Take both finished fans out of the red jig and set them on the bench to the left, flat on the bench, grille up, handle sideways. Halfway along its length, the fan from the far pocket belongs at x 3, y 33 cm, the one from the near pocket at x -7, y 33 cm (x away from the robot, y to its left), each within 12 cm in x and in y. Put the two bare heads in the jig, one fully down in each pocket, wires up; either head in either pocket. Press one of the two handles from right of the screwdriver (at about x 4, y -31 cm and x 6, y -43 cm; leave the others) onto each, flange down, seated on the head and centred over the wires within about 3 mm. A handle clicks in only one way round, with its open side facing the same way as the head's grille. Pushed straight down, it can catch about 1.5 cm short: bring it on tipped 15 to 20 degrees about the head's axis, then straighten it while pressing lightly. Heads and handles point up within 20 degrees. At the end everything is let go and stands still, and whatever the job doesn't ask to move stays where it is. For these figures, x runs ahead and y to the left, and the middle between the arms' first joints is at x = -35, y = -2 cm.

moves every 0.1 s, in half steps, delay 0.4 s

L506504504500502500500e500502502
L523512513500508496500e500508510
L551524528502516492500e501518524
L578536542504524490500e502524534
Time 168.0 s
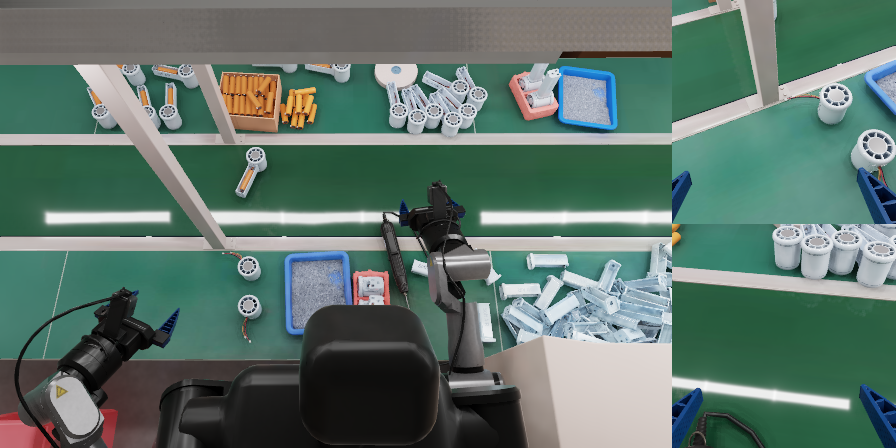C568 R554786383488555583599499515101e565753260 L399761309531557576593500462101e414737207

L604544549505530488500e504530544
L628546552505536486500e506534552
L650546551507542486500e507534560
L666542545509546486500e511534567
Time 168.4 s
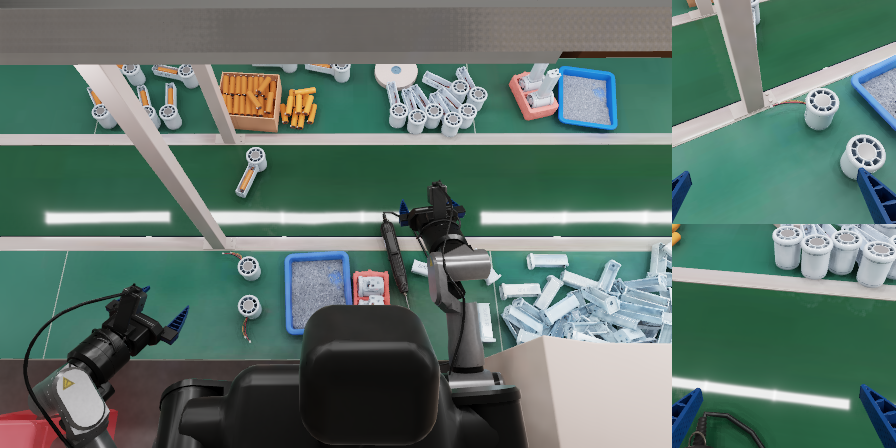C568 R554786383488555583599499515101e565753260 L406765312539556574589498455101e414739210

L679538534509550488500e513532571
L685532520508554490500e515528575
L686528504510556492500e517524575
L677524488510554494500e517520571
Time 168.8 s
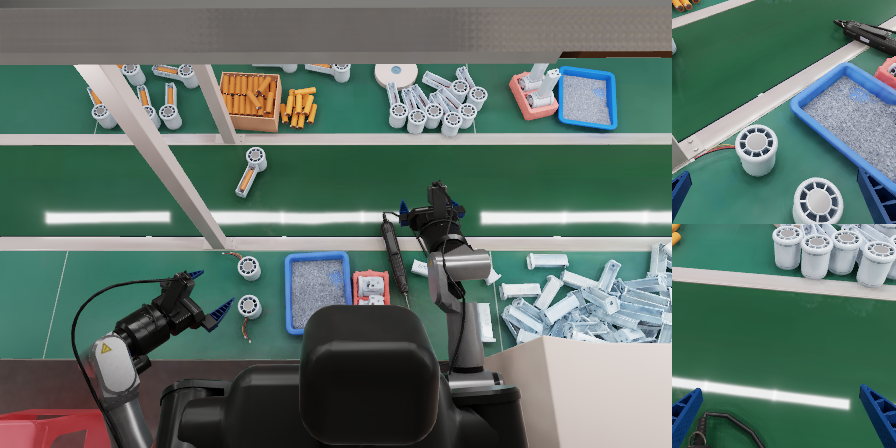C568 R554786383488555583599499515101e565753260 L432775322562549562573493433101e415746221

L661520475510552496500e519514565
L642518466510548498500e517510559
L620516461510542500500e516508551
L594514462510534502500e514504539
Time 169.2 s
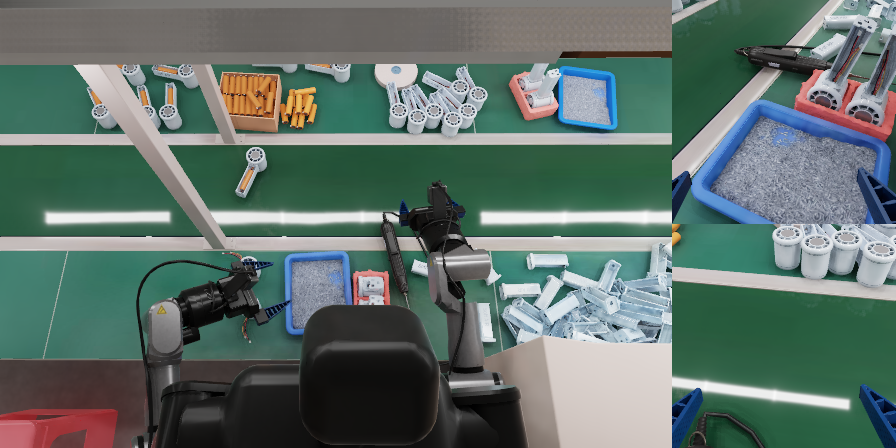C568 R554786383488555583599499515101e565753260 L469782324583541537543495410101e418751235

L565512469508526502500e511502531
L539506482504516500500e507502520
L516502495502506500500e504500510
L504500500
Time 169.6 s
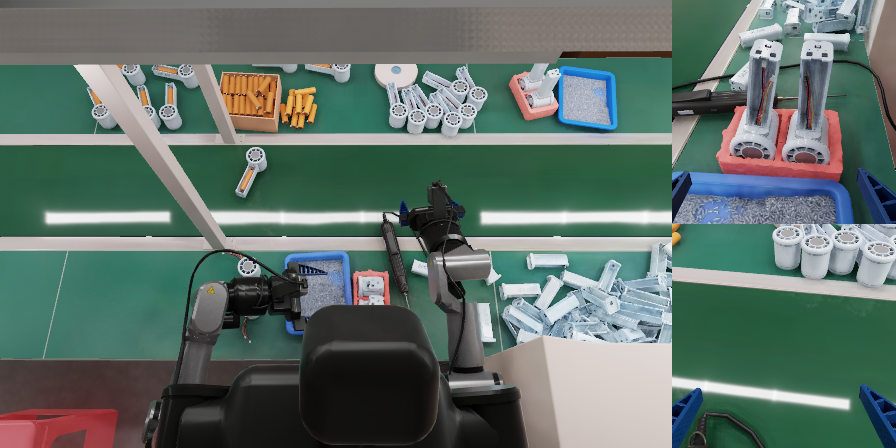C568 R554786383488555583599499515101e565753260 L496786317591539511512501401101e421753245

hold
hold
hold
L500500500500500500460
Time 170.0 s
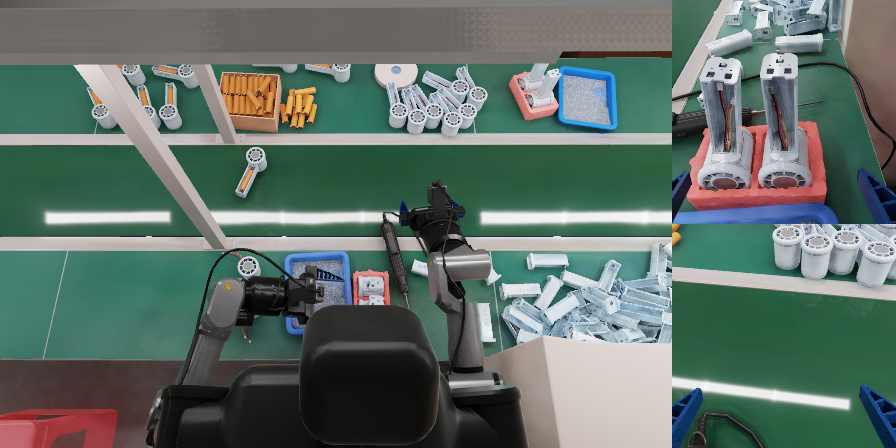C568 R554786383488555583599499515101e565753260 L503787314592539504502504400101e423753249

L500500500500500500460
L500500500500500500460
L500500500500500500476
L500500500500500500488
hold
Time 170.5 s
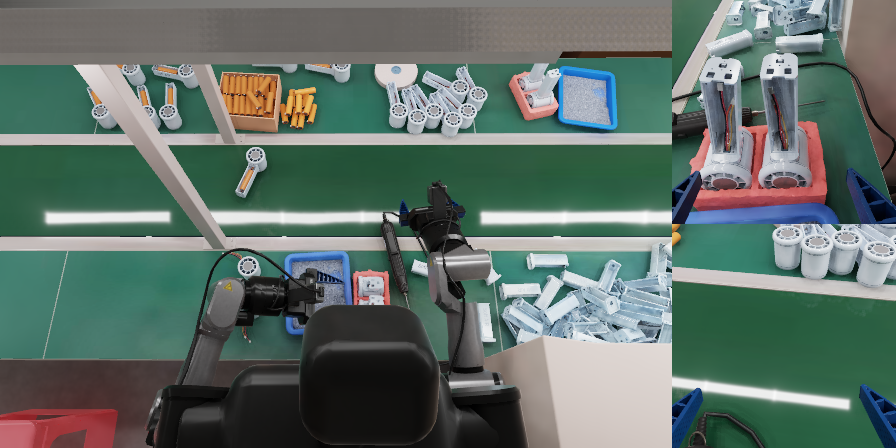C568 R554786383488555583599499515101e565753260 L503787314592539504502504400078e423753249

hold
hold
hold
hold
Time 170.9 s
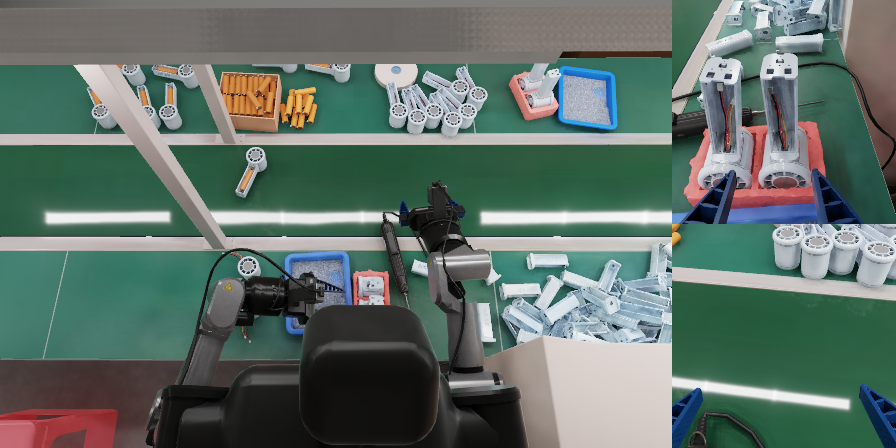C568 R554786383488555583599499515101e565753260 L503787314592539504502504400046e423753249

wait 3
L528506503498502498500e507500514
L586526502494506498500e520502543
L626544492492510500500e533502562
L605542483496510502500e530500551
L549522488498506502500e515500525
L510504496
hold
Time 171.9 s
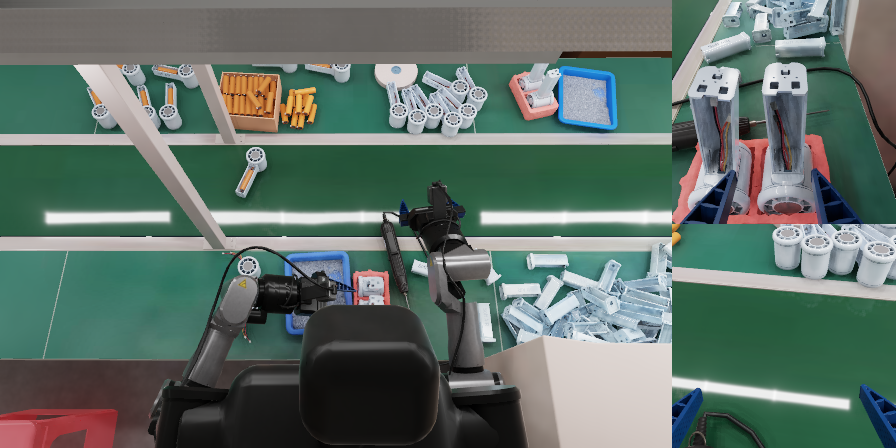C568 R554786383488555583599499515101e565753260 L513791315592539501501502400045e425753253

hold
hold
L502498500500500500466
L502498500500500500466
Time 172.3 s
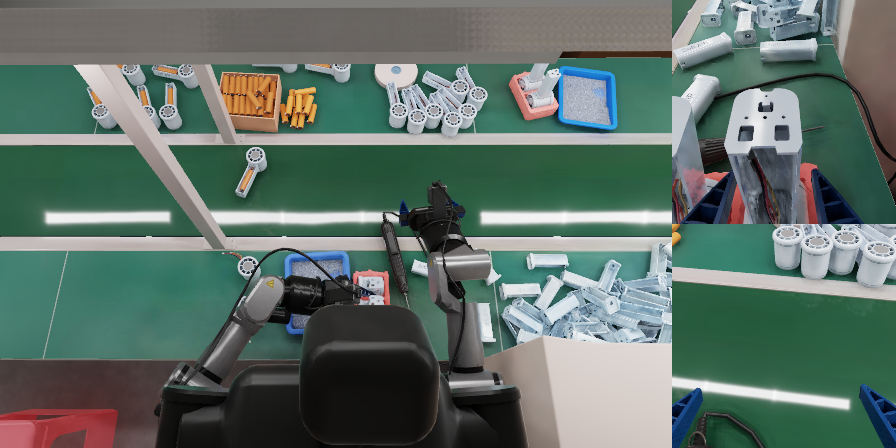C568 R554786383488555583599499515101e565753260 L523795313592540497497500400045e428753259

L500500500500500500479
L500500500500500500486
L500500500500500500486
L500500500500500500486
hold
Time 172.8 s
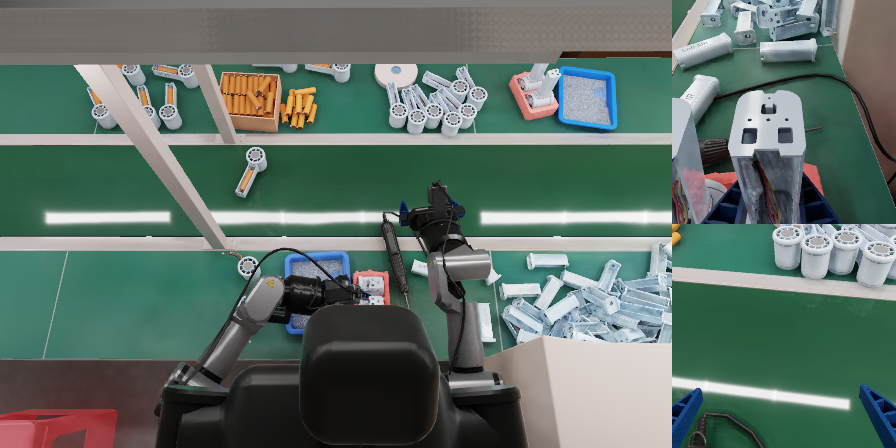C568 R554786383488555583599499515101e565753260 L523795313592540497497500400027e428753259

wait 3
L502488502e498500502
L502454504e492496506
L500418508e482492509
L498402506e477490513
L498410500e479490511
L498440496e486492507
L498476498e492496504
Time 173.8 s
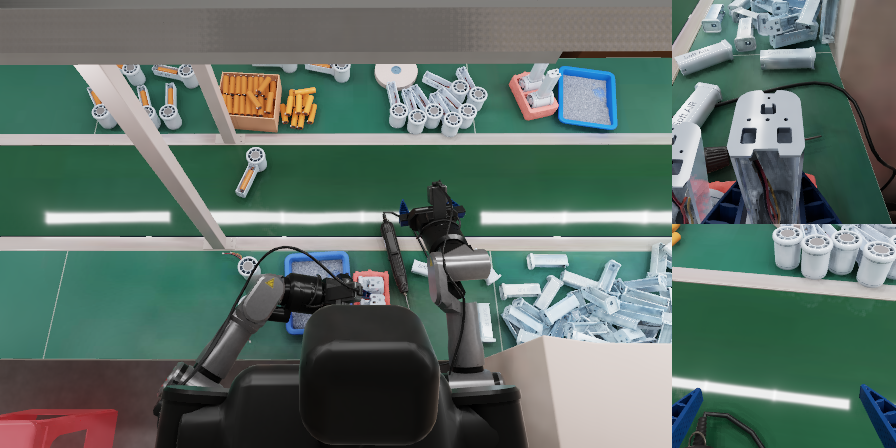C568 R554786383488555583599499515101e565753260 L523788313592540497497499400027e427753259

L498496500
hold
hold
hold
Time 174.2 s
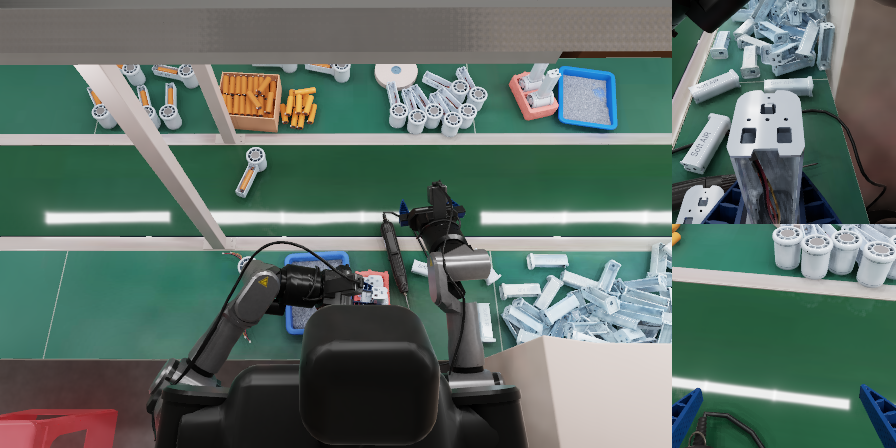C568 R554786383488555583599499515101e565753260 L523774313592539497497500400027e423751261

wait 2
L492506500504502504490e494496504
L472522495511508519490e475486513
L440542493520516537490e453470528
L406556498530520553490e432454539
L373560510537520566490e420436542
L343550525541520572490e414418544
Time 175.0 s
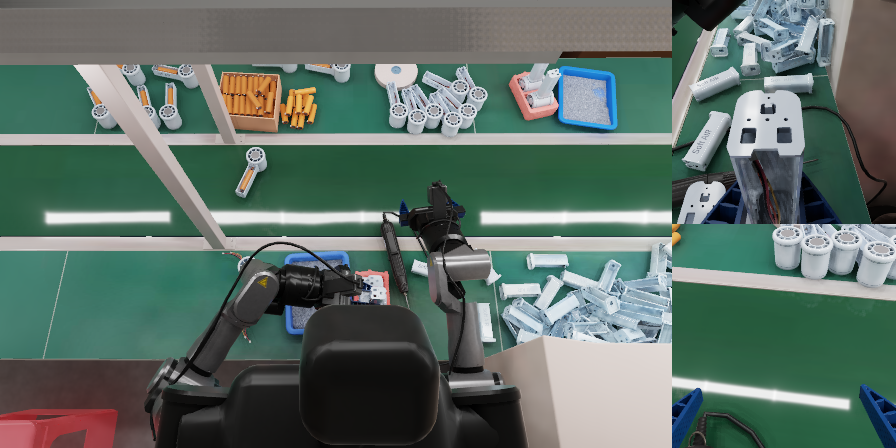C568 R554786383488555583599499515101e565753260 L521775313590543497496502400026e421750262

L322530540545518574490e414404540
L311506554547514574490e420394533
L317480558543510570490e431392523
L331458559541506562490e443396513
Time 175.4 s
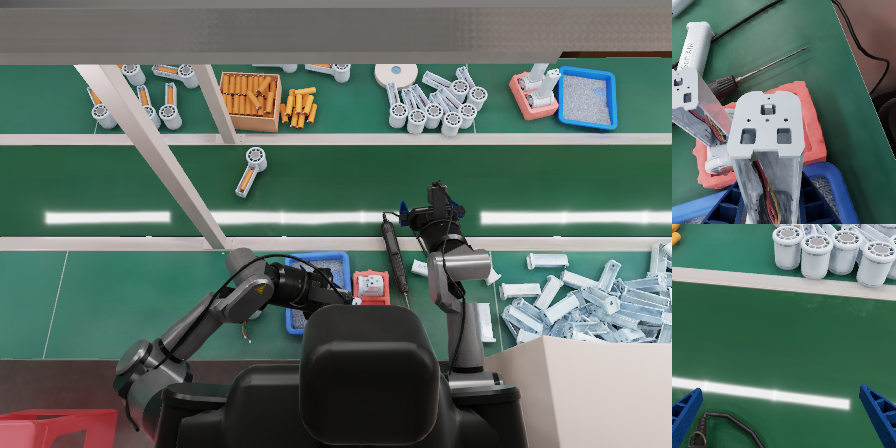C568 R554786383488555583599499515101e565753260 L500786314566575500479519404026e408739269

L360448550536502550490e456408504
L394452535526500537490e470430499
L437466521515502523490e484458497
L476486509506502508490e494484498
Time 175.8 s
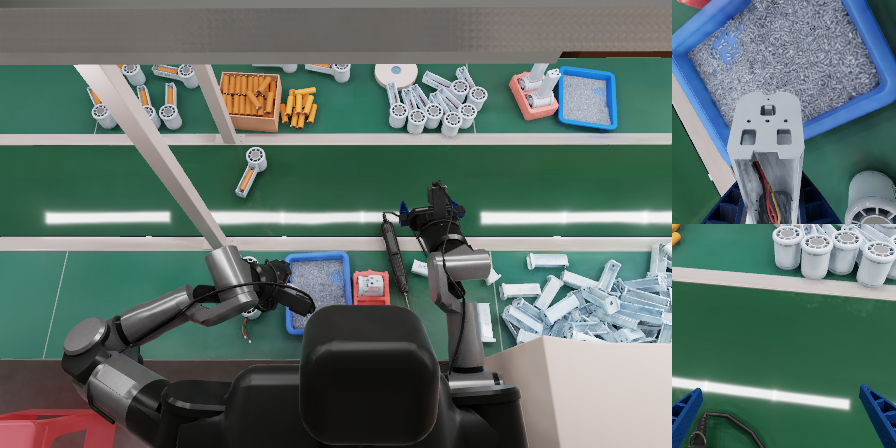C568 R554786383488555583599499515101e565753260 L462786325522595524458531415026e393720275

L494498502
hold
hold
hold
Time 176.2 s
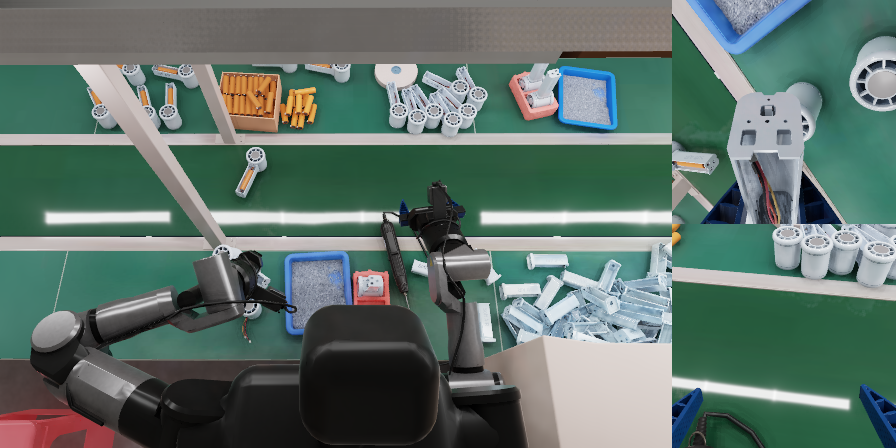C568 R554786383488555583599499515101e565753260 L444778331501592539450534421026e387707275

L476524493498496506490e498506492
L421584468489490518490e491514474
L355650422477484531490e484522451
L313676374468486541490e483522437
L322654352468492541490e485518439
L377598382477498529490e490510458
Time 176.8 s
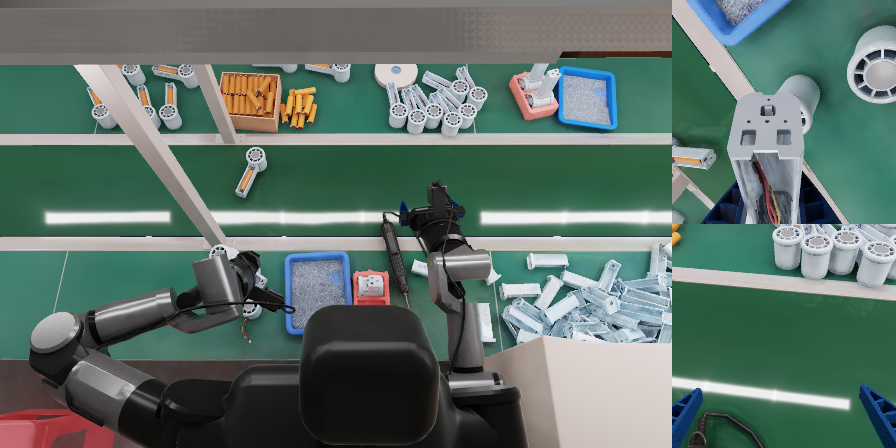C568 R554786383488555583599499515101e565753260 L440781331497592539450532420026e386707273

L448540444489500512490e495504482
L488508489
hold
hold
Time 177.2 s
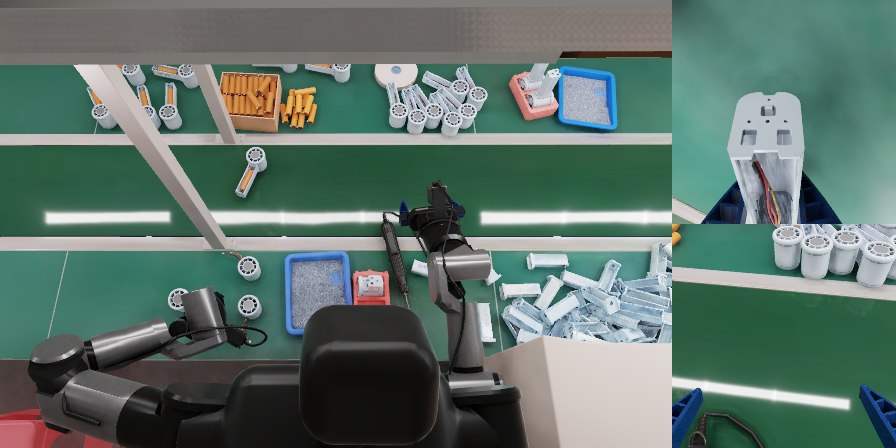C568 R554786383488555583599499515101e565753260 L407811309471593521451504413026e383711264

hold
L498500500500500500528
L498500500500500500528
L498500500500500500520
hold
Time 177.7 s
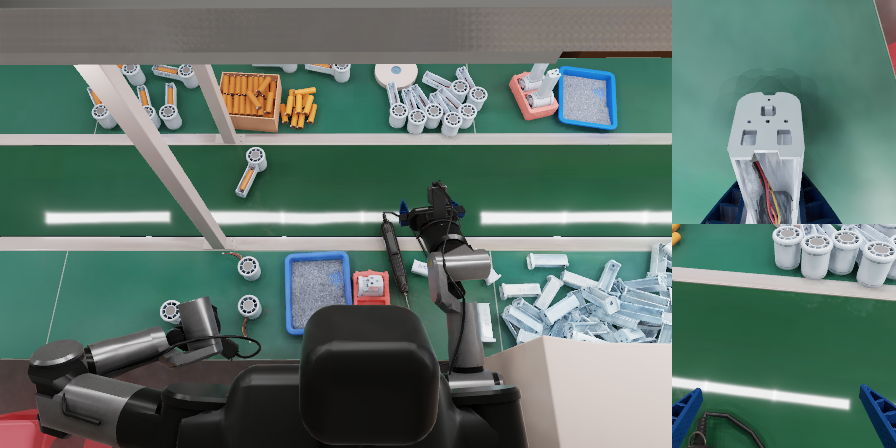C568 R554786383488555583599499515101e565753260 L404814304469593519451501413026e383711262

hold
hold
hold
hold
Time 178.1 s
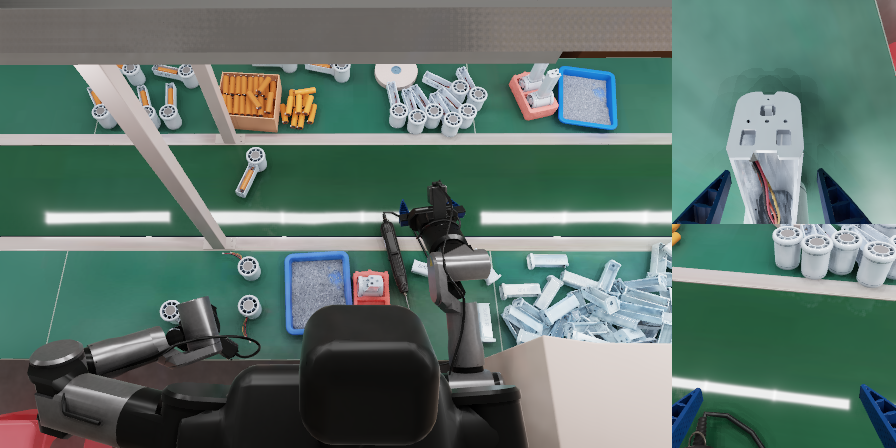C568 R554786383488555583599499515101e565753260 L403814305469593519451501413052e383711262

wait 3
L500478504e496486504
L499426514502496498500e486446507
L503366522e478402509
L505336512e480378501
L508350494502504502500e488384491
L507400488e496422490
L504456496e500468496
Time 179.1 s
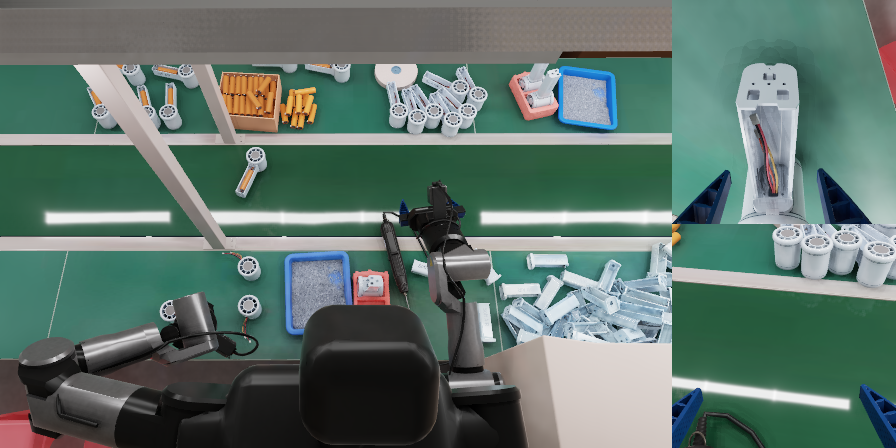C568 R554786383488555583599499515101e565753260 L403804305469594517452501412052e381704262

L502490500
hold
hold
hold
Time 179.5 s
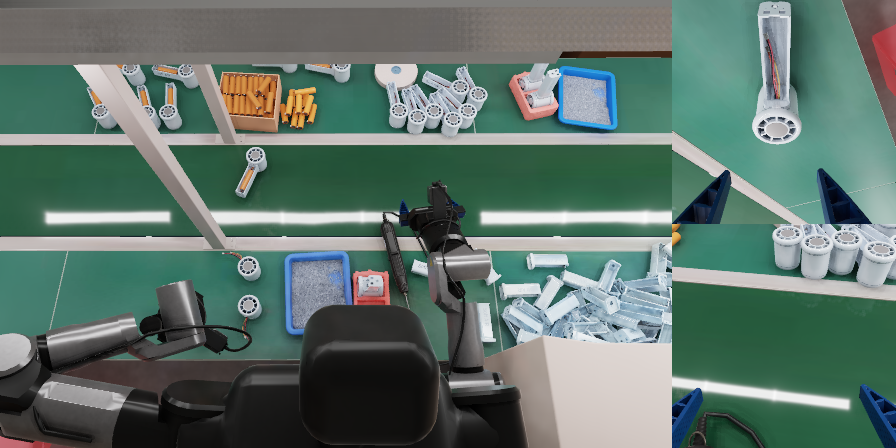C568 R554786383488555583599499515101e565753260 L404780304469593518451501413052e379685261

L506504502498502498500e500506504
L524516507496502492500e502520508
L548534510493502484500e503542514
L575548513489502475500e507562520
L599556516488502465500e513578521
L623560519486500457500e519592519
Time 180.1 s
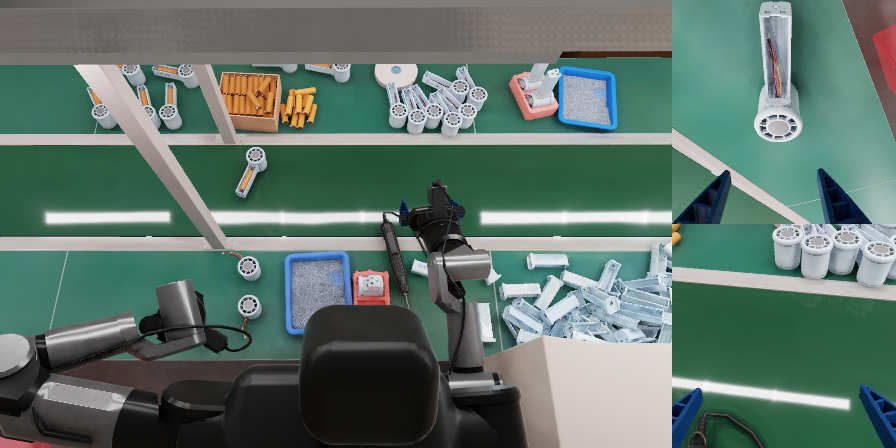C568 R554786383488555583599499515101e565753260 L405780304470594518451501413052e379686262

L641558518484498451500e529604517
L661548519483496443500e540612512
L671536520483492439500e550614504
L677520522485488435500e560612497
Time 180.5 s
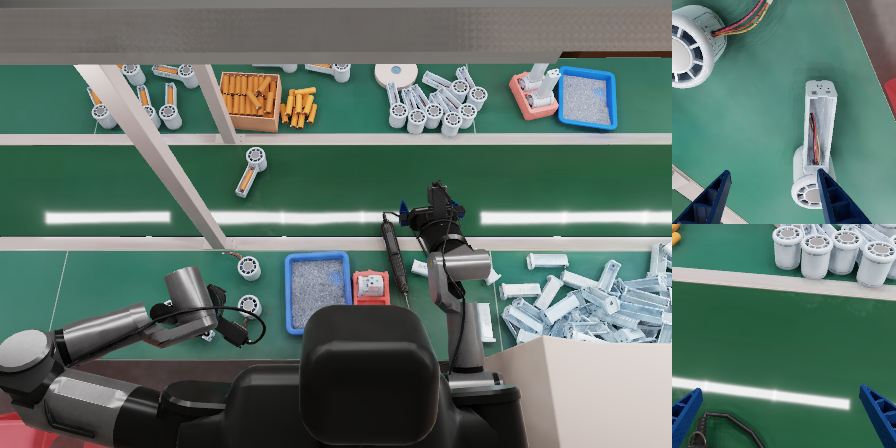C568 R554786383488555583599499515101e565753260 L422790307489599511449504414052e381699265

L675504524485486431500e569606489
L665488529485482431500e575600483
L649478535485478433500e581590478
L631470536487476435500e579576475
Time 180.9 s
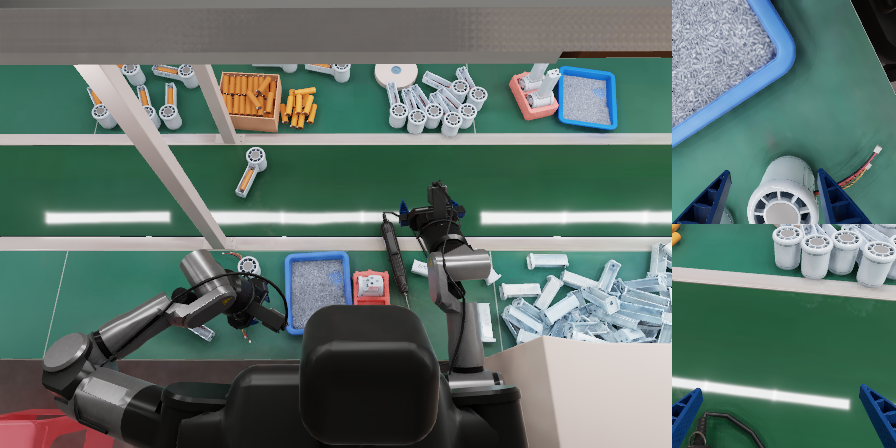C568 R554786383488555583599499515101e565753260 L456798311530595499455513411052e390721267

L606466537487474443500e575562473
L585468534488474451500e569550475
L565472531492478460500e559538479
L543482524491484470500e545526484
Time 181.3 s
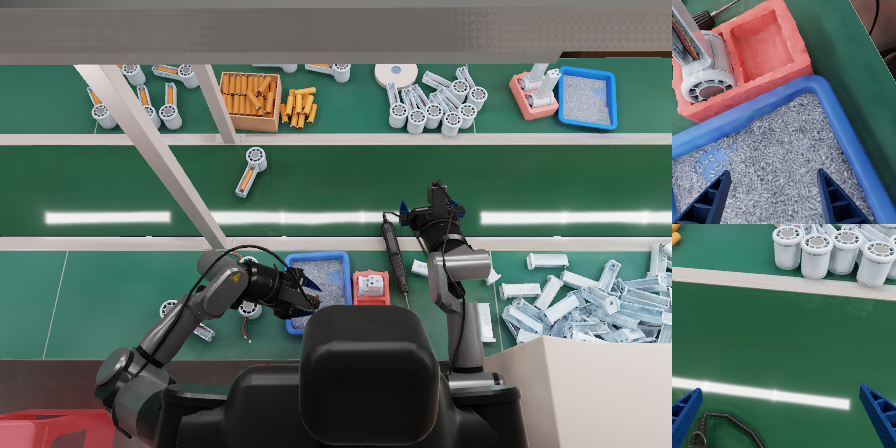C568 R554786383488555583599499515101e565753260 L489795317571570497475521405052e405740264

L523490515495490482500e528514491
L508496506498494494500e510506494
hold
hold
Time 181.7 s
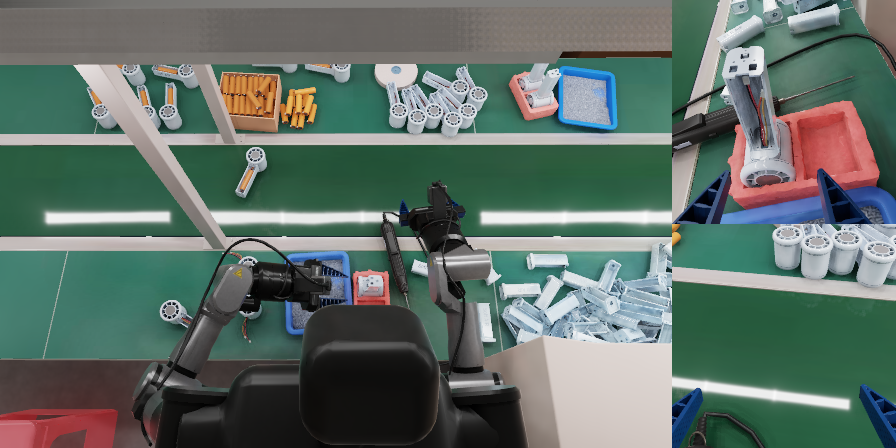C568 R554786383488555583599499515101e565753260 L505789324590543506497519402052e417749260

hold
hold
L518510505498502498500e513502513
L561526513494504498500e542506538
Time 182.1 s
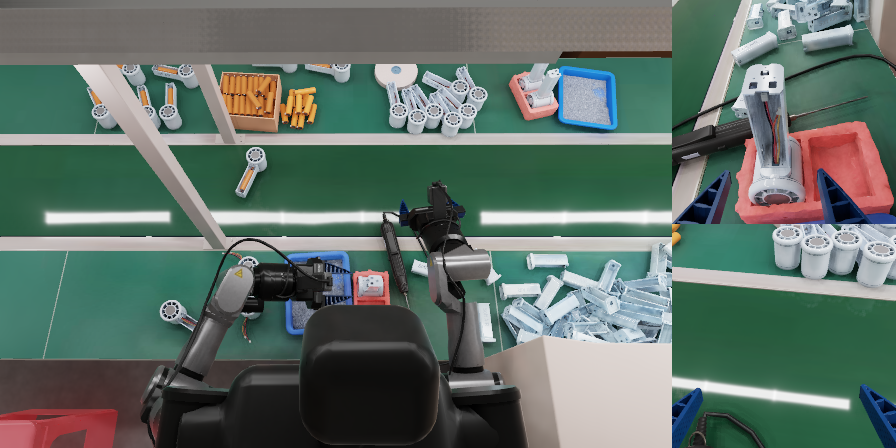C568 R554786383488555583599499515101e565753260 L507788325592539508502518402052e421751259

L600536512490506500500e566506555
L590528506494508500500e558502547
L544512502e529498525
L510502500
hold
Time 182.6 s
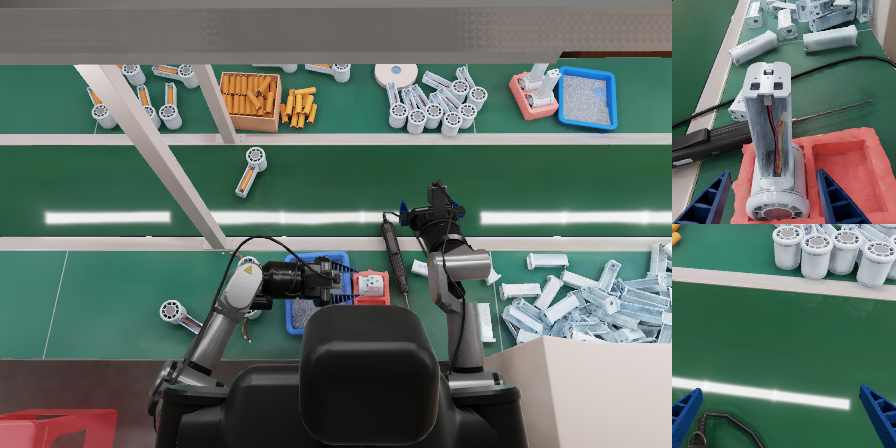C568 R554786383488555583599499515101e565753260 L514792327592539506501514401052e425751262

hold
hold
L502500500500500500460
L500500500500500500460
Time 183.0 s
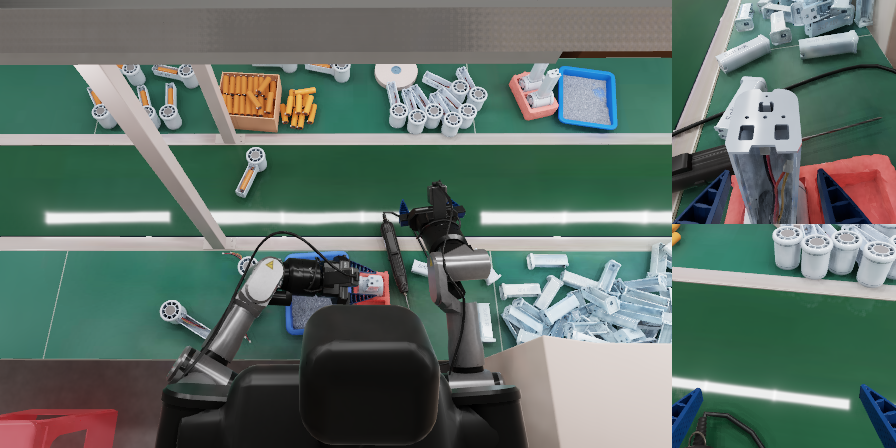C568 R554786383488555583599499515101e565753260 L522795327592539503498512401052e431752267

L500500500500500500472
L500500500500500500486
L500500500500500500486
L500500500500500500486
hold
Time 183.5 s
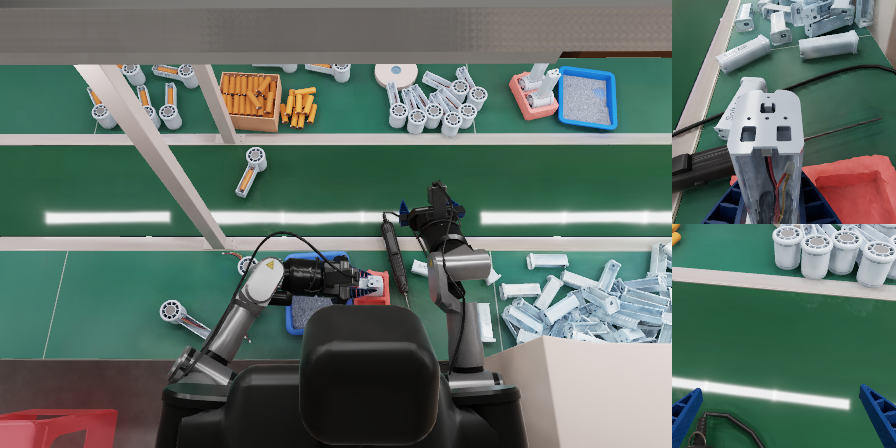C568 R554786383488555583599499515101e565753260 L522795327592539503498513401027e431752267

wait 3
L500486502e496498502
L502454504e488496505
L502418506e482492507
L502400504e478490509
L498408500e480490509
L498438498e486494505
L498474500e494496504
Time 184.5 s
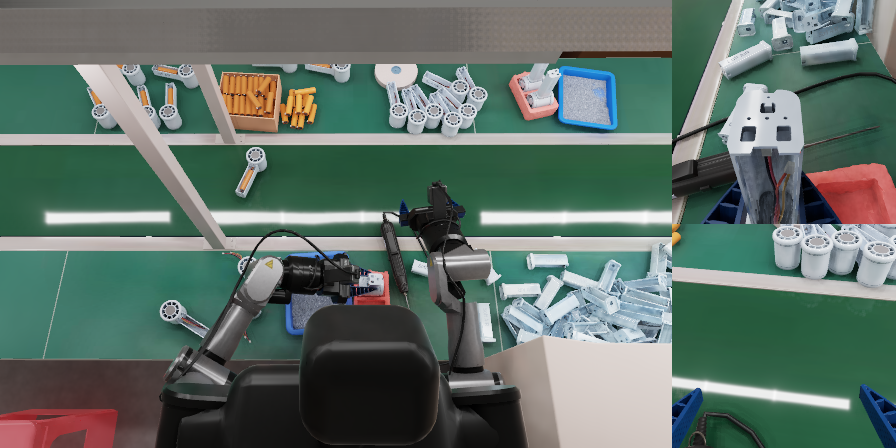C568 R554786383488555583599499515101e565753260 L523789327592539503499511401026e429751268

L498494502
hold
hold
hold
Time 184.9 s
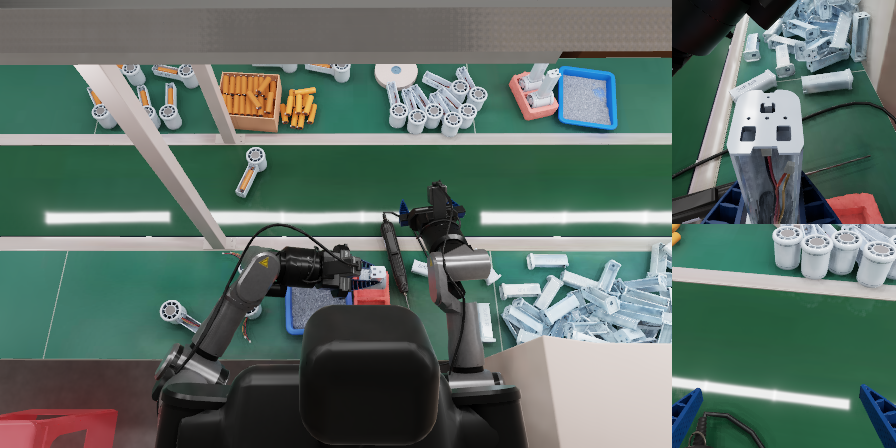C568 R554786383488555583599499515101e565753260 L523774327592539503498512401026e426750269

L498500498502504504490e496496508
L493504488509512512490e483484521
L481514475521524527490e464468536
L464528464530536539490e450450552
L440536463536542550490e439432561
L407546470537544558490e433414563
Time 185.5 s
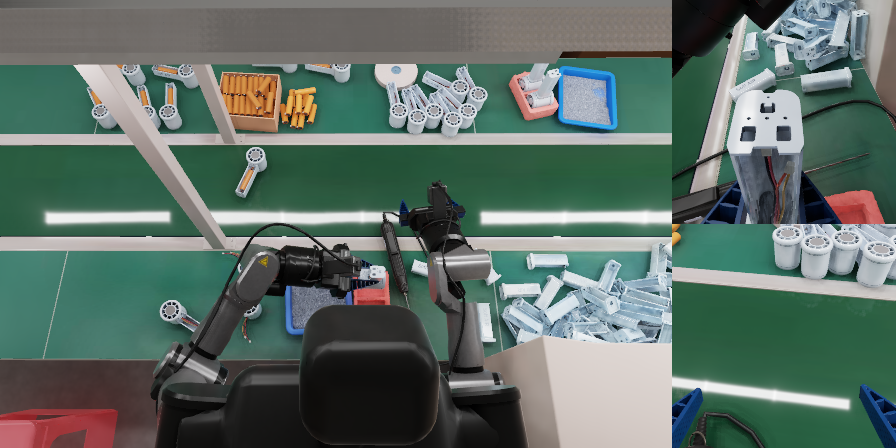C568 R554786383488555583599499515101e565753260 L522774326591541502496514401026e424748270

L373548480537544564490e431396559
L342542495537540568490e432382551
L320528506533536568490e436376535
L309512514529528565490e443376519
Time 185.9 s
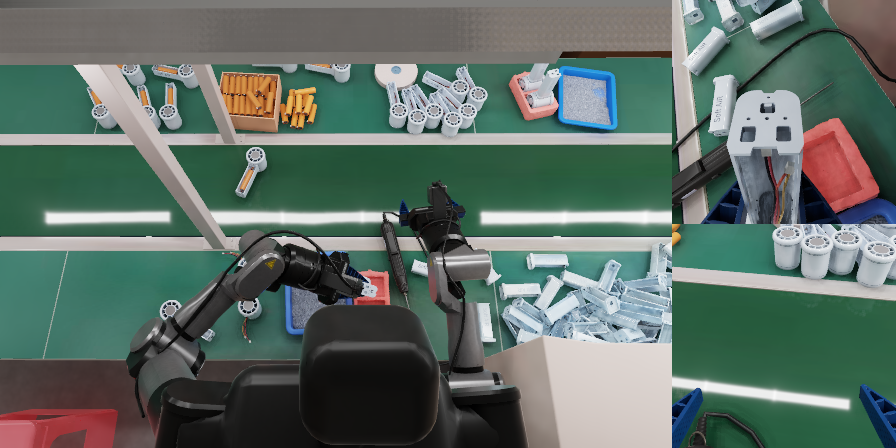C568 R554786383488555583599499515101e565753260 L512780320574566492465528411026e414737280

L311496518525520561490e450382504
L329480516520512551490e458394492
L355474512514508541490e467412485
L392476507511504531490e477436483
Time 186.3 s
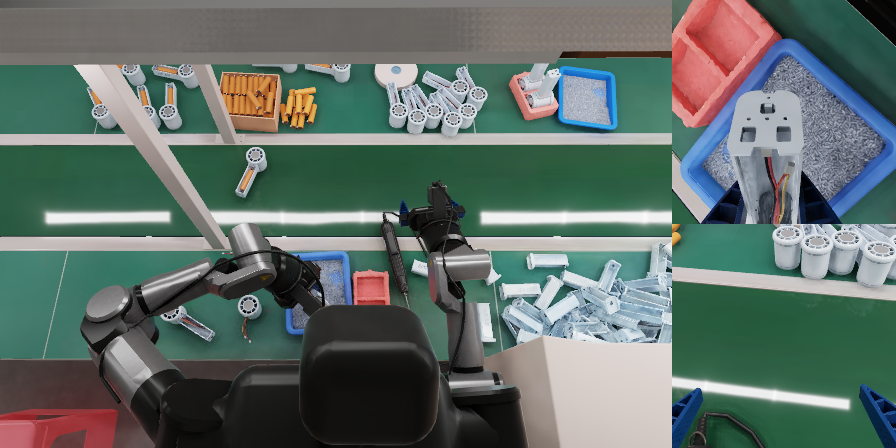C568 R554786383488555583599499515101e565753260 L479787318534594497431523431026e400715289

L436484503505502518490e486464489
L474492503502500508490e494486496
L492498502
hold
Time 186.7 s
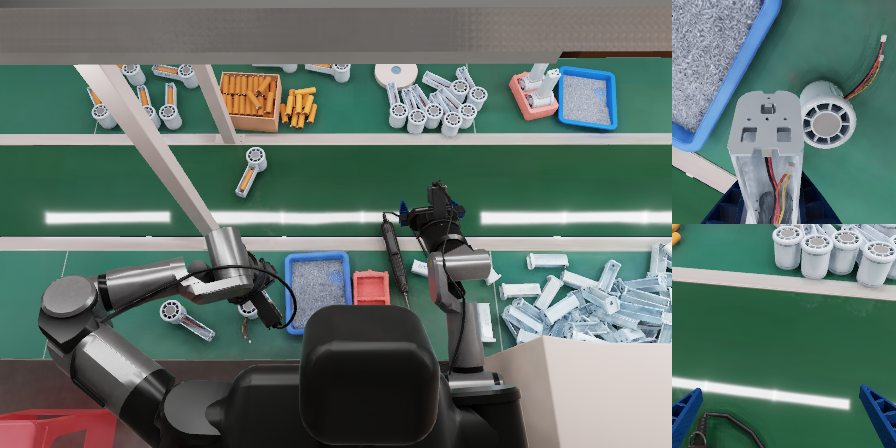C568 R554786383488555583599499515101e565753260 L447784321501600507420505440026e392695288

hold
hold
L487514511504496500490e498504498
L454554538510484504490e498516498
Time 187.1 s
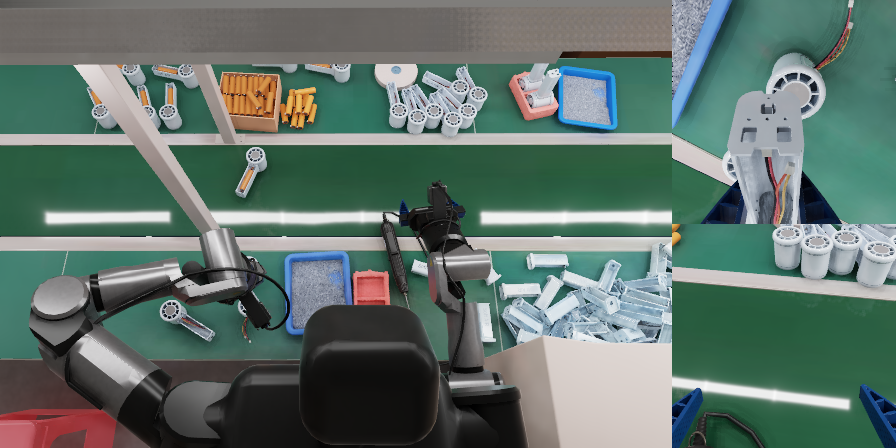C568 R554786383488555583599499515101e565753260 L441783321496600509420502440026e391692286

L405600560514472511490e500532496
L361628560515470519490e502542496
L336628541517478525490e502544492
L345608517513488525490e500538492
L396568499505496518490e500526494
L458528496502498508490e502512498
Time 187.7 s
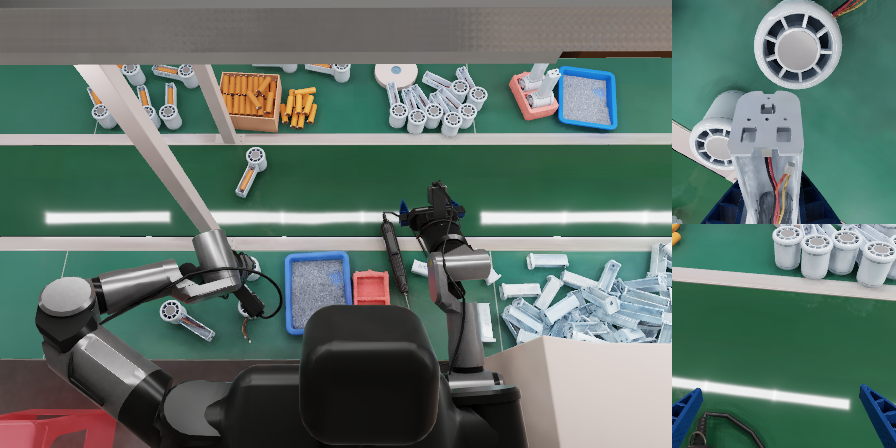C568 R554786383488555583599499515101e565753260 L429796332489598517428504430026e391695286

L494508500
hold
hold
hold
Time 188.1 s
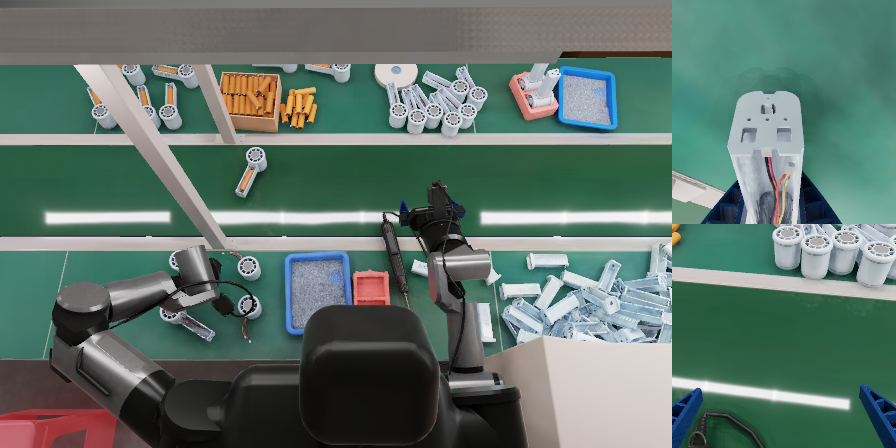C568 R554786383488555583599499515101e565753260 L403813336474594524434500425026e391701285

hold
L500502498500502500540
L500502498500502500540
L500502498498500500540
L500500498498500500522
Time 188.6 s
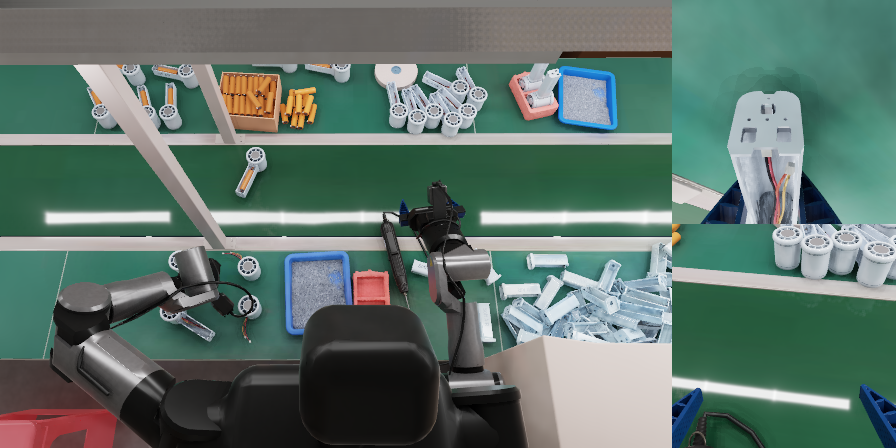C568 R554786383488555583599499515101e565753260 L403814336474594524434501425026e391702285

L500498502500500500509
hold
hold
hold
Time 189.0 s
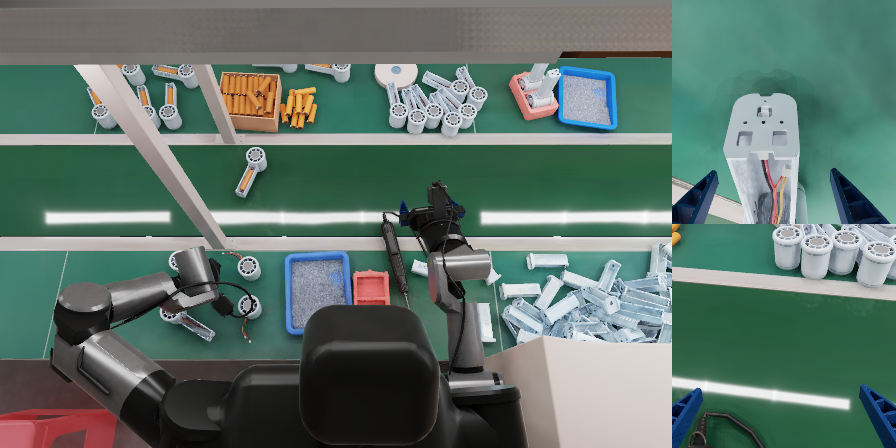C568 R554786383488555583599499515101e565753260 L403814336474594523434500425072e391702285

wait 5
L500476502e494484496
L504424500e482448489
L508382500e475422479
L510398500e479434479
L506452500e491470488
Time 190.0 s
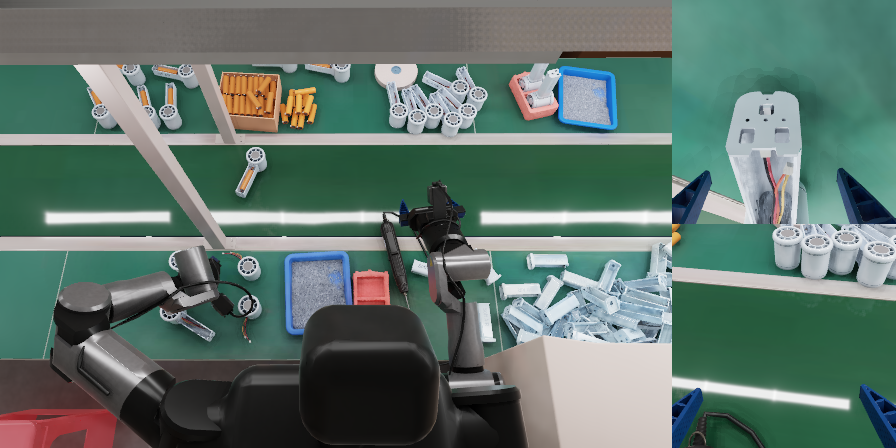C568 R554786383488555583599499515101e565753260 L403813336474594523434500425077e391700284

L504490498
hold
hold
hold
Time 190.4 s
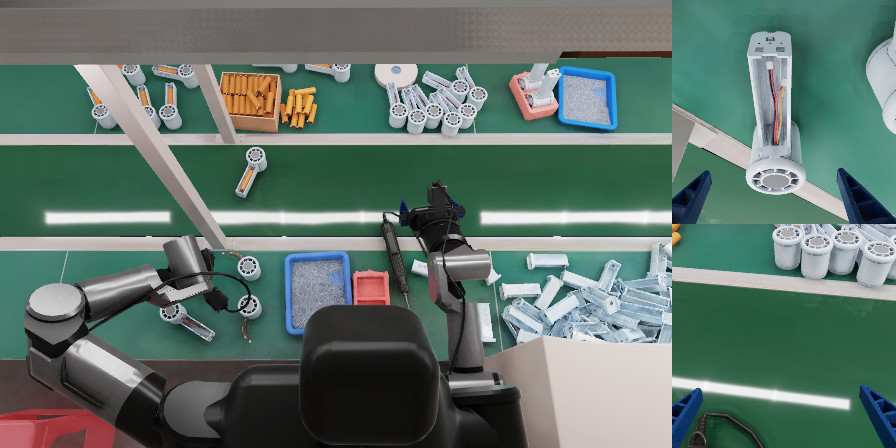C568 R554786383488555583599499515101e565753260 L403795335474594523434500425077e387690282

R496500500e500500500
R484496501504496504500e498500498
R468492505508492508500e498502494
R454490504511490515500e496502492
R444484504515488517500e494504490
R440480501517488521500e493504488
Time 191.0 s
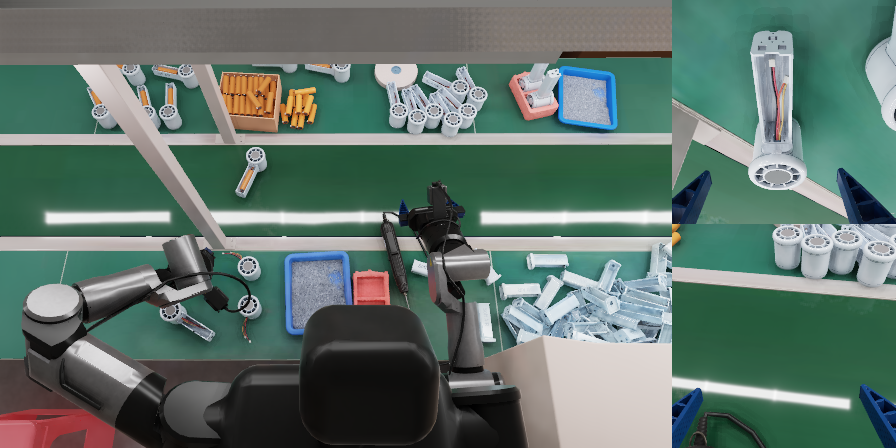C568 R553785383487555583599500516101e565753260 L404795335474594523434500425077e387689281

R440474501519490523500e493504486
R446468502521494527500e493504484
R456464500523500529500e491504484
R474466499521506529500e491504482
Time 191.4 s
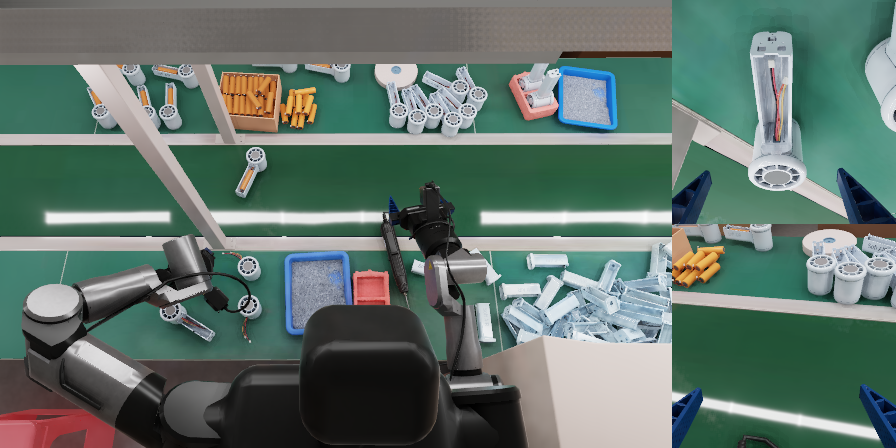C568 R543781385475544586597508524101e565754258 L404795335474594523434500425077e387689281

R490470498519510531500e491504482
R510476498517518531500e491504482
R528488497513524529500e491504480
R540502494509528526500e489504479
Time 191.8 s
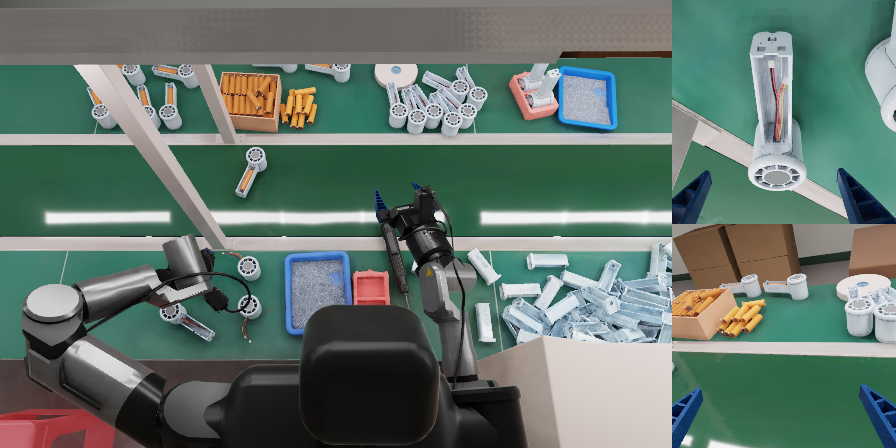C568 R534773386467523591593522529101e563755255 L404795335474594523434500425077e387689281

R554520490503532526500e489504479
R561538485495534524500e489502479
R563550479491534520500e489502481
R567564473487536521500e489502481
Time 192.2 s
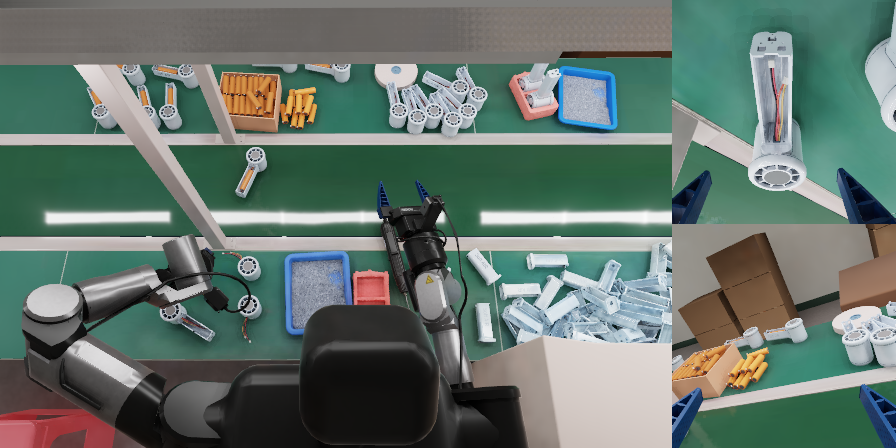C568 R538767386477505597590538519101e561755252 L404795335474594523434500425077e387689281

R559572469483532515500e491502482
R550568466483526511500e491502486
R540564466483522511500e493500488
R533560469486520509500e494500490
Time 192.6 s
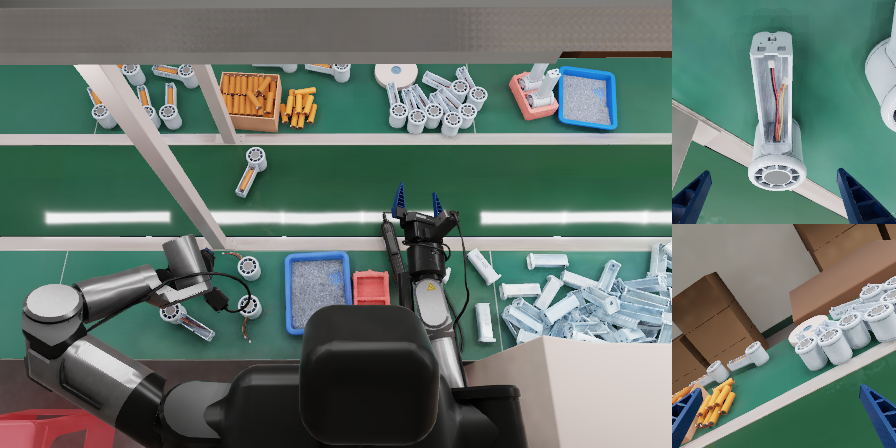C568 R551774383501505600585553496101e560756248 L404795335474594523434500425077e387689281

R521544477488514505500e496500494
R509528484492508504500e498500496
R502510492e498500496
R498504498
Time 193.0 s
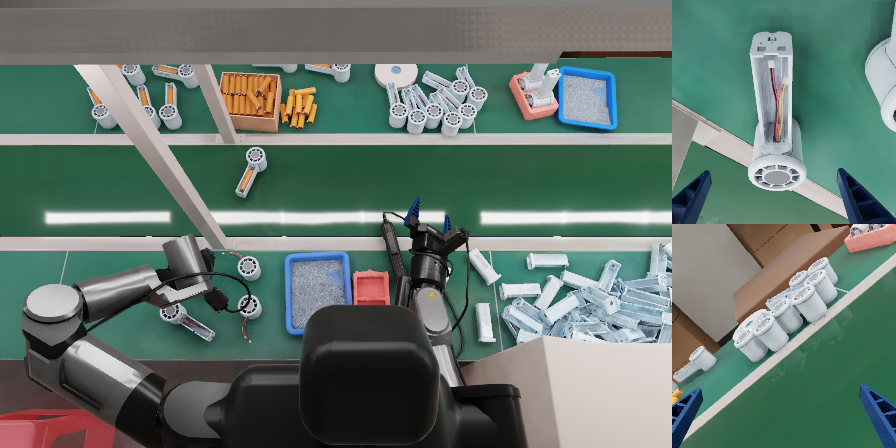C568 R561787377519517597577558475101e558756246 L404795335474594523434500425077e387689281

hold
hold
hold
hold
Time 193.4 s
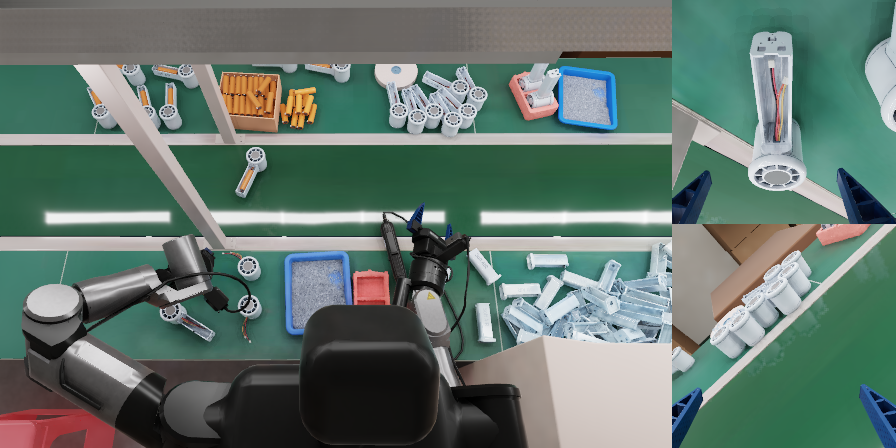C568 R564791374524522595574559468101e558756245 L404795335474594523434500425077e387689281

R502498500e502500498
R508492500500504500500e502500500
R518486499500508500500e502500500
R522478499500510502500e502500500
R526474499500514504500e502500502
R530474495496516506500e502500504
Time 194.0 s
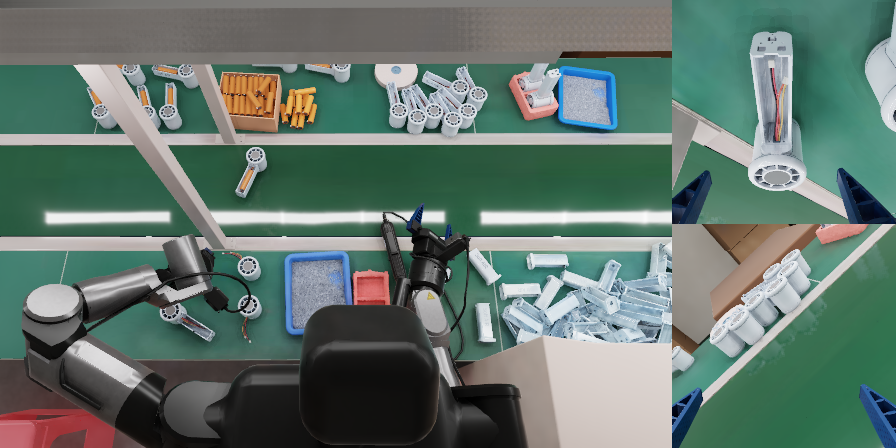C568 R564791374524522594574559467101e558756245 L404795335474594523434500425077e387689281

R526478493494516508500e502500504
R520480491492516510500e502500506
R511488486485512511500e502500506
R495490484481506515500e502500506
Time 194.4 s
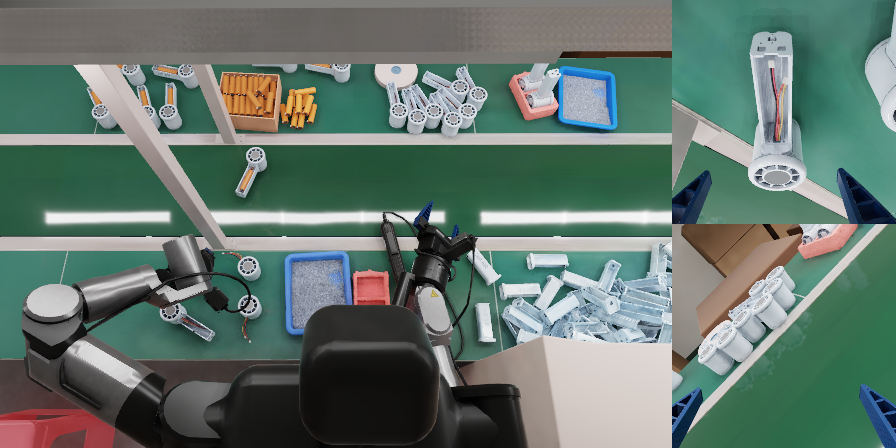C568 R569788373532524592570559460101e558756245 L404795335474594523434500425077e387689281

R481496481477502517500e502500506
R465500478475496517500e502500508
R447502474473486517500e502500506
R427500471471478517500e502500506
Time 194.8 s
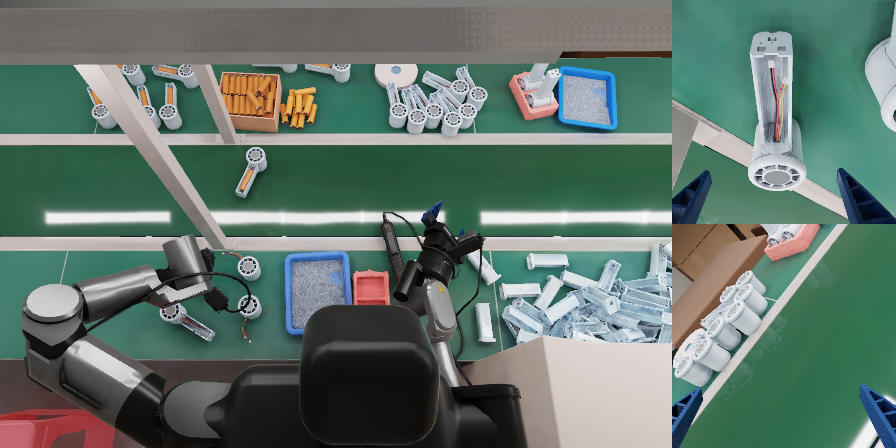C568 R572786370538536585560560447101e558756246 L404795335474594523434500425077e387689281

R411496466473472517500e502500506
R398488461475462517500e504500506
R390482451475454515500e504500504
R390472447479450513500e502500506
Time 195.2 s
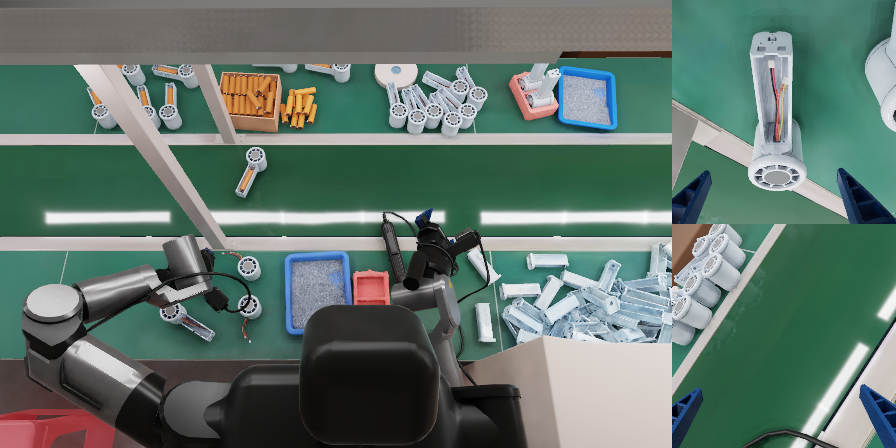C568 R564788365528557577557555439101e558756247 L404795335474594523434500425077e387689281

R390466443485448511500e502500506
R397462437490446510500e502500504
R405460432492444506500e502500504
R417460432496448504500e502500506
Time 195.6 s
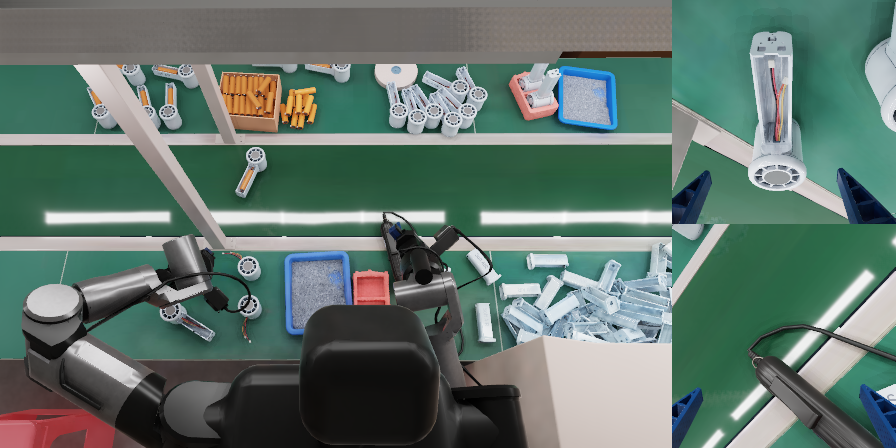C568 R542787355499573568568550447101e558756248 L404795335474594523434500425077e387689281

R431462437498452504500e502500504
R443468439500456504500e502500504
R458472452502466502500e502500502
R474480463502476500500e502500502
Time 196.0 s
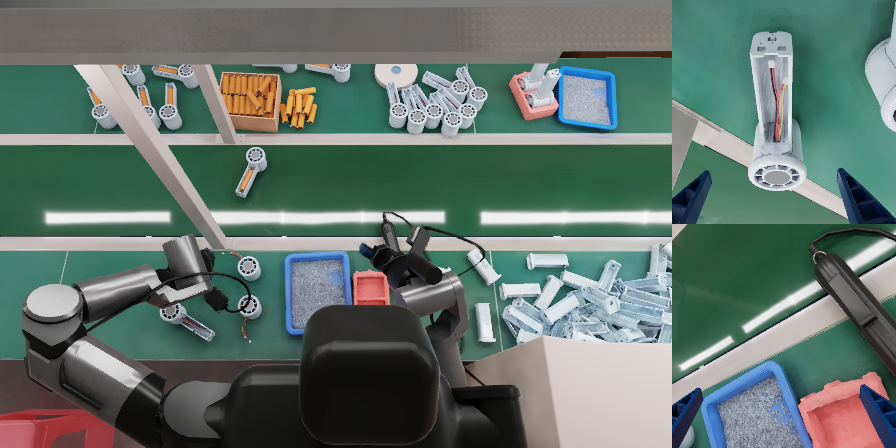C568 R521780341470578555581551472101e558756249 L404795335474594523434500425077e387689281

R485488477500484500500e502500502
R494496490500492500500e500500502
hold
hold
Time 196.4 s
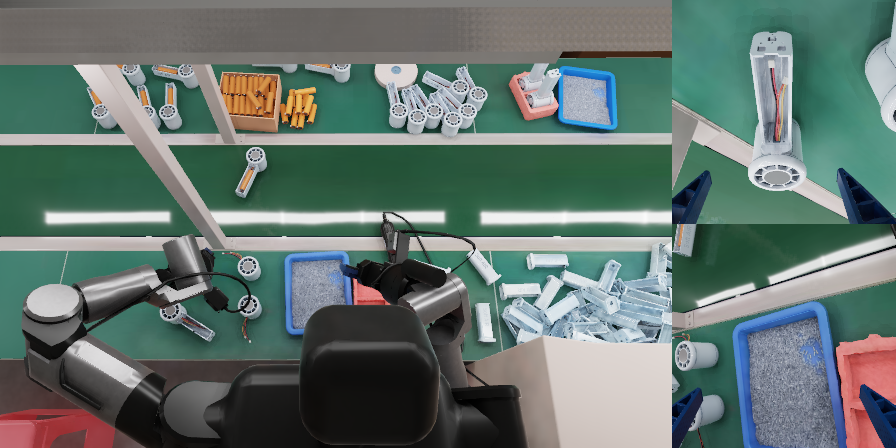C568 R510774330454577544585553496101e558756250 L404795335474594523434500425077e387689281

hold
hold
L502500500500498498500e500500500
L506502498502490496500e500500502
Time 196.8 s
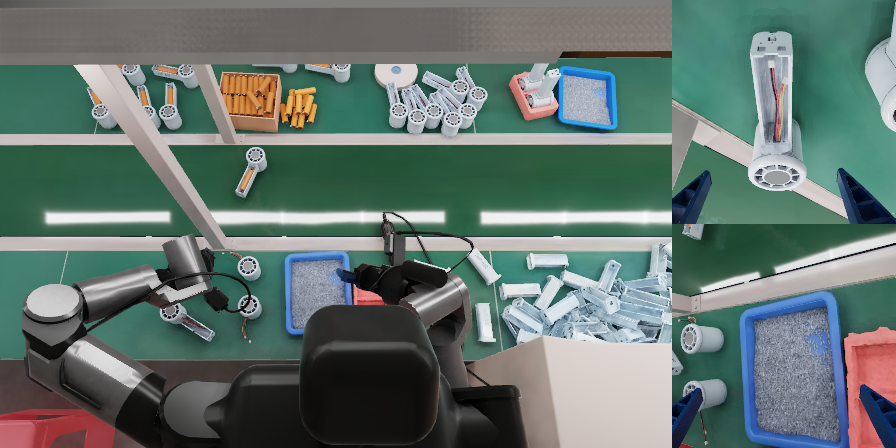C568 R509773328452577542585553500101e559756250 L404795335474594523434500425077e387689281

L510504494504478492500e502502504
L516504493503470488500e504502506
L522504491503464486500e506502508
L526502493505458486500e506502508
L531504489505454484500e506504508
L530502491505452484500e506502508
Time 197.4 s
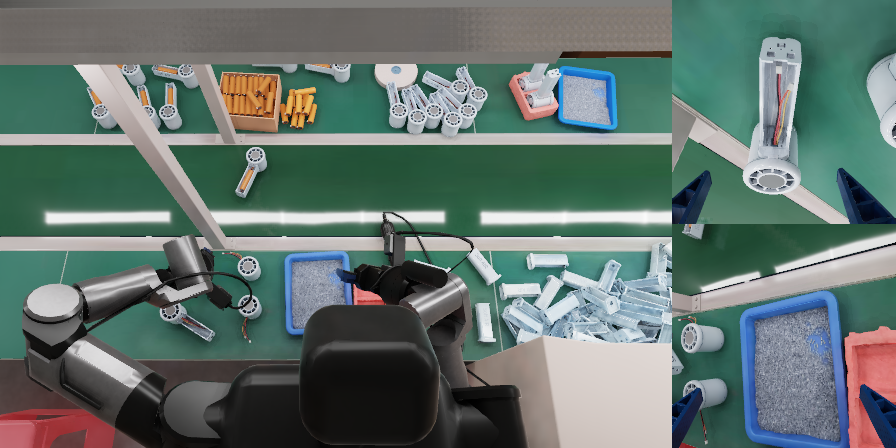C568 R509773328452577542585553500101e559756250 L405795334475594522443504418077e387689281

L530502491505452484500e506502508
L530502491505454486500e506502508
L531502489503456488500e506502508
L528500491501462488500e506500508
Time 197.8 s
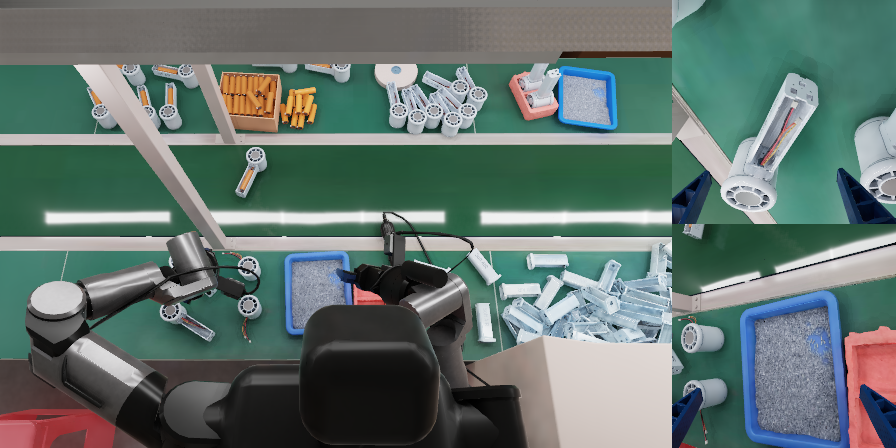C568 R509773328452577542585553500101e559756250 L410796331479596517474511404077e388690283

L524500495500468490500e504500506
L518500497502476494500e504500504
L512498499500486496500e502500504
L506498500e502500502
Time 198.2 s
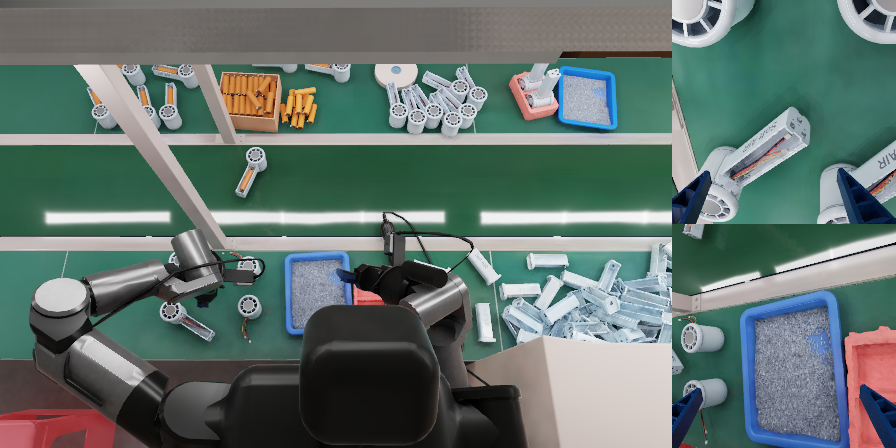C568 R509773328452577542585553500101e559756250 L415797328483598513509514401077e389690284

L504498502
hold
hold
hold
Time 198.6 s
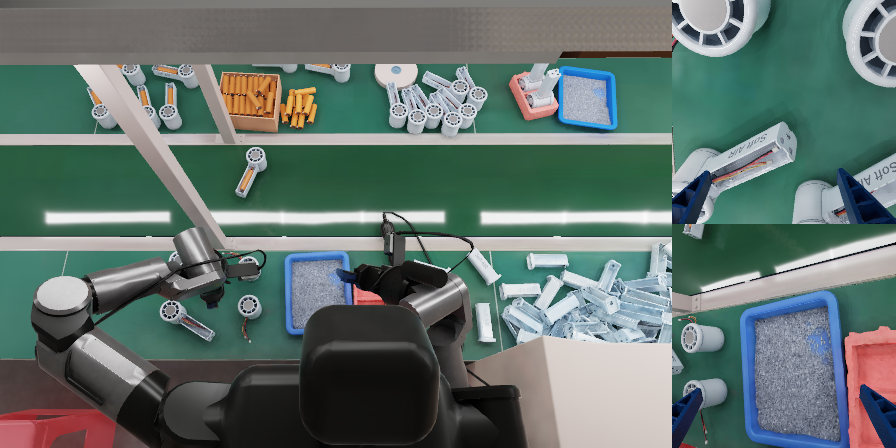C568 R509773328452577542585553500101e559756250 L418797327485598511524514404077e390691285

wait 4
L504502498500498500500e500500500
L512502495500488496500e502502502
L524504491500478492500e504504504
L537506486500470490500e506506506
L547508482501464488500e508508510
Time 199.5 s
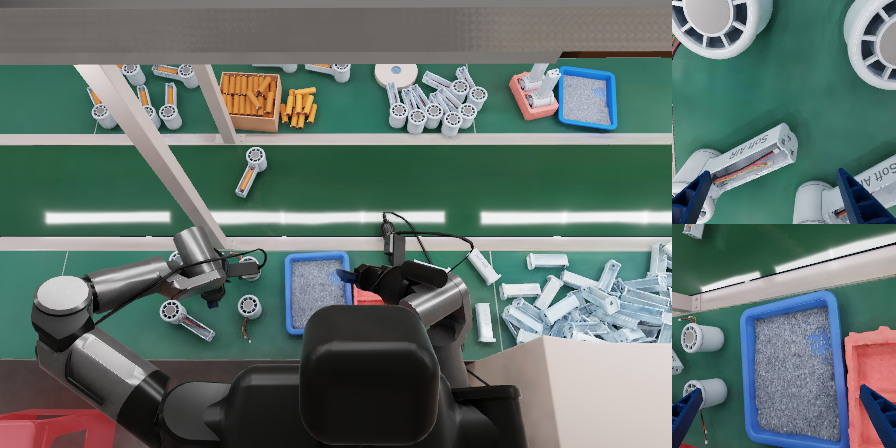C568 R509773328452577542585553500101e559756250 L418797327485598511525514404077e390691285

L551506478499458488500e510510510
L553506476497456488500e509510512
L553506474495456488500e511510513
L551504474494456490500e510510510
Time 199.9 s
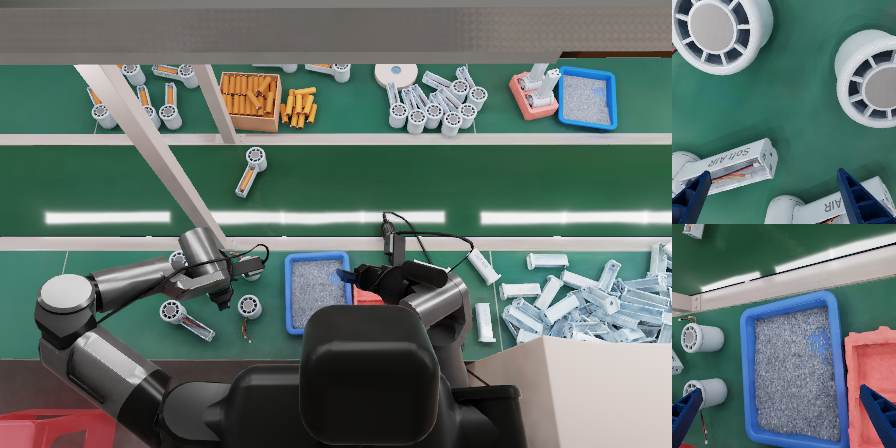C568 R509773328452577542585553500101e559756250 L424798325489599509543512411077e391692286

L547502476494460492500e510510510
L541502478494468492500e508508508
L529502483496476494500e506506504
L516502491498484498500e504504504
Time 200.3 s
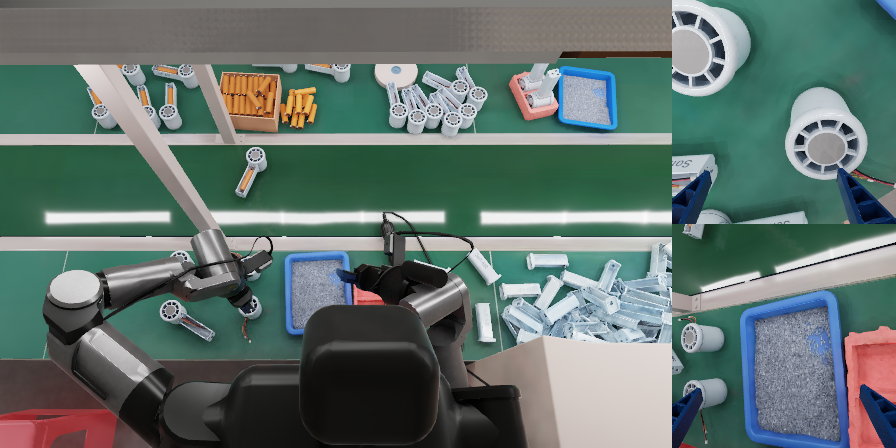C568 R509773328452577542585553500101e559756250 L435799320496600503571506430077e393693289

L506502496498494500500e502502502
L500500498
hold
hold
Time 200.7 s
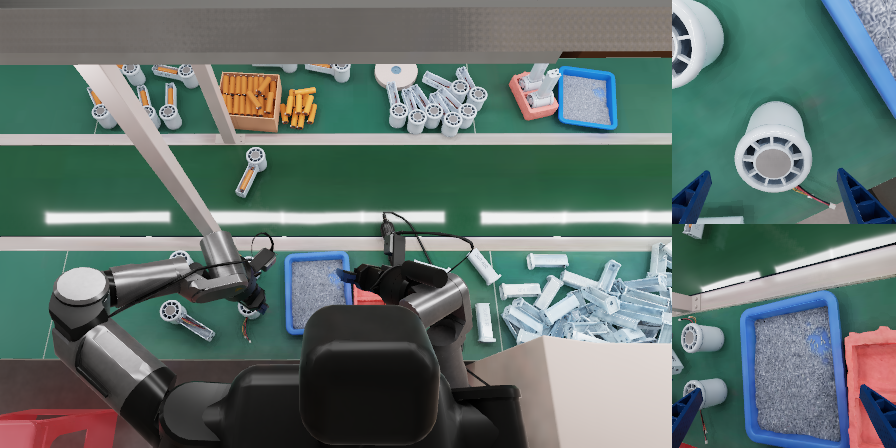C568 R509773328452577542585553500101e559756250 L442799316500600500585500447077e394695290

hold
L496522500e500512498
L488564497e506536498
L486578489e506542498
L489548485e504524498
L496514494
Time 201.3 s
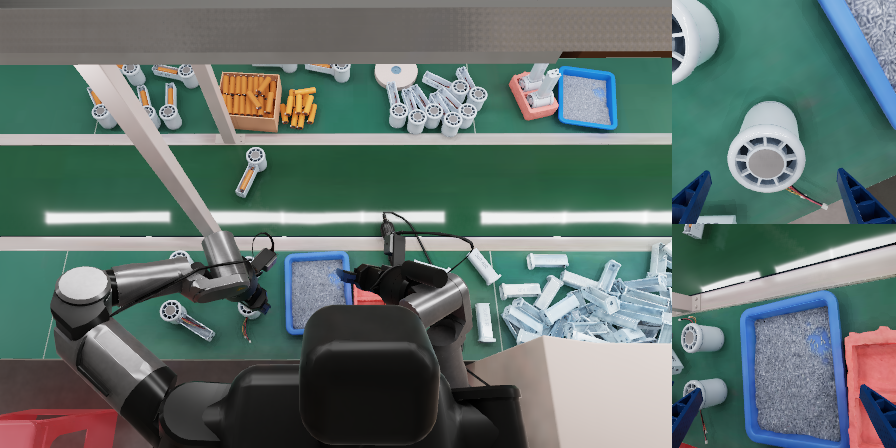C568 R509773328452577542585553500101e559756250 L443799316500600500586500448077e395696290

hold
hold
hold
L500502498500500500465
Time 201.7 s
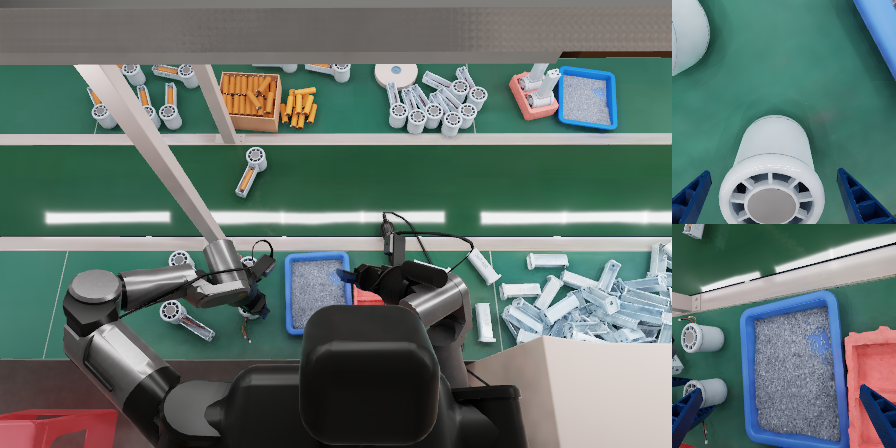C568 R509773328452577542585553500101e559756250 L441810315500600499586500449077e396701290

L500502500500500500465
L500500500500498500477
L500500500500498500487
L500500498500500500487
L500500498500500500487
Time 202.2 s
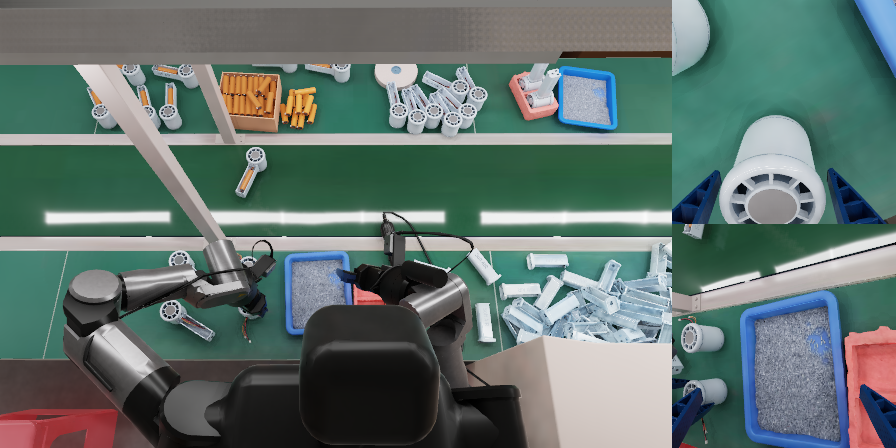C568 R509773328452577542585553500101e559756250 L441810315500600500586500448060e396701290

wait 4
L500458504e492470498
L500382504e480416491
L499360512e479402485
L501420514e488444489
L500478506
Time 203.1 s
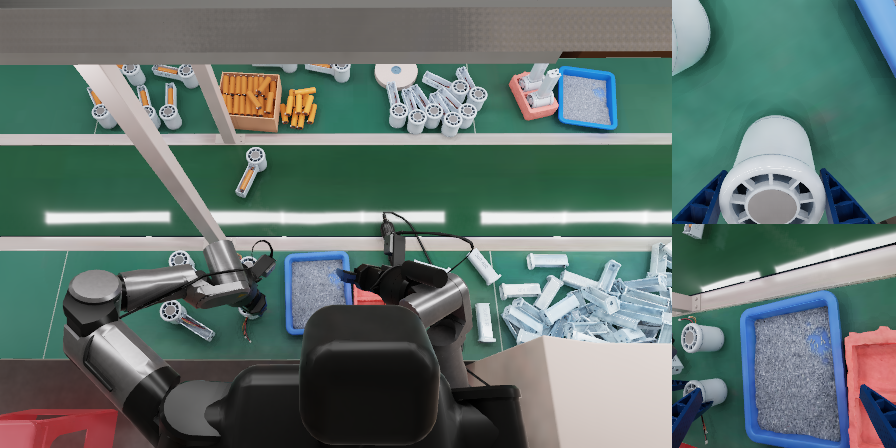C568 R509773328452577542585553500101e559756250 L441809315500600499586500449055e395699290

L498496504
L498496504
L500496506
L500496506
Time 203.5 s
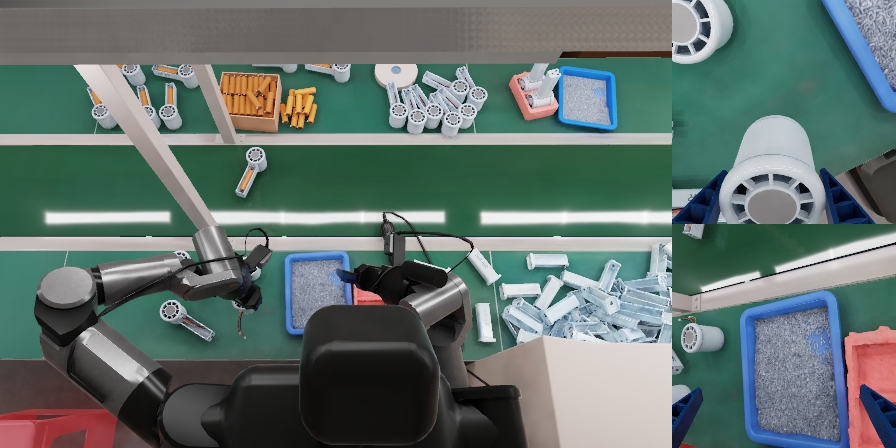C568 R509773328452577542585553500101e559756250 L441790315500600499586499449055e393688289

L500498504
hold
hold
L502500500500498498490e500500500
L510504492494494496490e500504500
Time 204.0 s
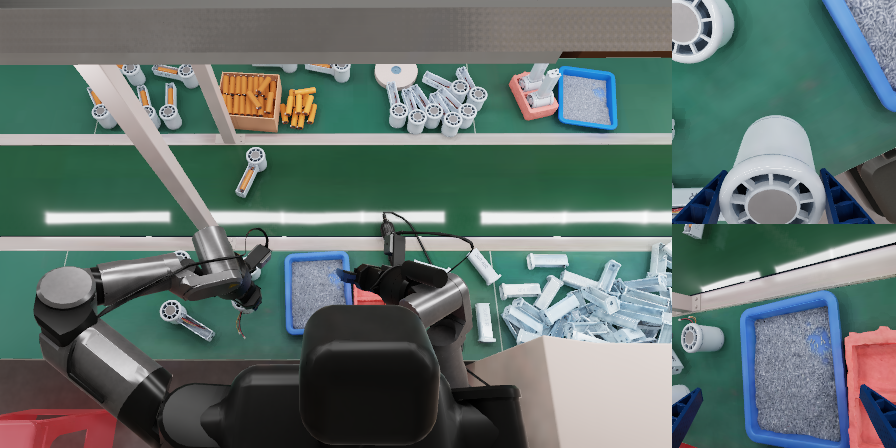C568 R509773328452577542585553500101e559756250 L441790315500600499586500449055e393687289

L521510483488486491490e504510504
L535514476483478487490e506514506
L547516472479470483490e508518508
L559514471475466479490e510524508
L569512471471460477490e510528510
L579508477469454477490e514530511
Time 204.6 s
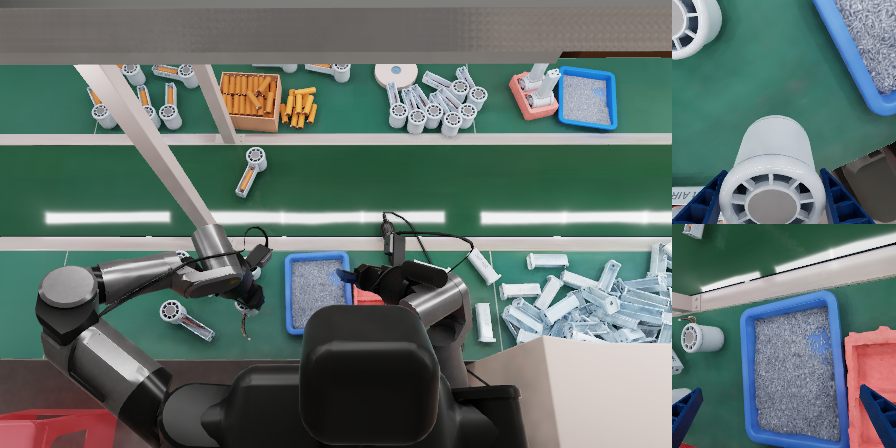C568 R509773328452577542585553500101e559756250 L444791313504600494589494456055e393688289

L587502488467450475490e514532511
L590496498467446475490e516534509
L590492512465444474490e516536509
L589490524465444472490e518538509
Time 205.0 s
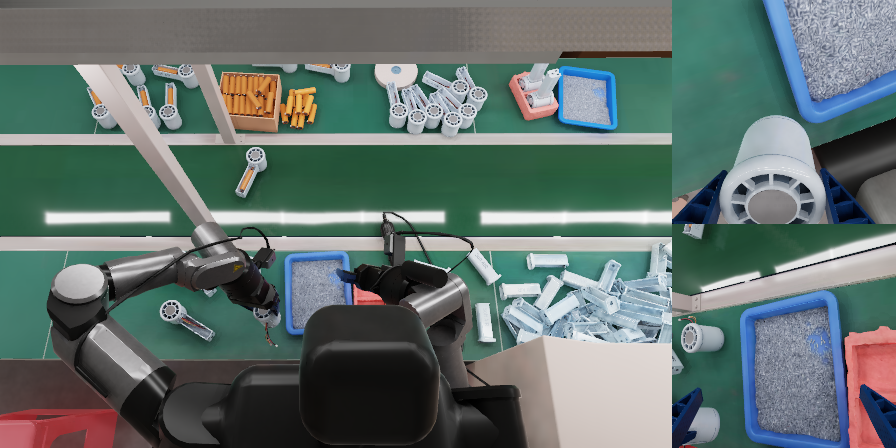C568 R509773328452577542585553500101e559756250 L457793307523595479595474484055e395693291

L584488540465440474490e518538507
L578486550465440476490e516536505
L568486557469444479490e516536503
L555490563471446481490e516534501
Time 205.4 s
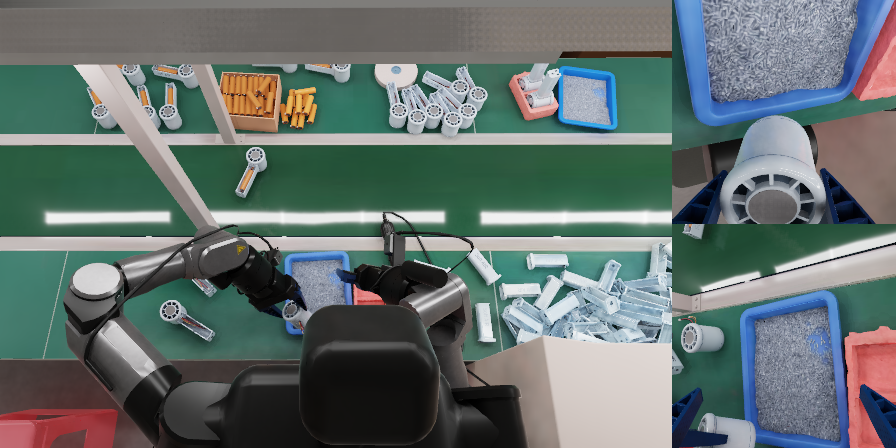C568 R509773328452577542585553500101e559756250 L475791308550582471586458529055e398700293

L545492564471450481490e516532501
L533496562475456483490e514528501
L523498557479462487490e512524499
L516500547480468489490e510520498
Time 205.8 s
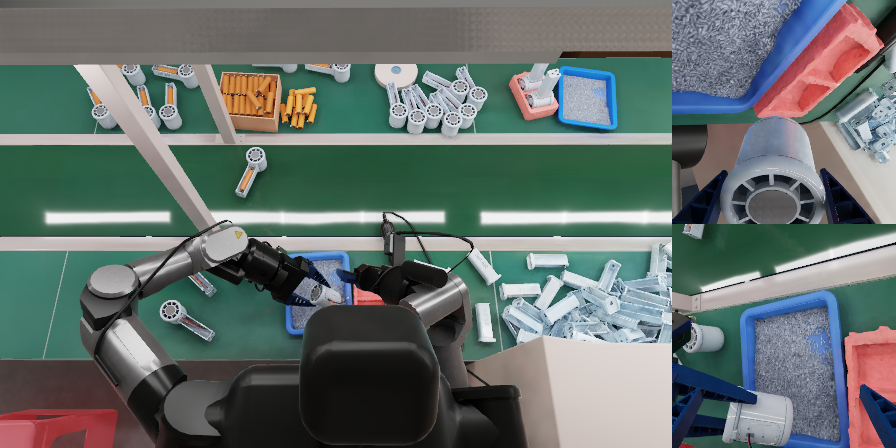C568 R509773328452577542585553500101e559756250 L491788319573565480557458570055e402706294

L510500534486476491490e506514498
L503504520492486496490e504508498
L502504506496494498490e502504498
hold
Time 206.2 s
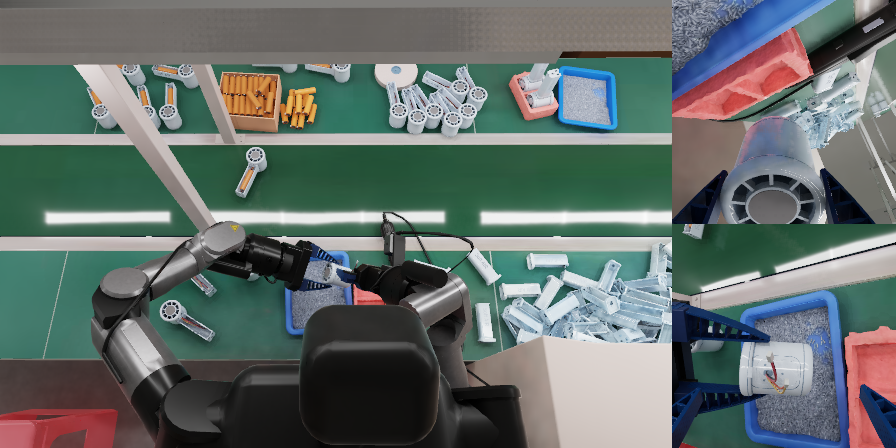C568 R509773328452577542585553500101e559756250 L497786332584554494528467590055e404711294

L500504496
L500504498
L500504498
hold
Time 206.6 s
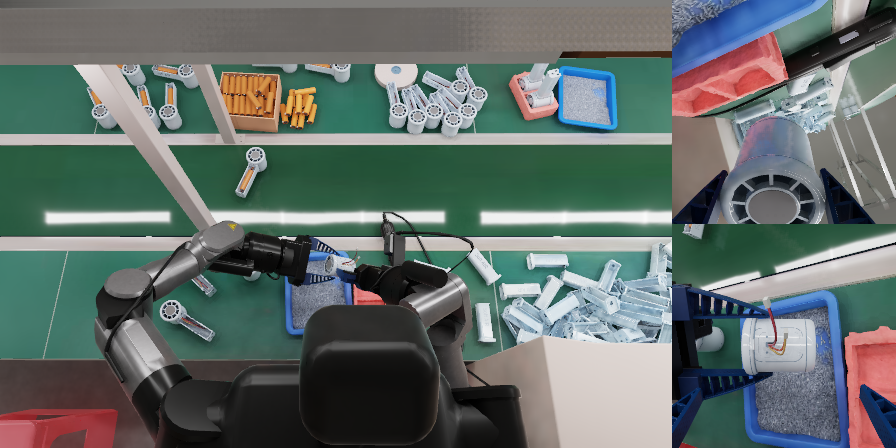C568 R509773328452577542585553500101e559756250 L498786336586551499519471594055e405713294

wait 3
R487514513500502500500e500500502
R464552536500504498500e502500508
R446584546502504494500e503498512
R457576532502502494500e506498510
R479538511e504500506
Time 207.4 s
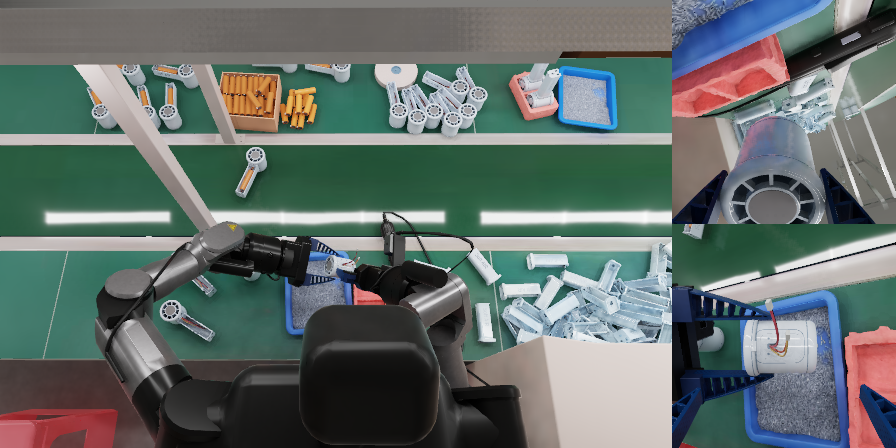C568 R508773328452577542585553500101e559756250 L498786336586551499519471594055e405713294

R496508504
hold
hold
hold
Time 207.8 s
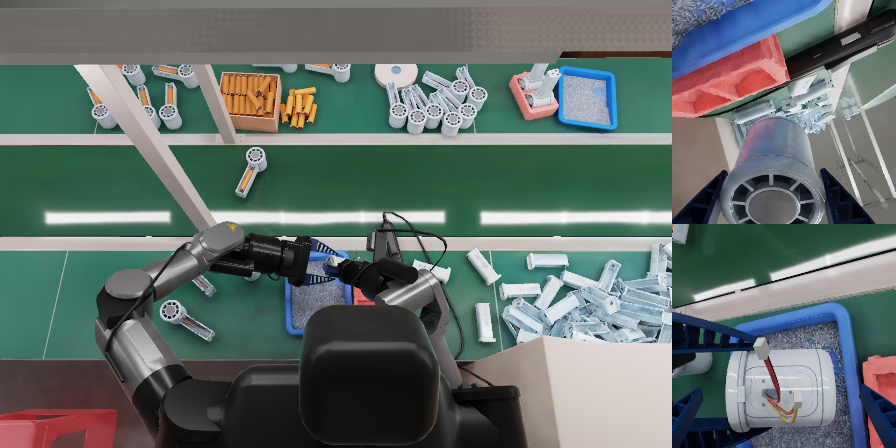C568 R500786335454577544586552498101e559756251 L498787336586551499519471594055e405713294

R500500502500500498460
R500500502500500498460
R500500500500500500463
R500500500500500500482
R500500500500500500487
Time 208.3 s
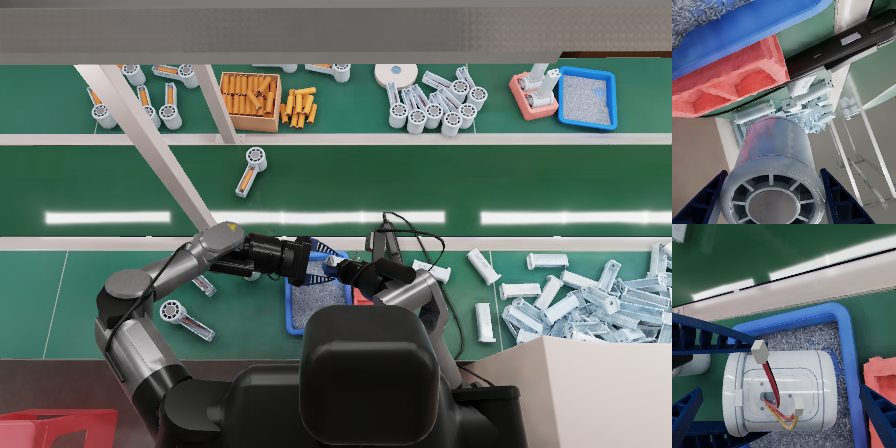C568 R500786335455577544586551498095e559756251 L498787336586551499519471594055e405713294

R500500500500500500487
R500500500500500500487
hold
hold
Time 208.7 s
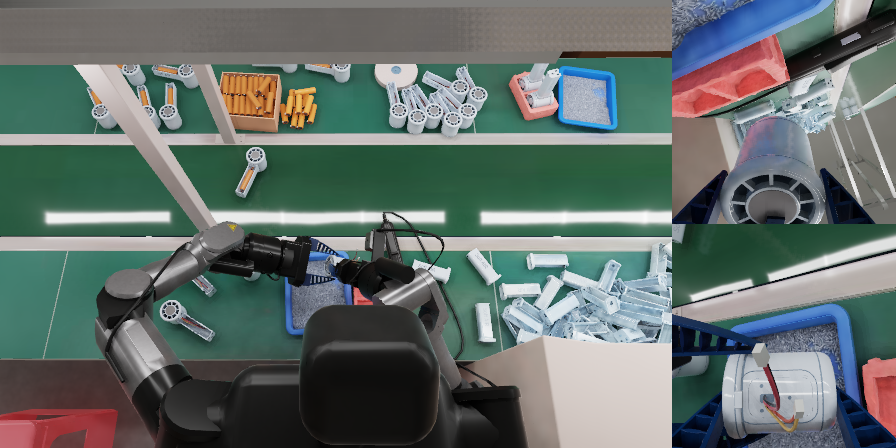C568 R500787336455578544586551498064e559756252 L498787336586551499519471594055e405713294

hold
hold
L500498500500500500533
L500500500500500500533
L500500500500500500524
L500500500500500500506
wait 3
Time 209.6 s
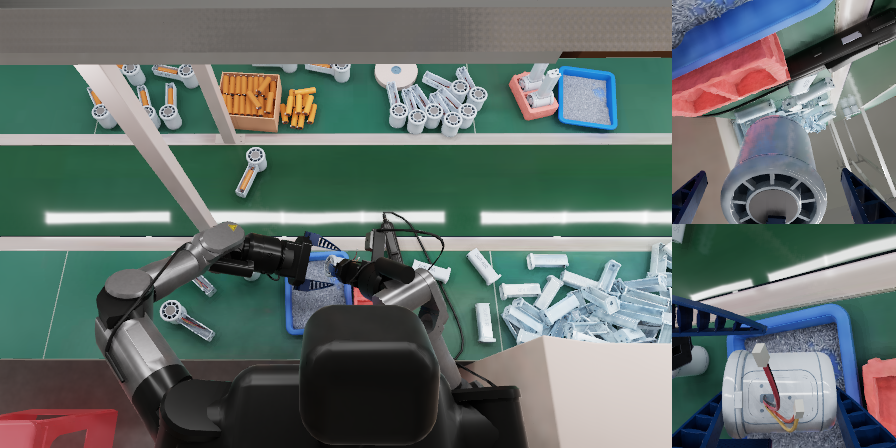C568 R500787336455578544586551498064e559756252 L498786336586551498519471594084e405713294

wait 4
R508508496500498494490e500500500
R529528489499496478490e500500500
R555548480498494458490e500500502
R571552475496494446490e500500502
R575542477498494446490e498500504
R567526483500496454490e500500502
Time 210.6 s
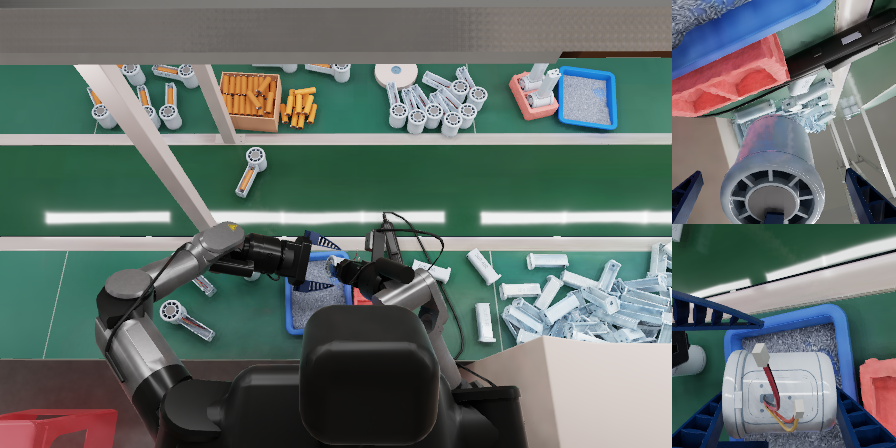C568 R502788335458579544588547499064e559756252 L498786336586551498519471594087e405713294

R545514488499498470490e500500502
R516504495499498488490e500500502
R504500500
hold
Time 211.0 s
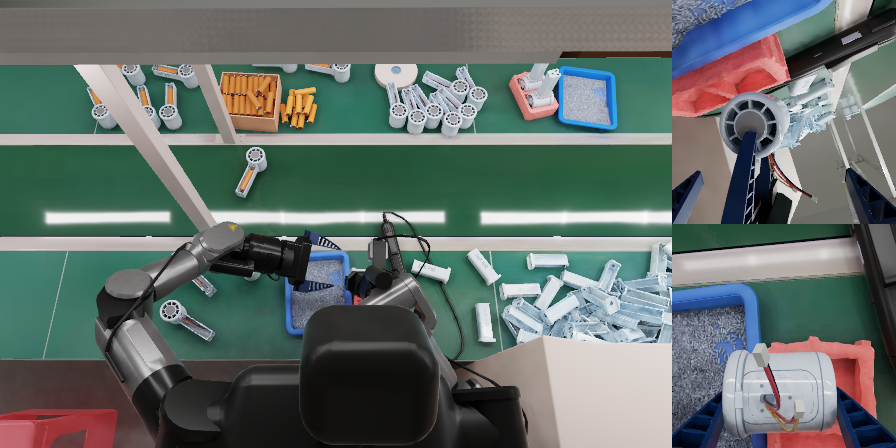C568 R517797331487590542599513501064e559756252 L498786336586551498519471594087e405713294

hold
hold
R502508502e500500494
R502526500502500500490e501502482
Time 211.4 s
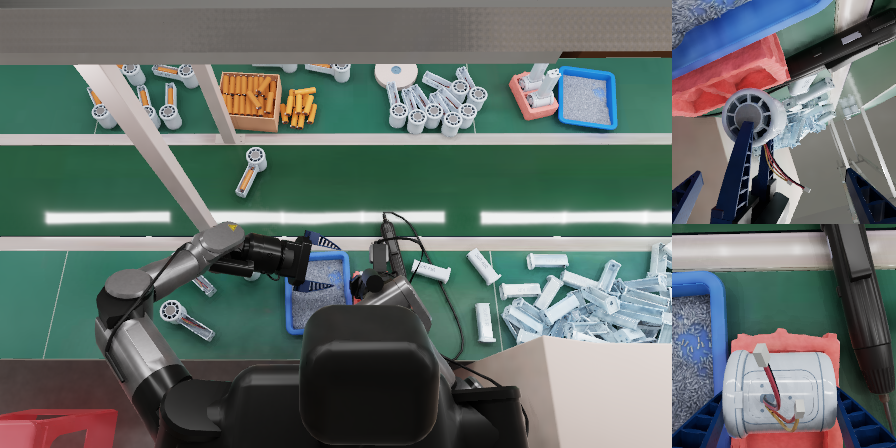C568 R520799330495591541600504502064e559756252 L498786336586551498519471594087e405713294

R502532498e503502478
R502522494e503502486
R500506498
hold
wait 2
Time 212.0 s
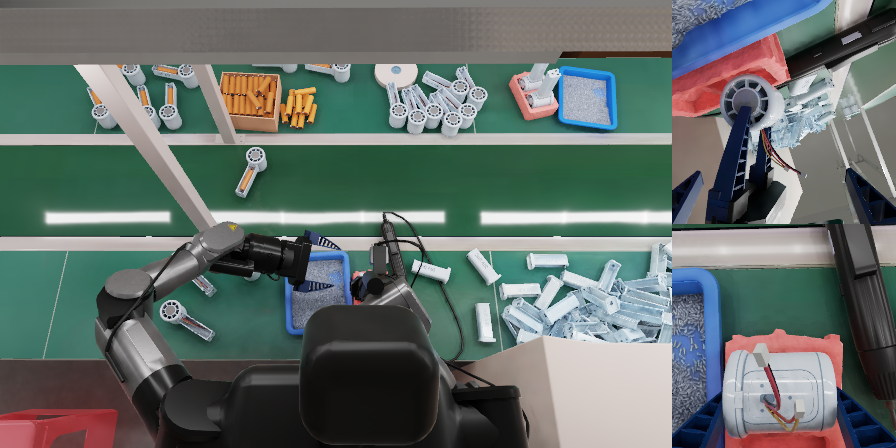C568 R520802330495591542600504502064e559756250 L498786336586551498519471594087e405713294

R500512500e500500492
R500530500e499502486
R500534496e499502484
R500520496e500500490
R502508498
R502504498
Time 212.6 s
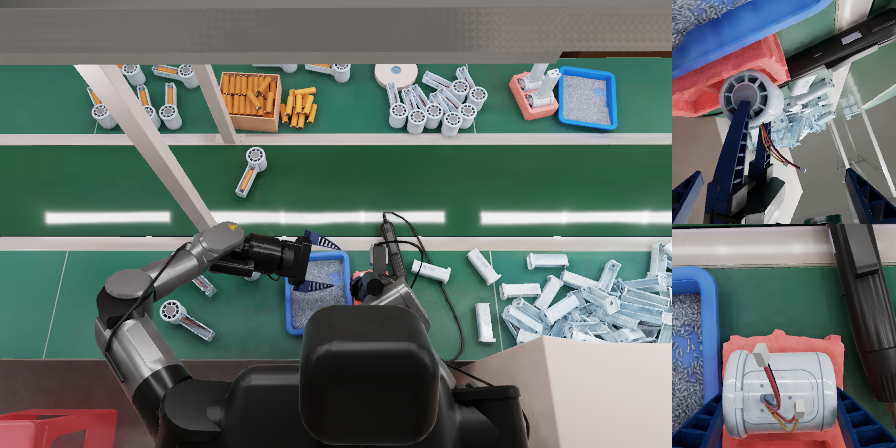C568 R520804330495590542600504502064e559756250 L498786336586551498519471594087e405713294

R502504500
hold
hold
hold
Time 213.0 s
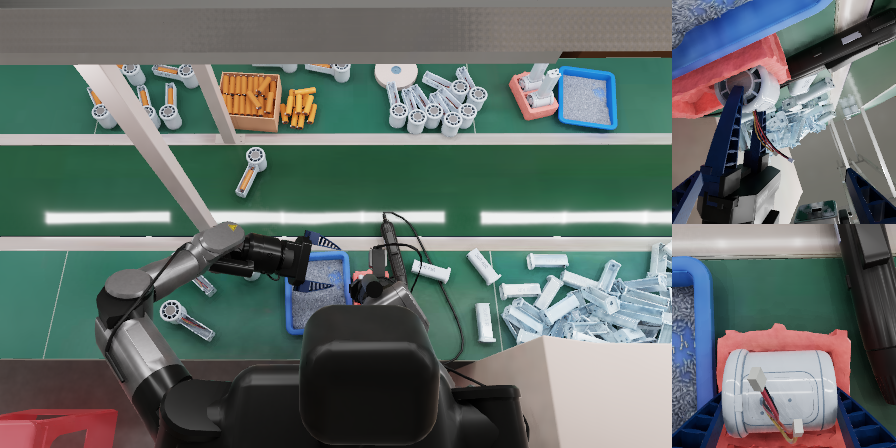C568 R520807330495591542600504503064e558756248 L498786336586551498519471594087e405713294

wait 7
R502502500500502500521
R502502500500502500521
R502502500500500500515
hold
hold
hold
hold
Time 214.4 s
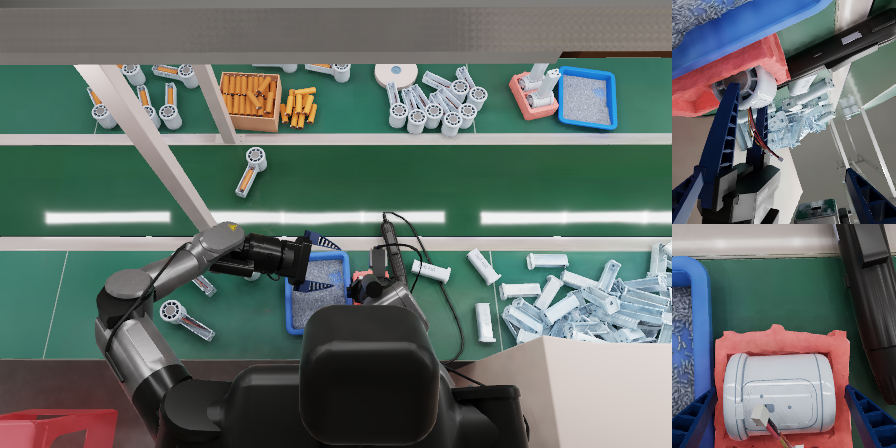C568 R520808330495591542600504502083e559756248 L498786336586551498519471594087e405713294

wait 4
R500482498e500500502
R500444492e499500512
R499414488e497498522
R496422492502498502500e497498522
R496462498e497498514
R500488502
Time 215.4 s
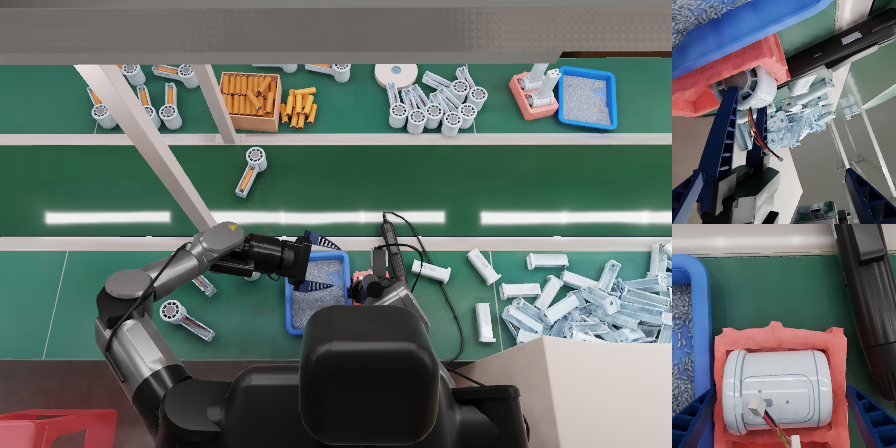C568 R521805329496591541600504502083e559756249 L498786336586551498519471594087e405713294

hold
hold
hold
hold
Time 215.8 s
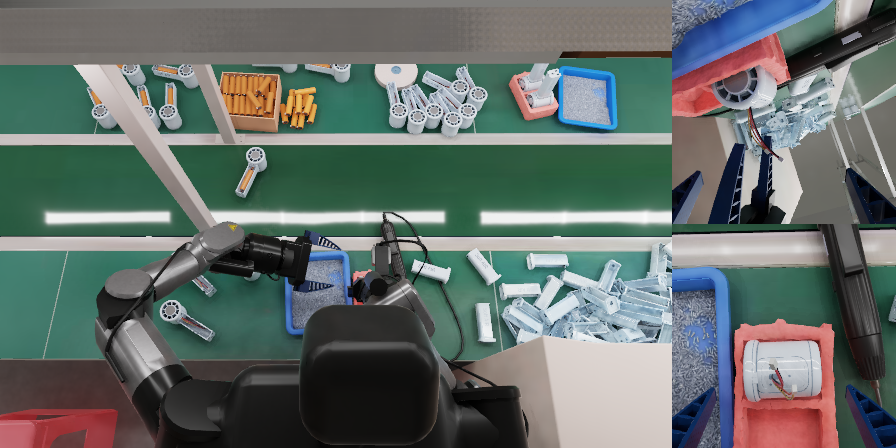C568 R521794327495591541600505503083e559756251 L498786336586551498519471594087e405713294

R494496498498500504500e498500502
R484492491495502516500e498500492
R473478485495502532500e499502478
R469464477494504544500e502502464
R471450475498506550500e502502458
R475436477500508550500e502500454
R483430477502506546500e500500456
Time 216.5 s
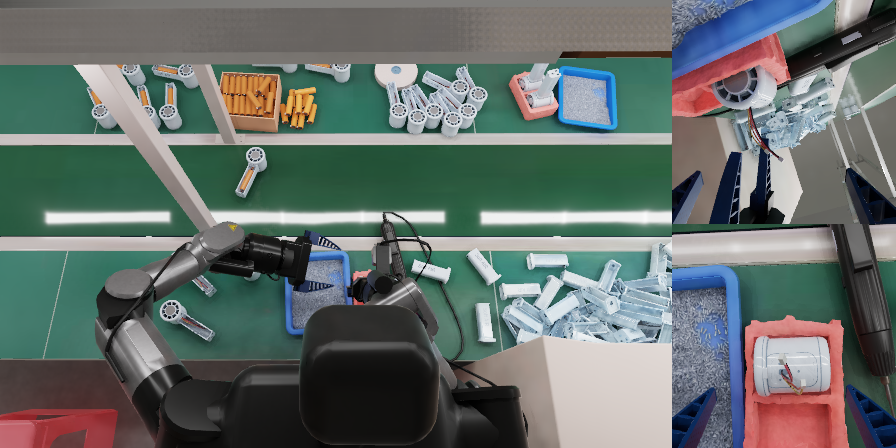C568 R518793326487591539599513503083e559756250 L498786336586551498519471594087e405713294

R491428484506506540500e500498460
R499442486505506530500e502498466
R502464490503504516500e499498480
R502486498502502506500e498500492
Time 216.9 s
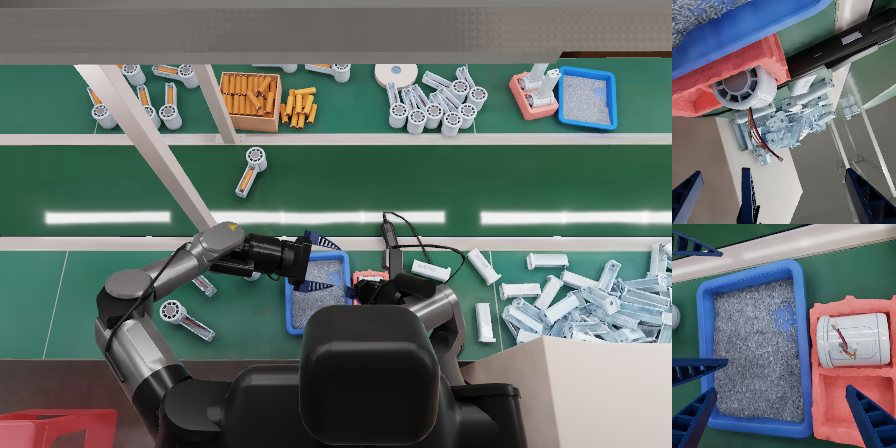C568 R512781321457582538589546500083e559756243 L498786336586551498519471594087e405713294

hold
hold
hold
hold
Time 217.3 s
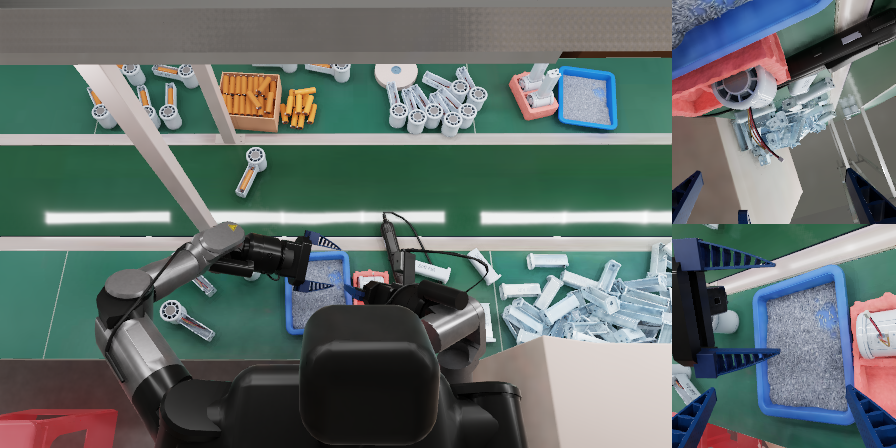C568 R511771318444572542579561500083e559756237 L498786336586551498519471594087e405713294

L500500500504502502500e500498502
L500502496512510505500e500494504
L498502492524520507500e502490506
L499504486534530510500e504486508
L497506482542538510500e503482512
L493508480550546512500e505478514
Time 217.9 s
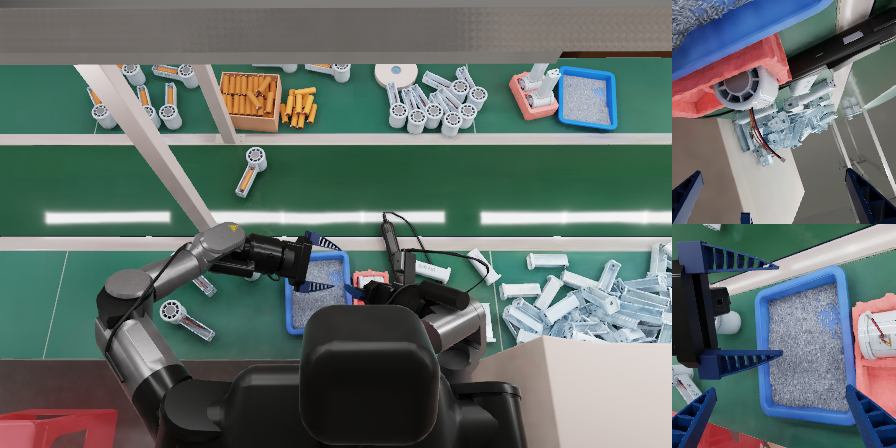C568 R511771318444571542579562500083e559756237 L498787335586552498521469593087e405713294

L489510479557554515500e505474514
L487510485561560515500e505474514
L482510489563564513500e507472514
L478510493565568513500e507470514
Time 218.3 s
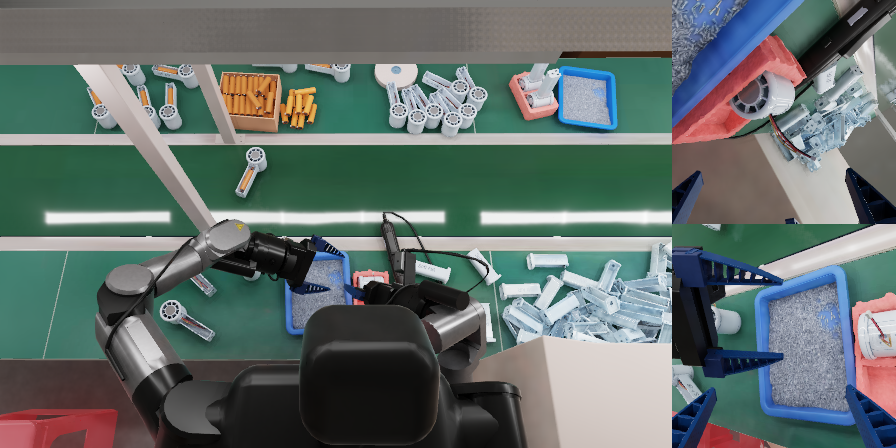C568 R511771318444571542579562500083e559756237 L498788332581558493543449574087e406710296

L474512499565570515500e507468514
L474508505563572513500e509468514
L471504511561574513500e509468512
L469504517559572513500e508468510
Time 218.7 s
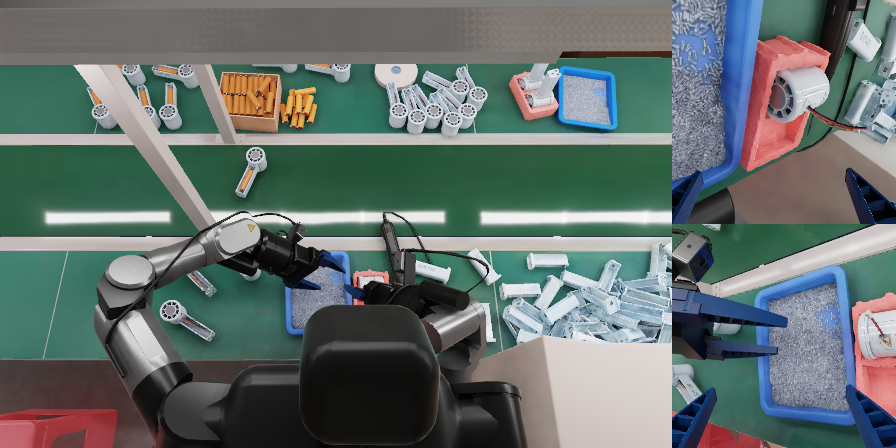C568 R511771318444571542579562500083e559756237 L495791328570570487571432519087e407705299

L473500521554570512500e508470510
L475498523548564512500e508472508
L479494523544558512500e506474506
L481494521538550512500e504478504
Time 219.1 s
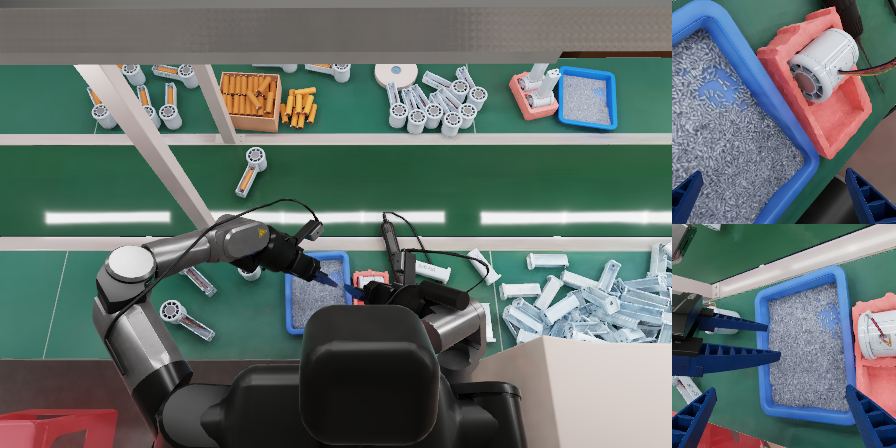C568 R511771318444571542579562500083e559756237 L489793329556582489568446450087e409699302

L485494519530542509500e504482504
L489494516520530507500e504486502
L492496510512518505500e502490502
L496498506506508500500e500494500
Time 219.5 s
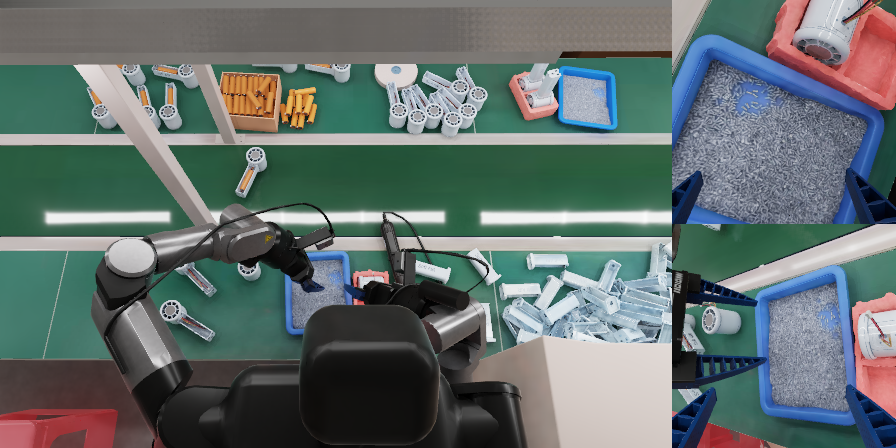C568 R511771318444571542579562500083e559756237 L484793333545589495539475411087e410694303

hold
hold
L500498504
L500498504
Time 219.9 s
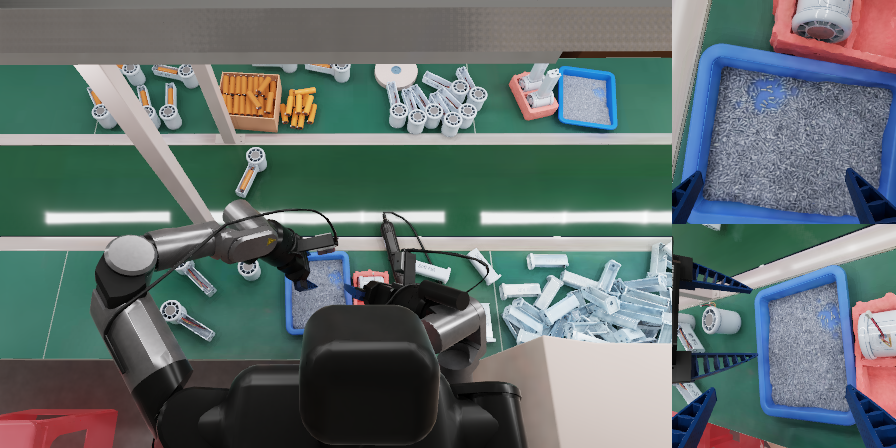C568 R511771318444571542579562500083e559756237 L482793335541591498522488403087e411692304

hold
hold
hold
hold
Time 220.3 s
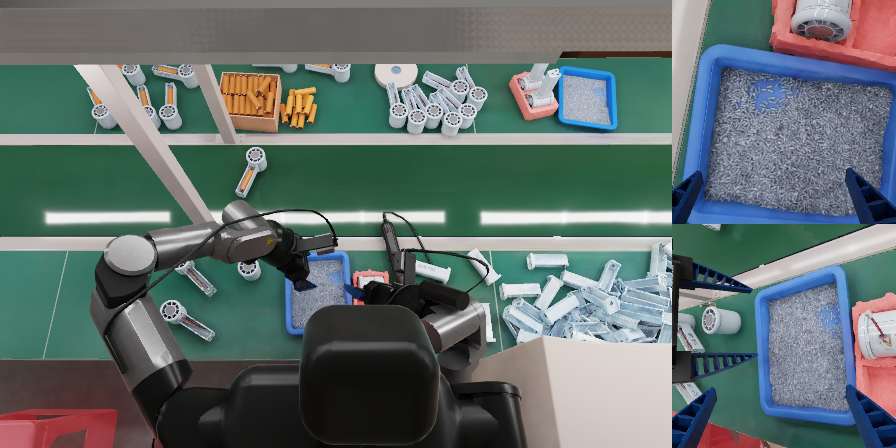C568 R511771318444571542579562500083e559756237 L482793335541591498522488403087e411692304

L490504498502506504500e500498500
L466514494509524512500e498496500
L432526491517546525500e496496498
L404532494522564535500e492496496
L388528501524576541500e492494496
L381520511522580545500e492494496
L385510519518576545500e492494496
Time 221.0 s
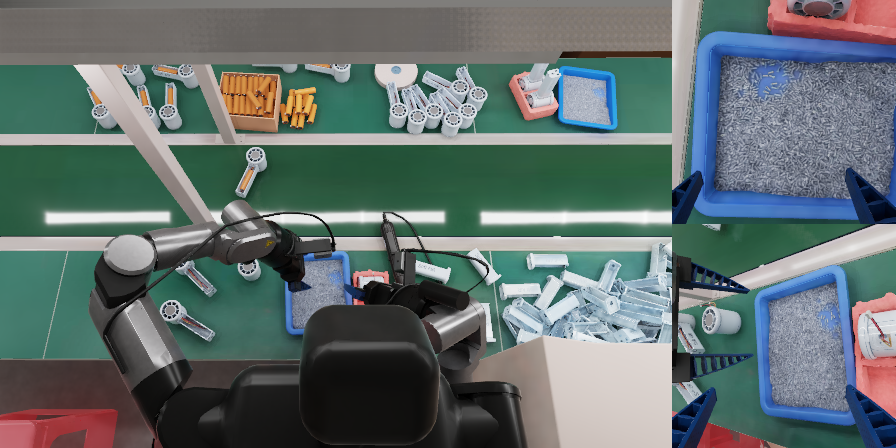C568 R511771318444571542579562500083e559756237 L477795335534594499510495401087e411691304

L401502524514566541500e492494496
L425496521511552533500e494496496
L455496514507532520500e496496498
L482498505502510508500e498498500
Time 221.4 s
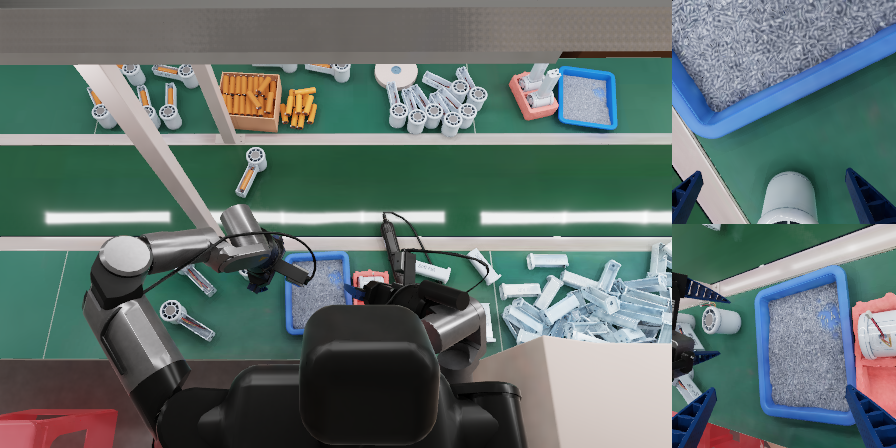C568 R511771318444571542579562500083e559756237 L453800337505600504455506411087e409690303

L496500500
hold
hold
hold
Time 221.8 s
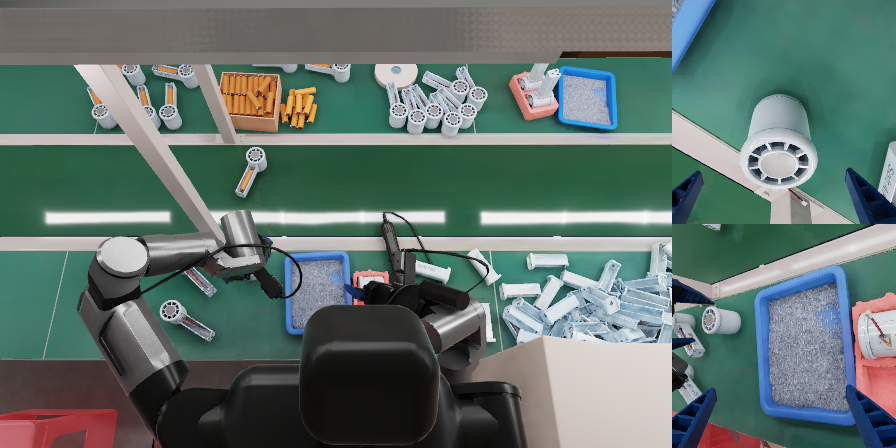C568 R511771318444571542579562500083e559756237 L440799341488598512429500430087e408689302

L498522504e504516502
L489562512500498500500e510546502
L484576509e512556503
L490544500e506532500
L498512498
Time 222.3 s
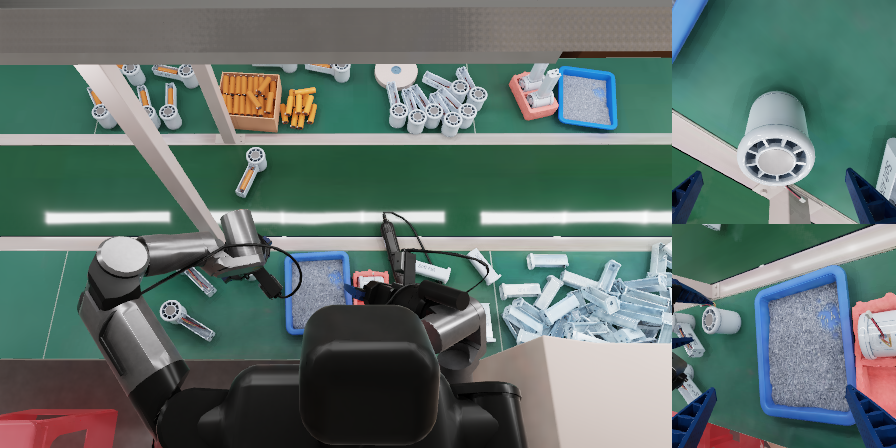C568 R511771318444571542579562500083e559756237 L439800341487598512429500430087e408690302

hold
hold
hold
hold
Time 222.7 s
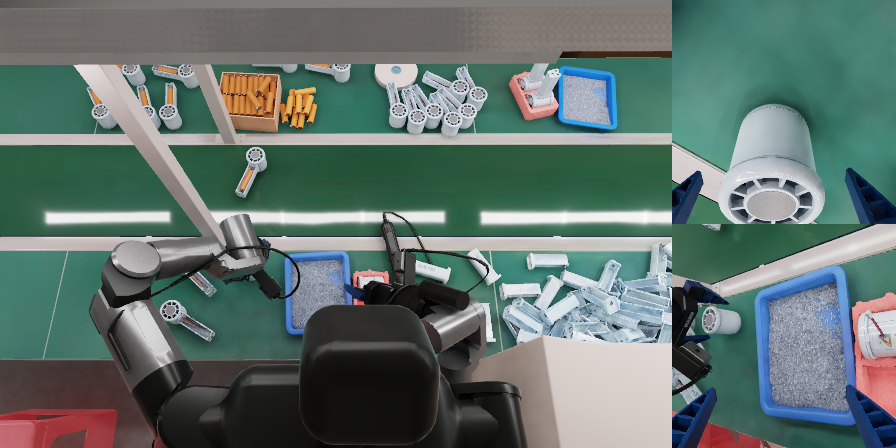C568 R511771318444571542579562500083e559756237 L437809343487598512429500429087e410697303

L500502498500498500460
L500502500500498500460
L500500500500500500467
L500500500500500500486
L500500500500500500487
L500500500500500500487
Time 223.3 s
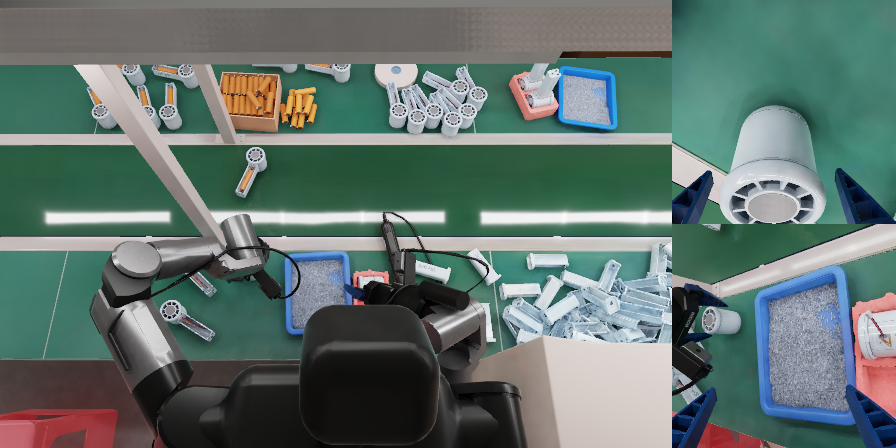C568 R511771318444571542579562500083e559756237 L438810343487598512430500429065e410697303

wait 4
L500472500e490482498
L500418500e476448491
L500400506e475438487
L502442510e486464491
L500484504
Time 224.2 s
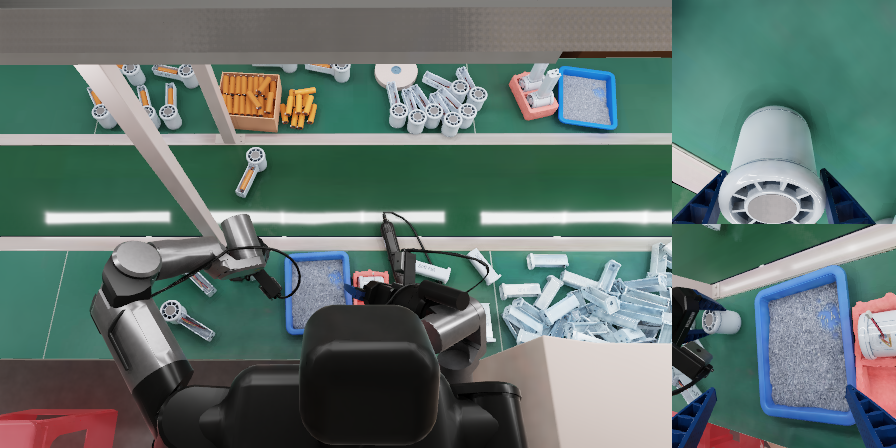C568 R511771318444571542579562500083e559756237 L438809342487598512430499429056e410696302

hold
hold
hold
L502498498500496498490e500498500
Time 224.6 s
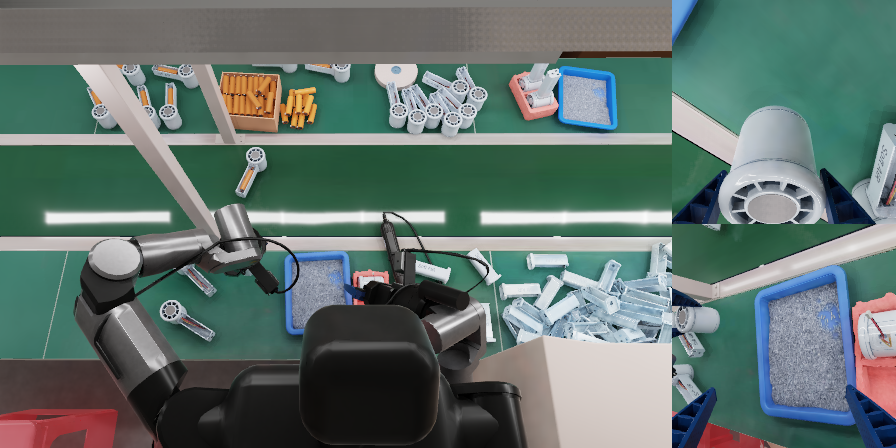C568 R511771318444571542579562500083e559756237 L438796342487598512430500429056e406689301

L508502490498488496490e500498500
L517506481494478492490e502500502
L529506473491468486490e504498504
L537506468489458481490e506496504
L546504464487448481490e508496504
L552502460483440481490e508498506
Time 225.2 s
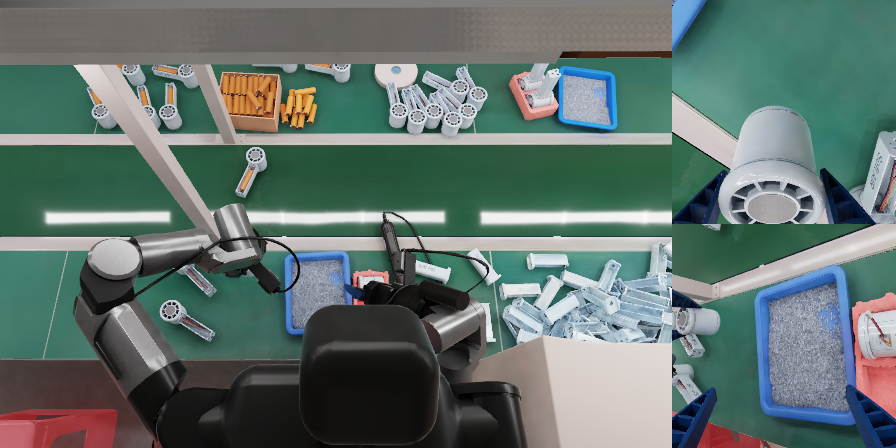C568 R511771318444571542579562500083e559756237 L439796341489599510435500424056e406688301

L562498461479434479490e508498506
L566494461477428479490e508496506
L572488467475424481490e510494506
L573482471473420483490e510494506
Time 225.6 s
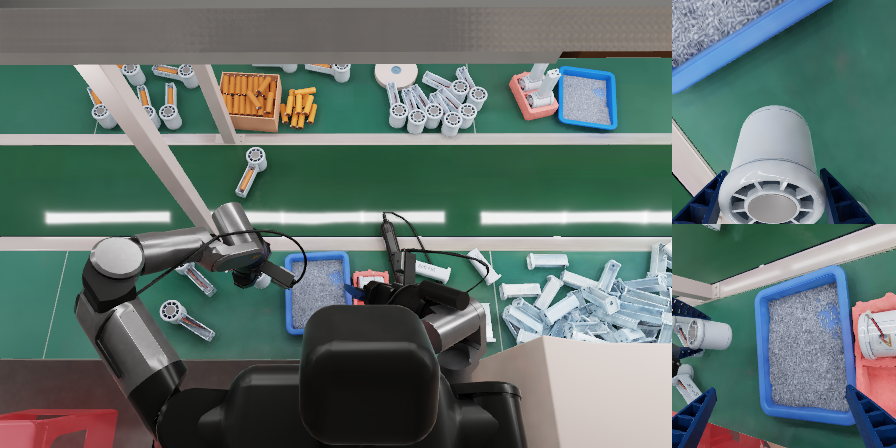C568 R511771318444571542579562500083e559756237 L447797333500600498464499407056e407688302

L575478479471420485490e510494506
L575474487469422485490e510496506
L574472497469422487490e510496506
L568470503466424489490e510496506
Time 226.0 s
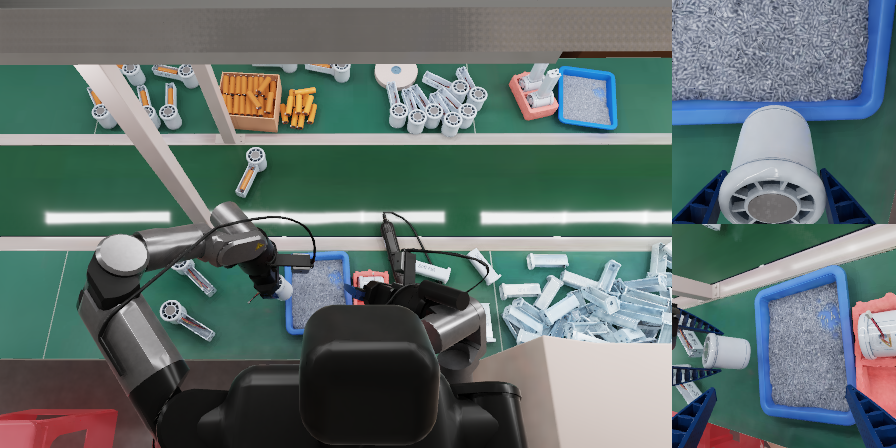C568 R511771318444571542579562500083e559756237 L461796325520597486517482403056e409687303

L564470509466430490490e510496506
L555472514468436493490e510496504
L549474518472444493490e508496504
L539478518474452493490e506496502
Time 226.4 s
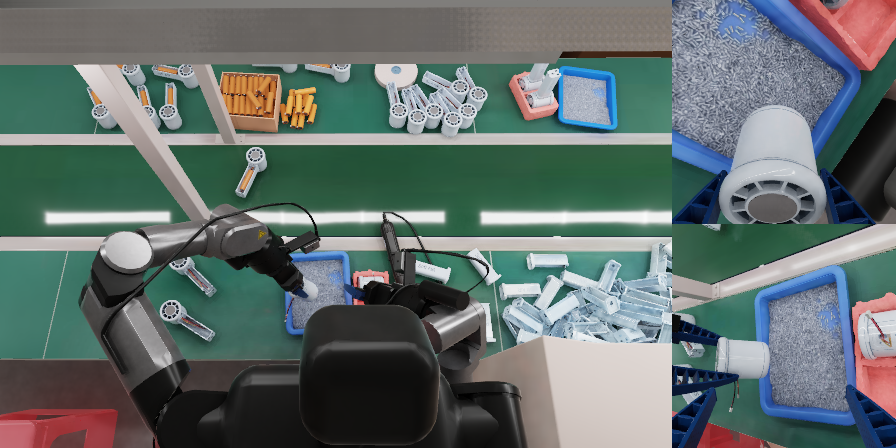C568 R511771318444571542579562500083e559756237 L477790322540590481564458436056e410686304

L531480517478460493490e504498502
L521486513484472497490e504498502
L514492509492484500490e502498502
L508498504498494498490e502498500
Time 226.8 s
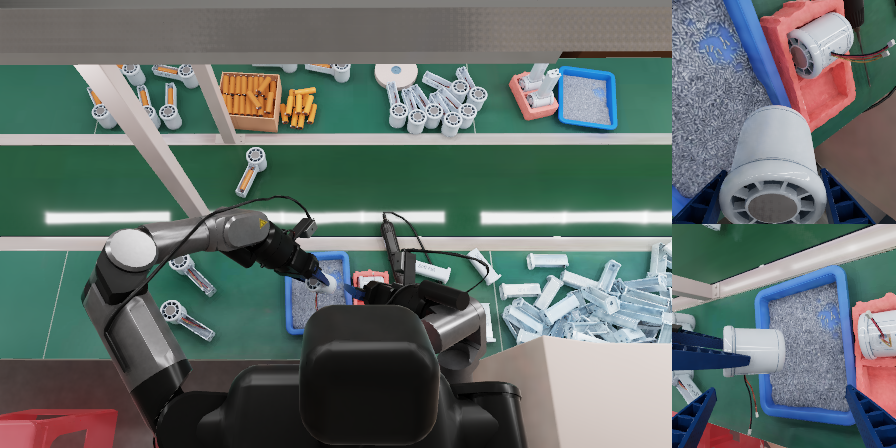C568 R511771318444571542579562500083e559756237 L488784325554583482580444481056e412685304

L504498502
hold
hold
hold
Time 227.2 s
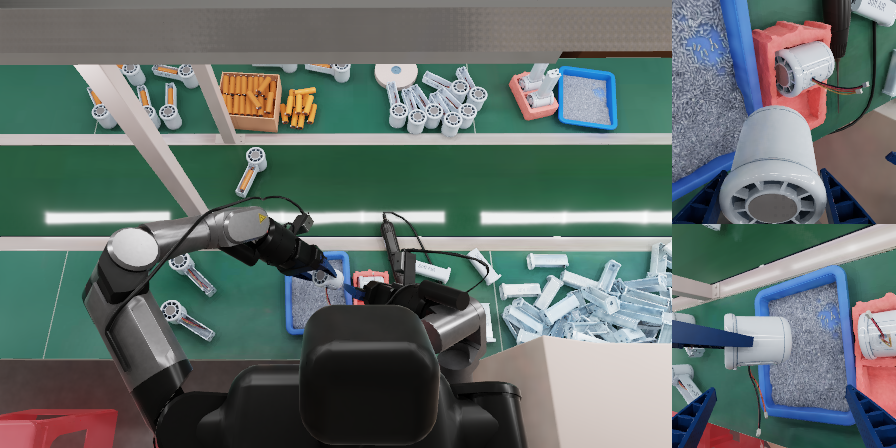C568 R511771318444571542579562500083e559756237 L492782327558580485581441501056e413685305

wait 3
L504500496494492500490e500504500
L515502487476472493490e492518496
L527502477453448486490e480538489
L529504475431428483490e471556483
L529502485419416480490e467564475
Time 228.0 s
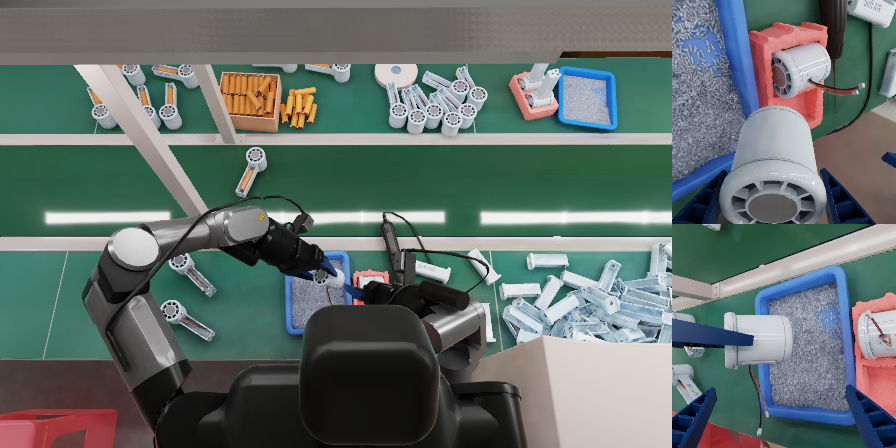C568 R511771318444571542579562500083e559756237 L492781327559579485580441502056e412686305

L520504495411412478490e465564468
L510506506411416478490e466560464
L497510512419426482490e470554465
L491510514437442485490e475540469
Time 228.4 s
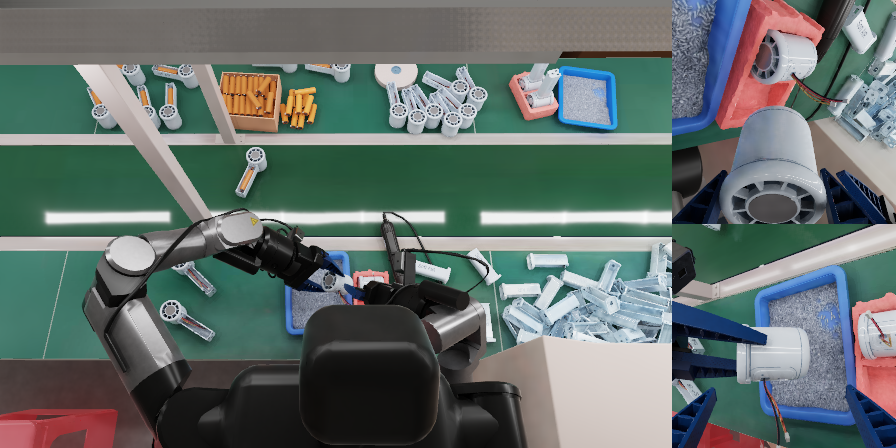C568 R511771318444571542579562500083e559756237 L498781324573566484562445556056e409693302

L492508510460466490490e485524479
L494504502484488497490e494510492
L498500502
hold
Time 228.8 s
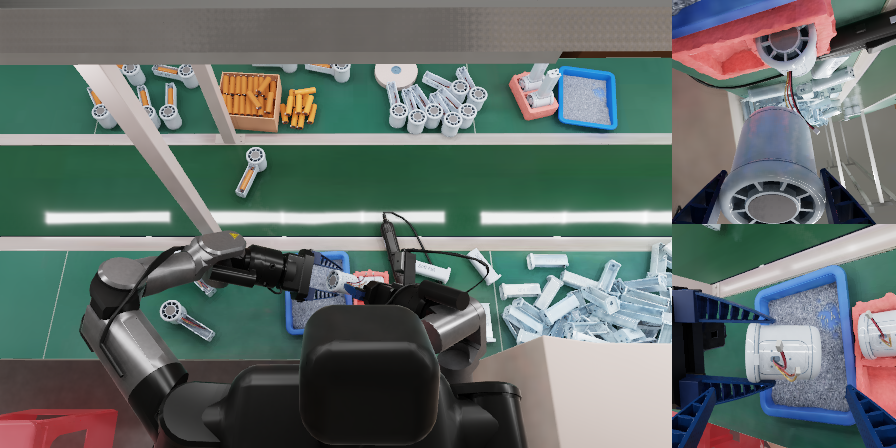C568 R511771318444571542579562500083e559756237 L500782325588548496511489599056e403703296

hold
hold
hold
R487514511500502500500e500500500
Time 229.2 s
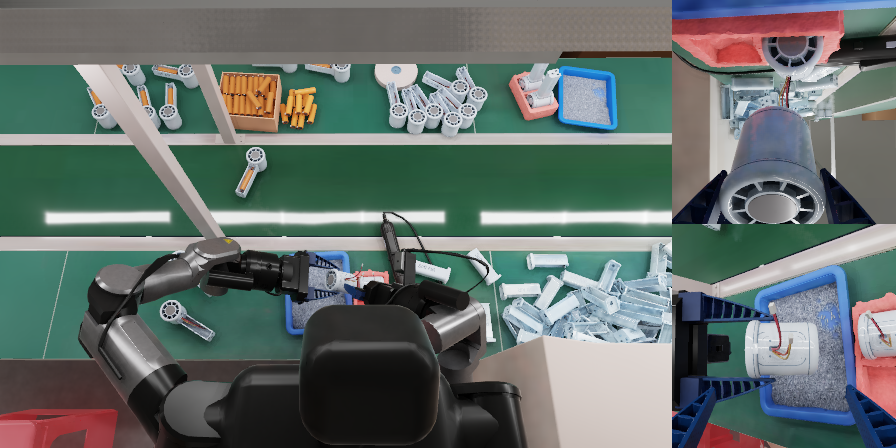C568 R511771318444571542579562500083e559756237 L499783326589546499501501600056e401706294

R460548536502506500500e498500502
R440578545504504498500e498500502
R445572528502500496500e500500502
R472536507e500500502
R492508502
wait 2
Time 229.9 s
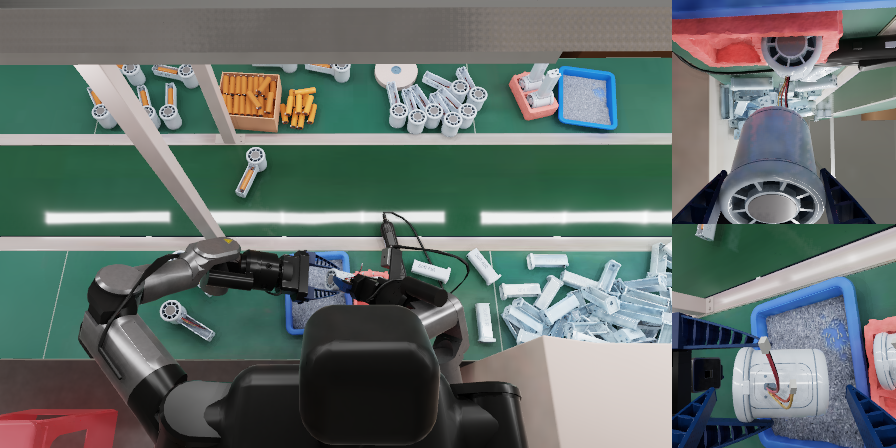C568 R503781325446571546579561498083e559756237 L499783326589546499501501600056e401706294

hold
R500498502502500500467
R502500500502500500467
R502502498500500500479
R500500498500500500487
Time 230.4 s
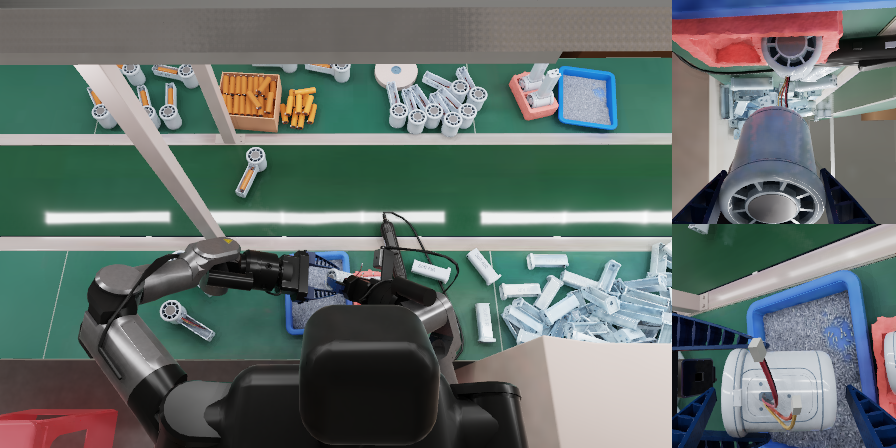C568 R501784326446571545579561499083e559756237 L499783326589546499501501600056e401706294

R500500498500500500487
R500500498500500500487
hold
hold
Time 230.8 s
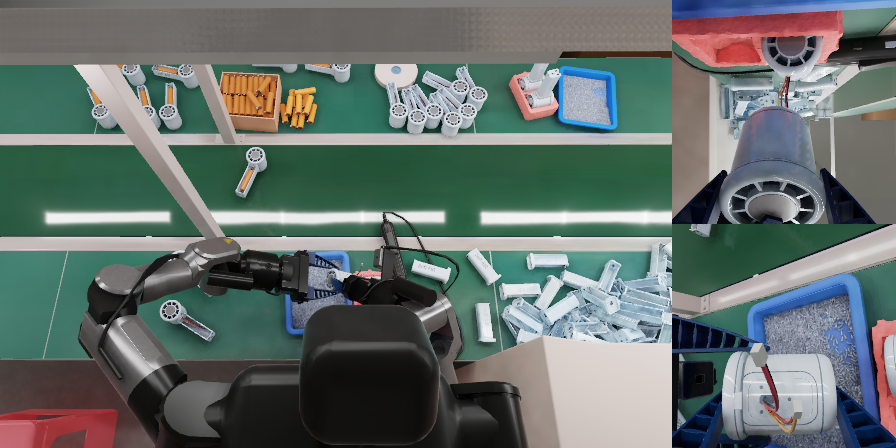C568 R501784326446571546579561499064e559756237 L499782326589546499501501600056e401706294

hold
hold
L500500500500498500532
L500500500500498500532
L500500498500500500524
L500500500500500500506
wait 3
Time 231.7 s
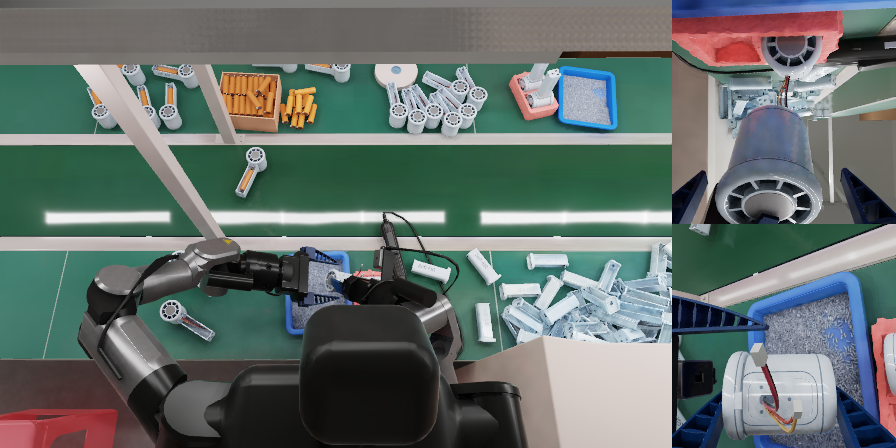C568 R501784326446571546579561499064e559756237 L499782326589546499500501600084e401706294

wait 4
R502506498498500496490e500500502
R511522488499498484490e500500502
R521540477497494470490e500500500
R532550465496492460490e500500498
R544548462496492456490e500500498
R550540462496492454490e500500498
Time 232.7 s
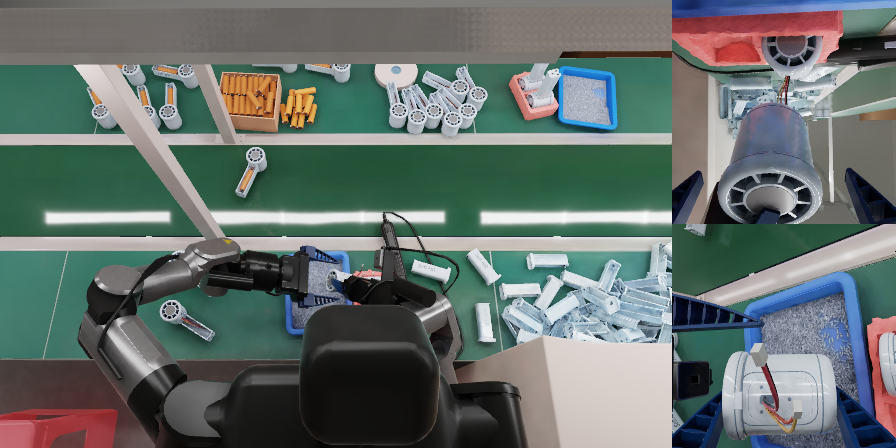C568 R502785325449573546581558498064e559756237 L499782326589546499500501600086e401706294

R554534462496494454490e500500496
R547520470500496460490e500500496
R539508478501498468490e500500496
R525504485501498480490e500500498
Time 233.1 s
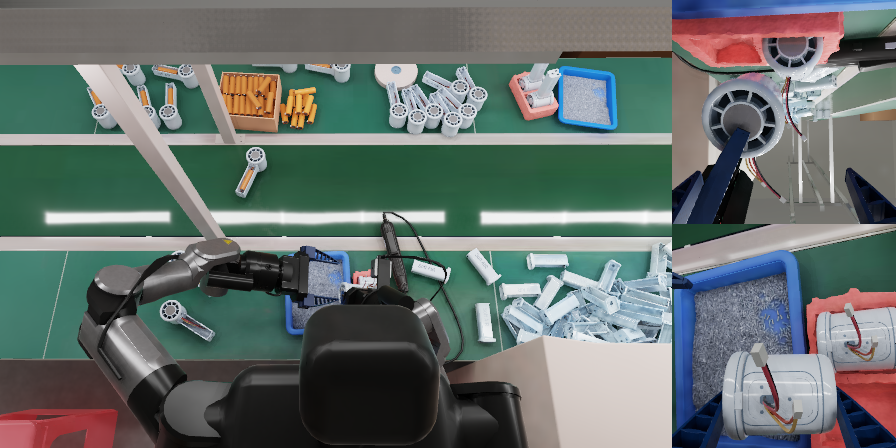C568 R510794320470586542595533501064e559756237 L499783326589546499500501600087e401706294

R508502490498498492490e500500500
R502502494
hold
hold
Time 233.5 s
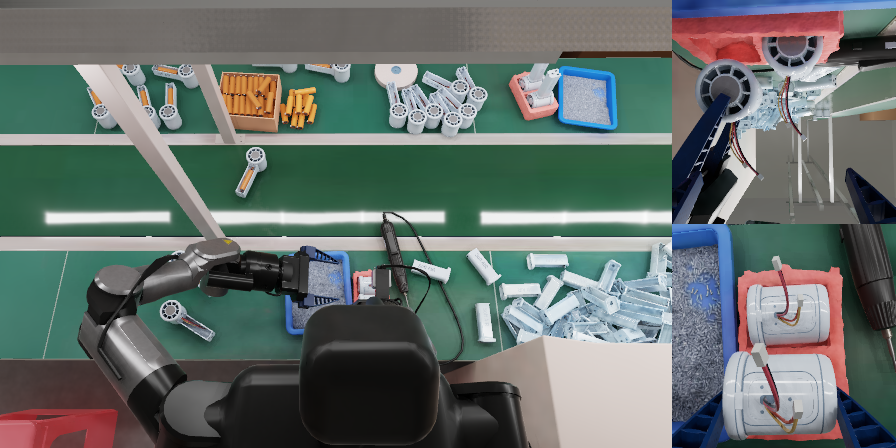C568 R520798315493590542600507502064e558756236 L499783326589546499500501600087e401706294

hold
R498510500502500500490e500498492
R500528500502500502490e503496476
R504536496e503496472
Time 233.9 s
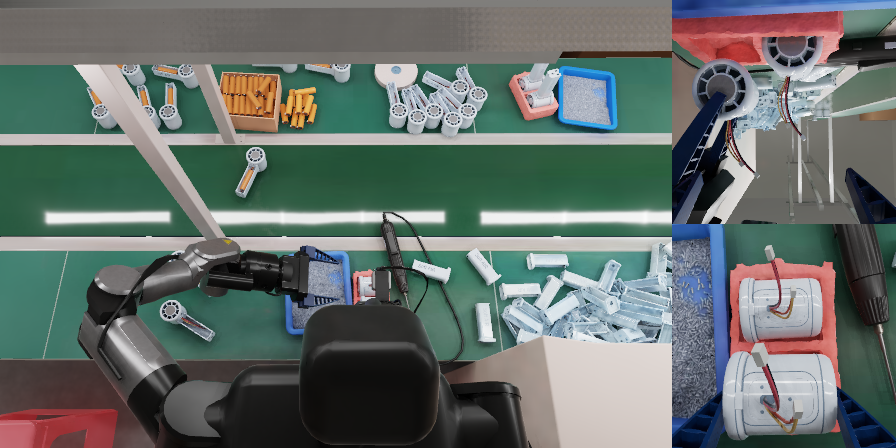C568 R521798314495591541600505502064e559755236 L499783326589546499500501600087e401706294

R506524494e503498482
R502508496
hold
hold
hold
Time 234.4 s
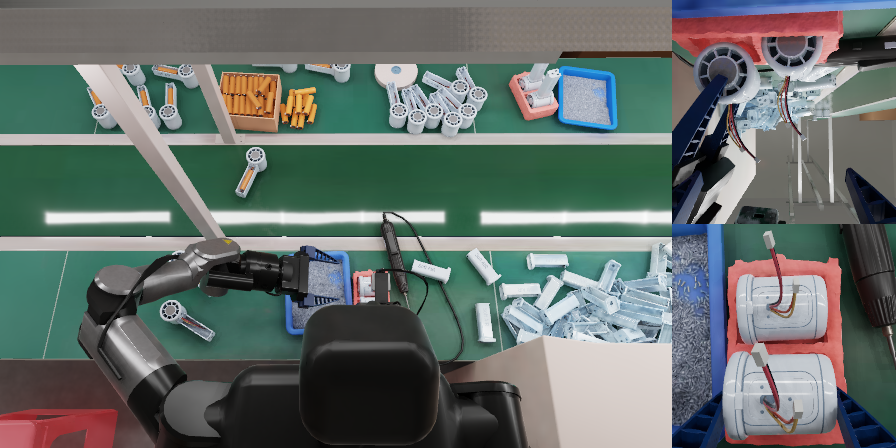C568 R521802314494590542600505503064e559755233 L499782326589546499500501600087e401706294

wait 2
R500510500e502498492
R500528500e503498486
R502534498e503498486
R504520498e502498490
R502506500
hold
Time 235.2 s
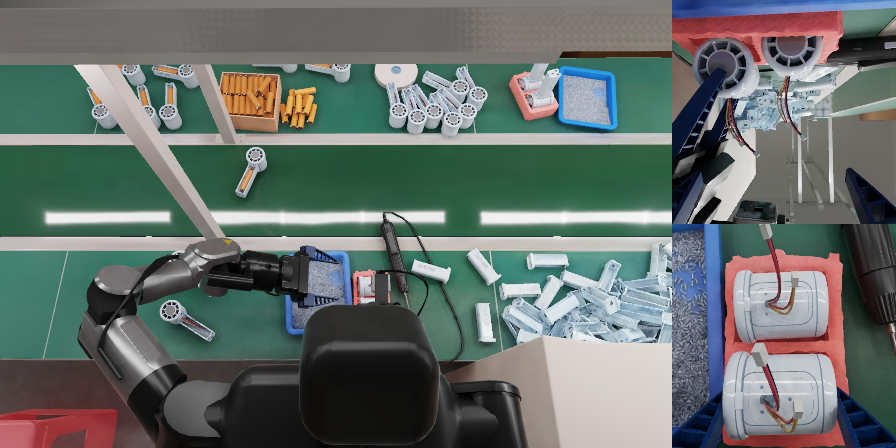C568 R521804314494590543600506502064e558755232 L499782326589546499500501600087e401706294

hold
hold
R502500500502500500521 L500500500500502500464
R502500500502500500521 L500500500500502500464
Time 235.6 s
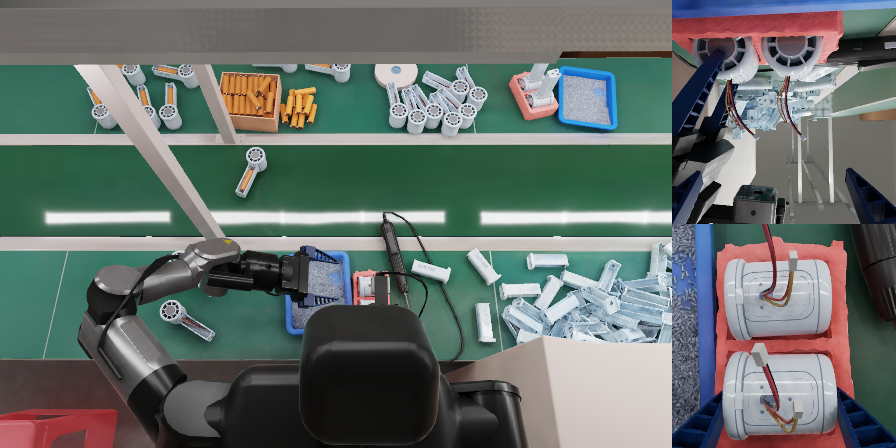C568 R521808314494591542600506502064e558755231 L499782326589546499500501600087e401706294

R502500498500500500515 L502502496500500500477
L502502494500500500495
hold
hold
hold
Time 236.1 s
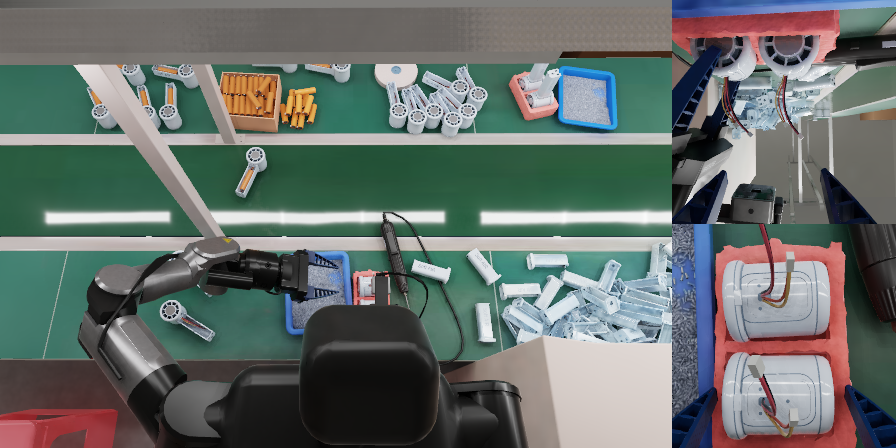C568 R521808314494590543600506502083e559755231 L499782326589546499500501600054e401706294

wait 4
R498490500e500500504
R498464498e499502514
R498436496500500498500e501504526
R498422494500498498500e498506536
R500426494e498504534
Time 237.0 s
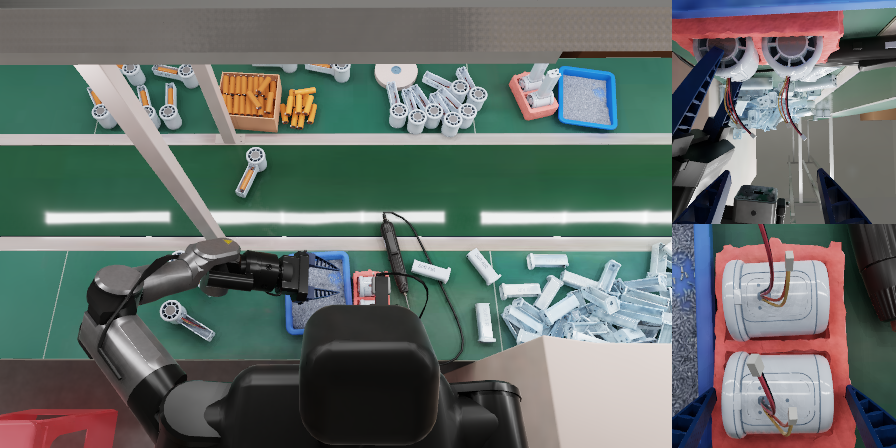C568 R521807314494590543600506502083e559755231 L499783326589546499500501600052e401706294

R502450494500498500500e499504526
R500478498e497502514
R500494502
hold
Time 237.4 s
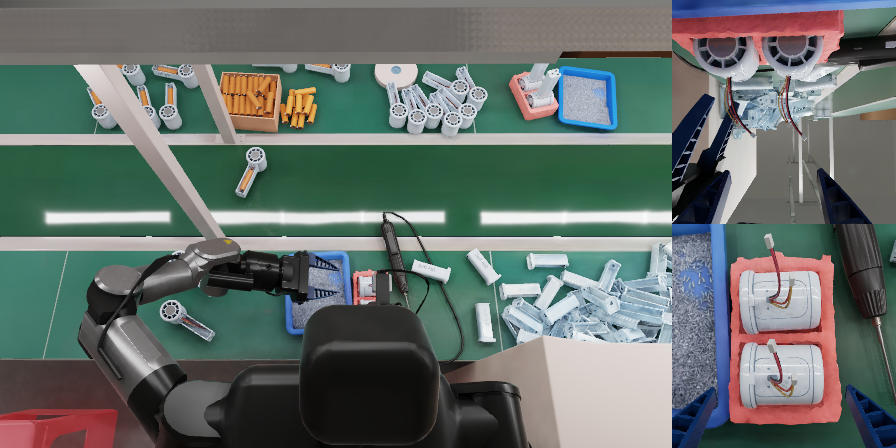C568 R521796312495591541600505502083e559755235 L499782326589546499500501600052e401706294

hold
hold
R504500504500504500500e498500504
R517506515498514502500e498500510
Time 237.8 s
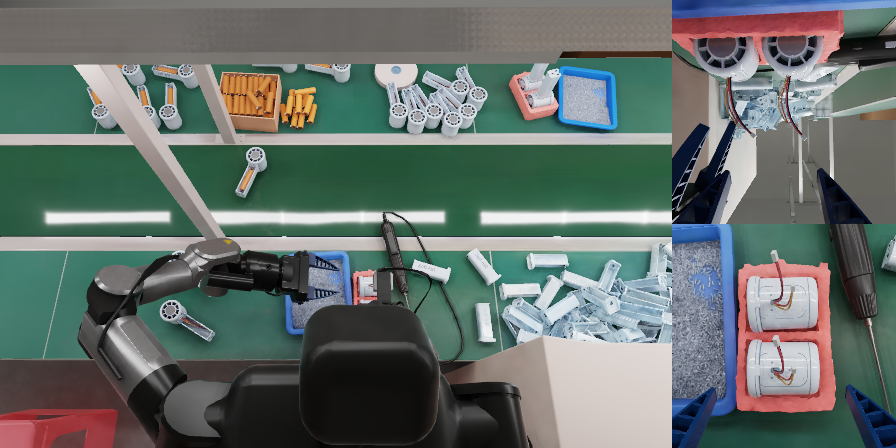C568 R521791311494591541600505503083e559756237 L499782326589546499500501600052e401706294

R533516527496526504500e499502518
R548522538494540506500e501502524
R562524547494550510500e503502532
R574526551493560512500e504500536
R584528554491570516500e504500538
R588526554491574520500e502498542
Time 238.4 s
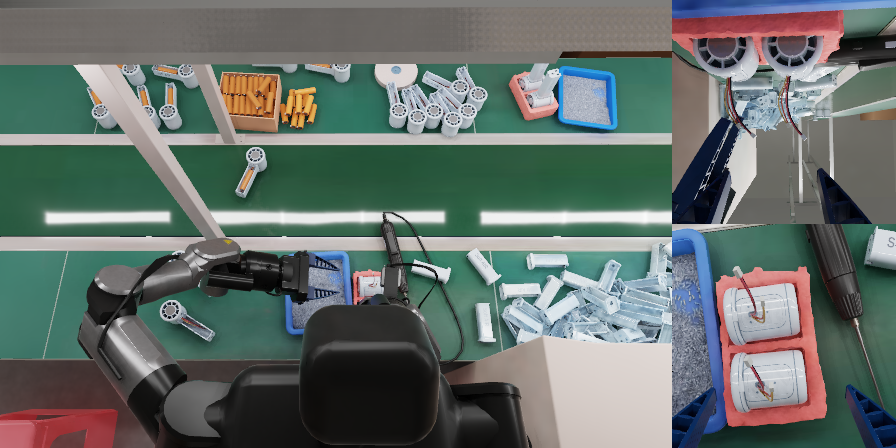C568 R526793315498592540599507489083e559756240 L499782326589546499500501600052e401706294

R590524552493578524500e504498542
R584522546493582528500e504496540
R578520540493582530500e504494540
R569518535493580530500e502494538
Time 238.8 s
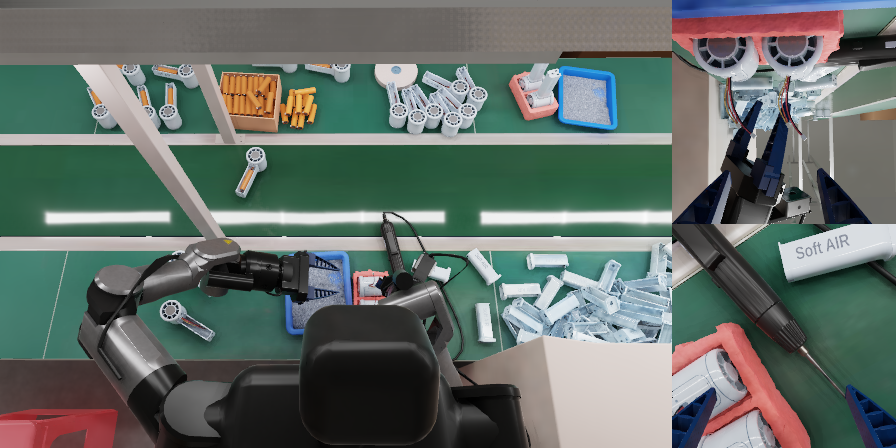C568 R541799324505594533583515446083e560756247 L499782326589546499500501600052e401706294

R559516531495576532500e502494536
R547512526495568532500e503494530
R539510520495560528500e503494528
R527506515495548524500e501494522
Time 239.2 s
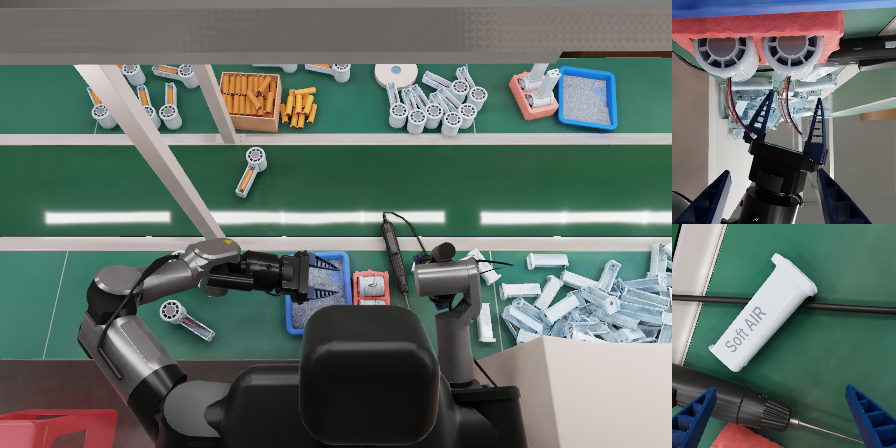C568 R557804332502597525534522409083e561755255 L499782326589546499500501600052e401706294

R516504511497536520500e499496516
R510502508497522512500e500498510
R504502504500508504500e500498504
hold
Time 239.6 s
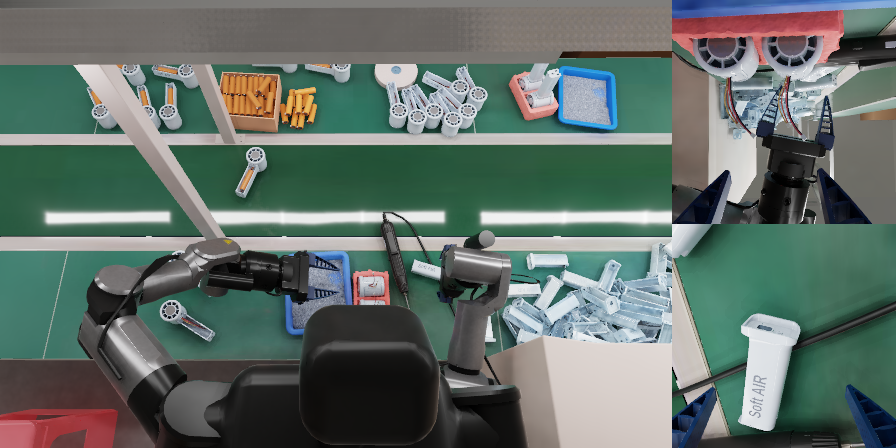C568 R566807337493597521484520403083e561754260 L499782326589546499500501600052e401706294

hold
hold
hold
R500500498500500500471
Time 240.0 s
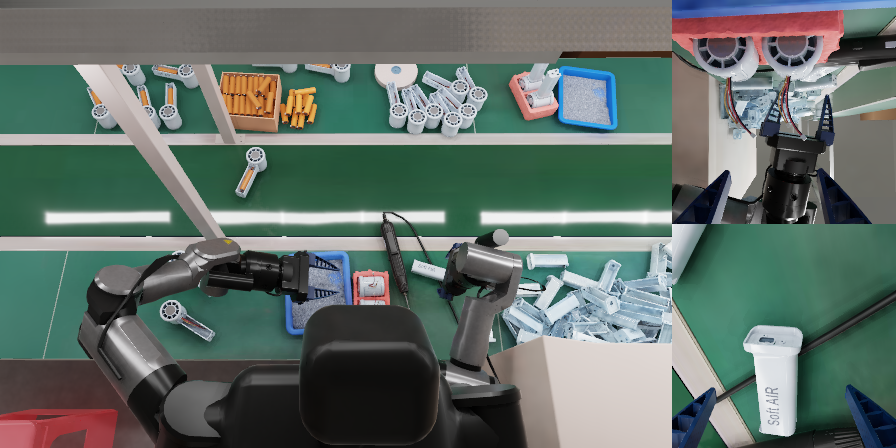C568 R568807338489597522470517406083e561753262 L499782326589546499500501600052e401706294

R498500500500500500471
R498500500500500500483
hold
hold
hold
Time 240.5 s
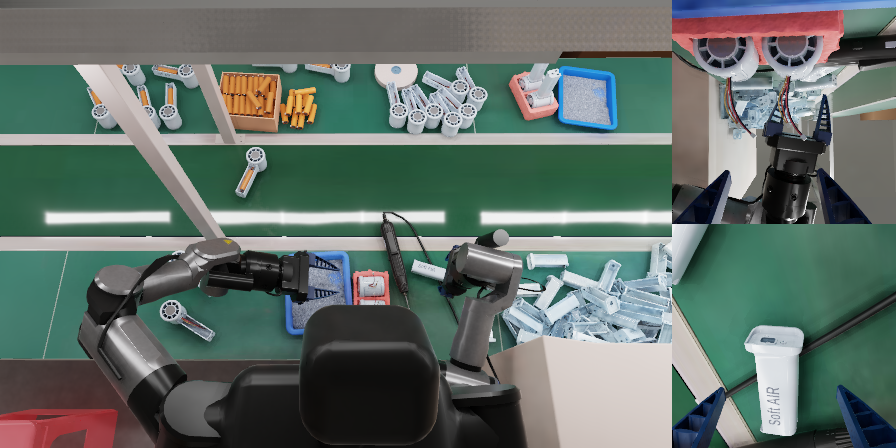C568 R568807338489597522470518406064e561753262 L499782326589546499500501600052e401706294

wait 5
R498522508e500500504
R491562520e498498508
R489574520e498498508
R492540508e498498508
R498508504
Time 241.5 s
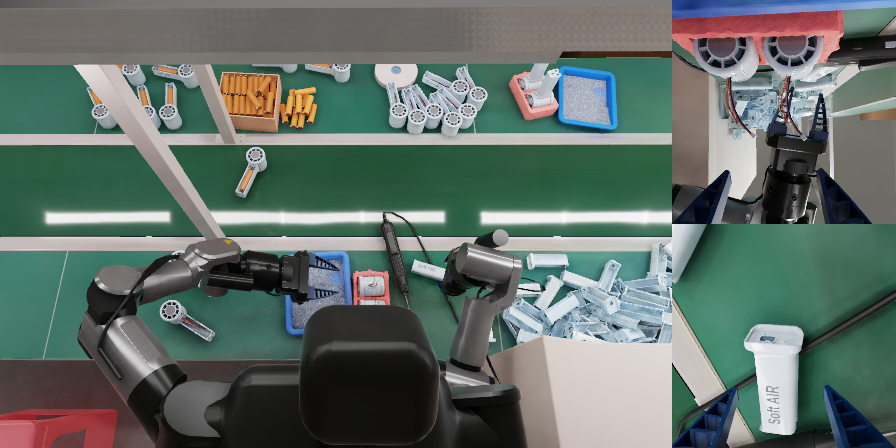C568 R568808338489597522470518406055e561753262 L499782326589546499500501600052e401706294

R500498506
R500498504
R500498504
R500498504
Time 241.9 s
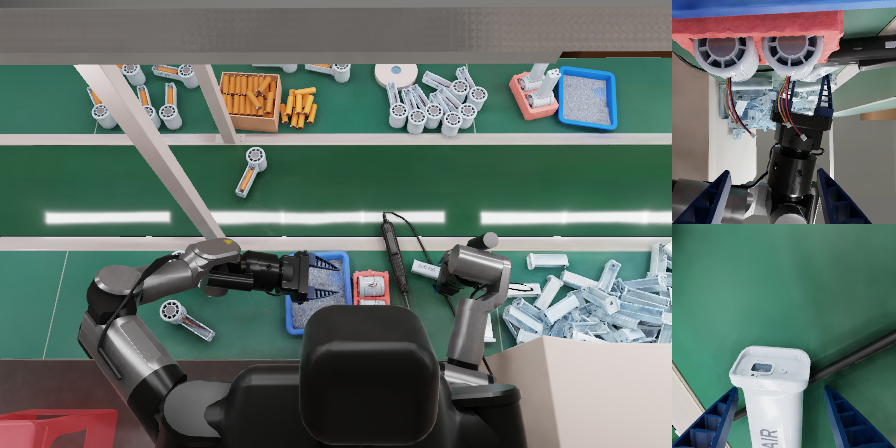C568 R566818340489597521470517406055e561753263 L499782326589546499500501600052e401706294

hold
hold
hold
hold
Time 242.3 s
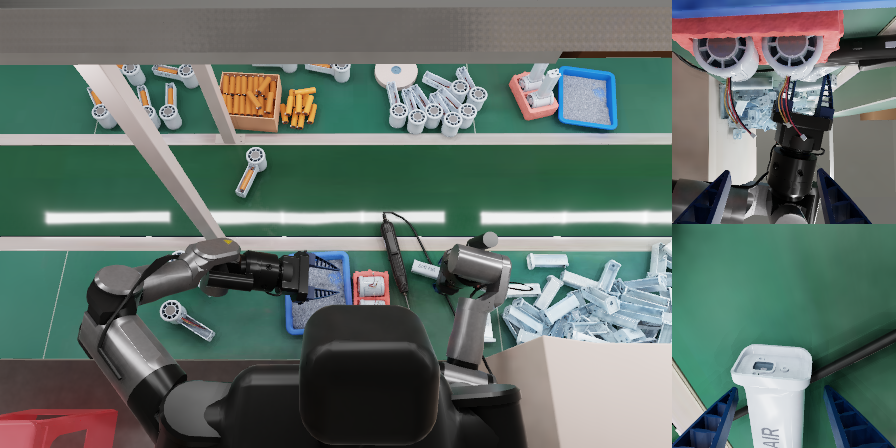C568 R566818341489597522470517406055e561753263 L499782326589546499500501600052e401706294

R500500500500500500462
R500500500500500500462
R500500500500500500476
R500500500500500500485
R500500500500500500485
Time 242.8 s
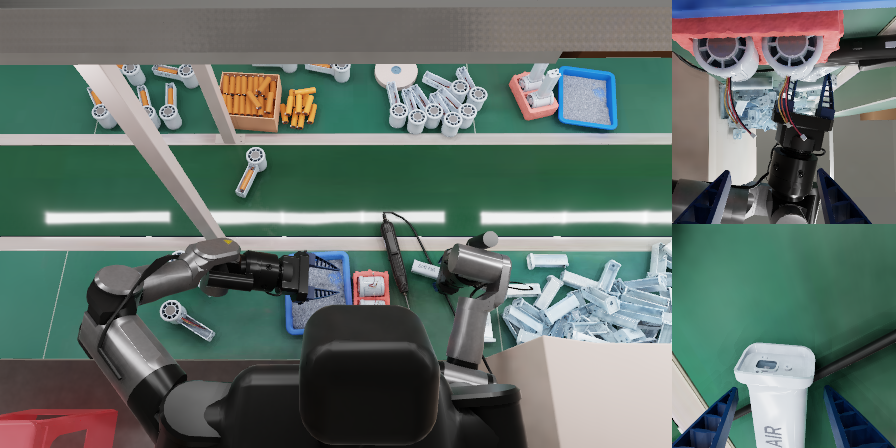C568 R566818341489597522470518406048e560753263 L499782326589546499500501600052e401706294

R500500500500500500485
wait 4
R500474502e502498506
R500426502e501496514
R502410502e501494518
R506448504e501496512
R504486502
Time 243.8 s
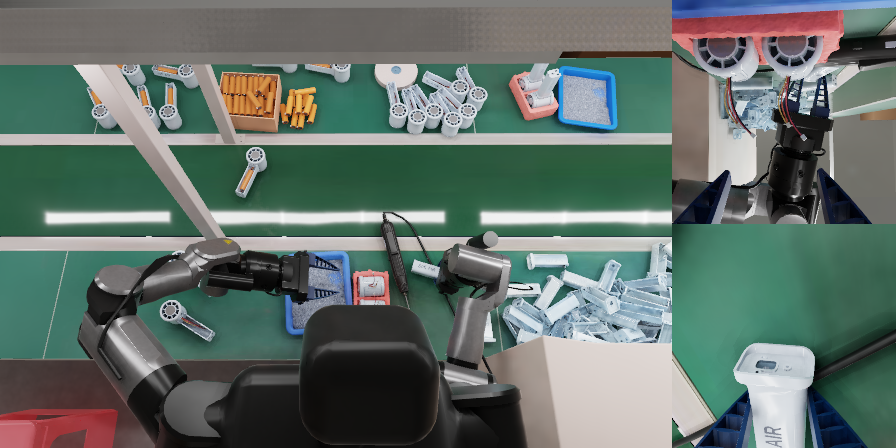C568 R566817341489597521470517406033e560753263 L499782326589546499500501600052e401706294

hold
hold
hold
hold
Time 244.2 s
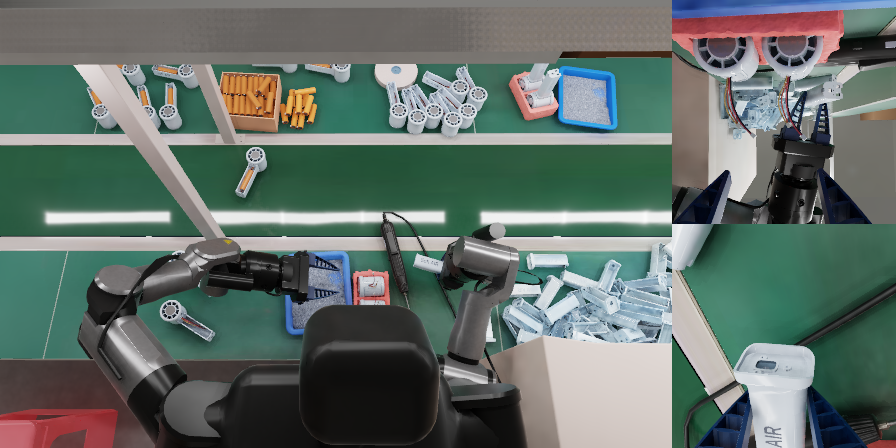C568 R566805341489597522470518406033e560752265 L499782326589546499500501600052e401706294

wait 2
L498500502502502500500e500500500
L496498504510504500500e498496500
L494494506520508503500e496490500
L492492508530512505500e492484500
L489488512538516508500e492480498
L485484513546520510500e490476498
L485478517552522510500e488470497
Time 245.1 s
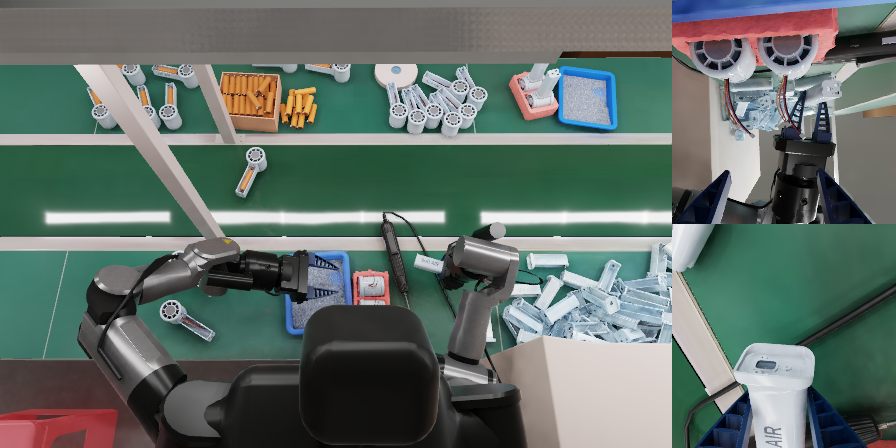C568 R566805341489597522470518406032e560752266 L499782326589546500503496600052e401705294

L483476519556524510500e488470495
L481476519560526511500e488468493
L481474521561528513500e486468493
L483472521561530515500e486468491
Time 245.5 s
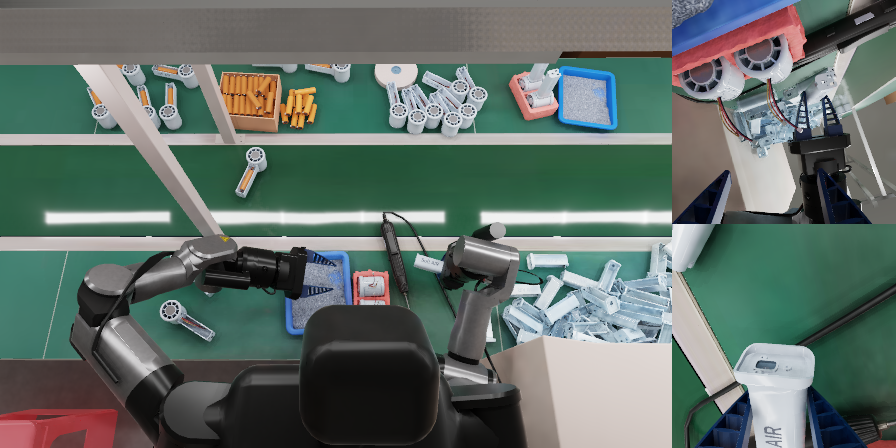C568 R566805341489597522470518406032e560752266 L496780328586551503516467593052e399701293

L483468523563530515500e486468491
L485466523563530513500e486466489
L485466521559528515500e488468489
L485468519555526514500e489470487
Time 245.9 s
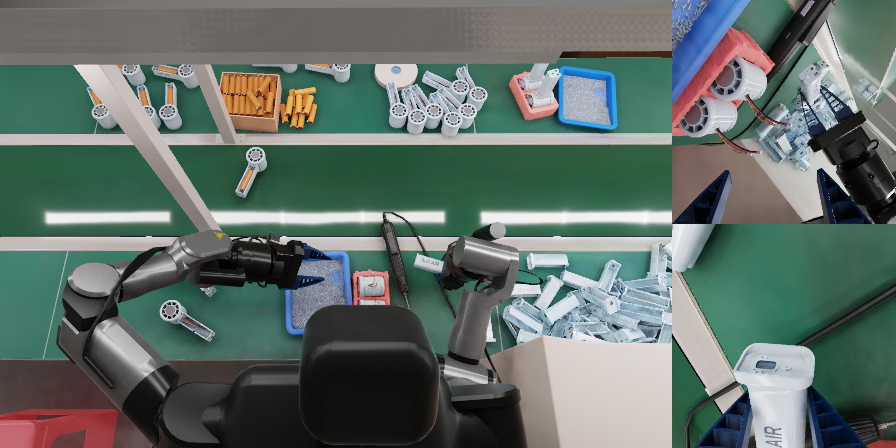C568 R566805341489597522470518406032e560752266 L492776332582556510537434566052e396695292

L487468517553526514500e491474488
L489472516548522512500e490476490
L491474516542520512500e492480490
L491478512532514509500e494484492
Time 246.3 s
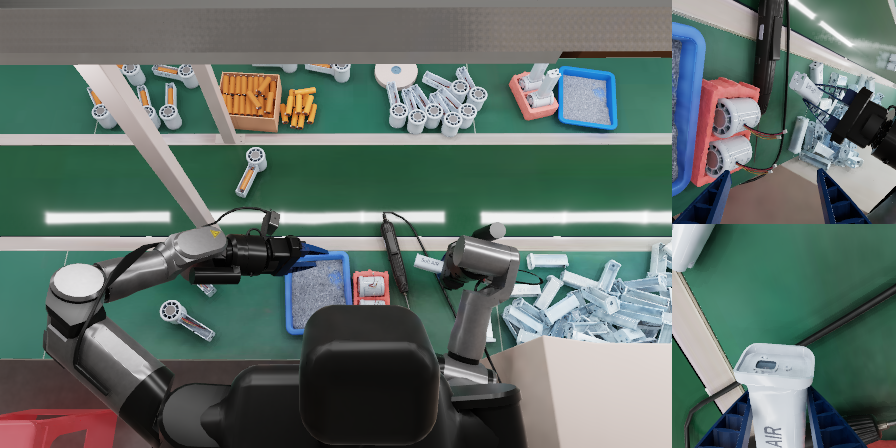C568 R566805341489597522470518406032e560752266 L489769336579558518554419521052e394689290

L496480510524512507500e496488494
L498490504512506505500e498492498
L500494502506502502500e500496500
hold
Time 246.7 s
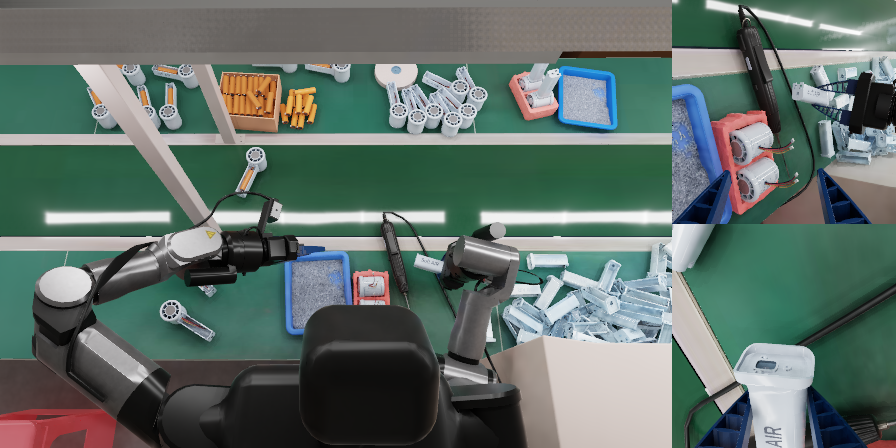C568 R566805341489597522470518406032e560752266 L486764339578558525562423486052e392685287

hold
hold
hold
R492500504500496502490e500500502
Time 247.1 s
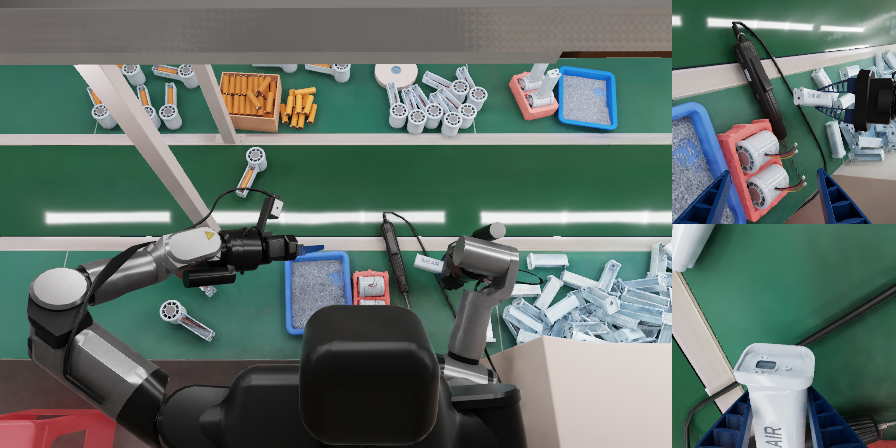C568 R566805341489597522470518406032e560752266 L486762340577558527564426477052e391683287

R469494513504482506490e500498508
R435486527509464512490e499496514
R406476538515450519490e499492520
R386466541521440523490e499490526
R372456538527432525490e499488530
R364446532531428525490e499486532
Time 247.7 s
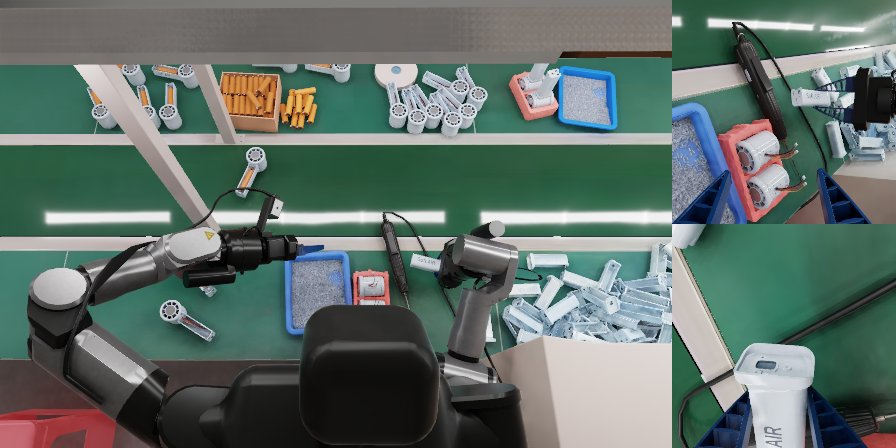C568 R562804343484596522479519404032e560752267 L486762340577558527564426477052e391683287

R363436524535428528490e496484534
R367428516537432530490e496482534
R377426509537438530490e496482534
R394426501537444528490e499482532
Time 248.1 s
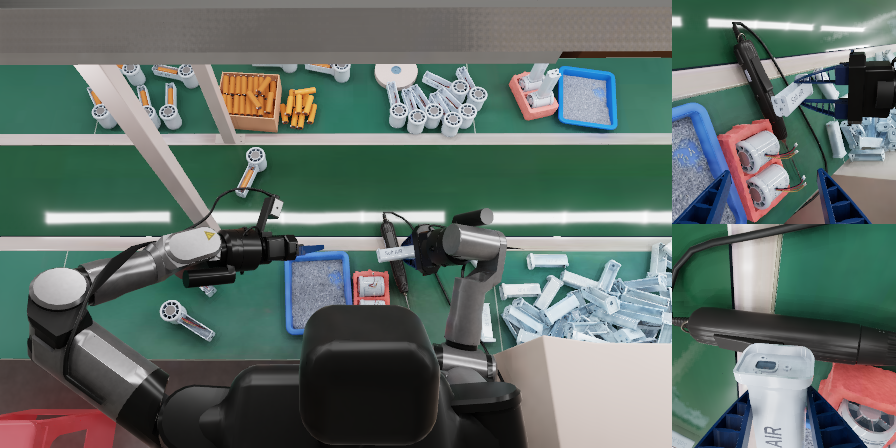C568 R537797350457587524519534408032e560750272 L486762340577558527564426477052e391683287

R410430496533452523490e499482528
R430440495527462521490e497484524
R450454496521472517490e497488518
R472474499512486511490e500494510
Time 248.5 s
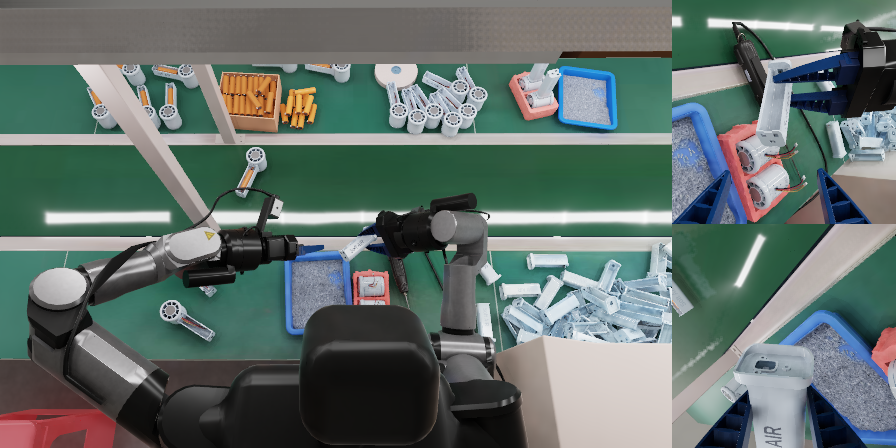C568 R511782353430569517547563438032e560747279 L486762340577558527564426477052e391683287

R488490499504494504490e500498504
hold
hold
hold
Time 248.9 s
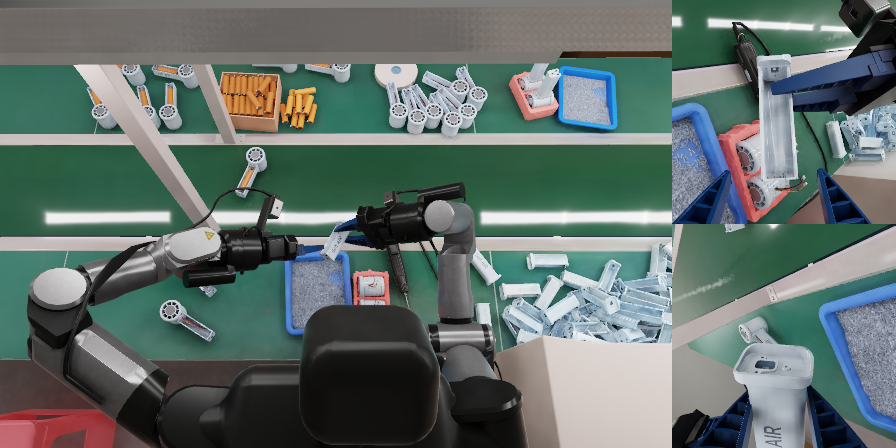C568 R498771351418556509550579463032e559744283 L486762340577558527564426477052e391683287

hold
hold
hold
L502502500e502504502
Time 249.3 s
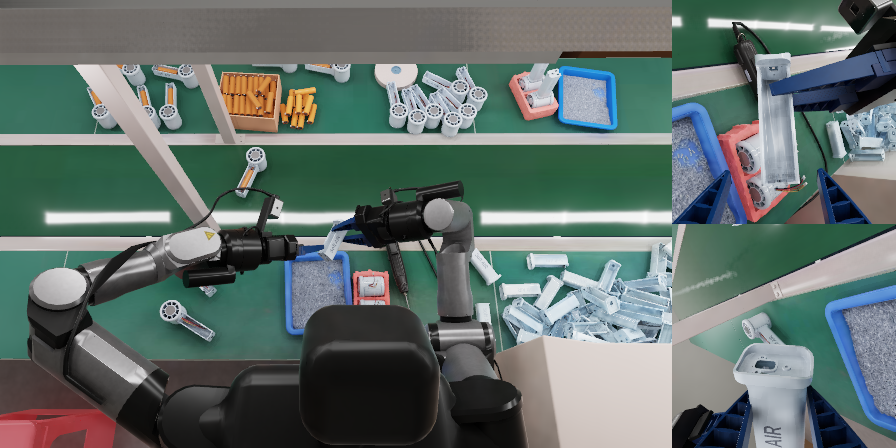C568 R497770351417555508550579465032e559743284 L486762340577558527564426477052e391683287

L504508502e504506506
L510516502498500502500e508512510
L514524503496498504500e511516515
L520522505498498504500e513518517
L524520507498496502500e515518517
L528518509e515520519
L530516509500496500500e515520517
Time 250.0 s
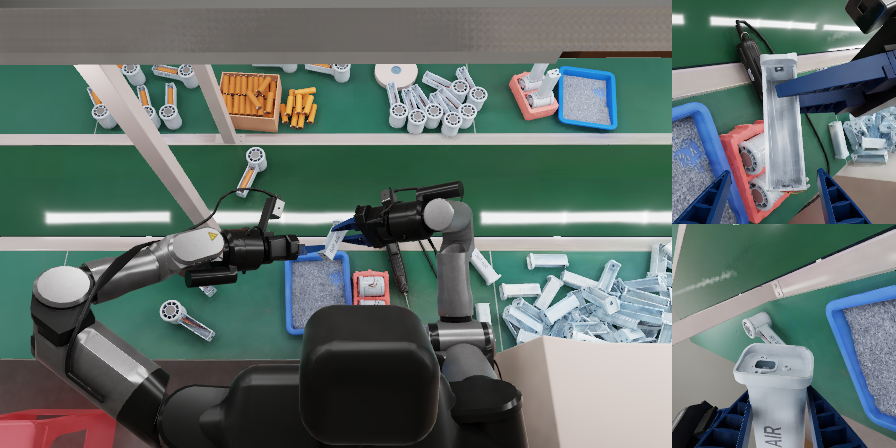C568 R497770351417555508549580465032e559743284 L487764341576559527565427478052e392685288

L530512509e515520515
L530506505502500498500e513518513
L524504503502498496500e510514508
L516502501e506508506
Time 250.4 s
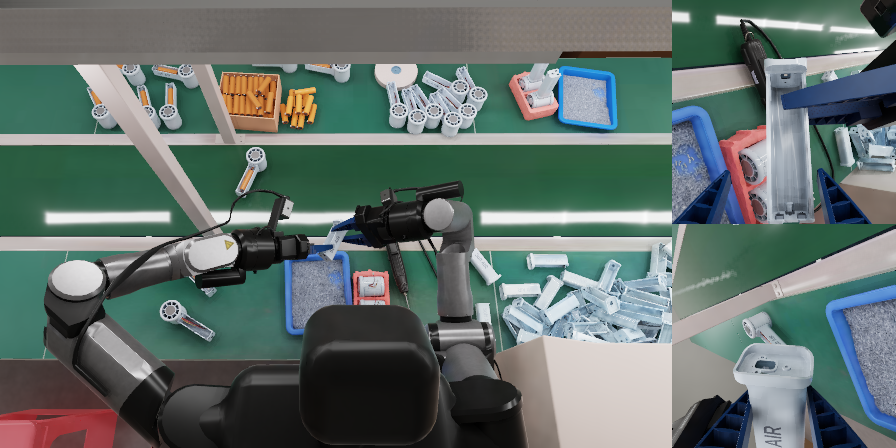C568 R497770351417555508549580465032e559743284 L491768343574561528567428481052e395688291

L508502496e502504502
L502502498
hold
hold
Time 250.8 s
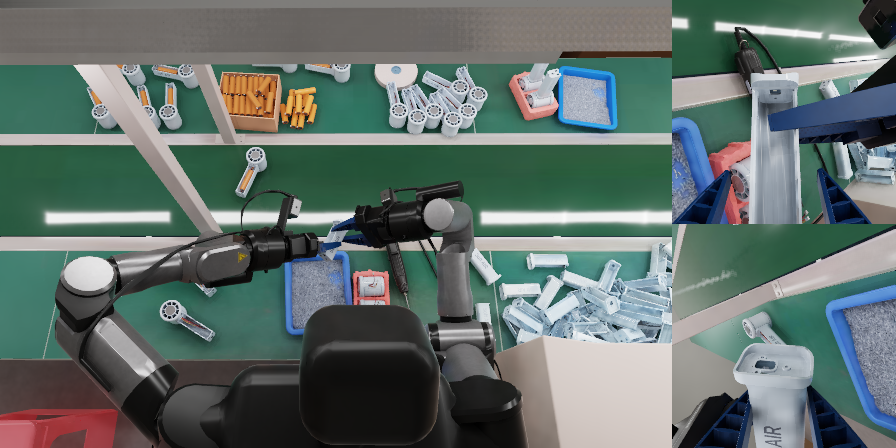C568 R497770351417555508549580465032e559743284 L496770344574560530566427482052e397691294

hold
hold
L502500498500500500460
L502500500500500500460
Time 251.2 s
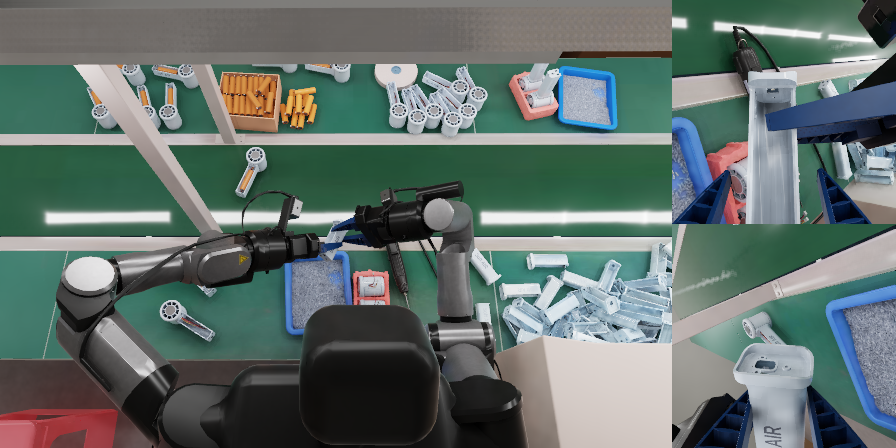C568 R497770351417555508549580465032e559743284 L496770344574560530566427482052e397691294

L502500500500500500473
L502498500500500500486
L500498500500500500486
L500498500500500500486
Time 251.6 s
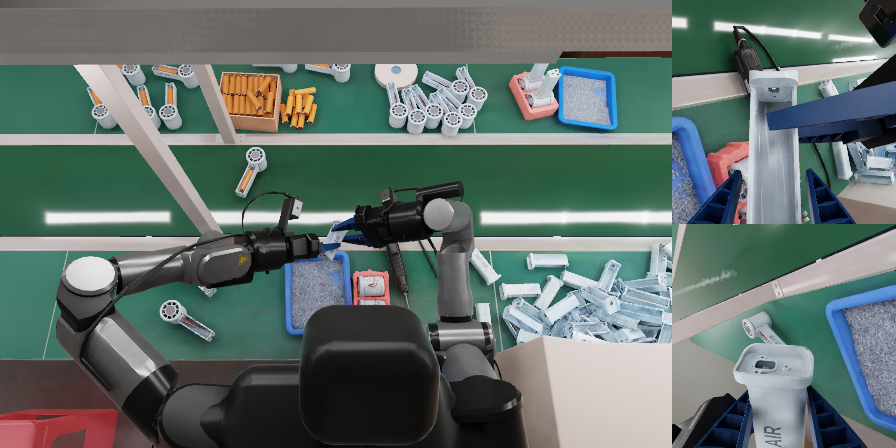C568 R497770351417555508549580465032e559743284 L496770344574560530566427482033e398691294

hold
hold
hold
hold
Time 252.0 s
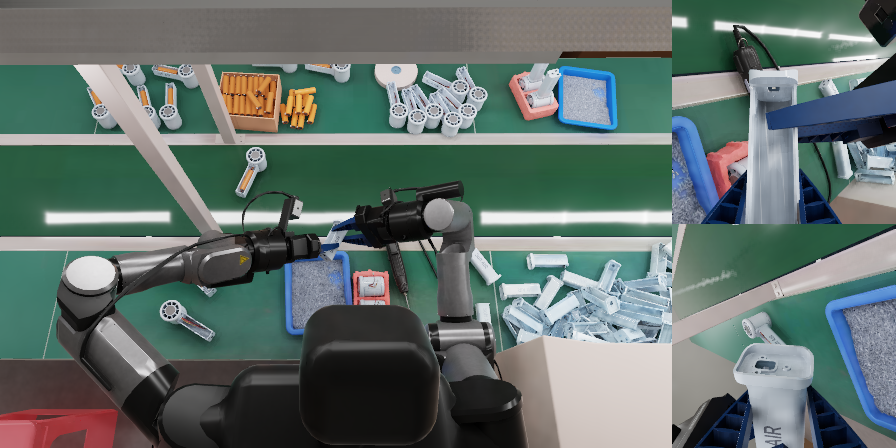C568 R497770351417555508549580465032e559743284 L496770344574560530566427482026e398691294

R500500500500502500525
R500500500500502500525
R500502500500500500518
hold
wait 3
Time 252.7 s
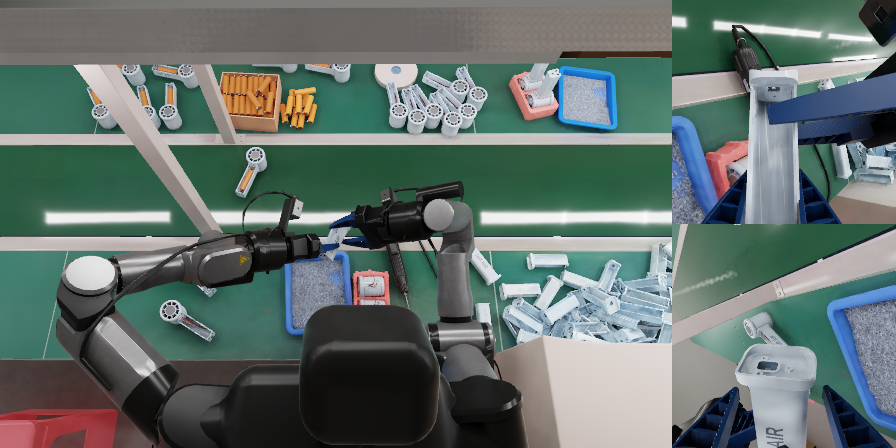C568 R497770351417555509549580465055e559744283 L497770344574560530566427482026e398691294

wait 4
R512492503504502500500e500504494
R540470504514504503500e499512484
R578456499524508503500e497520470
R606456497526514501500e498524462
R609470489522516497500e498522464
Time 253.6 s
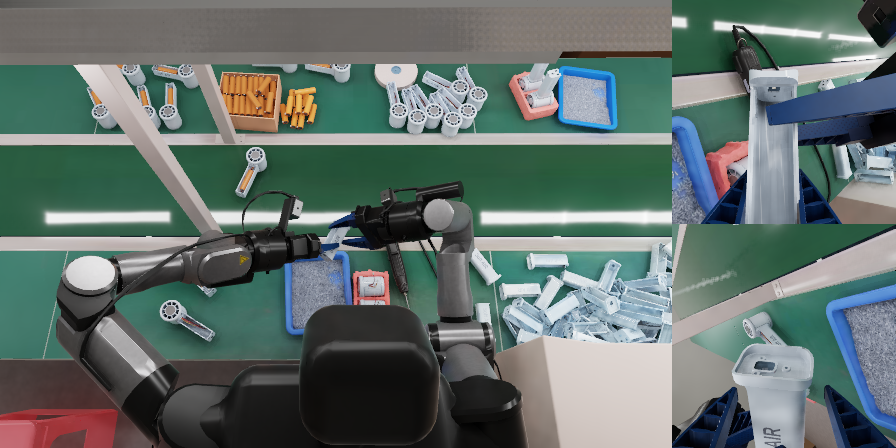C568 R497770352417555509549580465056e559744283 L497770344574560530566427482026e398691294

R577486487514514497500e497516472
R532498491504506498500e499508486
R506502494
R500502496
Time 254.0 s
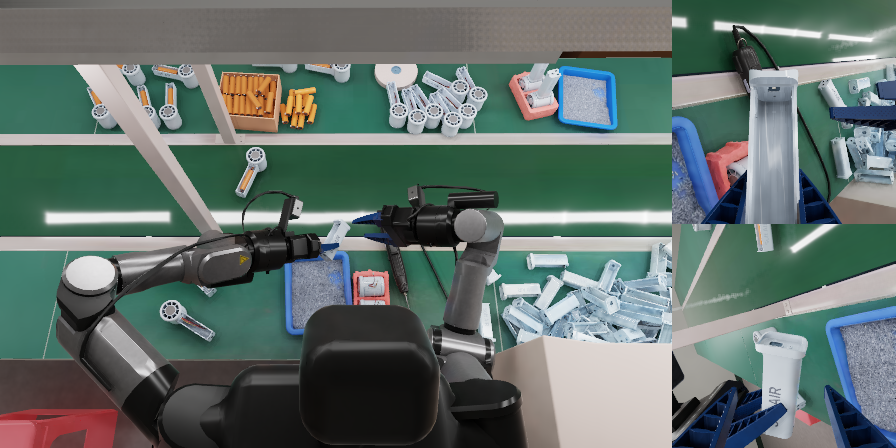C568 R513761352418553523548585476056e559747279 L497770344574560530566427482026e398691294

hold
hold
L502500500500500498490e498508498
L510494500498498494490e498510498
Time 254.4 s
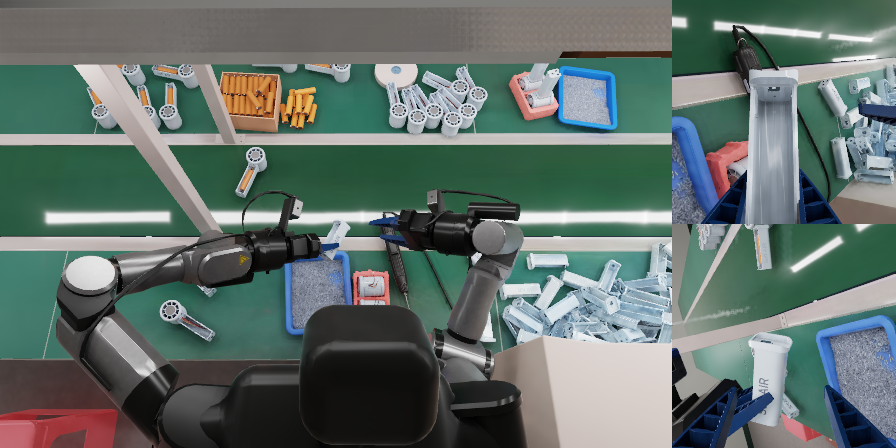C568 R520760351420553528548585478056e559748276 L497770344574560530566427482026e398691294

L518488503494494490490e502510500
L528478505495492486490e504512502
L536472508495490482490e506514504
L540468510493488478490e506518504
L541464514489484475490e508520504
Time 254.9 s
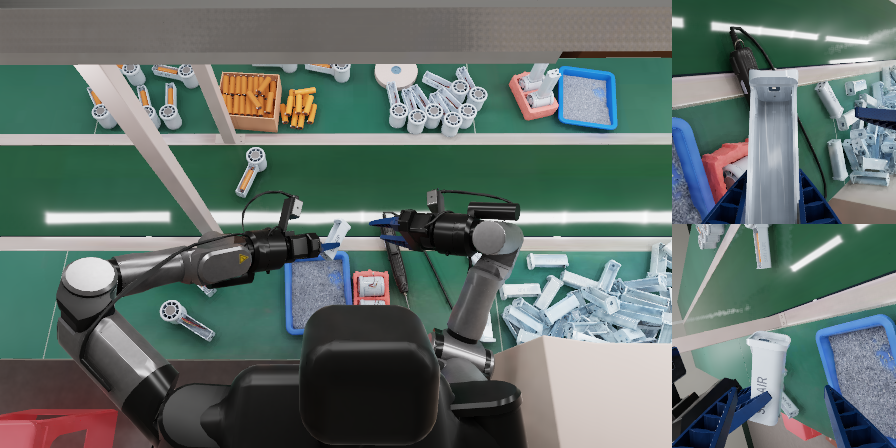C568 R520760350420553528548585478056e559748276 L498769344575558531564425484026e397692294

L541462518485480473490e510520504
L541460522485478473490e510524504
L535462526483476471490e510528502
L529464529479472471490e508530500
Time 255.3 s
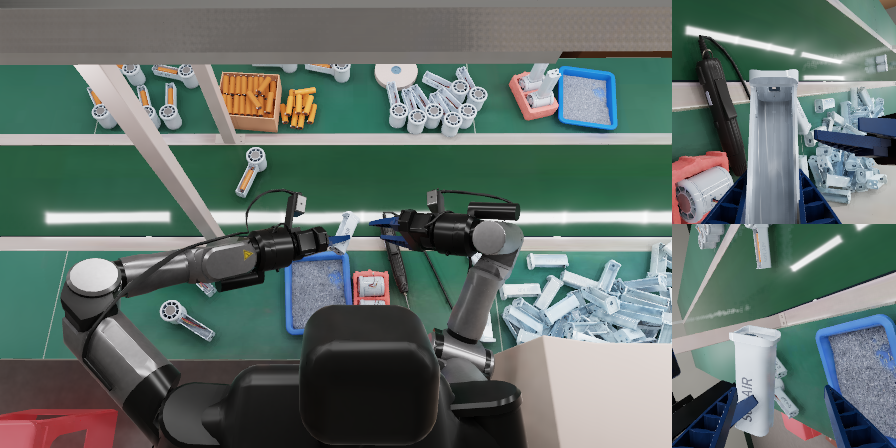C568 R520760350420553528548585478056e559748276 L504763347580549535554416493026e398695294

L523470531479470473490e510532500
L517478531475468473490e510534500
L511490529471468475490e510536498
L505500526467468479490e512536497
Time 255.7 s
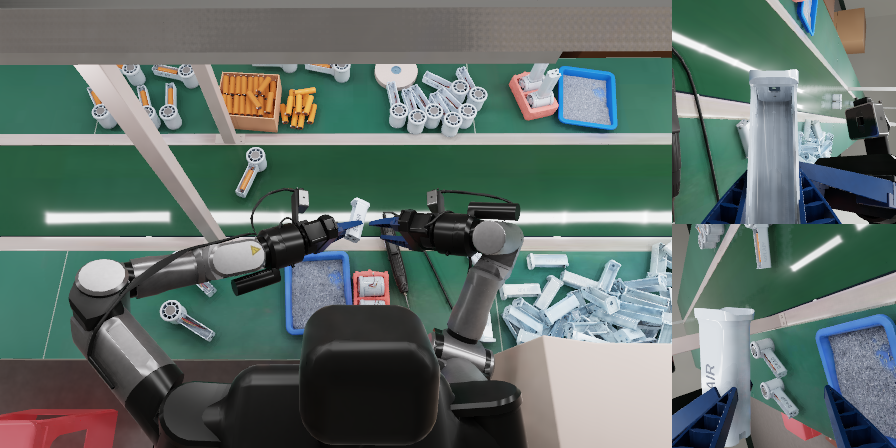C568 R520760350420553528548585478056e559748276 L511755353581538544537408511026e400700295

L501510520465470480490e512536495
L499520512461470482490e512538495
L498532504459472484490e512538493
L498538492457474486490e512538491
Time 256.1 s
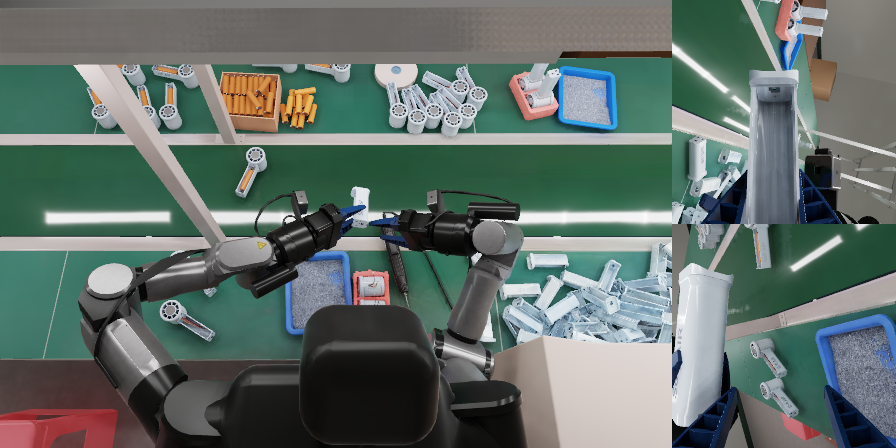C568 R520760350420553528548585478056e559748276 L514752359576533556514408536026e402706295

L499546480454478490490e511536488
L504546466454482490490e513536489
L506546456454486492490e511534486
L510544446454490492490e511534486
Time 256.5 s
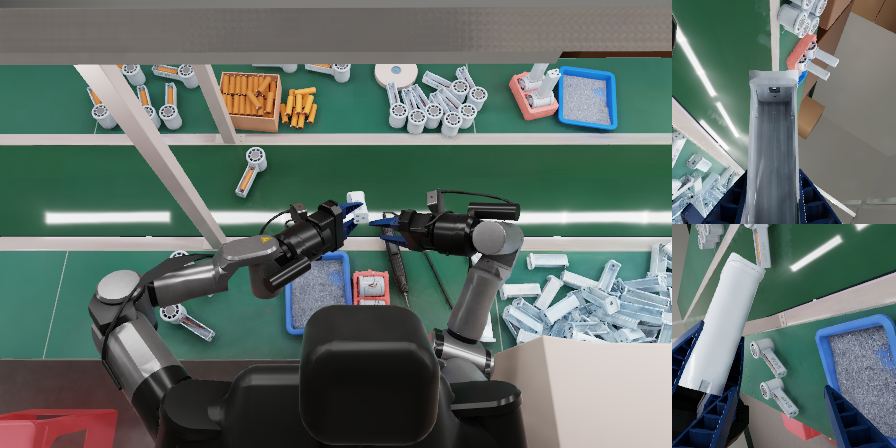C568 R520760350420553528548585477056e559748276 L513757362567542561493421562026e405714294

L515538439454494492490e511532486
L517532433456496492490e511530486
L519524429458500492490e511528486
L519518427462504494490e511528486
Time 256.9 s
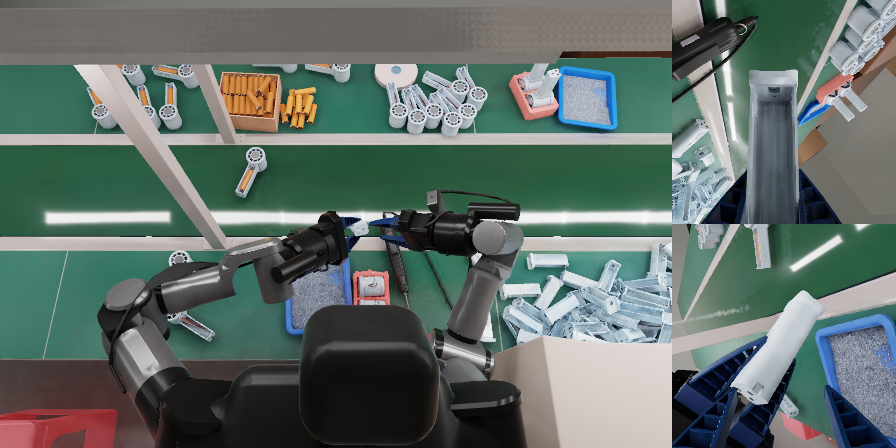C568 R520760350420553528548585477056e559748276 L513767355563558552481447582026e407720292

L519510431464504492490e509524486
L519502435468504493490e509522486
L515498443474506493490e507518488
L514494449478506493490e506516490
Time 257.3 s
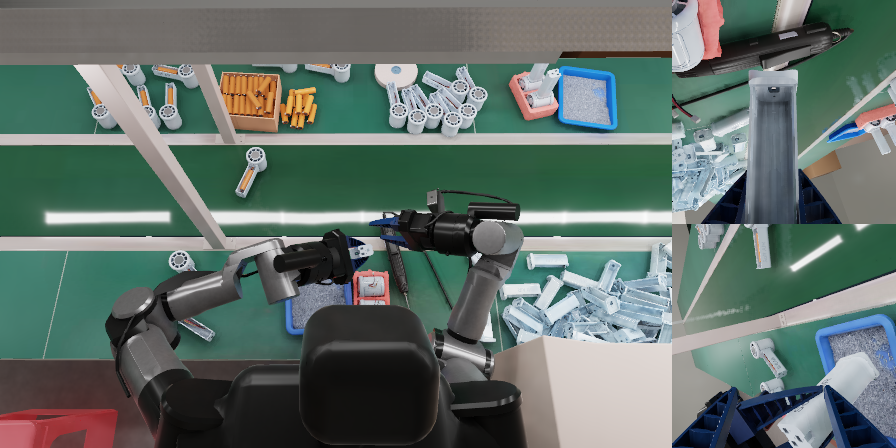C568 R520760350420553528548585477056e559748276 L516774340564569533477476594026e409726289

L512496458482504495490e504512492
L511494470488504495490e504510494
L505496482494504498490e502506494
L502498492e500504496
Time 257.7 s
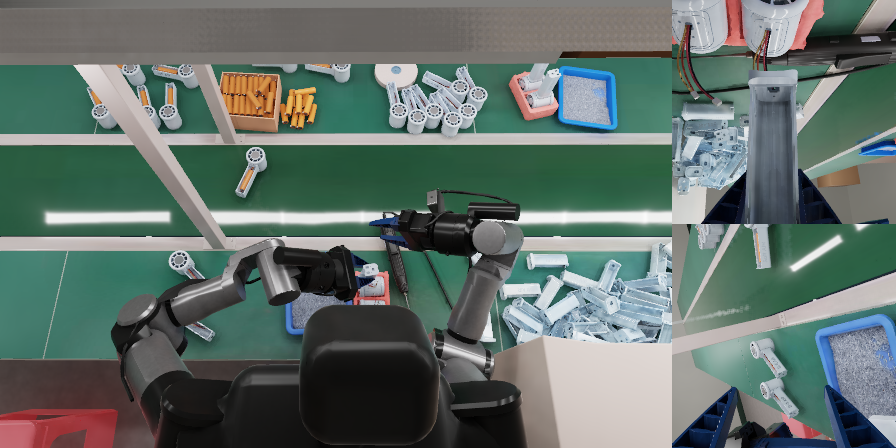C568 R520760350420553528548585477056e559748276 L519775328568571515480498598026e411730287

L502498498
hold
hold
hold
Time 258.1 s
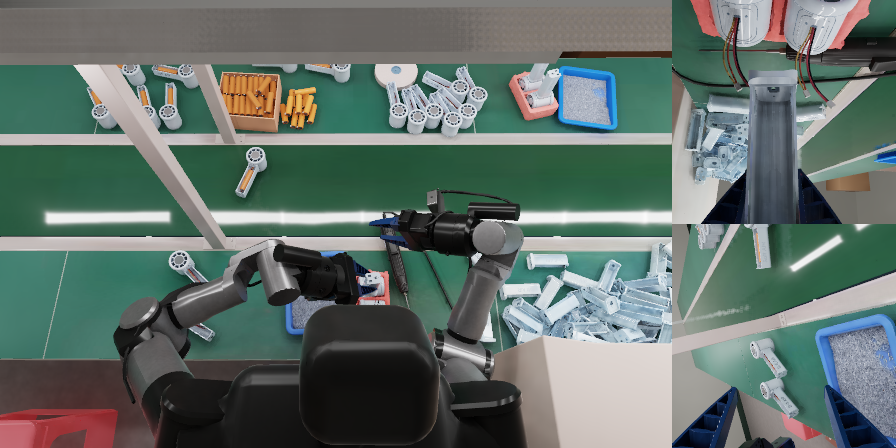C568 R520760350420553528548585477056e559748276 L521774322570571509482505598026e412731286

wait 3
L500508498496502500490e502502500
L500524492486506499490e510506502
L503538488476510499490e522508507
L507538486470512497490e530510511
L513526487468512491490e531508513
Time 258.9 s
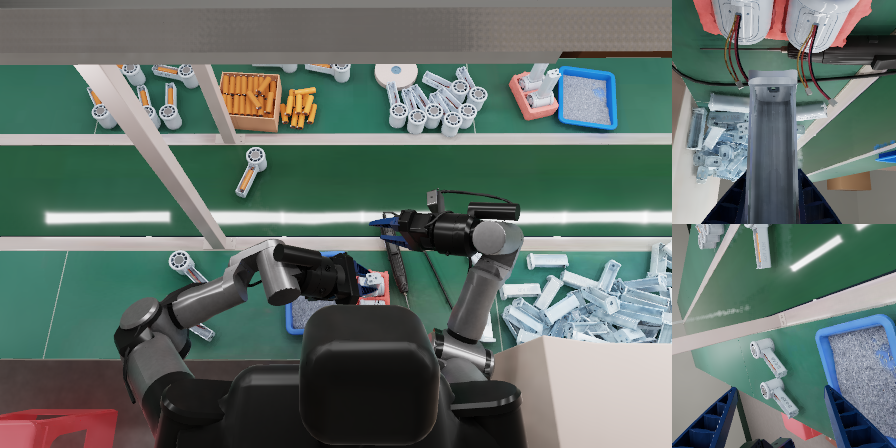C568 R520760350420553528548585477056e559748276 L521774322570571508483506598026e412732286

L514512491474508489490e526506511
L508506498484504491490e518504507
L504500500494502496490e508500504
hold
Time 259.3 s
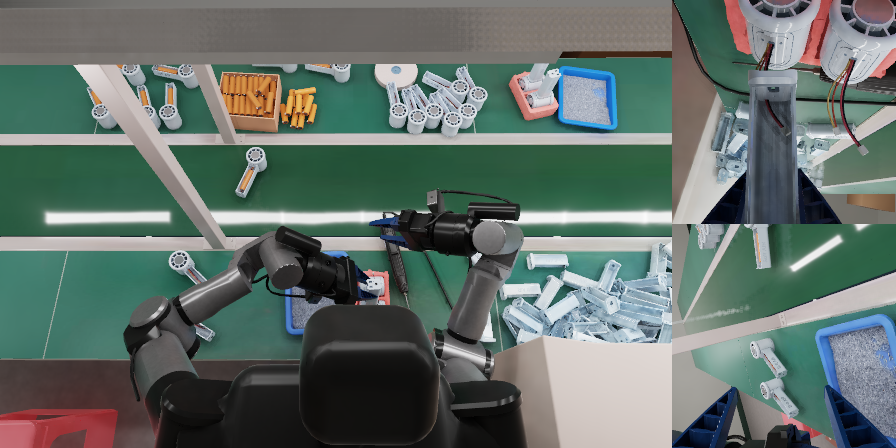C568 R520760350420553528548585477056e559748276 L522781319572569489492524597026e416733287

hold
hold
hold
L500506504
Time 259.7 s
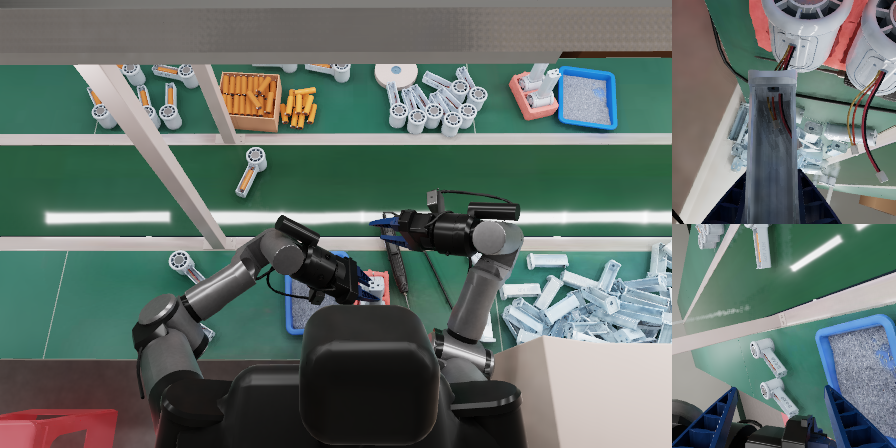C568 R520760350420553528548585478056e559748276 L523782318575563480496534594026e419734288

L500512506498500502490
L500514504
L500510502
L500510500
L500510498
L500512498
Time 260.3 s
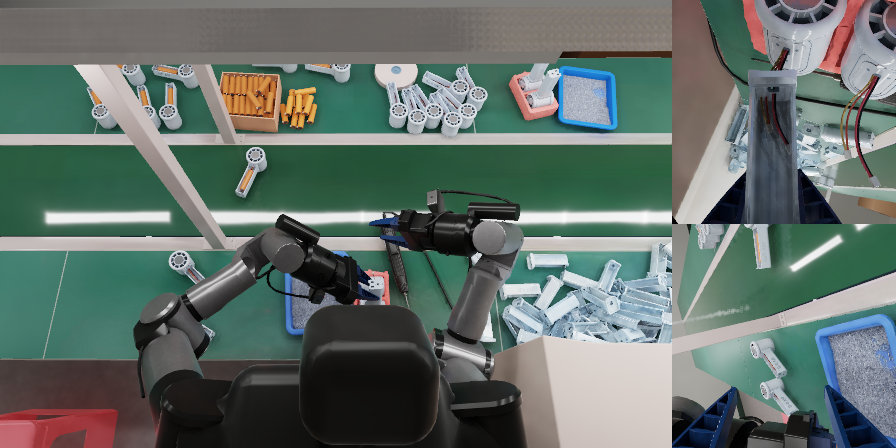C568 R520760350420553528548585478056e559748276 L523784318574564480496534594026e420734289

L500512498
L500508498
L500508498502500502490
L500510498
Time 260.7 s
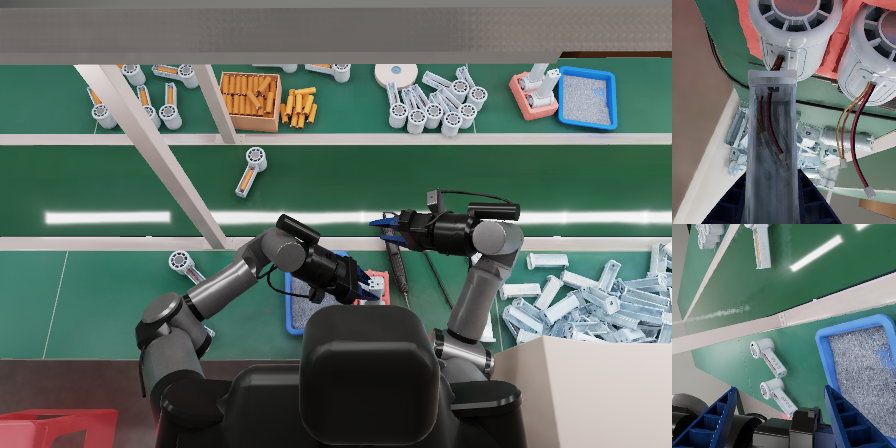C568 R520760350420553528548585478056e559748276 L523785319574564480496534594026e421734289

L500508496504500500490
L500504496508500500490
L498504492510500500490
L498504492510500500490
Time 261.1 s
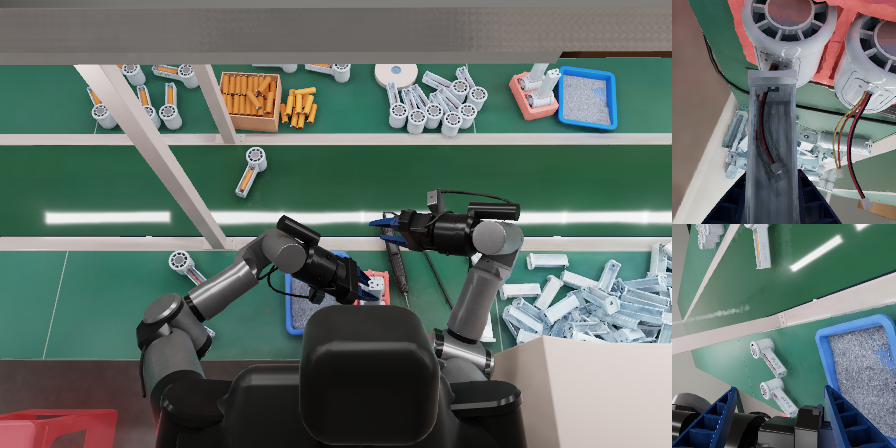C568 R520760350420553528548585478056e559748276 L523787319574565480496533594026e421735289

L498504492510500500490
L498504492512502501490
L498504492512502501490
L498504492512500501490
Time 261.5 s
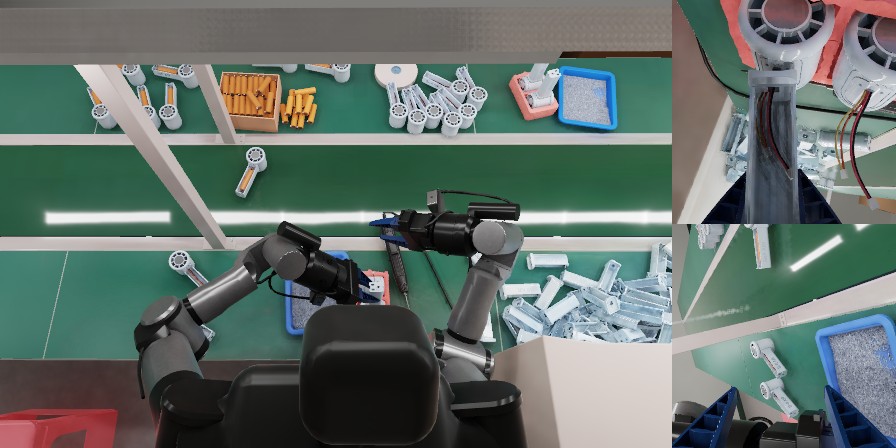C568 R520760350420553528548585478056e559748276 L524787318574566484496528596026e419735287

L498504492510500500490
L498504494
L498502498
hold
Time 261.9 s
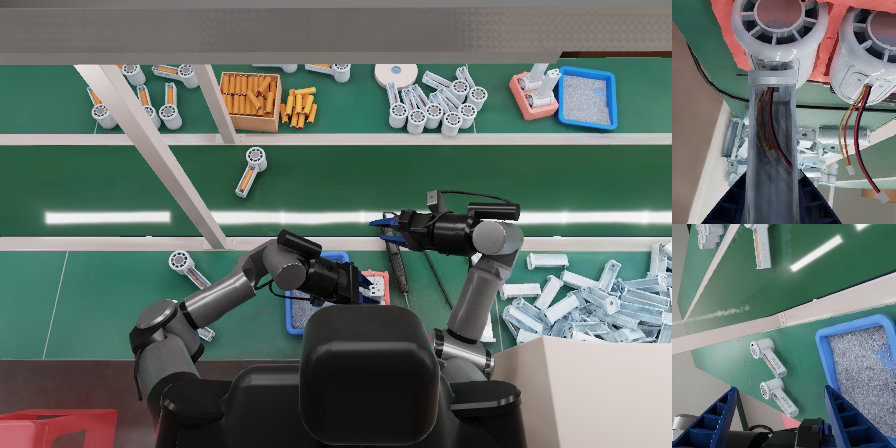C568 R520760350420553528548585478056e559748276 L524787317574567490496519598026e417736286

hold
L500504496506500502490
L500504494510500502490
L500504492508502500490
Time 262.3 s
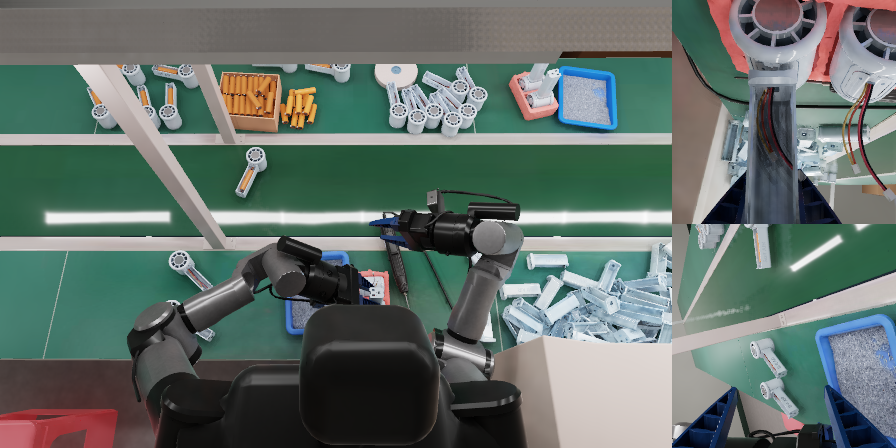C568 R520760350420553528548585478056e559748276 L524787316574567492497516599026e416736284

L500504494508500500490
L500504494510500502490
L500504494506502502490
L498506494504502502490
L498508496506500500490
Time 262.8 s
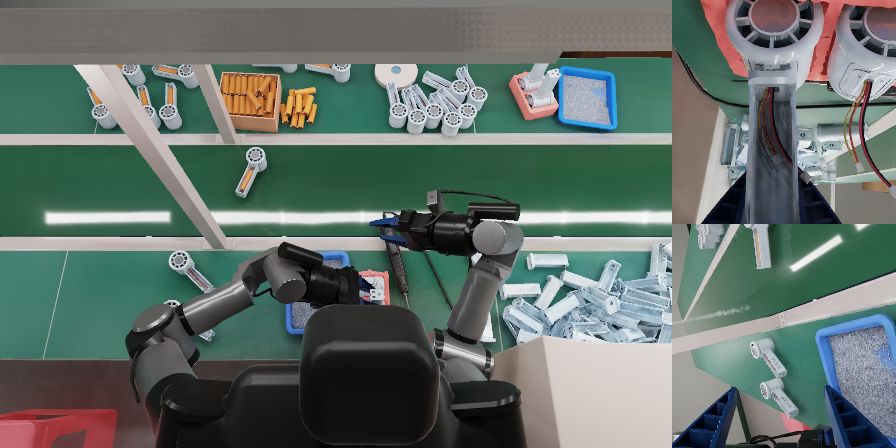C568 R520760350420553528548585478056e559748276 L524788316573568496497510599026e415736283

L498510494
L498512494504500502490
L496514494504502502490
L496512494504502502490
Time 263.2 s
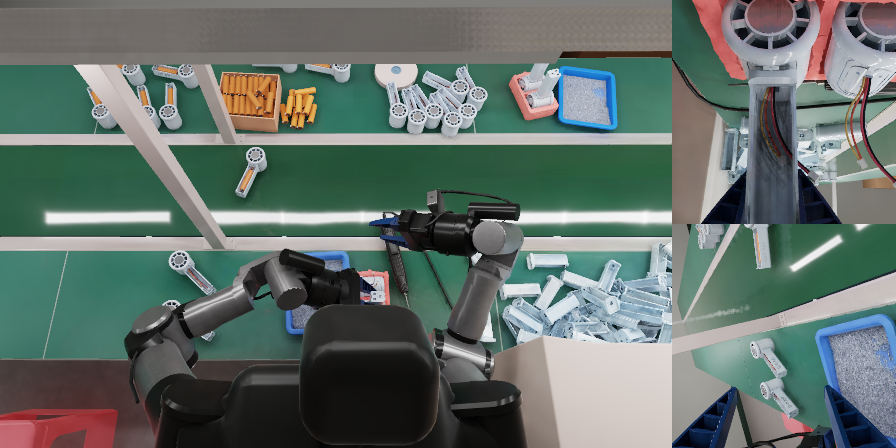C568 R520760350420553528548585478056e559748276 L524788315573569499497505600026e415737283

L496508496
L496508498
L496508500
L496506500
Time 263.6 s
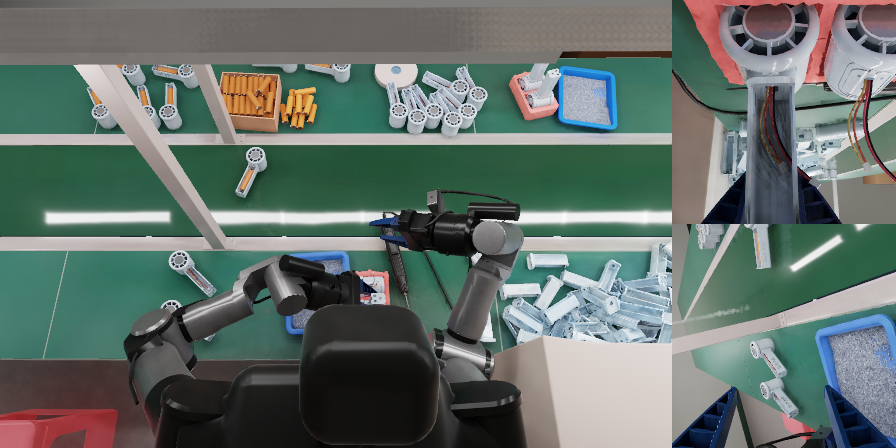C568 R520760350420553528548585478056e559748276 L524789314573569501498501600026e414737281

L496506500
L496506500
L496506500
L496506500
L496506500
L496506500
L496506500
L496506500
L496506500
L498502500
L498496500
L500492500
L500486502
L502488502
L504490502
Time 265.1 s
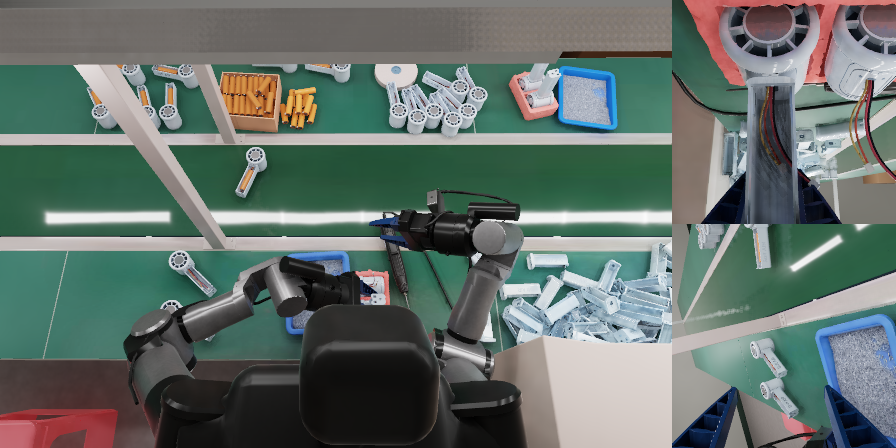C568 R520760350420553528548585478056e559748276 L524789314573569501498501600026e414737281

L504492502
L504492502
L504492502
L504494502
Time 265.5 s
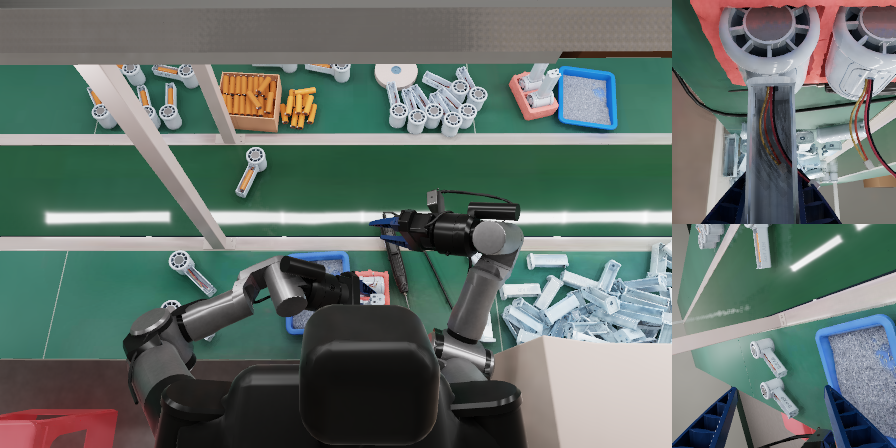C568 R520760350420553528548585478056e559748276 L524789314572570501498501600026e414737282

L502496500
hold
hold
hold
hold
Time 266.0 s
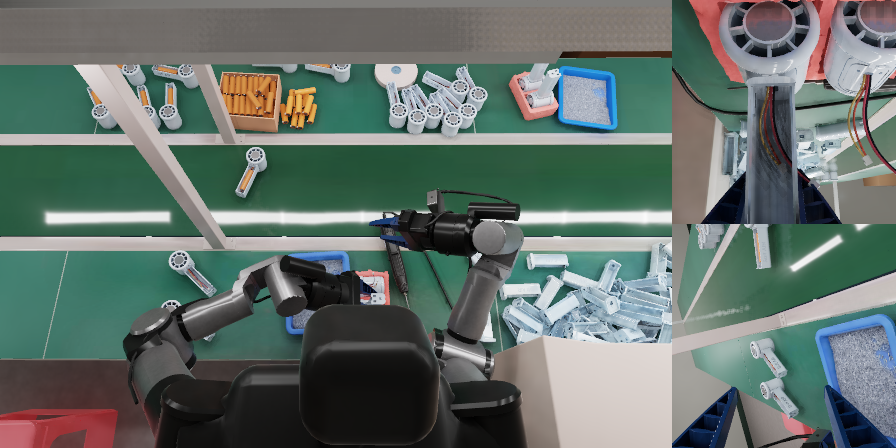C568 R520760350420553528548585478056e559748276 L524788314572570501498501600026e414737282

L500502500
L500506500
L500508500
L500510498
L500508498
L500504498
hold
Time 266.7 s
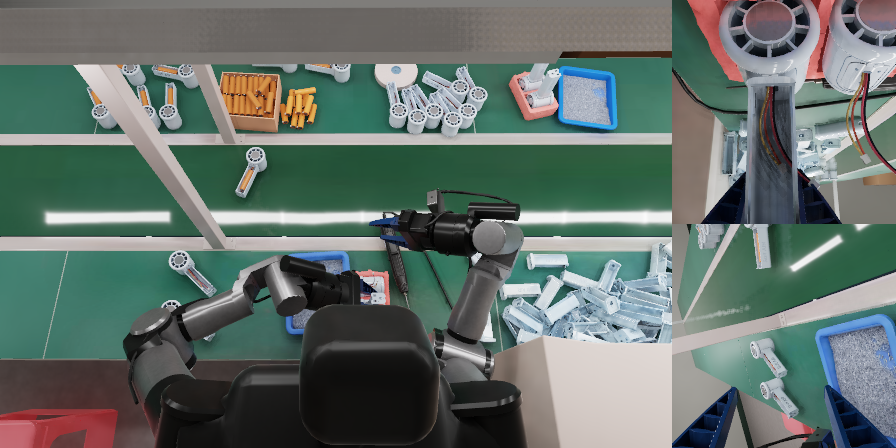C568 R520760350420553528548585478056e559748276 L524788314572569501498501600026e414737282

hold
hold
hold
hold
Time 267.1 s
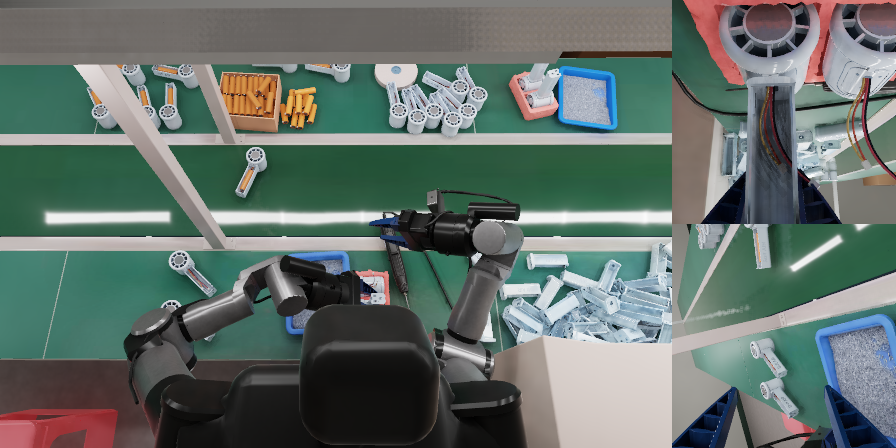C568 R520760350420553528548585478056e559748276 L524789314572569501498501600026e414737281

hold
hold
L500502500500500498522
L500502500500500498522
L498502500500500500516
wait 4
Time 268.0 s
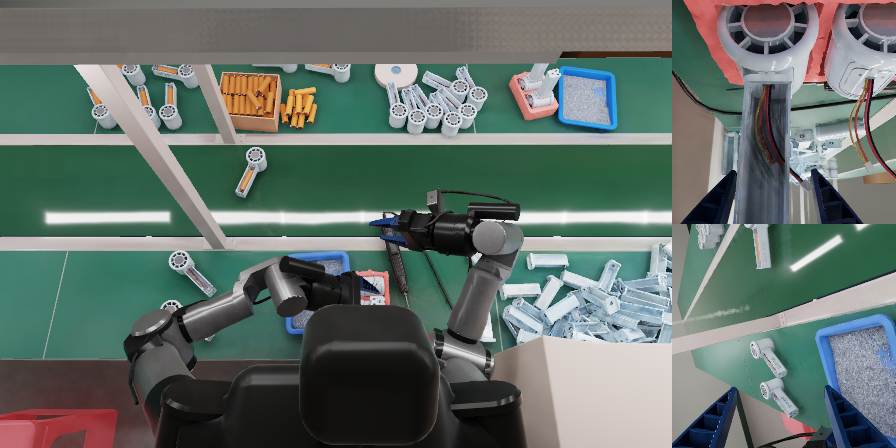C568 R520760350420553528548585478056e559748276 L524789314573569501498501600046e414737281

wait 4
L476478503e478486497
L432436501e436458491
L422428503e427450487
L458462502e460472492
L490492498
hold
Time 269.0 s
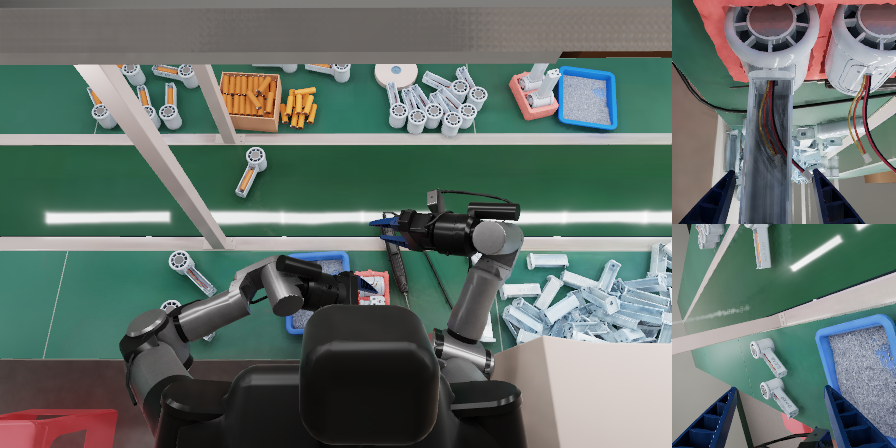C568 R520760350420553528548585478056e559748276 L521785314573569500498501600046e412736281

hold
hold
hold
R504504502498504500500e500502498
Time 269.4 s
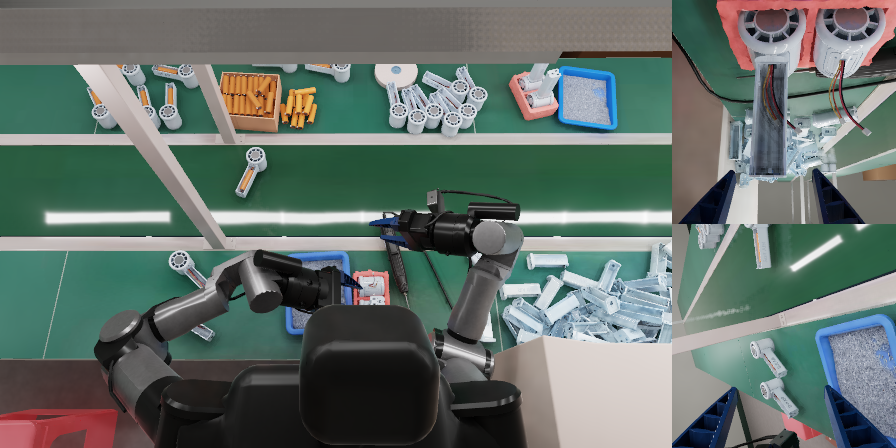C568 R520760350420553528548585478056e559748276 L513779314573569501498500600046e404730280

R512512507492510500500e500502498
R524524511484518497500e500502496
R537534516476528497500e500502496
R549542518470536497500e502502494
R561552519466544496500e502504494
R571558517462550496500e502504492
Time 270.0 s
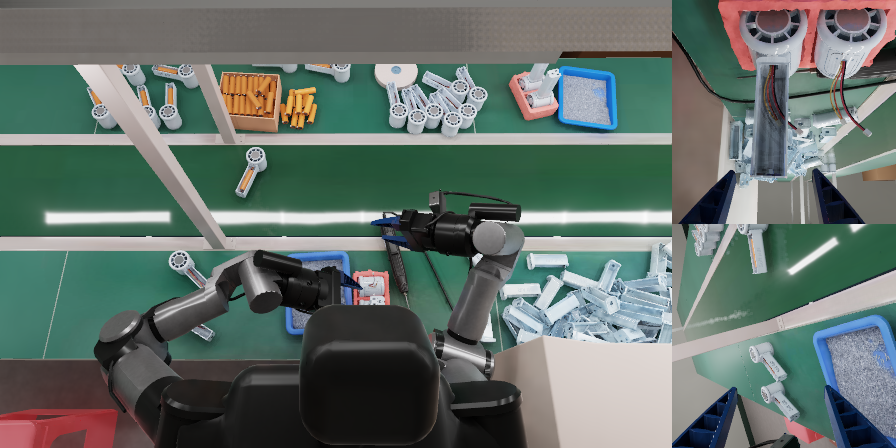C568 R522762351422554530547584472056e559748275 L513779314573569501498501600046e404730279

R581564514458556496500e504504492
R590566508458562496500e504504492
R600568500458566494500e504504490
R604568493458568494500e504504492
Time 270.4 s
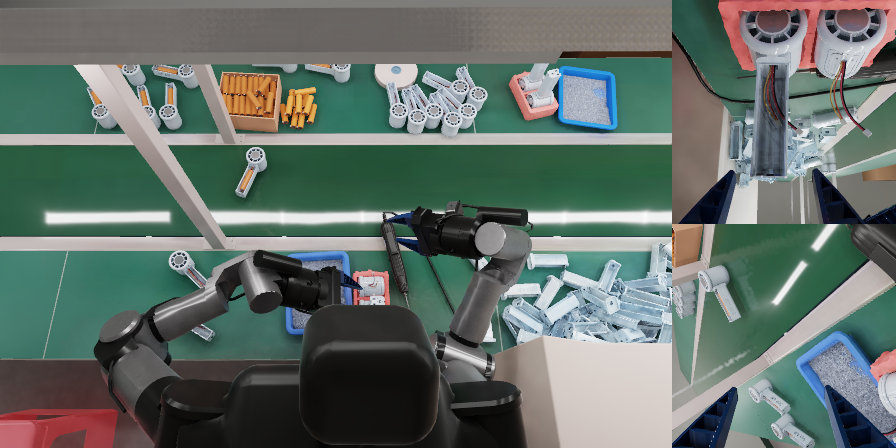C568 R533771355433564537537572441056e559749274 L513779314573569501498501600046e404730279

R607566487462570496500e504504492
R611562479464572494500e504504490
R609558469466570494500e504504490
R604552465472566493500e504504490
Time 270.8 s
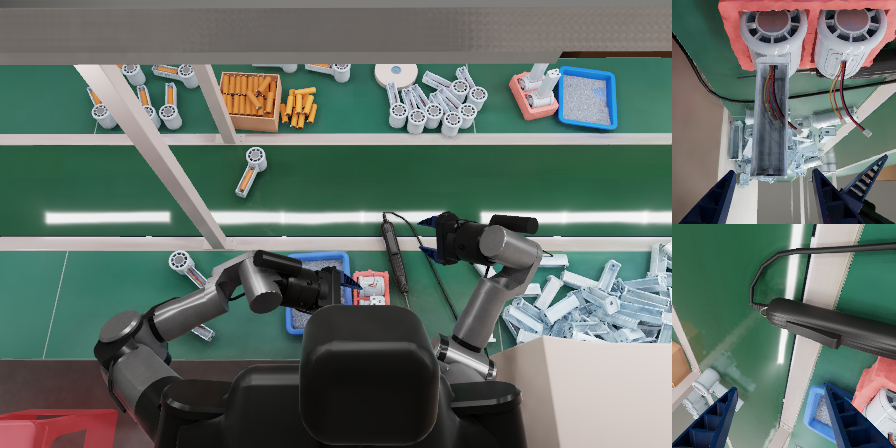C568 R552785356454579541504548412056e560750273 L513779314573569501498501600046e404730279

R602546460476564491500e502504490
R592540458478560491500e502504492
R578532457482554493500e502502492
R566526461486546493500e502502494
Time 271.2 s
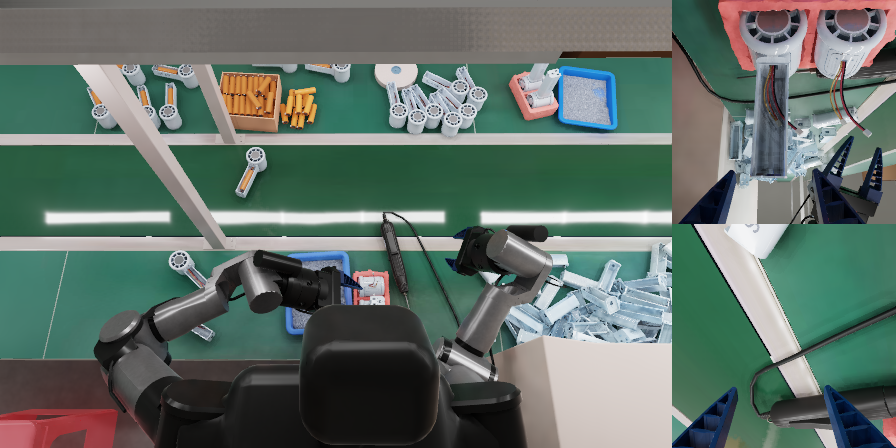C568 R575797351478590537458526413056e561750271 L513779314573569501498501600046e404730279

R556520466488536493500e502502494
R539514474492526496500e502502496
R525508483496516496500e500502498
R512504493498506498500e500500498
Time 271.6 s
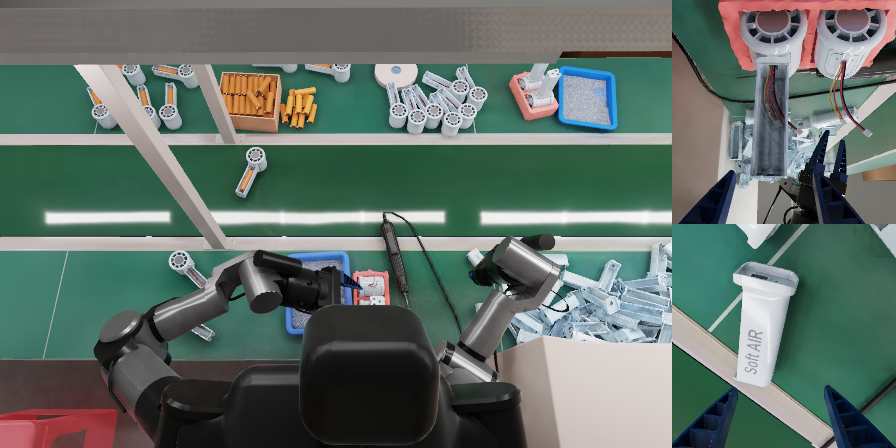C568 R593804343498596529427518434056e561751269 L513779314573569501498501600046e404730279

hold
hold
hold
hold
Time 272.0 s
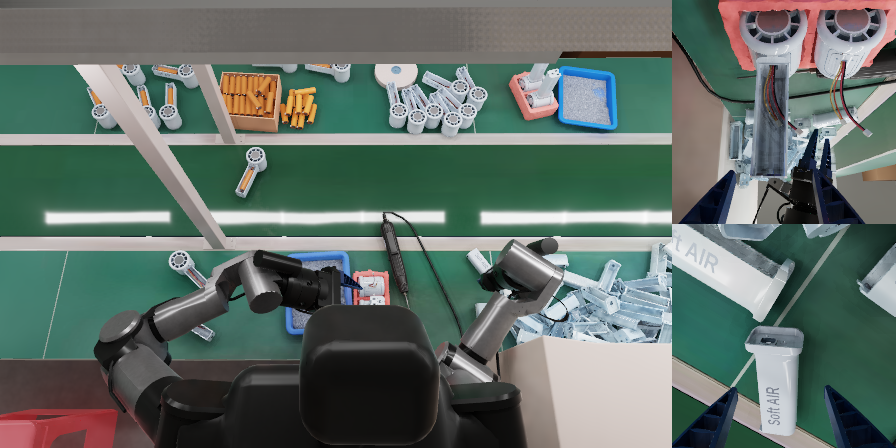C568 R600807338505597524418518446056e562751269 L513779314573569501498501600046e404730279

R502512506e500498504
R503540518e500496510
R503564524e499494514
R499556518e499496512
R498526508e500498506
R500504502
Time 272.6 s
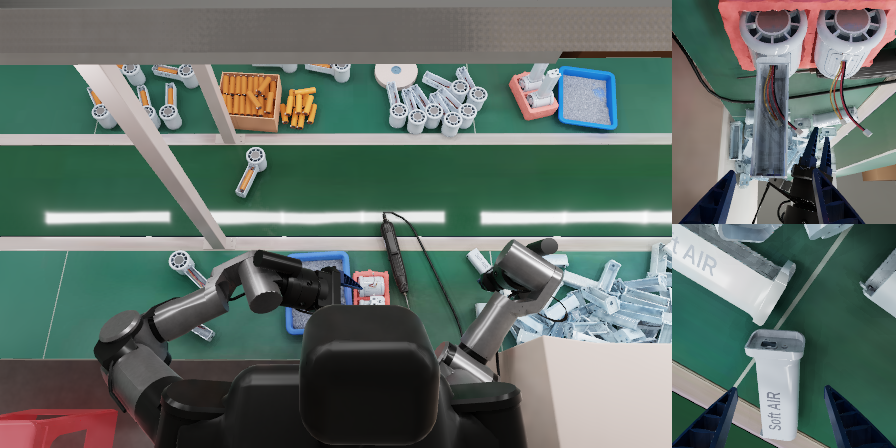C568 R601809339505597524417518447056e562751269 L513779314573569501498501600047e404730279

hold
hold
hold
hold
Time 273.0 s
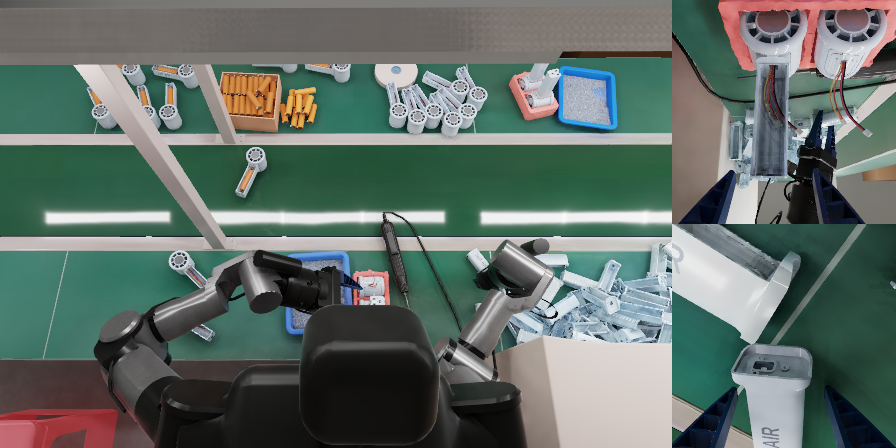C568 R600818342504597524417517446056e562750271 L513779314573569501498501600047e404730279

R500500500500502500461
R500500500500502500461
R500500502500500500475
R500500502500500500486
R498500502500500500486
R498500502500500500486
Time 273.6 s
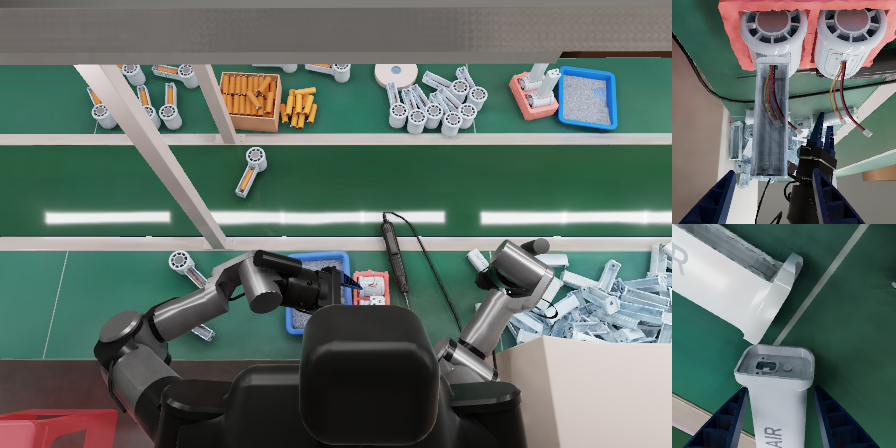C568 R601818342505597524417517447037e562750271 L513779314573569501498501600047e404730279

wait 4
R500480502e498500502
R500446502e496498508
R502436500e496496510
R502464500e498498504
R500492498
R500502496
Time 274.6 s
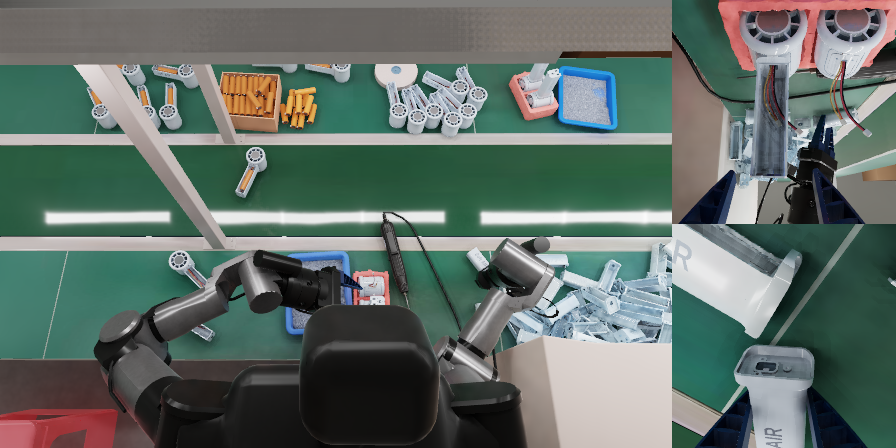C568 R600815342505597523417517447032e562750271 L513779314573569501498501600047e404730279

R500502496
R500502496
R500502496
R500502496
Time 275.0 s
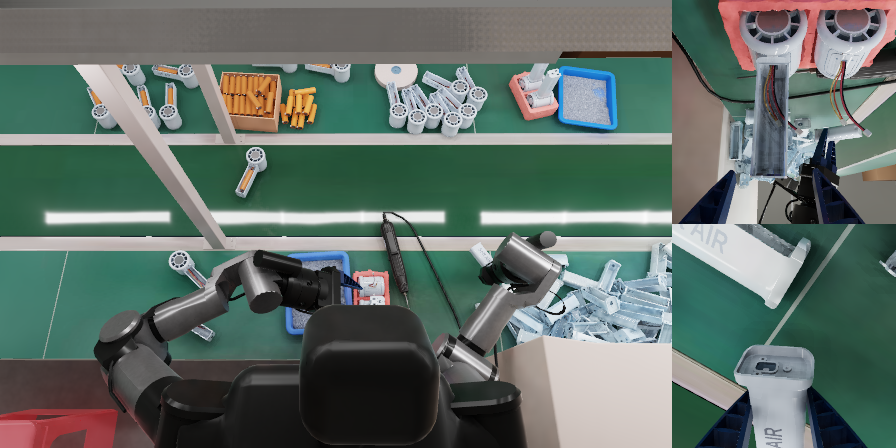C568 R601809342505597524417517447032e561750273 L513779314573569501498501600047e404730280

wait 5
L500498502504502500500e498496504
L498498508518512505500e495482516
L493498518536526510500e491462530
L487494527552536512500e486440541
L478492535563544515500e482422545
L468488541571550519500e482410543
L458480548575554523500e482400537
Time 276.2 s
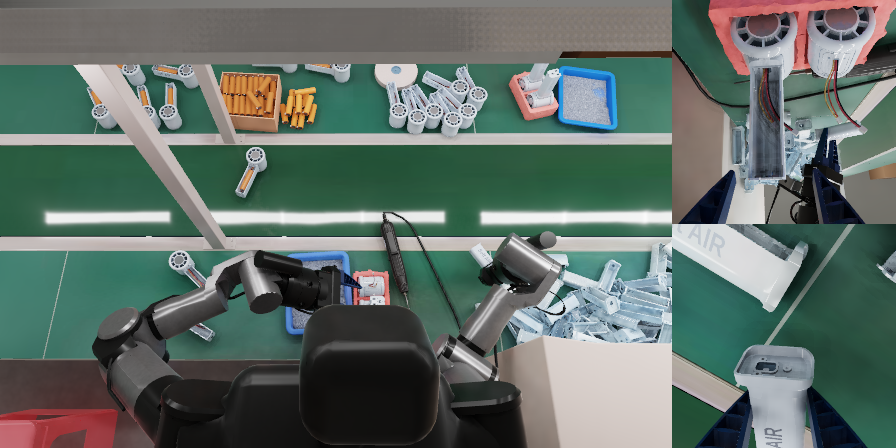C568 R601809342505597524417517447032e561750272 L512779315571570503504492600047e403727281

L452472552577556523500e483392527
L447464556573554523500e483390515
L442460551569550523500e484396503
L444452548563546521500e484404493
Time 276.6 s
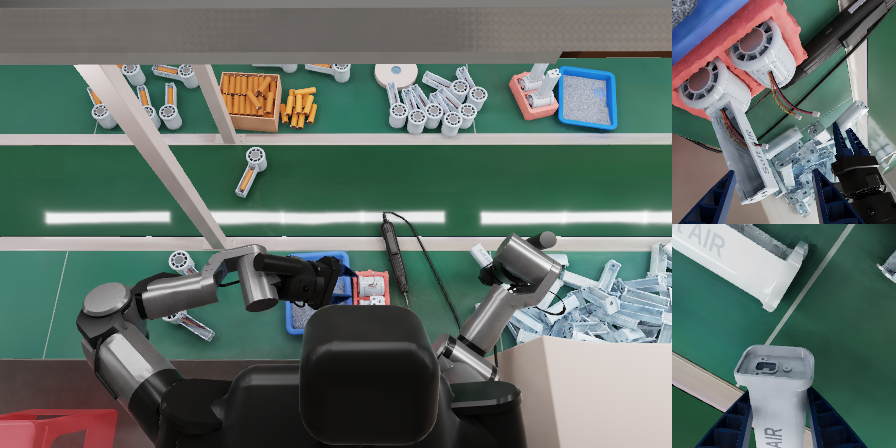C568 R601809342505597524417517447032e561750272 L507777322565574515538451579047e399712289

L450454538555540520500e487418485
L459456532545532516500e489434483
L469464521534524511500e491452484
L481478515520512507500e495472488
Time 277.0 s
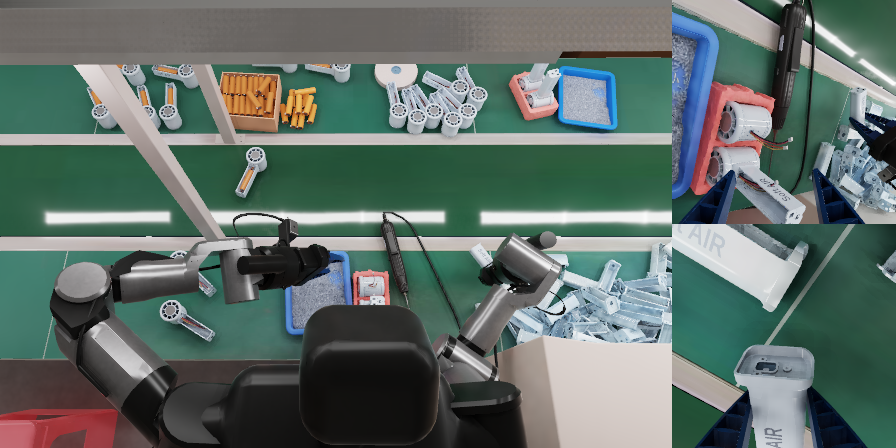C568 R601809342505597524417517447032e561750272 L496769333562573529569432525047e396691292

L494490506508506502500e498490496
L500498500
hold
hold
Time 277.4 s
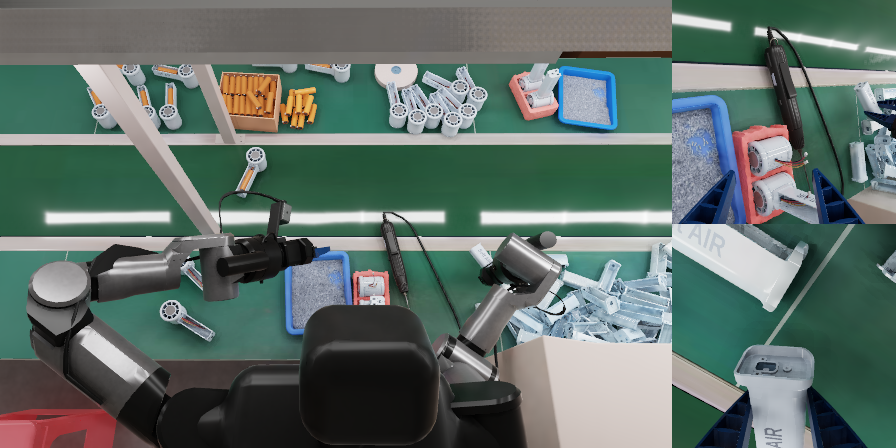C568 R601809342505597524417517447032e561750272 L489762339561570537577437491047e394679289

hold
R496500504502498500490e500500500
R481498513504488502490e500498502
R459496528506476506490e500496508
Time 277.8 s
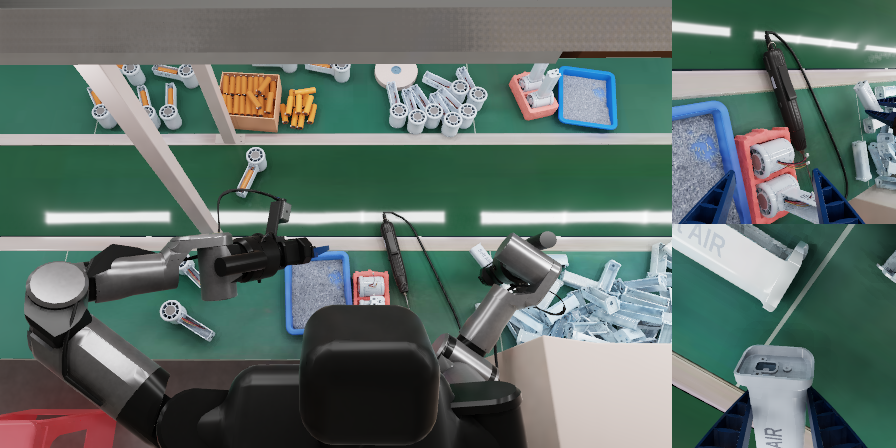C568 R601809342505597524417517447032e561750272 L488761339562569537577438488047e393678288

R436494541508466508490e499494512
R418486552510456510490e499492516
R403482556513448513490e501490518
R389476555517440513490e499490520
R378472551519436513490e499490520
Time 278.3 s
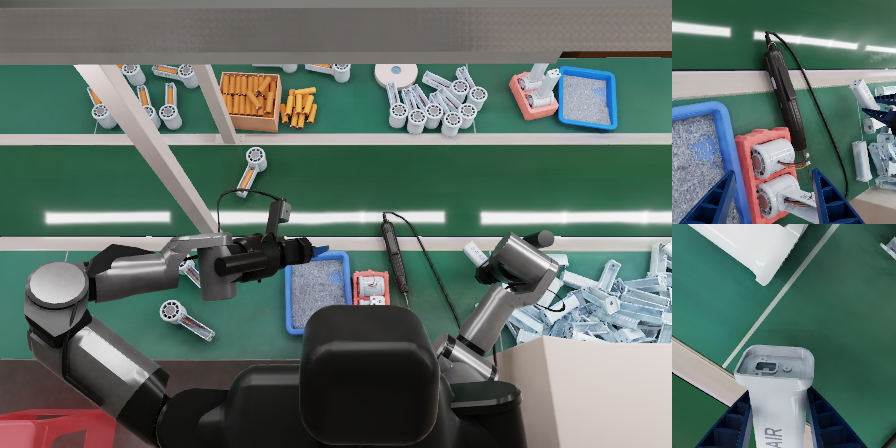C568 R595809345499596526424517437032e561749273 L488761339562569538577438488047e393678288

R368466546521432515490e499488524
R364460538525428515490e499486526
R363454528527426515490e499486526
R363450516529428517490e499484526
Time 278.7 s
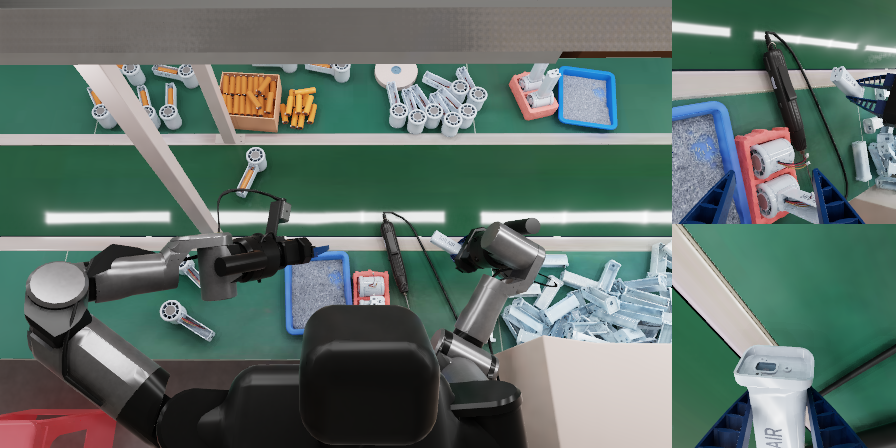C568 R574805356479592532453519414032e561748276 L488761339562569537577438488047e393678288

R368448506531430517490e497484524
R374448496533432517490e497484524
R382446489533436519490e497484524
R395446483531442519490e499484522
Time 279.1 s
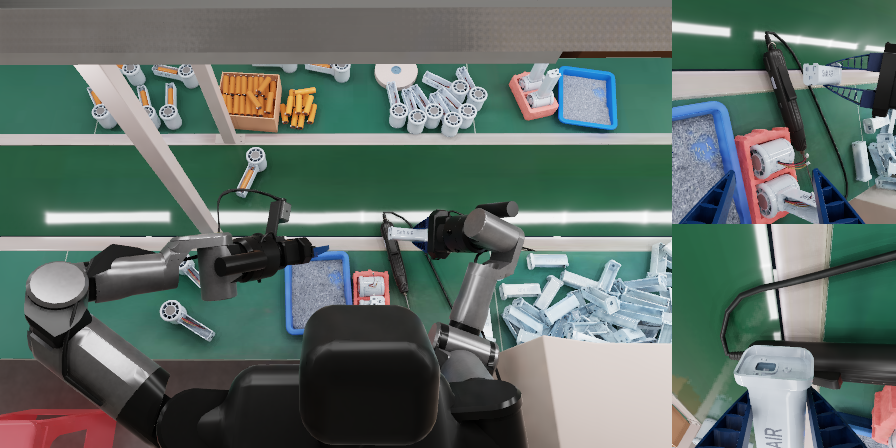C568 R545797362452582530499534406032e561745280 L488761339562569537577438488047e393678288

R405446478531446519490e499484522
R417450476531450519490e497486520
R429454475527458517490e497486518
R443458477523466517490e497488514
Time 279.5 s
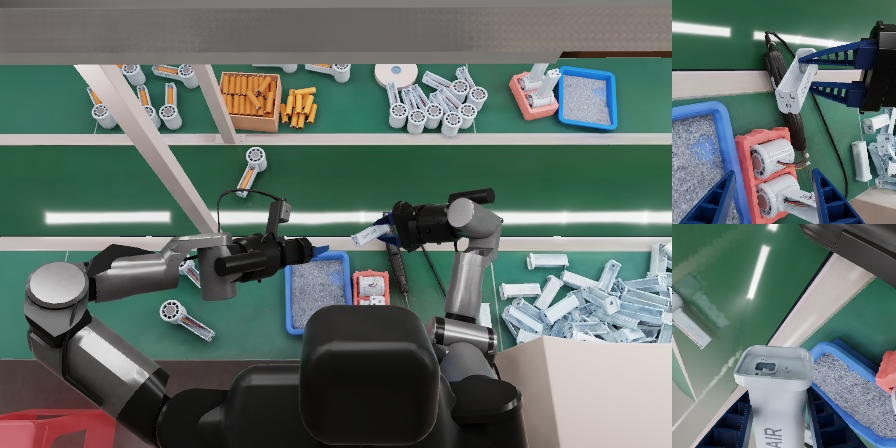C568 R519786360429567519535558426032e560743285 L488761339562569537577438488047e393678288

R453464480521470515490e497490512
R465472484517478513490e499490512
R474478489512484509490e500494508
R488488493506492504490e500496506
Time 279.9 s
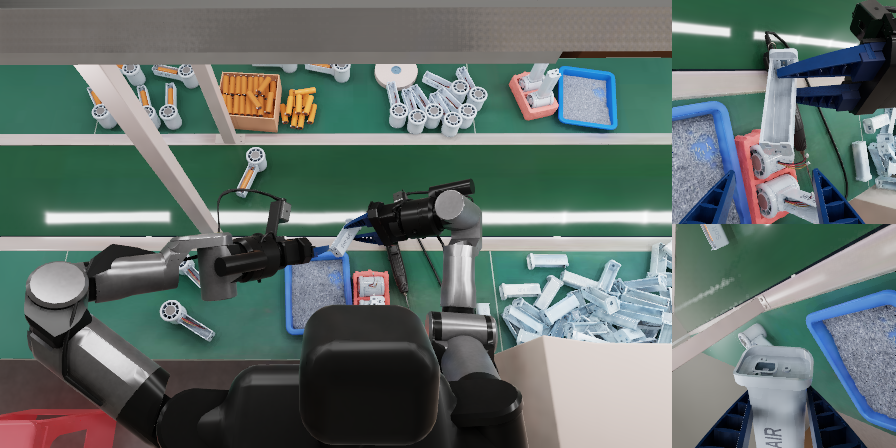C568 R503776355416554505546577455032e560740288 L488761339562569537577438488047e393678288

R496492500e500498504
R498496502
hold
R500496502
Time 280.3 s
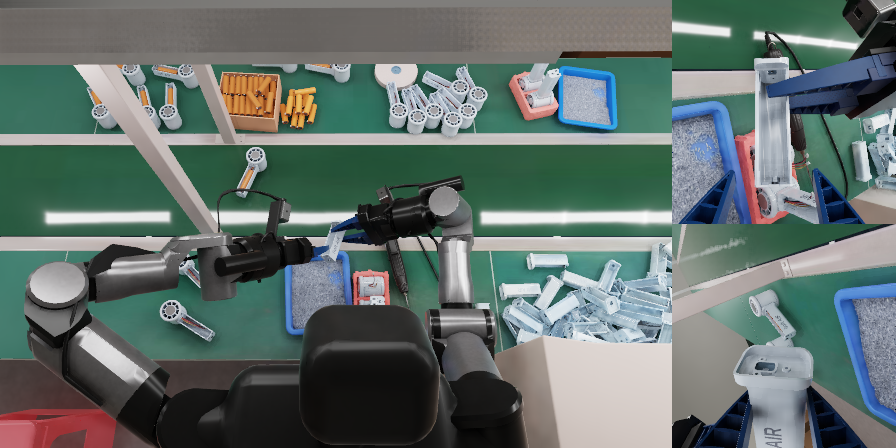C568 R496771351412547498545584471032e559739290 L488761339562569537577438488047e393679289

R500496502
R498496502
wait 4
L516520511e511520517
L547556528498498500500e534564546
L557566529e542578548
L534536511e523546523
L508508504
hold
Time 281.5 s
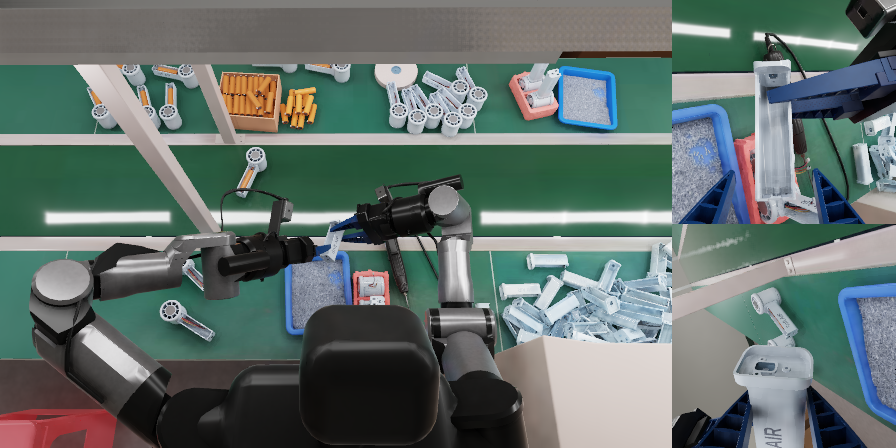C568 R496770351411546498545585471032e559739290 L491764341561569538577438488047e395681290

hold
hold
L498500502500498500465
L500500500500498500465
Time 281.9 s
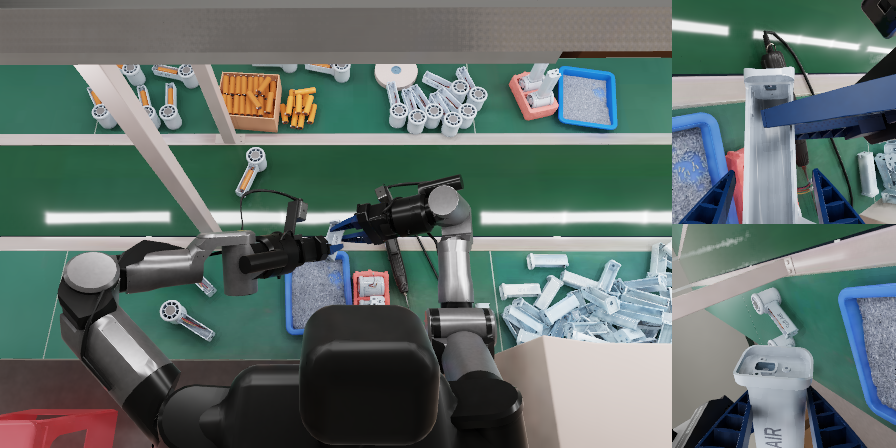C568 R496770351411546498545585472032e559739290 L497771344562569537577437489047e399690296

L500500498500500500477
L500500498500500500486
L500500498500500500486
L500500498500500500486
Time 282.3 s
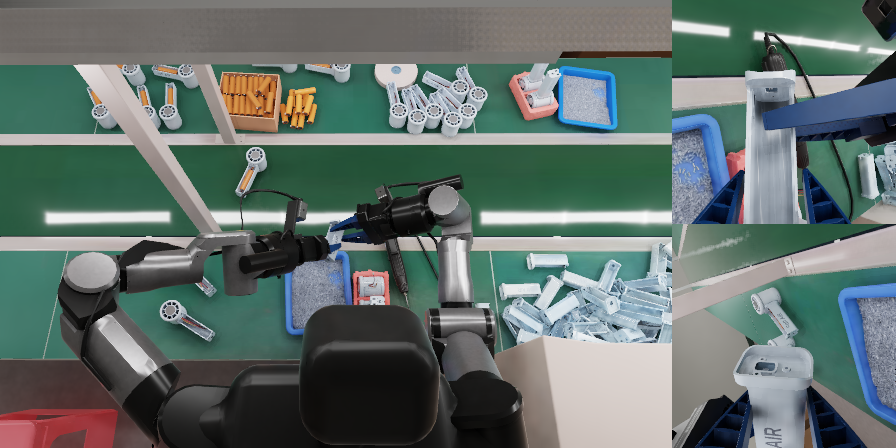C568 R496770351411546498545585472032e559739290 L497770344561569538577438490030e399690295

hold
hold
hold
hold
R502500500500500500525
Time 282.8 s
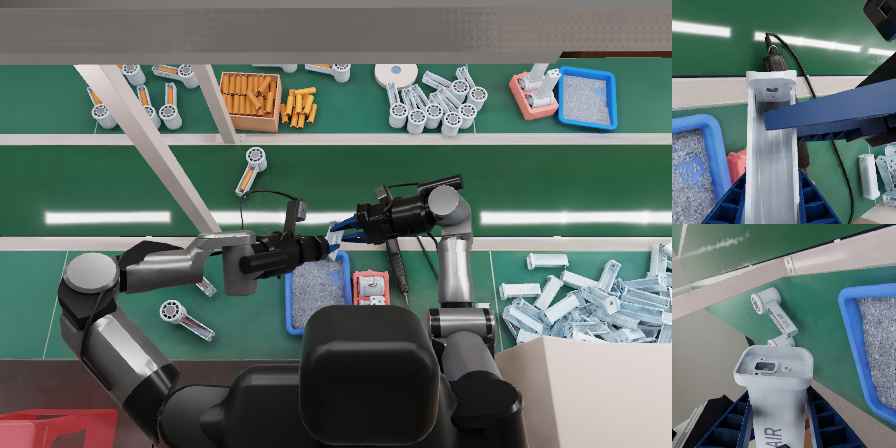C568 R496770351411546498545585472032e559739290 L496771344561570538577438490026e399690295

R502500500500500500525
R500500500500500500518
L500500504
L500500504
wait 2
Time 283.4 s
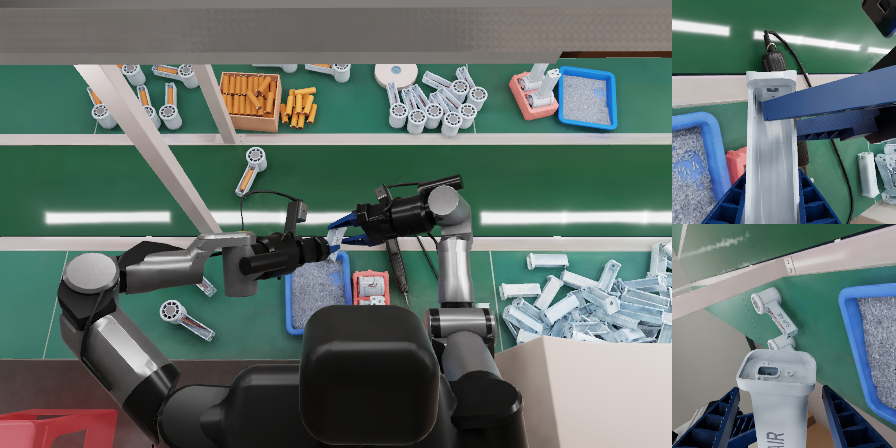C568 R496770351411546498545585472054e559739290 L497771343561570538577438489026e399690295

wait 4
R514490501508498500500e500502496
R546470504522498503500e501510488
R574462503530500501500e501516480
R568474503522504499500e501516480
R532492501510504500500e500508490
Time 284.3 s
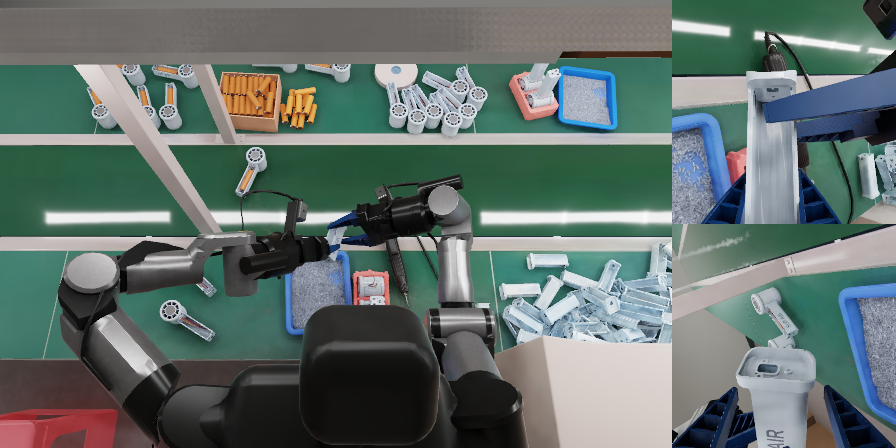C568 R496770351411546498545585473055e559739290 L497771344561570538577438490026e399690295

R506502498
R500504496
hold
hold
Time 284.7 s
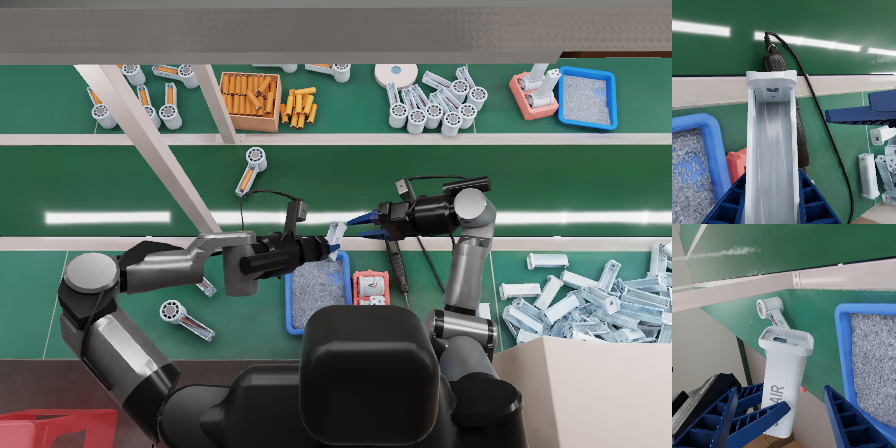C568 R508764352411546505545588487055e559741287 L497771344561570538577438490026e399690295

hold
hold
hold
hold
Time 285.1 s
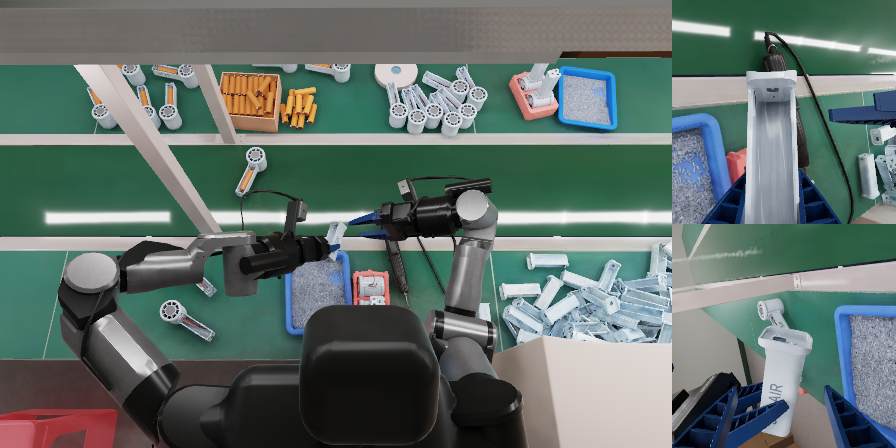C568 R508764352411546506545589487055e559741287 L497771344561570538577438490026e399690296

L500500500494494498490e500500500
L502506502478478493490e504508504
L504512500458460488490e508518506
L509516488441446485490e512526509
L515516477433440483490e514530509
L520512463431442483490e514532507
L520508455433450487490e512532505
L520502459444462490490e510526502
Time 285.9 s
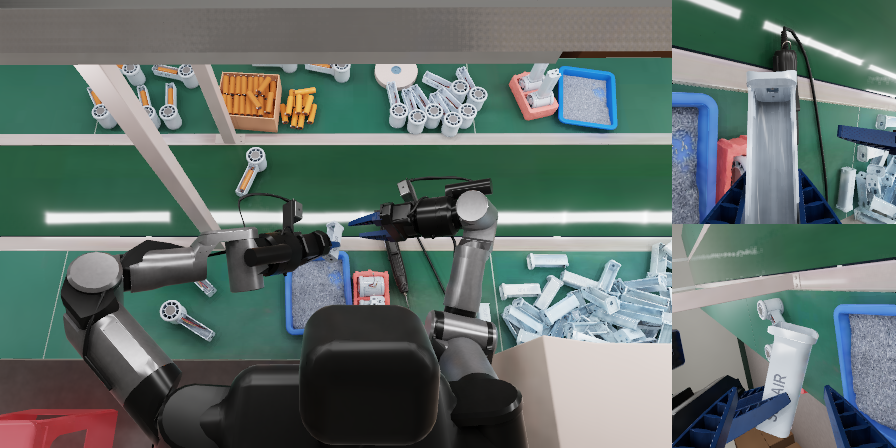C568 R508764352411545506545589487055e559741287 L497772344557574535572434521026e401692296

L515498473466476492490e506516502
L505500488486490497490e502508500
hold
hold
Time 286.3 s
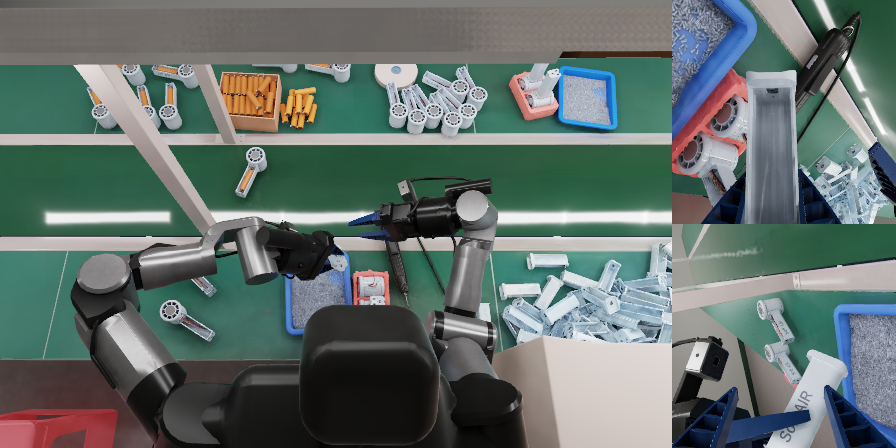C568 R508764352411545506545589487055e559741287 L501774336555582518547452574026e403698298

hold
hold
hold
hold
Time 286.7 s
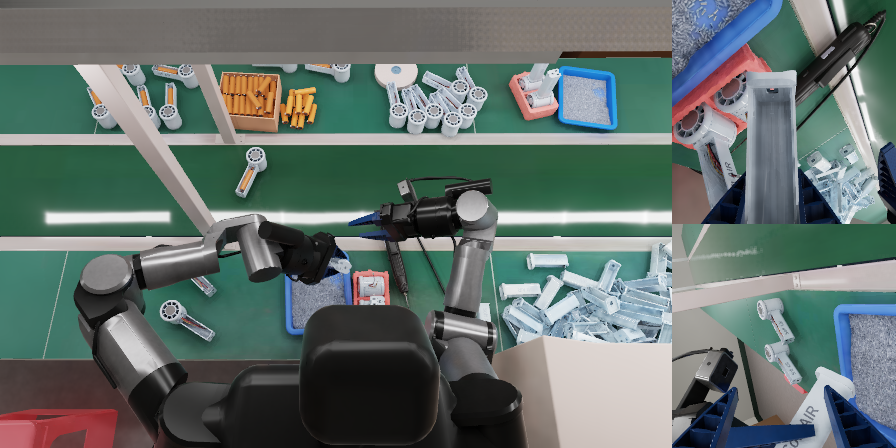C568 R508764352411545506545589487055e559741287 L502774334555582514540459582026e404700298

hold
L508506500492496498490e506510502
L532518497472482489490e522536507
L560532493449464480490e538566508
L579538485433454473490e552584504
L585532484427454471490e556588496
L575522483433460475490e552576492
L548512490455472484490e534550492
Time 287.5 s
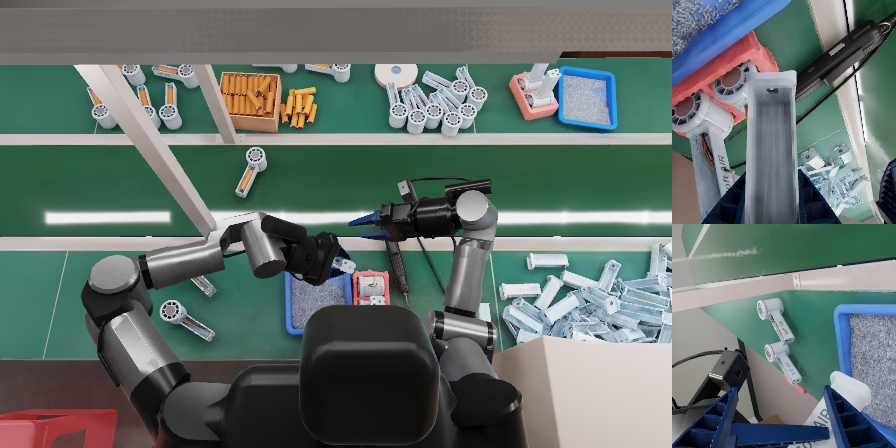C568 R508764352411545506545589487055e559741287 L506776333559581507530470591026e407705299

L520506497482488493490e514522495
hold
hold
hold
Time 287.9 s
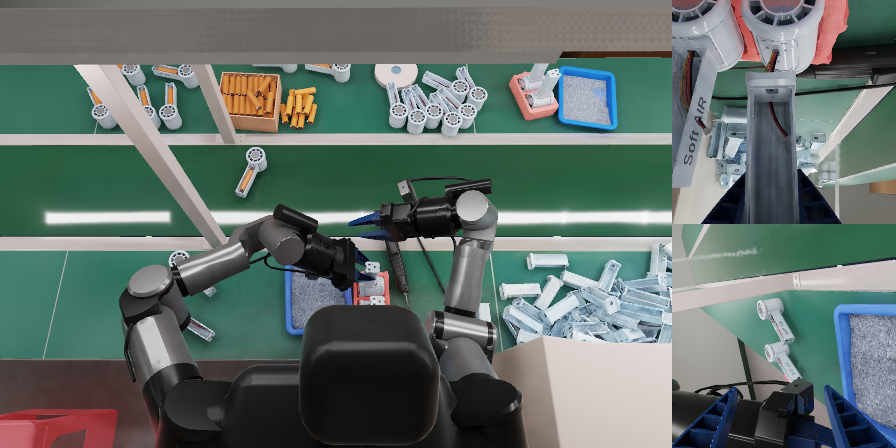C568 R508764352411545506545589487055e559741287 L522782330573568491499513599026e416719298

hold
L500504504498498500490
L498510506498496502490
L498512506498496502490
L498510504
L498510502
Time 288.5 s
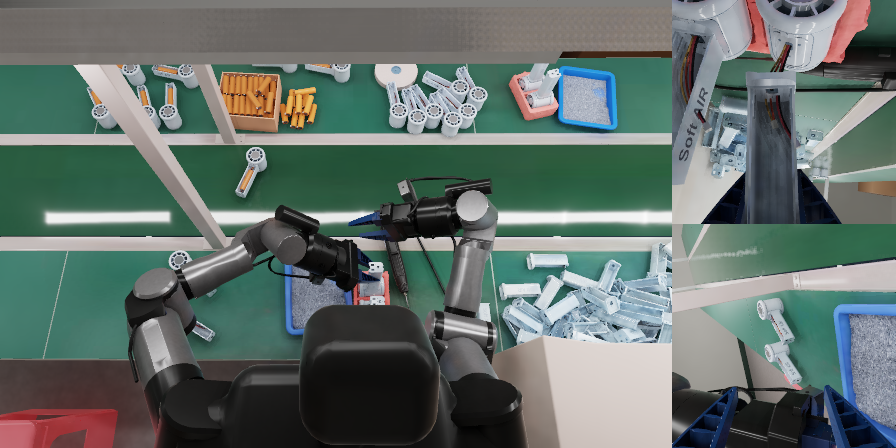C568 R508764352411545506545589487055e559741287 L523782330574567491496518598026e418722298

L498512500
L500512498
L500510498
L500506498
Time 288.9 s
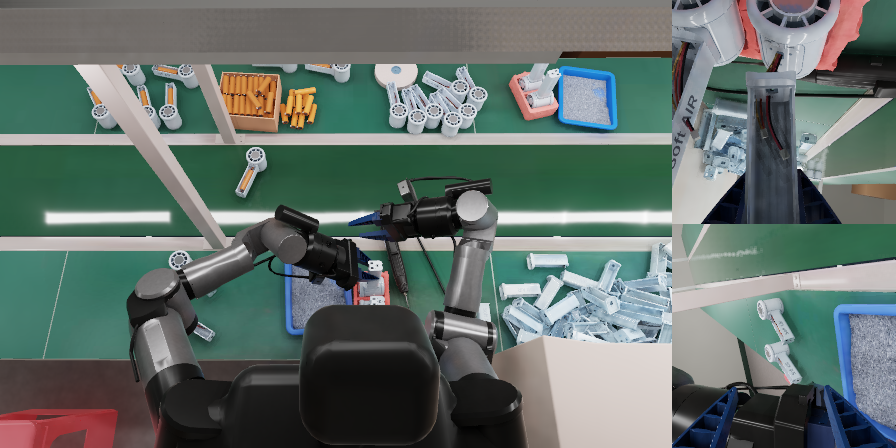C568 R508764352411545506545589487055e559741287 L523784331574567492494519598026e419722298

L500508498500498500490
L500508498502498500490
L498508496504500502490
L498506494508502502490
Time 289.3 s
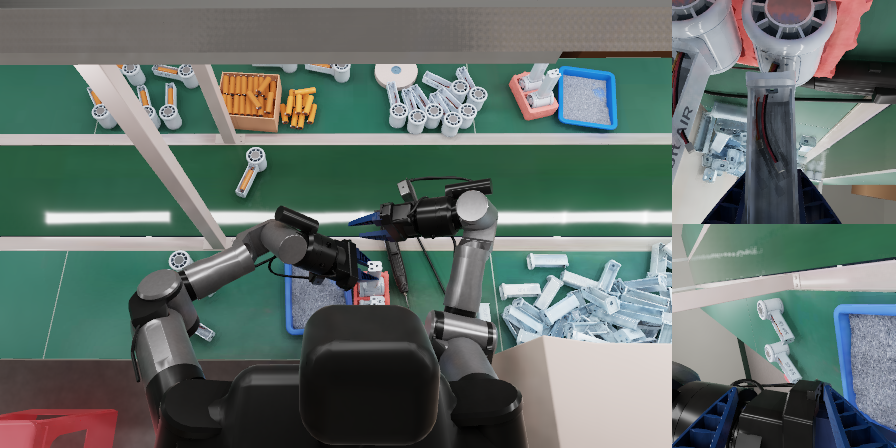C568 R508764352411545506545589487055e559741287 L523786331574567492494519598026e419723297

L498504494510502502490
L498504494510500500490
L496504494512500501490
L496506492512502503490
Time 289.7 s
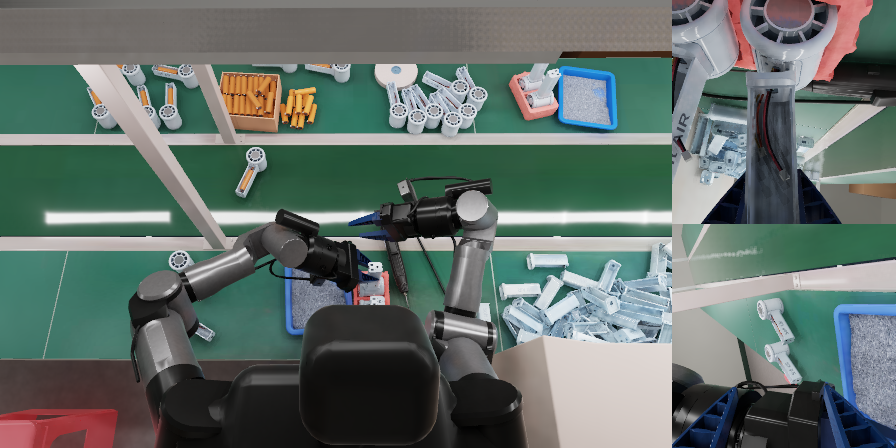C568 R508764352411545506545589487055e559741287 L523787331574567494493516598026e419724297

L496506492512502503490
L498504492512500501490
L498502492510500500490
L496502494
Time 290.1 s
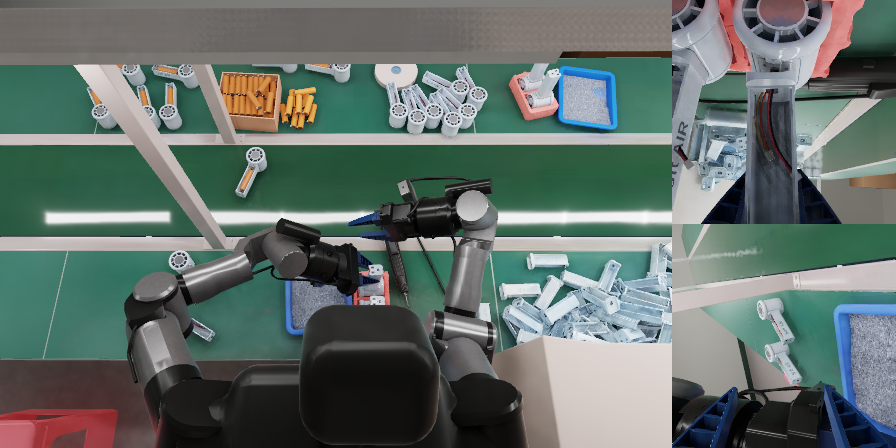C568 R508764352411545506545589487055e559741287 L523787330574568499493508599026e417723296

L496502498
L496502498
hold
hold
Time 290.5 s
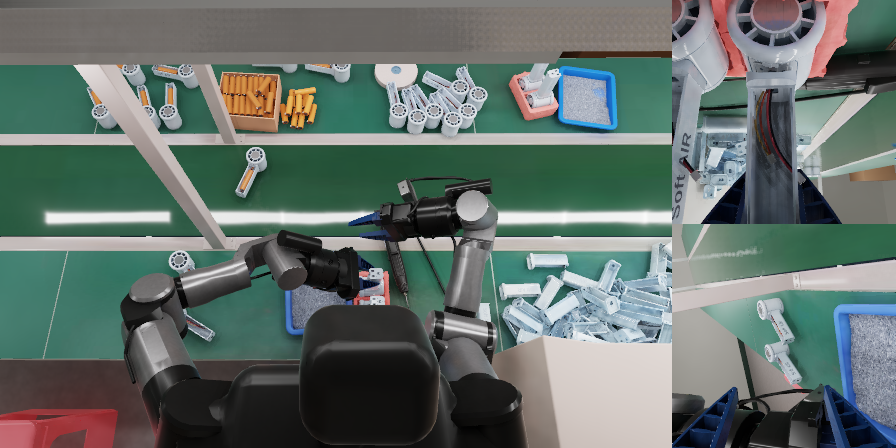C568 R508764352411545506545589487055e559741287 L524788329573568504494501600026e415723295

L498504500
hold
hold
hold
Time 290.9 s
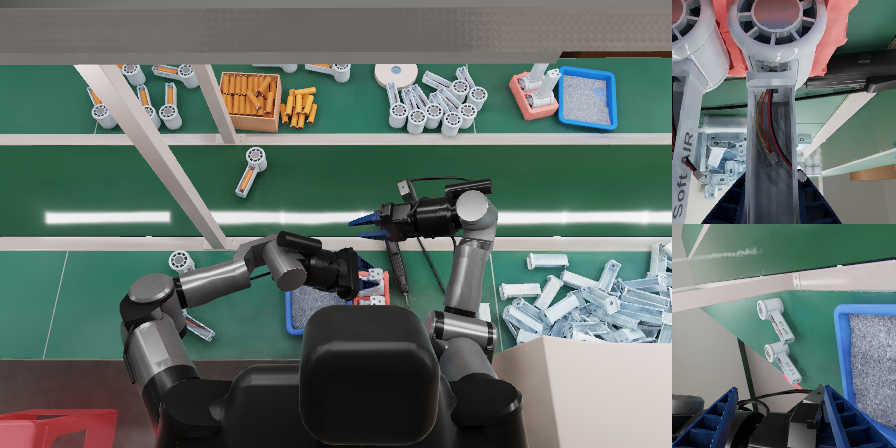C568 R508764352411545506545589487055e559741287 L523788329573568504494500600026e415723295

hold
L502502500504502502490
L502506500506502504490
L504504500
L502504502
L500506504
L498506506500500500490
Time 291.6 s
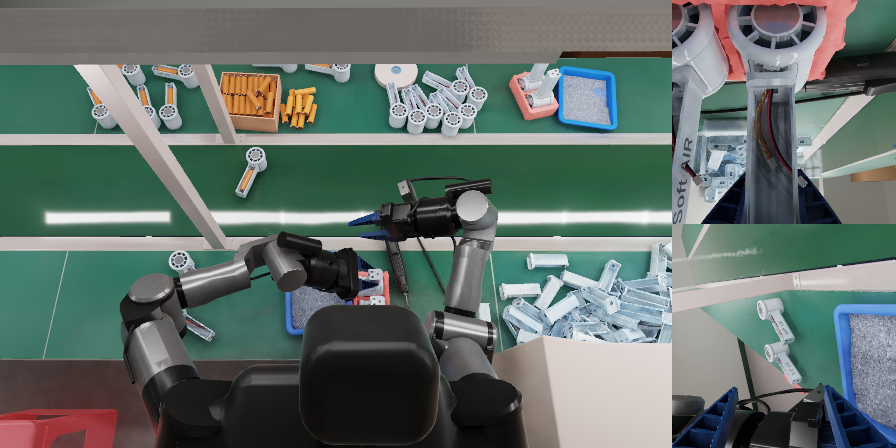C568 R508764352411545506545589487055e559741287 L523788329573569505494499600026e415723295

L498508506498498500490
L498508506
L498510506
L496508506
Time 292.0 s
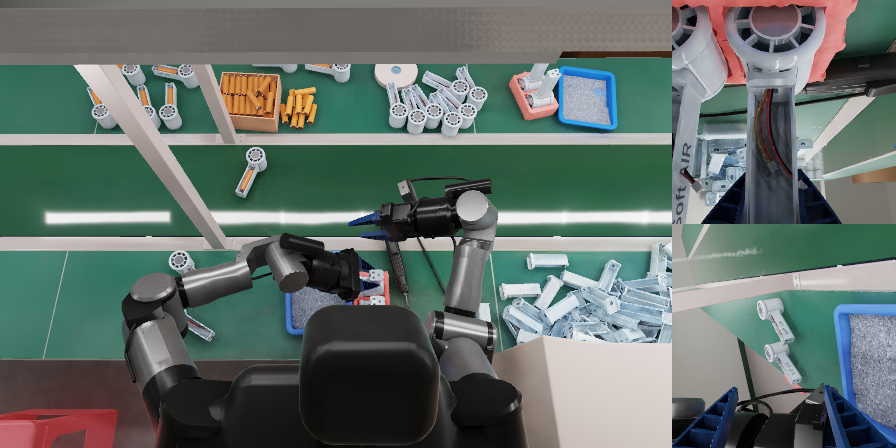C568 R508764352411545506545589487055e559741287 L524789329572569505495498600026e415723295

L496508506
L494508504
L494508504
L494508504
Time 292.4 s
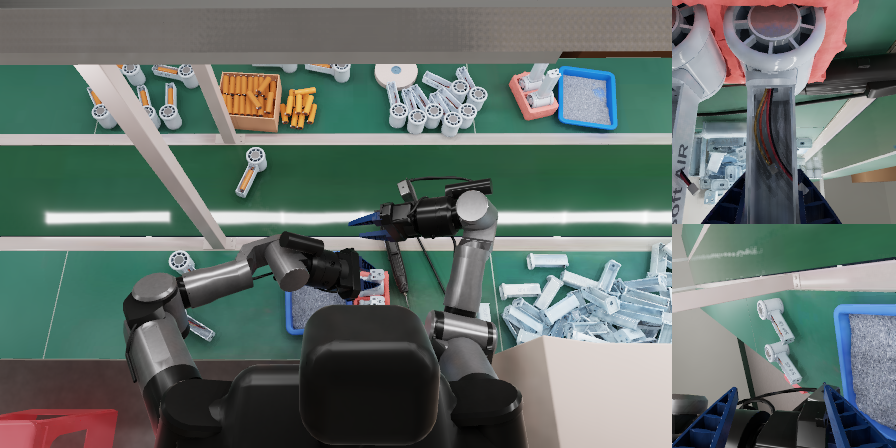C568 R508764352411545506545589487055e559741287 L524789329573569504494499600026e416724296

L494508504
L494508504
L494508504
L494508504
L494508504
L494508504
L494508504
L494508504
L496502504
L498496502
L498492502
L500488500500502500490
L502488500
L504492502
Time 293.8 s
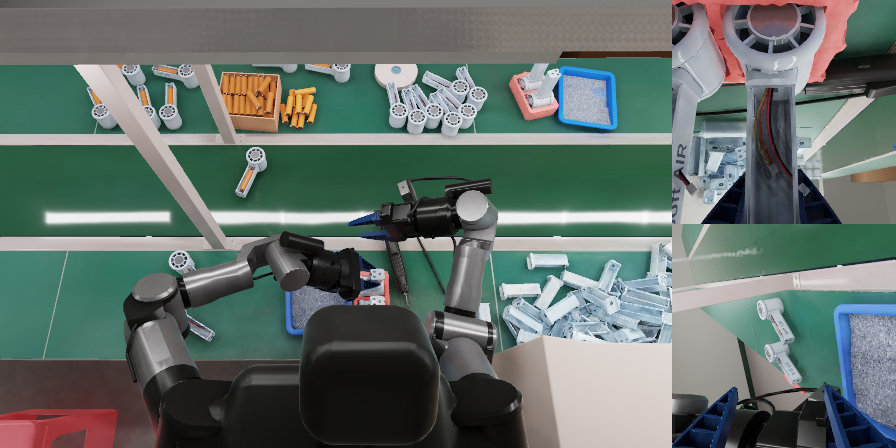C568 R508764352411545506545589487055e559741287 L524789329573569505494500600026e416724296

L504494504
L502494504
L504494504
L504494504
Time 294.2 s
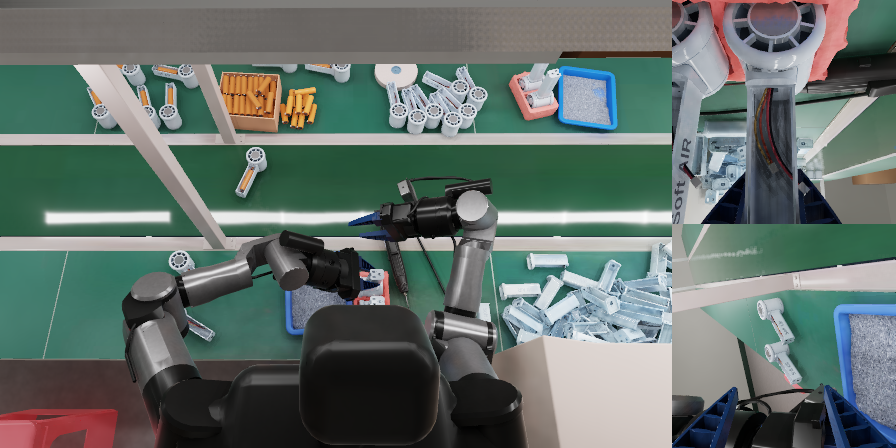C568 R508764352411545506545589487055e559741287 L524788329572569504495500600026e416723296

L502494502
hold
hold
hold
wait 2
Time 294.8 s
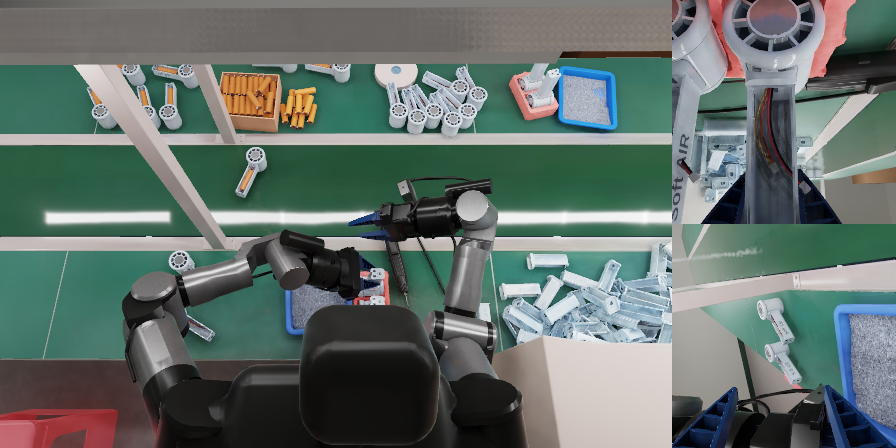C568 R508764352411545506545589487055e559741287 L524788329572569504495500600026e416723296

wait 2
L502504500
L500506500
L500508500
L500512498
L500510496
L500508496
L500504496
L500504496
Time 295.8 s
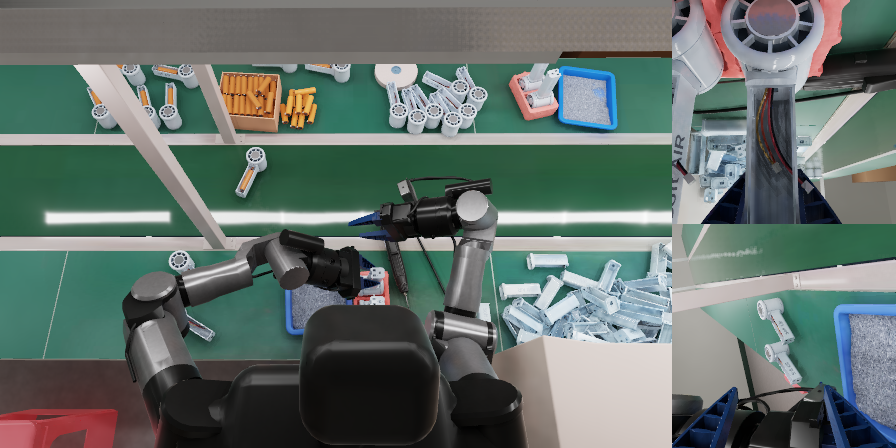C568 R508764352411545506545589487055e559741287 L524788330573569504495499600026e416723296

L500504496
L500504496
L500504496
hold
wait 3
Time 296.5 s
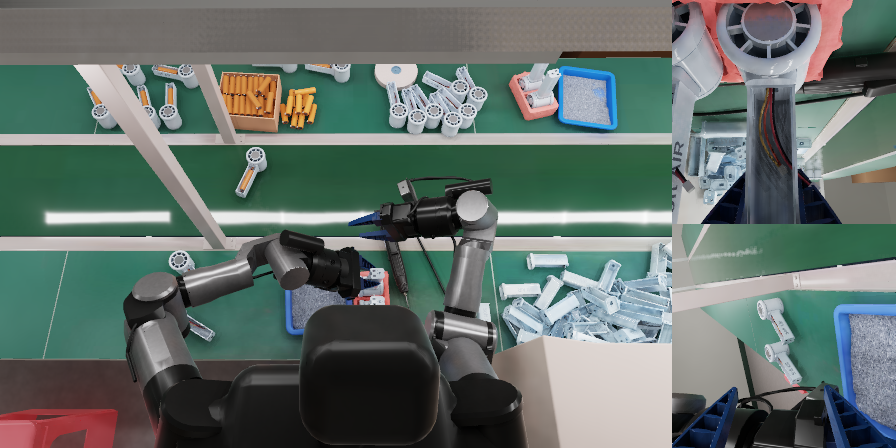C568 R508764352411545506545589487055e559741287 L524789330572569504494500600026e416723296

L500500500500500500522
L500500500500500500522
L500500500500500500516
hold
hold
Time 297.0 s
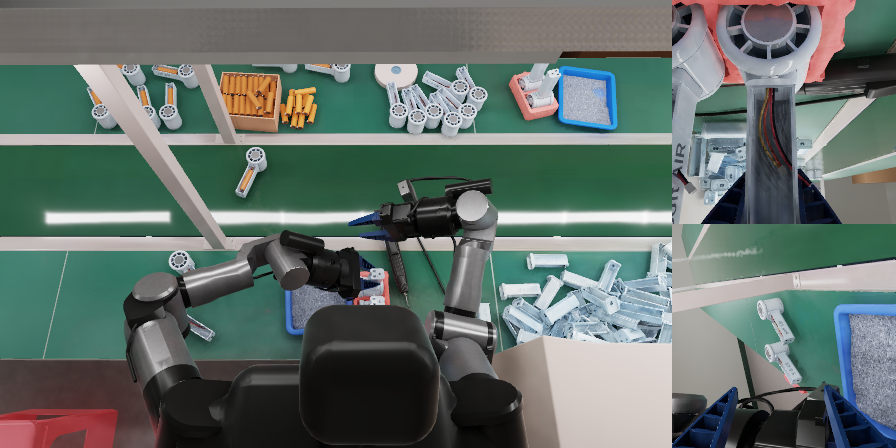C568 R508764352411545506545589487055e559741287 L524789330572569504495500600029e416723296

hold
hold
hold
hold
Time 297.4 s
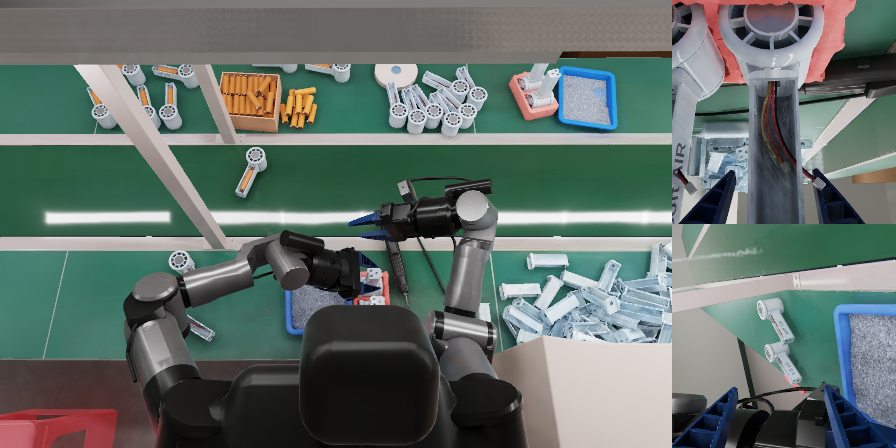C568 R508764352411545506545589487055e559741287 L524789330572569504495500600046e415723295

hold
hold
L476478501e474486495
L432436499e433456483
L420426498e423446479
L456460500e457468486
L490492498
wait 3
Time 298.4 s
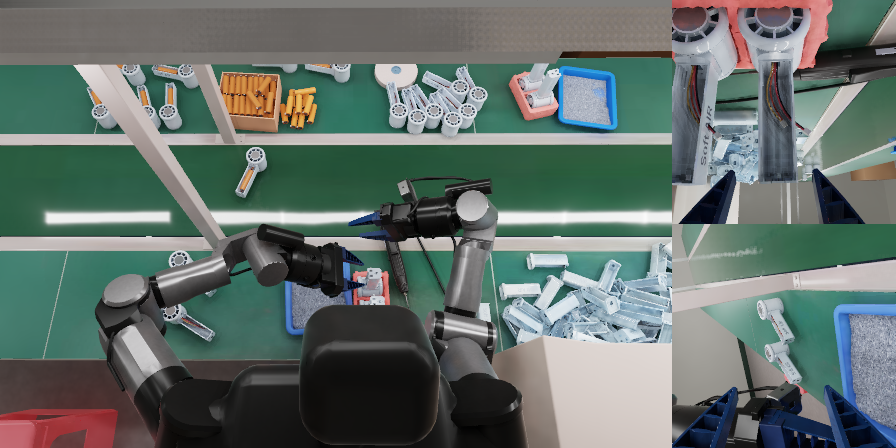C568 R508764352411545506545589487055e559741287 L514779329572569504495500600046e406717293

hold
hold
hold
hold
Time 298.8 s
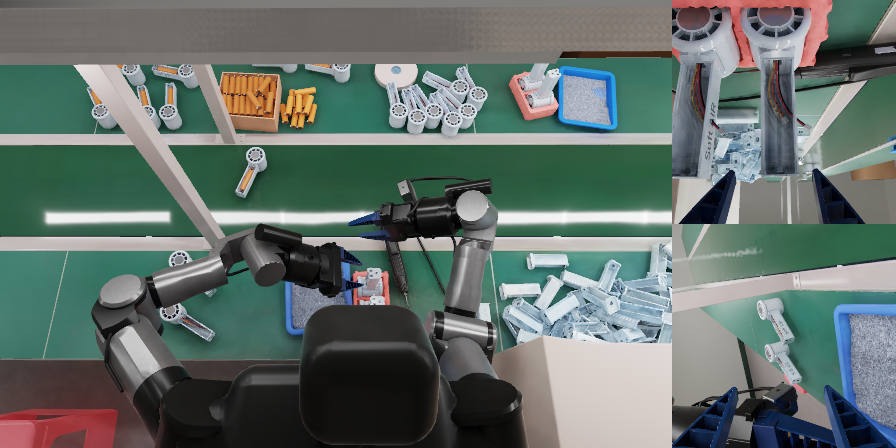C568 R508764352411545506545589487055e559741287 L513778329573569504495500600046e405716293

hold
hold
hold
hold
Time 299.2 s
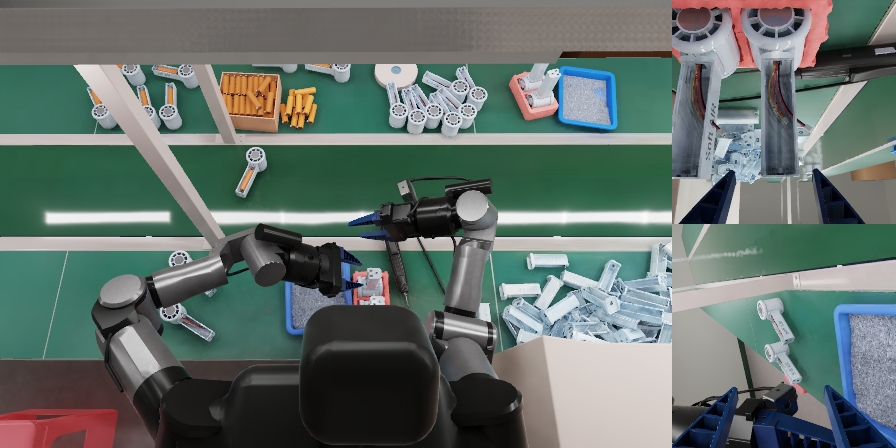C568 R508764352411545506545589487055e559741287 L513779329572569504495500600046e405716293

hold
hold
hold
hold
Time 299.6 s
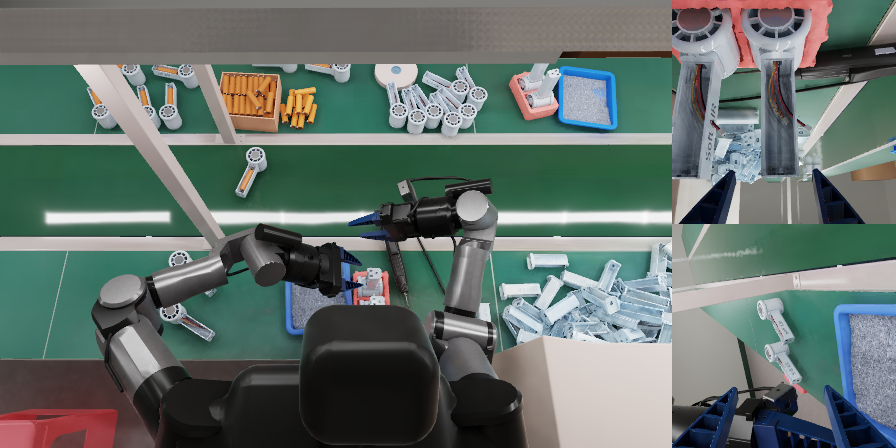C568 R508764352411545506545589487055e559741287 L513779329572569504495500600046e405716293

done
